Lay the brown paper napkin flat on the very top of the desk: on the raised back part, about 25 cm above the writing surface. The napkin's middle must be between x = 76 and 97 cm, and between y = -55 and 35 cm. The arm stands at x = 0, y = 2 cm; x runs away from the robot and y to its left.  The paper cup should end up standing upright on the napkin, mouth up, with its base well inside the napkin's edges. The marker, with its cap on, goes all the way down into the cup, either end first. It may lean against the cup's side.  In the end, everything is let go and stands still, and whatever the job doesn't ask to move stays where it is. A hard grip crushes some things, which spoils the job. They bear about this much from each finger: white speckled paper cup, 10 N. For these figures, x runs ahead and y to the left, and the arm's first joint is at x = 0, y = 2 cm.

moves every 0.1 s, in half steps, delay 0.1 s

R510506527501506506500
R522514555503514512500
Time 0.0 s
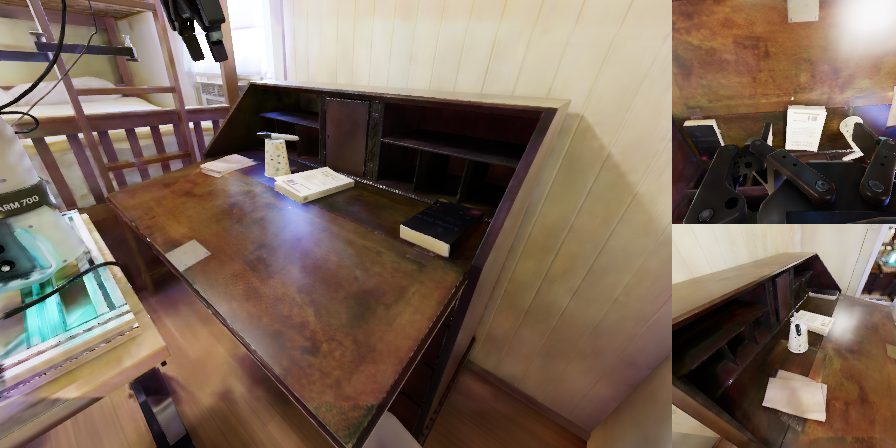C530 R450503384516597517429499571088e333429318

R522514557503514512500
R534516572503516516500
R542518583504520518500
R546518590504522518500
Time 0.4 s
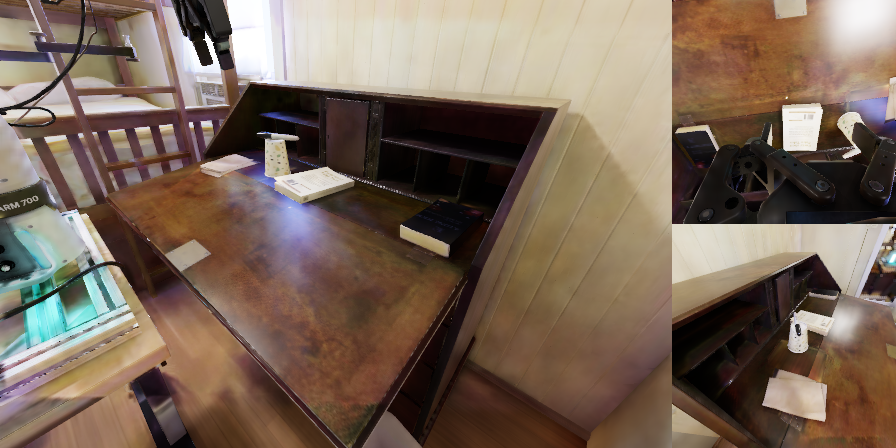C530 R452505391511598519435493576088e340425322

R550520598502524520500
R550522602502524520500
R553524605500526520500
R544518583499520515500
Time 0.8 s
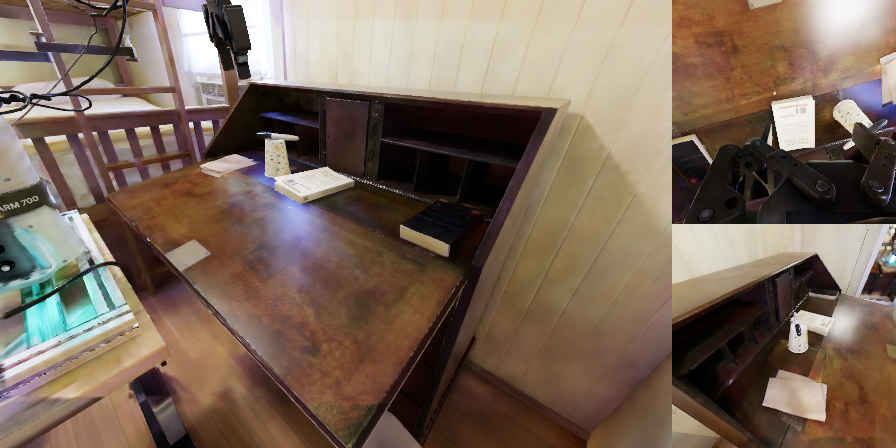C530 R456508402505598520443486581088e351419329

R544520583499520513500
R541520587501524512500
R541520597501528514500
R536516580500522510500
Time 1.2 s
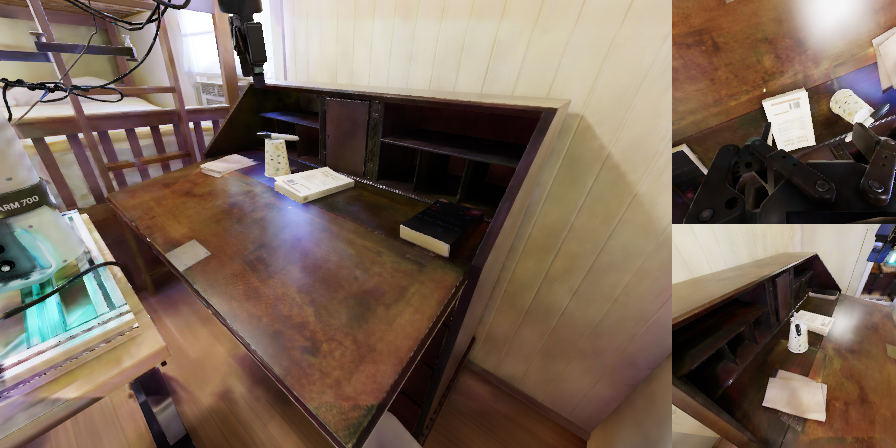C530 R460511413500598520453483586088e361415338

R536520584500522510500
R535524589500526510500
R537526598499528513500
R532520581498522509500
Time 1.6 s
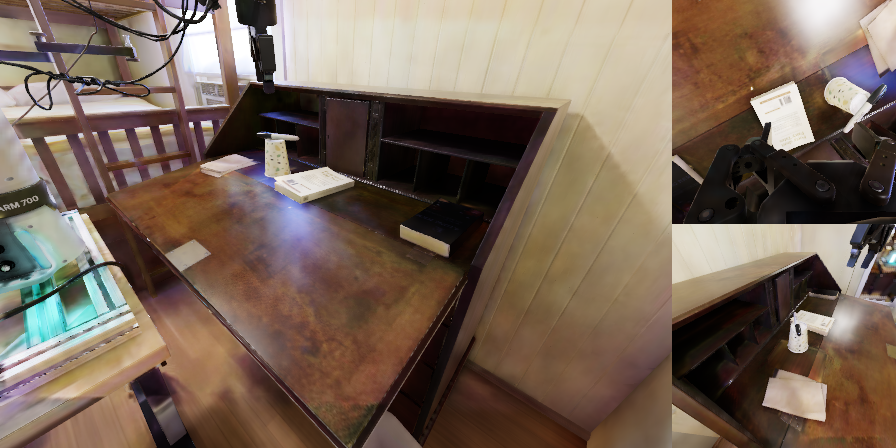C530 R463515423497598519464481591088e370414347

R533524585497524507500
R532526591495528507500
R530530602495532507500
R524524585497526507500
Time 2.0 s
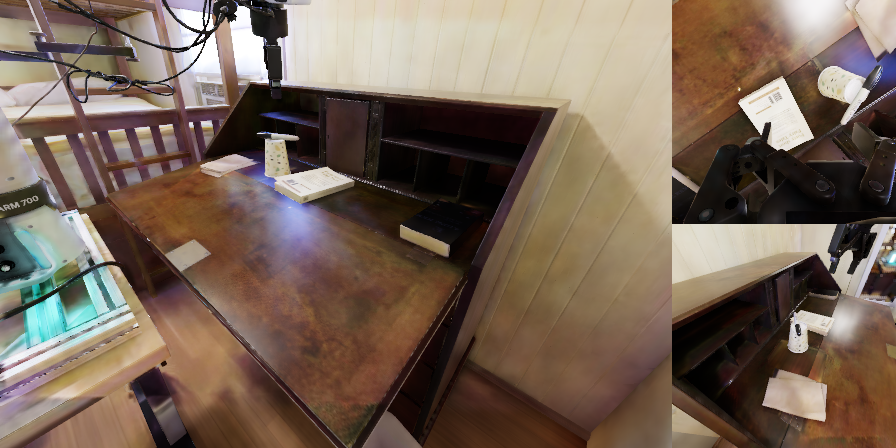C530 R466518434496598517475482595088e377415355

R525528587495526505500
R523530589493530504500
R523532597491534504500
R521536600488534501500
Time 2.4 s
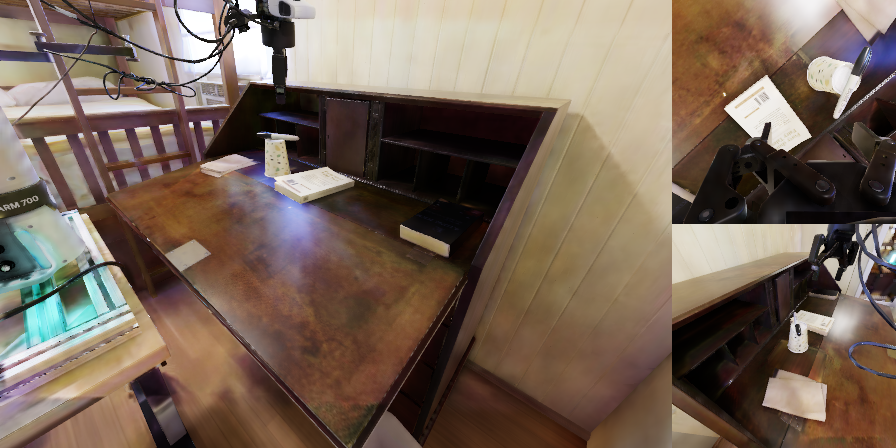C530 R467522445495599515489485598088e383416363

R520536594485532499500
R521534579485530497500
R520528565485524495500
R519522551487522495500
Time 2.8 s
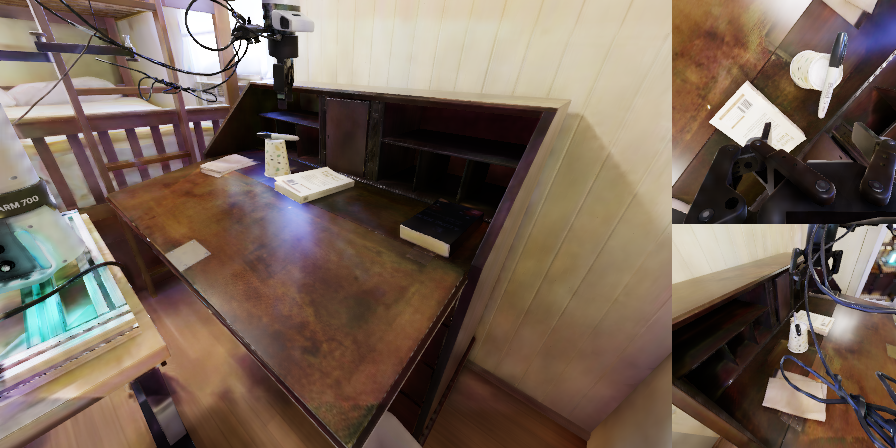C530 R467528457496599510504490599088e389419372

R517516541487518497500
R513510534489516496500
R510508528489512496500
R507506523489510498500
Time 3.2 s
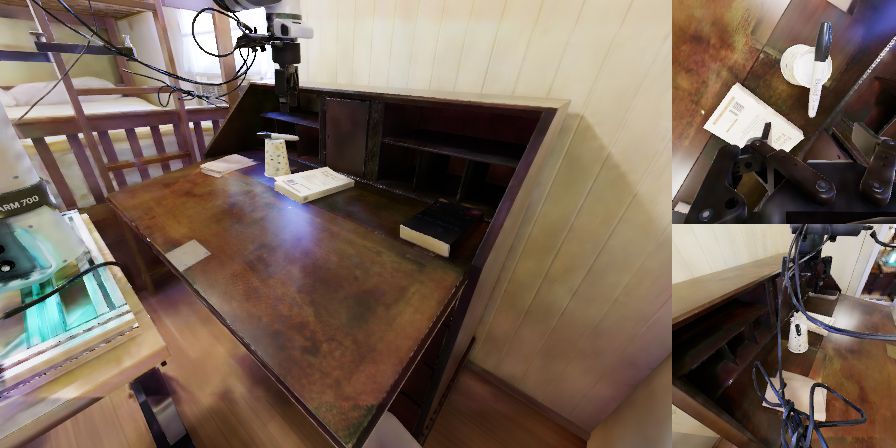C530 R469531463498600506512494599088e392422378

R505506522489510498500
R505506522489510498500
R504506520489510498500
R505504513490508500500
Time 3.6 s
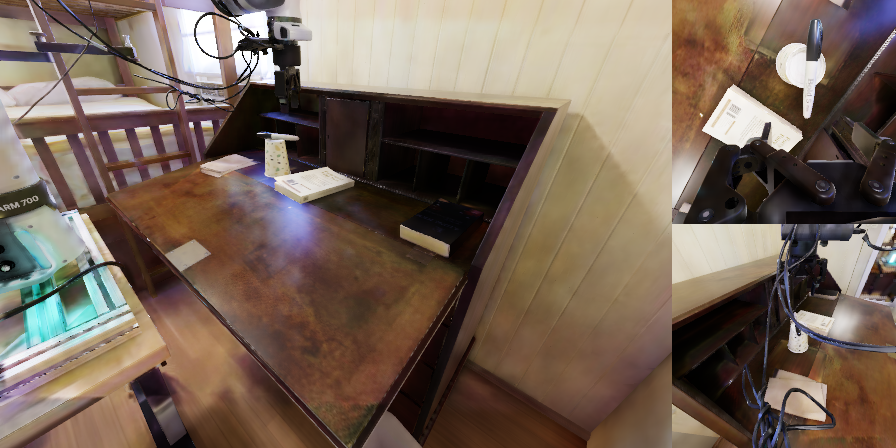C530 R469532466500600504517496599088e393423380

R504500509492504500500
R505498505494502499500
R507496503494502499500
R504496501494502499500
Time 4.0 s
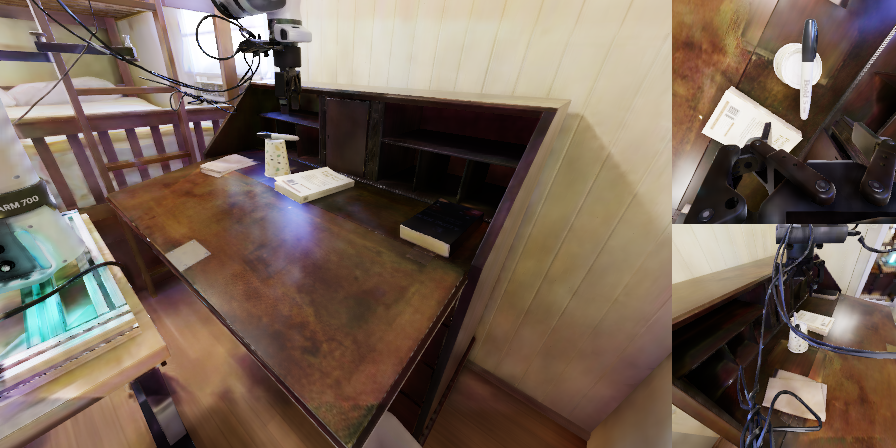C530 R469533467500600503518497598088e393424382

R504496501494502499500
R503498503
hold
hold
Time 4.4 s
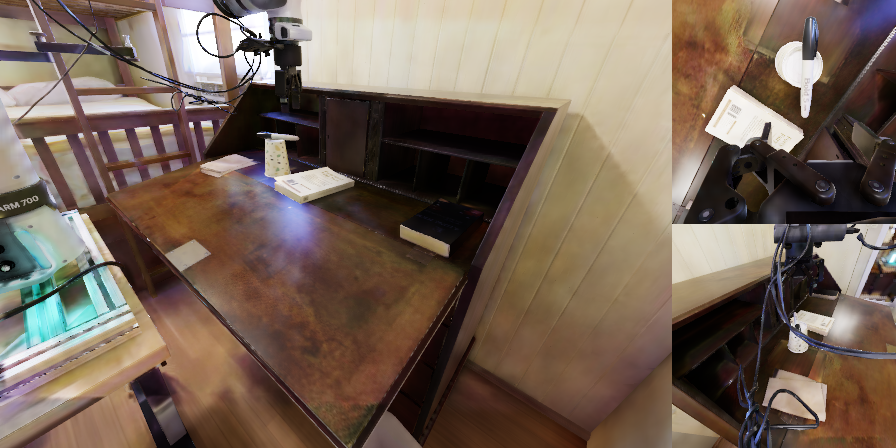C530 R469532467500600500519500598088e394425382

hold
hold
hold
hold
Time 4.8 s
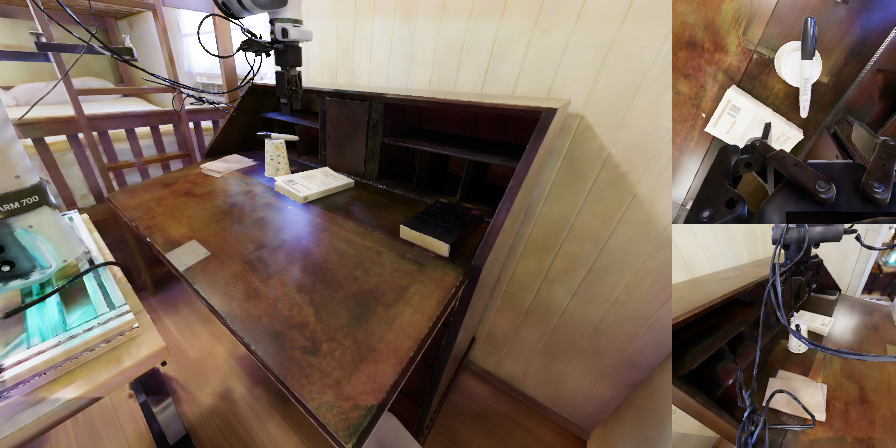C530 R469533467500600500519500598088e394425383

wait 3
R492526500500500500460
R484550503500500500460
R484552503500500500460
R487560505502500500467
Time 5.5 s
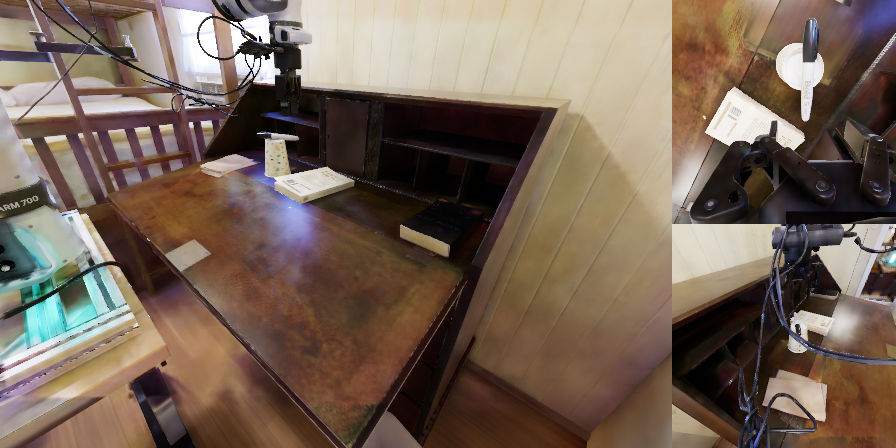C530 R468535467499600499519502598070e394426384

R493558506503500497477
R495554505505500497486
R497548505505500497500
R497540505
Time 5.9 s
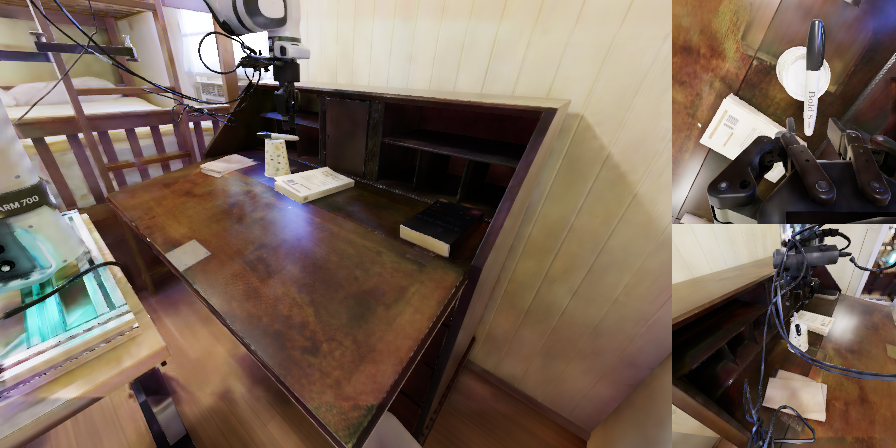C530 R467543467499600498518503598042e396427386

R499534506
R499528506505502497500
R499526506505502497500
R499526504505500497500
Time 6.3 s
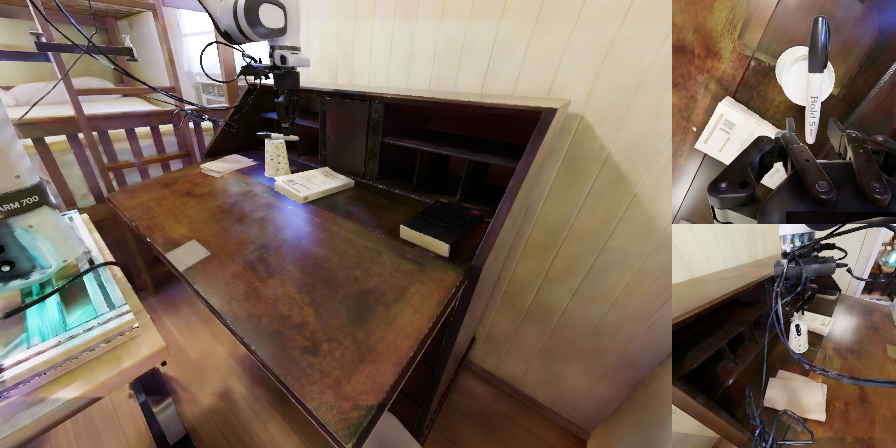C530 R467547468499600498519503598042e397428388

R499526504
R499524504
R499518504
R499512504
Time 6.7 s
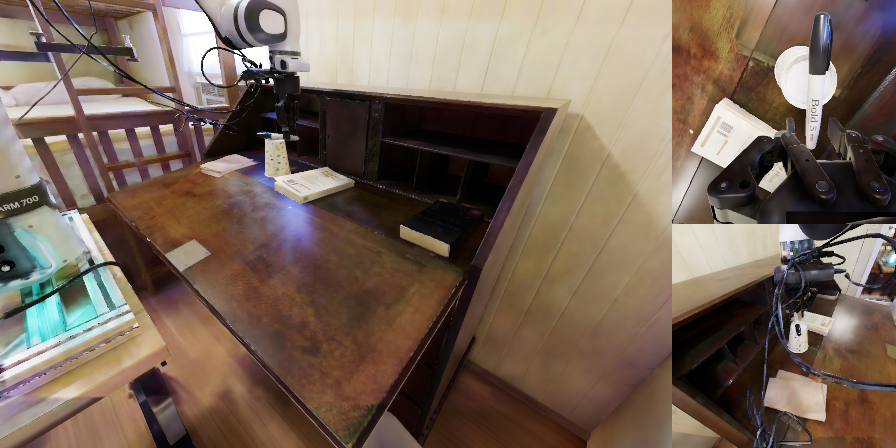C530 R466550468499600498518503598042e397429389

R498508502
R498506502
R498506500
R498502498
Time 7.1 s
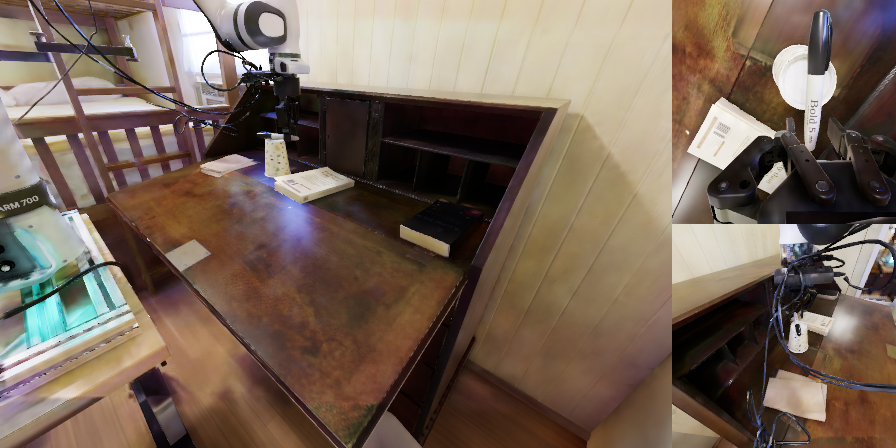C530 R467551468500600499518501598042e397429389

hold
R498496498
R498494498
R498494498
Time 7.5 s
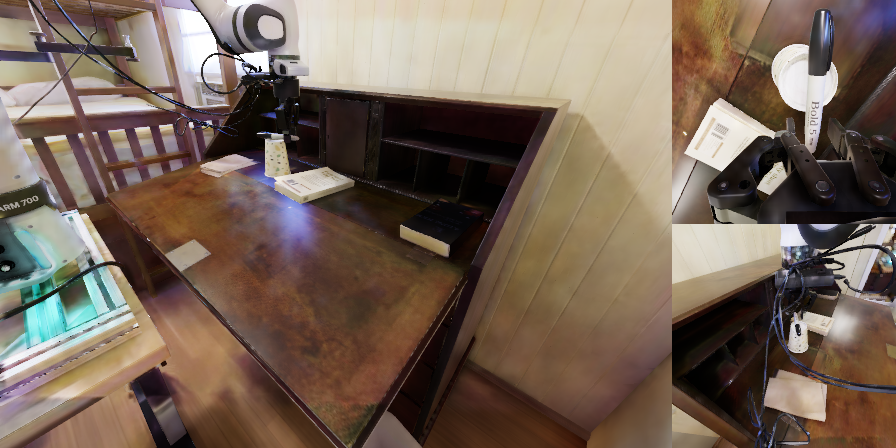C530 R467552468501600499518500598042e397429389

R498494498
R498496498
hold
hold
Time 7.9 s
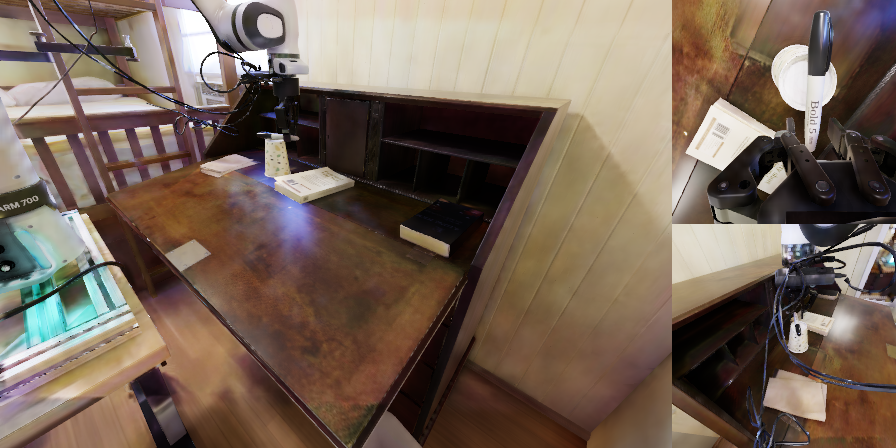C530 R466551468501600500519500598042e397429388

hold
hold
hold
R500502500500500500460
R500502500500500500460
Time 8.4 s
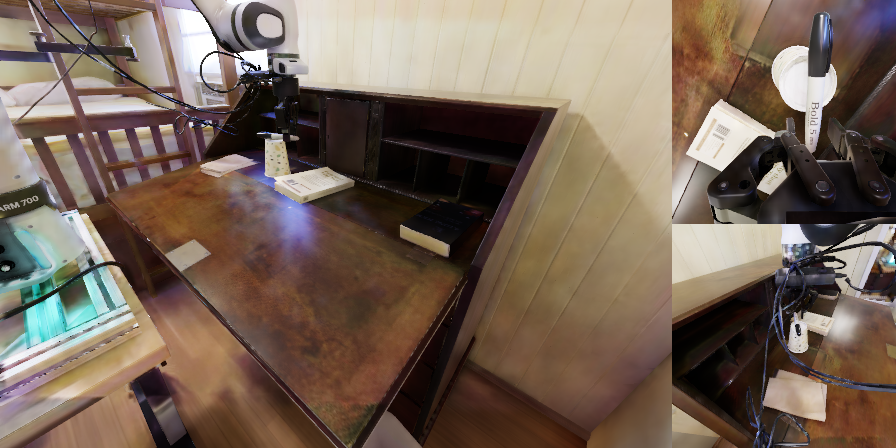C530 R466551468500600500519500598040e397429388

R500502500500500500461
R500500502500500500471
R500500502500500500481
R500500502500500500485
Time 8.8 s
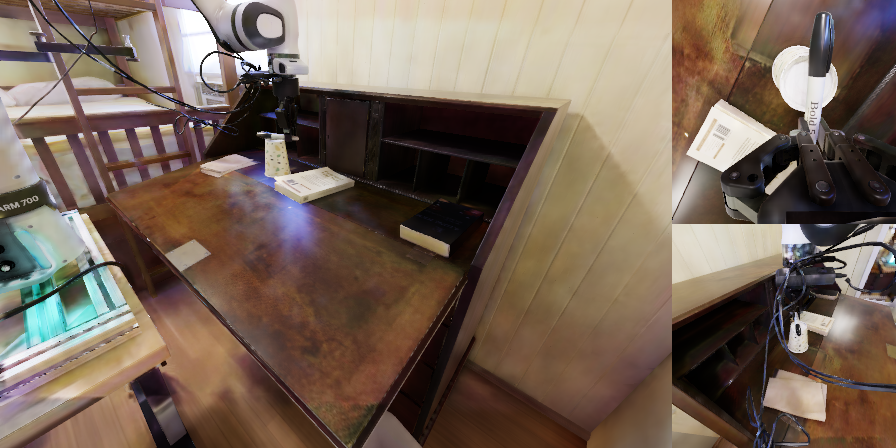C530 R466551468500600500519500598015e397429388

R500500502500500500485
R500500502500500500485
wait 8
R509472494500494500490
R518444488500490500490
R538446469498478500490
R555456449498468502490
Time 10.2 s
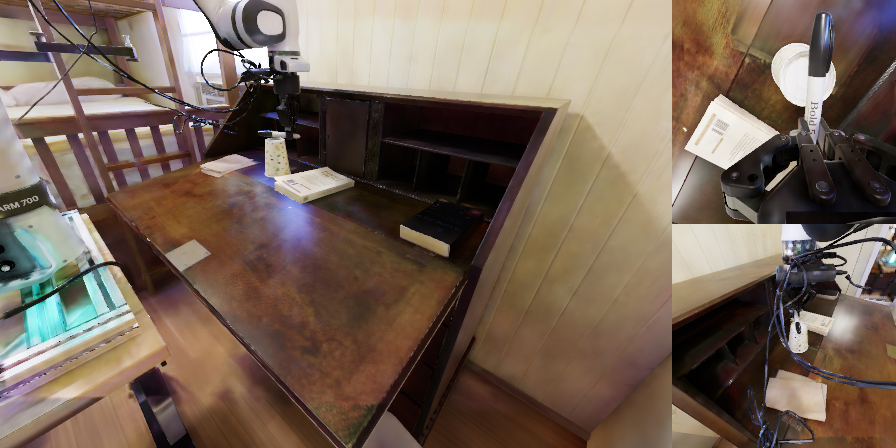C530 R469547468501600501514499599015e397428387

R549474451497472503490
R556490445497468503490
R558498445497462503490
R551500452497466505490
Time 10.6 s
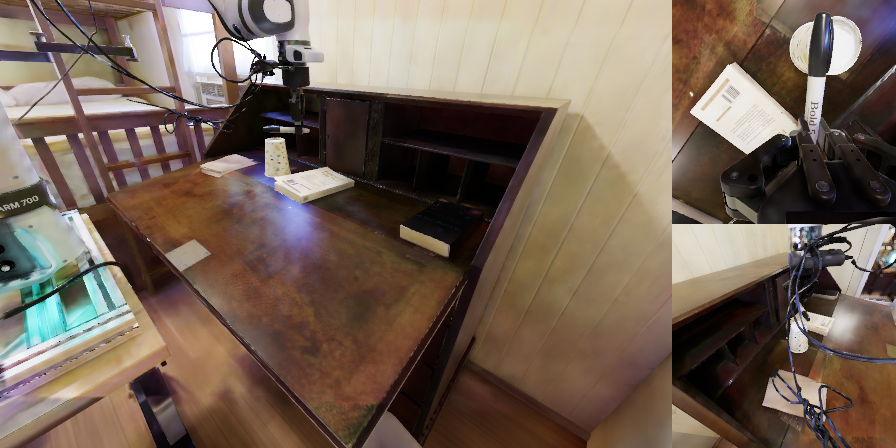C530 R477544460502600501497499600015e398427384

R559500449497464505490
R564502447497460505490
R558504457498466502490
R564506454498464502490
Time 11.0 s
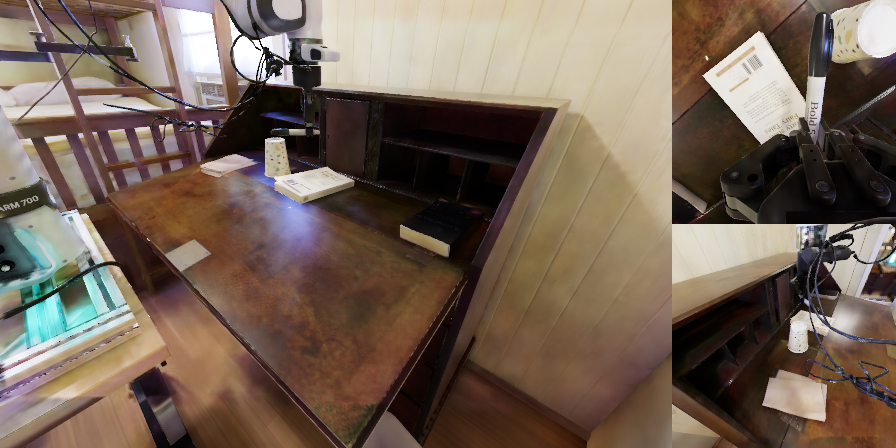C530 R485543453501600501480499598015e400427382

R568506453497460503490
R559506461497466505490
R564506456497464505490
R570508452499460504490
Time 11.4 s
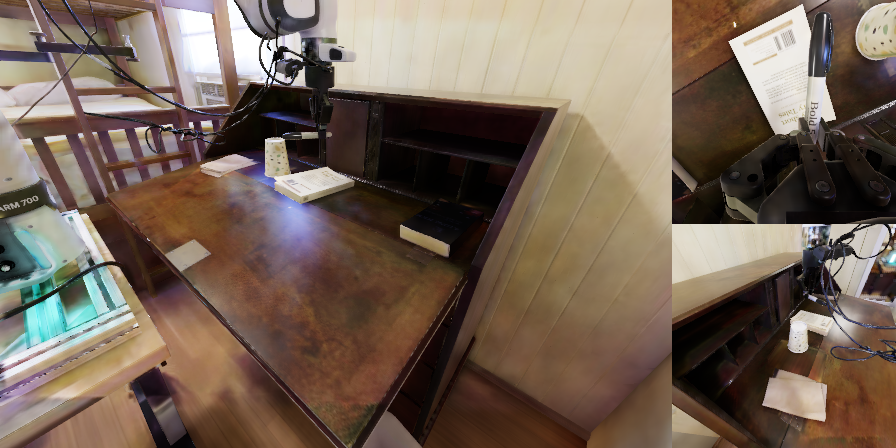C530 R493544445501600501462500593015e404428381

R561508460499466504490
R566508455499464504490
R570510454499460504490
R561508462499464504490
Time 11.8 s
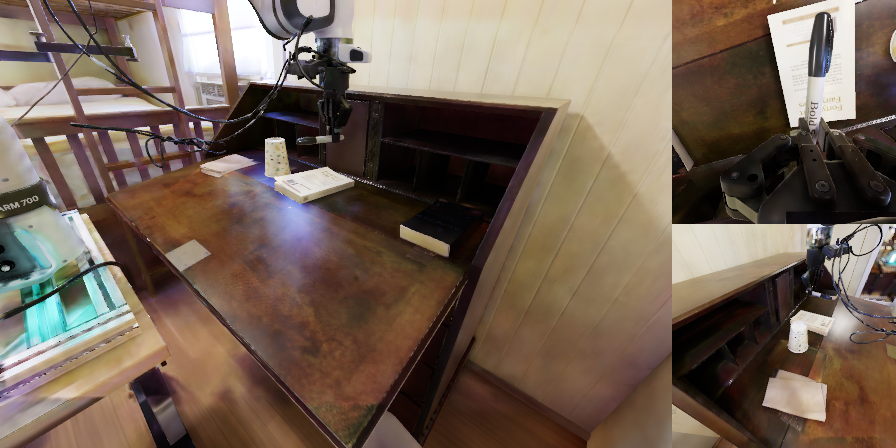C530 R503544438501600501445500584015e408430380

R559528463499468504490
R558544465499468504490
R558558465499468504490
R551576473499476504490
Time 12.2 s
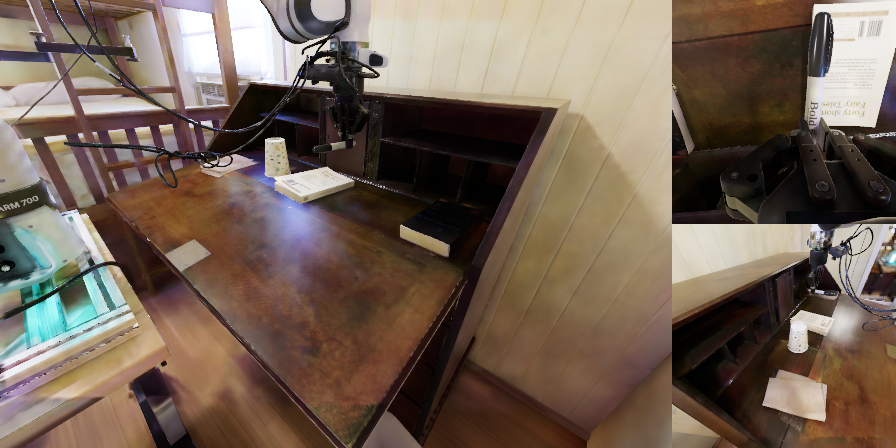C530 R511548430501600500430501571015e413434380

R545588482500484502490
R539594492502490502490
R533594499502494500490
R527586502
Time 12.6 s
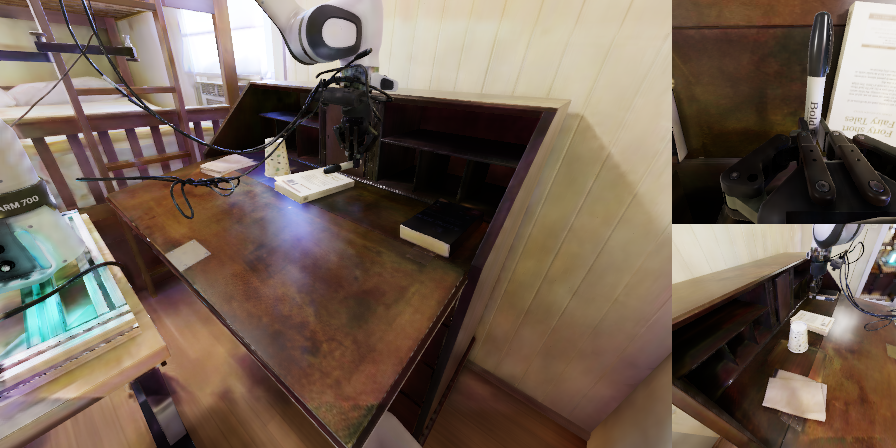C530 R515561425499600498425500566015e419440381

R526574505
R522548508
R520540508
R520532506
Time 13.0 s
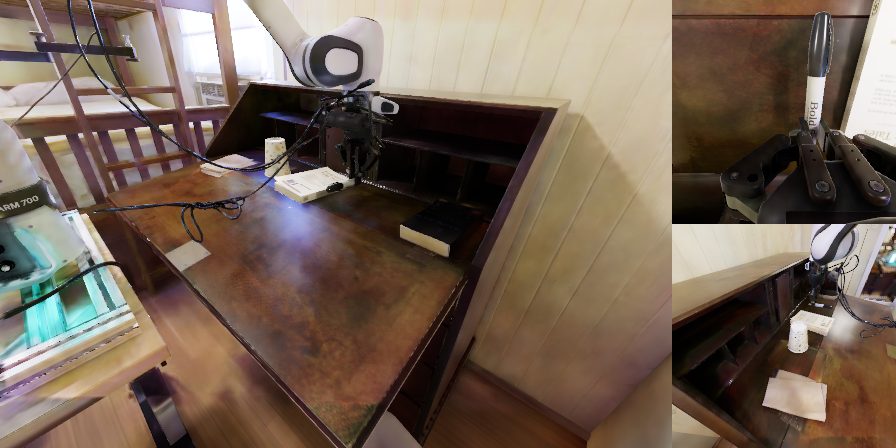C530 R516569425499600498424501565015e423444383

R519532504
R517532504
R517526504
R516524507
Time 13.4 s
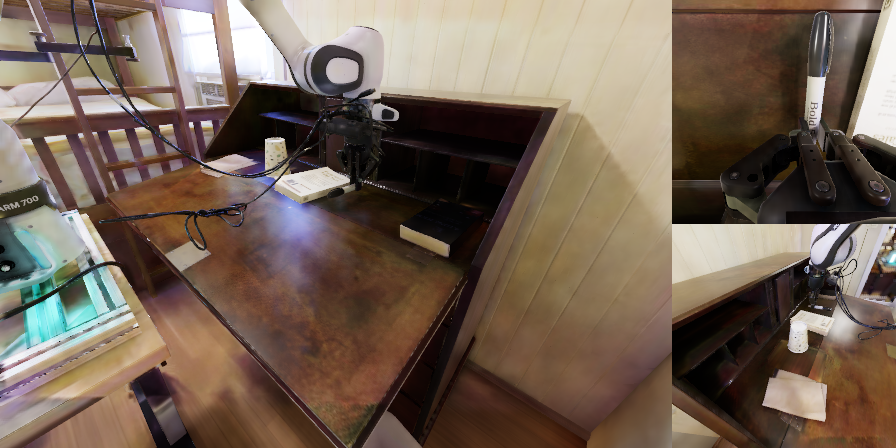C530 R517573425499600498424501565015e424446383

R516524507
R516524507
R516526507
R516522507
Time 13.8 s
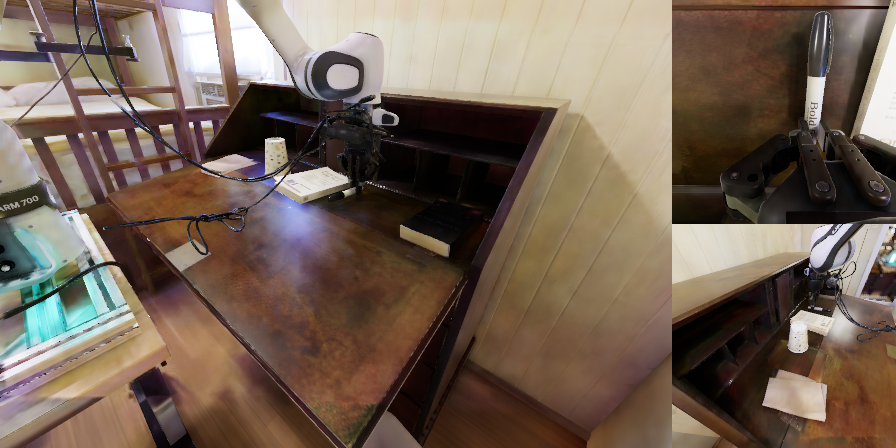C530 R517575425499600498424501565015e425447384

R514516507
R514512507
R514508507
R514506507
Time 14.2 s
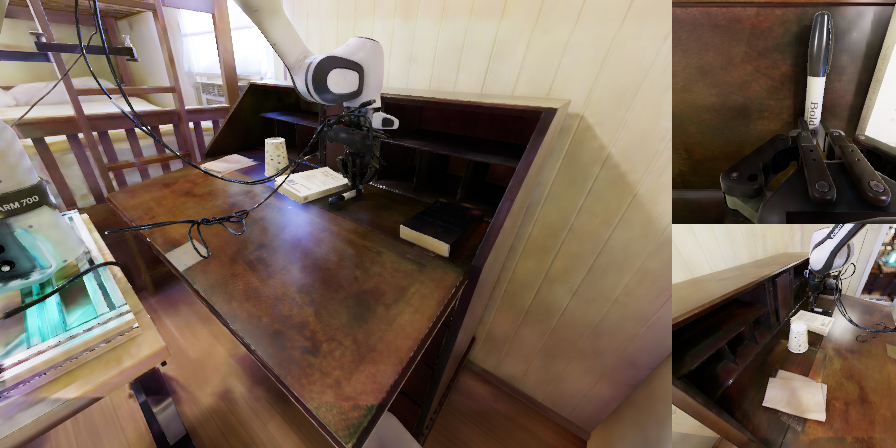C530 R517577425499600498424501565015e426449384

R513506505
R511508504
R509506502
R504504501
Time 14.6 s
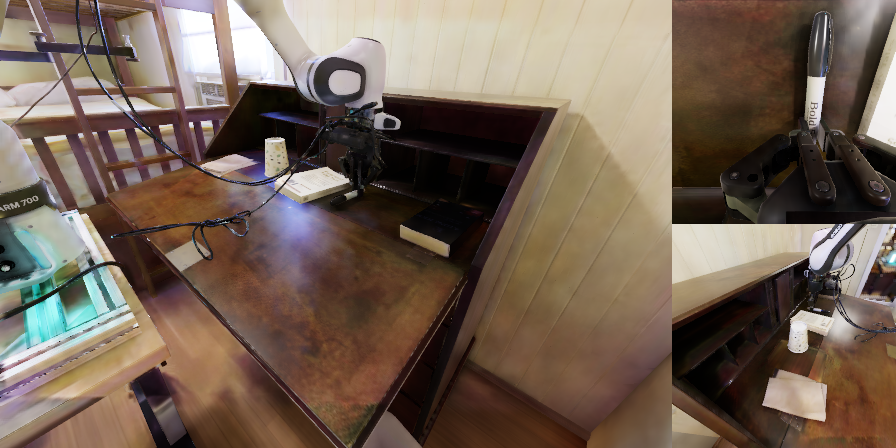C530 R519578425499600499425500566015e427449383

hold
hold
hold
hold
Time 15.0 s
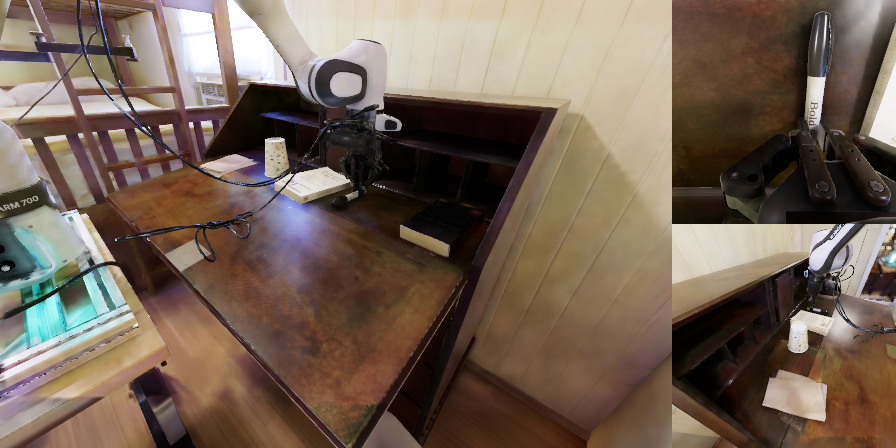C530 R519578426499600500425500566015e428450383

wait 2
R498498498500498500540
R498500498500498500540
R498500498500500500540
R498498498500500500540
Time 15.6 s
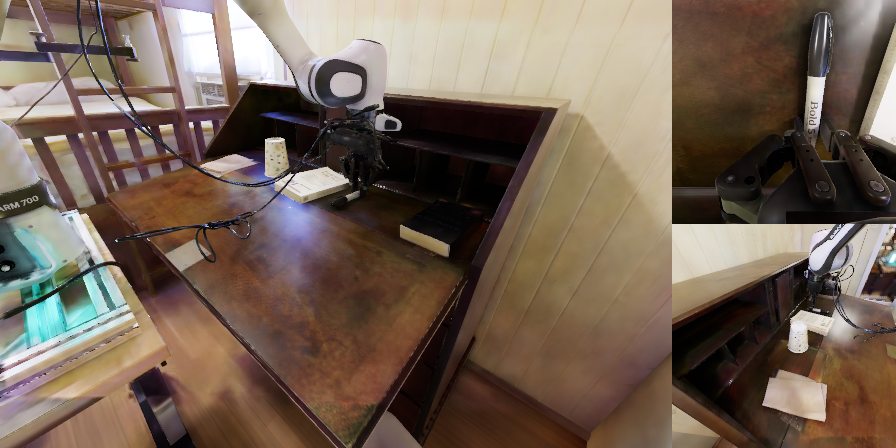C530 R519578426499600500424500565030e428450383

R498498498500500500540
R498500498500500500540
R498500498500500500535
R498498498500500500526
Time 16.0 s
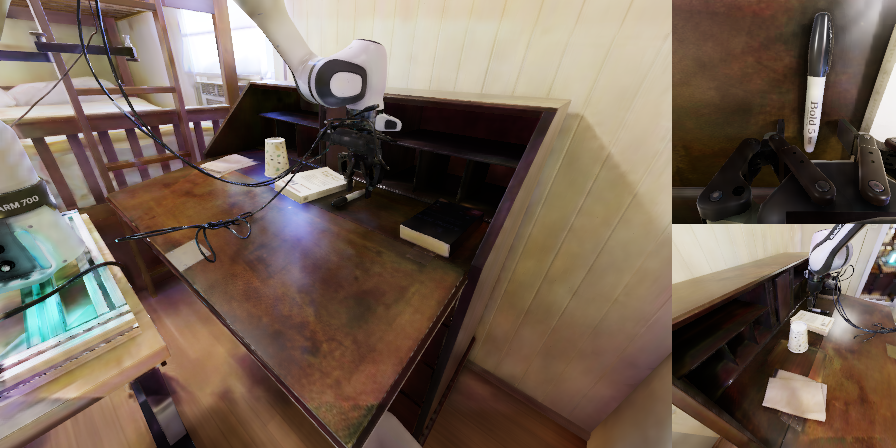C530 R519578426499600500424500565070e428450383

R498500498500500500518
R498500498500500500508
hold
hold
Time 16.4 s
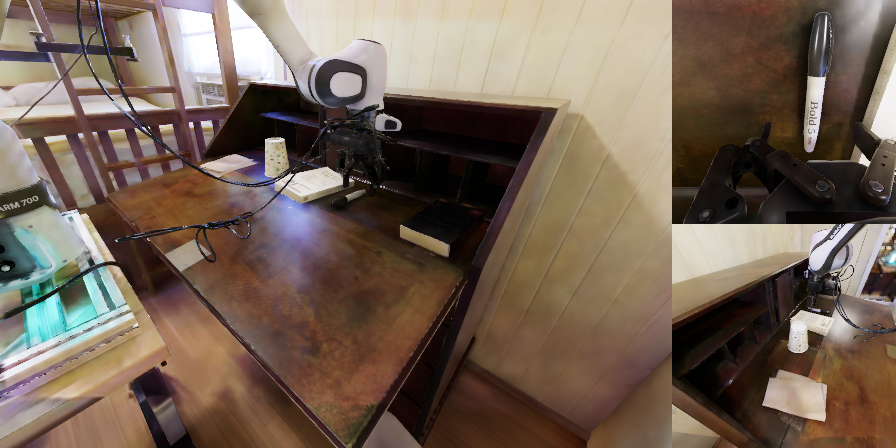C530 R519578426499600500424500565088e427450383

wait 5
R500460498
R500422498
R484384499
R463362498496500501500
R432384498
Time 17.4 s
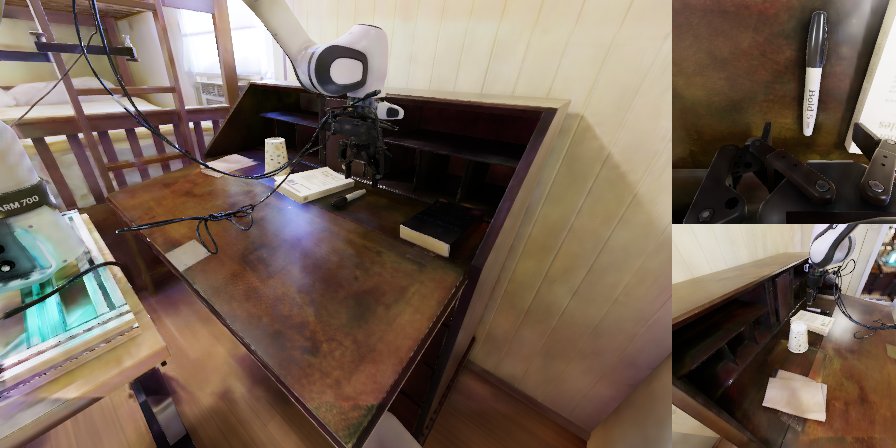C530 R520566427502600502424500565088e423444381

R406416500492500500500
R389448499490502500500
R381472499489504498500
R385482500489504496500
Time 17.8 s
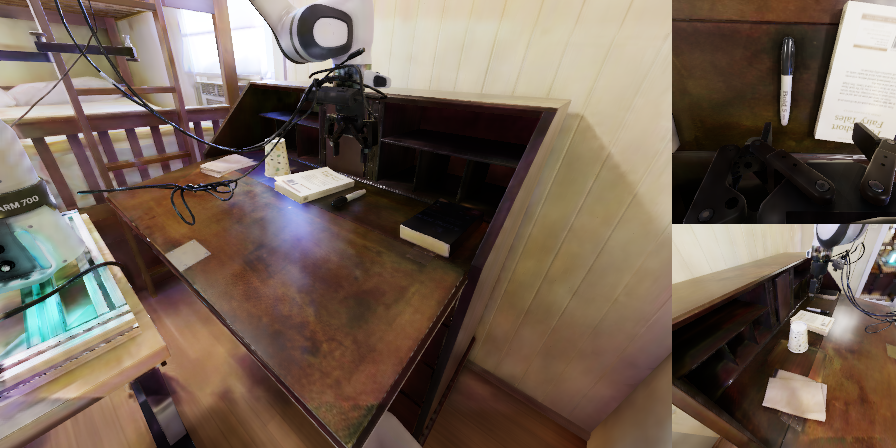C530 R508555429502600500423501564088e414434379

R391484499491504494500
R423488494492506493500
R427486495494506493500
R425484496494506493500
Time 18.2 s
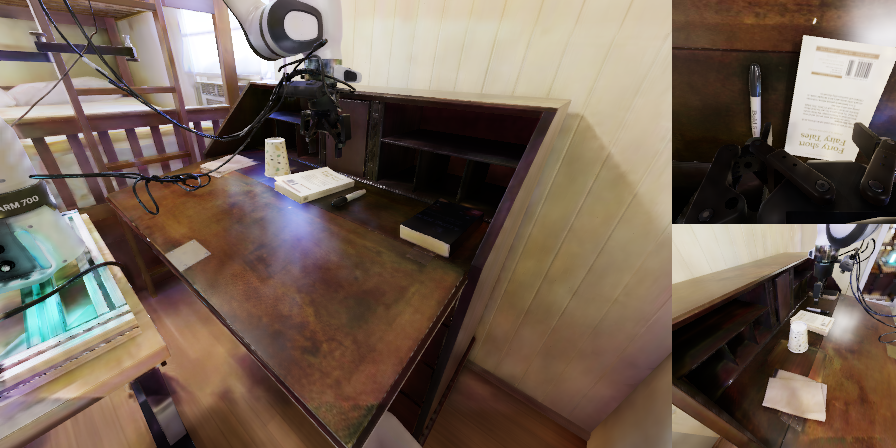C530 R495554430503600498423504563088e406428377

R414482500492506493500
R434484500494506493500
R429484505494506493500
R426484508494506493500
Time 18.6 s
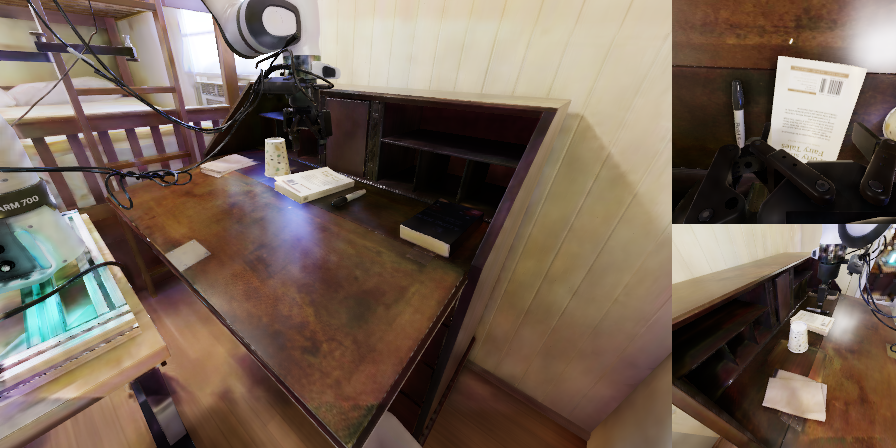C530 R484553431504600495423506563088e399424375

R416486510494506493500
R437488510497506495500
R433488512499506494500
R430488515499506494500
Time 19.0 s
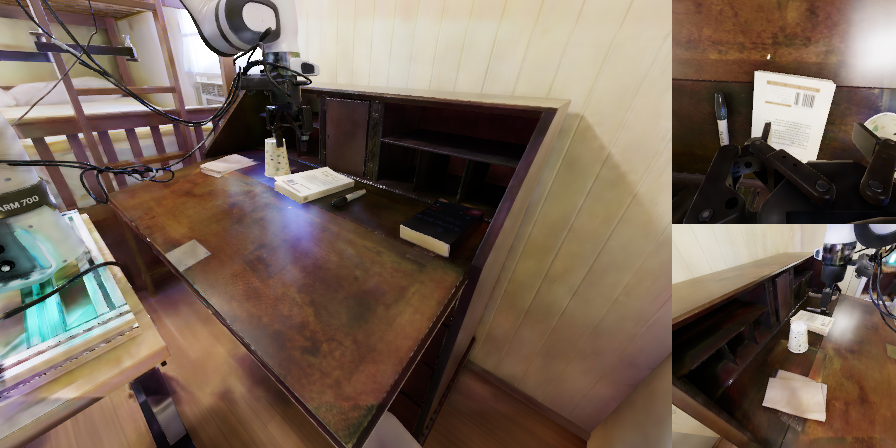C530 R472552433506600494423508563088e393421373

R421488521497504495500
R438490517497504497500
R437490522499504496500
R434490524499506496500
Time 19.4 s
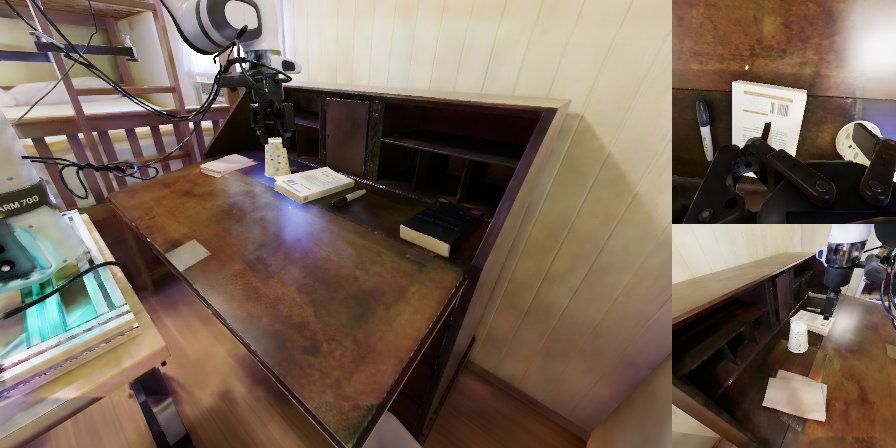C530 R461551436506600494423509563088e388419371

R425492530500506498500
R444494524499506496500
R441494531500506498500
R440496535502506500500
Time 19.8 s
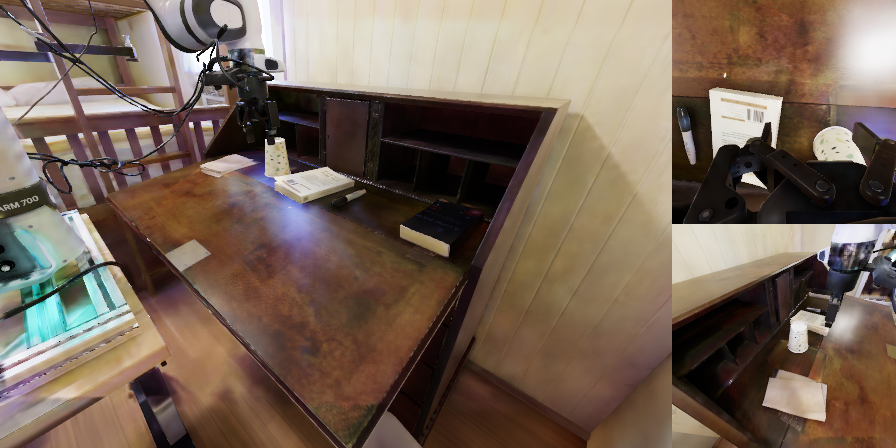C530 R451550440506600494423509563088e384418369

R430498544502506500500
R446498536502506500500
R441498541503506503500
R438500546505508505500
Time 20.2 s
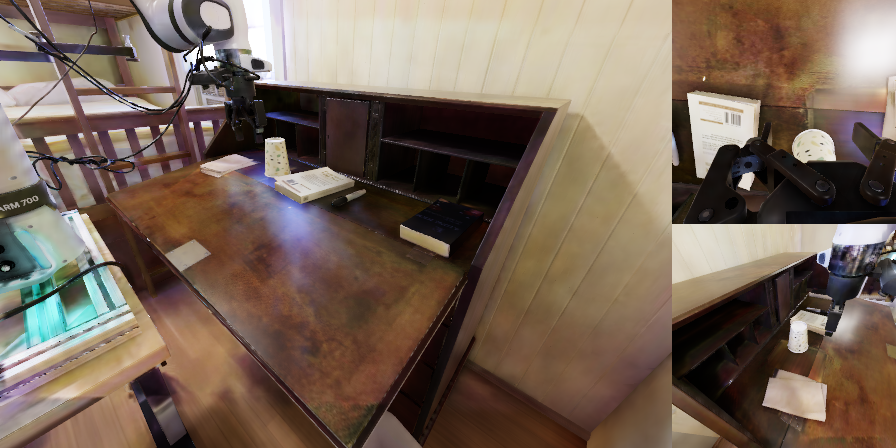C530 R441550445506600494422509562088e382417369

R428502554508508507500
R442502545505508505500
R441504548506508507500
R438506554508508510500
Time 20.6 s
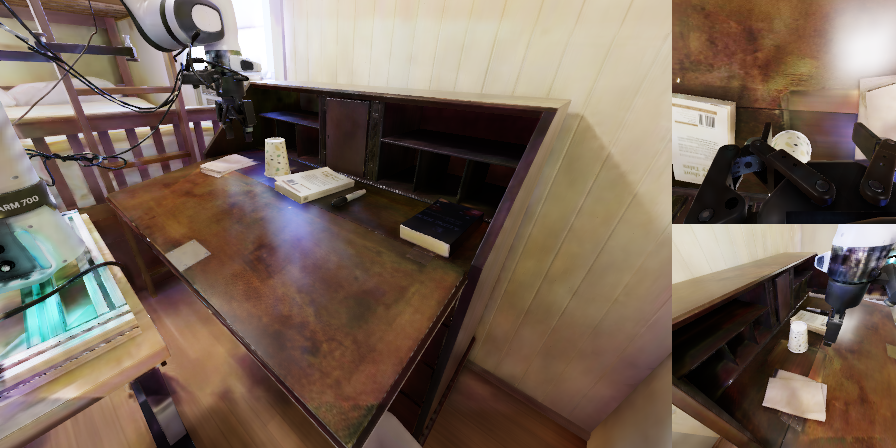C530 R432551451504600496422506562088e380417370

R429510562509508512500
R445510551506508509500
R444516555506508511500
R440520562509508512500
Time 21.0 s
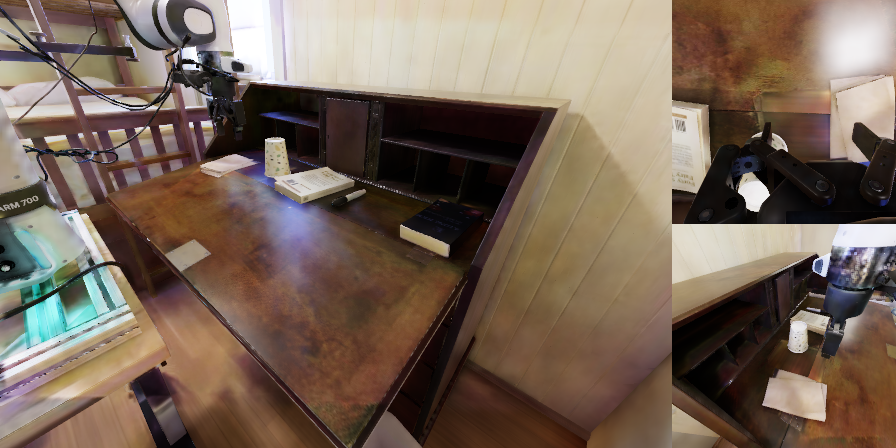C530 R423551458500600500422500563088e379417371

R432522572512508516500
R447520560509506512500
R448520564509504514500
R447520569509504514500
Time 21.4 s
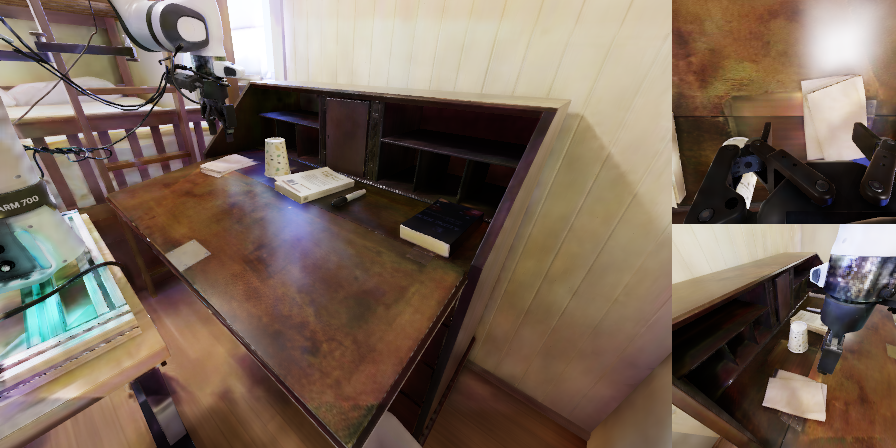C530 R413553465495600506423492564088e379418374

R444520573510504516500
R451518568509502514500
R458518562507502515500
R467518556507502513500
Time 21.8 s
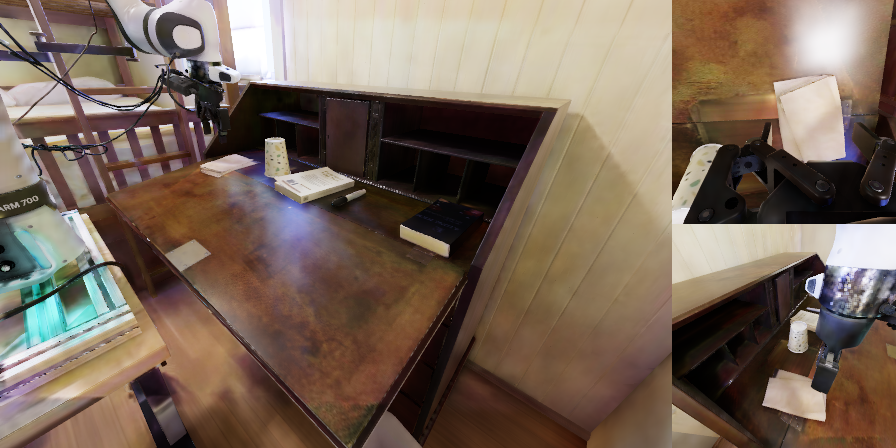C530 R406555471489599510425485564088e380419377

R472516553506502511500
R474514551506500511500
R477512546506500509500
R479512543504500509500
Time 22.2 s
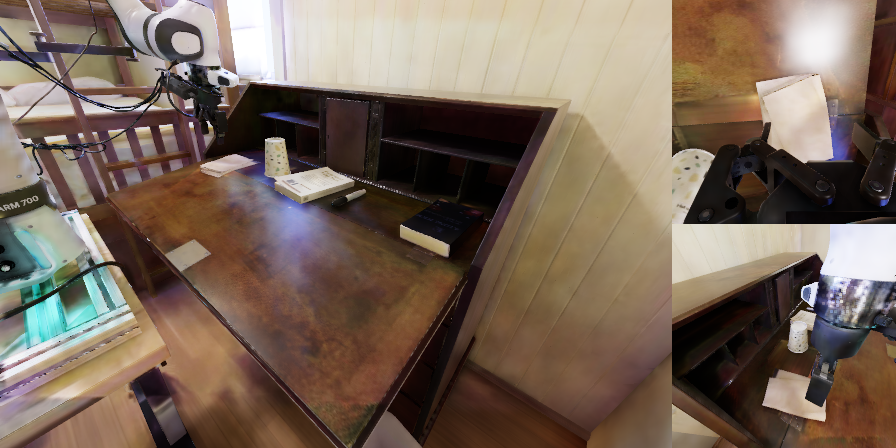C530 R403556475486598513425481564088e381420379

R480510541504502509500
R480510539504502509500
R482510539504502509500
R485510536504502507500
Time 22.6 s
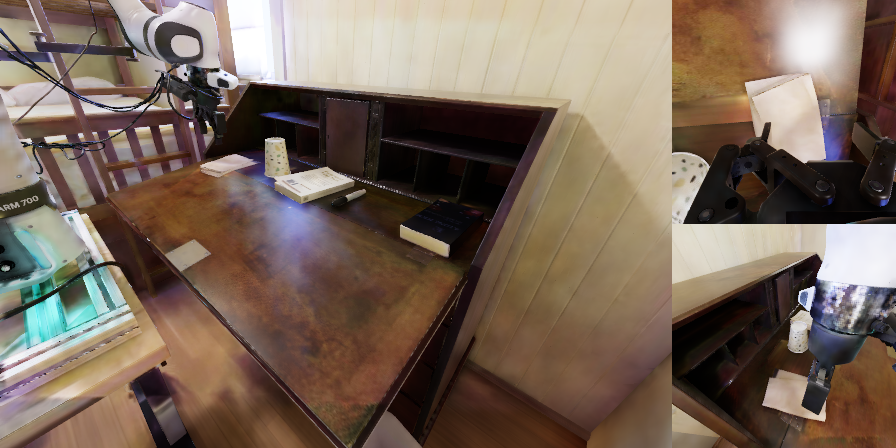C530 R400557477484598514426479563088e381420381

R488508531503500505500
R492508528
R493506526
R493506526
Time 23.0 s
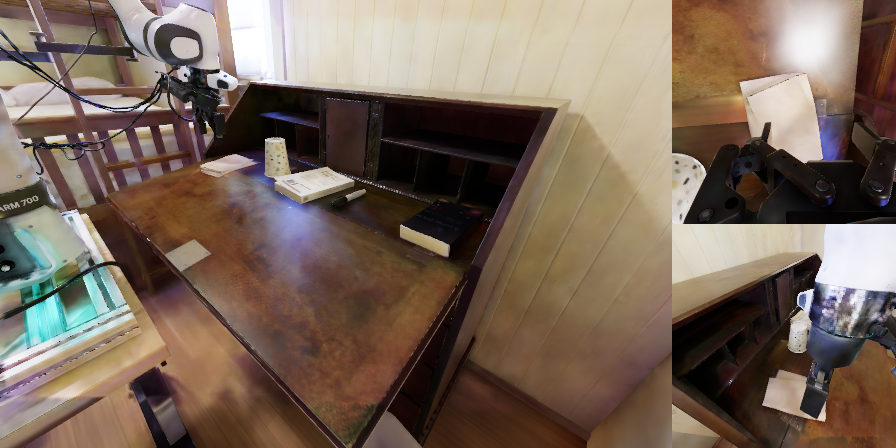C530 R400557478484597515425478563088e381421382

R493506526
R494506522
R497506515
R500504508
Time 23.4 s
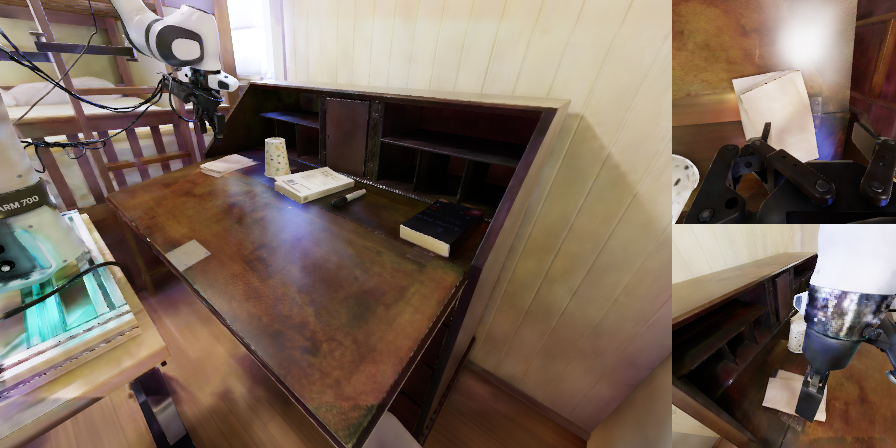C530 R399558481482597516426476563088e382422383

hold
hold
R501498496
R501496494
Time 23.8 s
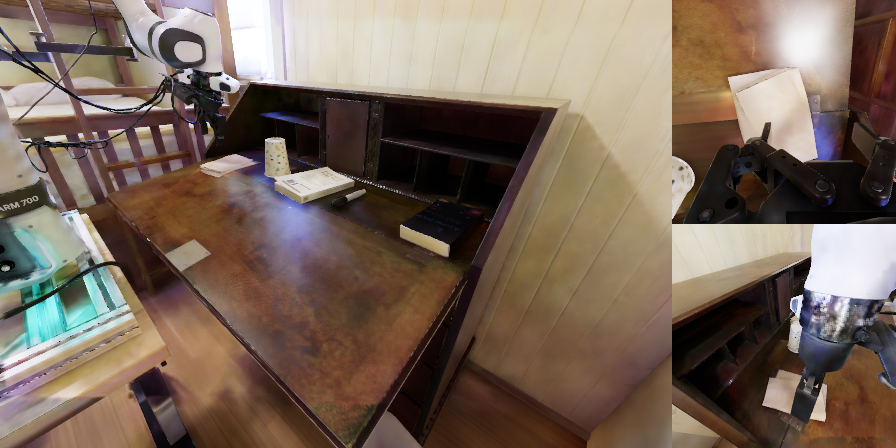C530 R399558482482597516426476563088e383422384

R499496494
R499496494
R499496494
R499496494
R499496494
R499496494
R501510467494490493460
R502526440491480488460
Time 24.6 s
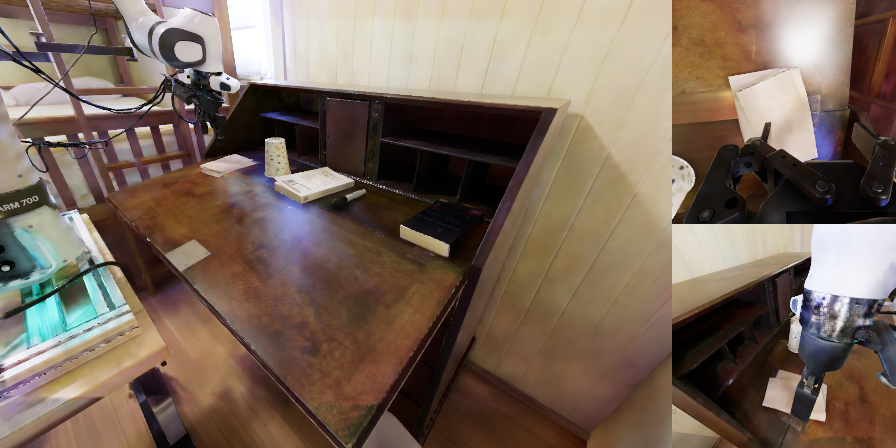C530 R399558482482597516426476563086e383422384

R502526440491480486460
R505532429488476482460
R508534423489472478460
R509534427489472478460
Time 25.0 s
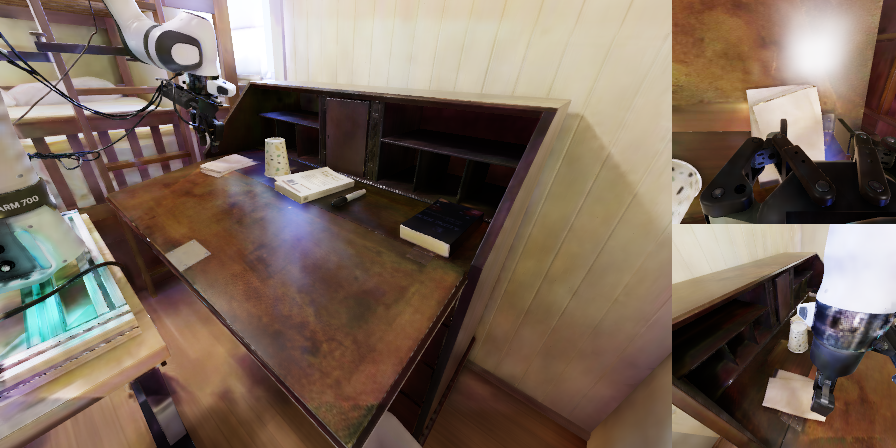C530 R398562473485598509419483556051e382422383

R508542425491472477460
R509544428493472477463
R507540439493476479473
R505542458497484484483
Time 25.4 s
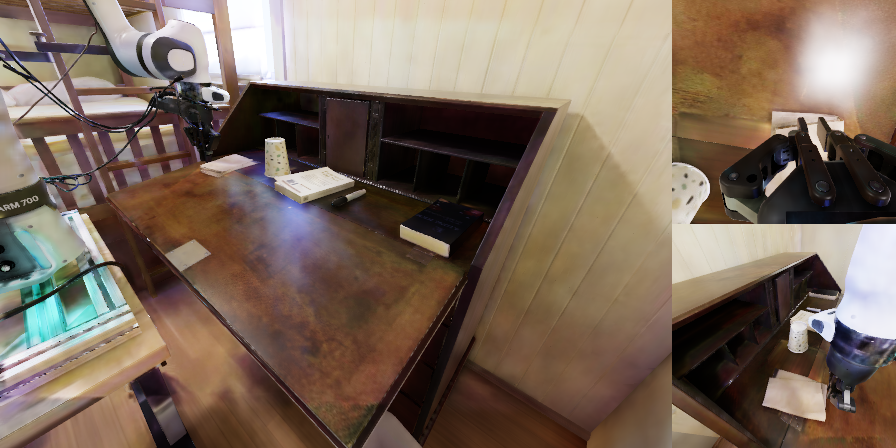C530 R399569462493600501410493543013e381421382

R503542477499492488492
R502542489500496492500
R502538498501498494500
R501538504
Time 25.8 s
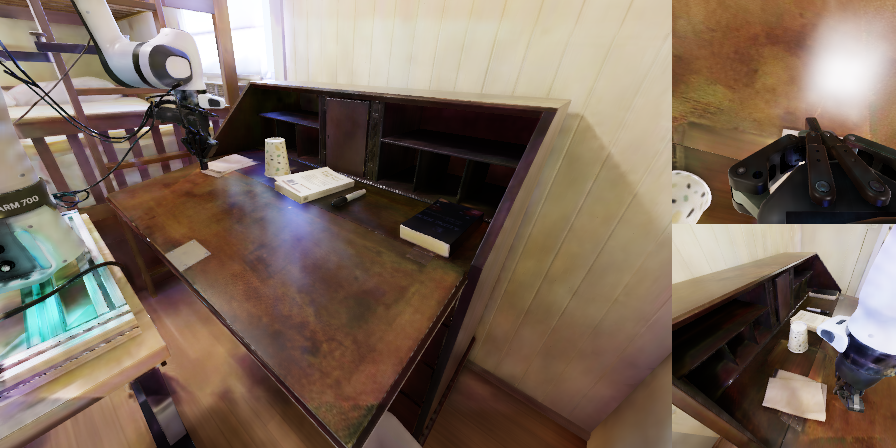C530 R400573457498600499407498538000e381422383

R500536508
R500536508
R500530508
R500528510
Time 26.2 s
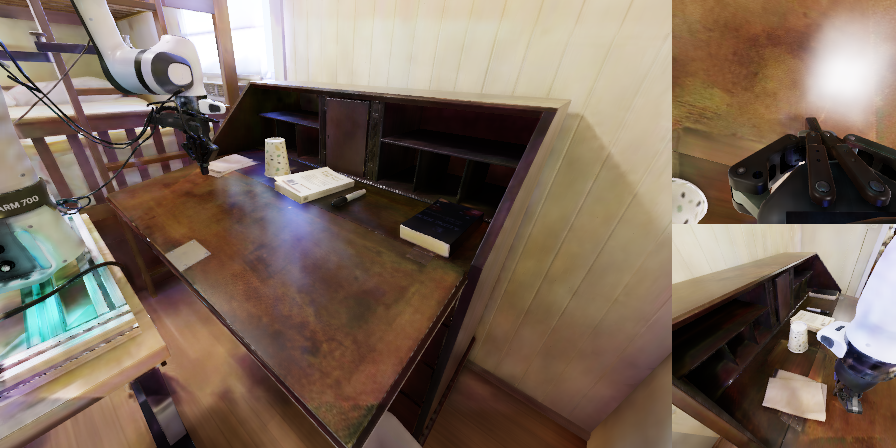C530 R400577456498600499407499537000e383423385

R500526510
R501526512
R501528512
R501524512
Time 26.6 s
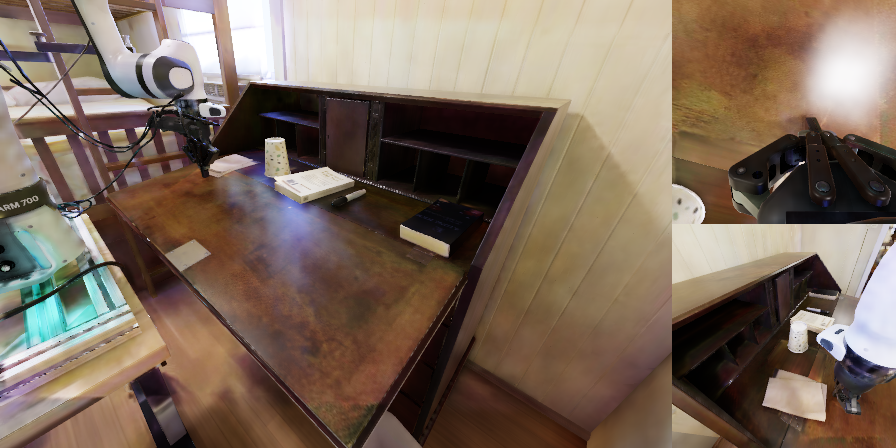C530 R400579456498600499407499537000e383424387

R501520512
R501516514
R501514514
R501514514
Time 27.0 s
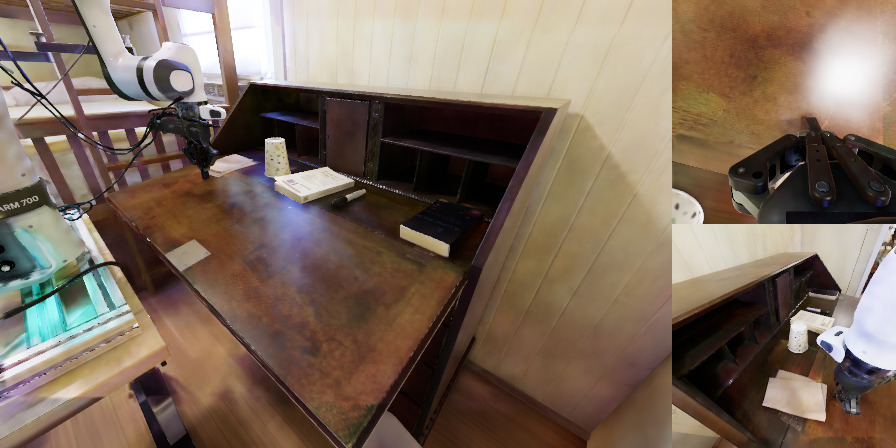C530 R400580456499600499407499537000e384424388

R501512512
R500510508
R499506506
R499506504
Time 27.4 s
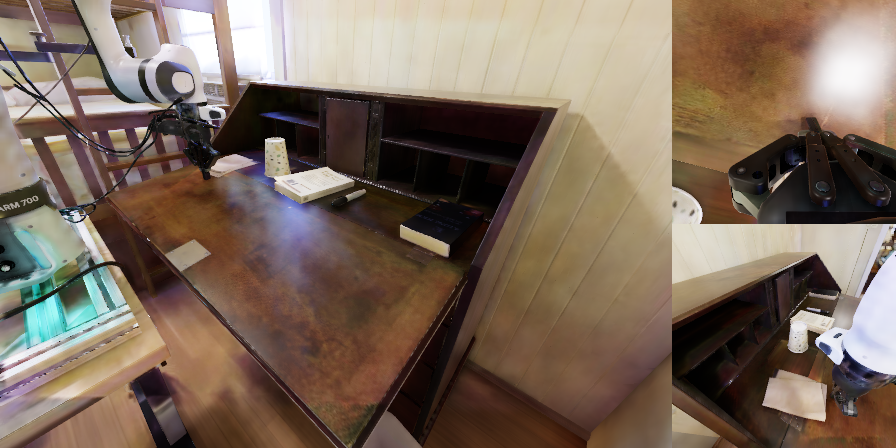C530 R400581457500600500407500538000e384425389

R500506502
R500506500
R500506498
R500506498
R500506498
R500506498
R500506498
R500506498
R500500510
R502494520
R504492540
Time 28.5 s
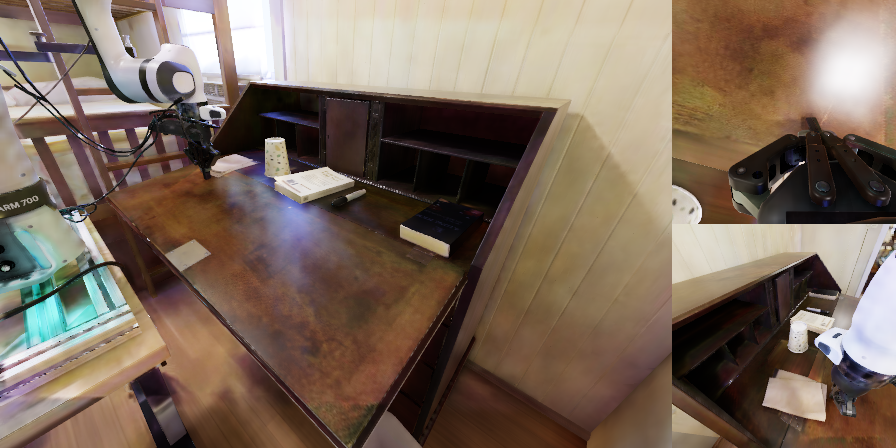C530 R400580458500600500407500538000e384425389

R507490552
R508488564
R507488570
R507490570
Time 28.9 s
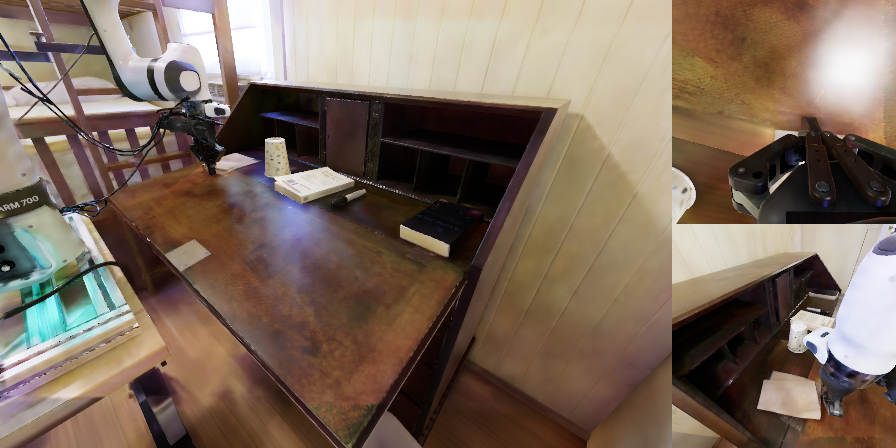C530 R402579466501600502407500538000e385427392

R506488568
R505492560495502503500
R500500500500500500500
R500500500
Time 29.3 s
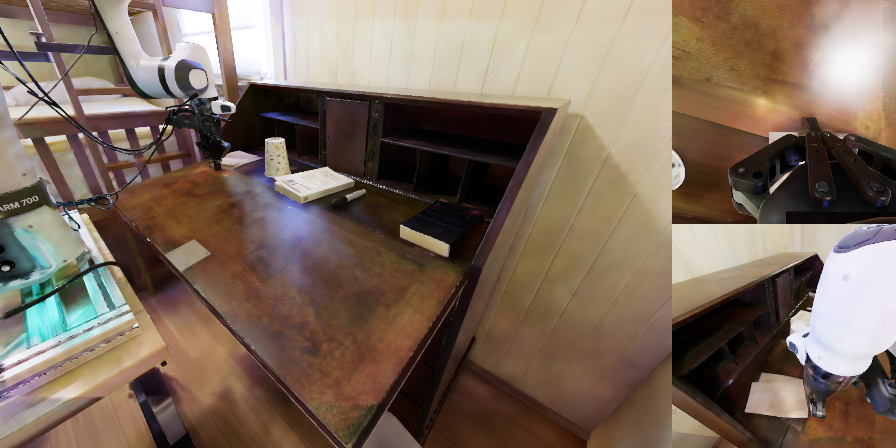C530 R403579474501600502407500538000e386429395

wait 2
R500498500498502500500
R500496500494506501500
R501494506494506501500
R504494509494504501500
R505494513
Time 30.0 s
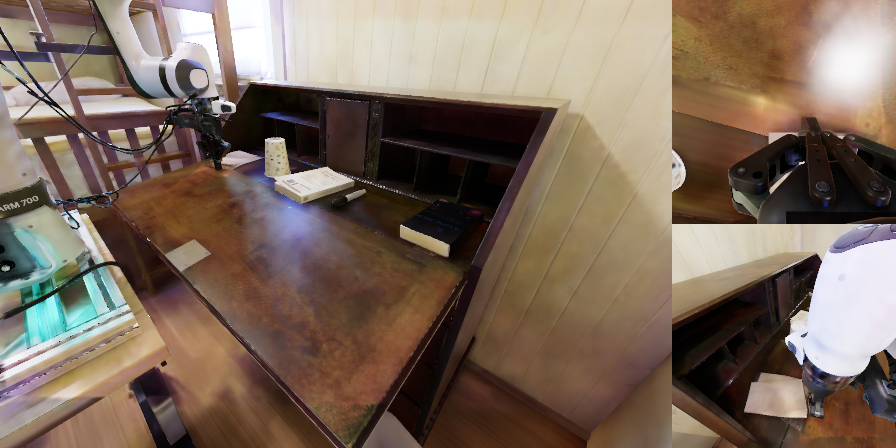C530 R403579475501600502408500539000e386429396

R507494513
R506494509
R506494509
R506494509
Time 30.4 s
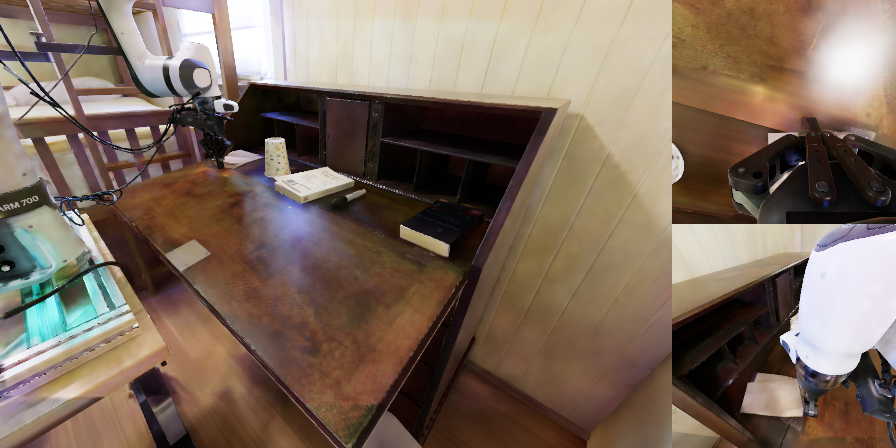C530 R404578478501600502408500540000e386430397

R504494507
R503494505
R503496503
hold
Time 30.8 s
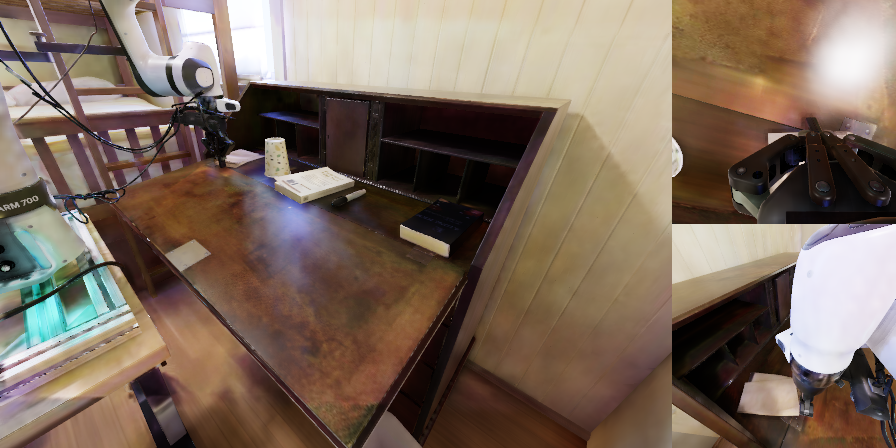C530 R405578480501600502408500540000e387431398

R500496498
R499496494
R498496492
R498496490
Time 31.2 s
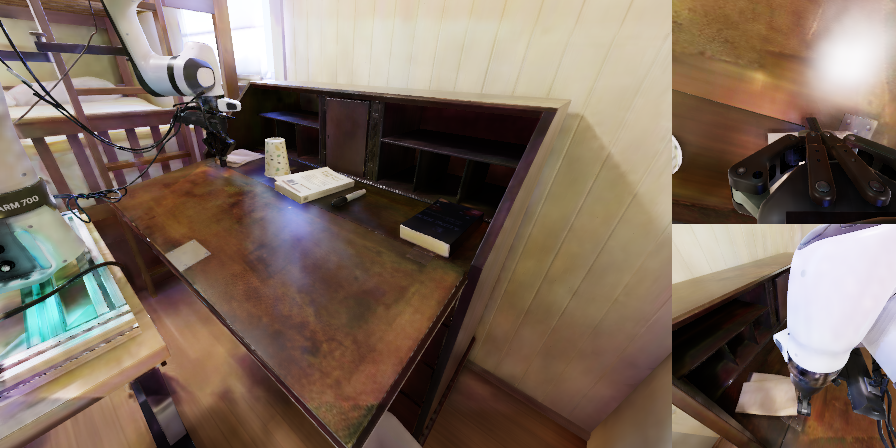C530 R405578481501600502408500540000e387431398

R498496490
R498496490
R496496493
R497496495
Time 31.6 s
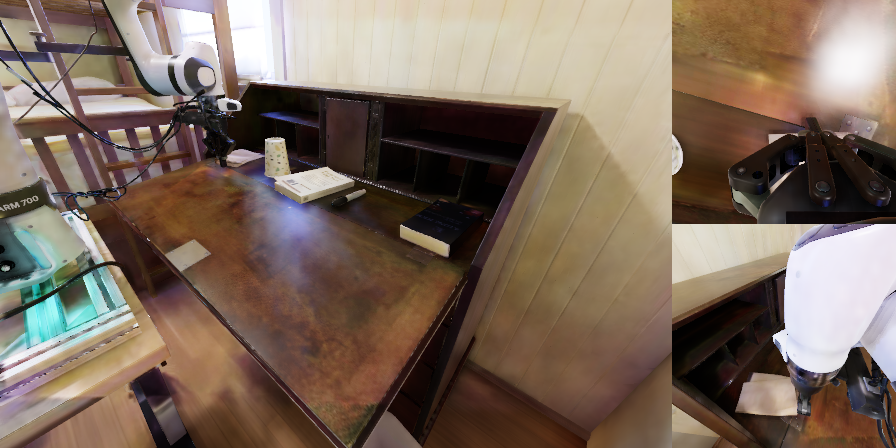C530 R405578480501600500408501540000e387431398

R497498495
R497498497
R497498497
R497498497
R497498497
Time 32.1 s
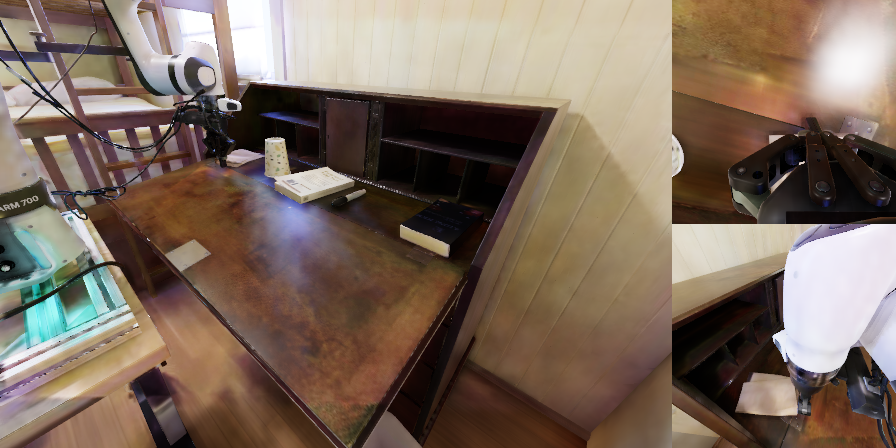C530 R405578480501600500409501540000e387431398

R497498497
R497498497
R497498497
R497498497
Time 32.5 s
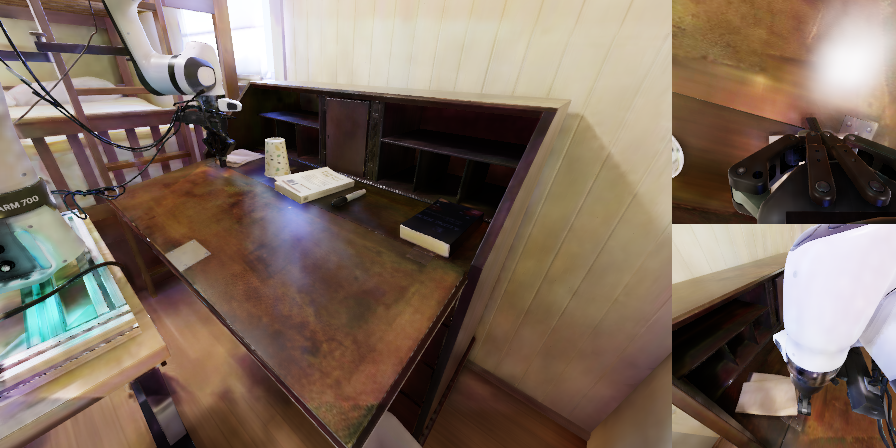C530 R405578480500600500409500541000e387431398

hold
hold
hold
hold
hold
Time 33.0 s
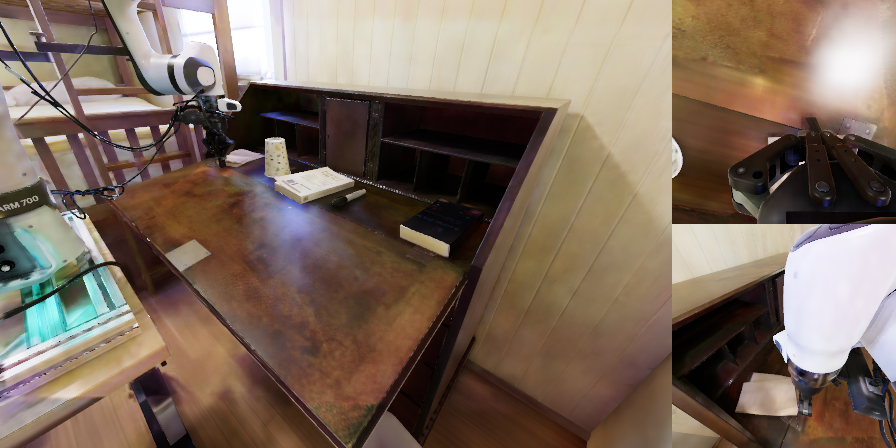C530 R405578480500600499408500540000e387431398

R502496502
R503496503
R503496503
R503496503
R502480502
R502464502
R504444501502502502500
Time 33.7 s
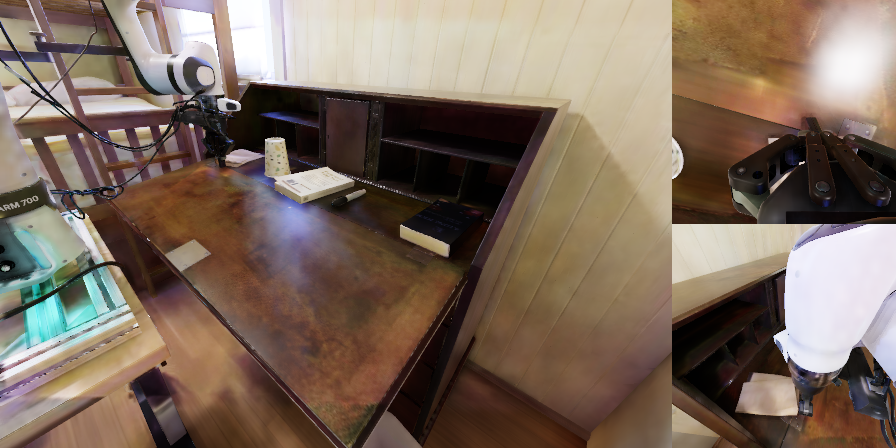C530 R405577479500600499408500540000e387431397

R508432500503504503500
R523440513506514511500
R538456527508524519500
R535478521505520515500
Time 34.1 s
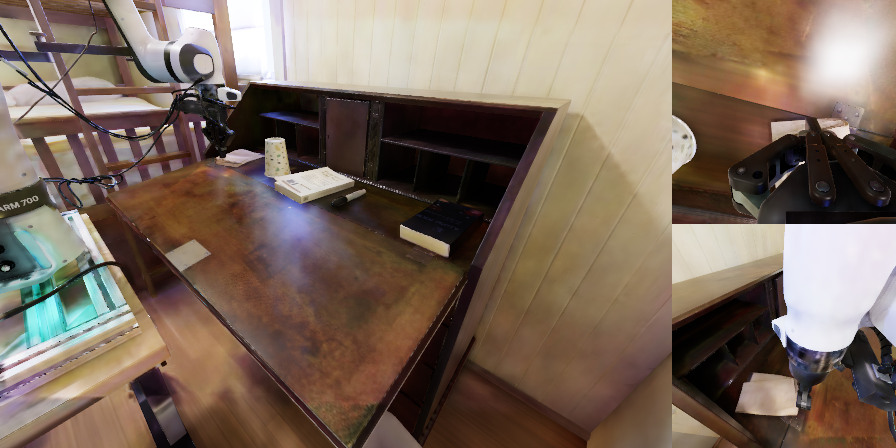C530 R407568481496600504411495546000e386428393

R539492528506520517500
R532500536508520517500
R528504543508518517500
R523508540505514513500
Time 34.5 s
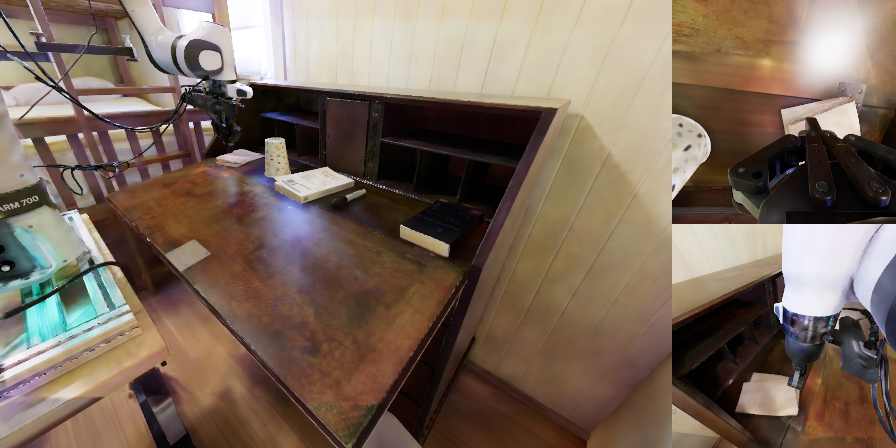C530 R412566483491599508417488554000e388427392

R521510539505512513500
R518510535504510511500
R518508535504510511500
R519508533504510511500
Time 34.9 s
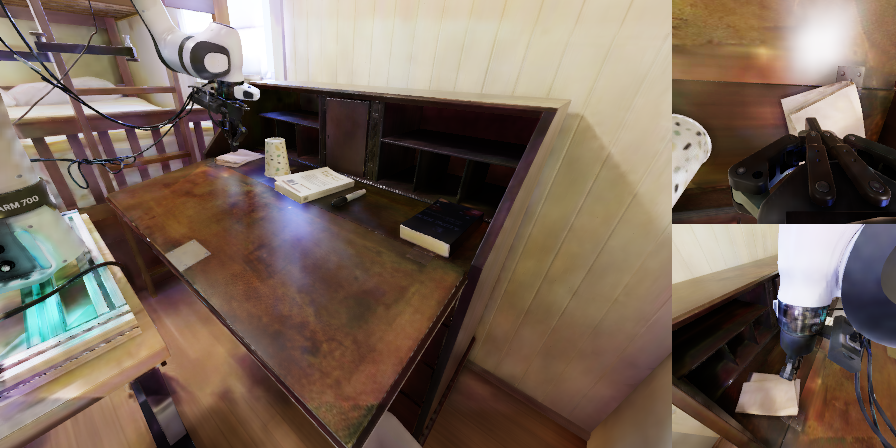C530 R415566486487598512421483559000e390429393

R517508533504510511500
R517508533504508511500
R517508531502508510500
R512508526502504508500
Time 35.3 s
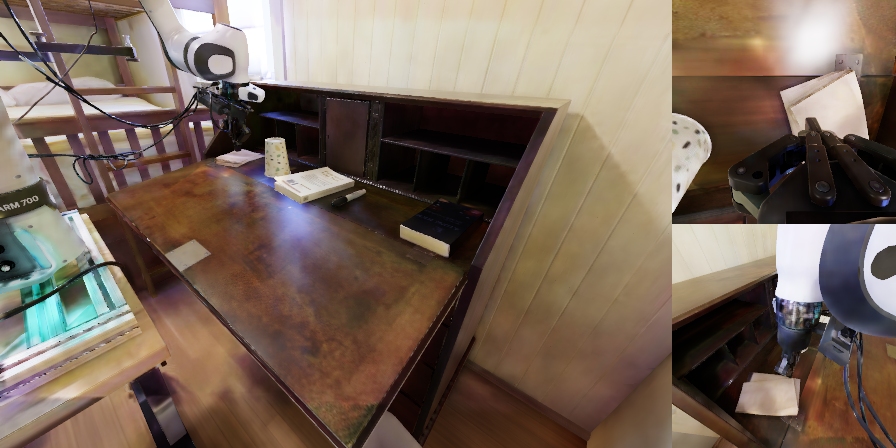C530 R418566489484598515425478563000e392430393

R507508523501502506500
R502508520499500506500
R502506518
R504506518
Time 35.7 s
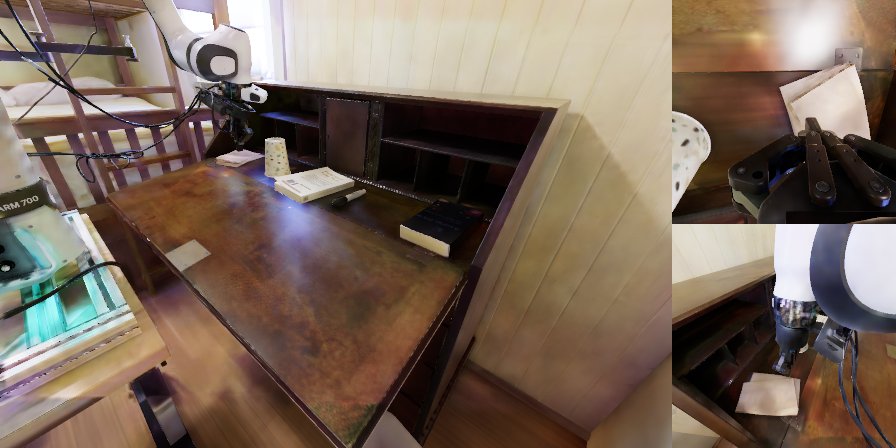C530 R418566489484597516426477563000e393430394

R503506516
R505508513
R504506509
R501504506
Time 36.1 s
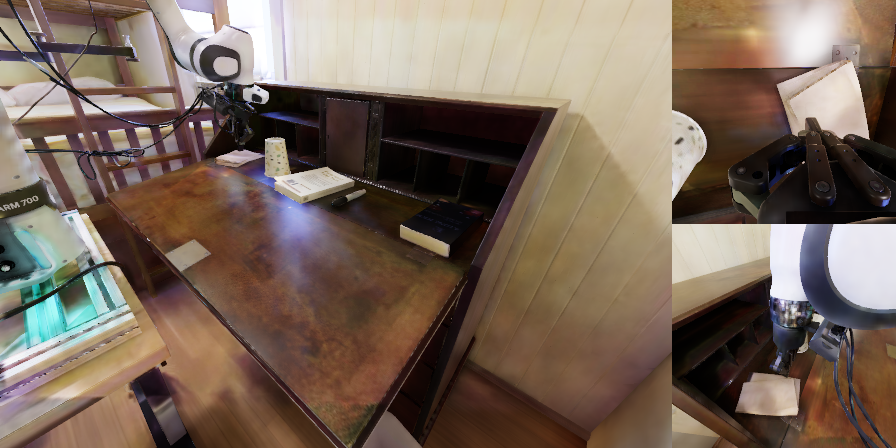C530 R418566491482597515426476563000e394431394

hold
hold
R499498496
R501498496
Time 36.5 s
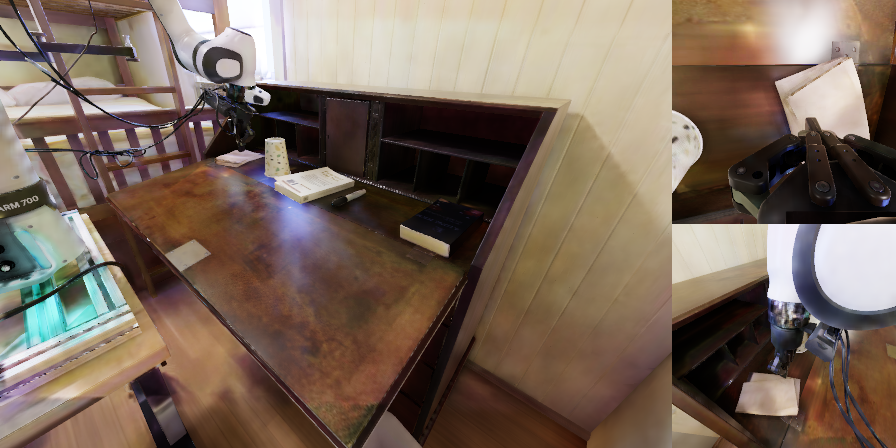C530 R418567492481597515426475563000e395432395

R501498496
R501498496
R501498496
R501498496
R501498496
R501498496
R501498496500500498540
R501498496500500498540
R501498496500500498540
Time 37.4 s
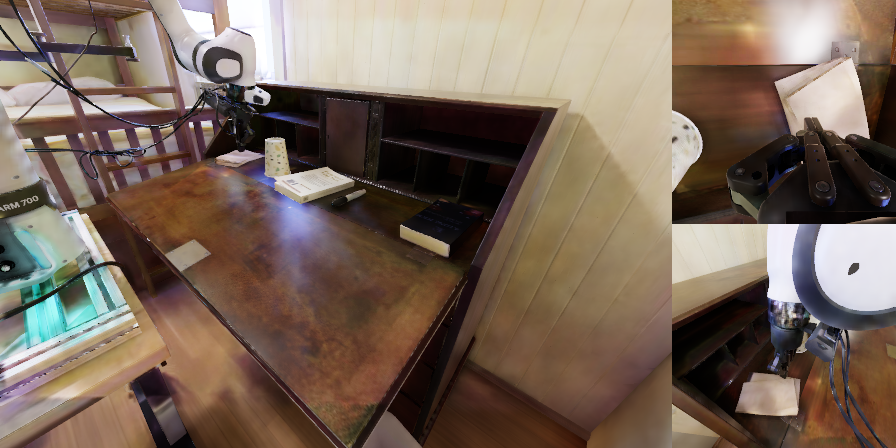C530 R418567492481597515426475563008e395432395

R501498496500500498536
R501498496500500498527
R501500496500502498518
R499500496500502500509
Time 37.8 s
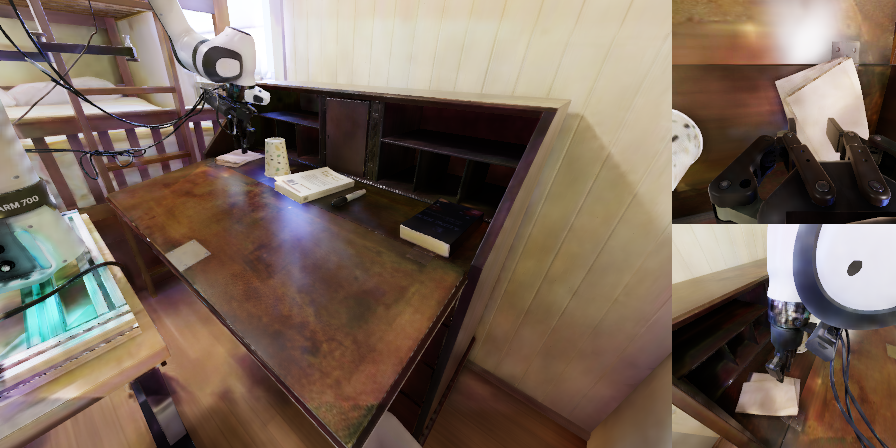C530 R419567492481597515426476563048e395432395

hold
hold
hold
hold
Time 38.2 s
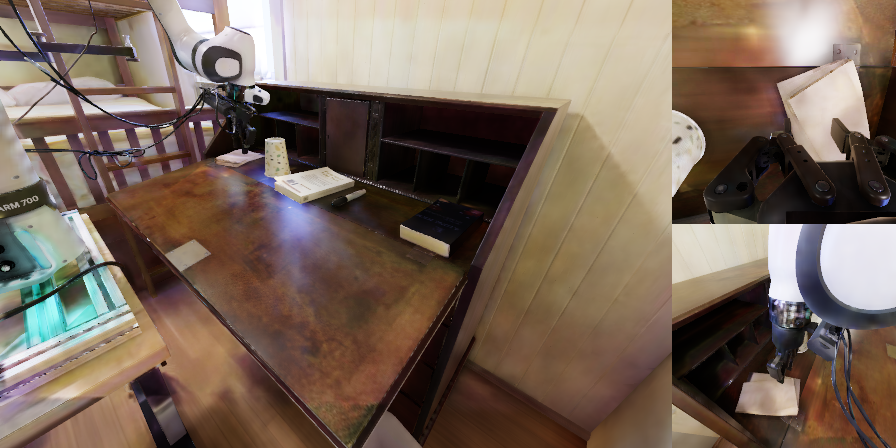C530 R418567491481597515426476563049e395432395

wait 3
R504516507
R505528513
R508538517502502498500
R509542521
R506544519
R504540520
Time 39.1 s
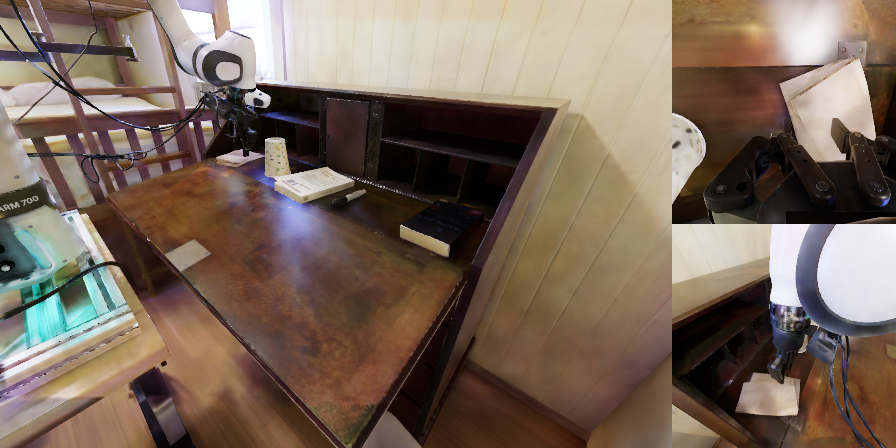C530 R419570491482597515427476564049e396433396

R506536519
R507534521
R507526521
R507526521
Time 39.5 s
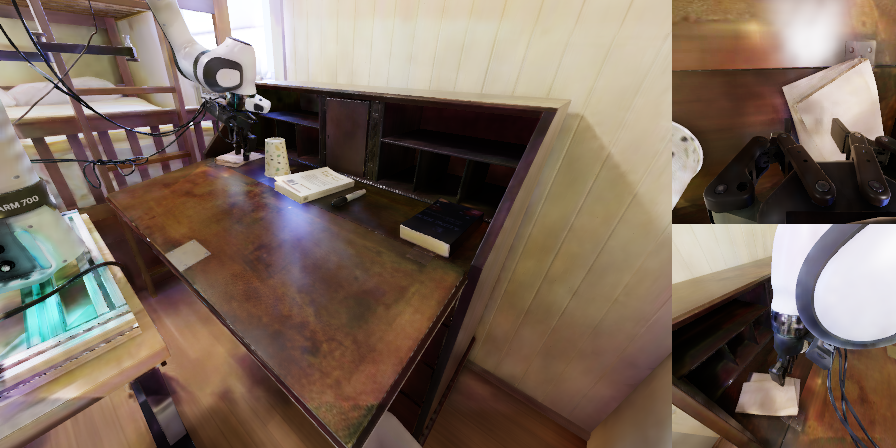C530 R419573491482597515427476564049e397435398

R507526521
R507524521
R507520521
R507518521
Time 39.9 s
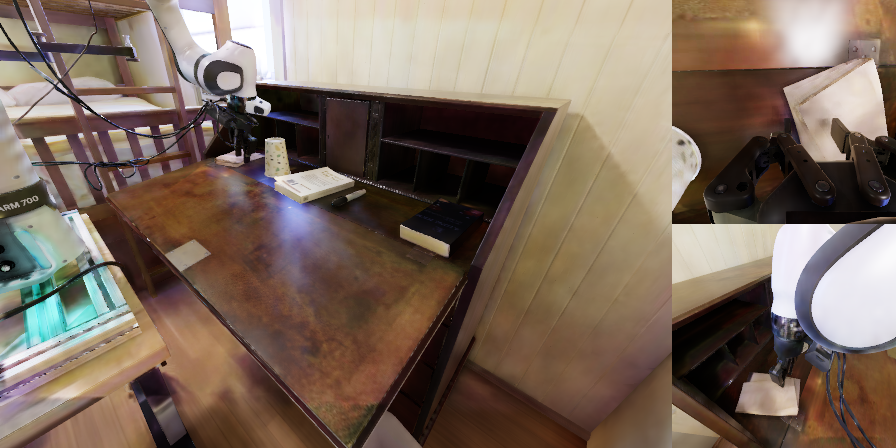C530 R419575491482597515427476564049e397436398

R506516519
R506514519
R506514517
R504510511
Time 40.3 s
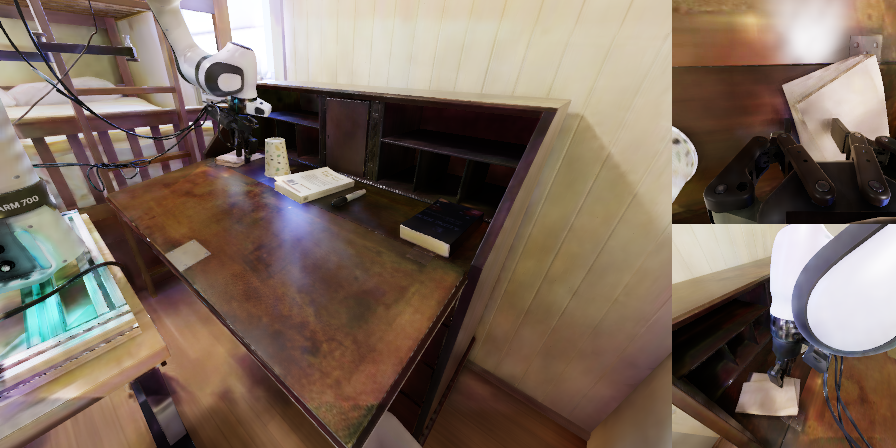C530 R419576492482597516427476564049e398437399

R504506507
hold
hold
R499498496
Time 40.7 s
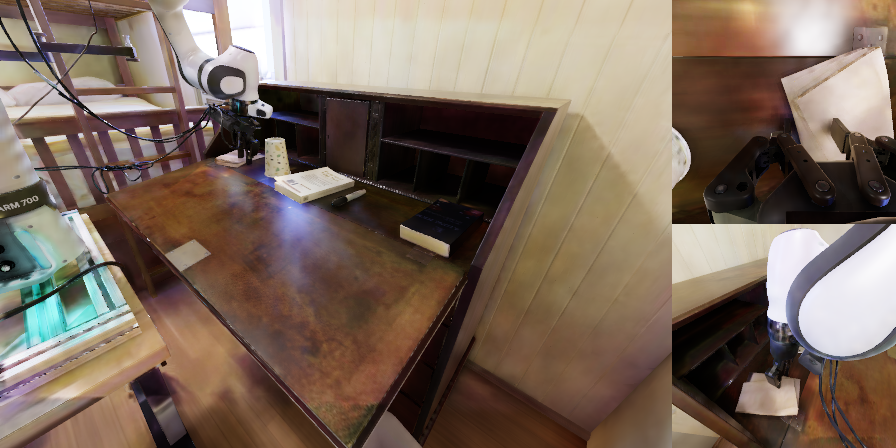C530 R420577494482597516427476563049e398438401

R499498496
R499498496
R499498496
R499498496
R499498496
R499498496
R499498496
R482498502
R466498505
R451498510
R442498515
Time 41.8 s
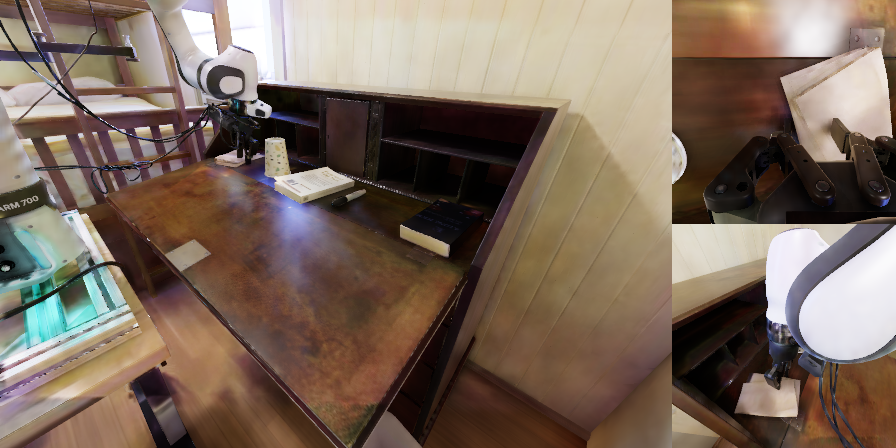C530 R418577495482597516426476563049e398438401

R442498515
R448498513
R459498509
R468498505
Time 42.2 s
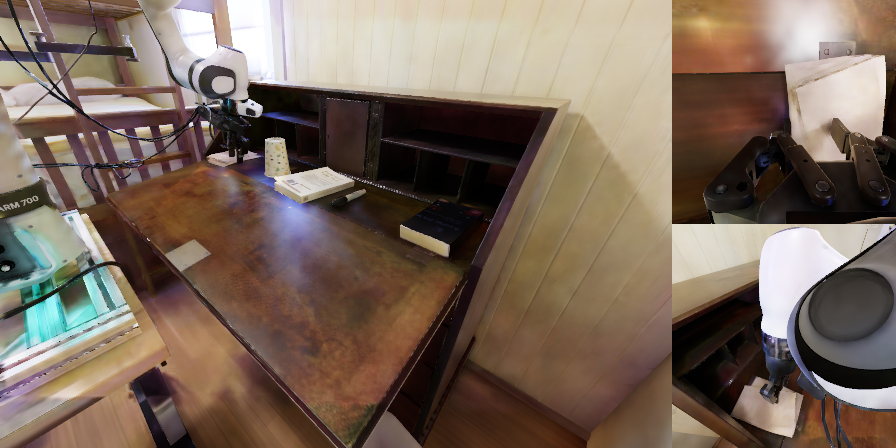C530 R410577498482597515426476563049e395438403

R474498503
R478498503
R478498503
R478498503
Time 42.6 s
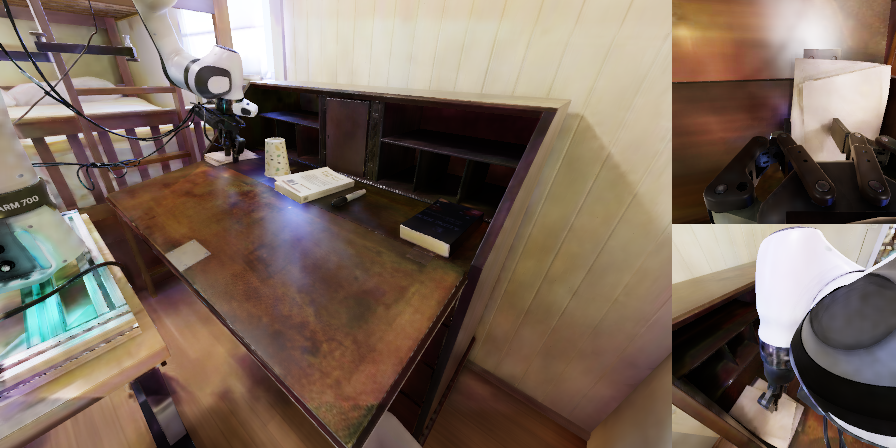C530 R405577499482597515426476563049e393438403

R482498502
R484498503
R485498505
R489498504
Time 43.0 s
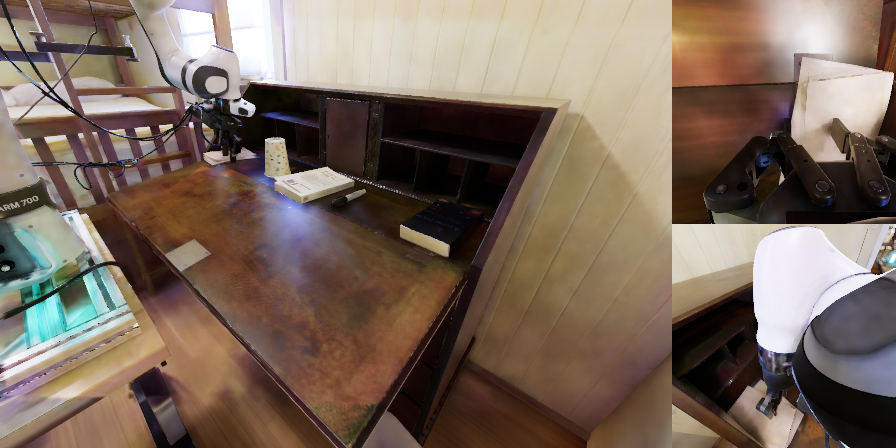C530 R403577499482597515426476563049e393438404

R491498504
R491498504
R491498504
R491498504
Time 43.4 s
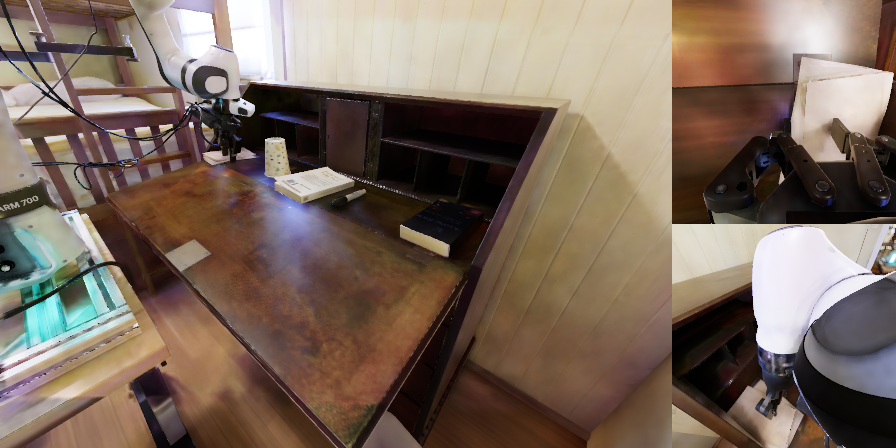C530 R403577500482597515426477563049e392438404

R491498504
R490498502
R490498502
R490498502
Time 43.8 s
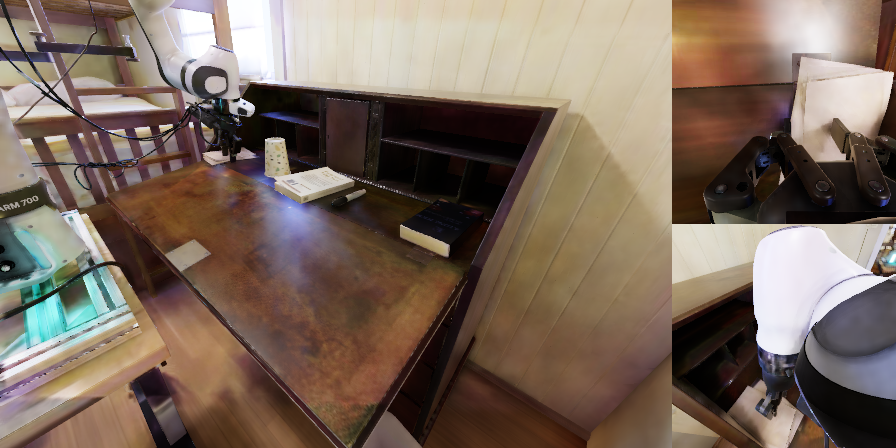C530 R403577500483597516427477564049e392438404

R490498502
R490498502
R490498502
R490498502
R489498504
R489498504
R487494505500500502500
R487492505503500503500
R487482505509498512500
R489474504516498519500
R489464504525498529500
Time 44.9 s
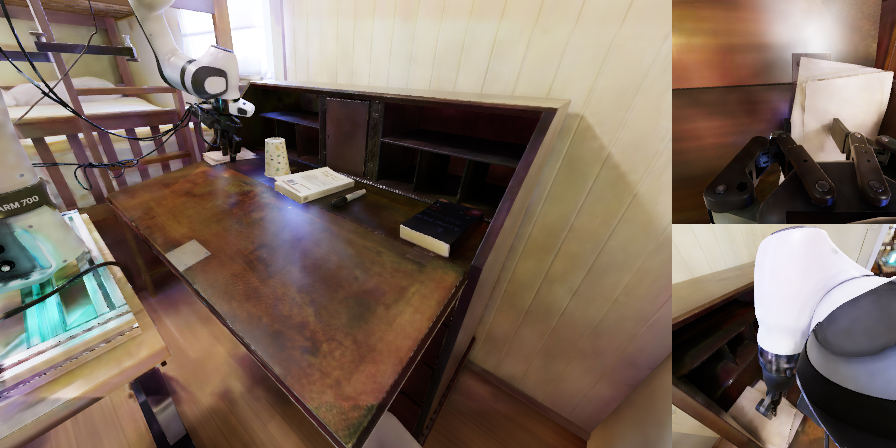C530 R403577500482597517427475564049e393438403

R489454504530498536500
R489448506535496540500
R490444508539496541500
R486446511542496542500
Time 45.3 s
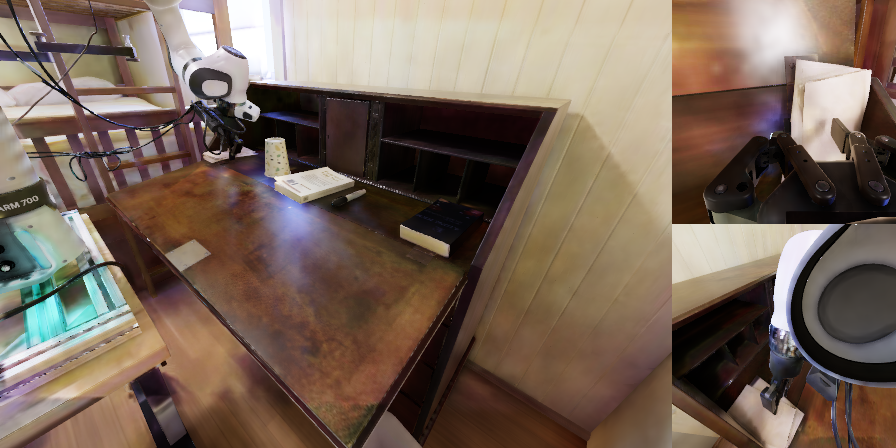C530 R403573499467590529433456560049e401437398

R486452513542496544500
R490462512543496546500
R496468511543496548500
R504478511534496536500
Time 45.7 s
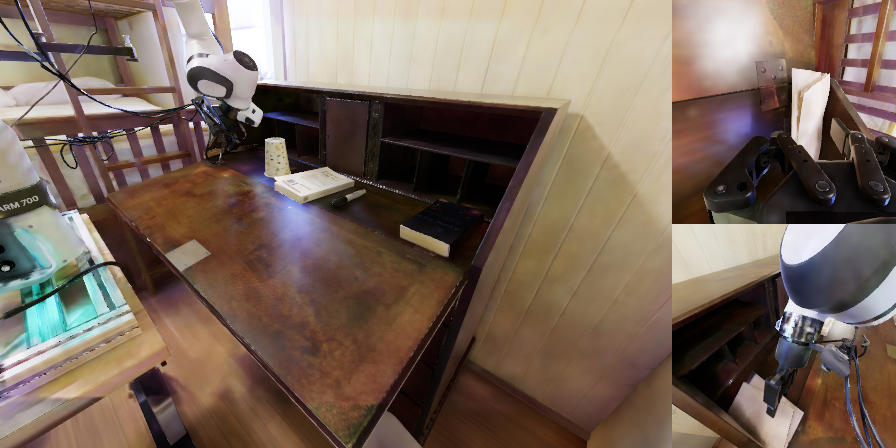C530 R399566501451575543444434550049e411438391

R511484512526498525500
R512484516517498515500
R508480519514498509500
R508478517514498507500
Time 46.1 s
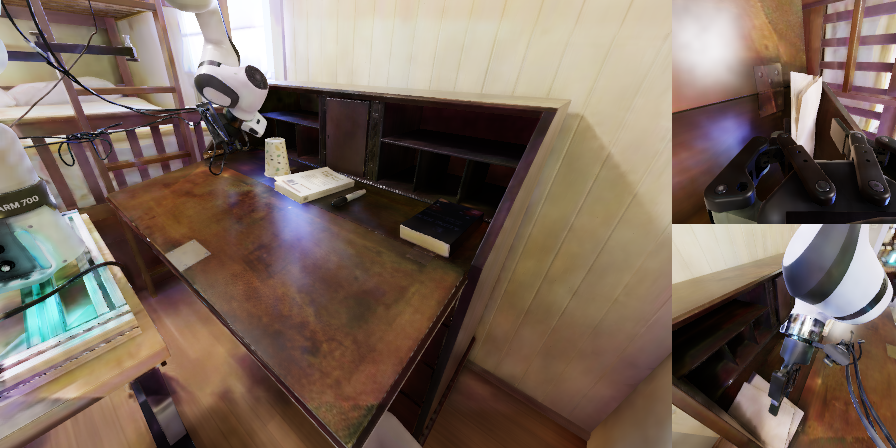C530 R399566500443566548451425545049e418442387

R511480514512500508500
R514486509509500506500
R515492503507500505500
R509498502
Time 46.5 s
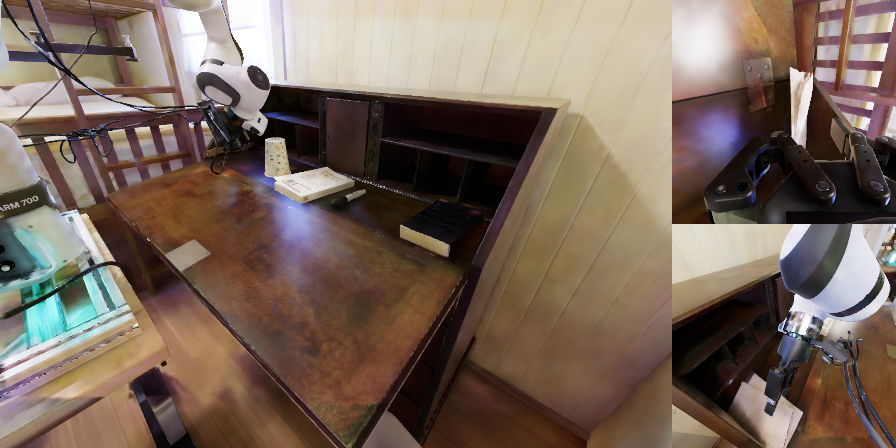C530 R399564502441563551453422542049e419443387

hold
R496502501
R494502501
hold
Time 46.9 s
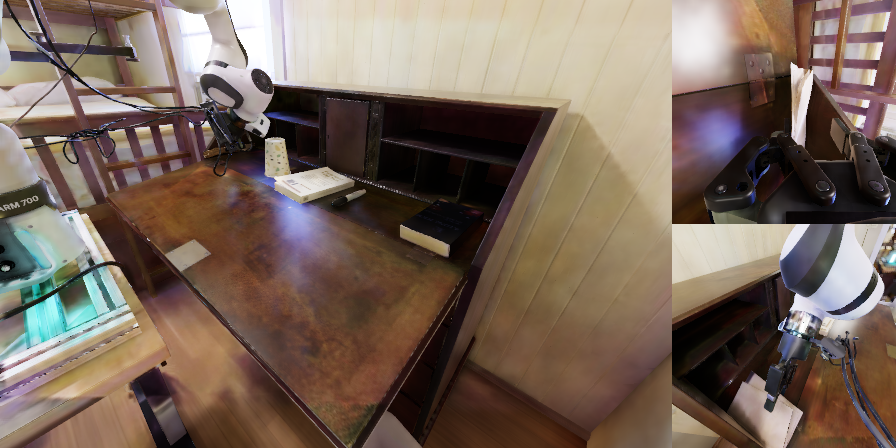C530 R400564502440561552454421540049e421444386

hold
hold
hold
R502502498500500498460
R502502498500500498460
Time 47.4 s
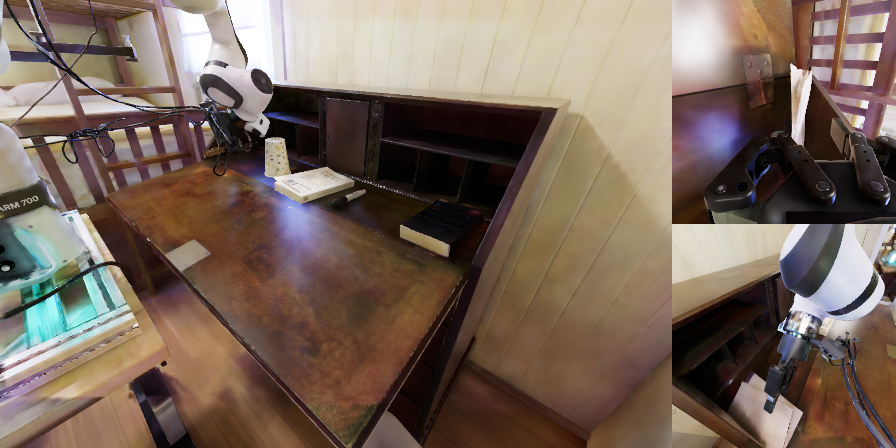C530 R400563502440561552454421540047e421444386

R502502498500500498460
R502502498500500498465
R502502498500500498474
R502502498500500498484
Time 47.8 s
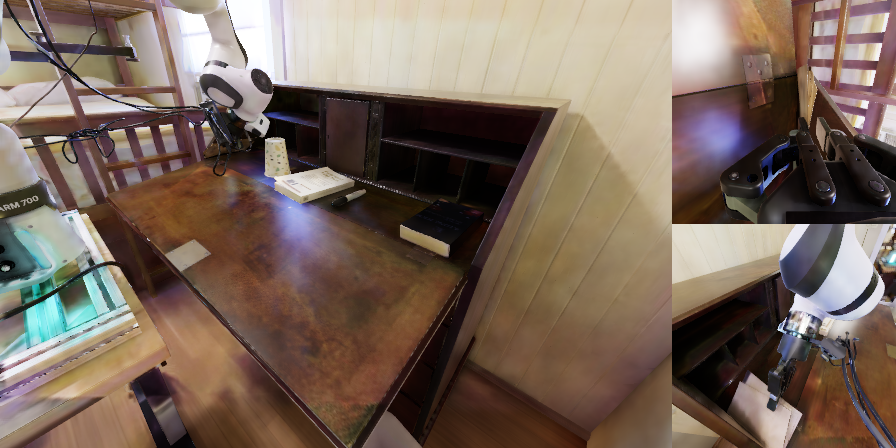C530 R400563502440561552454421540012e421444386

R502502498500500498493
hold
hold
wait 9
R506470491
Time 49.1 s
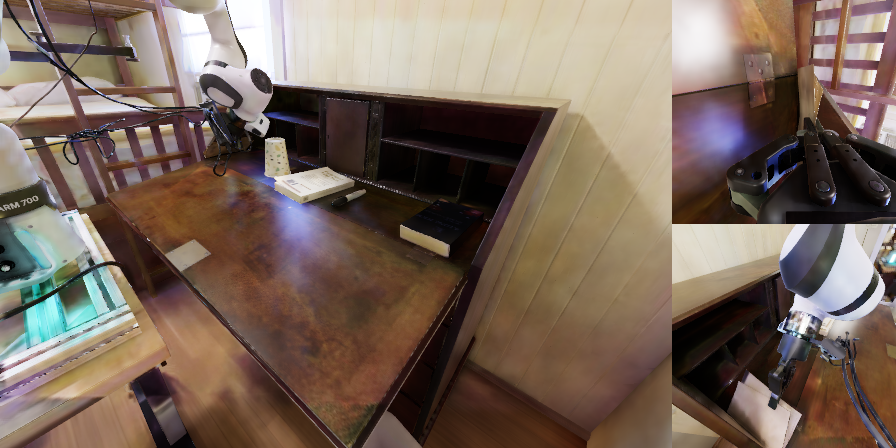C530 R400564502440561552453421540003e420443386

R513438483
R520400471
R524370458499502504497
R536356437502510508497
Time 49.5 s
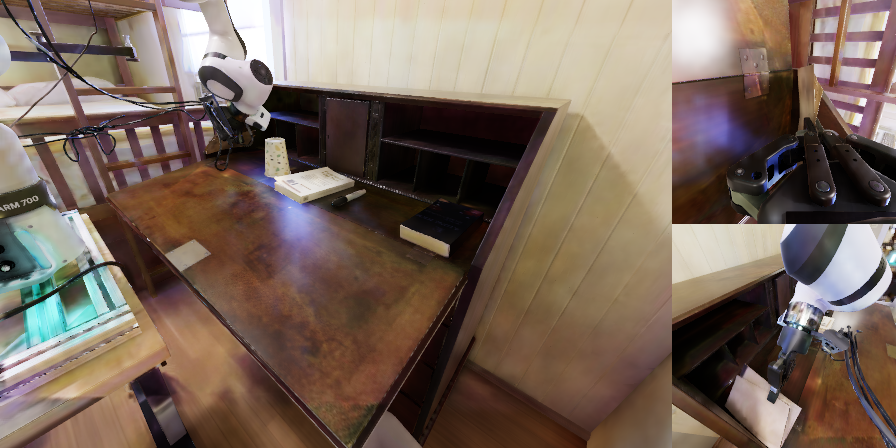C530 R402557502442562553452422539003e416438383

R542354421503516512497
R551366403505520513497
R555376396507524515497
R557382394511524514497
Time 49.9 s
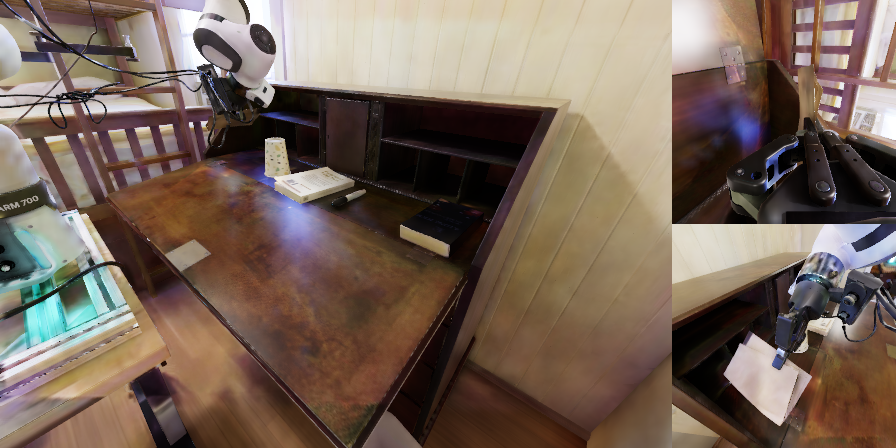C530 R413533492445556562461417540003e400424372

R555386394513526514497
R558388398513526512497
R561392401511526512497
R572396407510528510497
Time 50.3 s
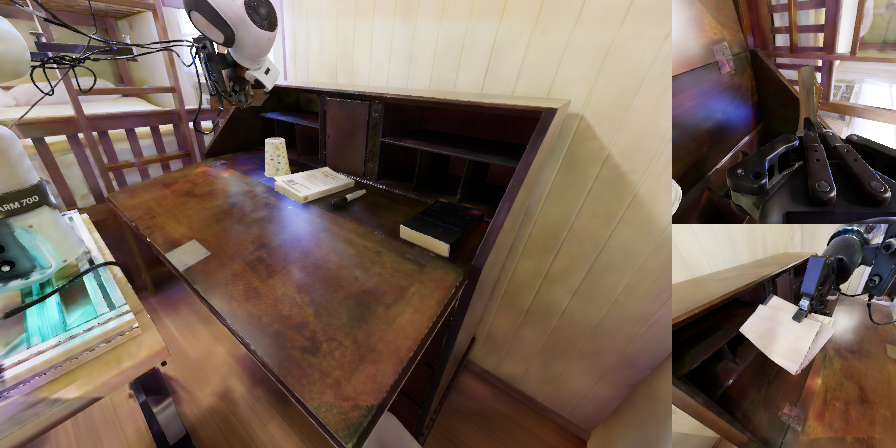C530 R423518480451548573471412538003e384417367

R579402411509530512497
R576420426505528513497
R569438440503524514497
R563450452503522516497
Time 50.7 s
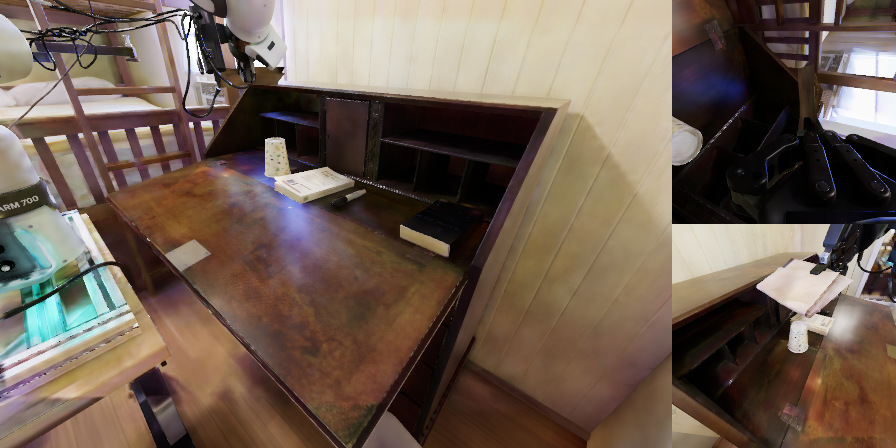C530 R437504468463543583478410537003e369415366

R542468468503516516497
R547472471501516516497
R555474472501516514497
R569470469501518514497
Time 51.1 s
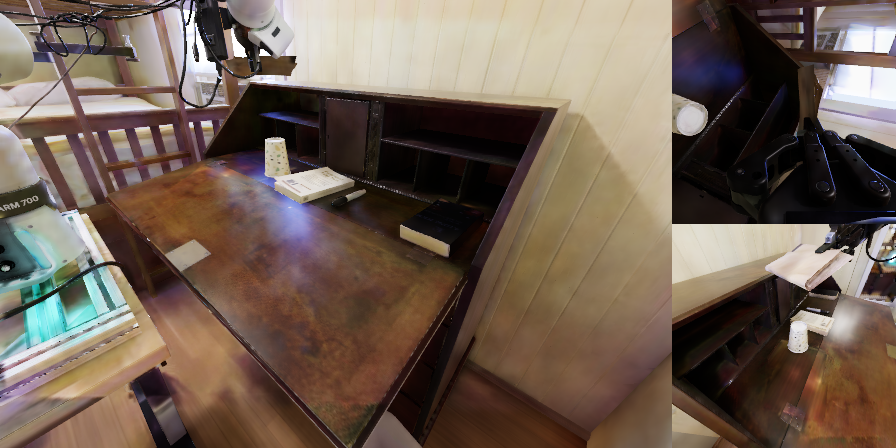C530 R446498463472540587483409537003e366415366

R558474475501514514497
R567474479501516514497
R576476482501518512497
R588476481501520512497
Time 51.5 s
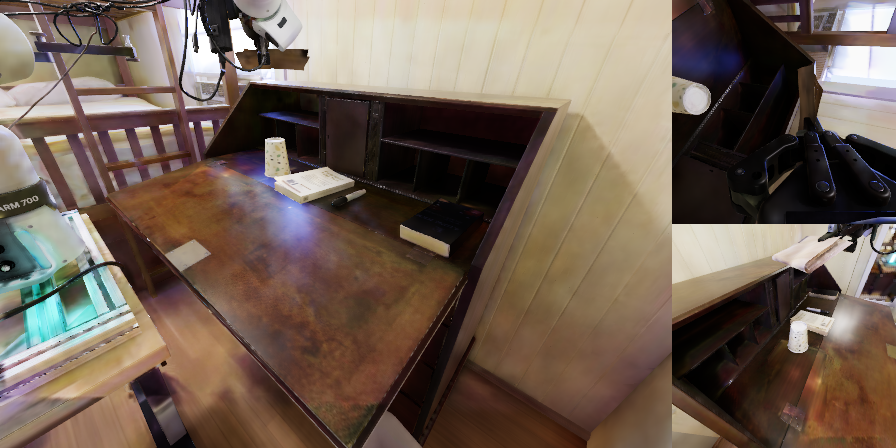C530 R455494458479539590487408537003e366415365

R575484486501516512497
R581488489501518512497
R590492491501518512497
R602492488501520512497
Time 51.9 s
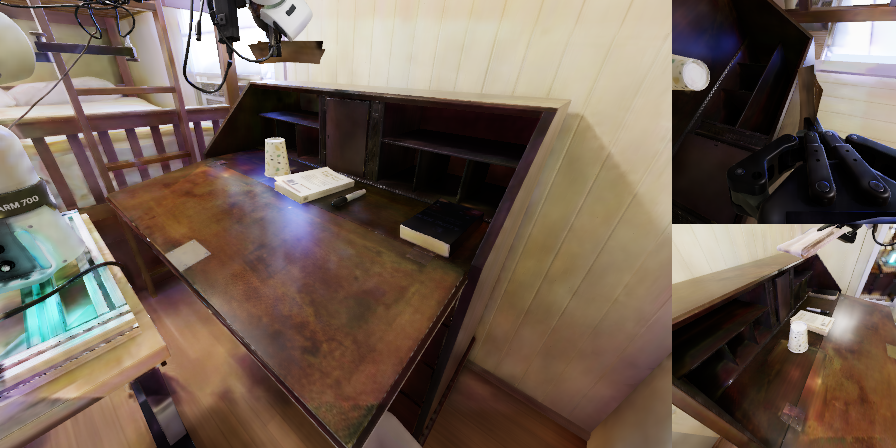C530 R465490455489539591491408538003e368415364

R585496494501516512497
R589498493501516512497
R595500494501518512497
R605498494501520512497
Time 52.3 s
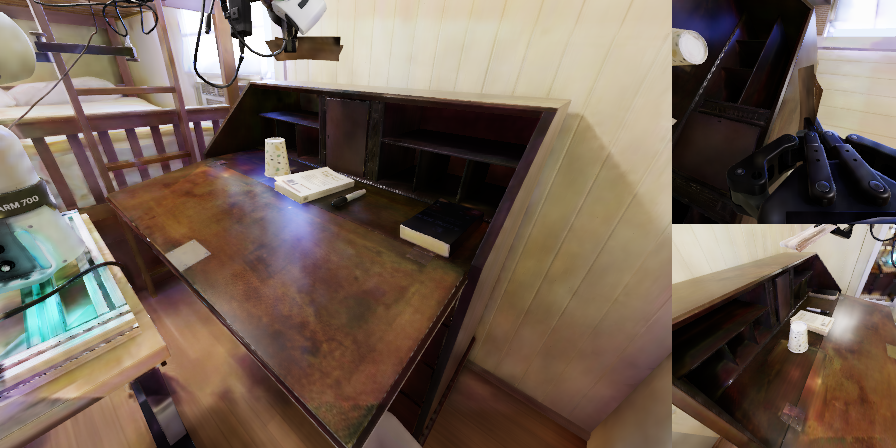C530 R477488453498539592495408539003e372415363

R587498496503516512497
R591500497503516512497
R599504495503518512497
R609504495500522510497
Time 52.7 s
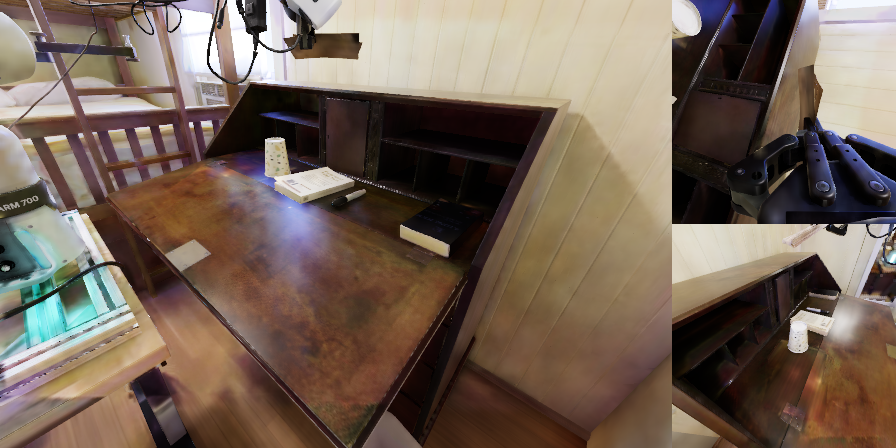C530 R488486451507540591499408540003e377415362

R591504497502516510497
R592508501502516510497
R598510501502518510497
R609512501502520510497
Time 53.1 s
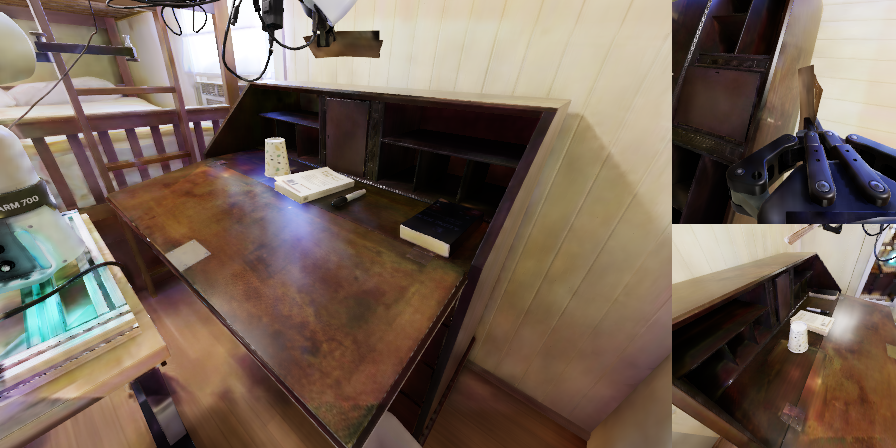C530 R500485449516540590503409540003e383416361

R589512505502516510497
R592518509502516510497
R598522510502518510497
R608524509500520510497
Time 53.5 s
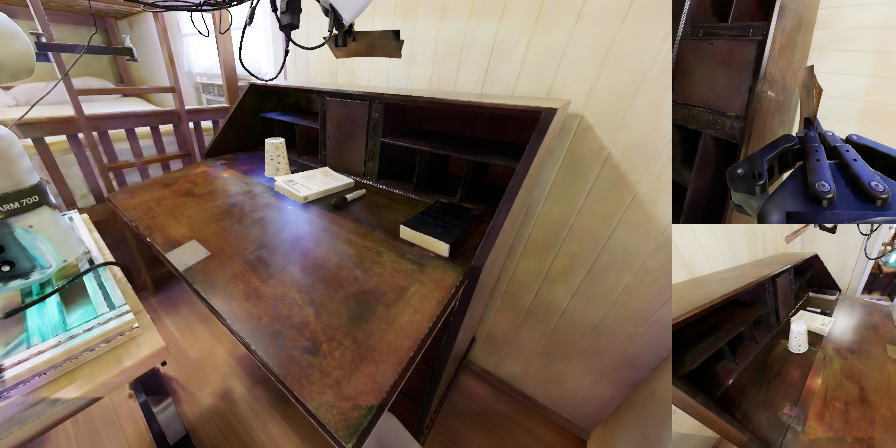C530 R514486447527541587508409540003e391418360

R590524511502514510497
R595530512502514510497
R601538511502518508497
R605542512500518508497
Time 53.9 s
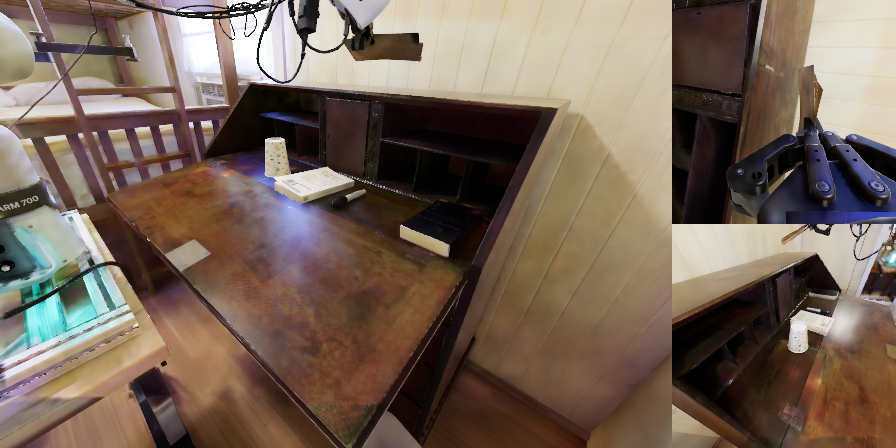C530 R524487447534541585512409539003e397420359

R600548517502518508497
R592550519502516508497
R583548517501514506497
R566538514503510505497
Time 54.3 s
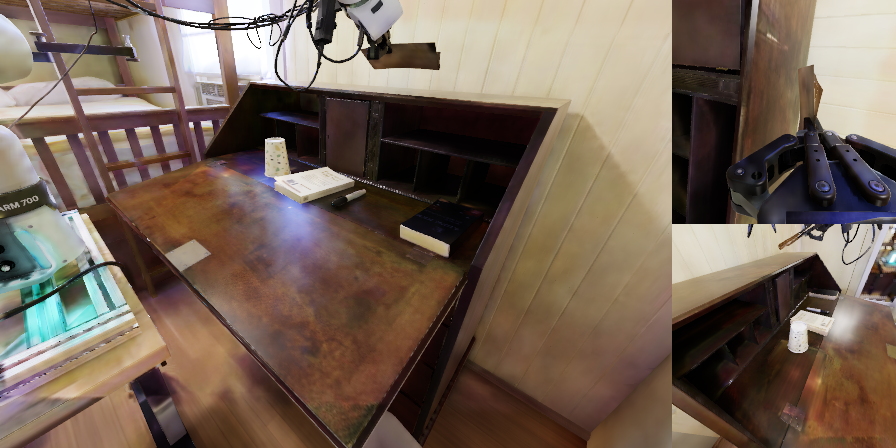C530 R535492448542542580517409539003e407424360

R558534512503506505497
R552532511503506505497
R547532510503506503497
R543532511503506503497
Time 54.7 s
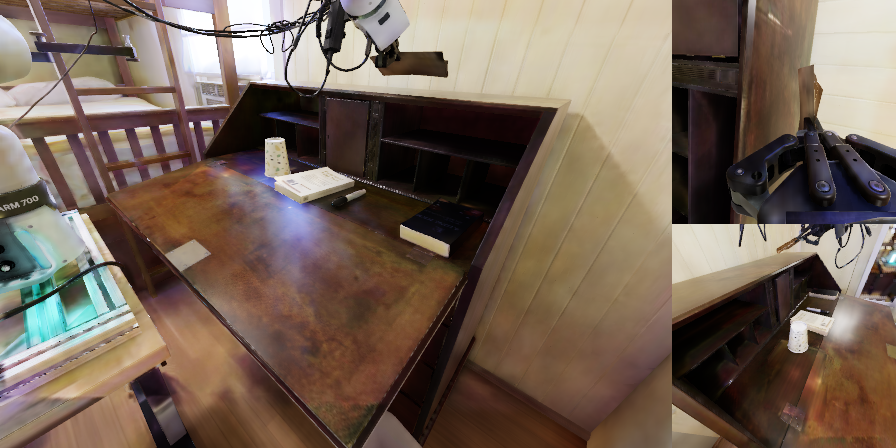C530 R540495449545542579519409538003e412427360

R537528510
R537528510
R537528509502504502497
R537528509
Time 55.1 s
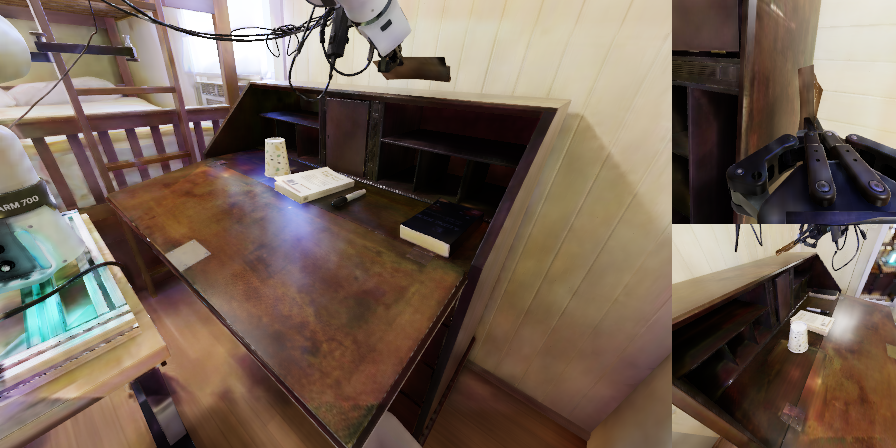C530 R542497450546543578520410538003e414429361

R535526509
R530522508
R530520506
R527516502
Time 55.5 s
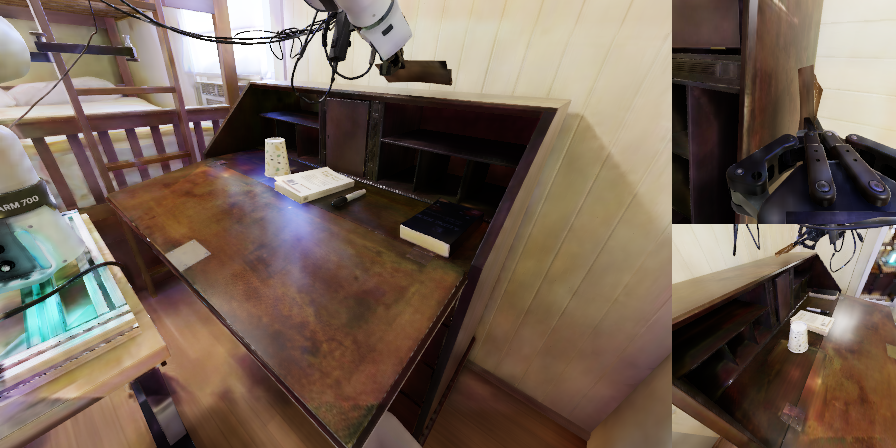C530 R543499450547543577520410538003e415430361

R525516503
R523516503
R523516503
R521514504
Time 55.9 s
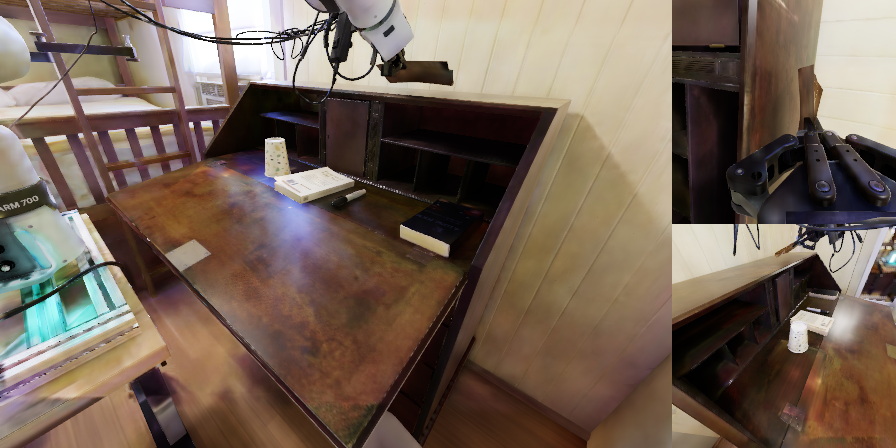C530 R544499450547543577520410537003e416430361

R515512503
R509506504
R503500503
R497496503
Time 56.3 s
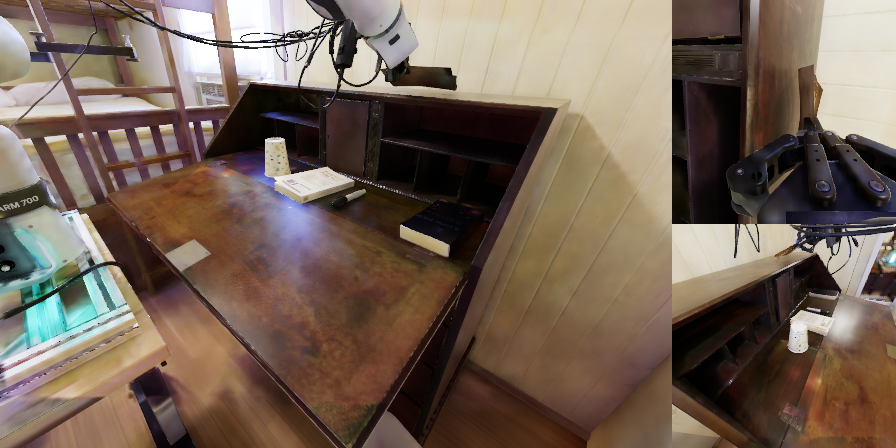C530 R547502450547542578521409536003e419433361

R494494501
R494496499
R493498497
R495498497
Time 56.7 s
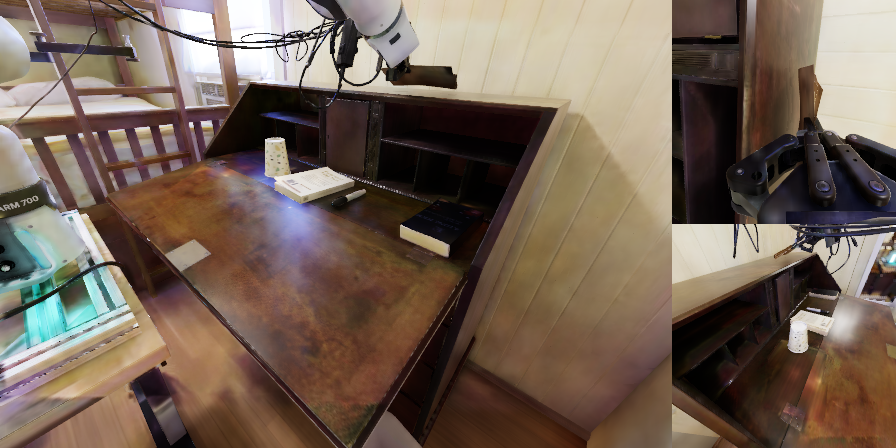C530 R547501451547542578520409536003e419433361

R495498497
R495498497
R495498497
R495498497
R495500497500502502540
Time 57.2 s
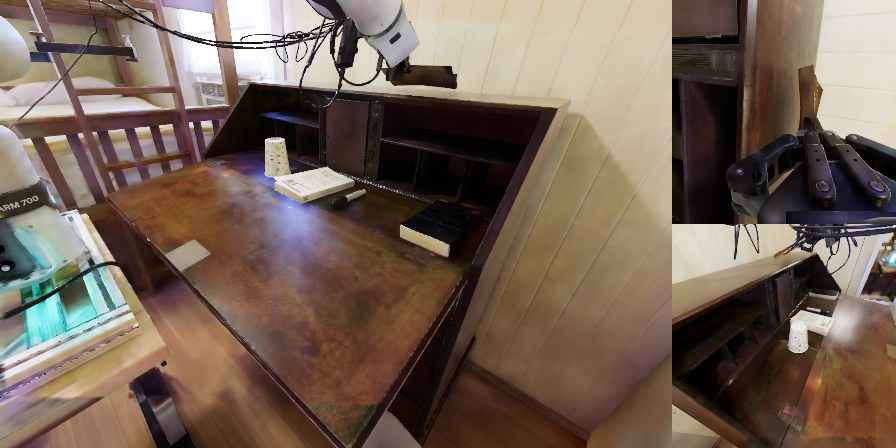C530 R547501451547542578520409537003e419433361

R495500497500502502540
R495502497500502502540
R493502497500500502540
R495502497500500502540
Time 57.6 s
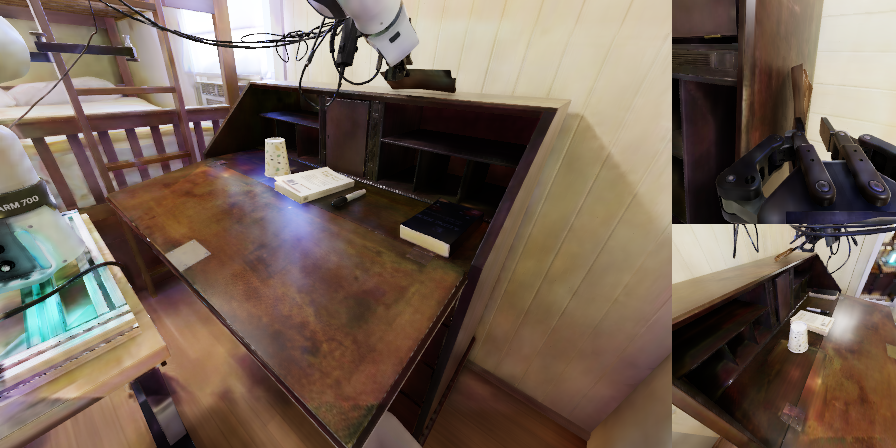C530 R547501451547542578520409537028e419433361

R497500497500500502540
R498500498500500502540
R500500498500500500537
R500500500500500500528
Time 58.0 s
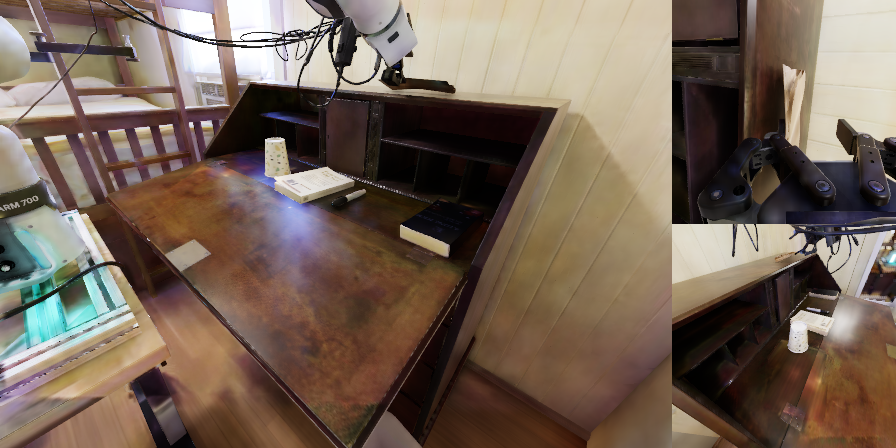C530 R546501451547542577521409537064e419432361

R500500500500500500519
R500500500500500500510
hold
hold
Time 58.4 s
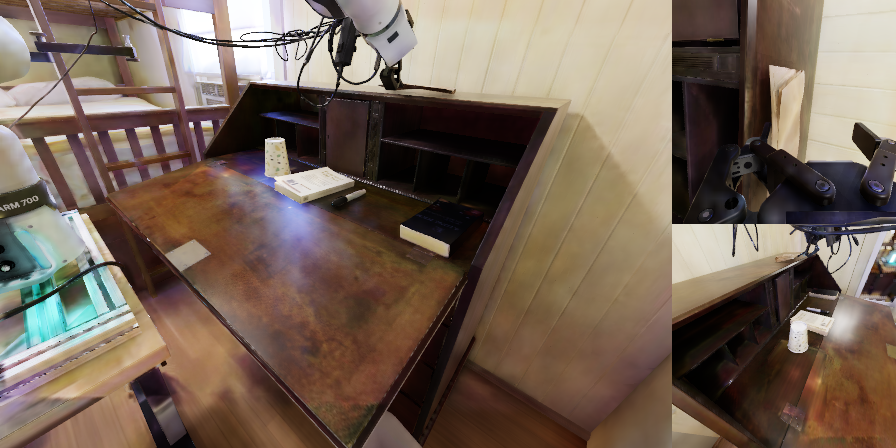C530 R546501451547542577521409537088e418432361

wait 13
R484500475
R469500449
R469498451
R455498444505498503500
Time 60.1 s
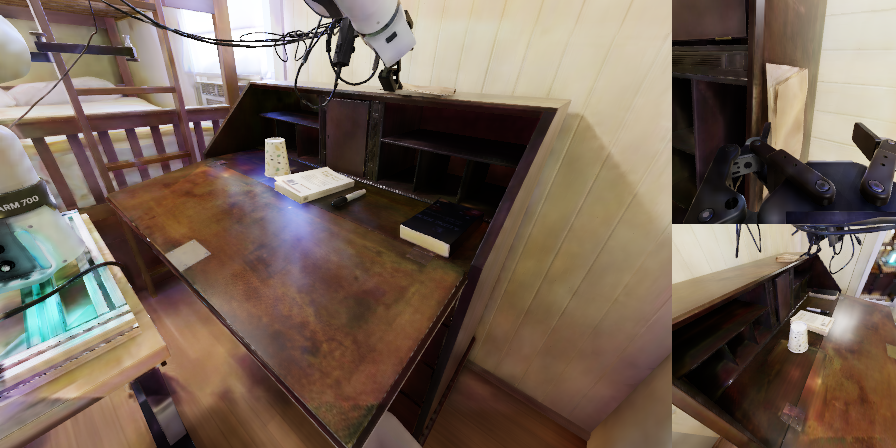C530 R545502447547544576523410537088e417431360

R444502440508498507500
R440506439510498508500
R433512437514500517500
R427518438518500525500
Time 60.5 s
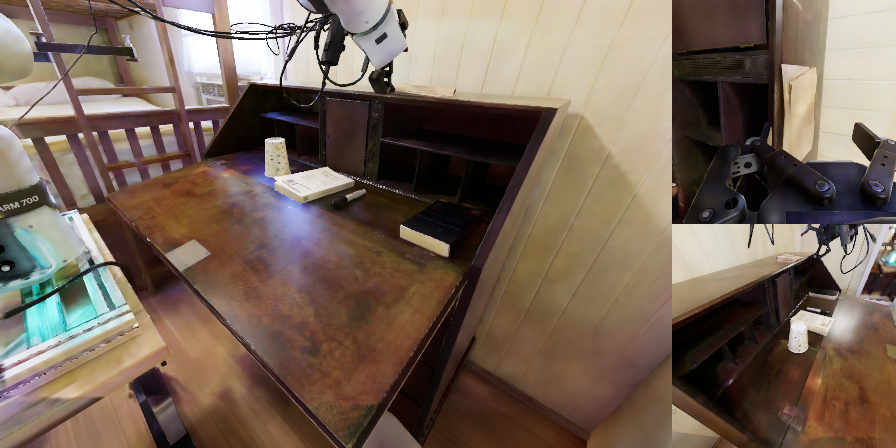C530 R538504437545544577529411534088e410426357

R436514450518502525500
R433516455520504528500
R430516458523506532500
R440512466520504528500
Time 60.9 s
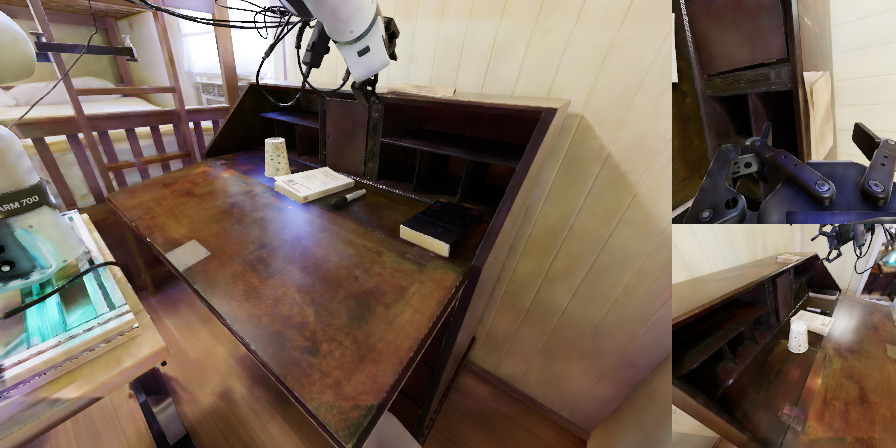C530 R528508429540545580543414527088e404422355

R433514473520504528500
R425514483523506532500
R430512490520506528500
R424514500520506528500
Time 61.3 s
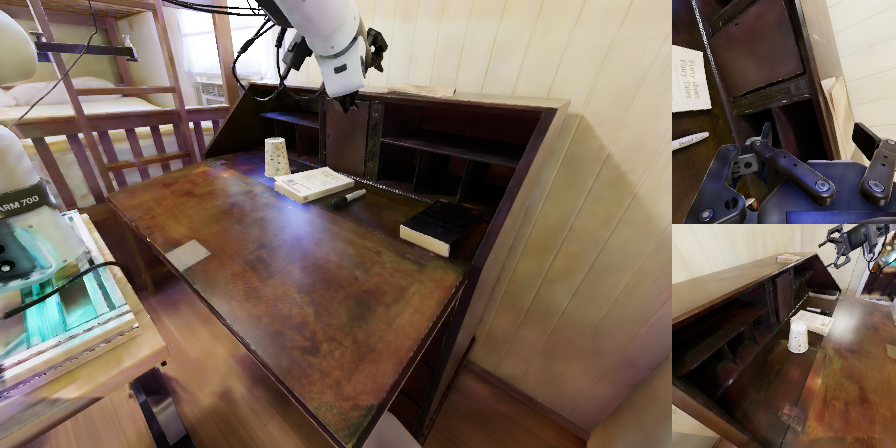C530 R518514424534544583557420519088e399420355

R420514507522506528500
R419514511522506528500
R417516516522506526500
R419516522520506526500
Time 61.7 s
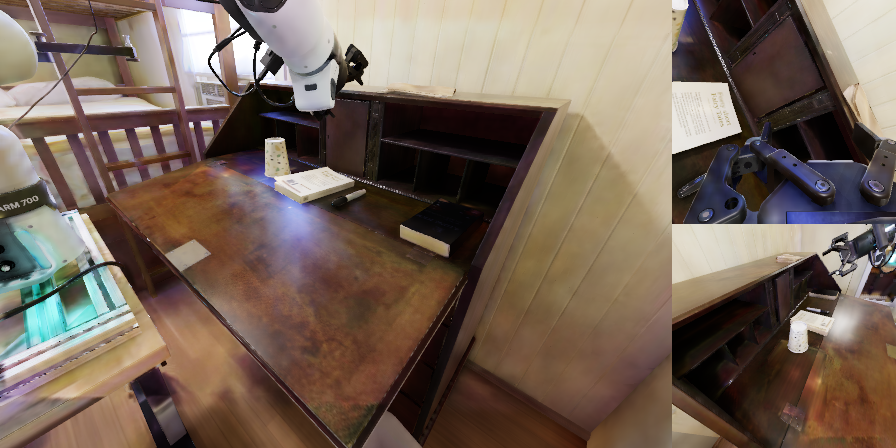C530 R507518425530543585568427513088e395419356

R418516526520508526500
R441504523516506519500
R439504531516506517500
R437506538518506519500
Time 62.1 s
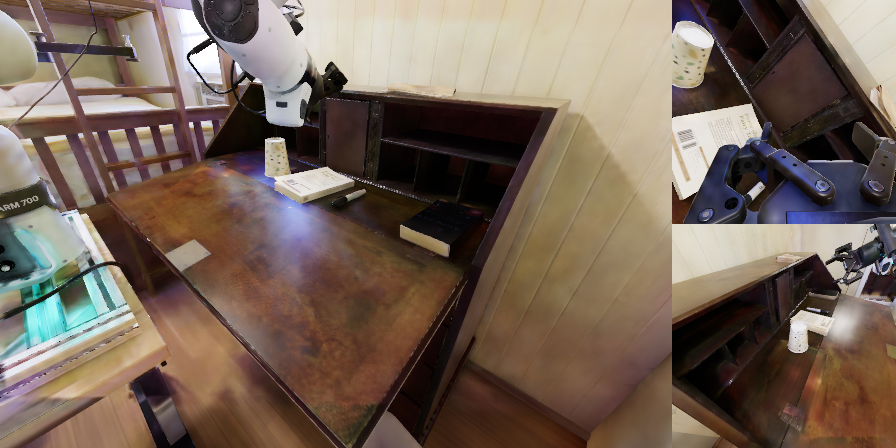C530 R496523427527541587577437506088e391417357

R428512544519506522500
R444506536516504515500
R445506538516504515500
R444506543516504517500
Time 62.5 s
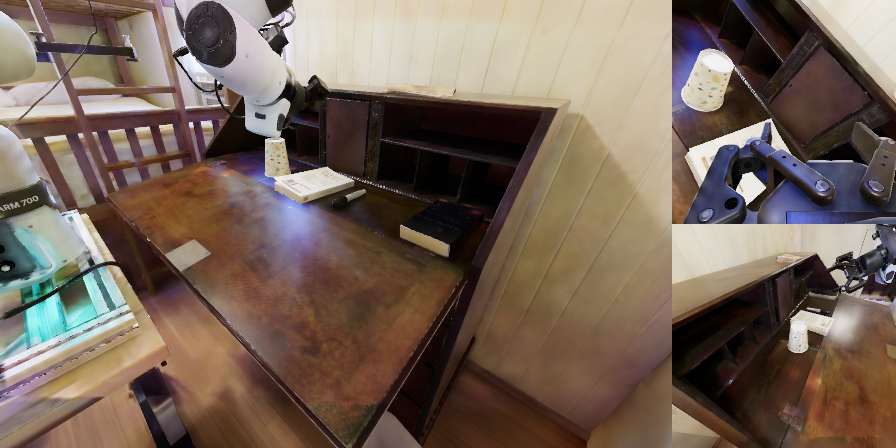C530 R485528431524539589583445501088e388417359

R433510549519506521500
R450504541516504515500
R447508540516506517500
R446512542516506519500
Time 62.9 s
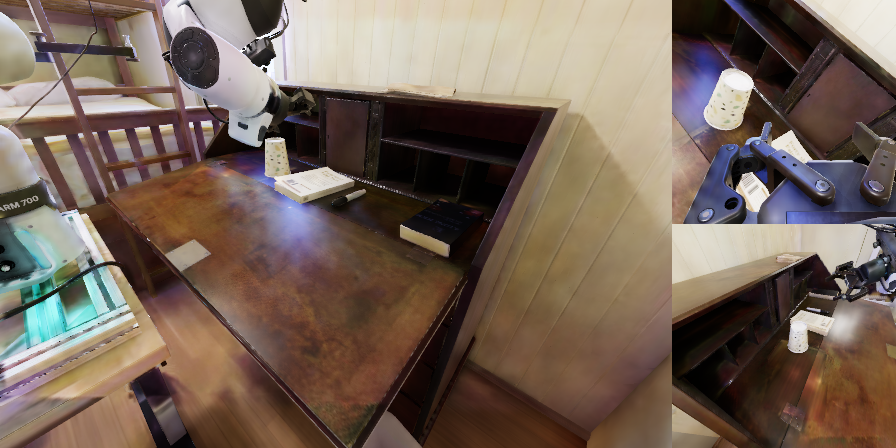C530 R476532435522537590588453498088e387417360

R436518546519506522500
R453512539516504517500
R455518540516506519500
R456526544519508522500
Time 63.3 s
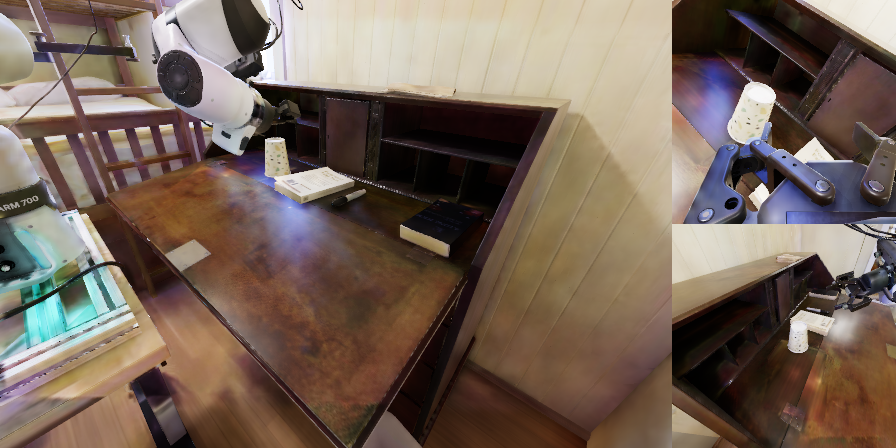C530 R465536440520534592593464494088e387417361

R447536550520508526500
R462530543517506521500
R468540542519506522500
R476544540521506522500
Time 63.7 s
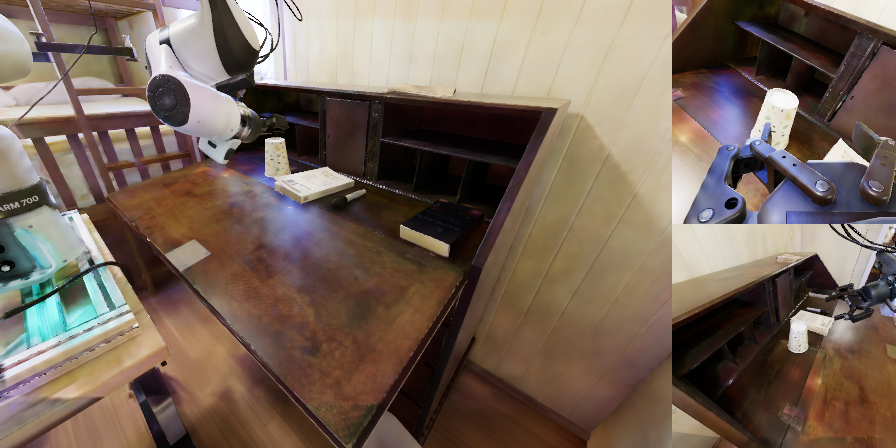C530 R457541443518532593596474490088e390418361

R476548542522508524500
R484544538519508521500
R495542534516506517500
R506536529515506511500
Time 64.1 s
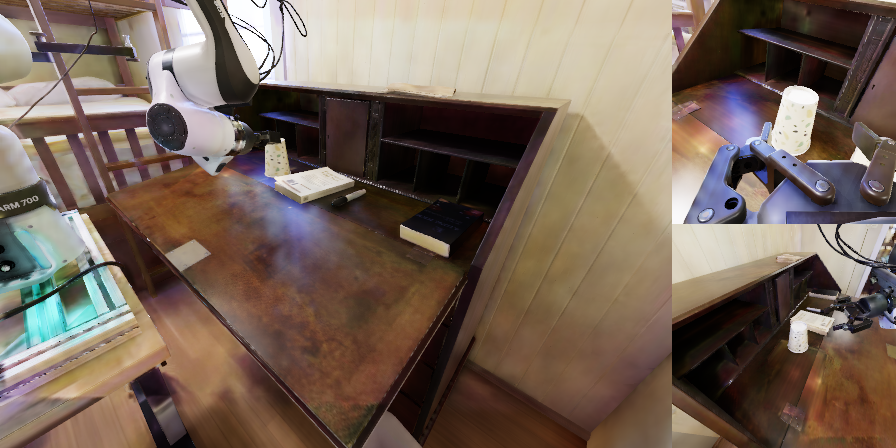C530 R451548446516528595598488487088e399421361

R516532527514506507500
R523528524513506505500
R525526521511506504500
R523524522511506502500
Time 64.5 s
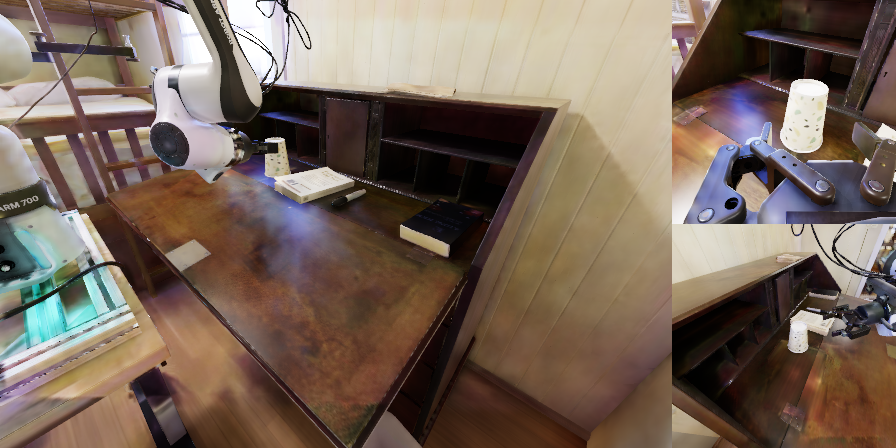C530 R449553447515526596599496486088e406424360

R521524522511506502500
R521522520511504502500
R521520520508504500500
R522516518508504498500
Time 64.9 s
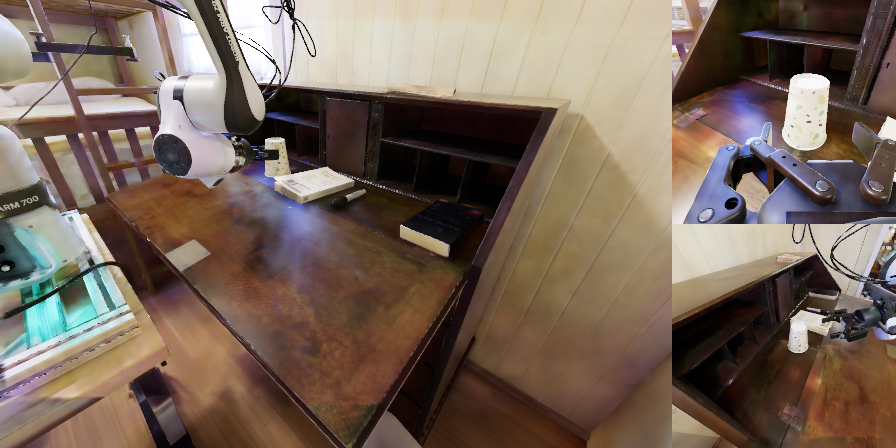C530 R449556448515524596599501484088e411427359

R520510518507502496500
R520506516505502495500
R520504516505502493500
R520502516505502493500
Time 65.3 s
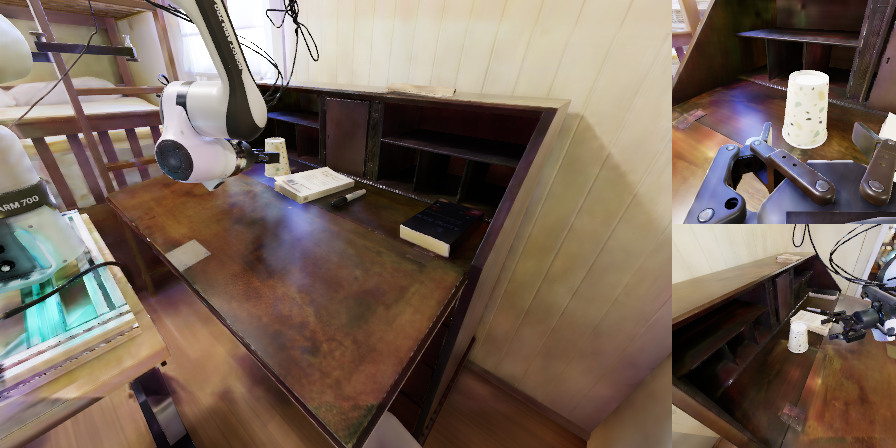C530 R449557448516523596599502484088e414428359

R518502517505502493500
R515504513505502495500
R512504510
R507504505
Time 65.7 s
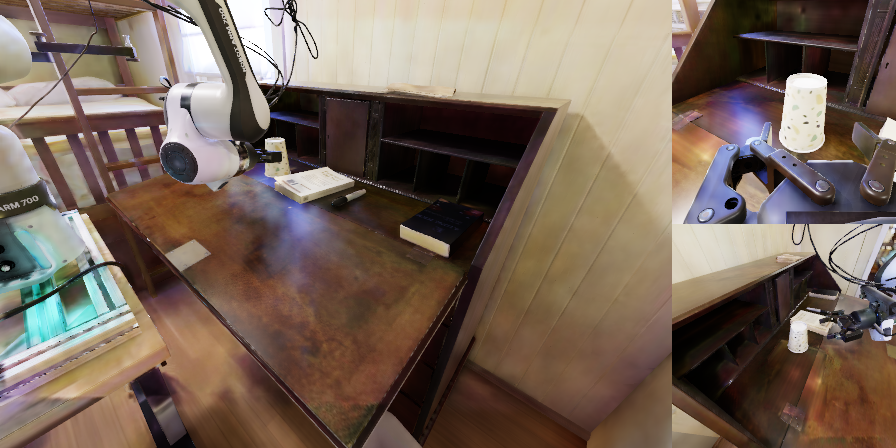C530 R451557450516521596599499484088e415429359

R505502503
hold
hold
R500494498
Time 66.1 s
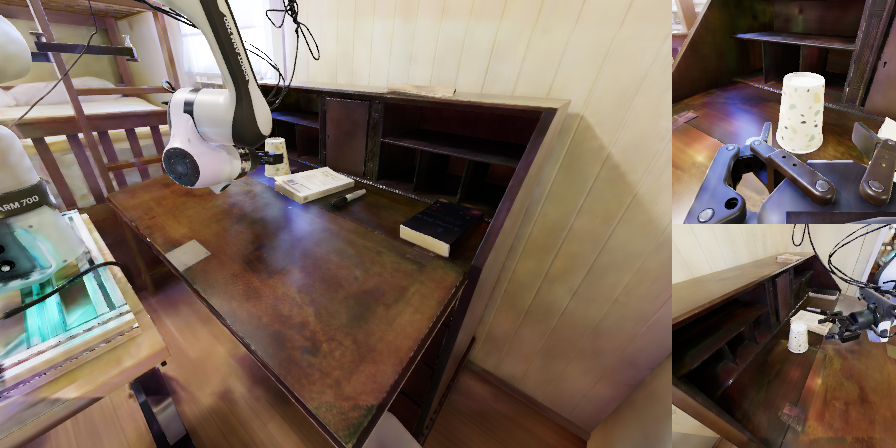C530 R452558450517520596599499483088e417431359

R500496498
R500496498
R500496498
R500496498
R500496498
R500496498
R503502526
R508510556
R506512556
R507522570
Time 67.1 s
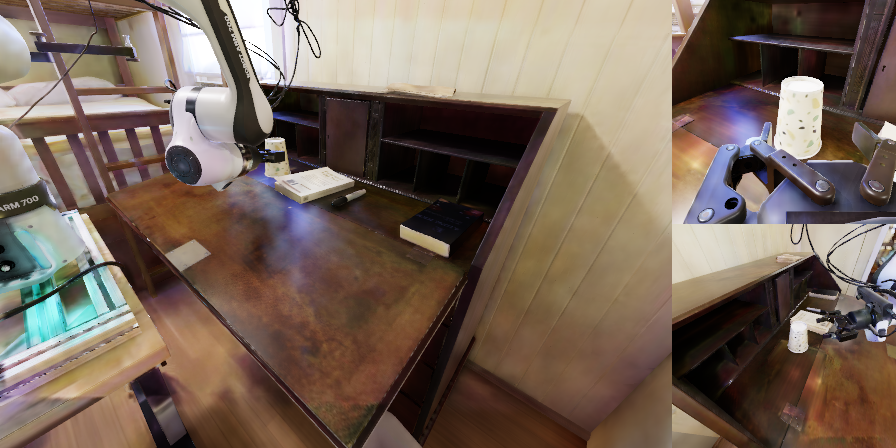C530 R453556454518519597598498482088e417431361

R509532572
R511534559
R510538557
R511538553
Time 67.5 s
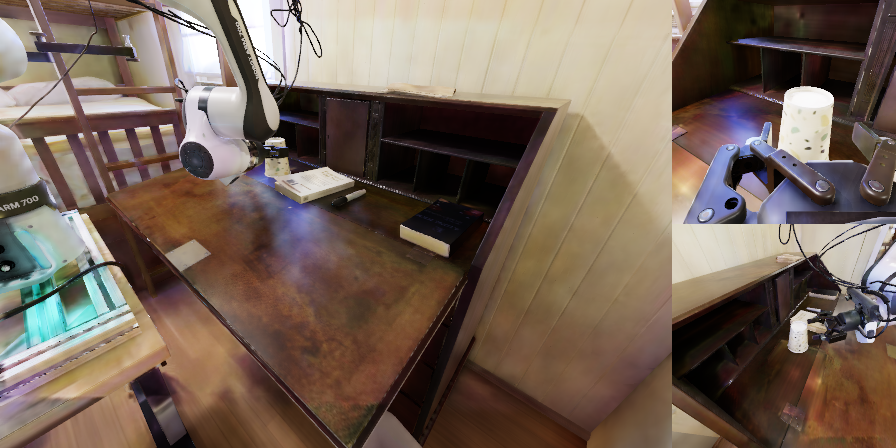C530 R454557462517519597599499483088e419433364

R510536547
R509534543
R506532538
R507530533
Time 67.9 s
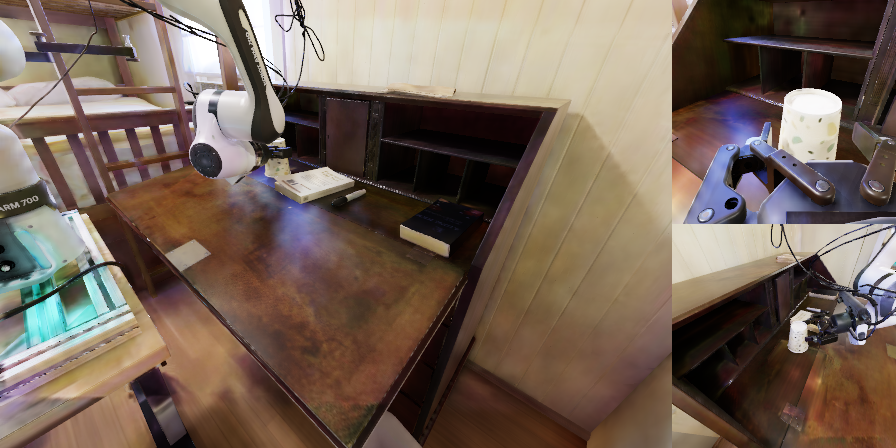C530 R455559469517519597599499483088e422436367

R506528527
R505526525
R503526524
R503526526
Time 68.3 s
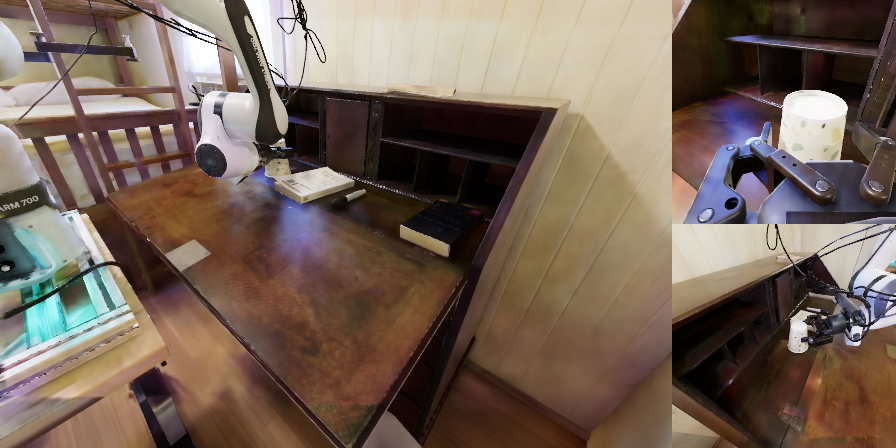C530 R456560471517519597599499483088e423438368

R503526524494500501500
R502524520
R501522514
R500522510
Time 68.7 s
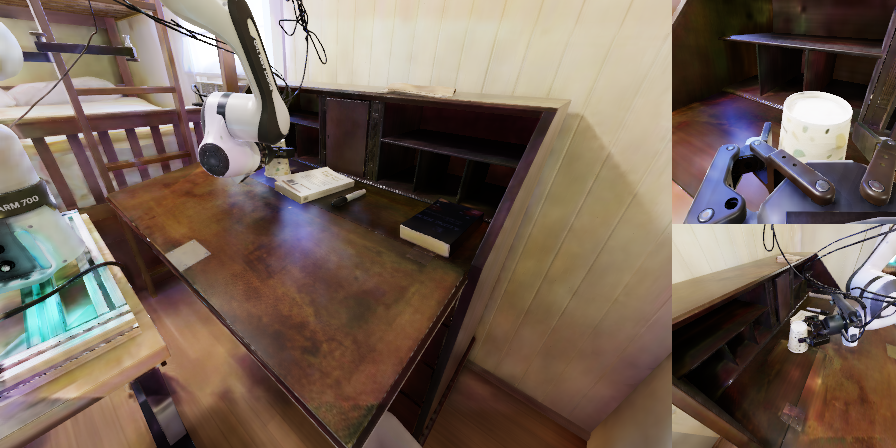C530 R456560474517519597599499483088e424439369

R502522508
R501520506
R499520506
R499516506
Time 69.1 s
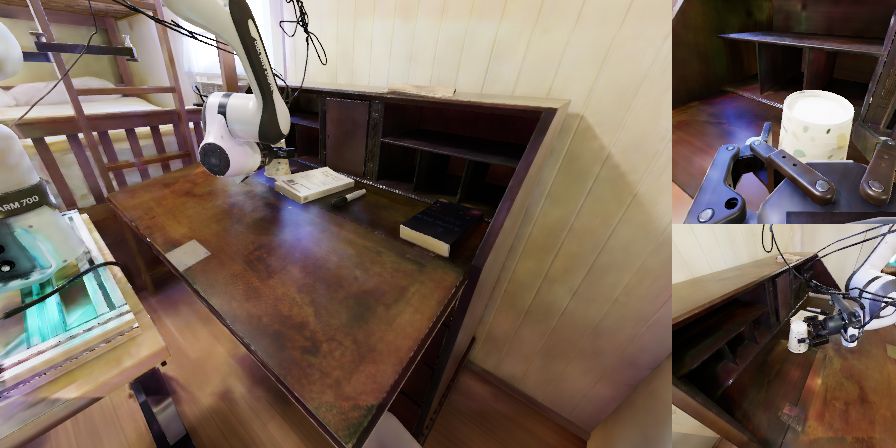C530 R456561474517520596599499483088e424439369

R501512504
R502506502
R504502499
R503498497
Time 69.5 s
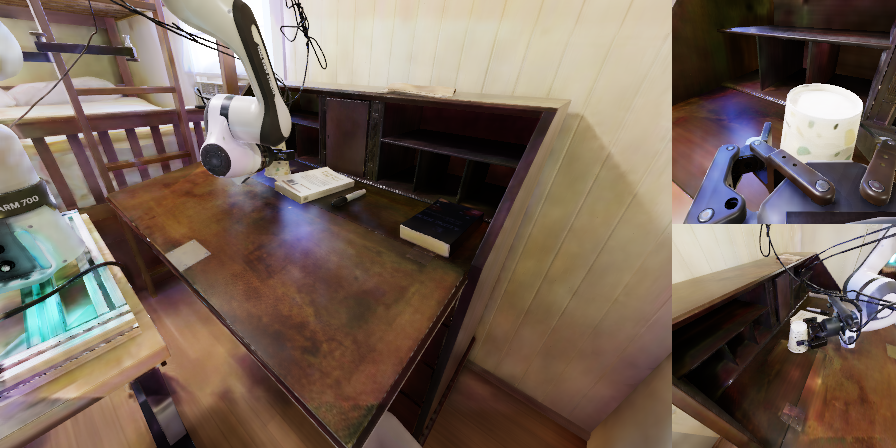C530 R456563475517521596599499483088e425441369

R503496495
R501496496
R499498496
R497498497
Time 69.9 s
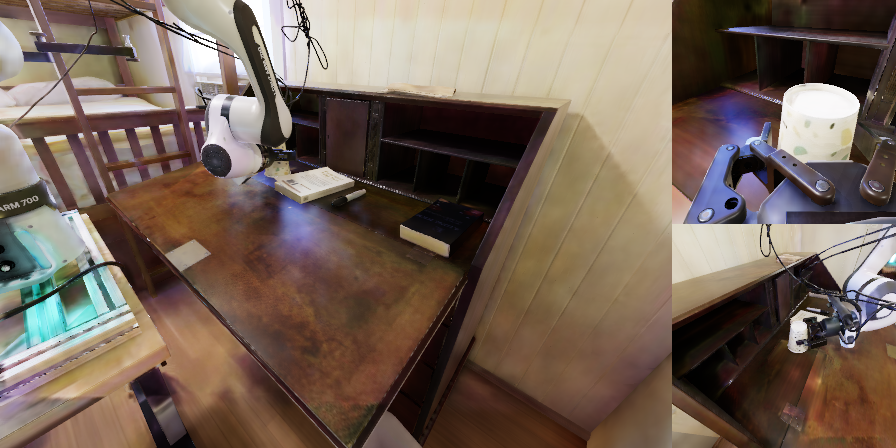C530 R456563475517521596598499483088e426441369

R498498498
R496498499
R496498499
R497498497
R497500497
R497500497
R497498497500500500486
R500498498500500500486
R500498498500500500489
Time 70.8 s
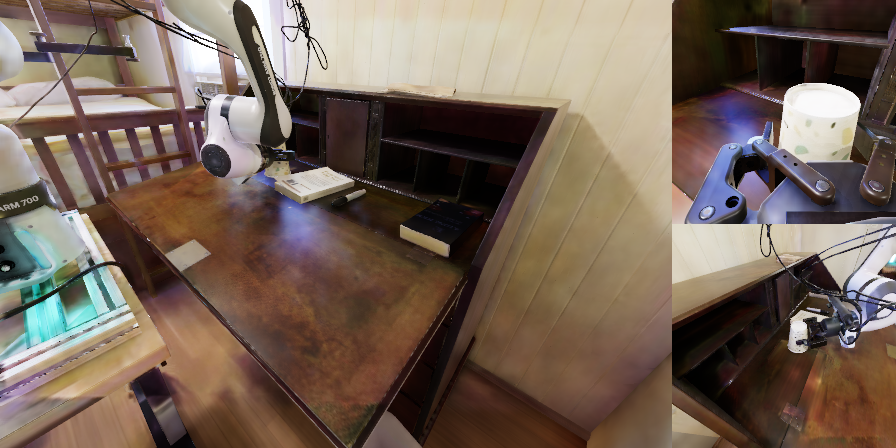C530 R456563475517521596598499483080e426441369

hold
hold
hold
hold
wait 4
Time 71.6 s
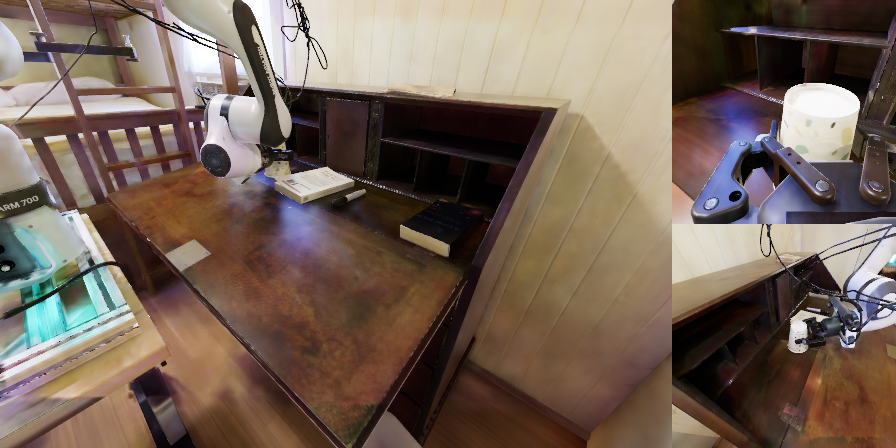C530 R456563475517521596598499483074e426441369

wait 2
R500510500
R500520500
R500528500
R500532502
R499534506
R500532508
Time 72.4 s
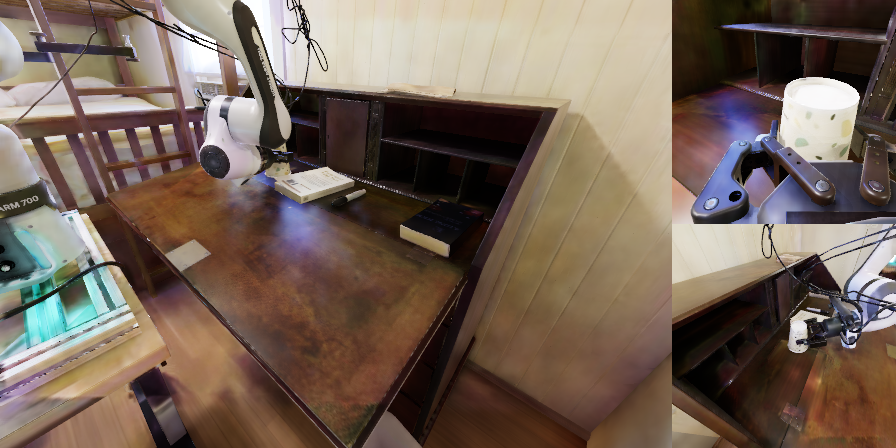C530 R456565473518522596598499482074e426441369

R501528512
R501526512
R503526512
R503528512
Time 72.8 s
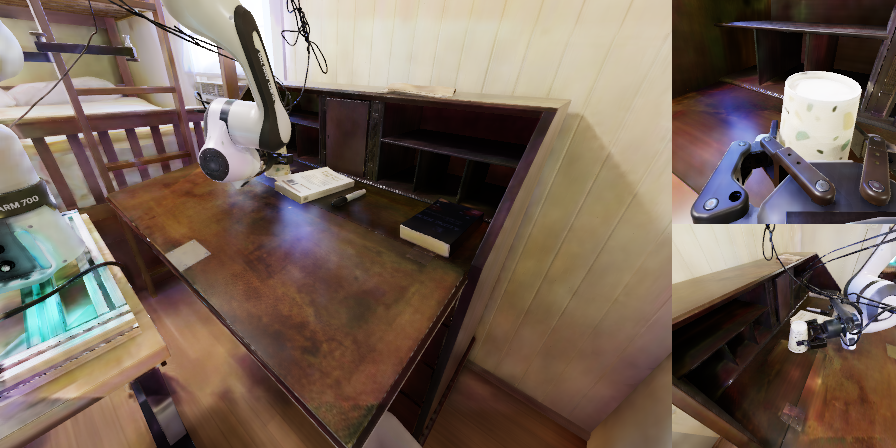C530 R456566473518522596598499482074e426441369

R501494512
R501462512
R501442512
R500428510
R497442507
R496462501
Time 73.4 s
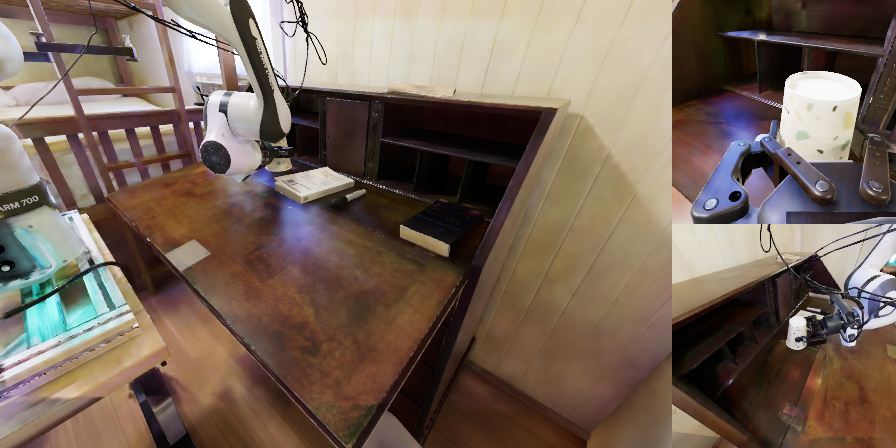C530 R456560475517520596599498483074e424439369

R496484499
R496496499499502506500
R497502503499502506500
R499502504499502506500
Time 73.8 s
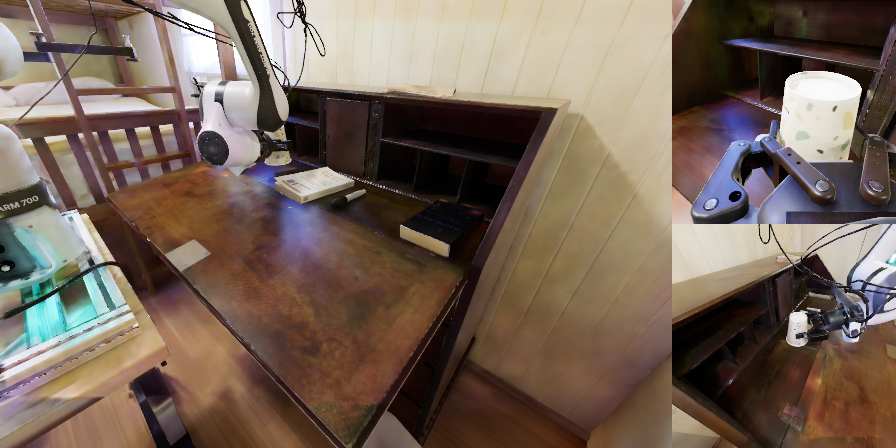C530 R456556474517521596599498483074e420435369

R501502504
R501500504
R503500503
R503500503
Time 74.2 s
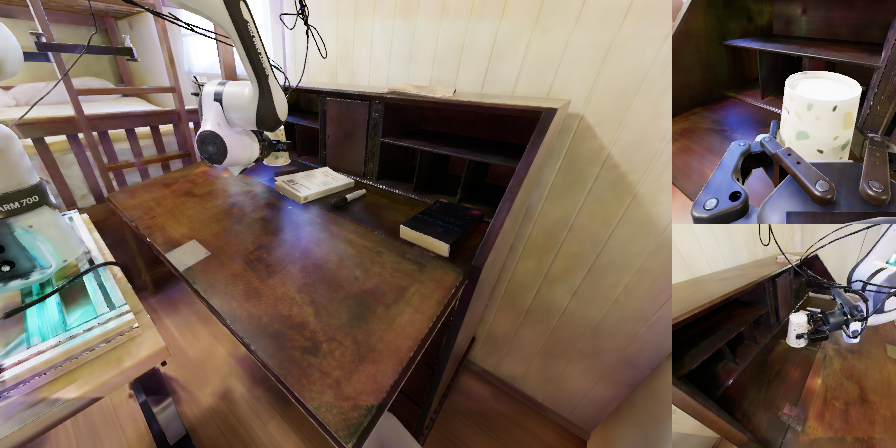C530 R455556475517521596598500483074e420435369

R504500501
R504500501
R504498501
hold
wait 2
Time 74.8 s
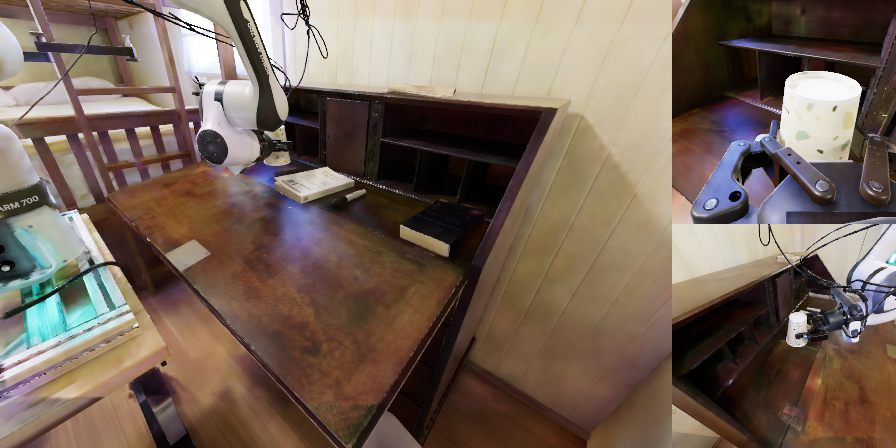C530 R456556475517521596598500482074e419434369

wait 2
R500478500499498486500
R500454500498496470500
R505432497497496456500
R506418491495496446500
R505416485494496442500
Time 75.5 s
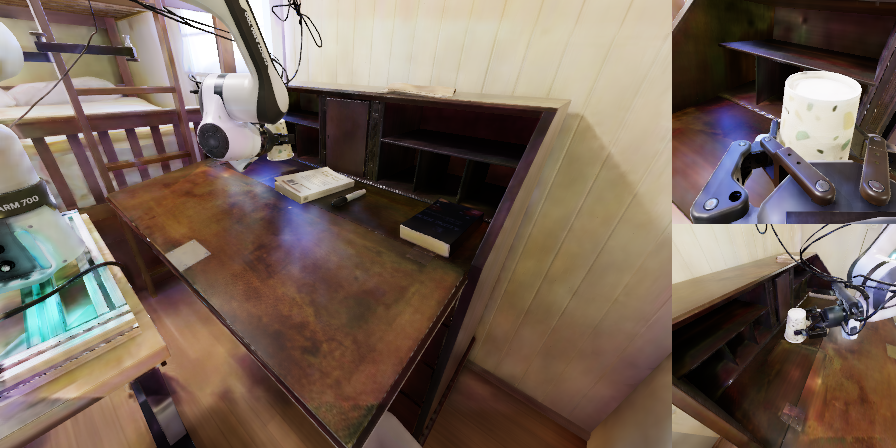C530 R458551476519520596598488484074e416432368

R506416478491496440500
R509418476491496440500
R515422474491496440500
R520426471491498440500
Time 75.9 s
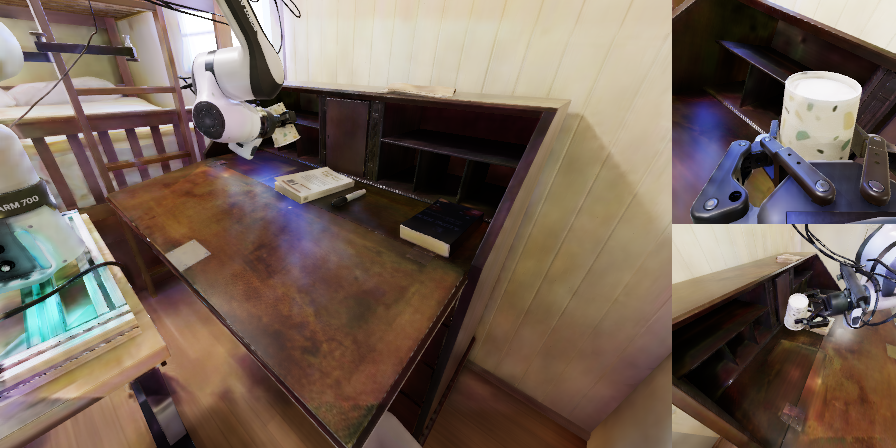C530 R462537474522518596590458487074e405425367

R528430467493498440500
R533434464493500440500
R537436463493500440500
R541436461493498440500
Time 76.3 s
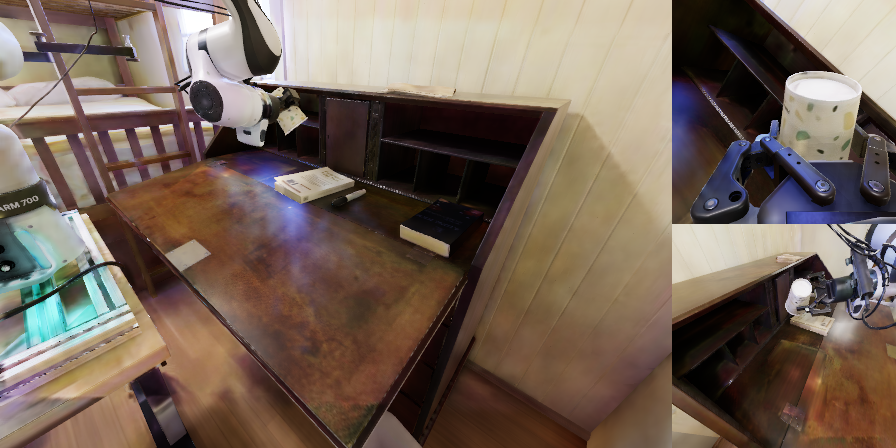C530 R467529471526516595577438489074e398421366

R543436460493498440500
R547438459493498440500
R548438459493496438500
R551440460493494438500
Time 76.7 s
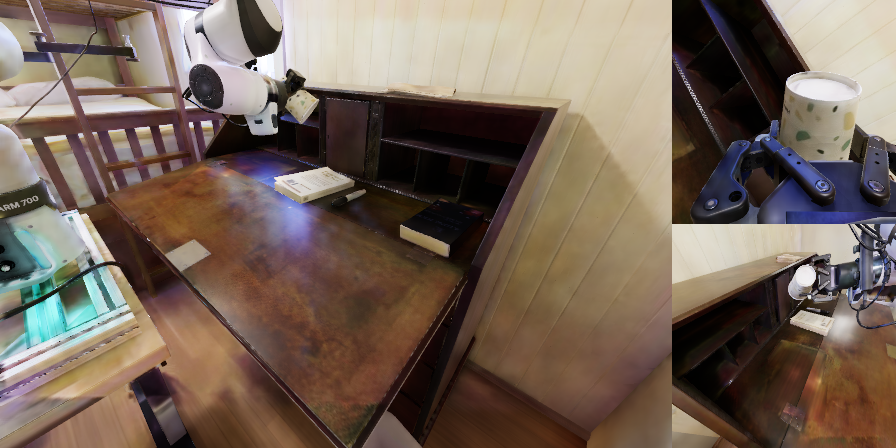C530 R475520465532513594558419492074e393419365

R555442462493494438500
R558444465491494439500
R558446467491494440500
R561448469491496440500
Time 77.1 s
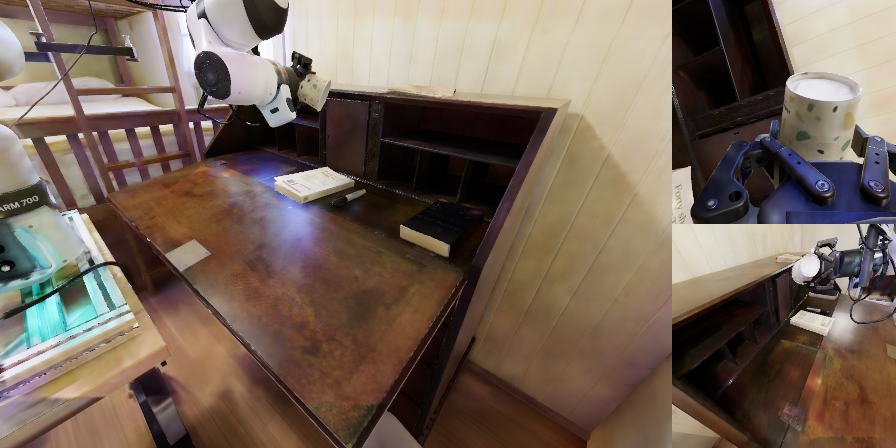C530 R485512459536509593533406497074e391418363

R563448470489496439500
R564452472489496439500
R566454474489496439500
R568456473489496439500
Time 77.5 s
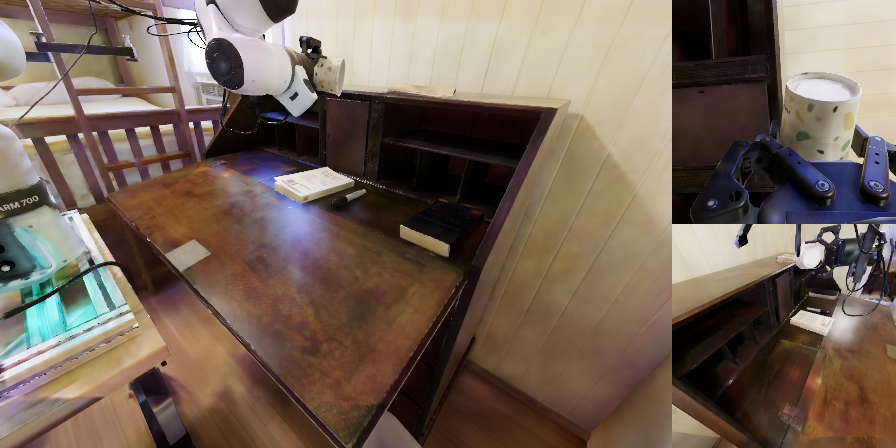C530 R496503453540505592503400504074e392418361

R570462475487498439500
R575468476487498441500
R577472479487498441500
R580474481485498442500
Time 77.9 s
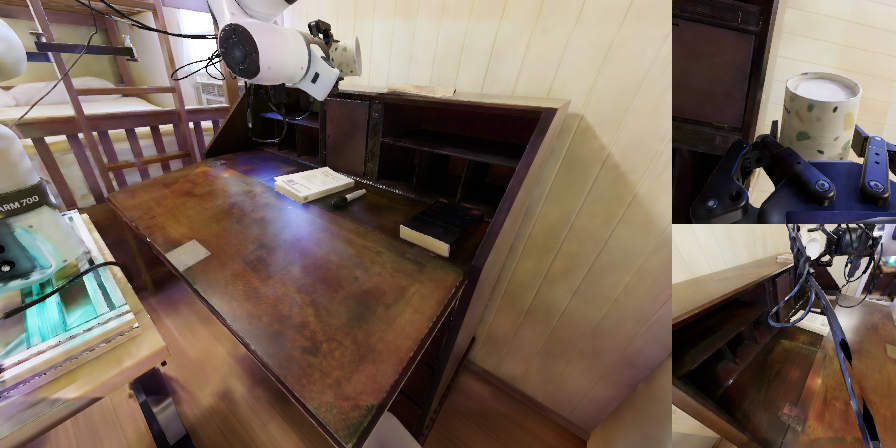C530 R506497449542501591480403510074e393419360

R582476480485500440500
R584478482485500440500
R586480484485500440500
R587482485483500440500
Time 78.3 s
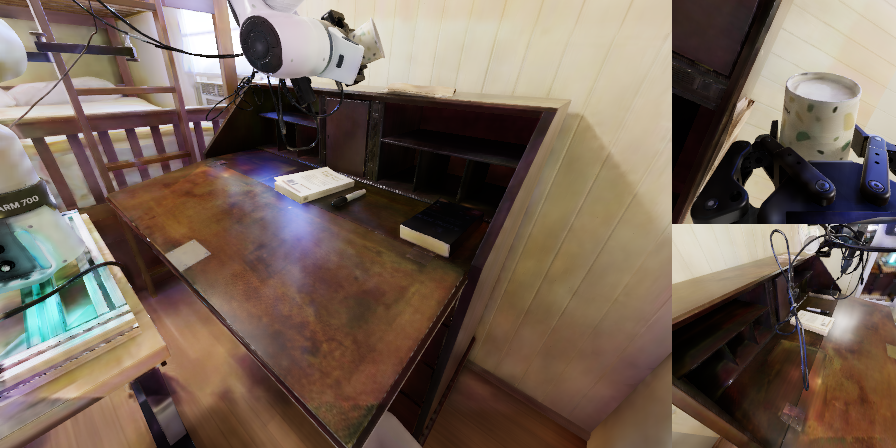C530 R519490444546496589454414520074e399421359

R589484487483502440500
R588488489483502440500
R587490494483502440500
R586492500483502440500
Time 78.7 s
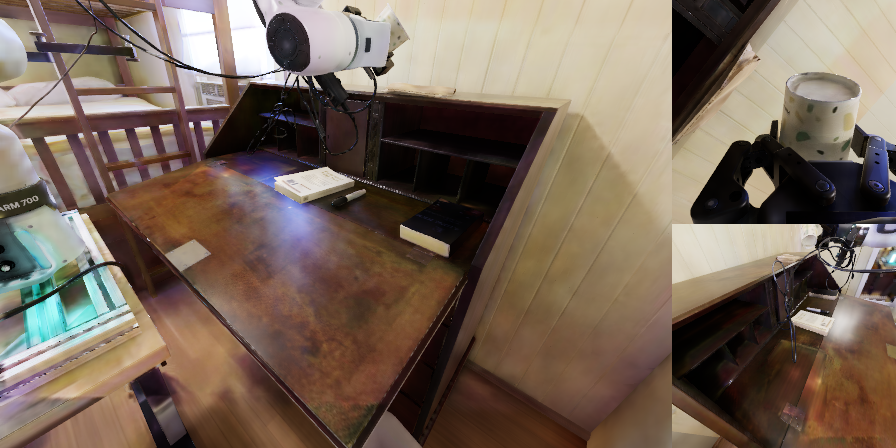C530 R531486441549492587435430530074e406424359

R585496504481502439500
R585500513481504439500
R582504519479504439500
R581512534479504441500
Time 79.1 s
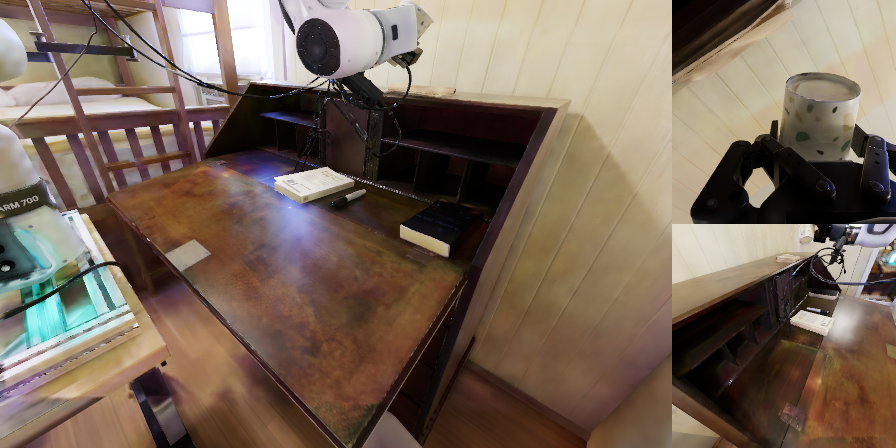C530 R542484440550487586423449538074e413428359

R579516544479506441500
R577526561477508441500
R574534570478510443500
R560534559483508457500
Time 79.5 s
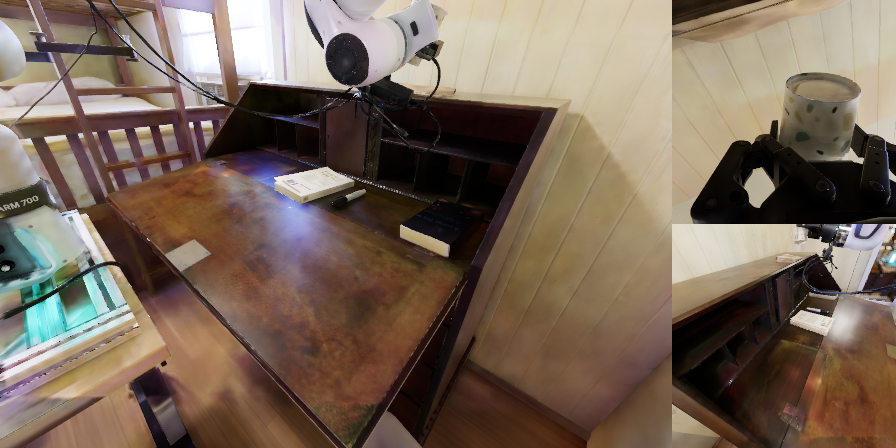C530 R551484445550483585415474545074e421434361

R552540552484508463500
R546542541487508466500
R542542536487508468500
R532544526489506476500
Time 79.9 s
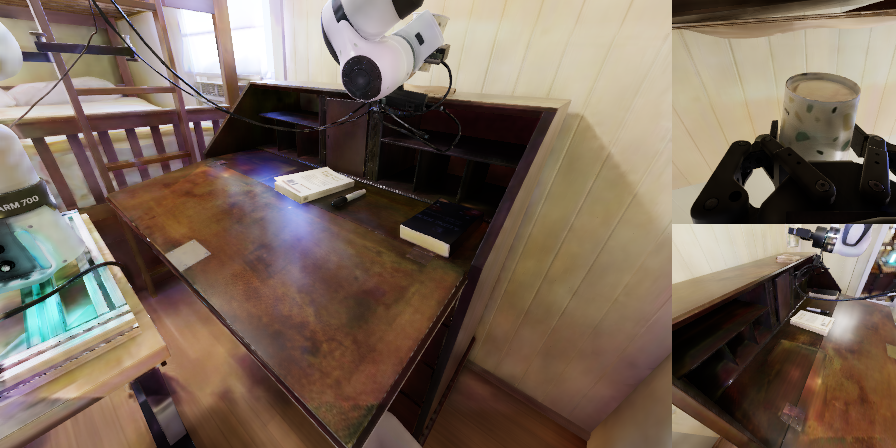C530 R557487451550480584413490549074e427441364

R523544520492504481500
R515540513493504485500
R512536510493502487500
R508532509495502487500
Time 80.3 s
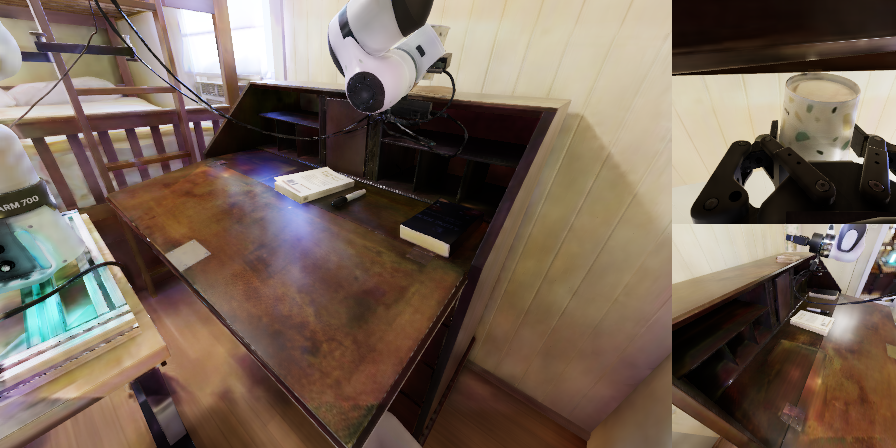C530 R560492453551480584414495551074e430445365

R506530509496502489500
R502530510496500489500
R502526510496500489500
R502522510496500489500
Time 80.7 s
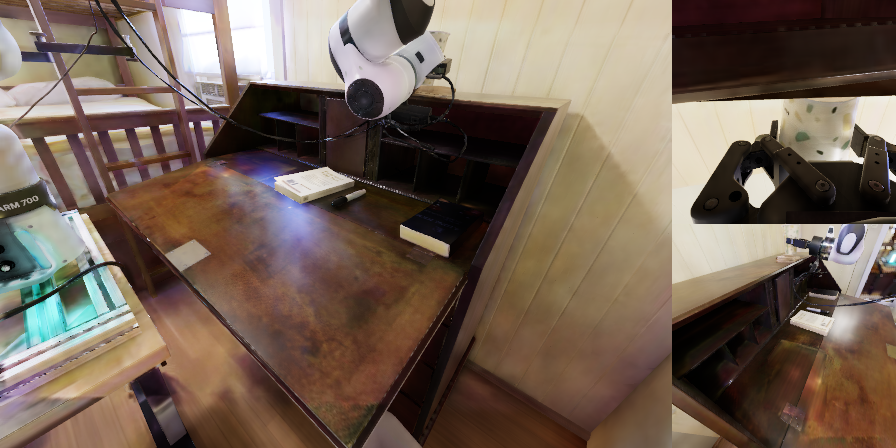C530 R560495453551481584414495551074e431446365

R502516510497500488500
R502514510497500488500
R500512510497498488500
R500512510497498488500
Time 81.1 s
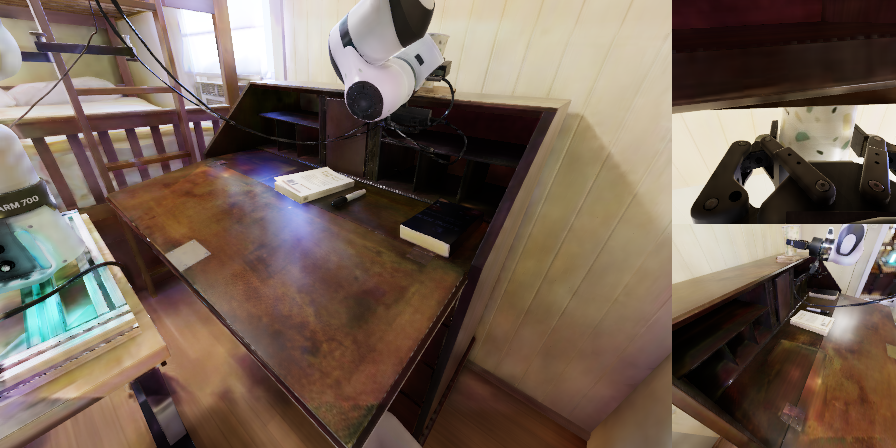C530 R560496453552481583415496552074e431446366

R500510510498498490500e504512520
R501508506499500494500e503510516
R501506504
hold
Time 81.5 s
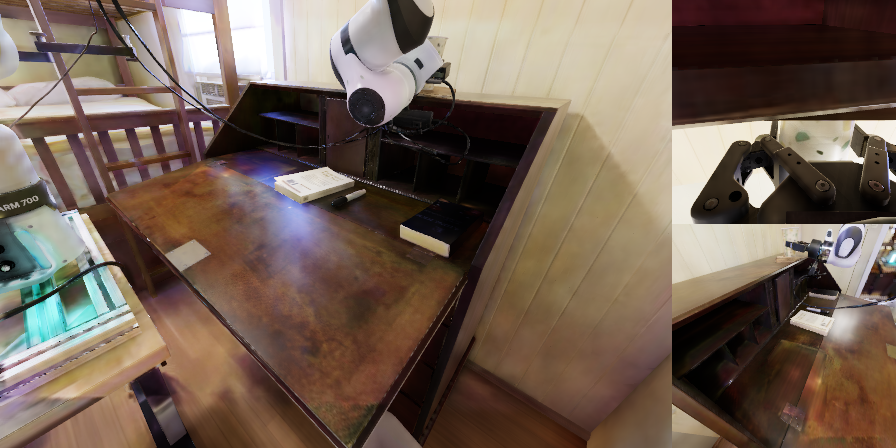C530 R560497454550479584414500551074e432447368

hold
hold
hold
hold
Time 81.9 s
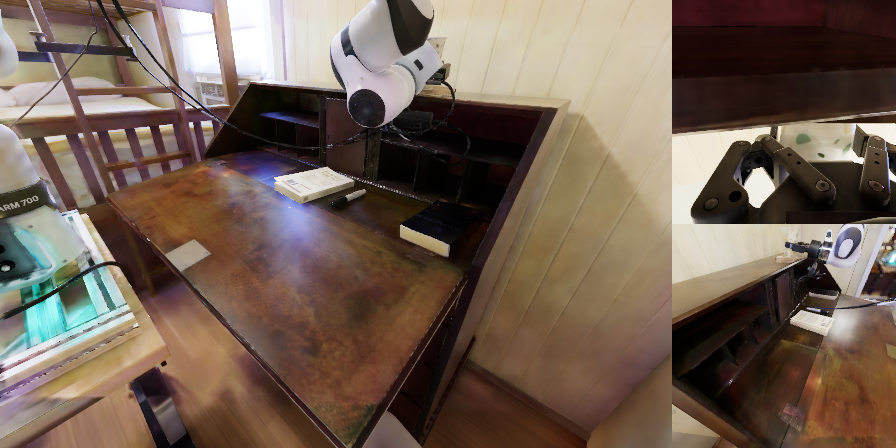C530 R560498454550480584414500552074e432448368

hold
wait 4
R498498500500500500514
R498498498500500500514
R498498498500500500512
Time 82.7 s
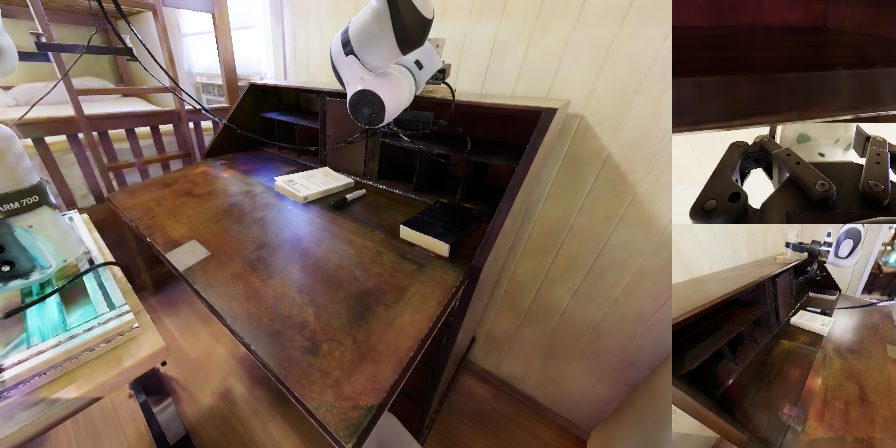C530 R560498454550479584414501552081e432448368

R498498498
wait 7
R498496498
R498492498
R484490473
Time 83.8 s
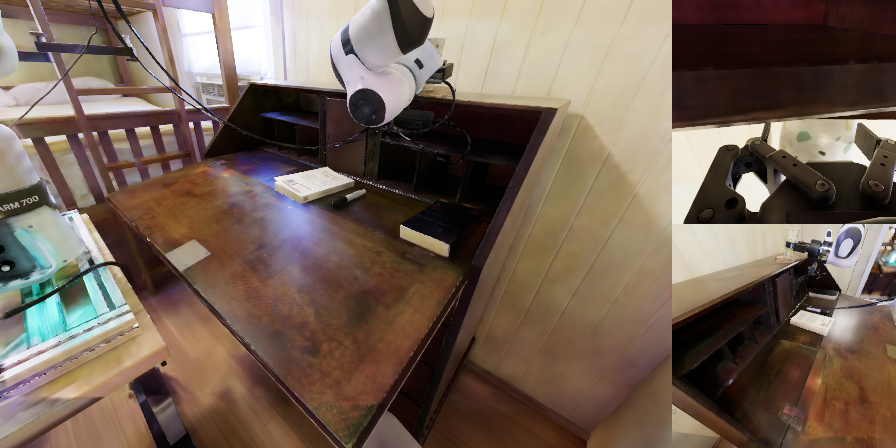C530 R560497454550479584414501552088e432447368

R468488447
R468492447
R455492434498498502500
R446494430495496505500
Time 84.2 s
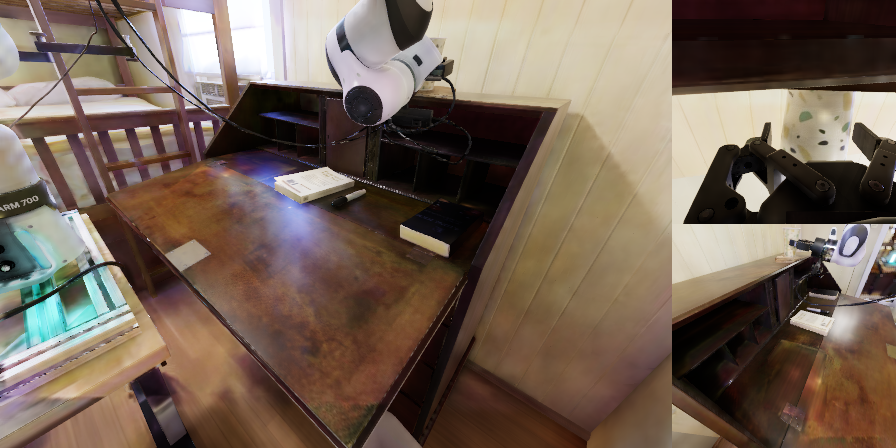C530 R558495449551479583415501552088e429444366

R437498426493494506500
R425512434481486514500
R416524444472478522500
R415532457464474530500
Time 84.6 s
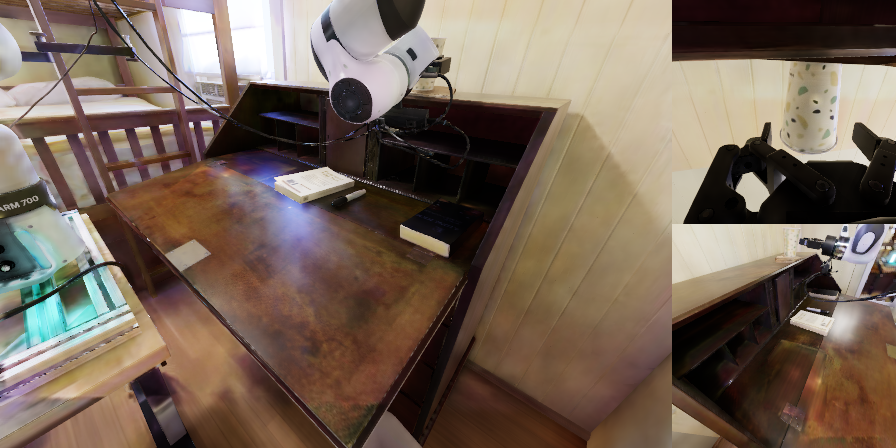C530 R550496437549486586413500549088e423437362

R419536464460474533500
R426542469457476536500
R432546470455480536500
R439552472453484537500
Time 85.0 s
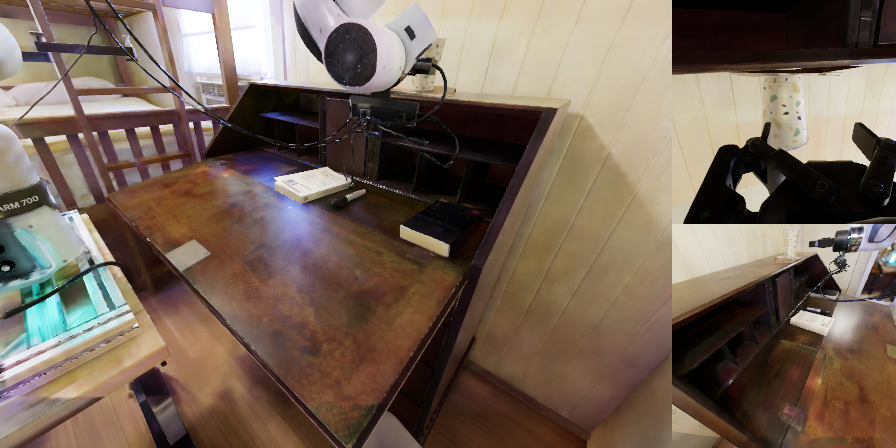C530 R539501432536509593407494537088e416430360

R445554473453488537500
R450556476451492539500
R454558477451496537500
R460558478451500537500
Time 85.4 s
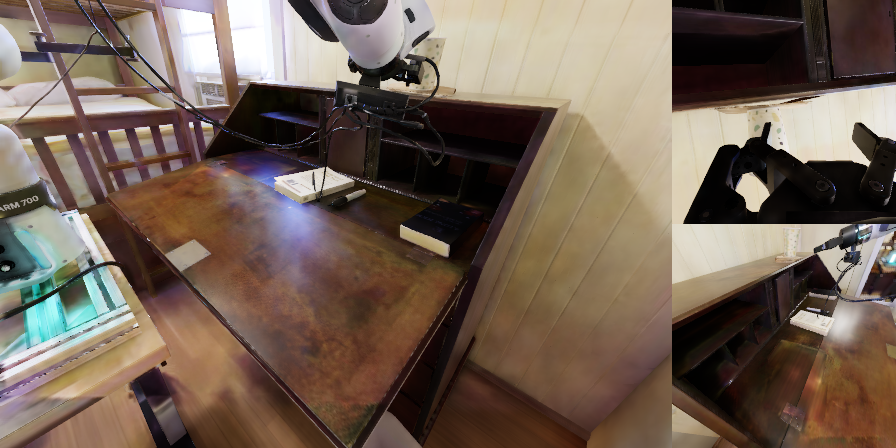C530 R532507429527532591407486533088e412427359

R465560479450502535500
R472564482447506532500
R478570484447508528500
R485574487446512524500
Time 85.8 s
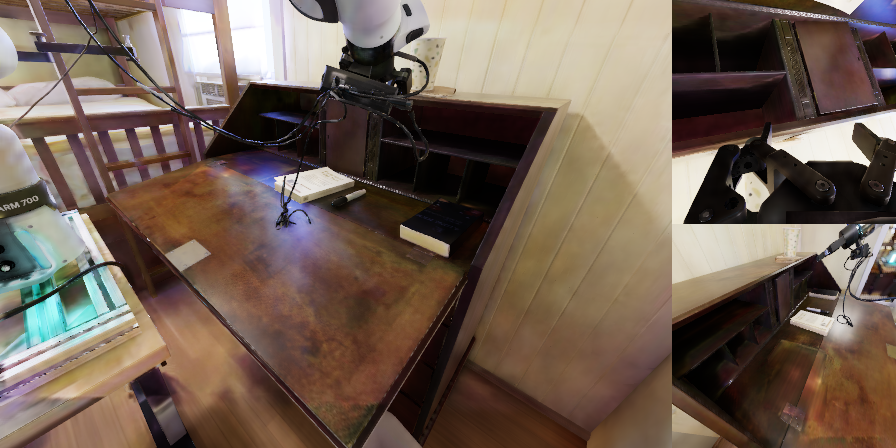C530 R525516426518556581410477536088e409426361

R490578490445512522500
R496582491443514520500
R501586494442514516500
R509590496444514514500
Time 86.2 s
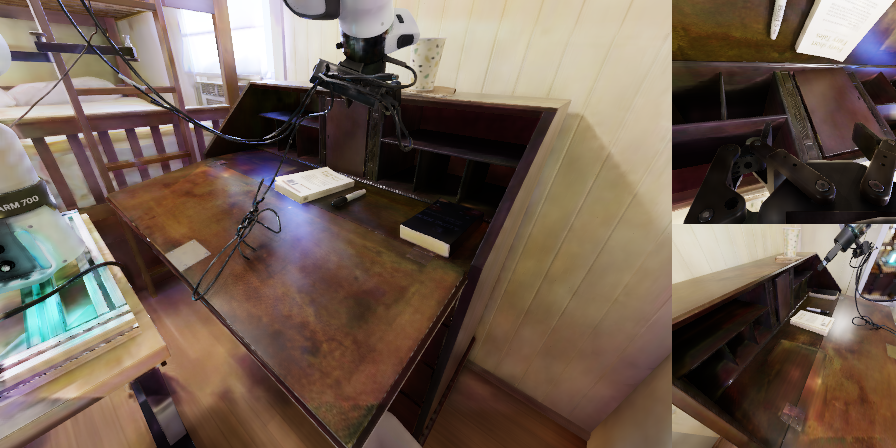C530 R520528425511579560415476547088e408426365

R514594499443514512500
R521596502443514510500
R530594506444514508500
R537566509460510503500
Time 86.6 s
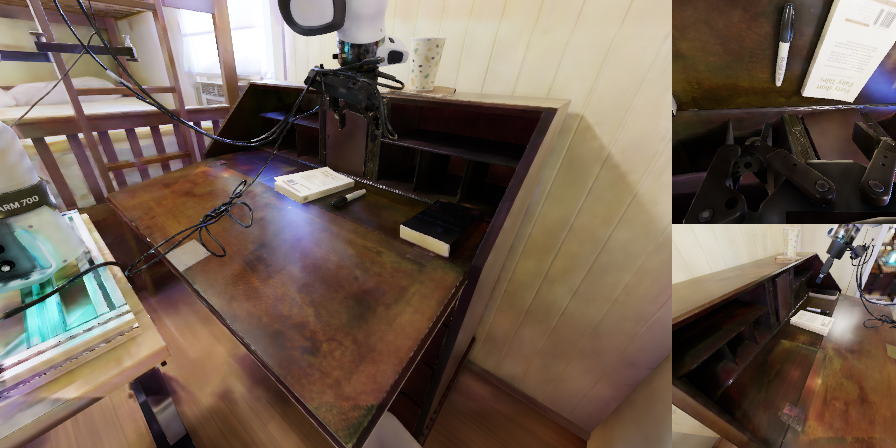C530 R516542424504593535419482556088e410429371

R541560510463508500500
R540554506465508499500
R538552504465508501500
R533542509472506502500
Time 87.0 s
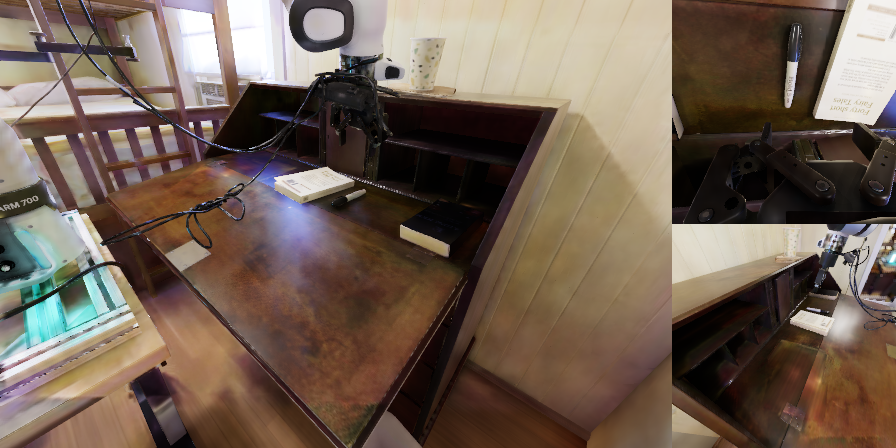C530 R516550425503598521422489561088e413433377

R531536510476504501500
R530530508477504499500
R530526506479504498500
R528524508481504498500
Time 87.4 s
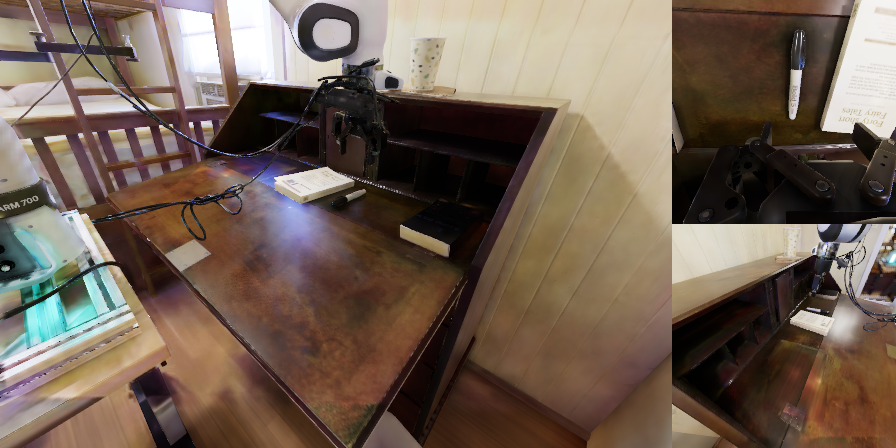C530 R516555425501599512423493563088e416437382

R528522508481502498500
R528522508481502498500
R528522508481502498500
R528516508485502497500
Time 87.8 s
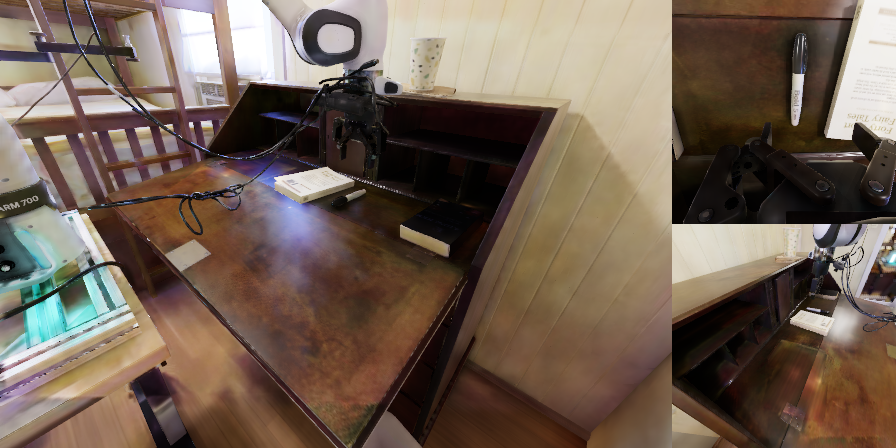C530 R516558425499600505424496565088e417439384

R528510508489502496500
R528506506491500496500
R526502505491500496500
R526500505493500495500
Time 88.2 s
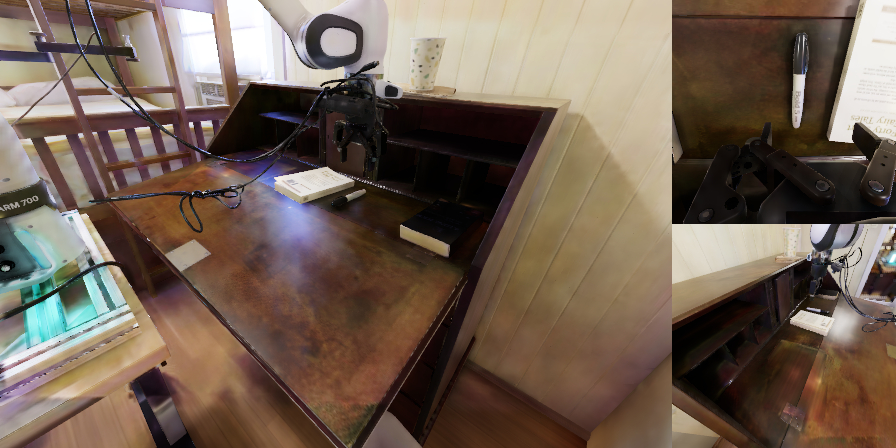C530 R517560425499600503424497565088e418441386

R524500507493500495500
R520502508493500497500
R515504505
R509504504
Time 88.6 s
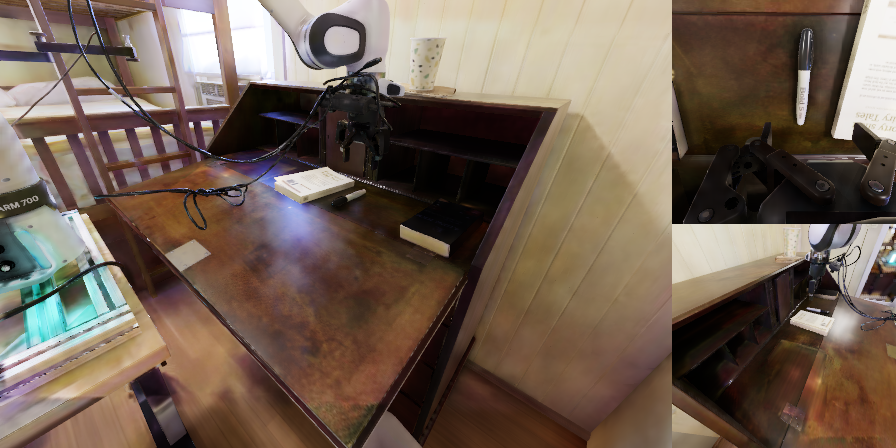C530 R519560426500600500424500565088e418442387

R504502501
hold
R498496498
R498496498
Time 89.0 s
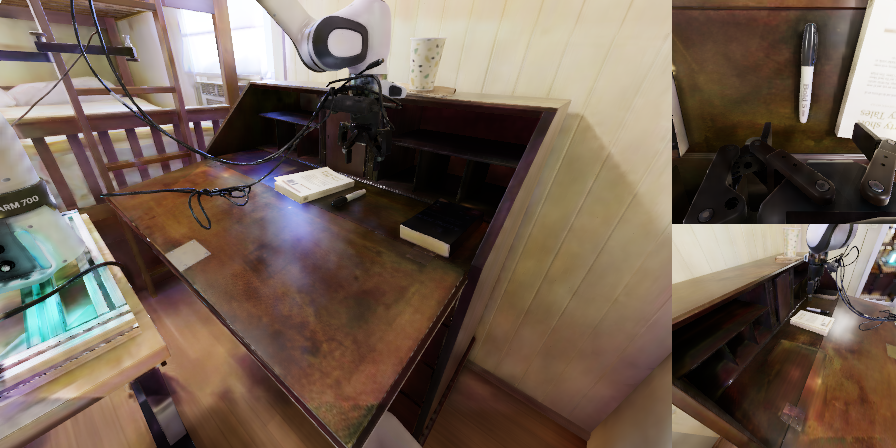C530 R520561426500600499424501565088e419443388

R496496499
R496498499
R496498499
R496498499
R496498499
R496498499
R496524499502500500460
R496546499502502500460
R498548498502502500460
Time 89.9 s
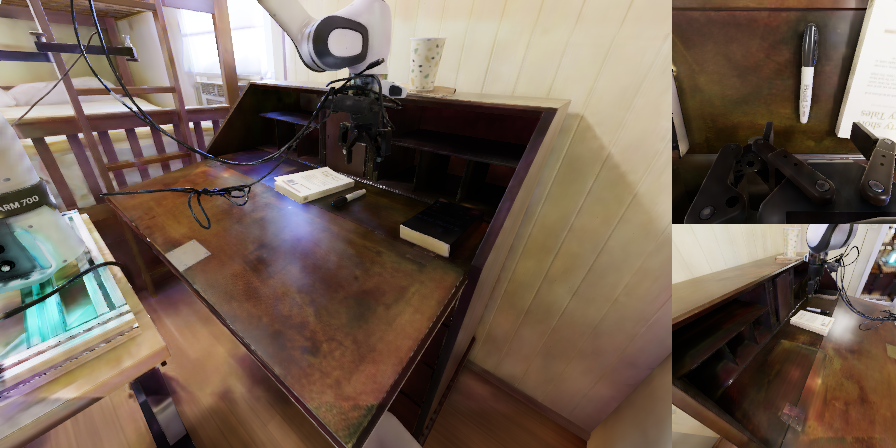C530 R520561426500600499424501565080e419444388

R503558503503502497467
R508560509503502497477
R508556510505504497486
R509552514507504496500
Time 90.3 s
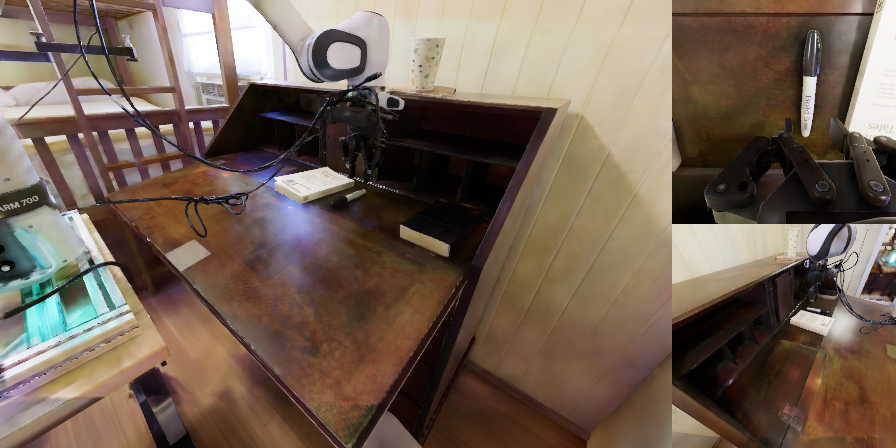C530 R519567424499600497424501565044e421446389

R512544516507504496500
R512538516507504496500
R512532516507504496500
R514530517507504496500
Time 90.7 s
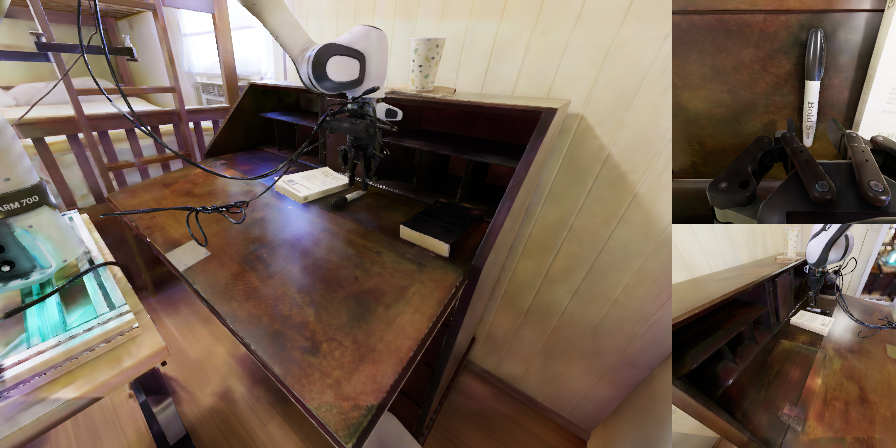C530 R518572424498600496425501566042e422448390

R514530517507502496500
R514532517507502494500
R514528517507502494500
R514522517509502496500
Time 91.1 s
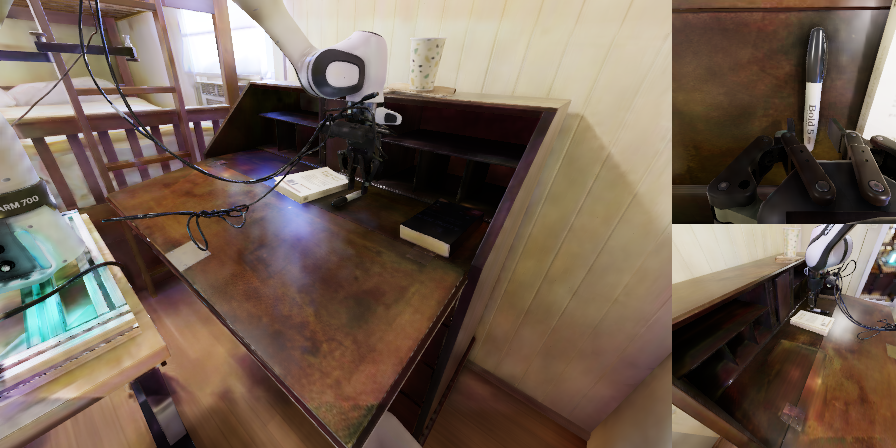C530 R518575424498600496425501566042e422449391

R514516517509504496500
R514514517507502496500
R514512516507502496500
R514512516507502496500
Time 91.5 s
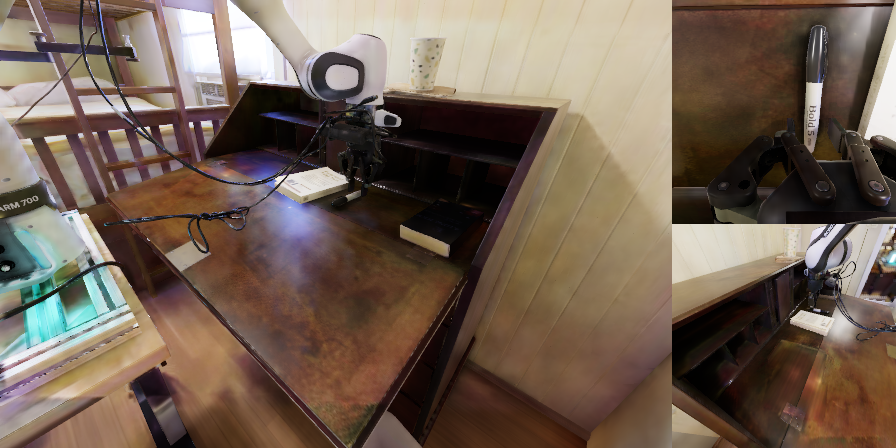C530 R518576424499600497425501567042e423450391

R511512514505502497500
R510510508
R507506505
R504502501
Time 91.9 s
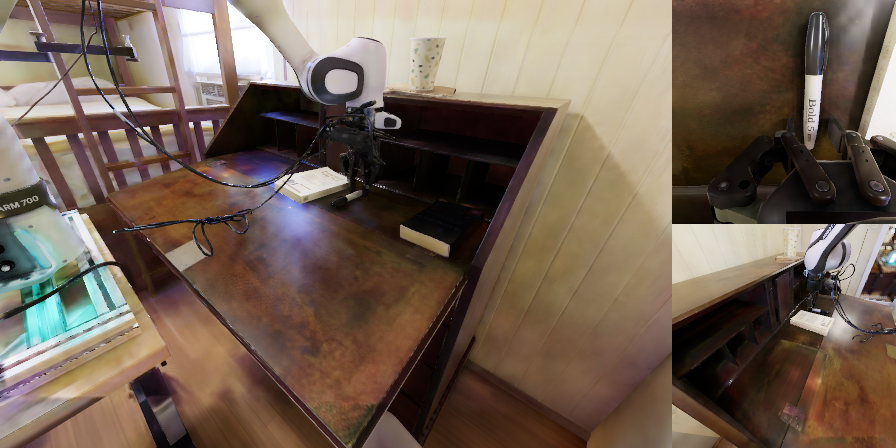C530 R519577426500600499426501568042e423451391

hold
hold
hold
hold
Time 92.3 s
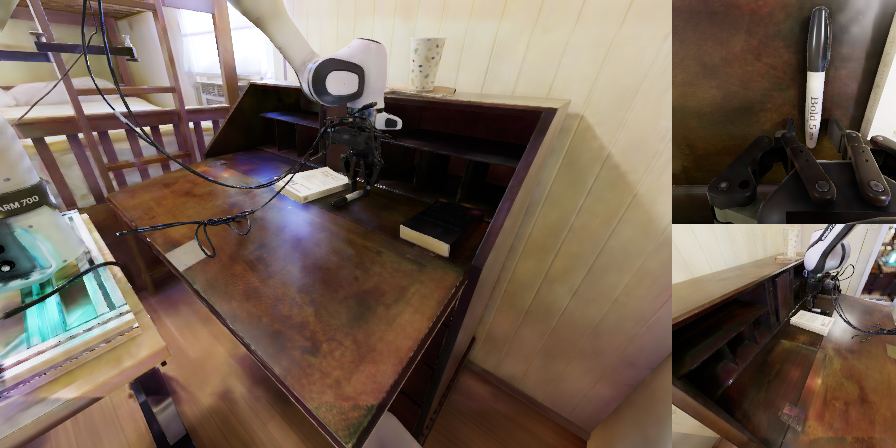C530 R520578426500600499426501568042e424451392

hold
hold
hold
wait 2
R498498498500500500460
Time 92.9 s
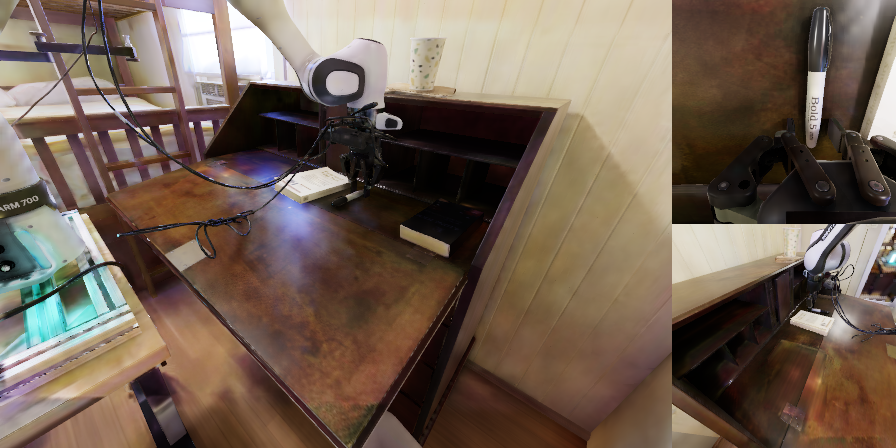C530 R520578426500600499426501567042e424451391

R498498498500500500460
R498498498500500500461
R498498498500500500471
R498498498500500500481
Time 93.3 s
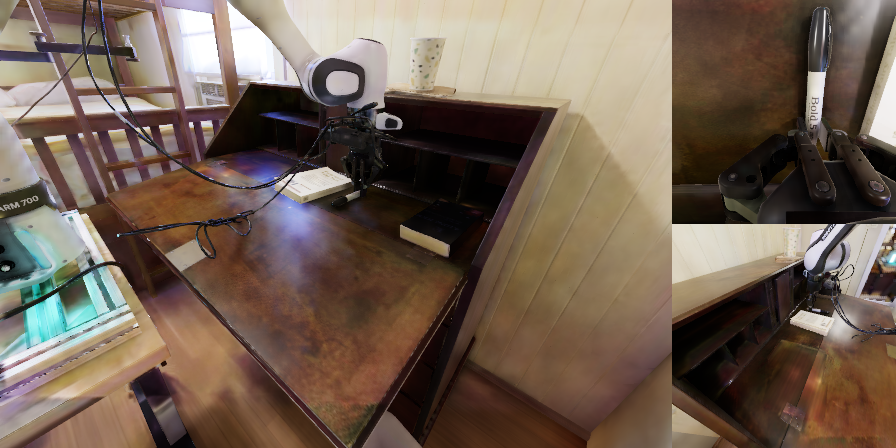C530 R520578426500600499426501567017e424451391

R498498498500500500485
R498498498500500500485
R498498498500500500485
hold
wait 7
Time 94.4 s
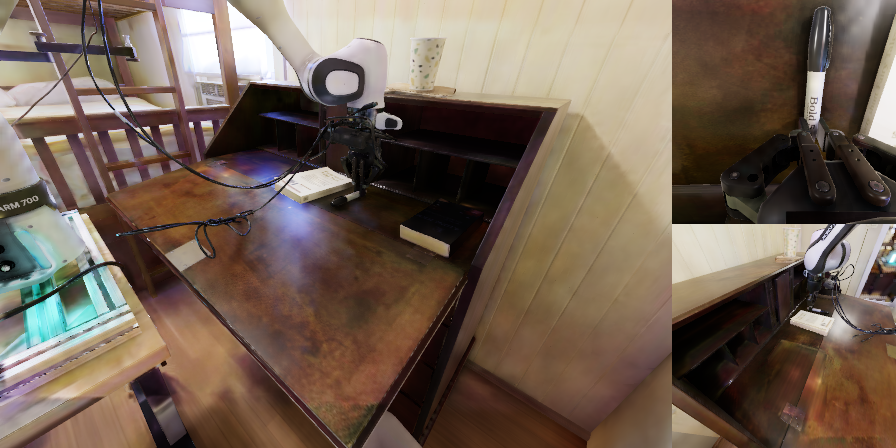C530 R520577426500600499426501567015e424451391

R498470498
R495440497
R492404491506498499490
R484378485510498498490
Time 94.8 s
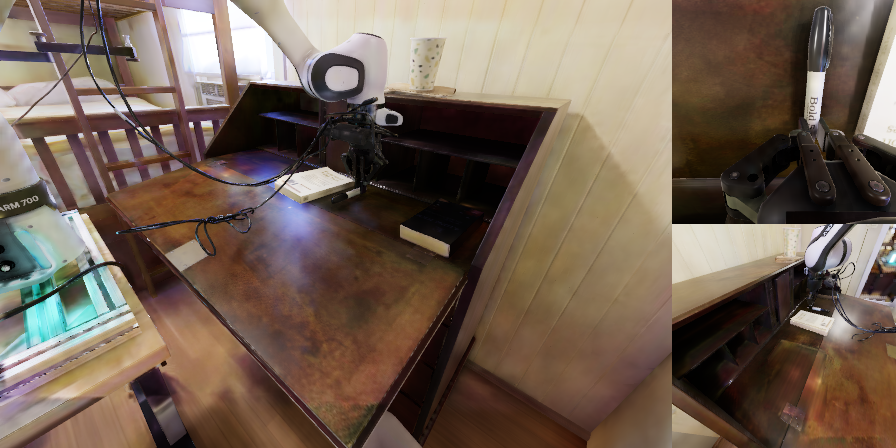C530 R521574426502600501426501567015e422449390

R473360477520496496490
R464352473529494494490
R459350470537492492490
R462352467540492487490
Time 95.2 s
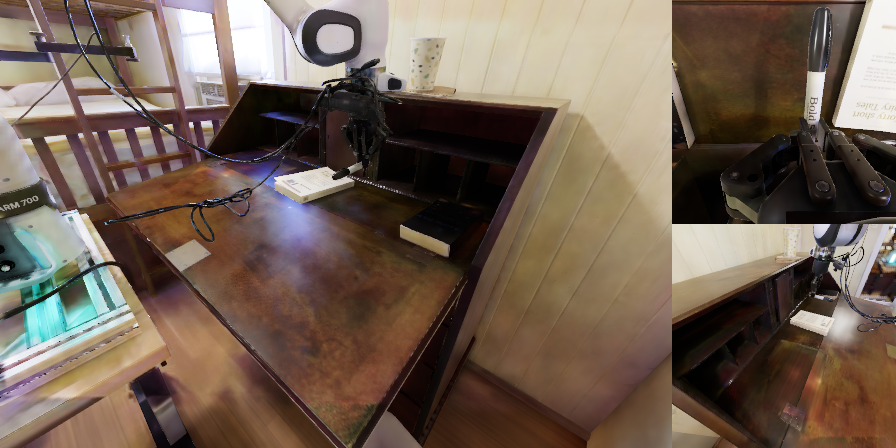C530 R520554425505599512424496565015e415437383

R471354469542492485490
R478356474541492481490
R493358479539492479490
R504358483538494478490
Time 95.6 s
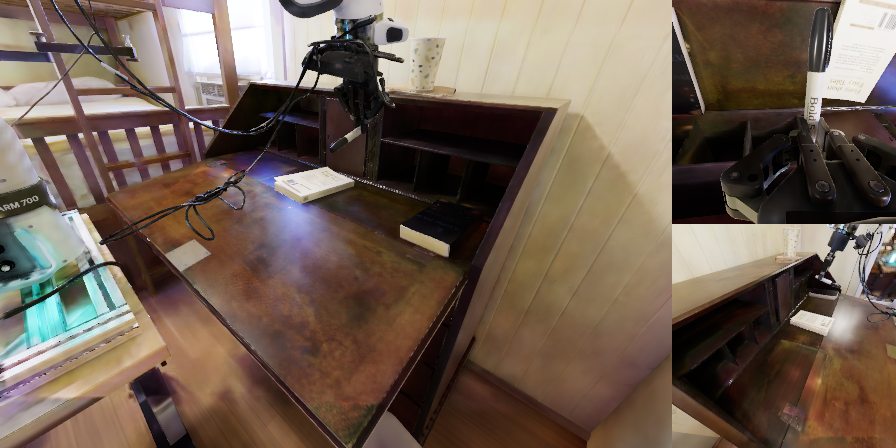C530 R518530420512593534421488561015e404425370

R519360484536494478490
R528364486534494476490
R536366488532494477490
R541368493532492479490
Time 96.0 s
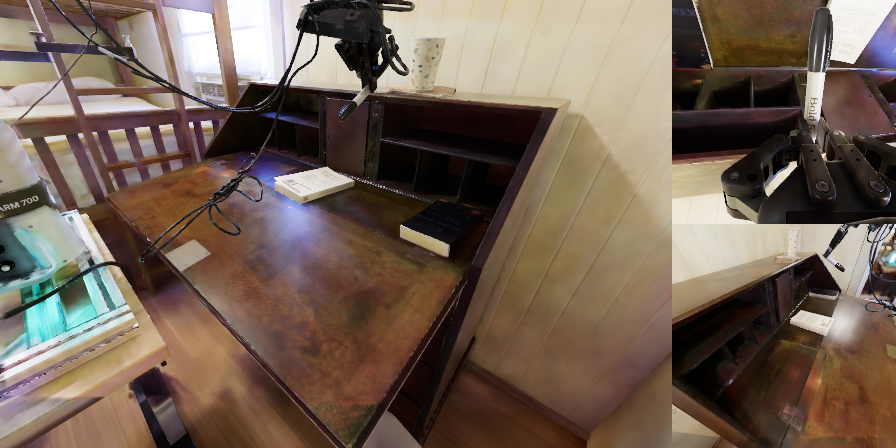C530 R521508417523583551419488557015e395419362

R548368504532492479490
R558364512532492477490
R567366527531494475490
R572370540531494473490
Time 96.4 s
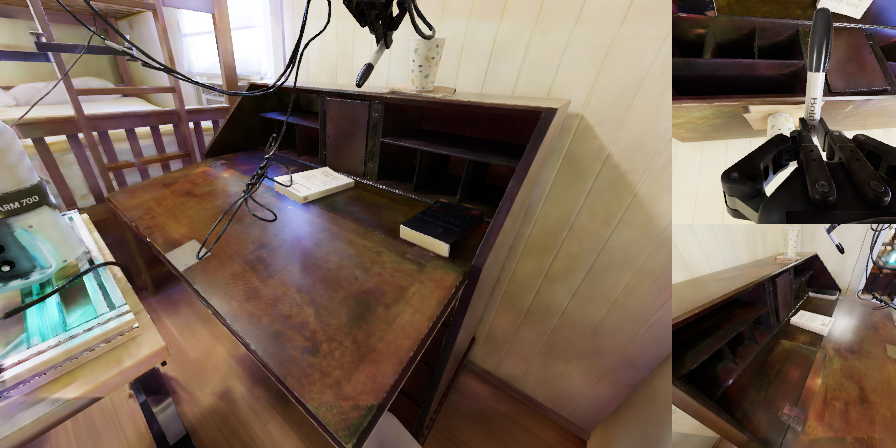C530 R528488416533569565416489554015e392418358

R573376554531496471490
R577380565529498471490
R582388577529500471490
R592396585526502470490
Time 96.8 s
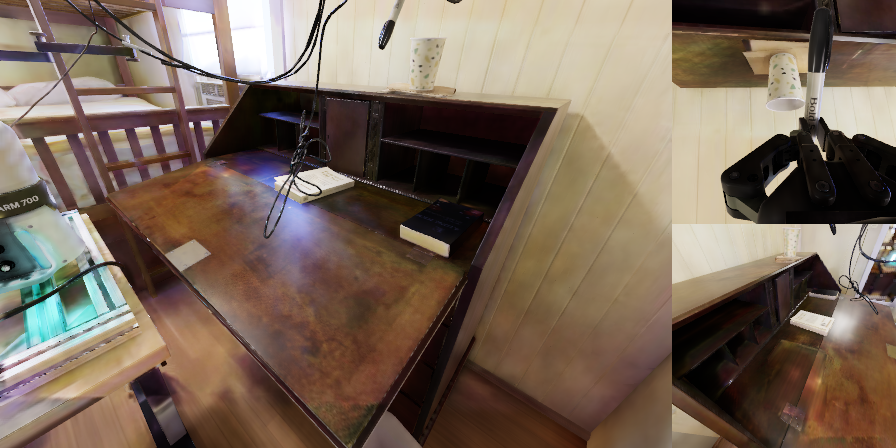C530 R535467422542551575415493552015e392418358

R592412587523506473490
R593422589521506473490
R573452566512504481490
R556476543506502489490
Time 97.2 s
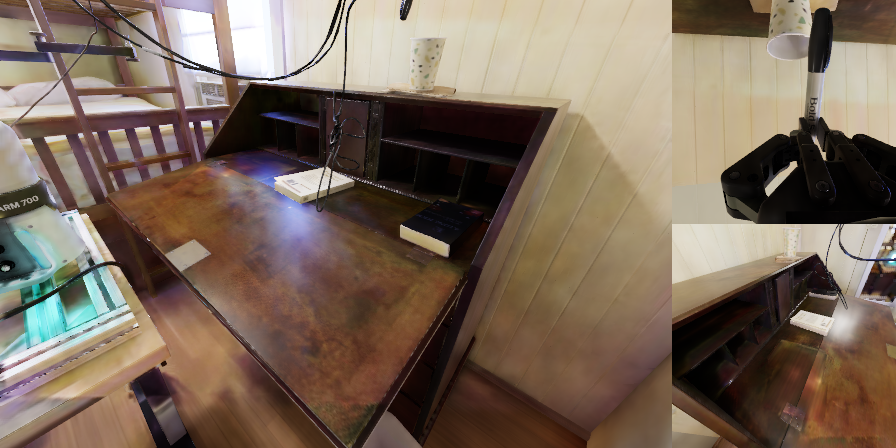C530 R543453433550534580415498553015e396420362

R542492526501502494490
R534496517
R528496515
R526498515
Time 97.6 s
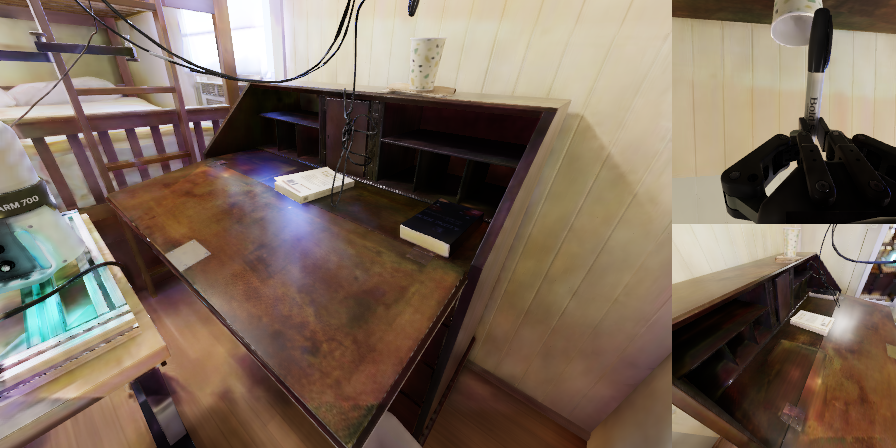C530 R547451436551531580416500554015e399421364

R521500514
R517500513
R510500508
R503498503
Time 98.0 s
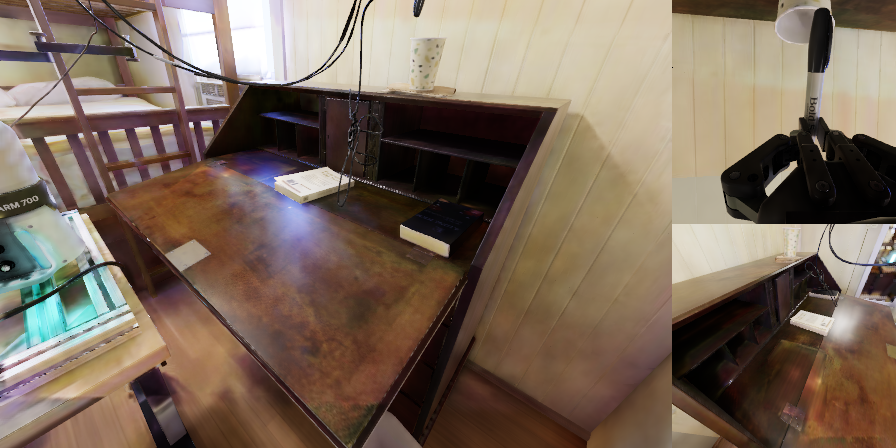C530 R549451437552531580416501554015e401422365

hold
R495496497
R495498497
R495500497
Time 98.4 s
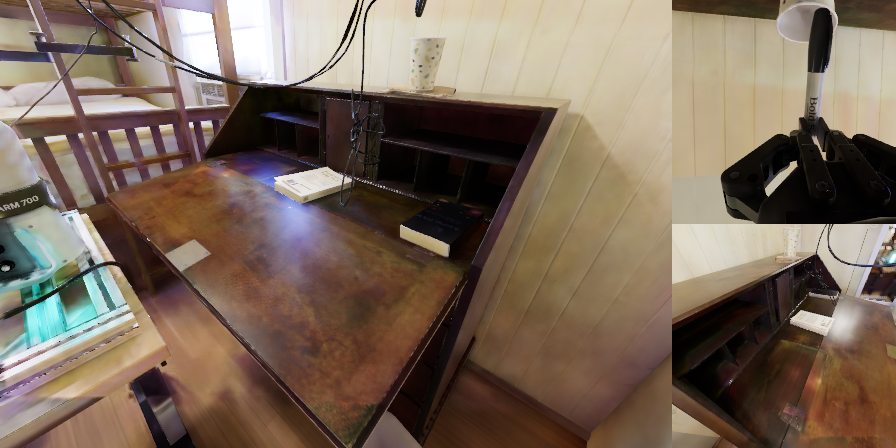C530 R550451438552531580416501554015e402423365

R495500497
R495500497
R495500497
R495500497
R495500497
R509500521
R522498544
R539498569
R555500586
R557506574
R559530567
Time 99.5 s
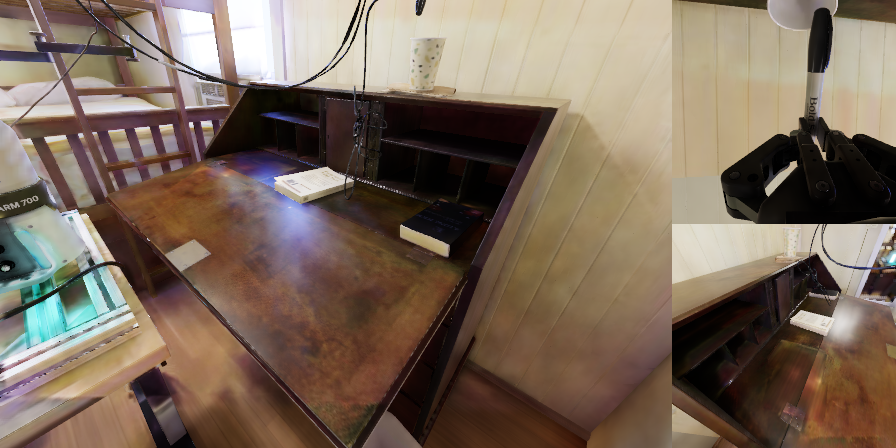C530 R553449447551530581416501554015e406426369

R558552559
R548574543
R539590530
R528572518
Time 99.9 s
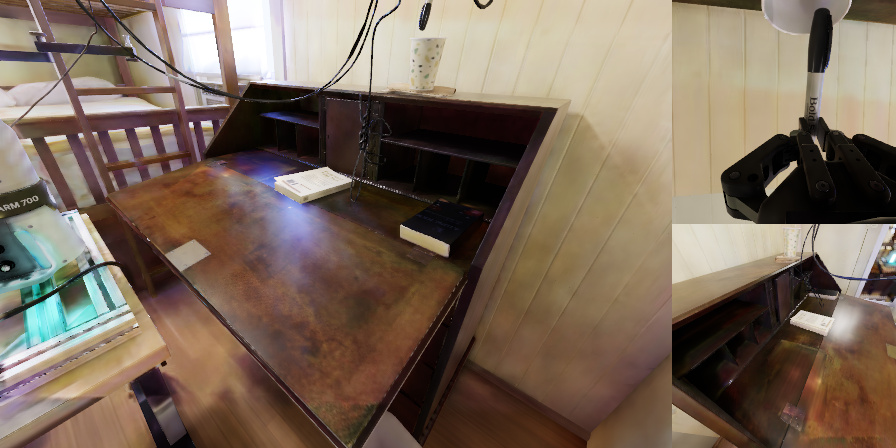C530 R557457453551531580416500554015e411430373

R523566511
R518558506
R513554505
R511552502
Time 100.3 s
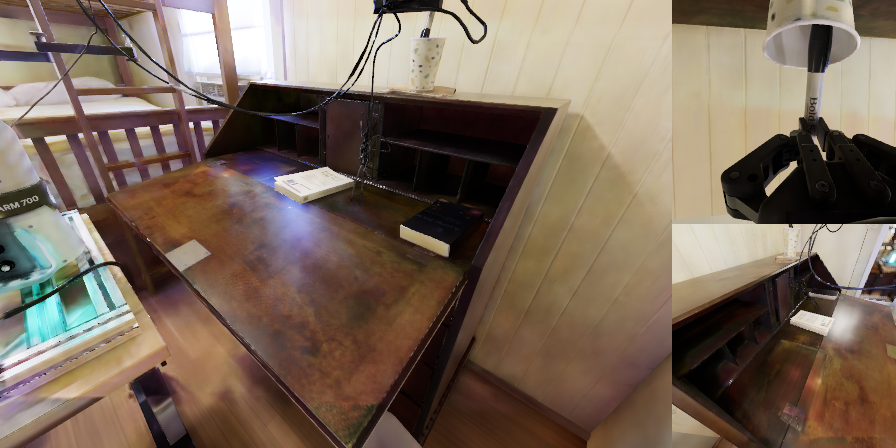C530 R559468455552531580416500554015e415433375

R508548500
R506542499
R506534499
R506524499
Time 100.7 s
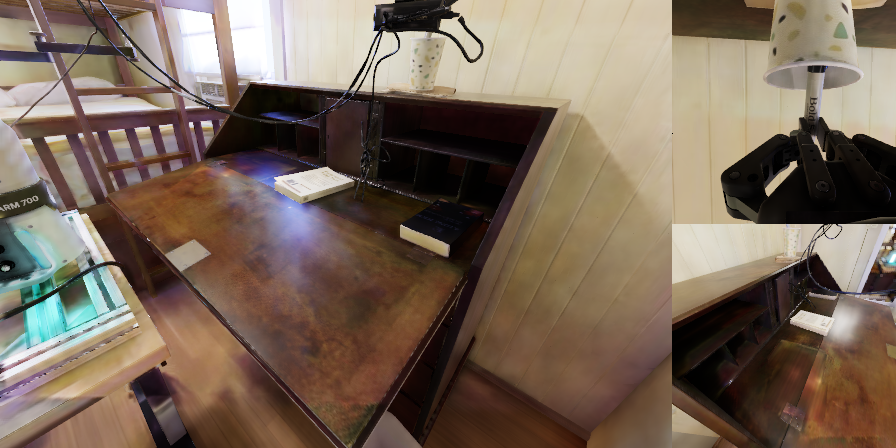C530 R560474455552531580416500554015e416434376

R506520499
R504522499
R504524499
R504528499
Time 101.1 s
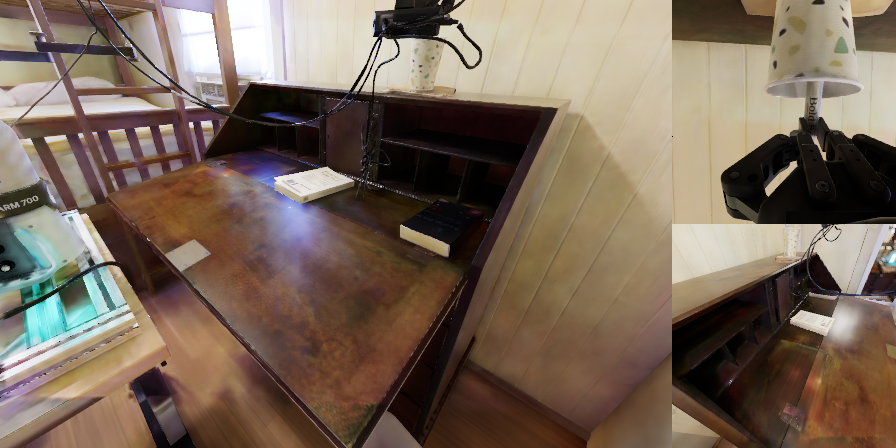C530 R560476456552531580416500554015e416435376

R506524499
R506518499
R506512499
R506508499
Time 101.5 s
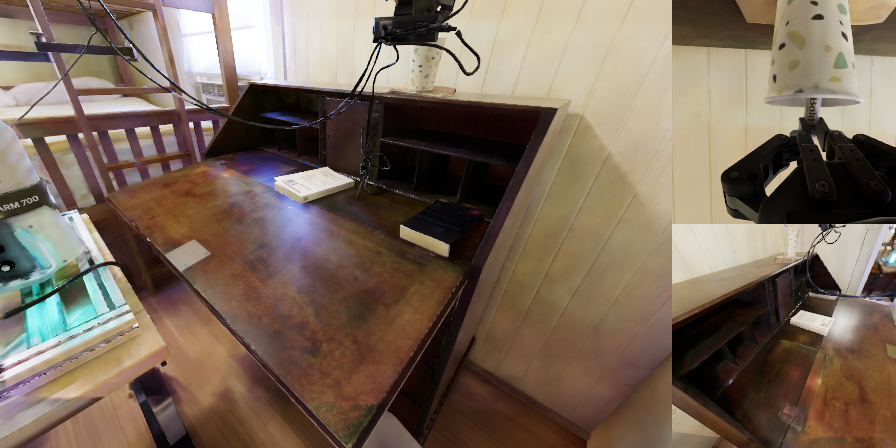C530 R560478456552532580416500554015e417435376

R506508499
R506508499
R504506499
hold
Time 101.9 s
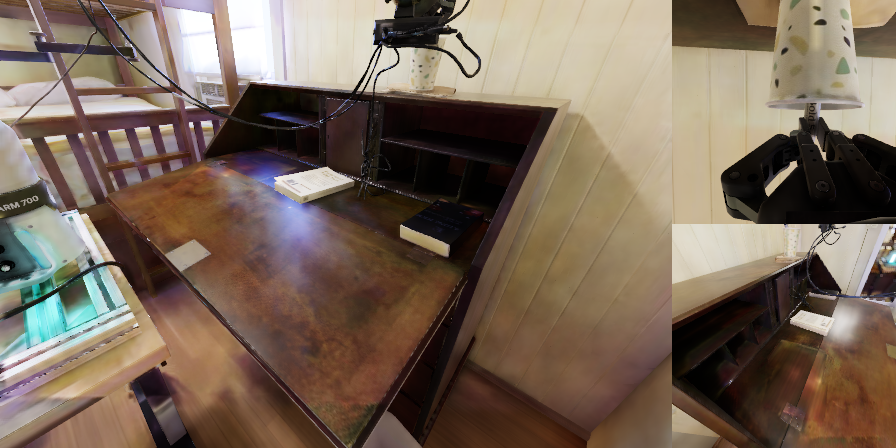C530 R560479455552531580416501554015e417435376

hold
R500496502
R502496502
R502496502
R502496500
hold
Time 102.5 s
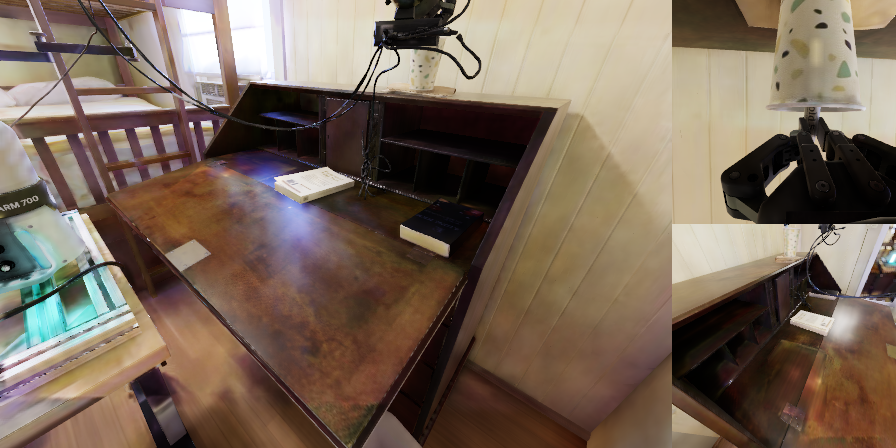C530 R560480455552531580416501554015e418436376

hold
R502500500500500502540
R502500500500500502540
R502502500500500502540
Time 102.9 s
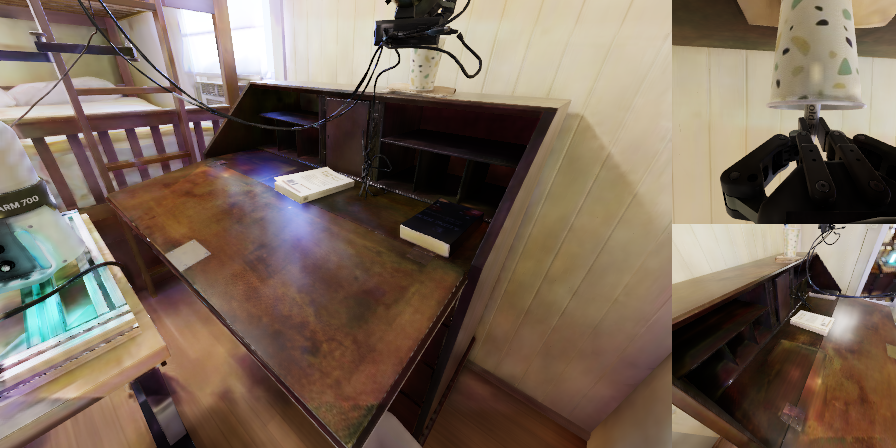C530 R560479455552531580416501554020e418436376

R500502500500500502540
R500504500500500502540
R500502500500500502540
R500502500500500502536
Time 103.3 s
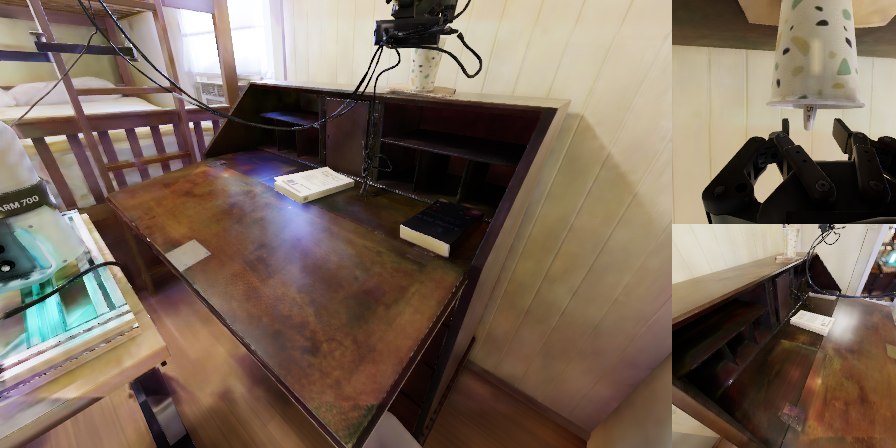C530 R560479455552531580416501554057e418436376

R500500500500500502527
R500500500500500502518
R500500500500500500509
hold
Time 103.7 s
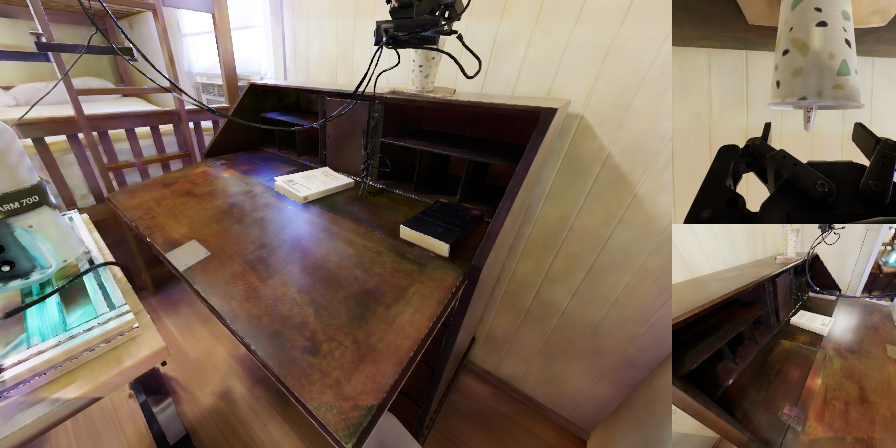C530 R560479455552531580416500554088e418436376

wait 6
R497496495
R491492488
R480478472
R468466456
R447446434
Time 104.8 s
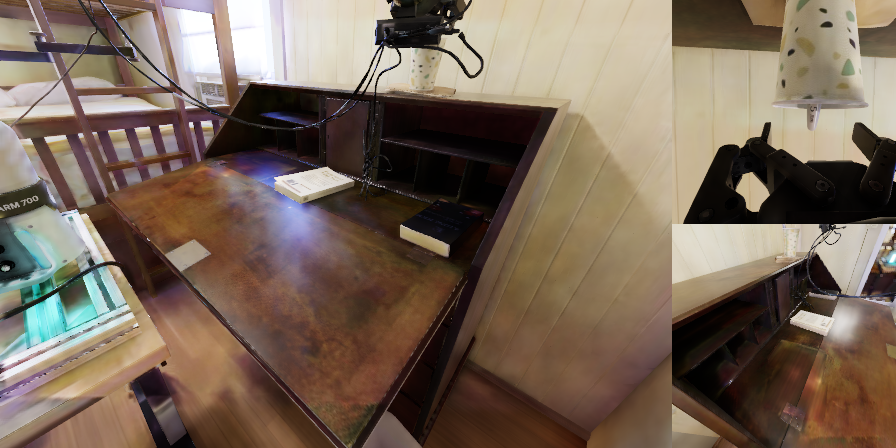C530 R561478454553531579417501555088e417435375

R427434416
R410428405500494502500
R399428399499494504500
R399442411499494504500
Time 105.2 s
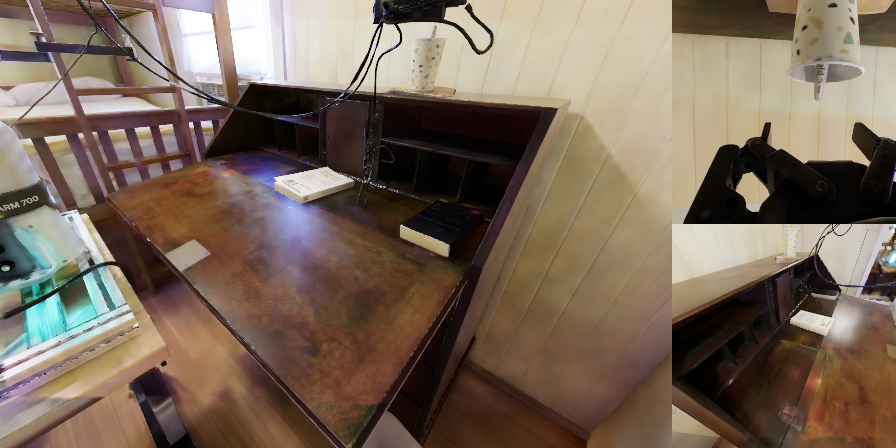C530 R558468443554529579418502557088e411429370

R404456426499494506500
R421482456499492506500
R438500478497492507500
R453512492497494507500
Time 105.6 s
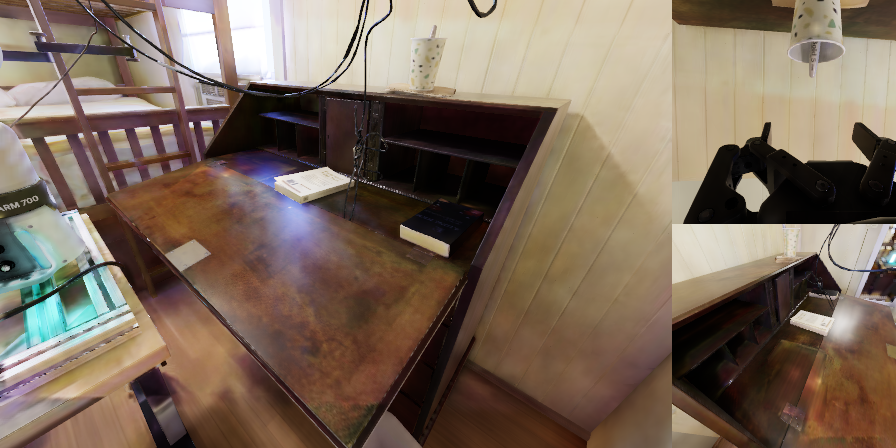C530 R550459432554529579417502556088e402422364

R463516498497494507500
R467514499499494506500
R469510500499494504500
R473504498
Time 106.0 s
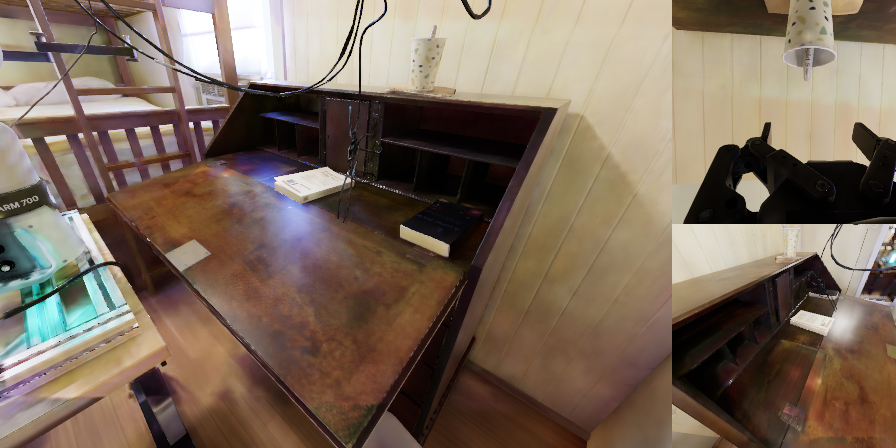C530 R548461432553530579417501555088e400421363

R481500496
R487498497
R496498499
hold
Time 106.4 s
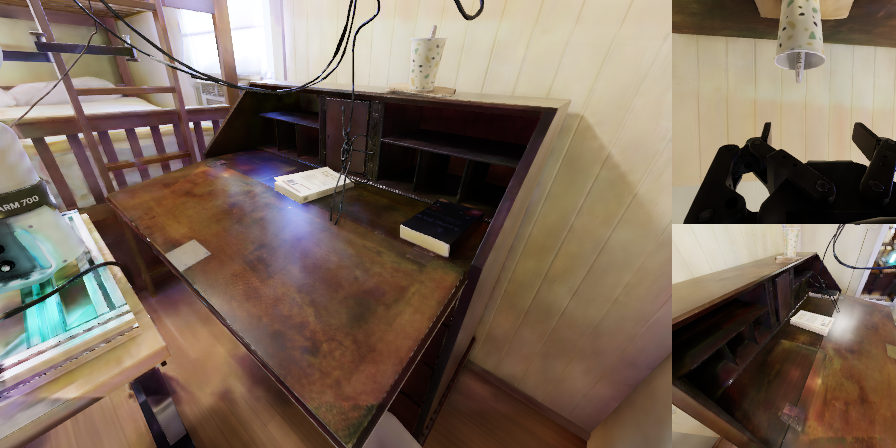C530 R545461431551531580416500554088e398420362

R504502501
R506502501
R506502501
R504502501
R505502503
R505502503
R505502503
R506502501
R506500501
R506500501
R504498501
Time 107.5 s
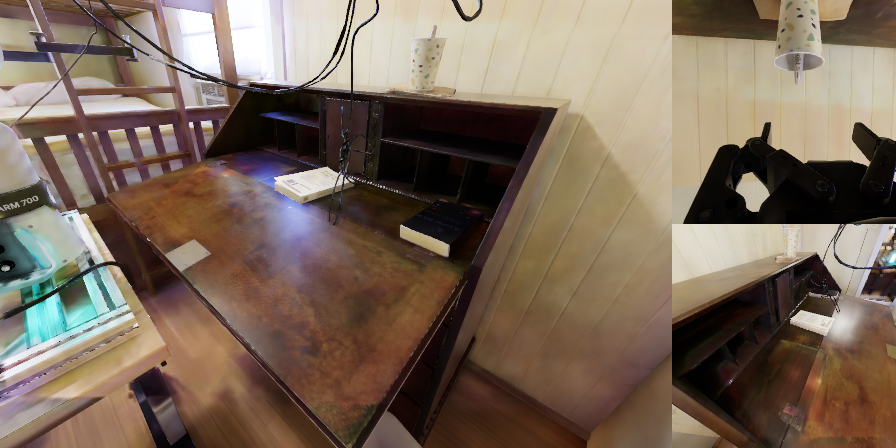C530 R544461431551531580416500554088e398420362

R504496501
R504496501
R504496501
R504498501
hold
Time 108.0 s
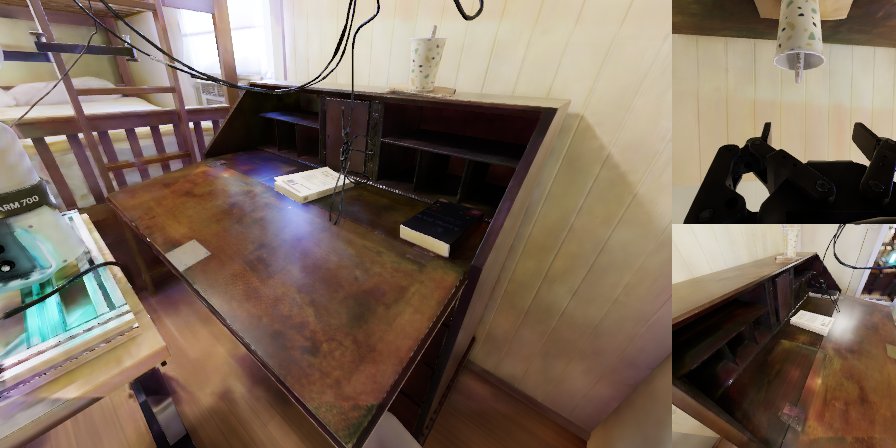C530 R545461431551531580416500554088e398420362

hold
hold
hold
hold
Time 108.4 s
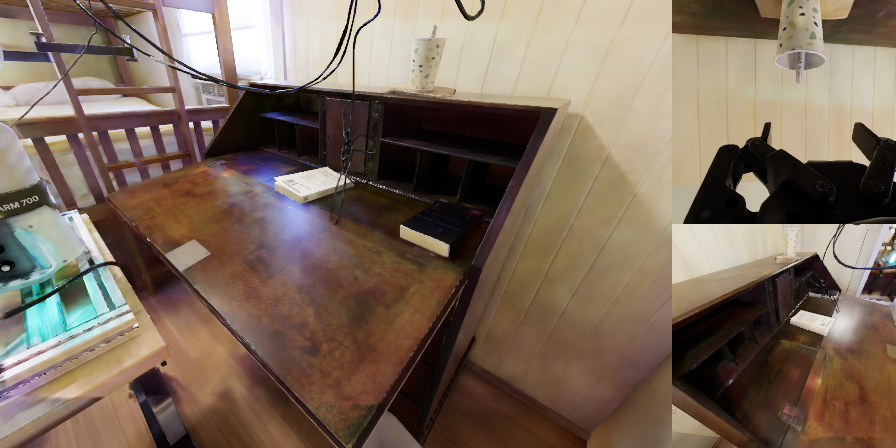C530 R545461432551531580416500554088e398421362

hold
hold
hold
hold
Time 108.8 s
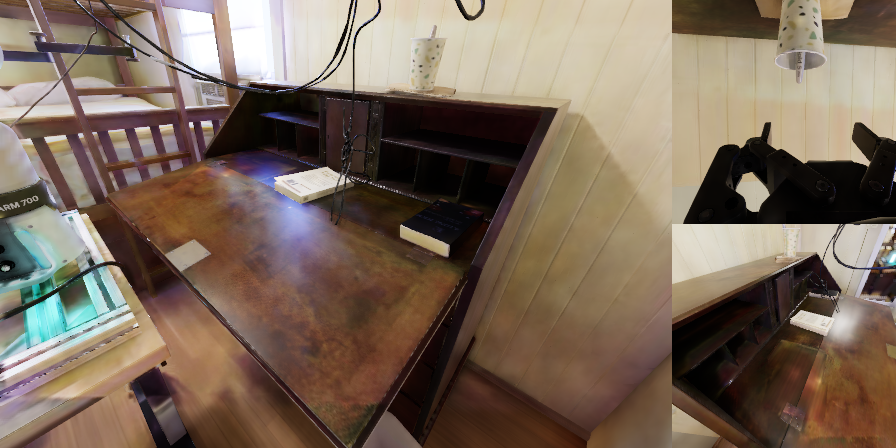C530 R545461432551531580416500554088e398421362

hold
hold
hold
hold
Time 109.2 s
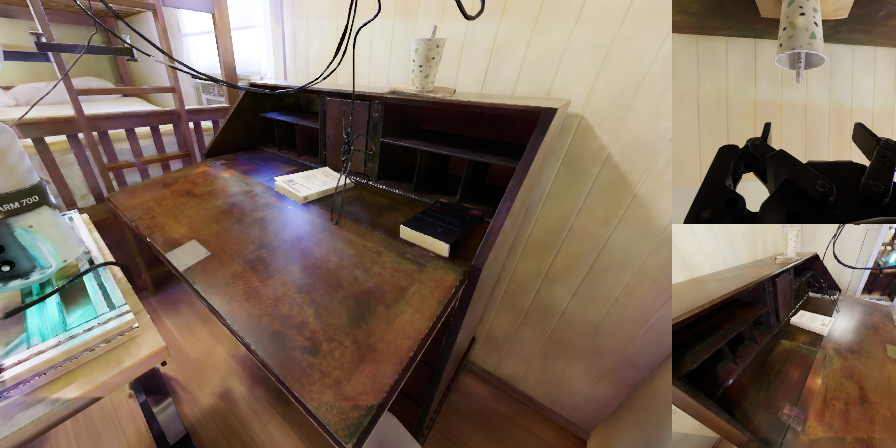C530 R545461432551531580416500554088e398421362

hold
hold
hold
hold
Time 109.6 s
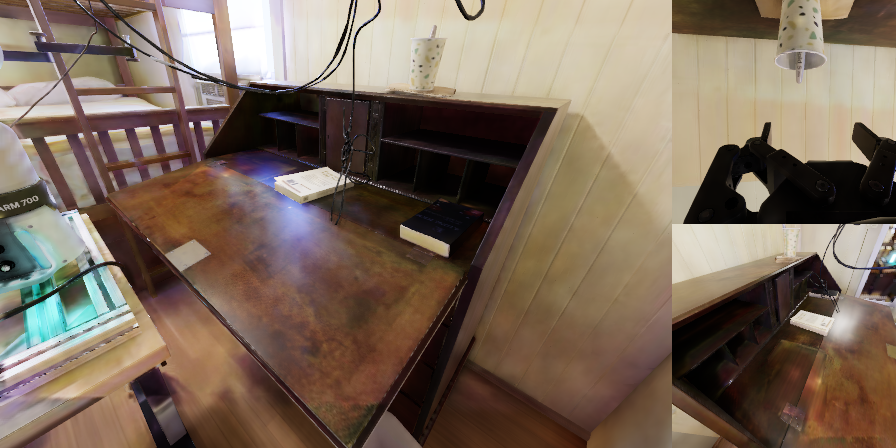C530 R545461432551531580416500554088e398421362

done
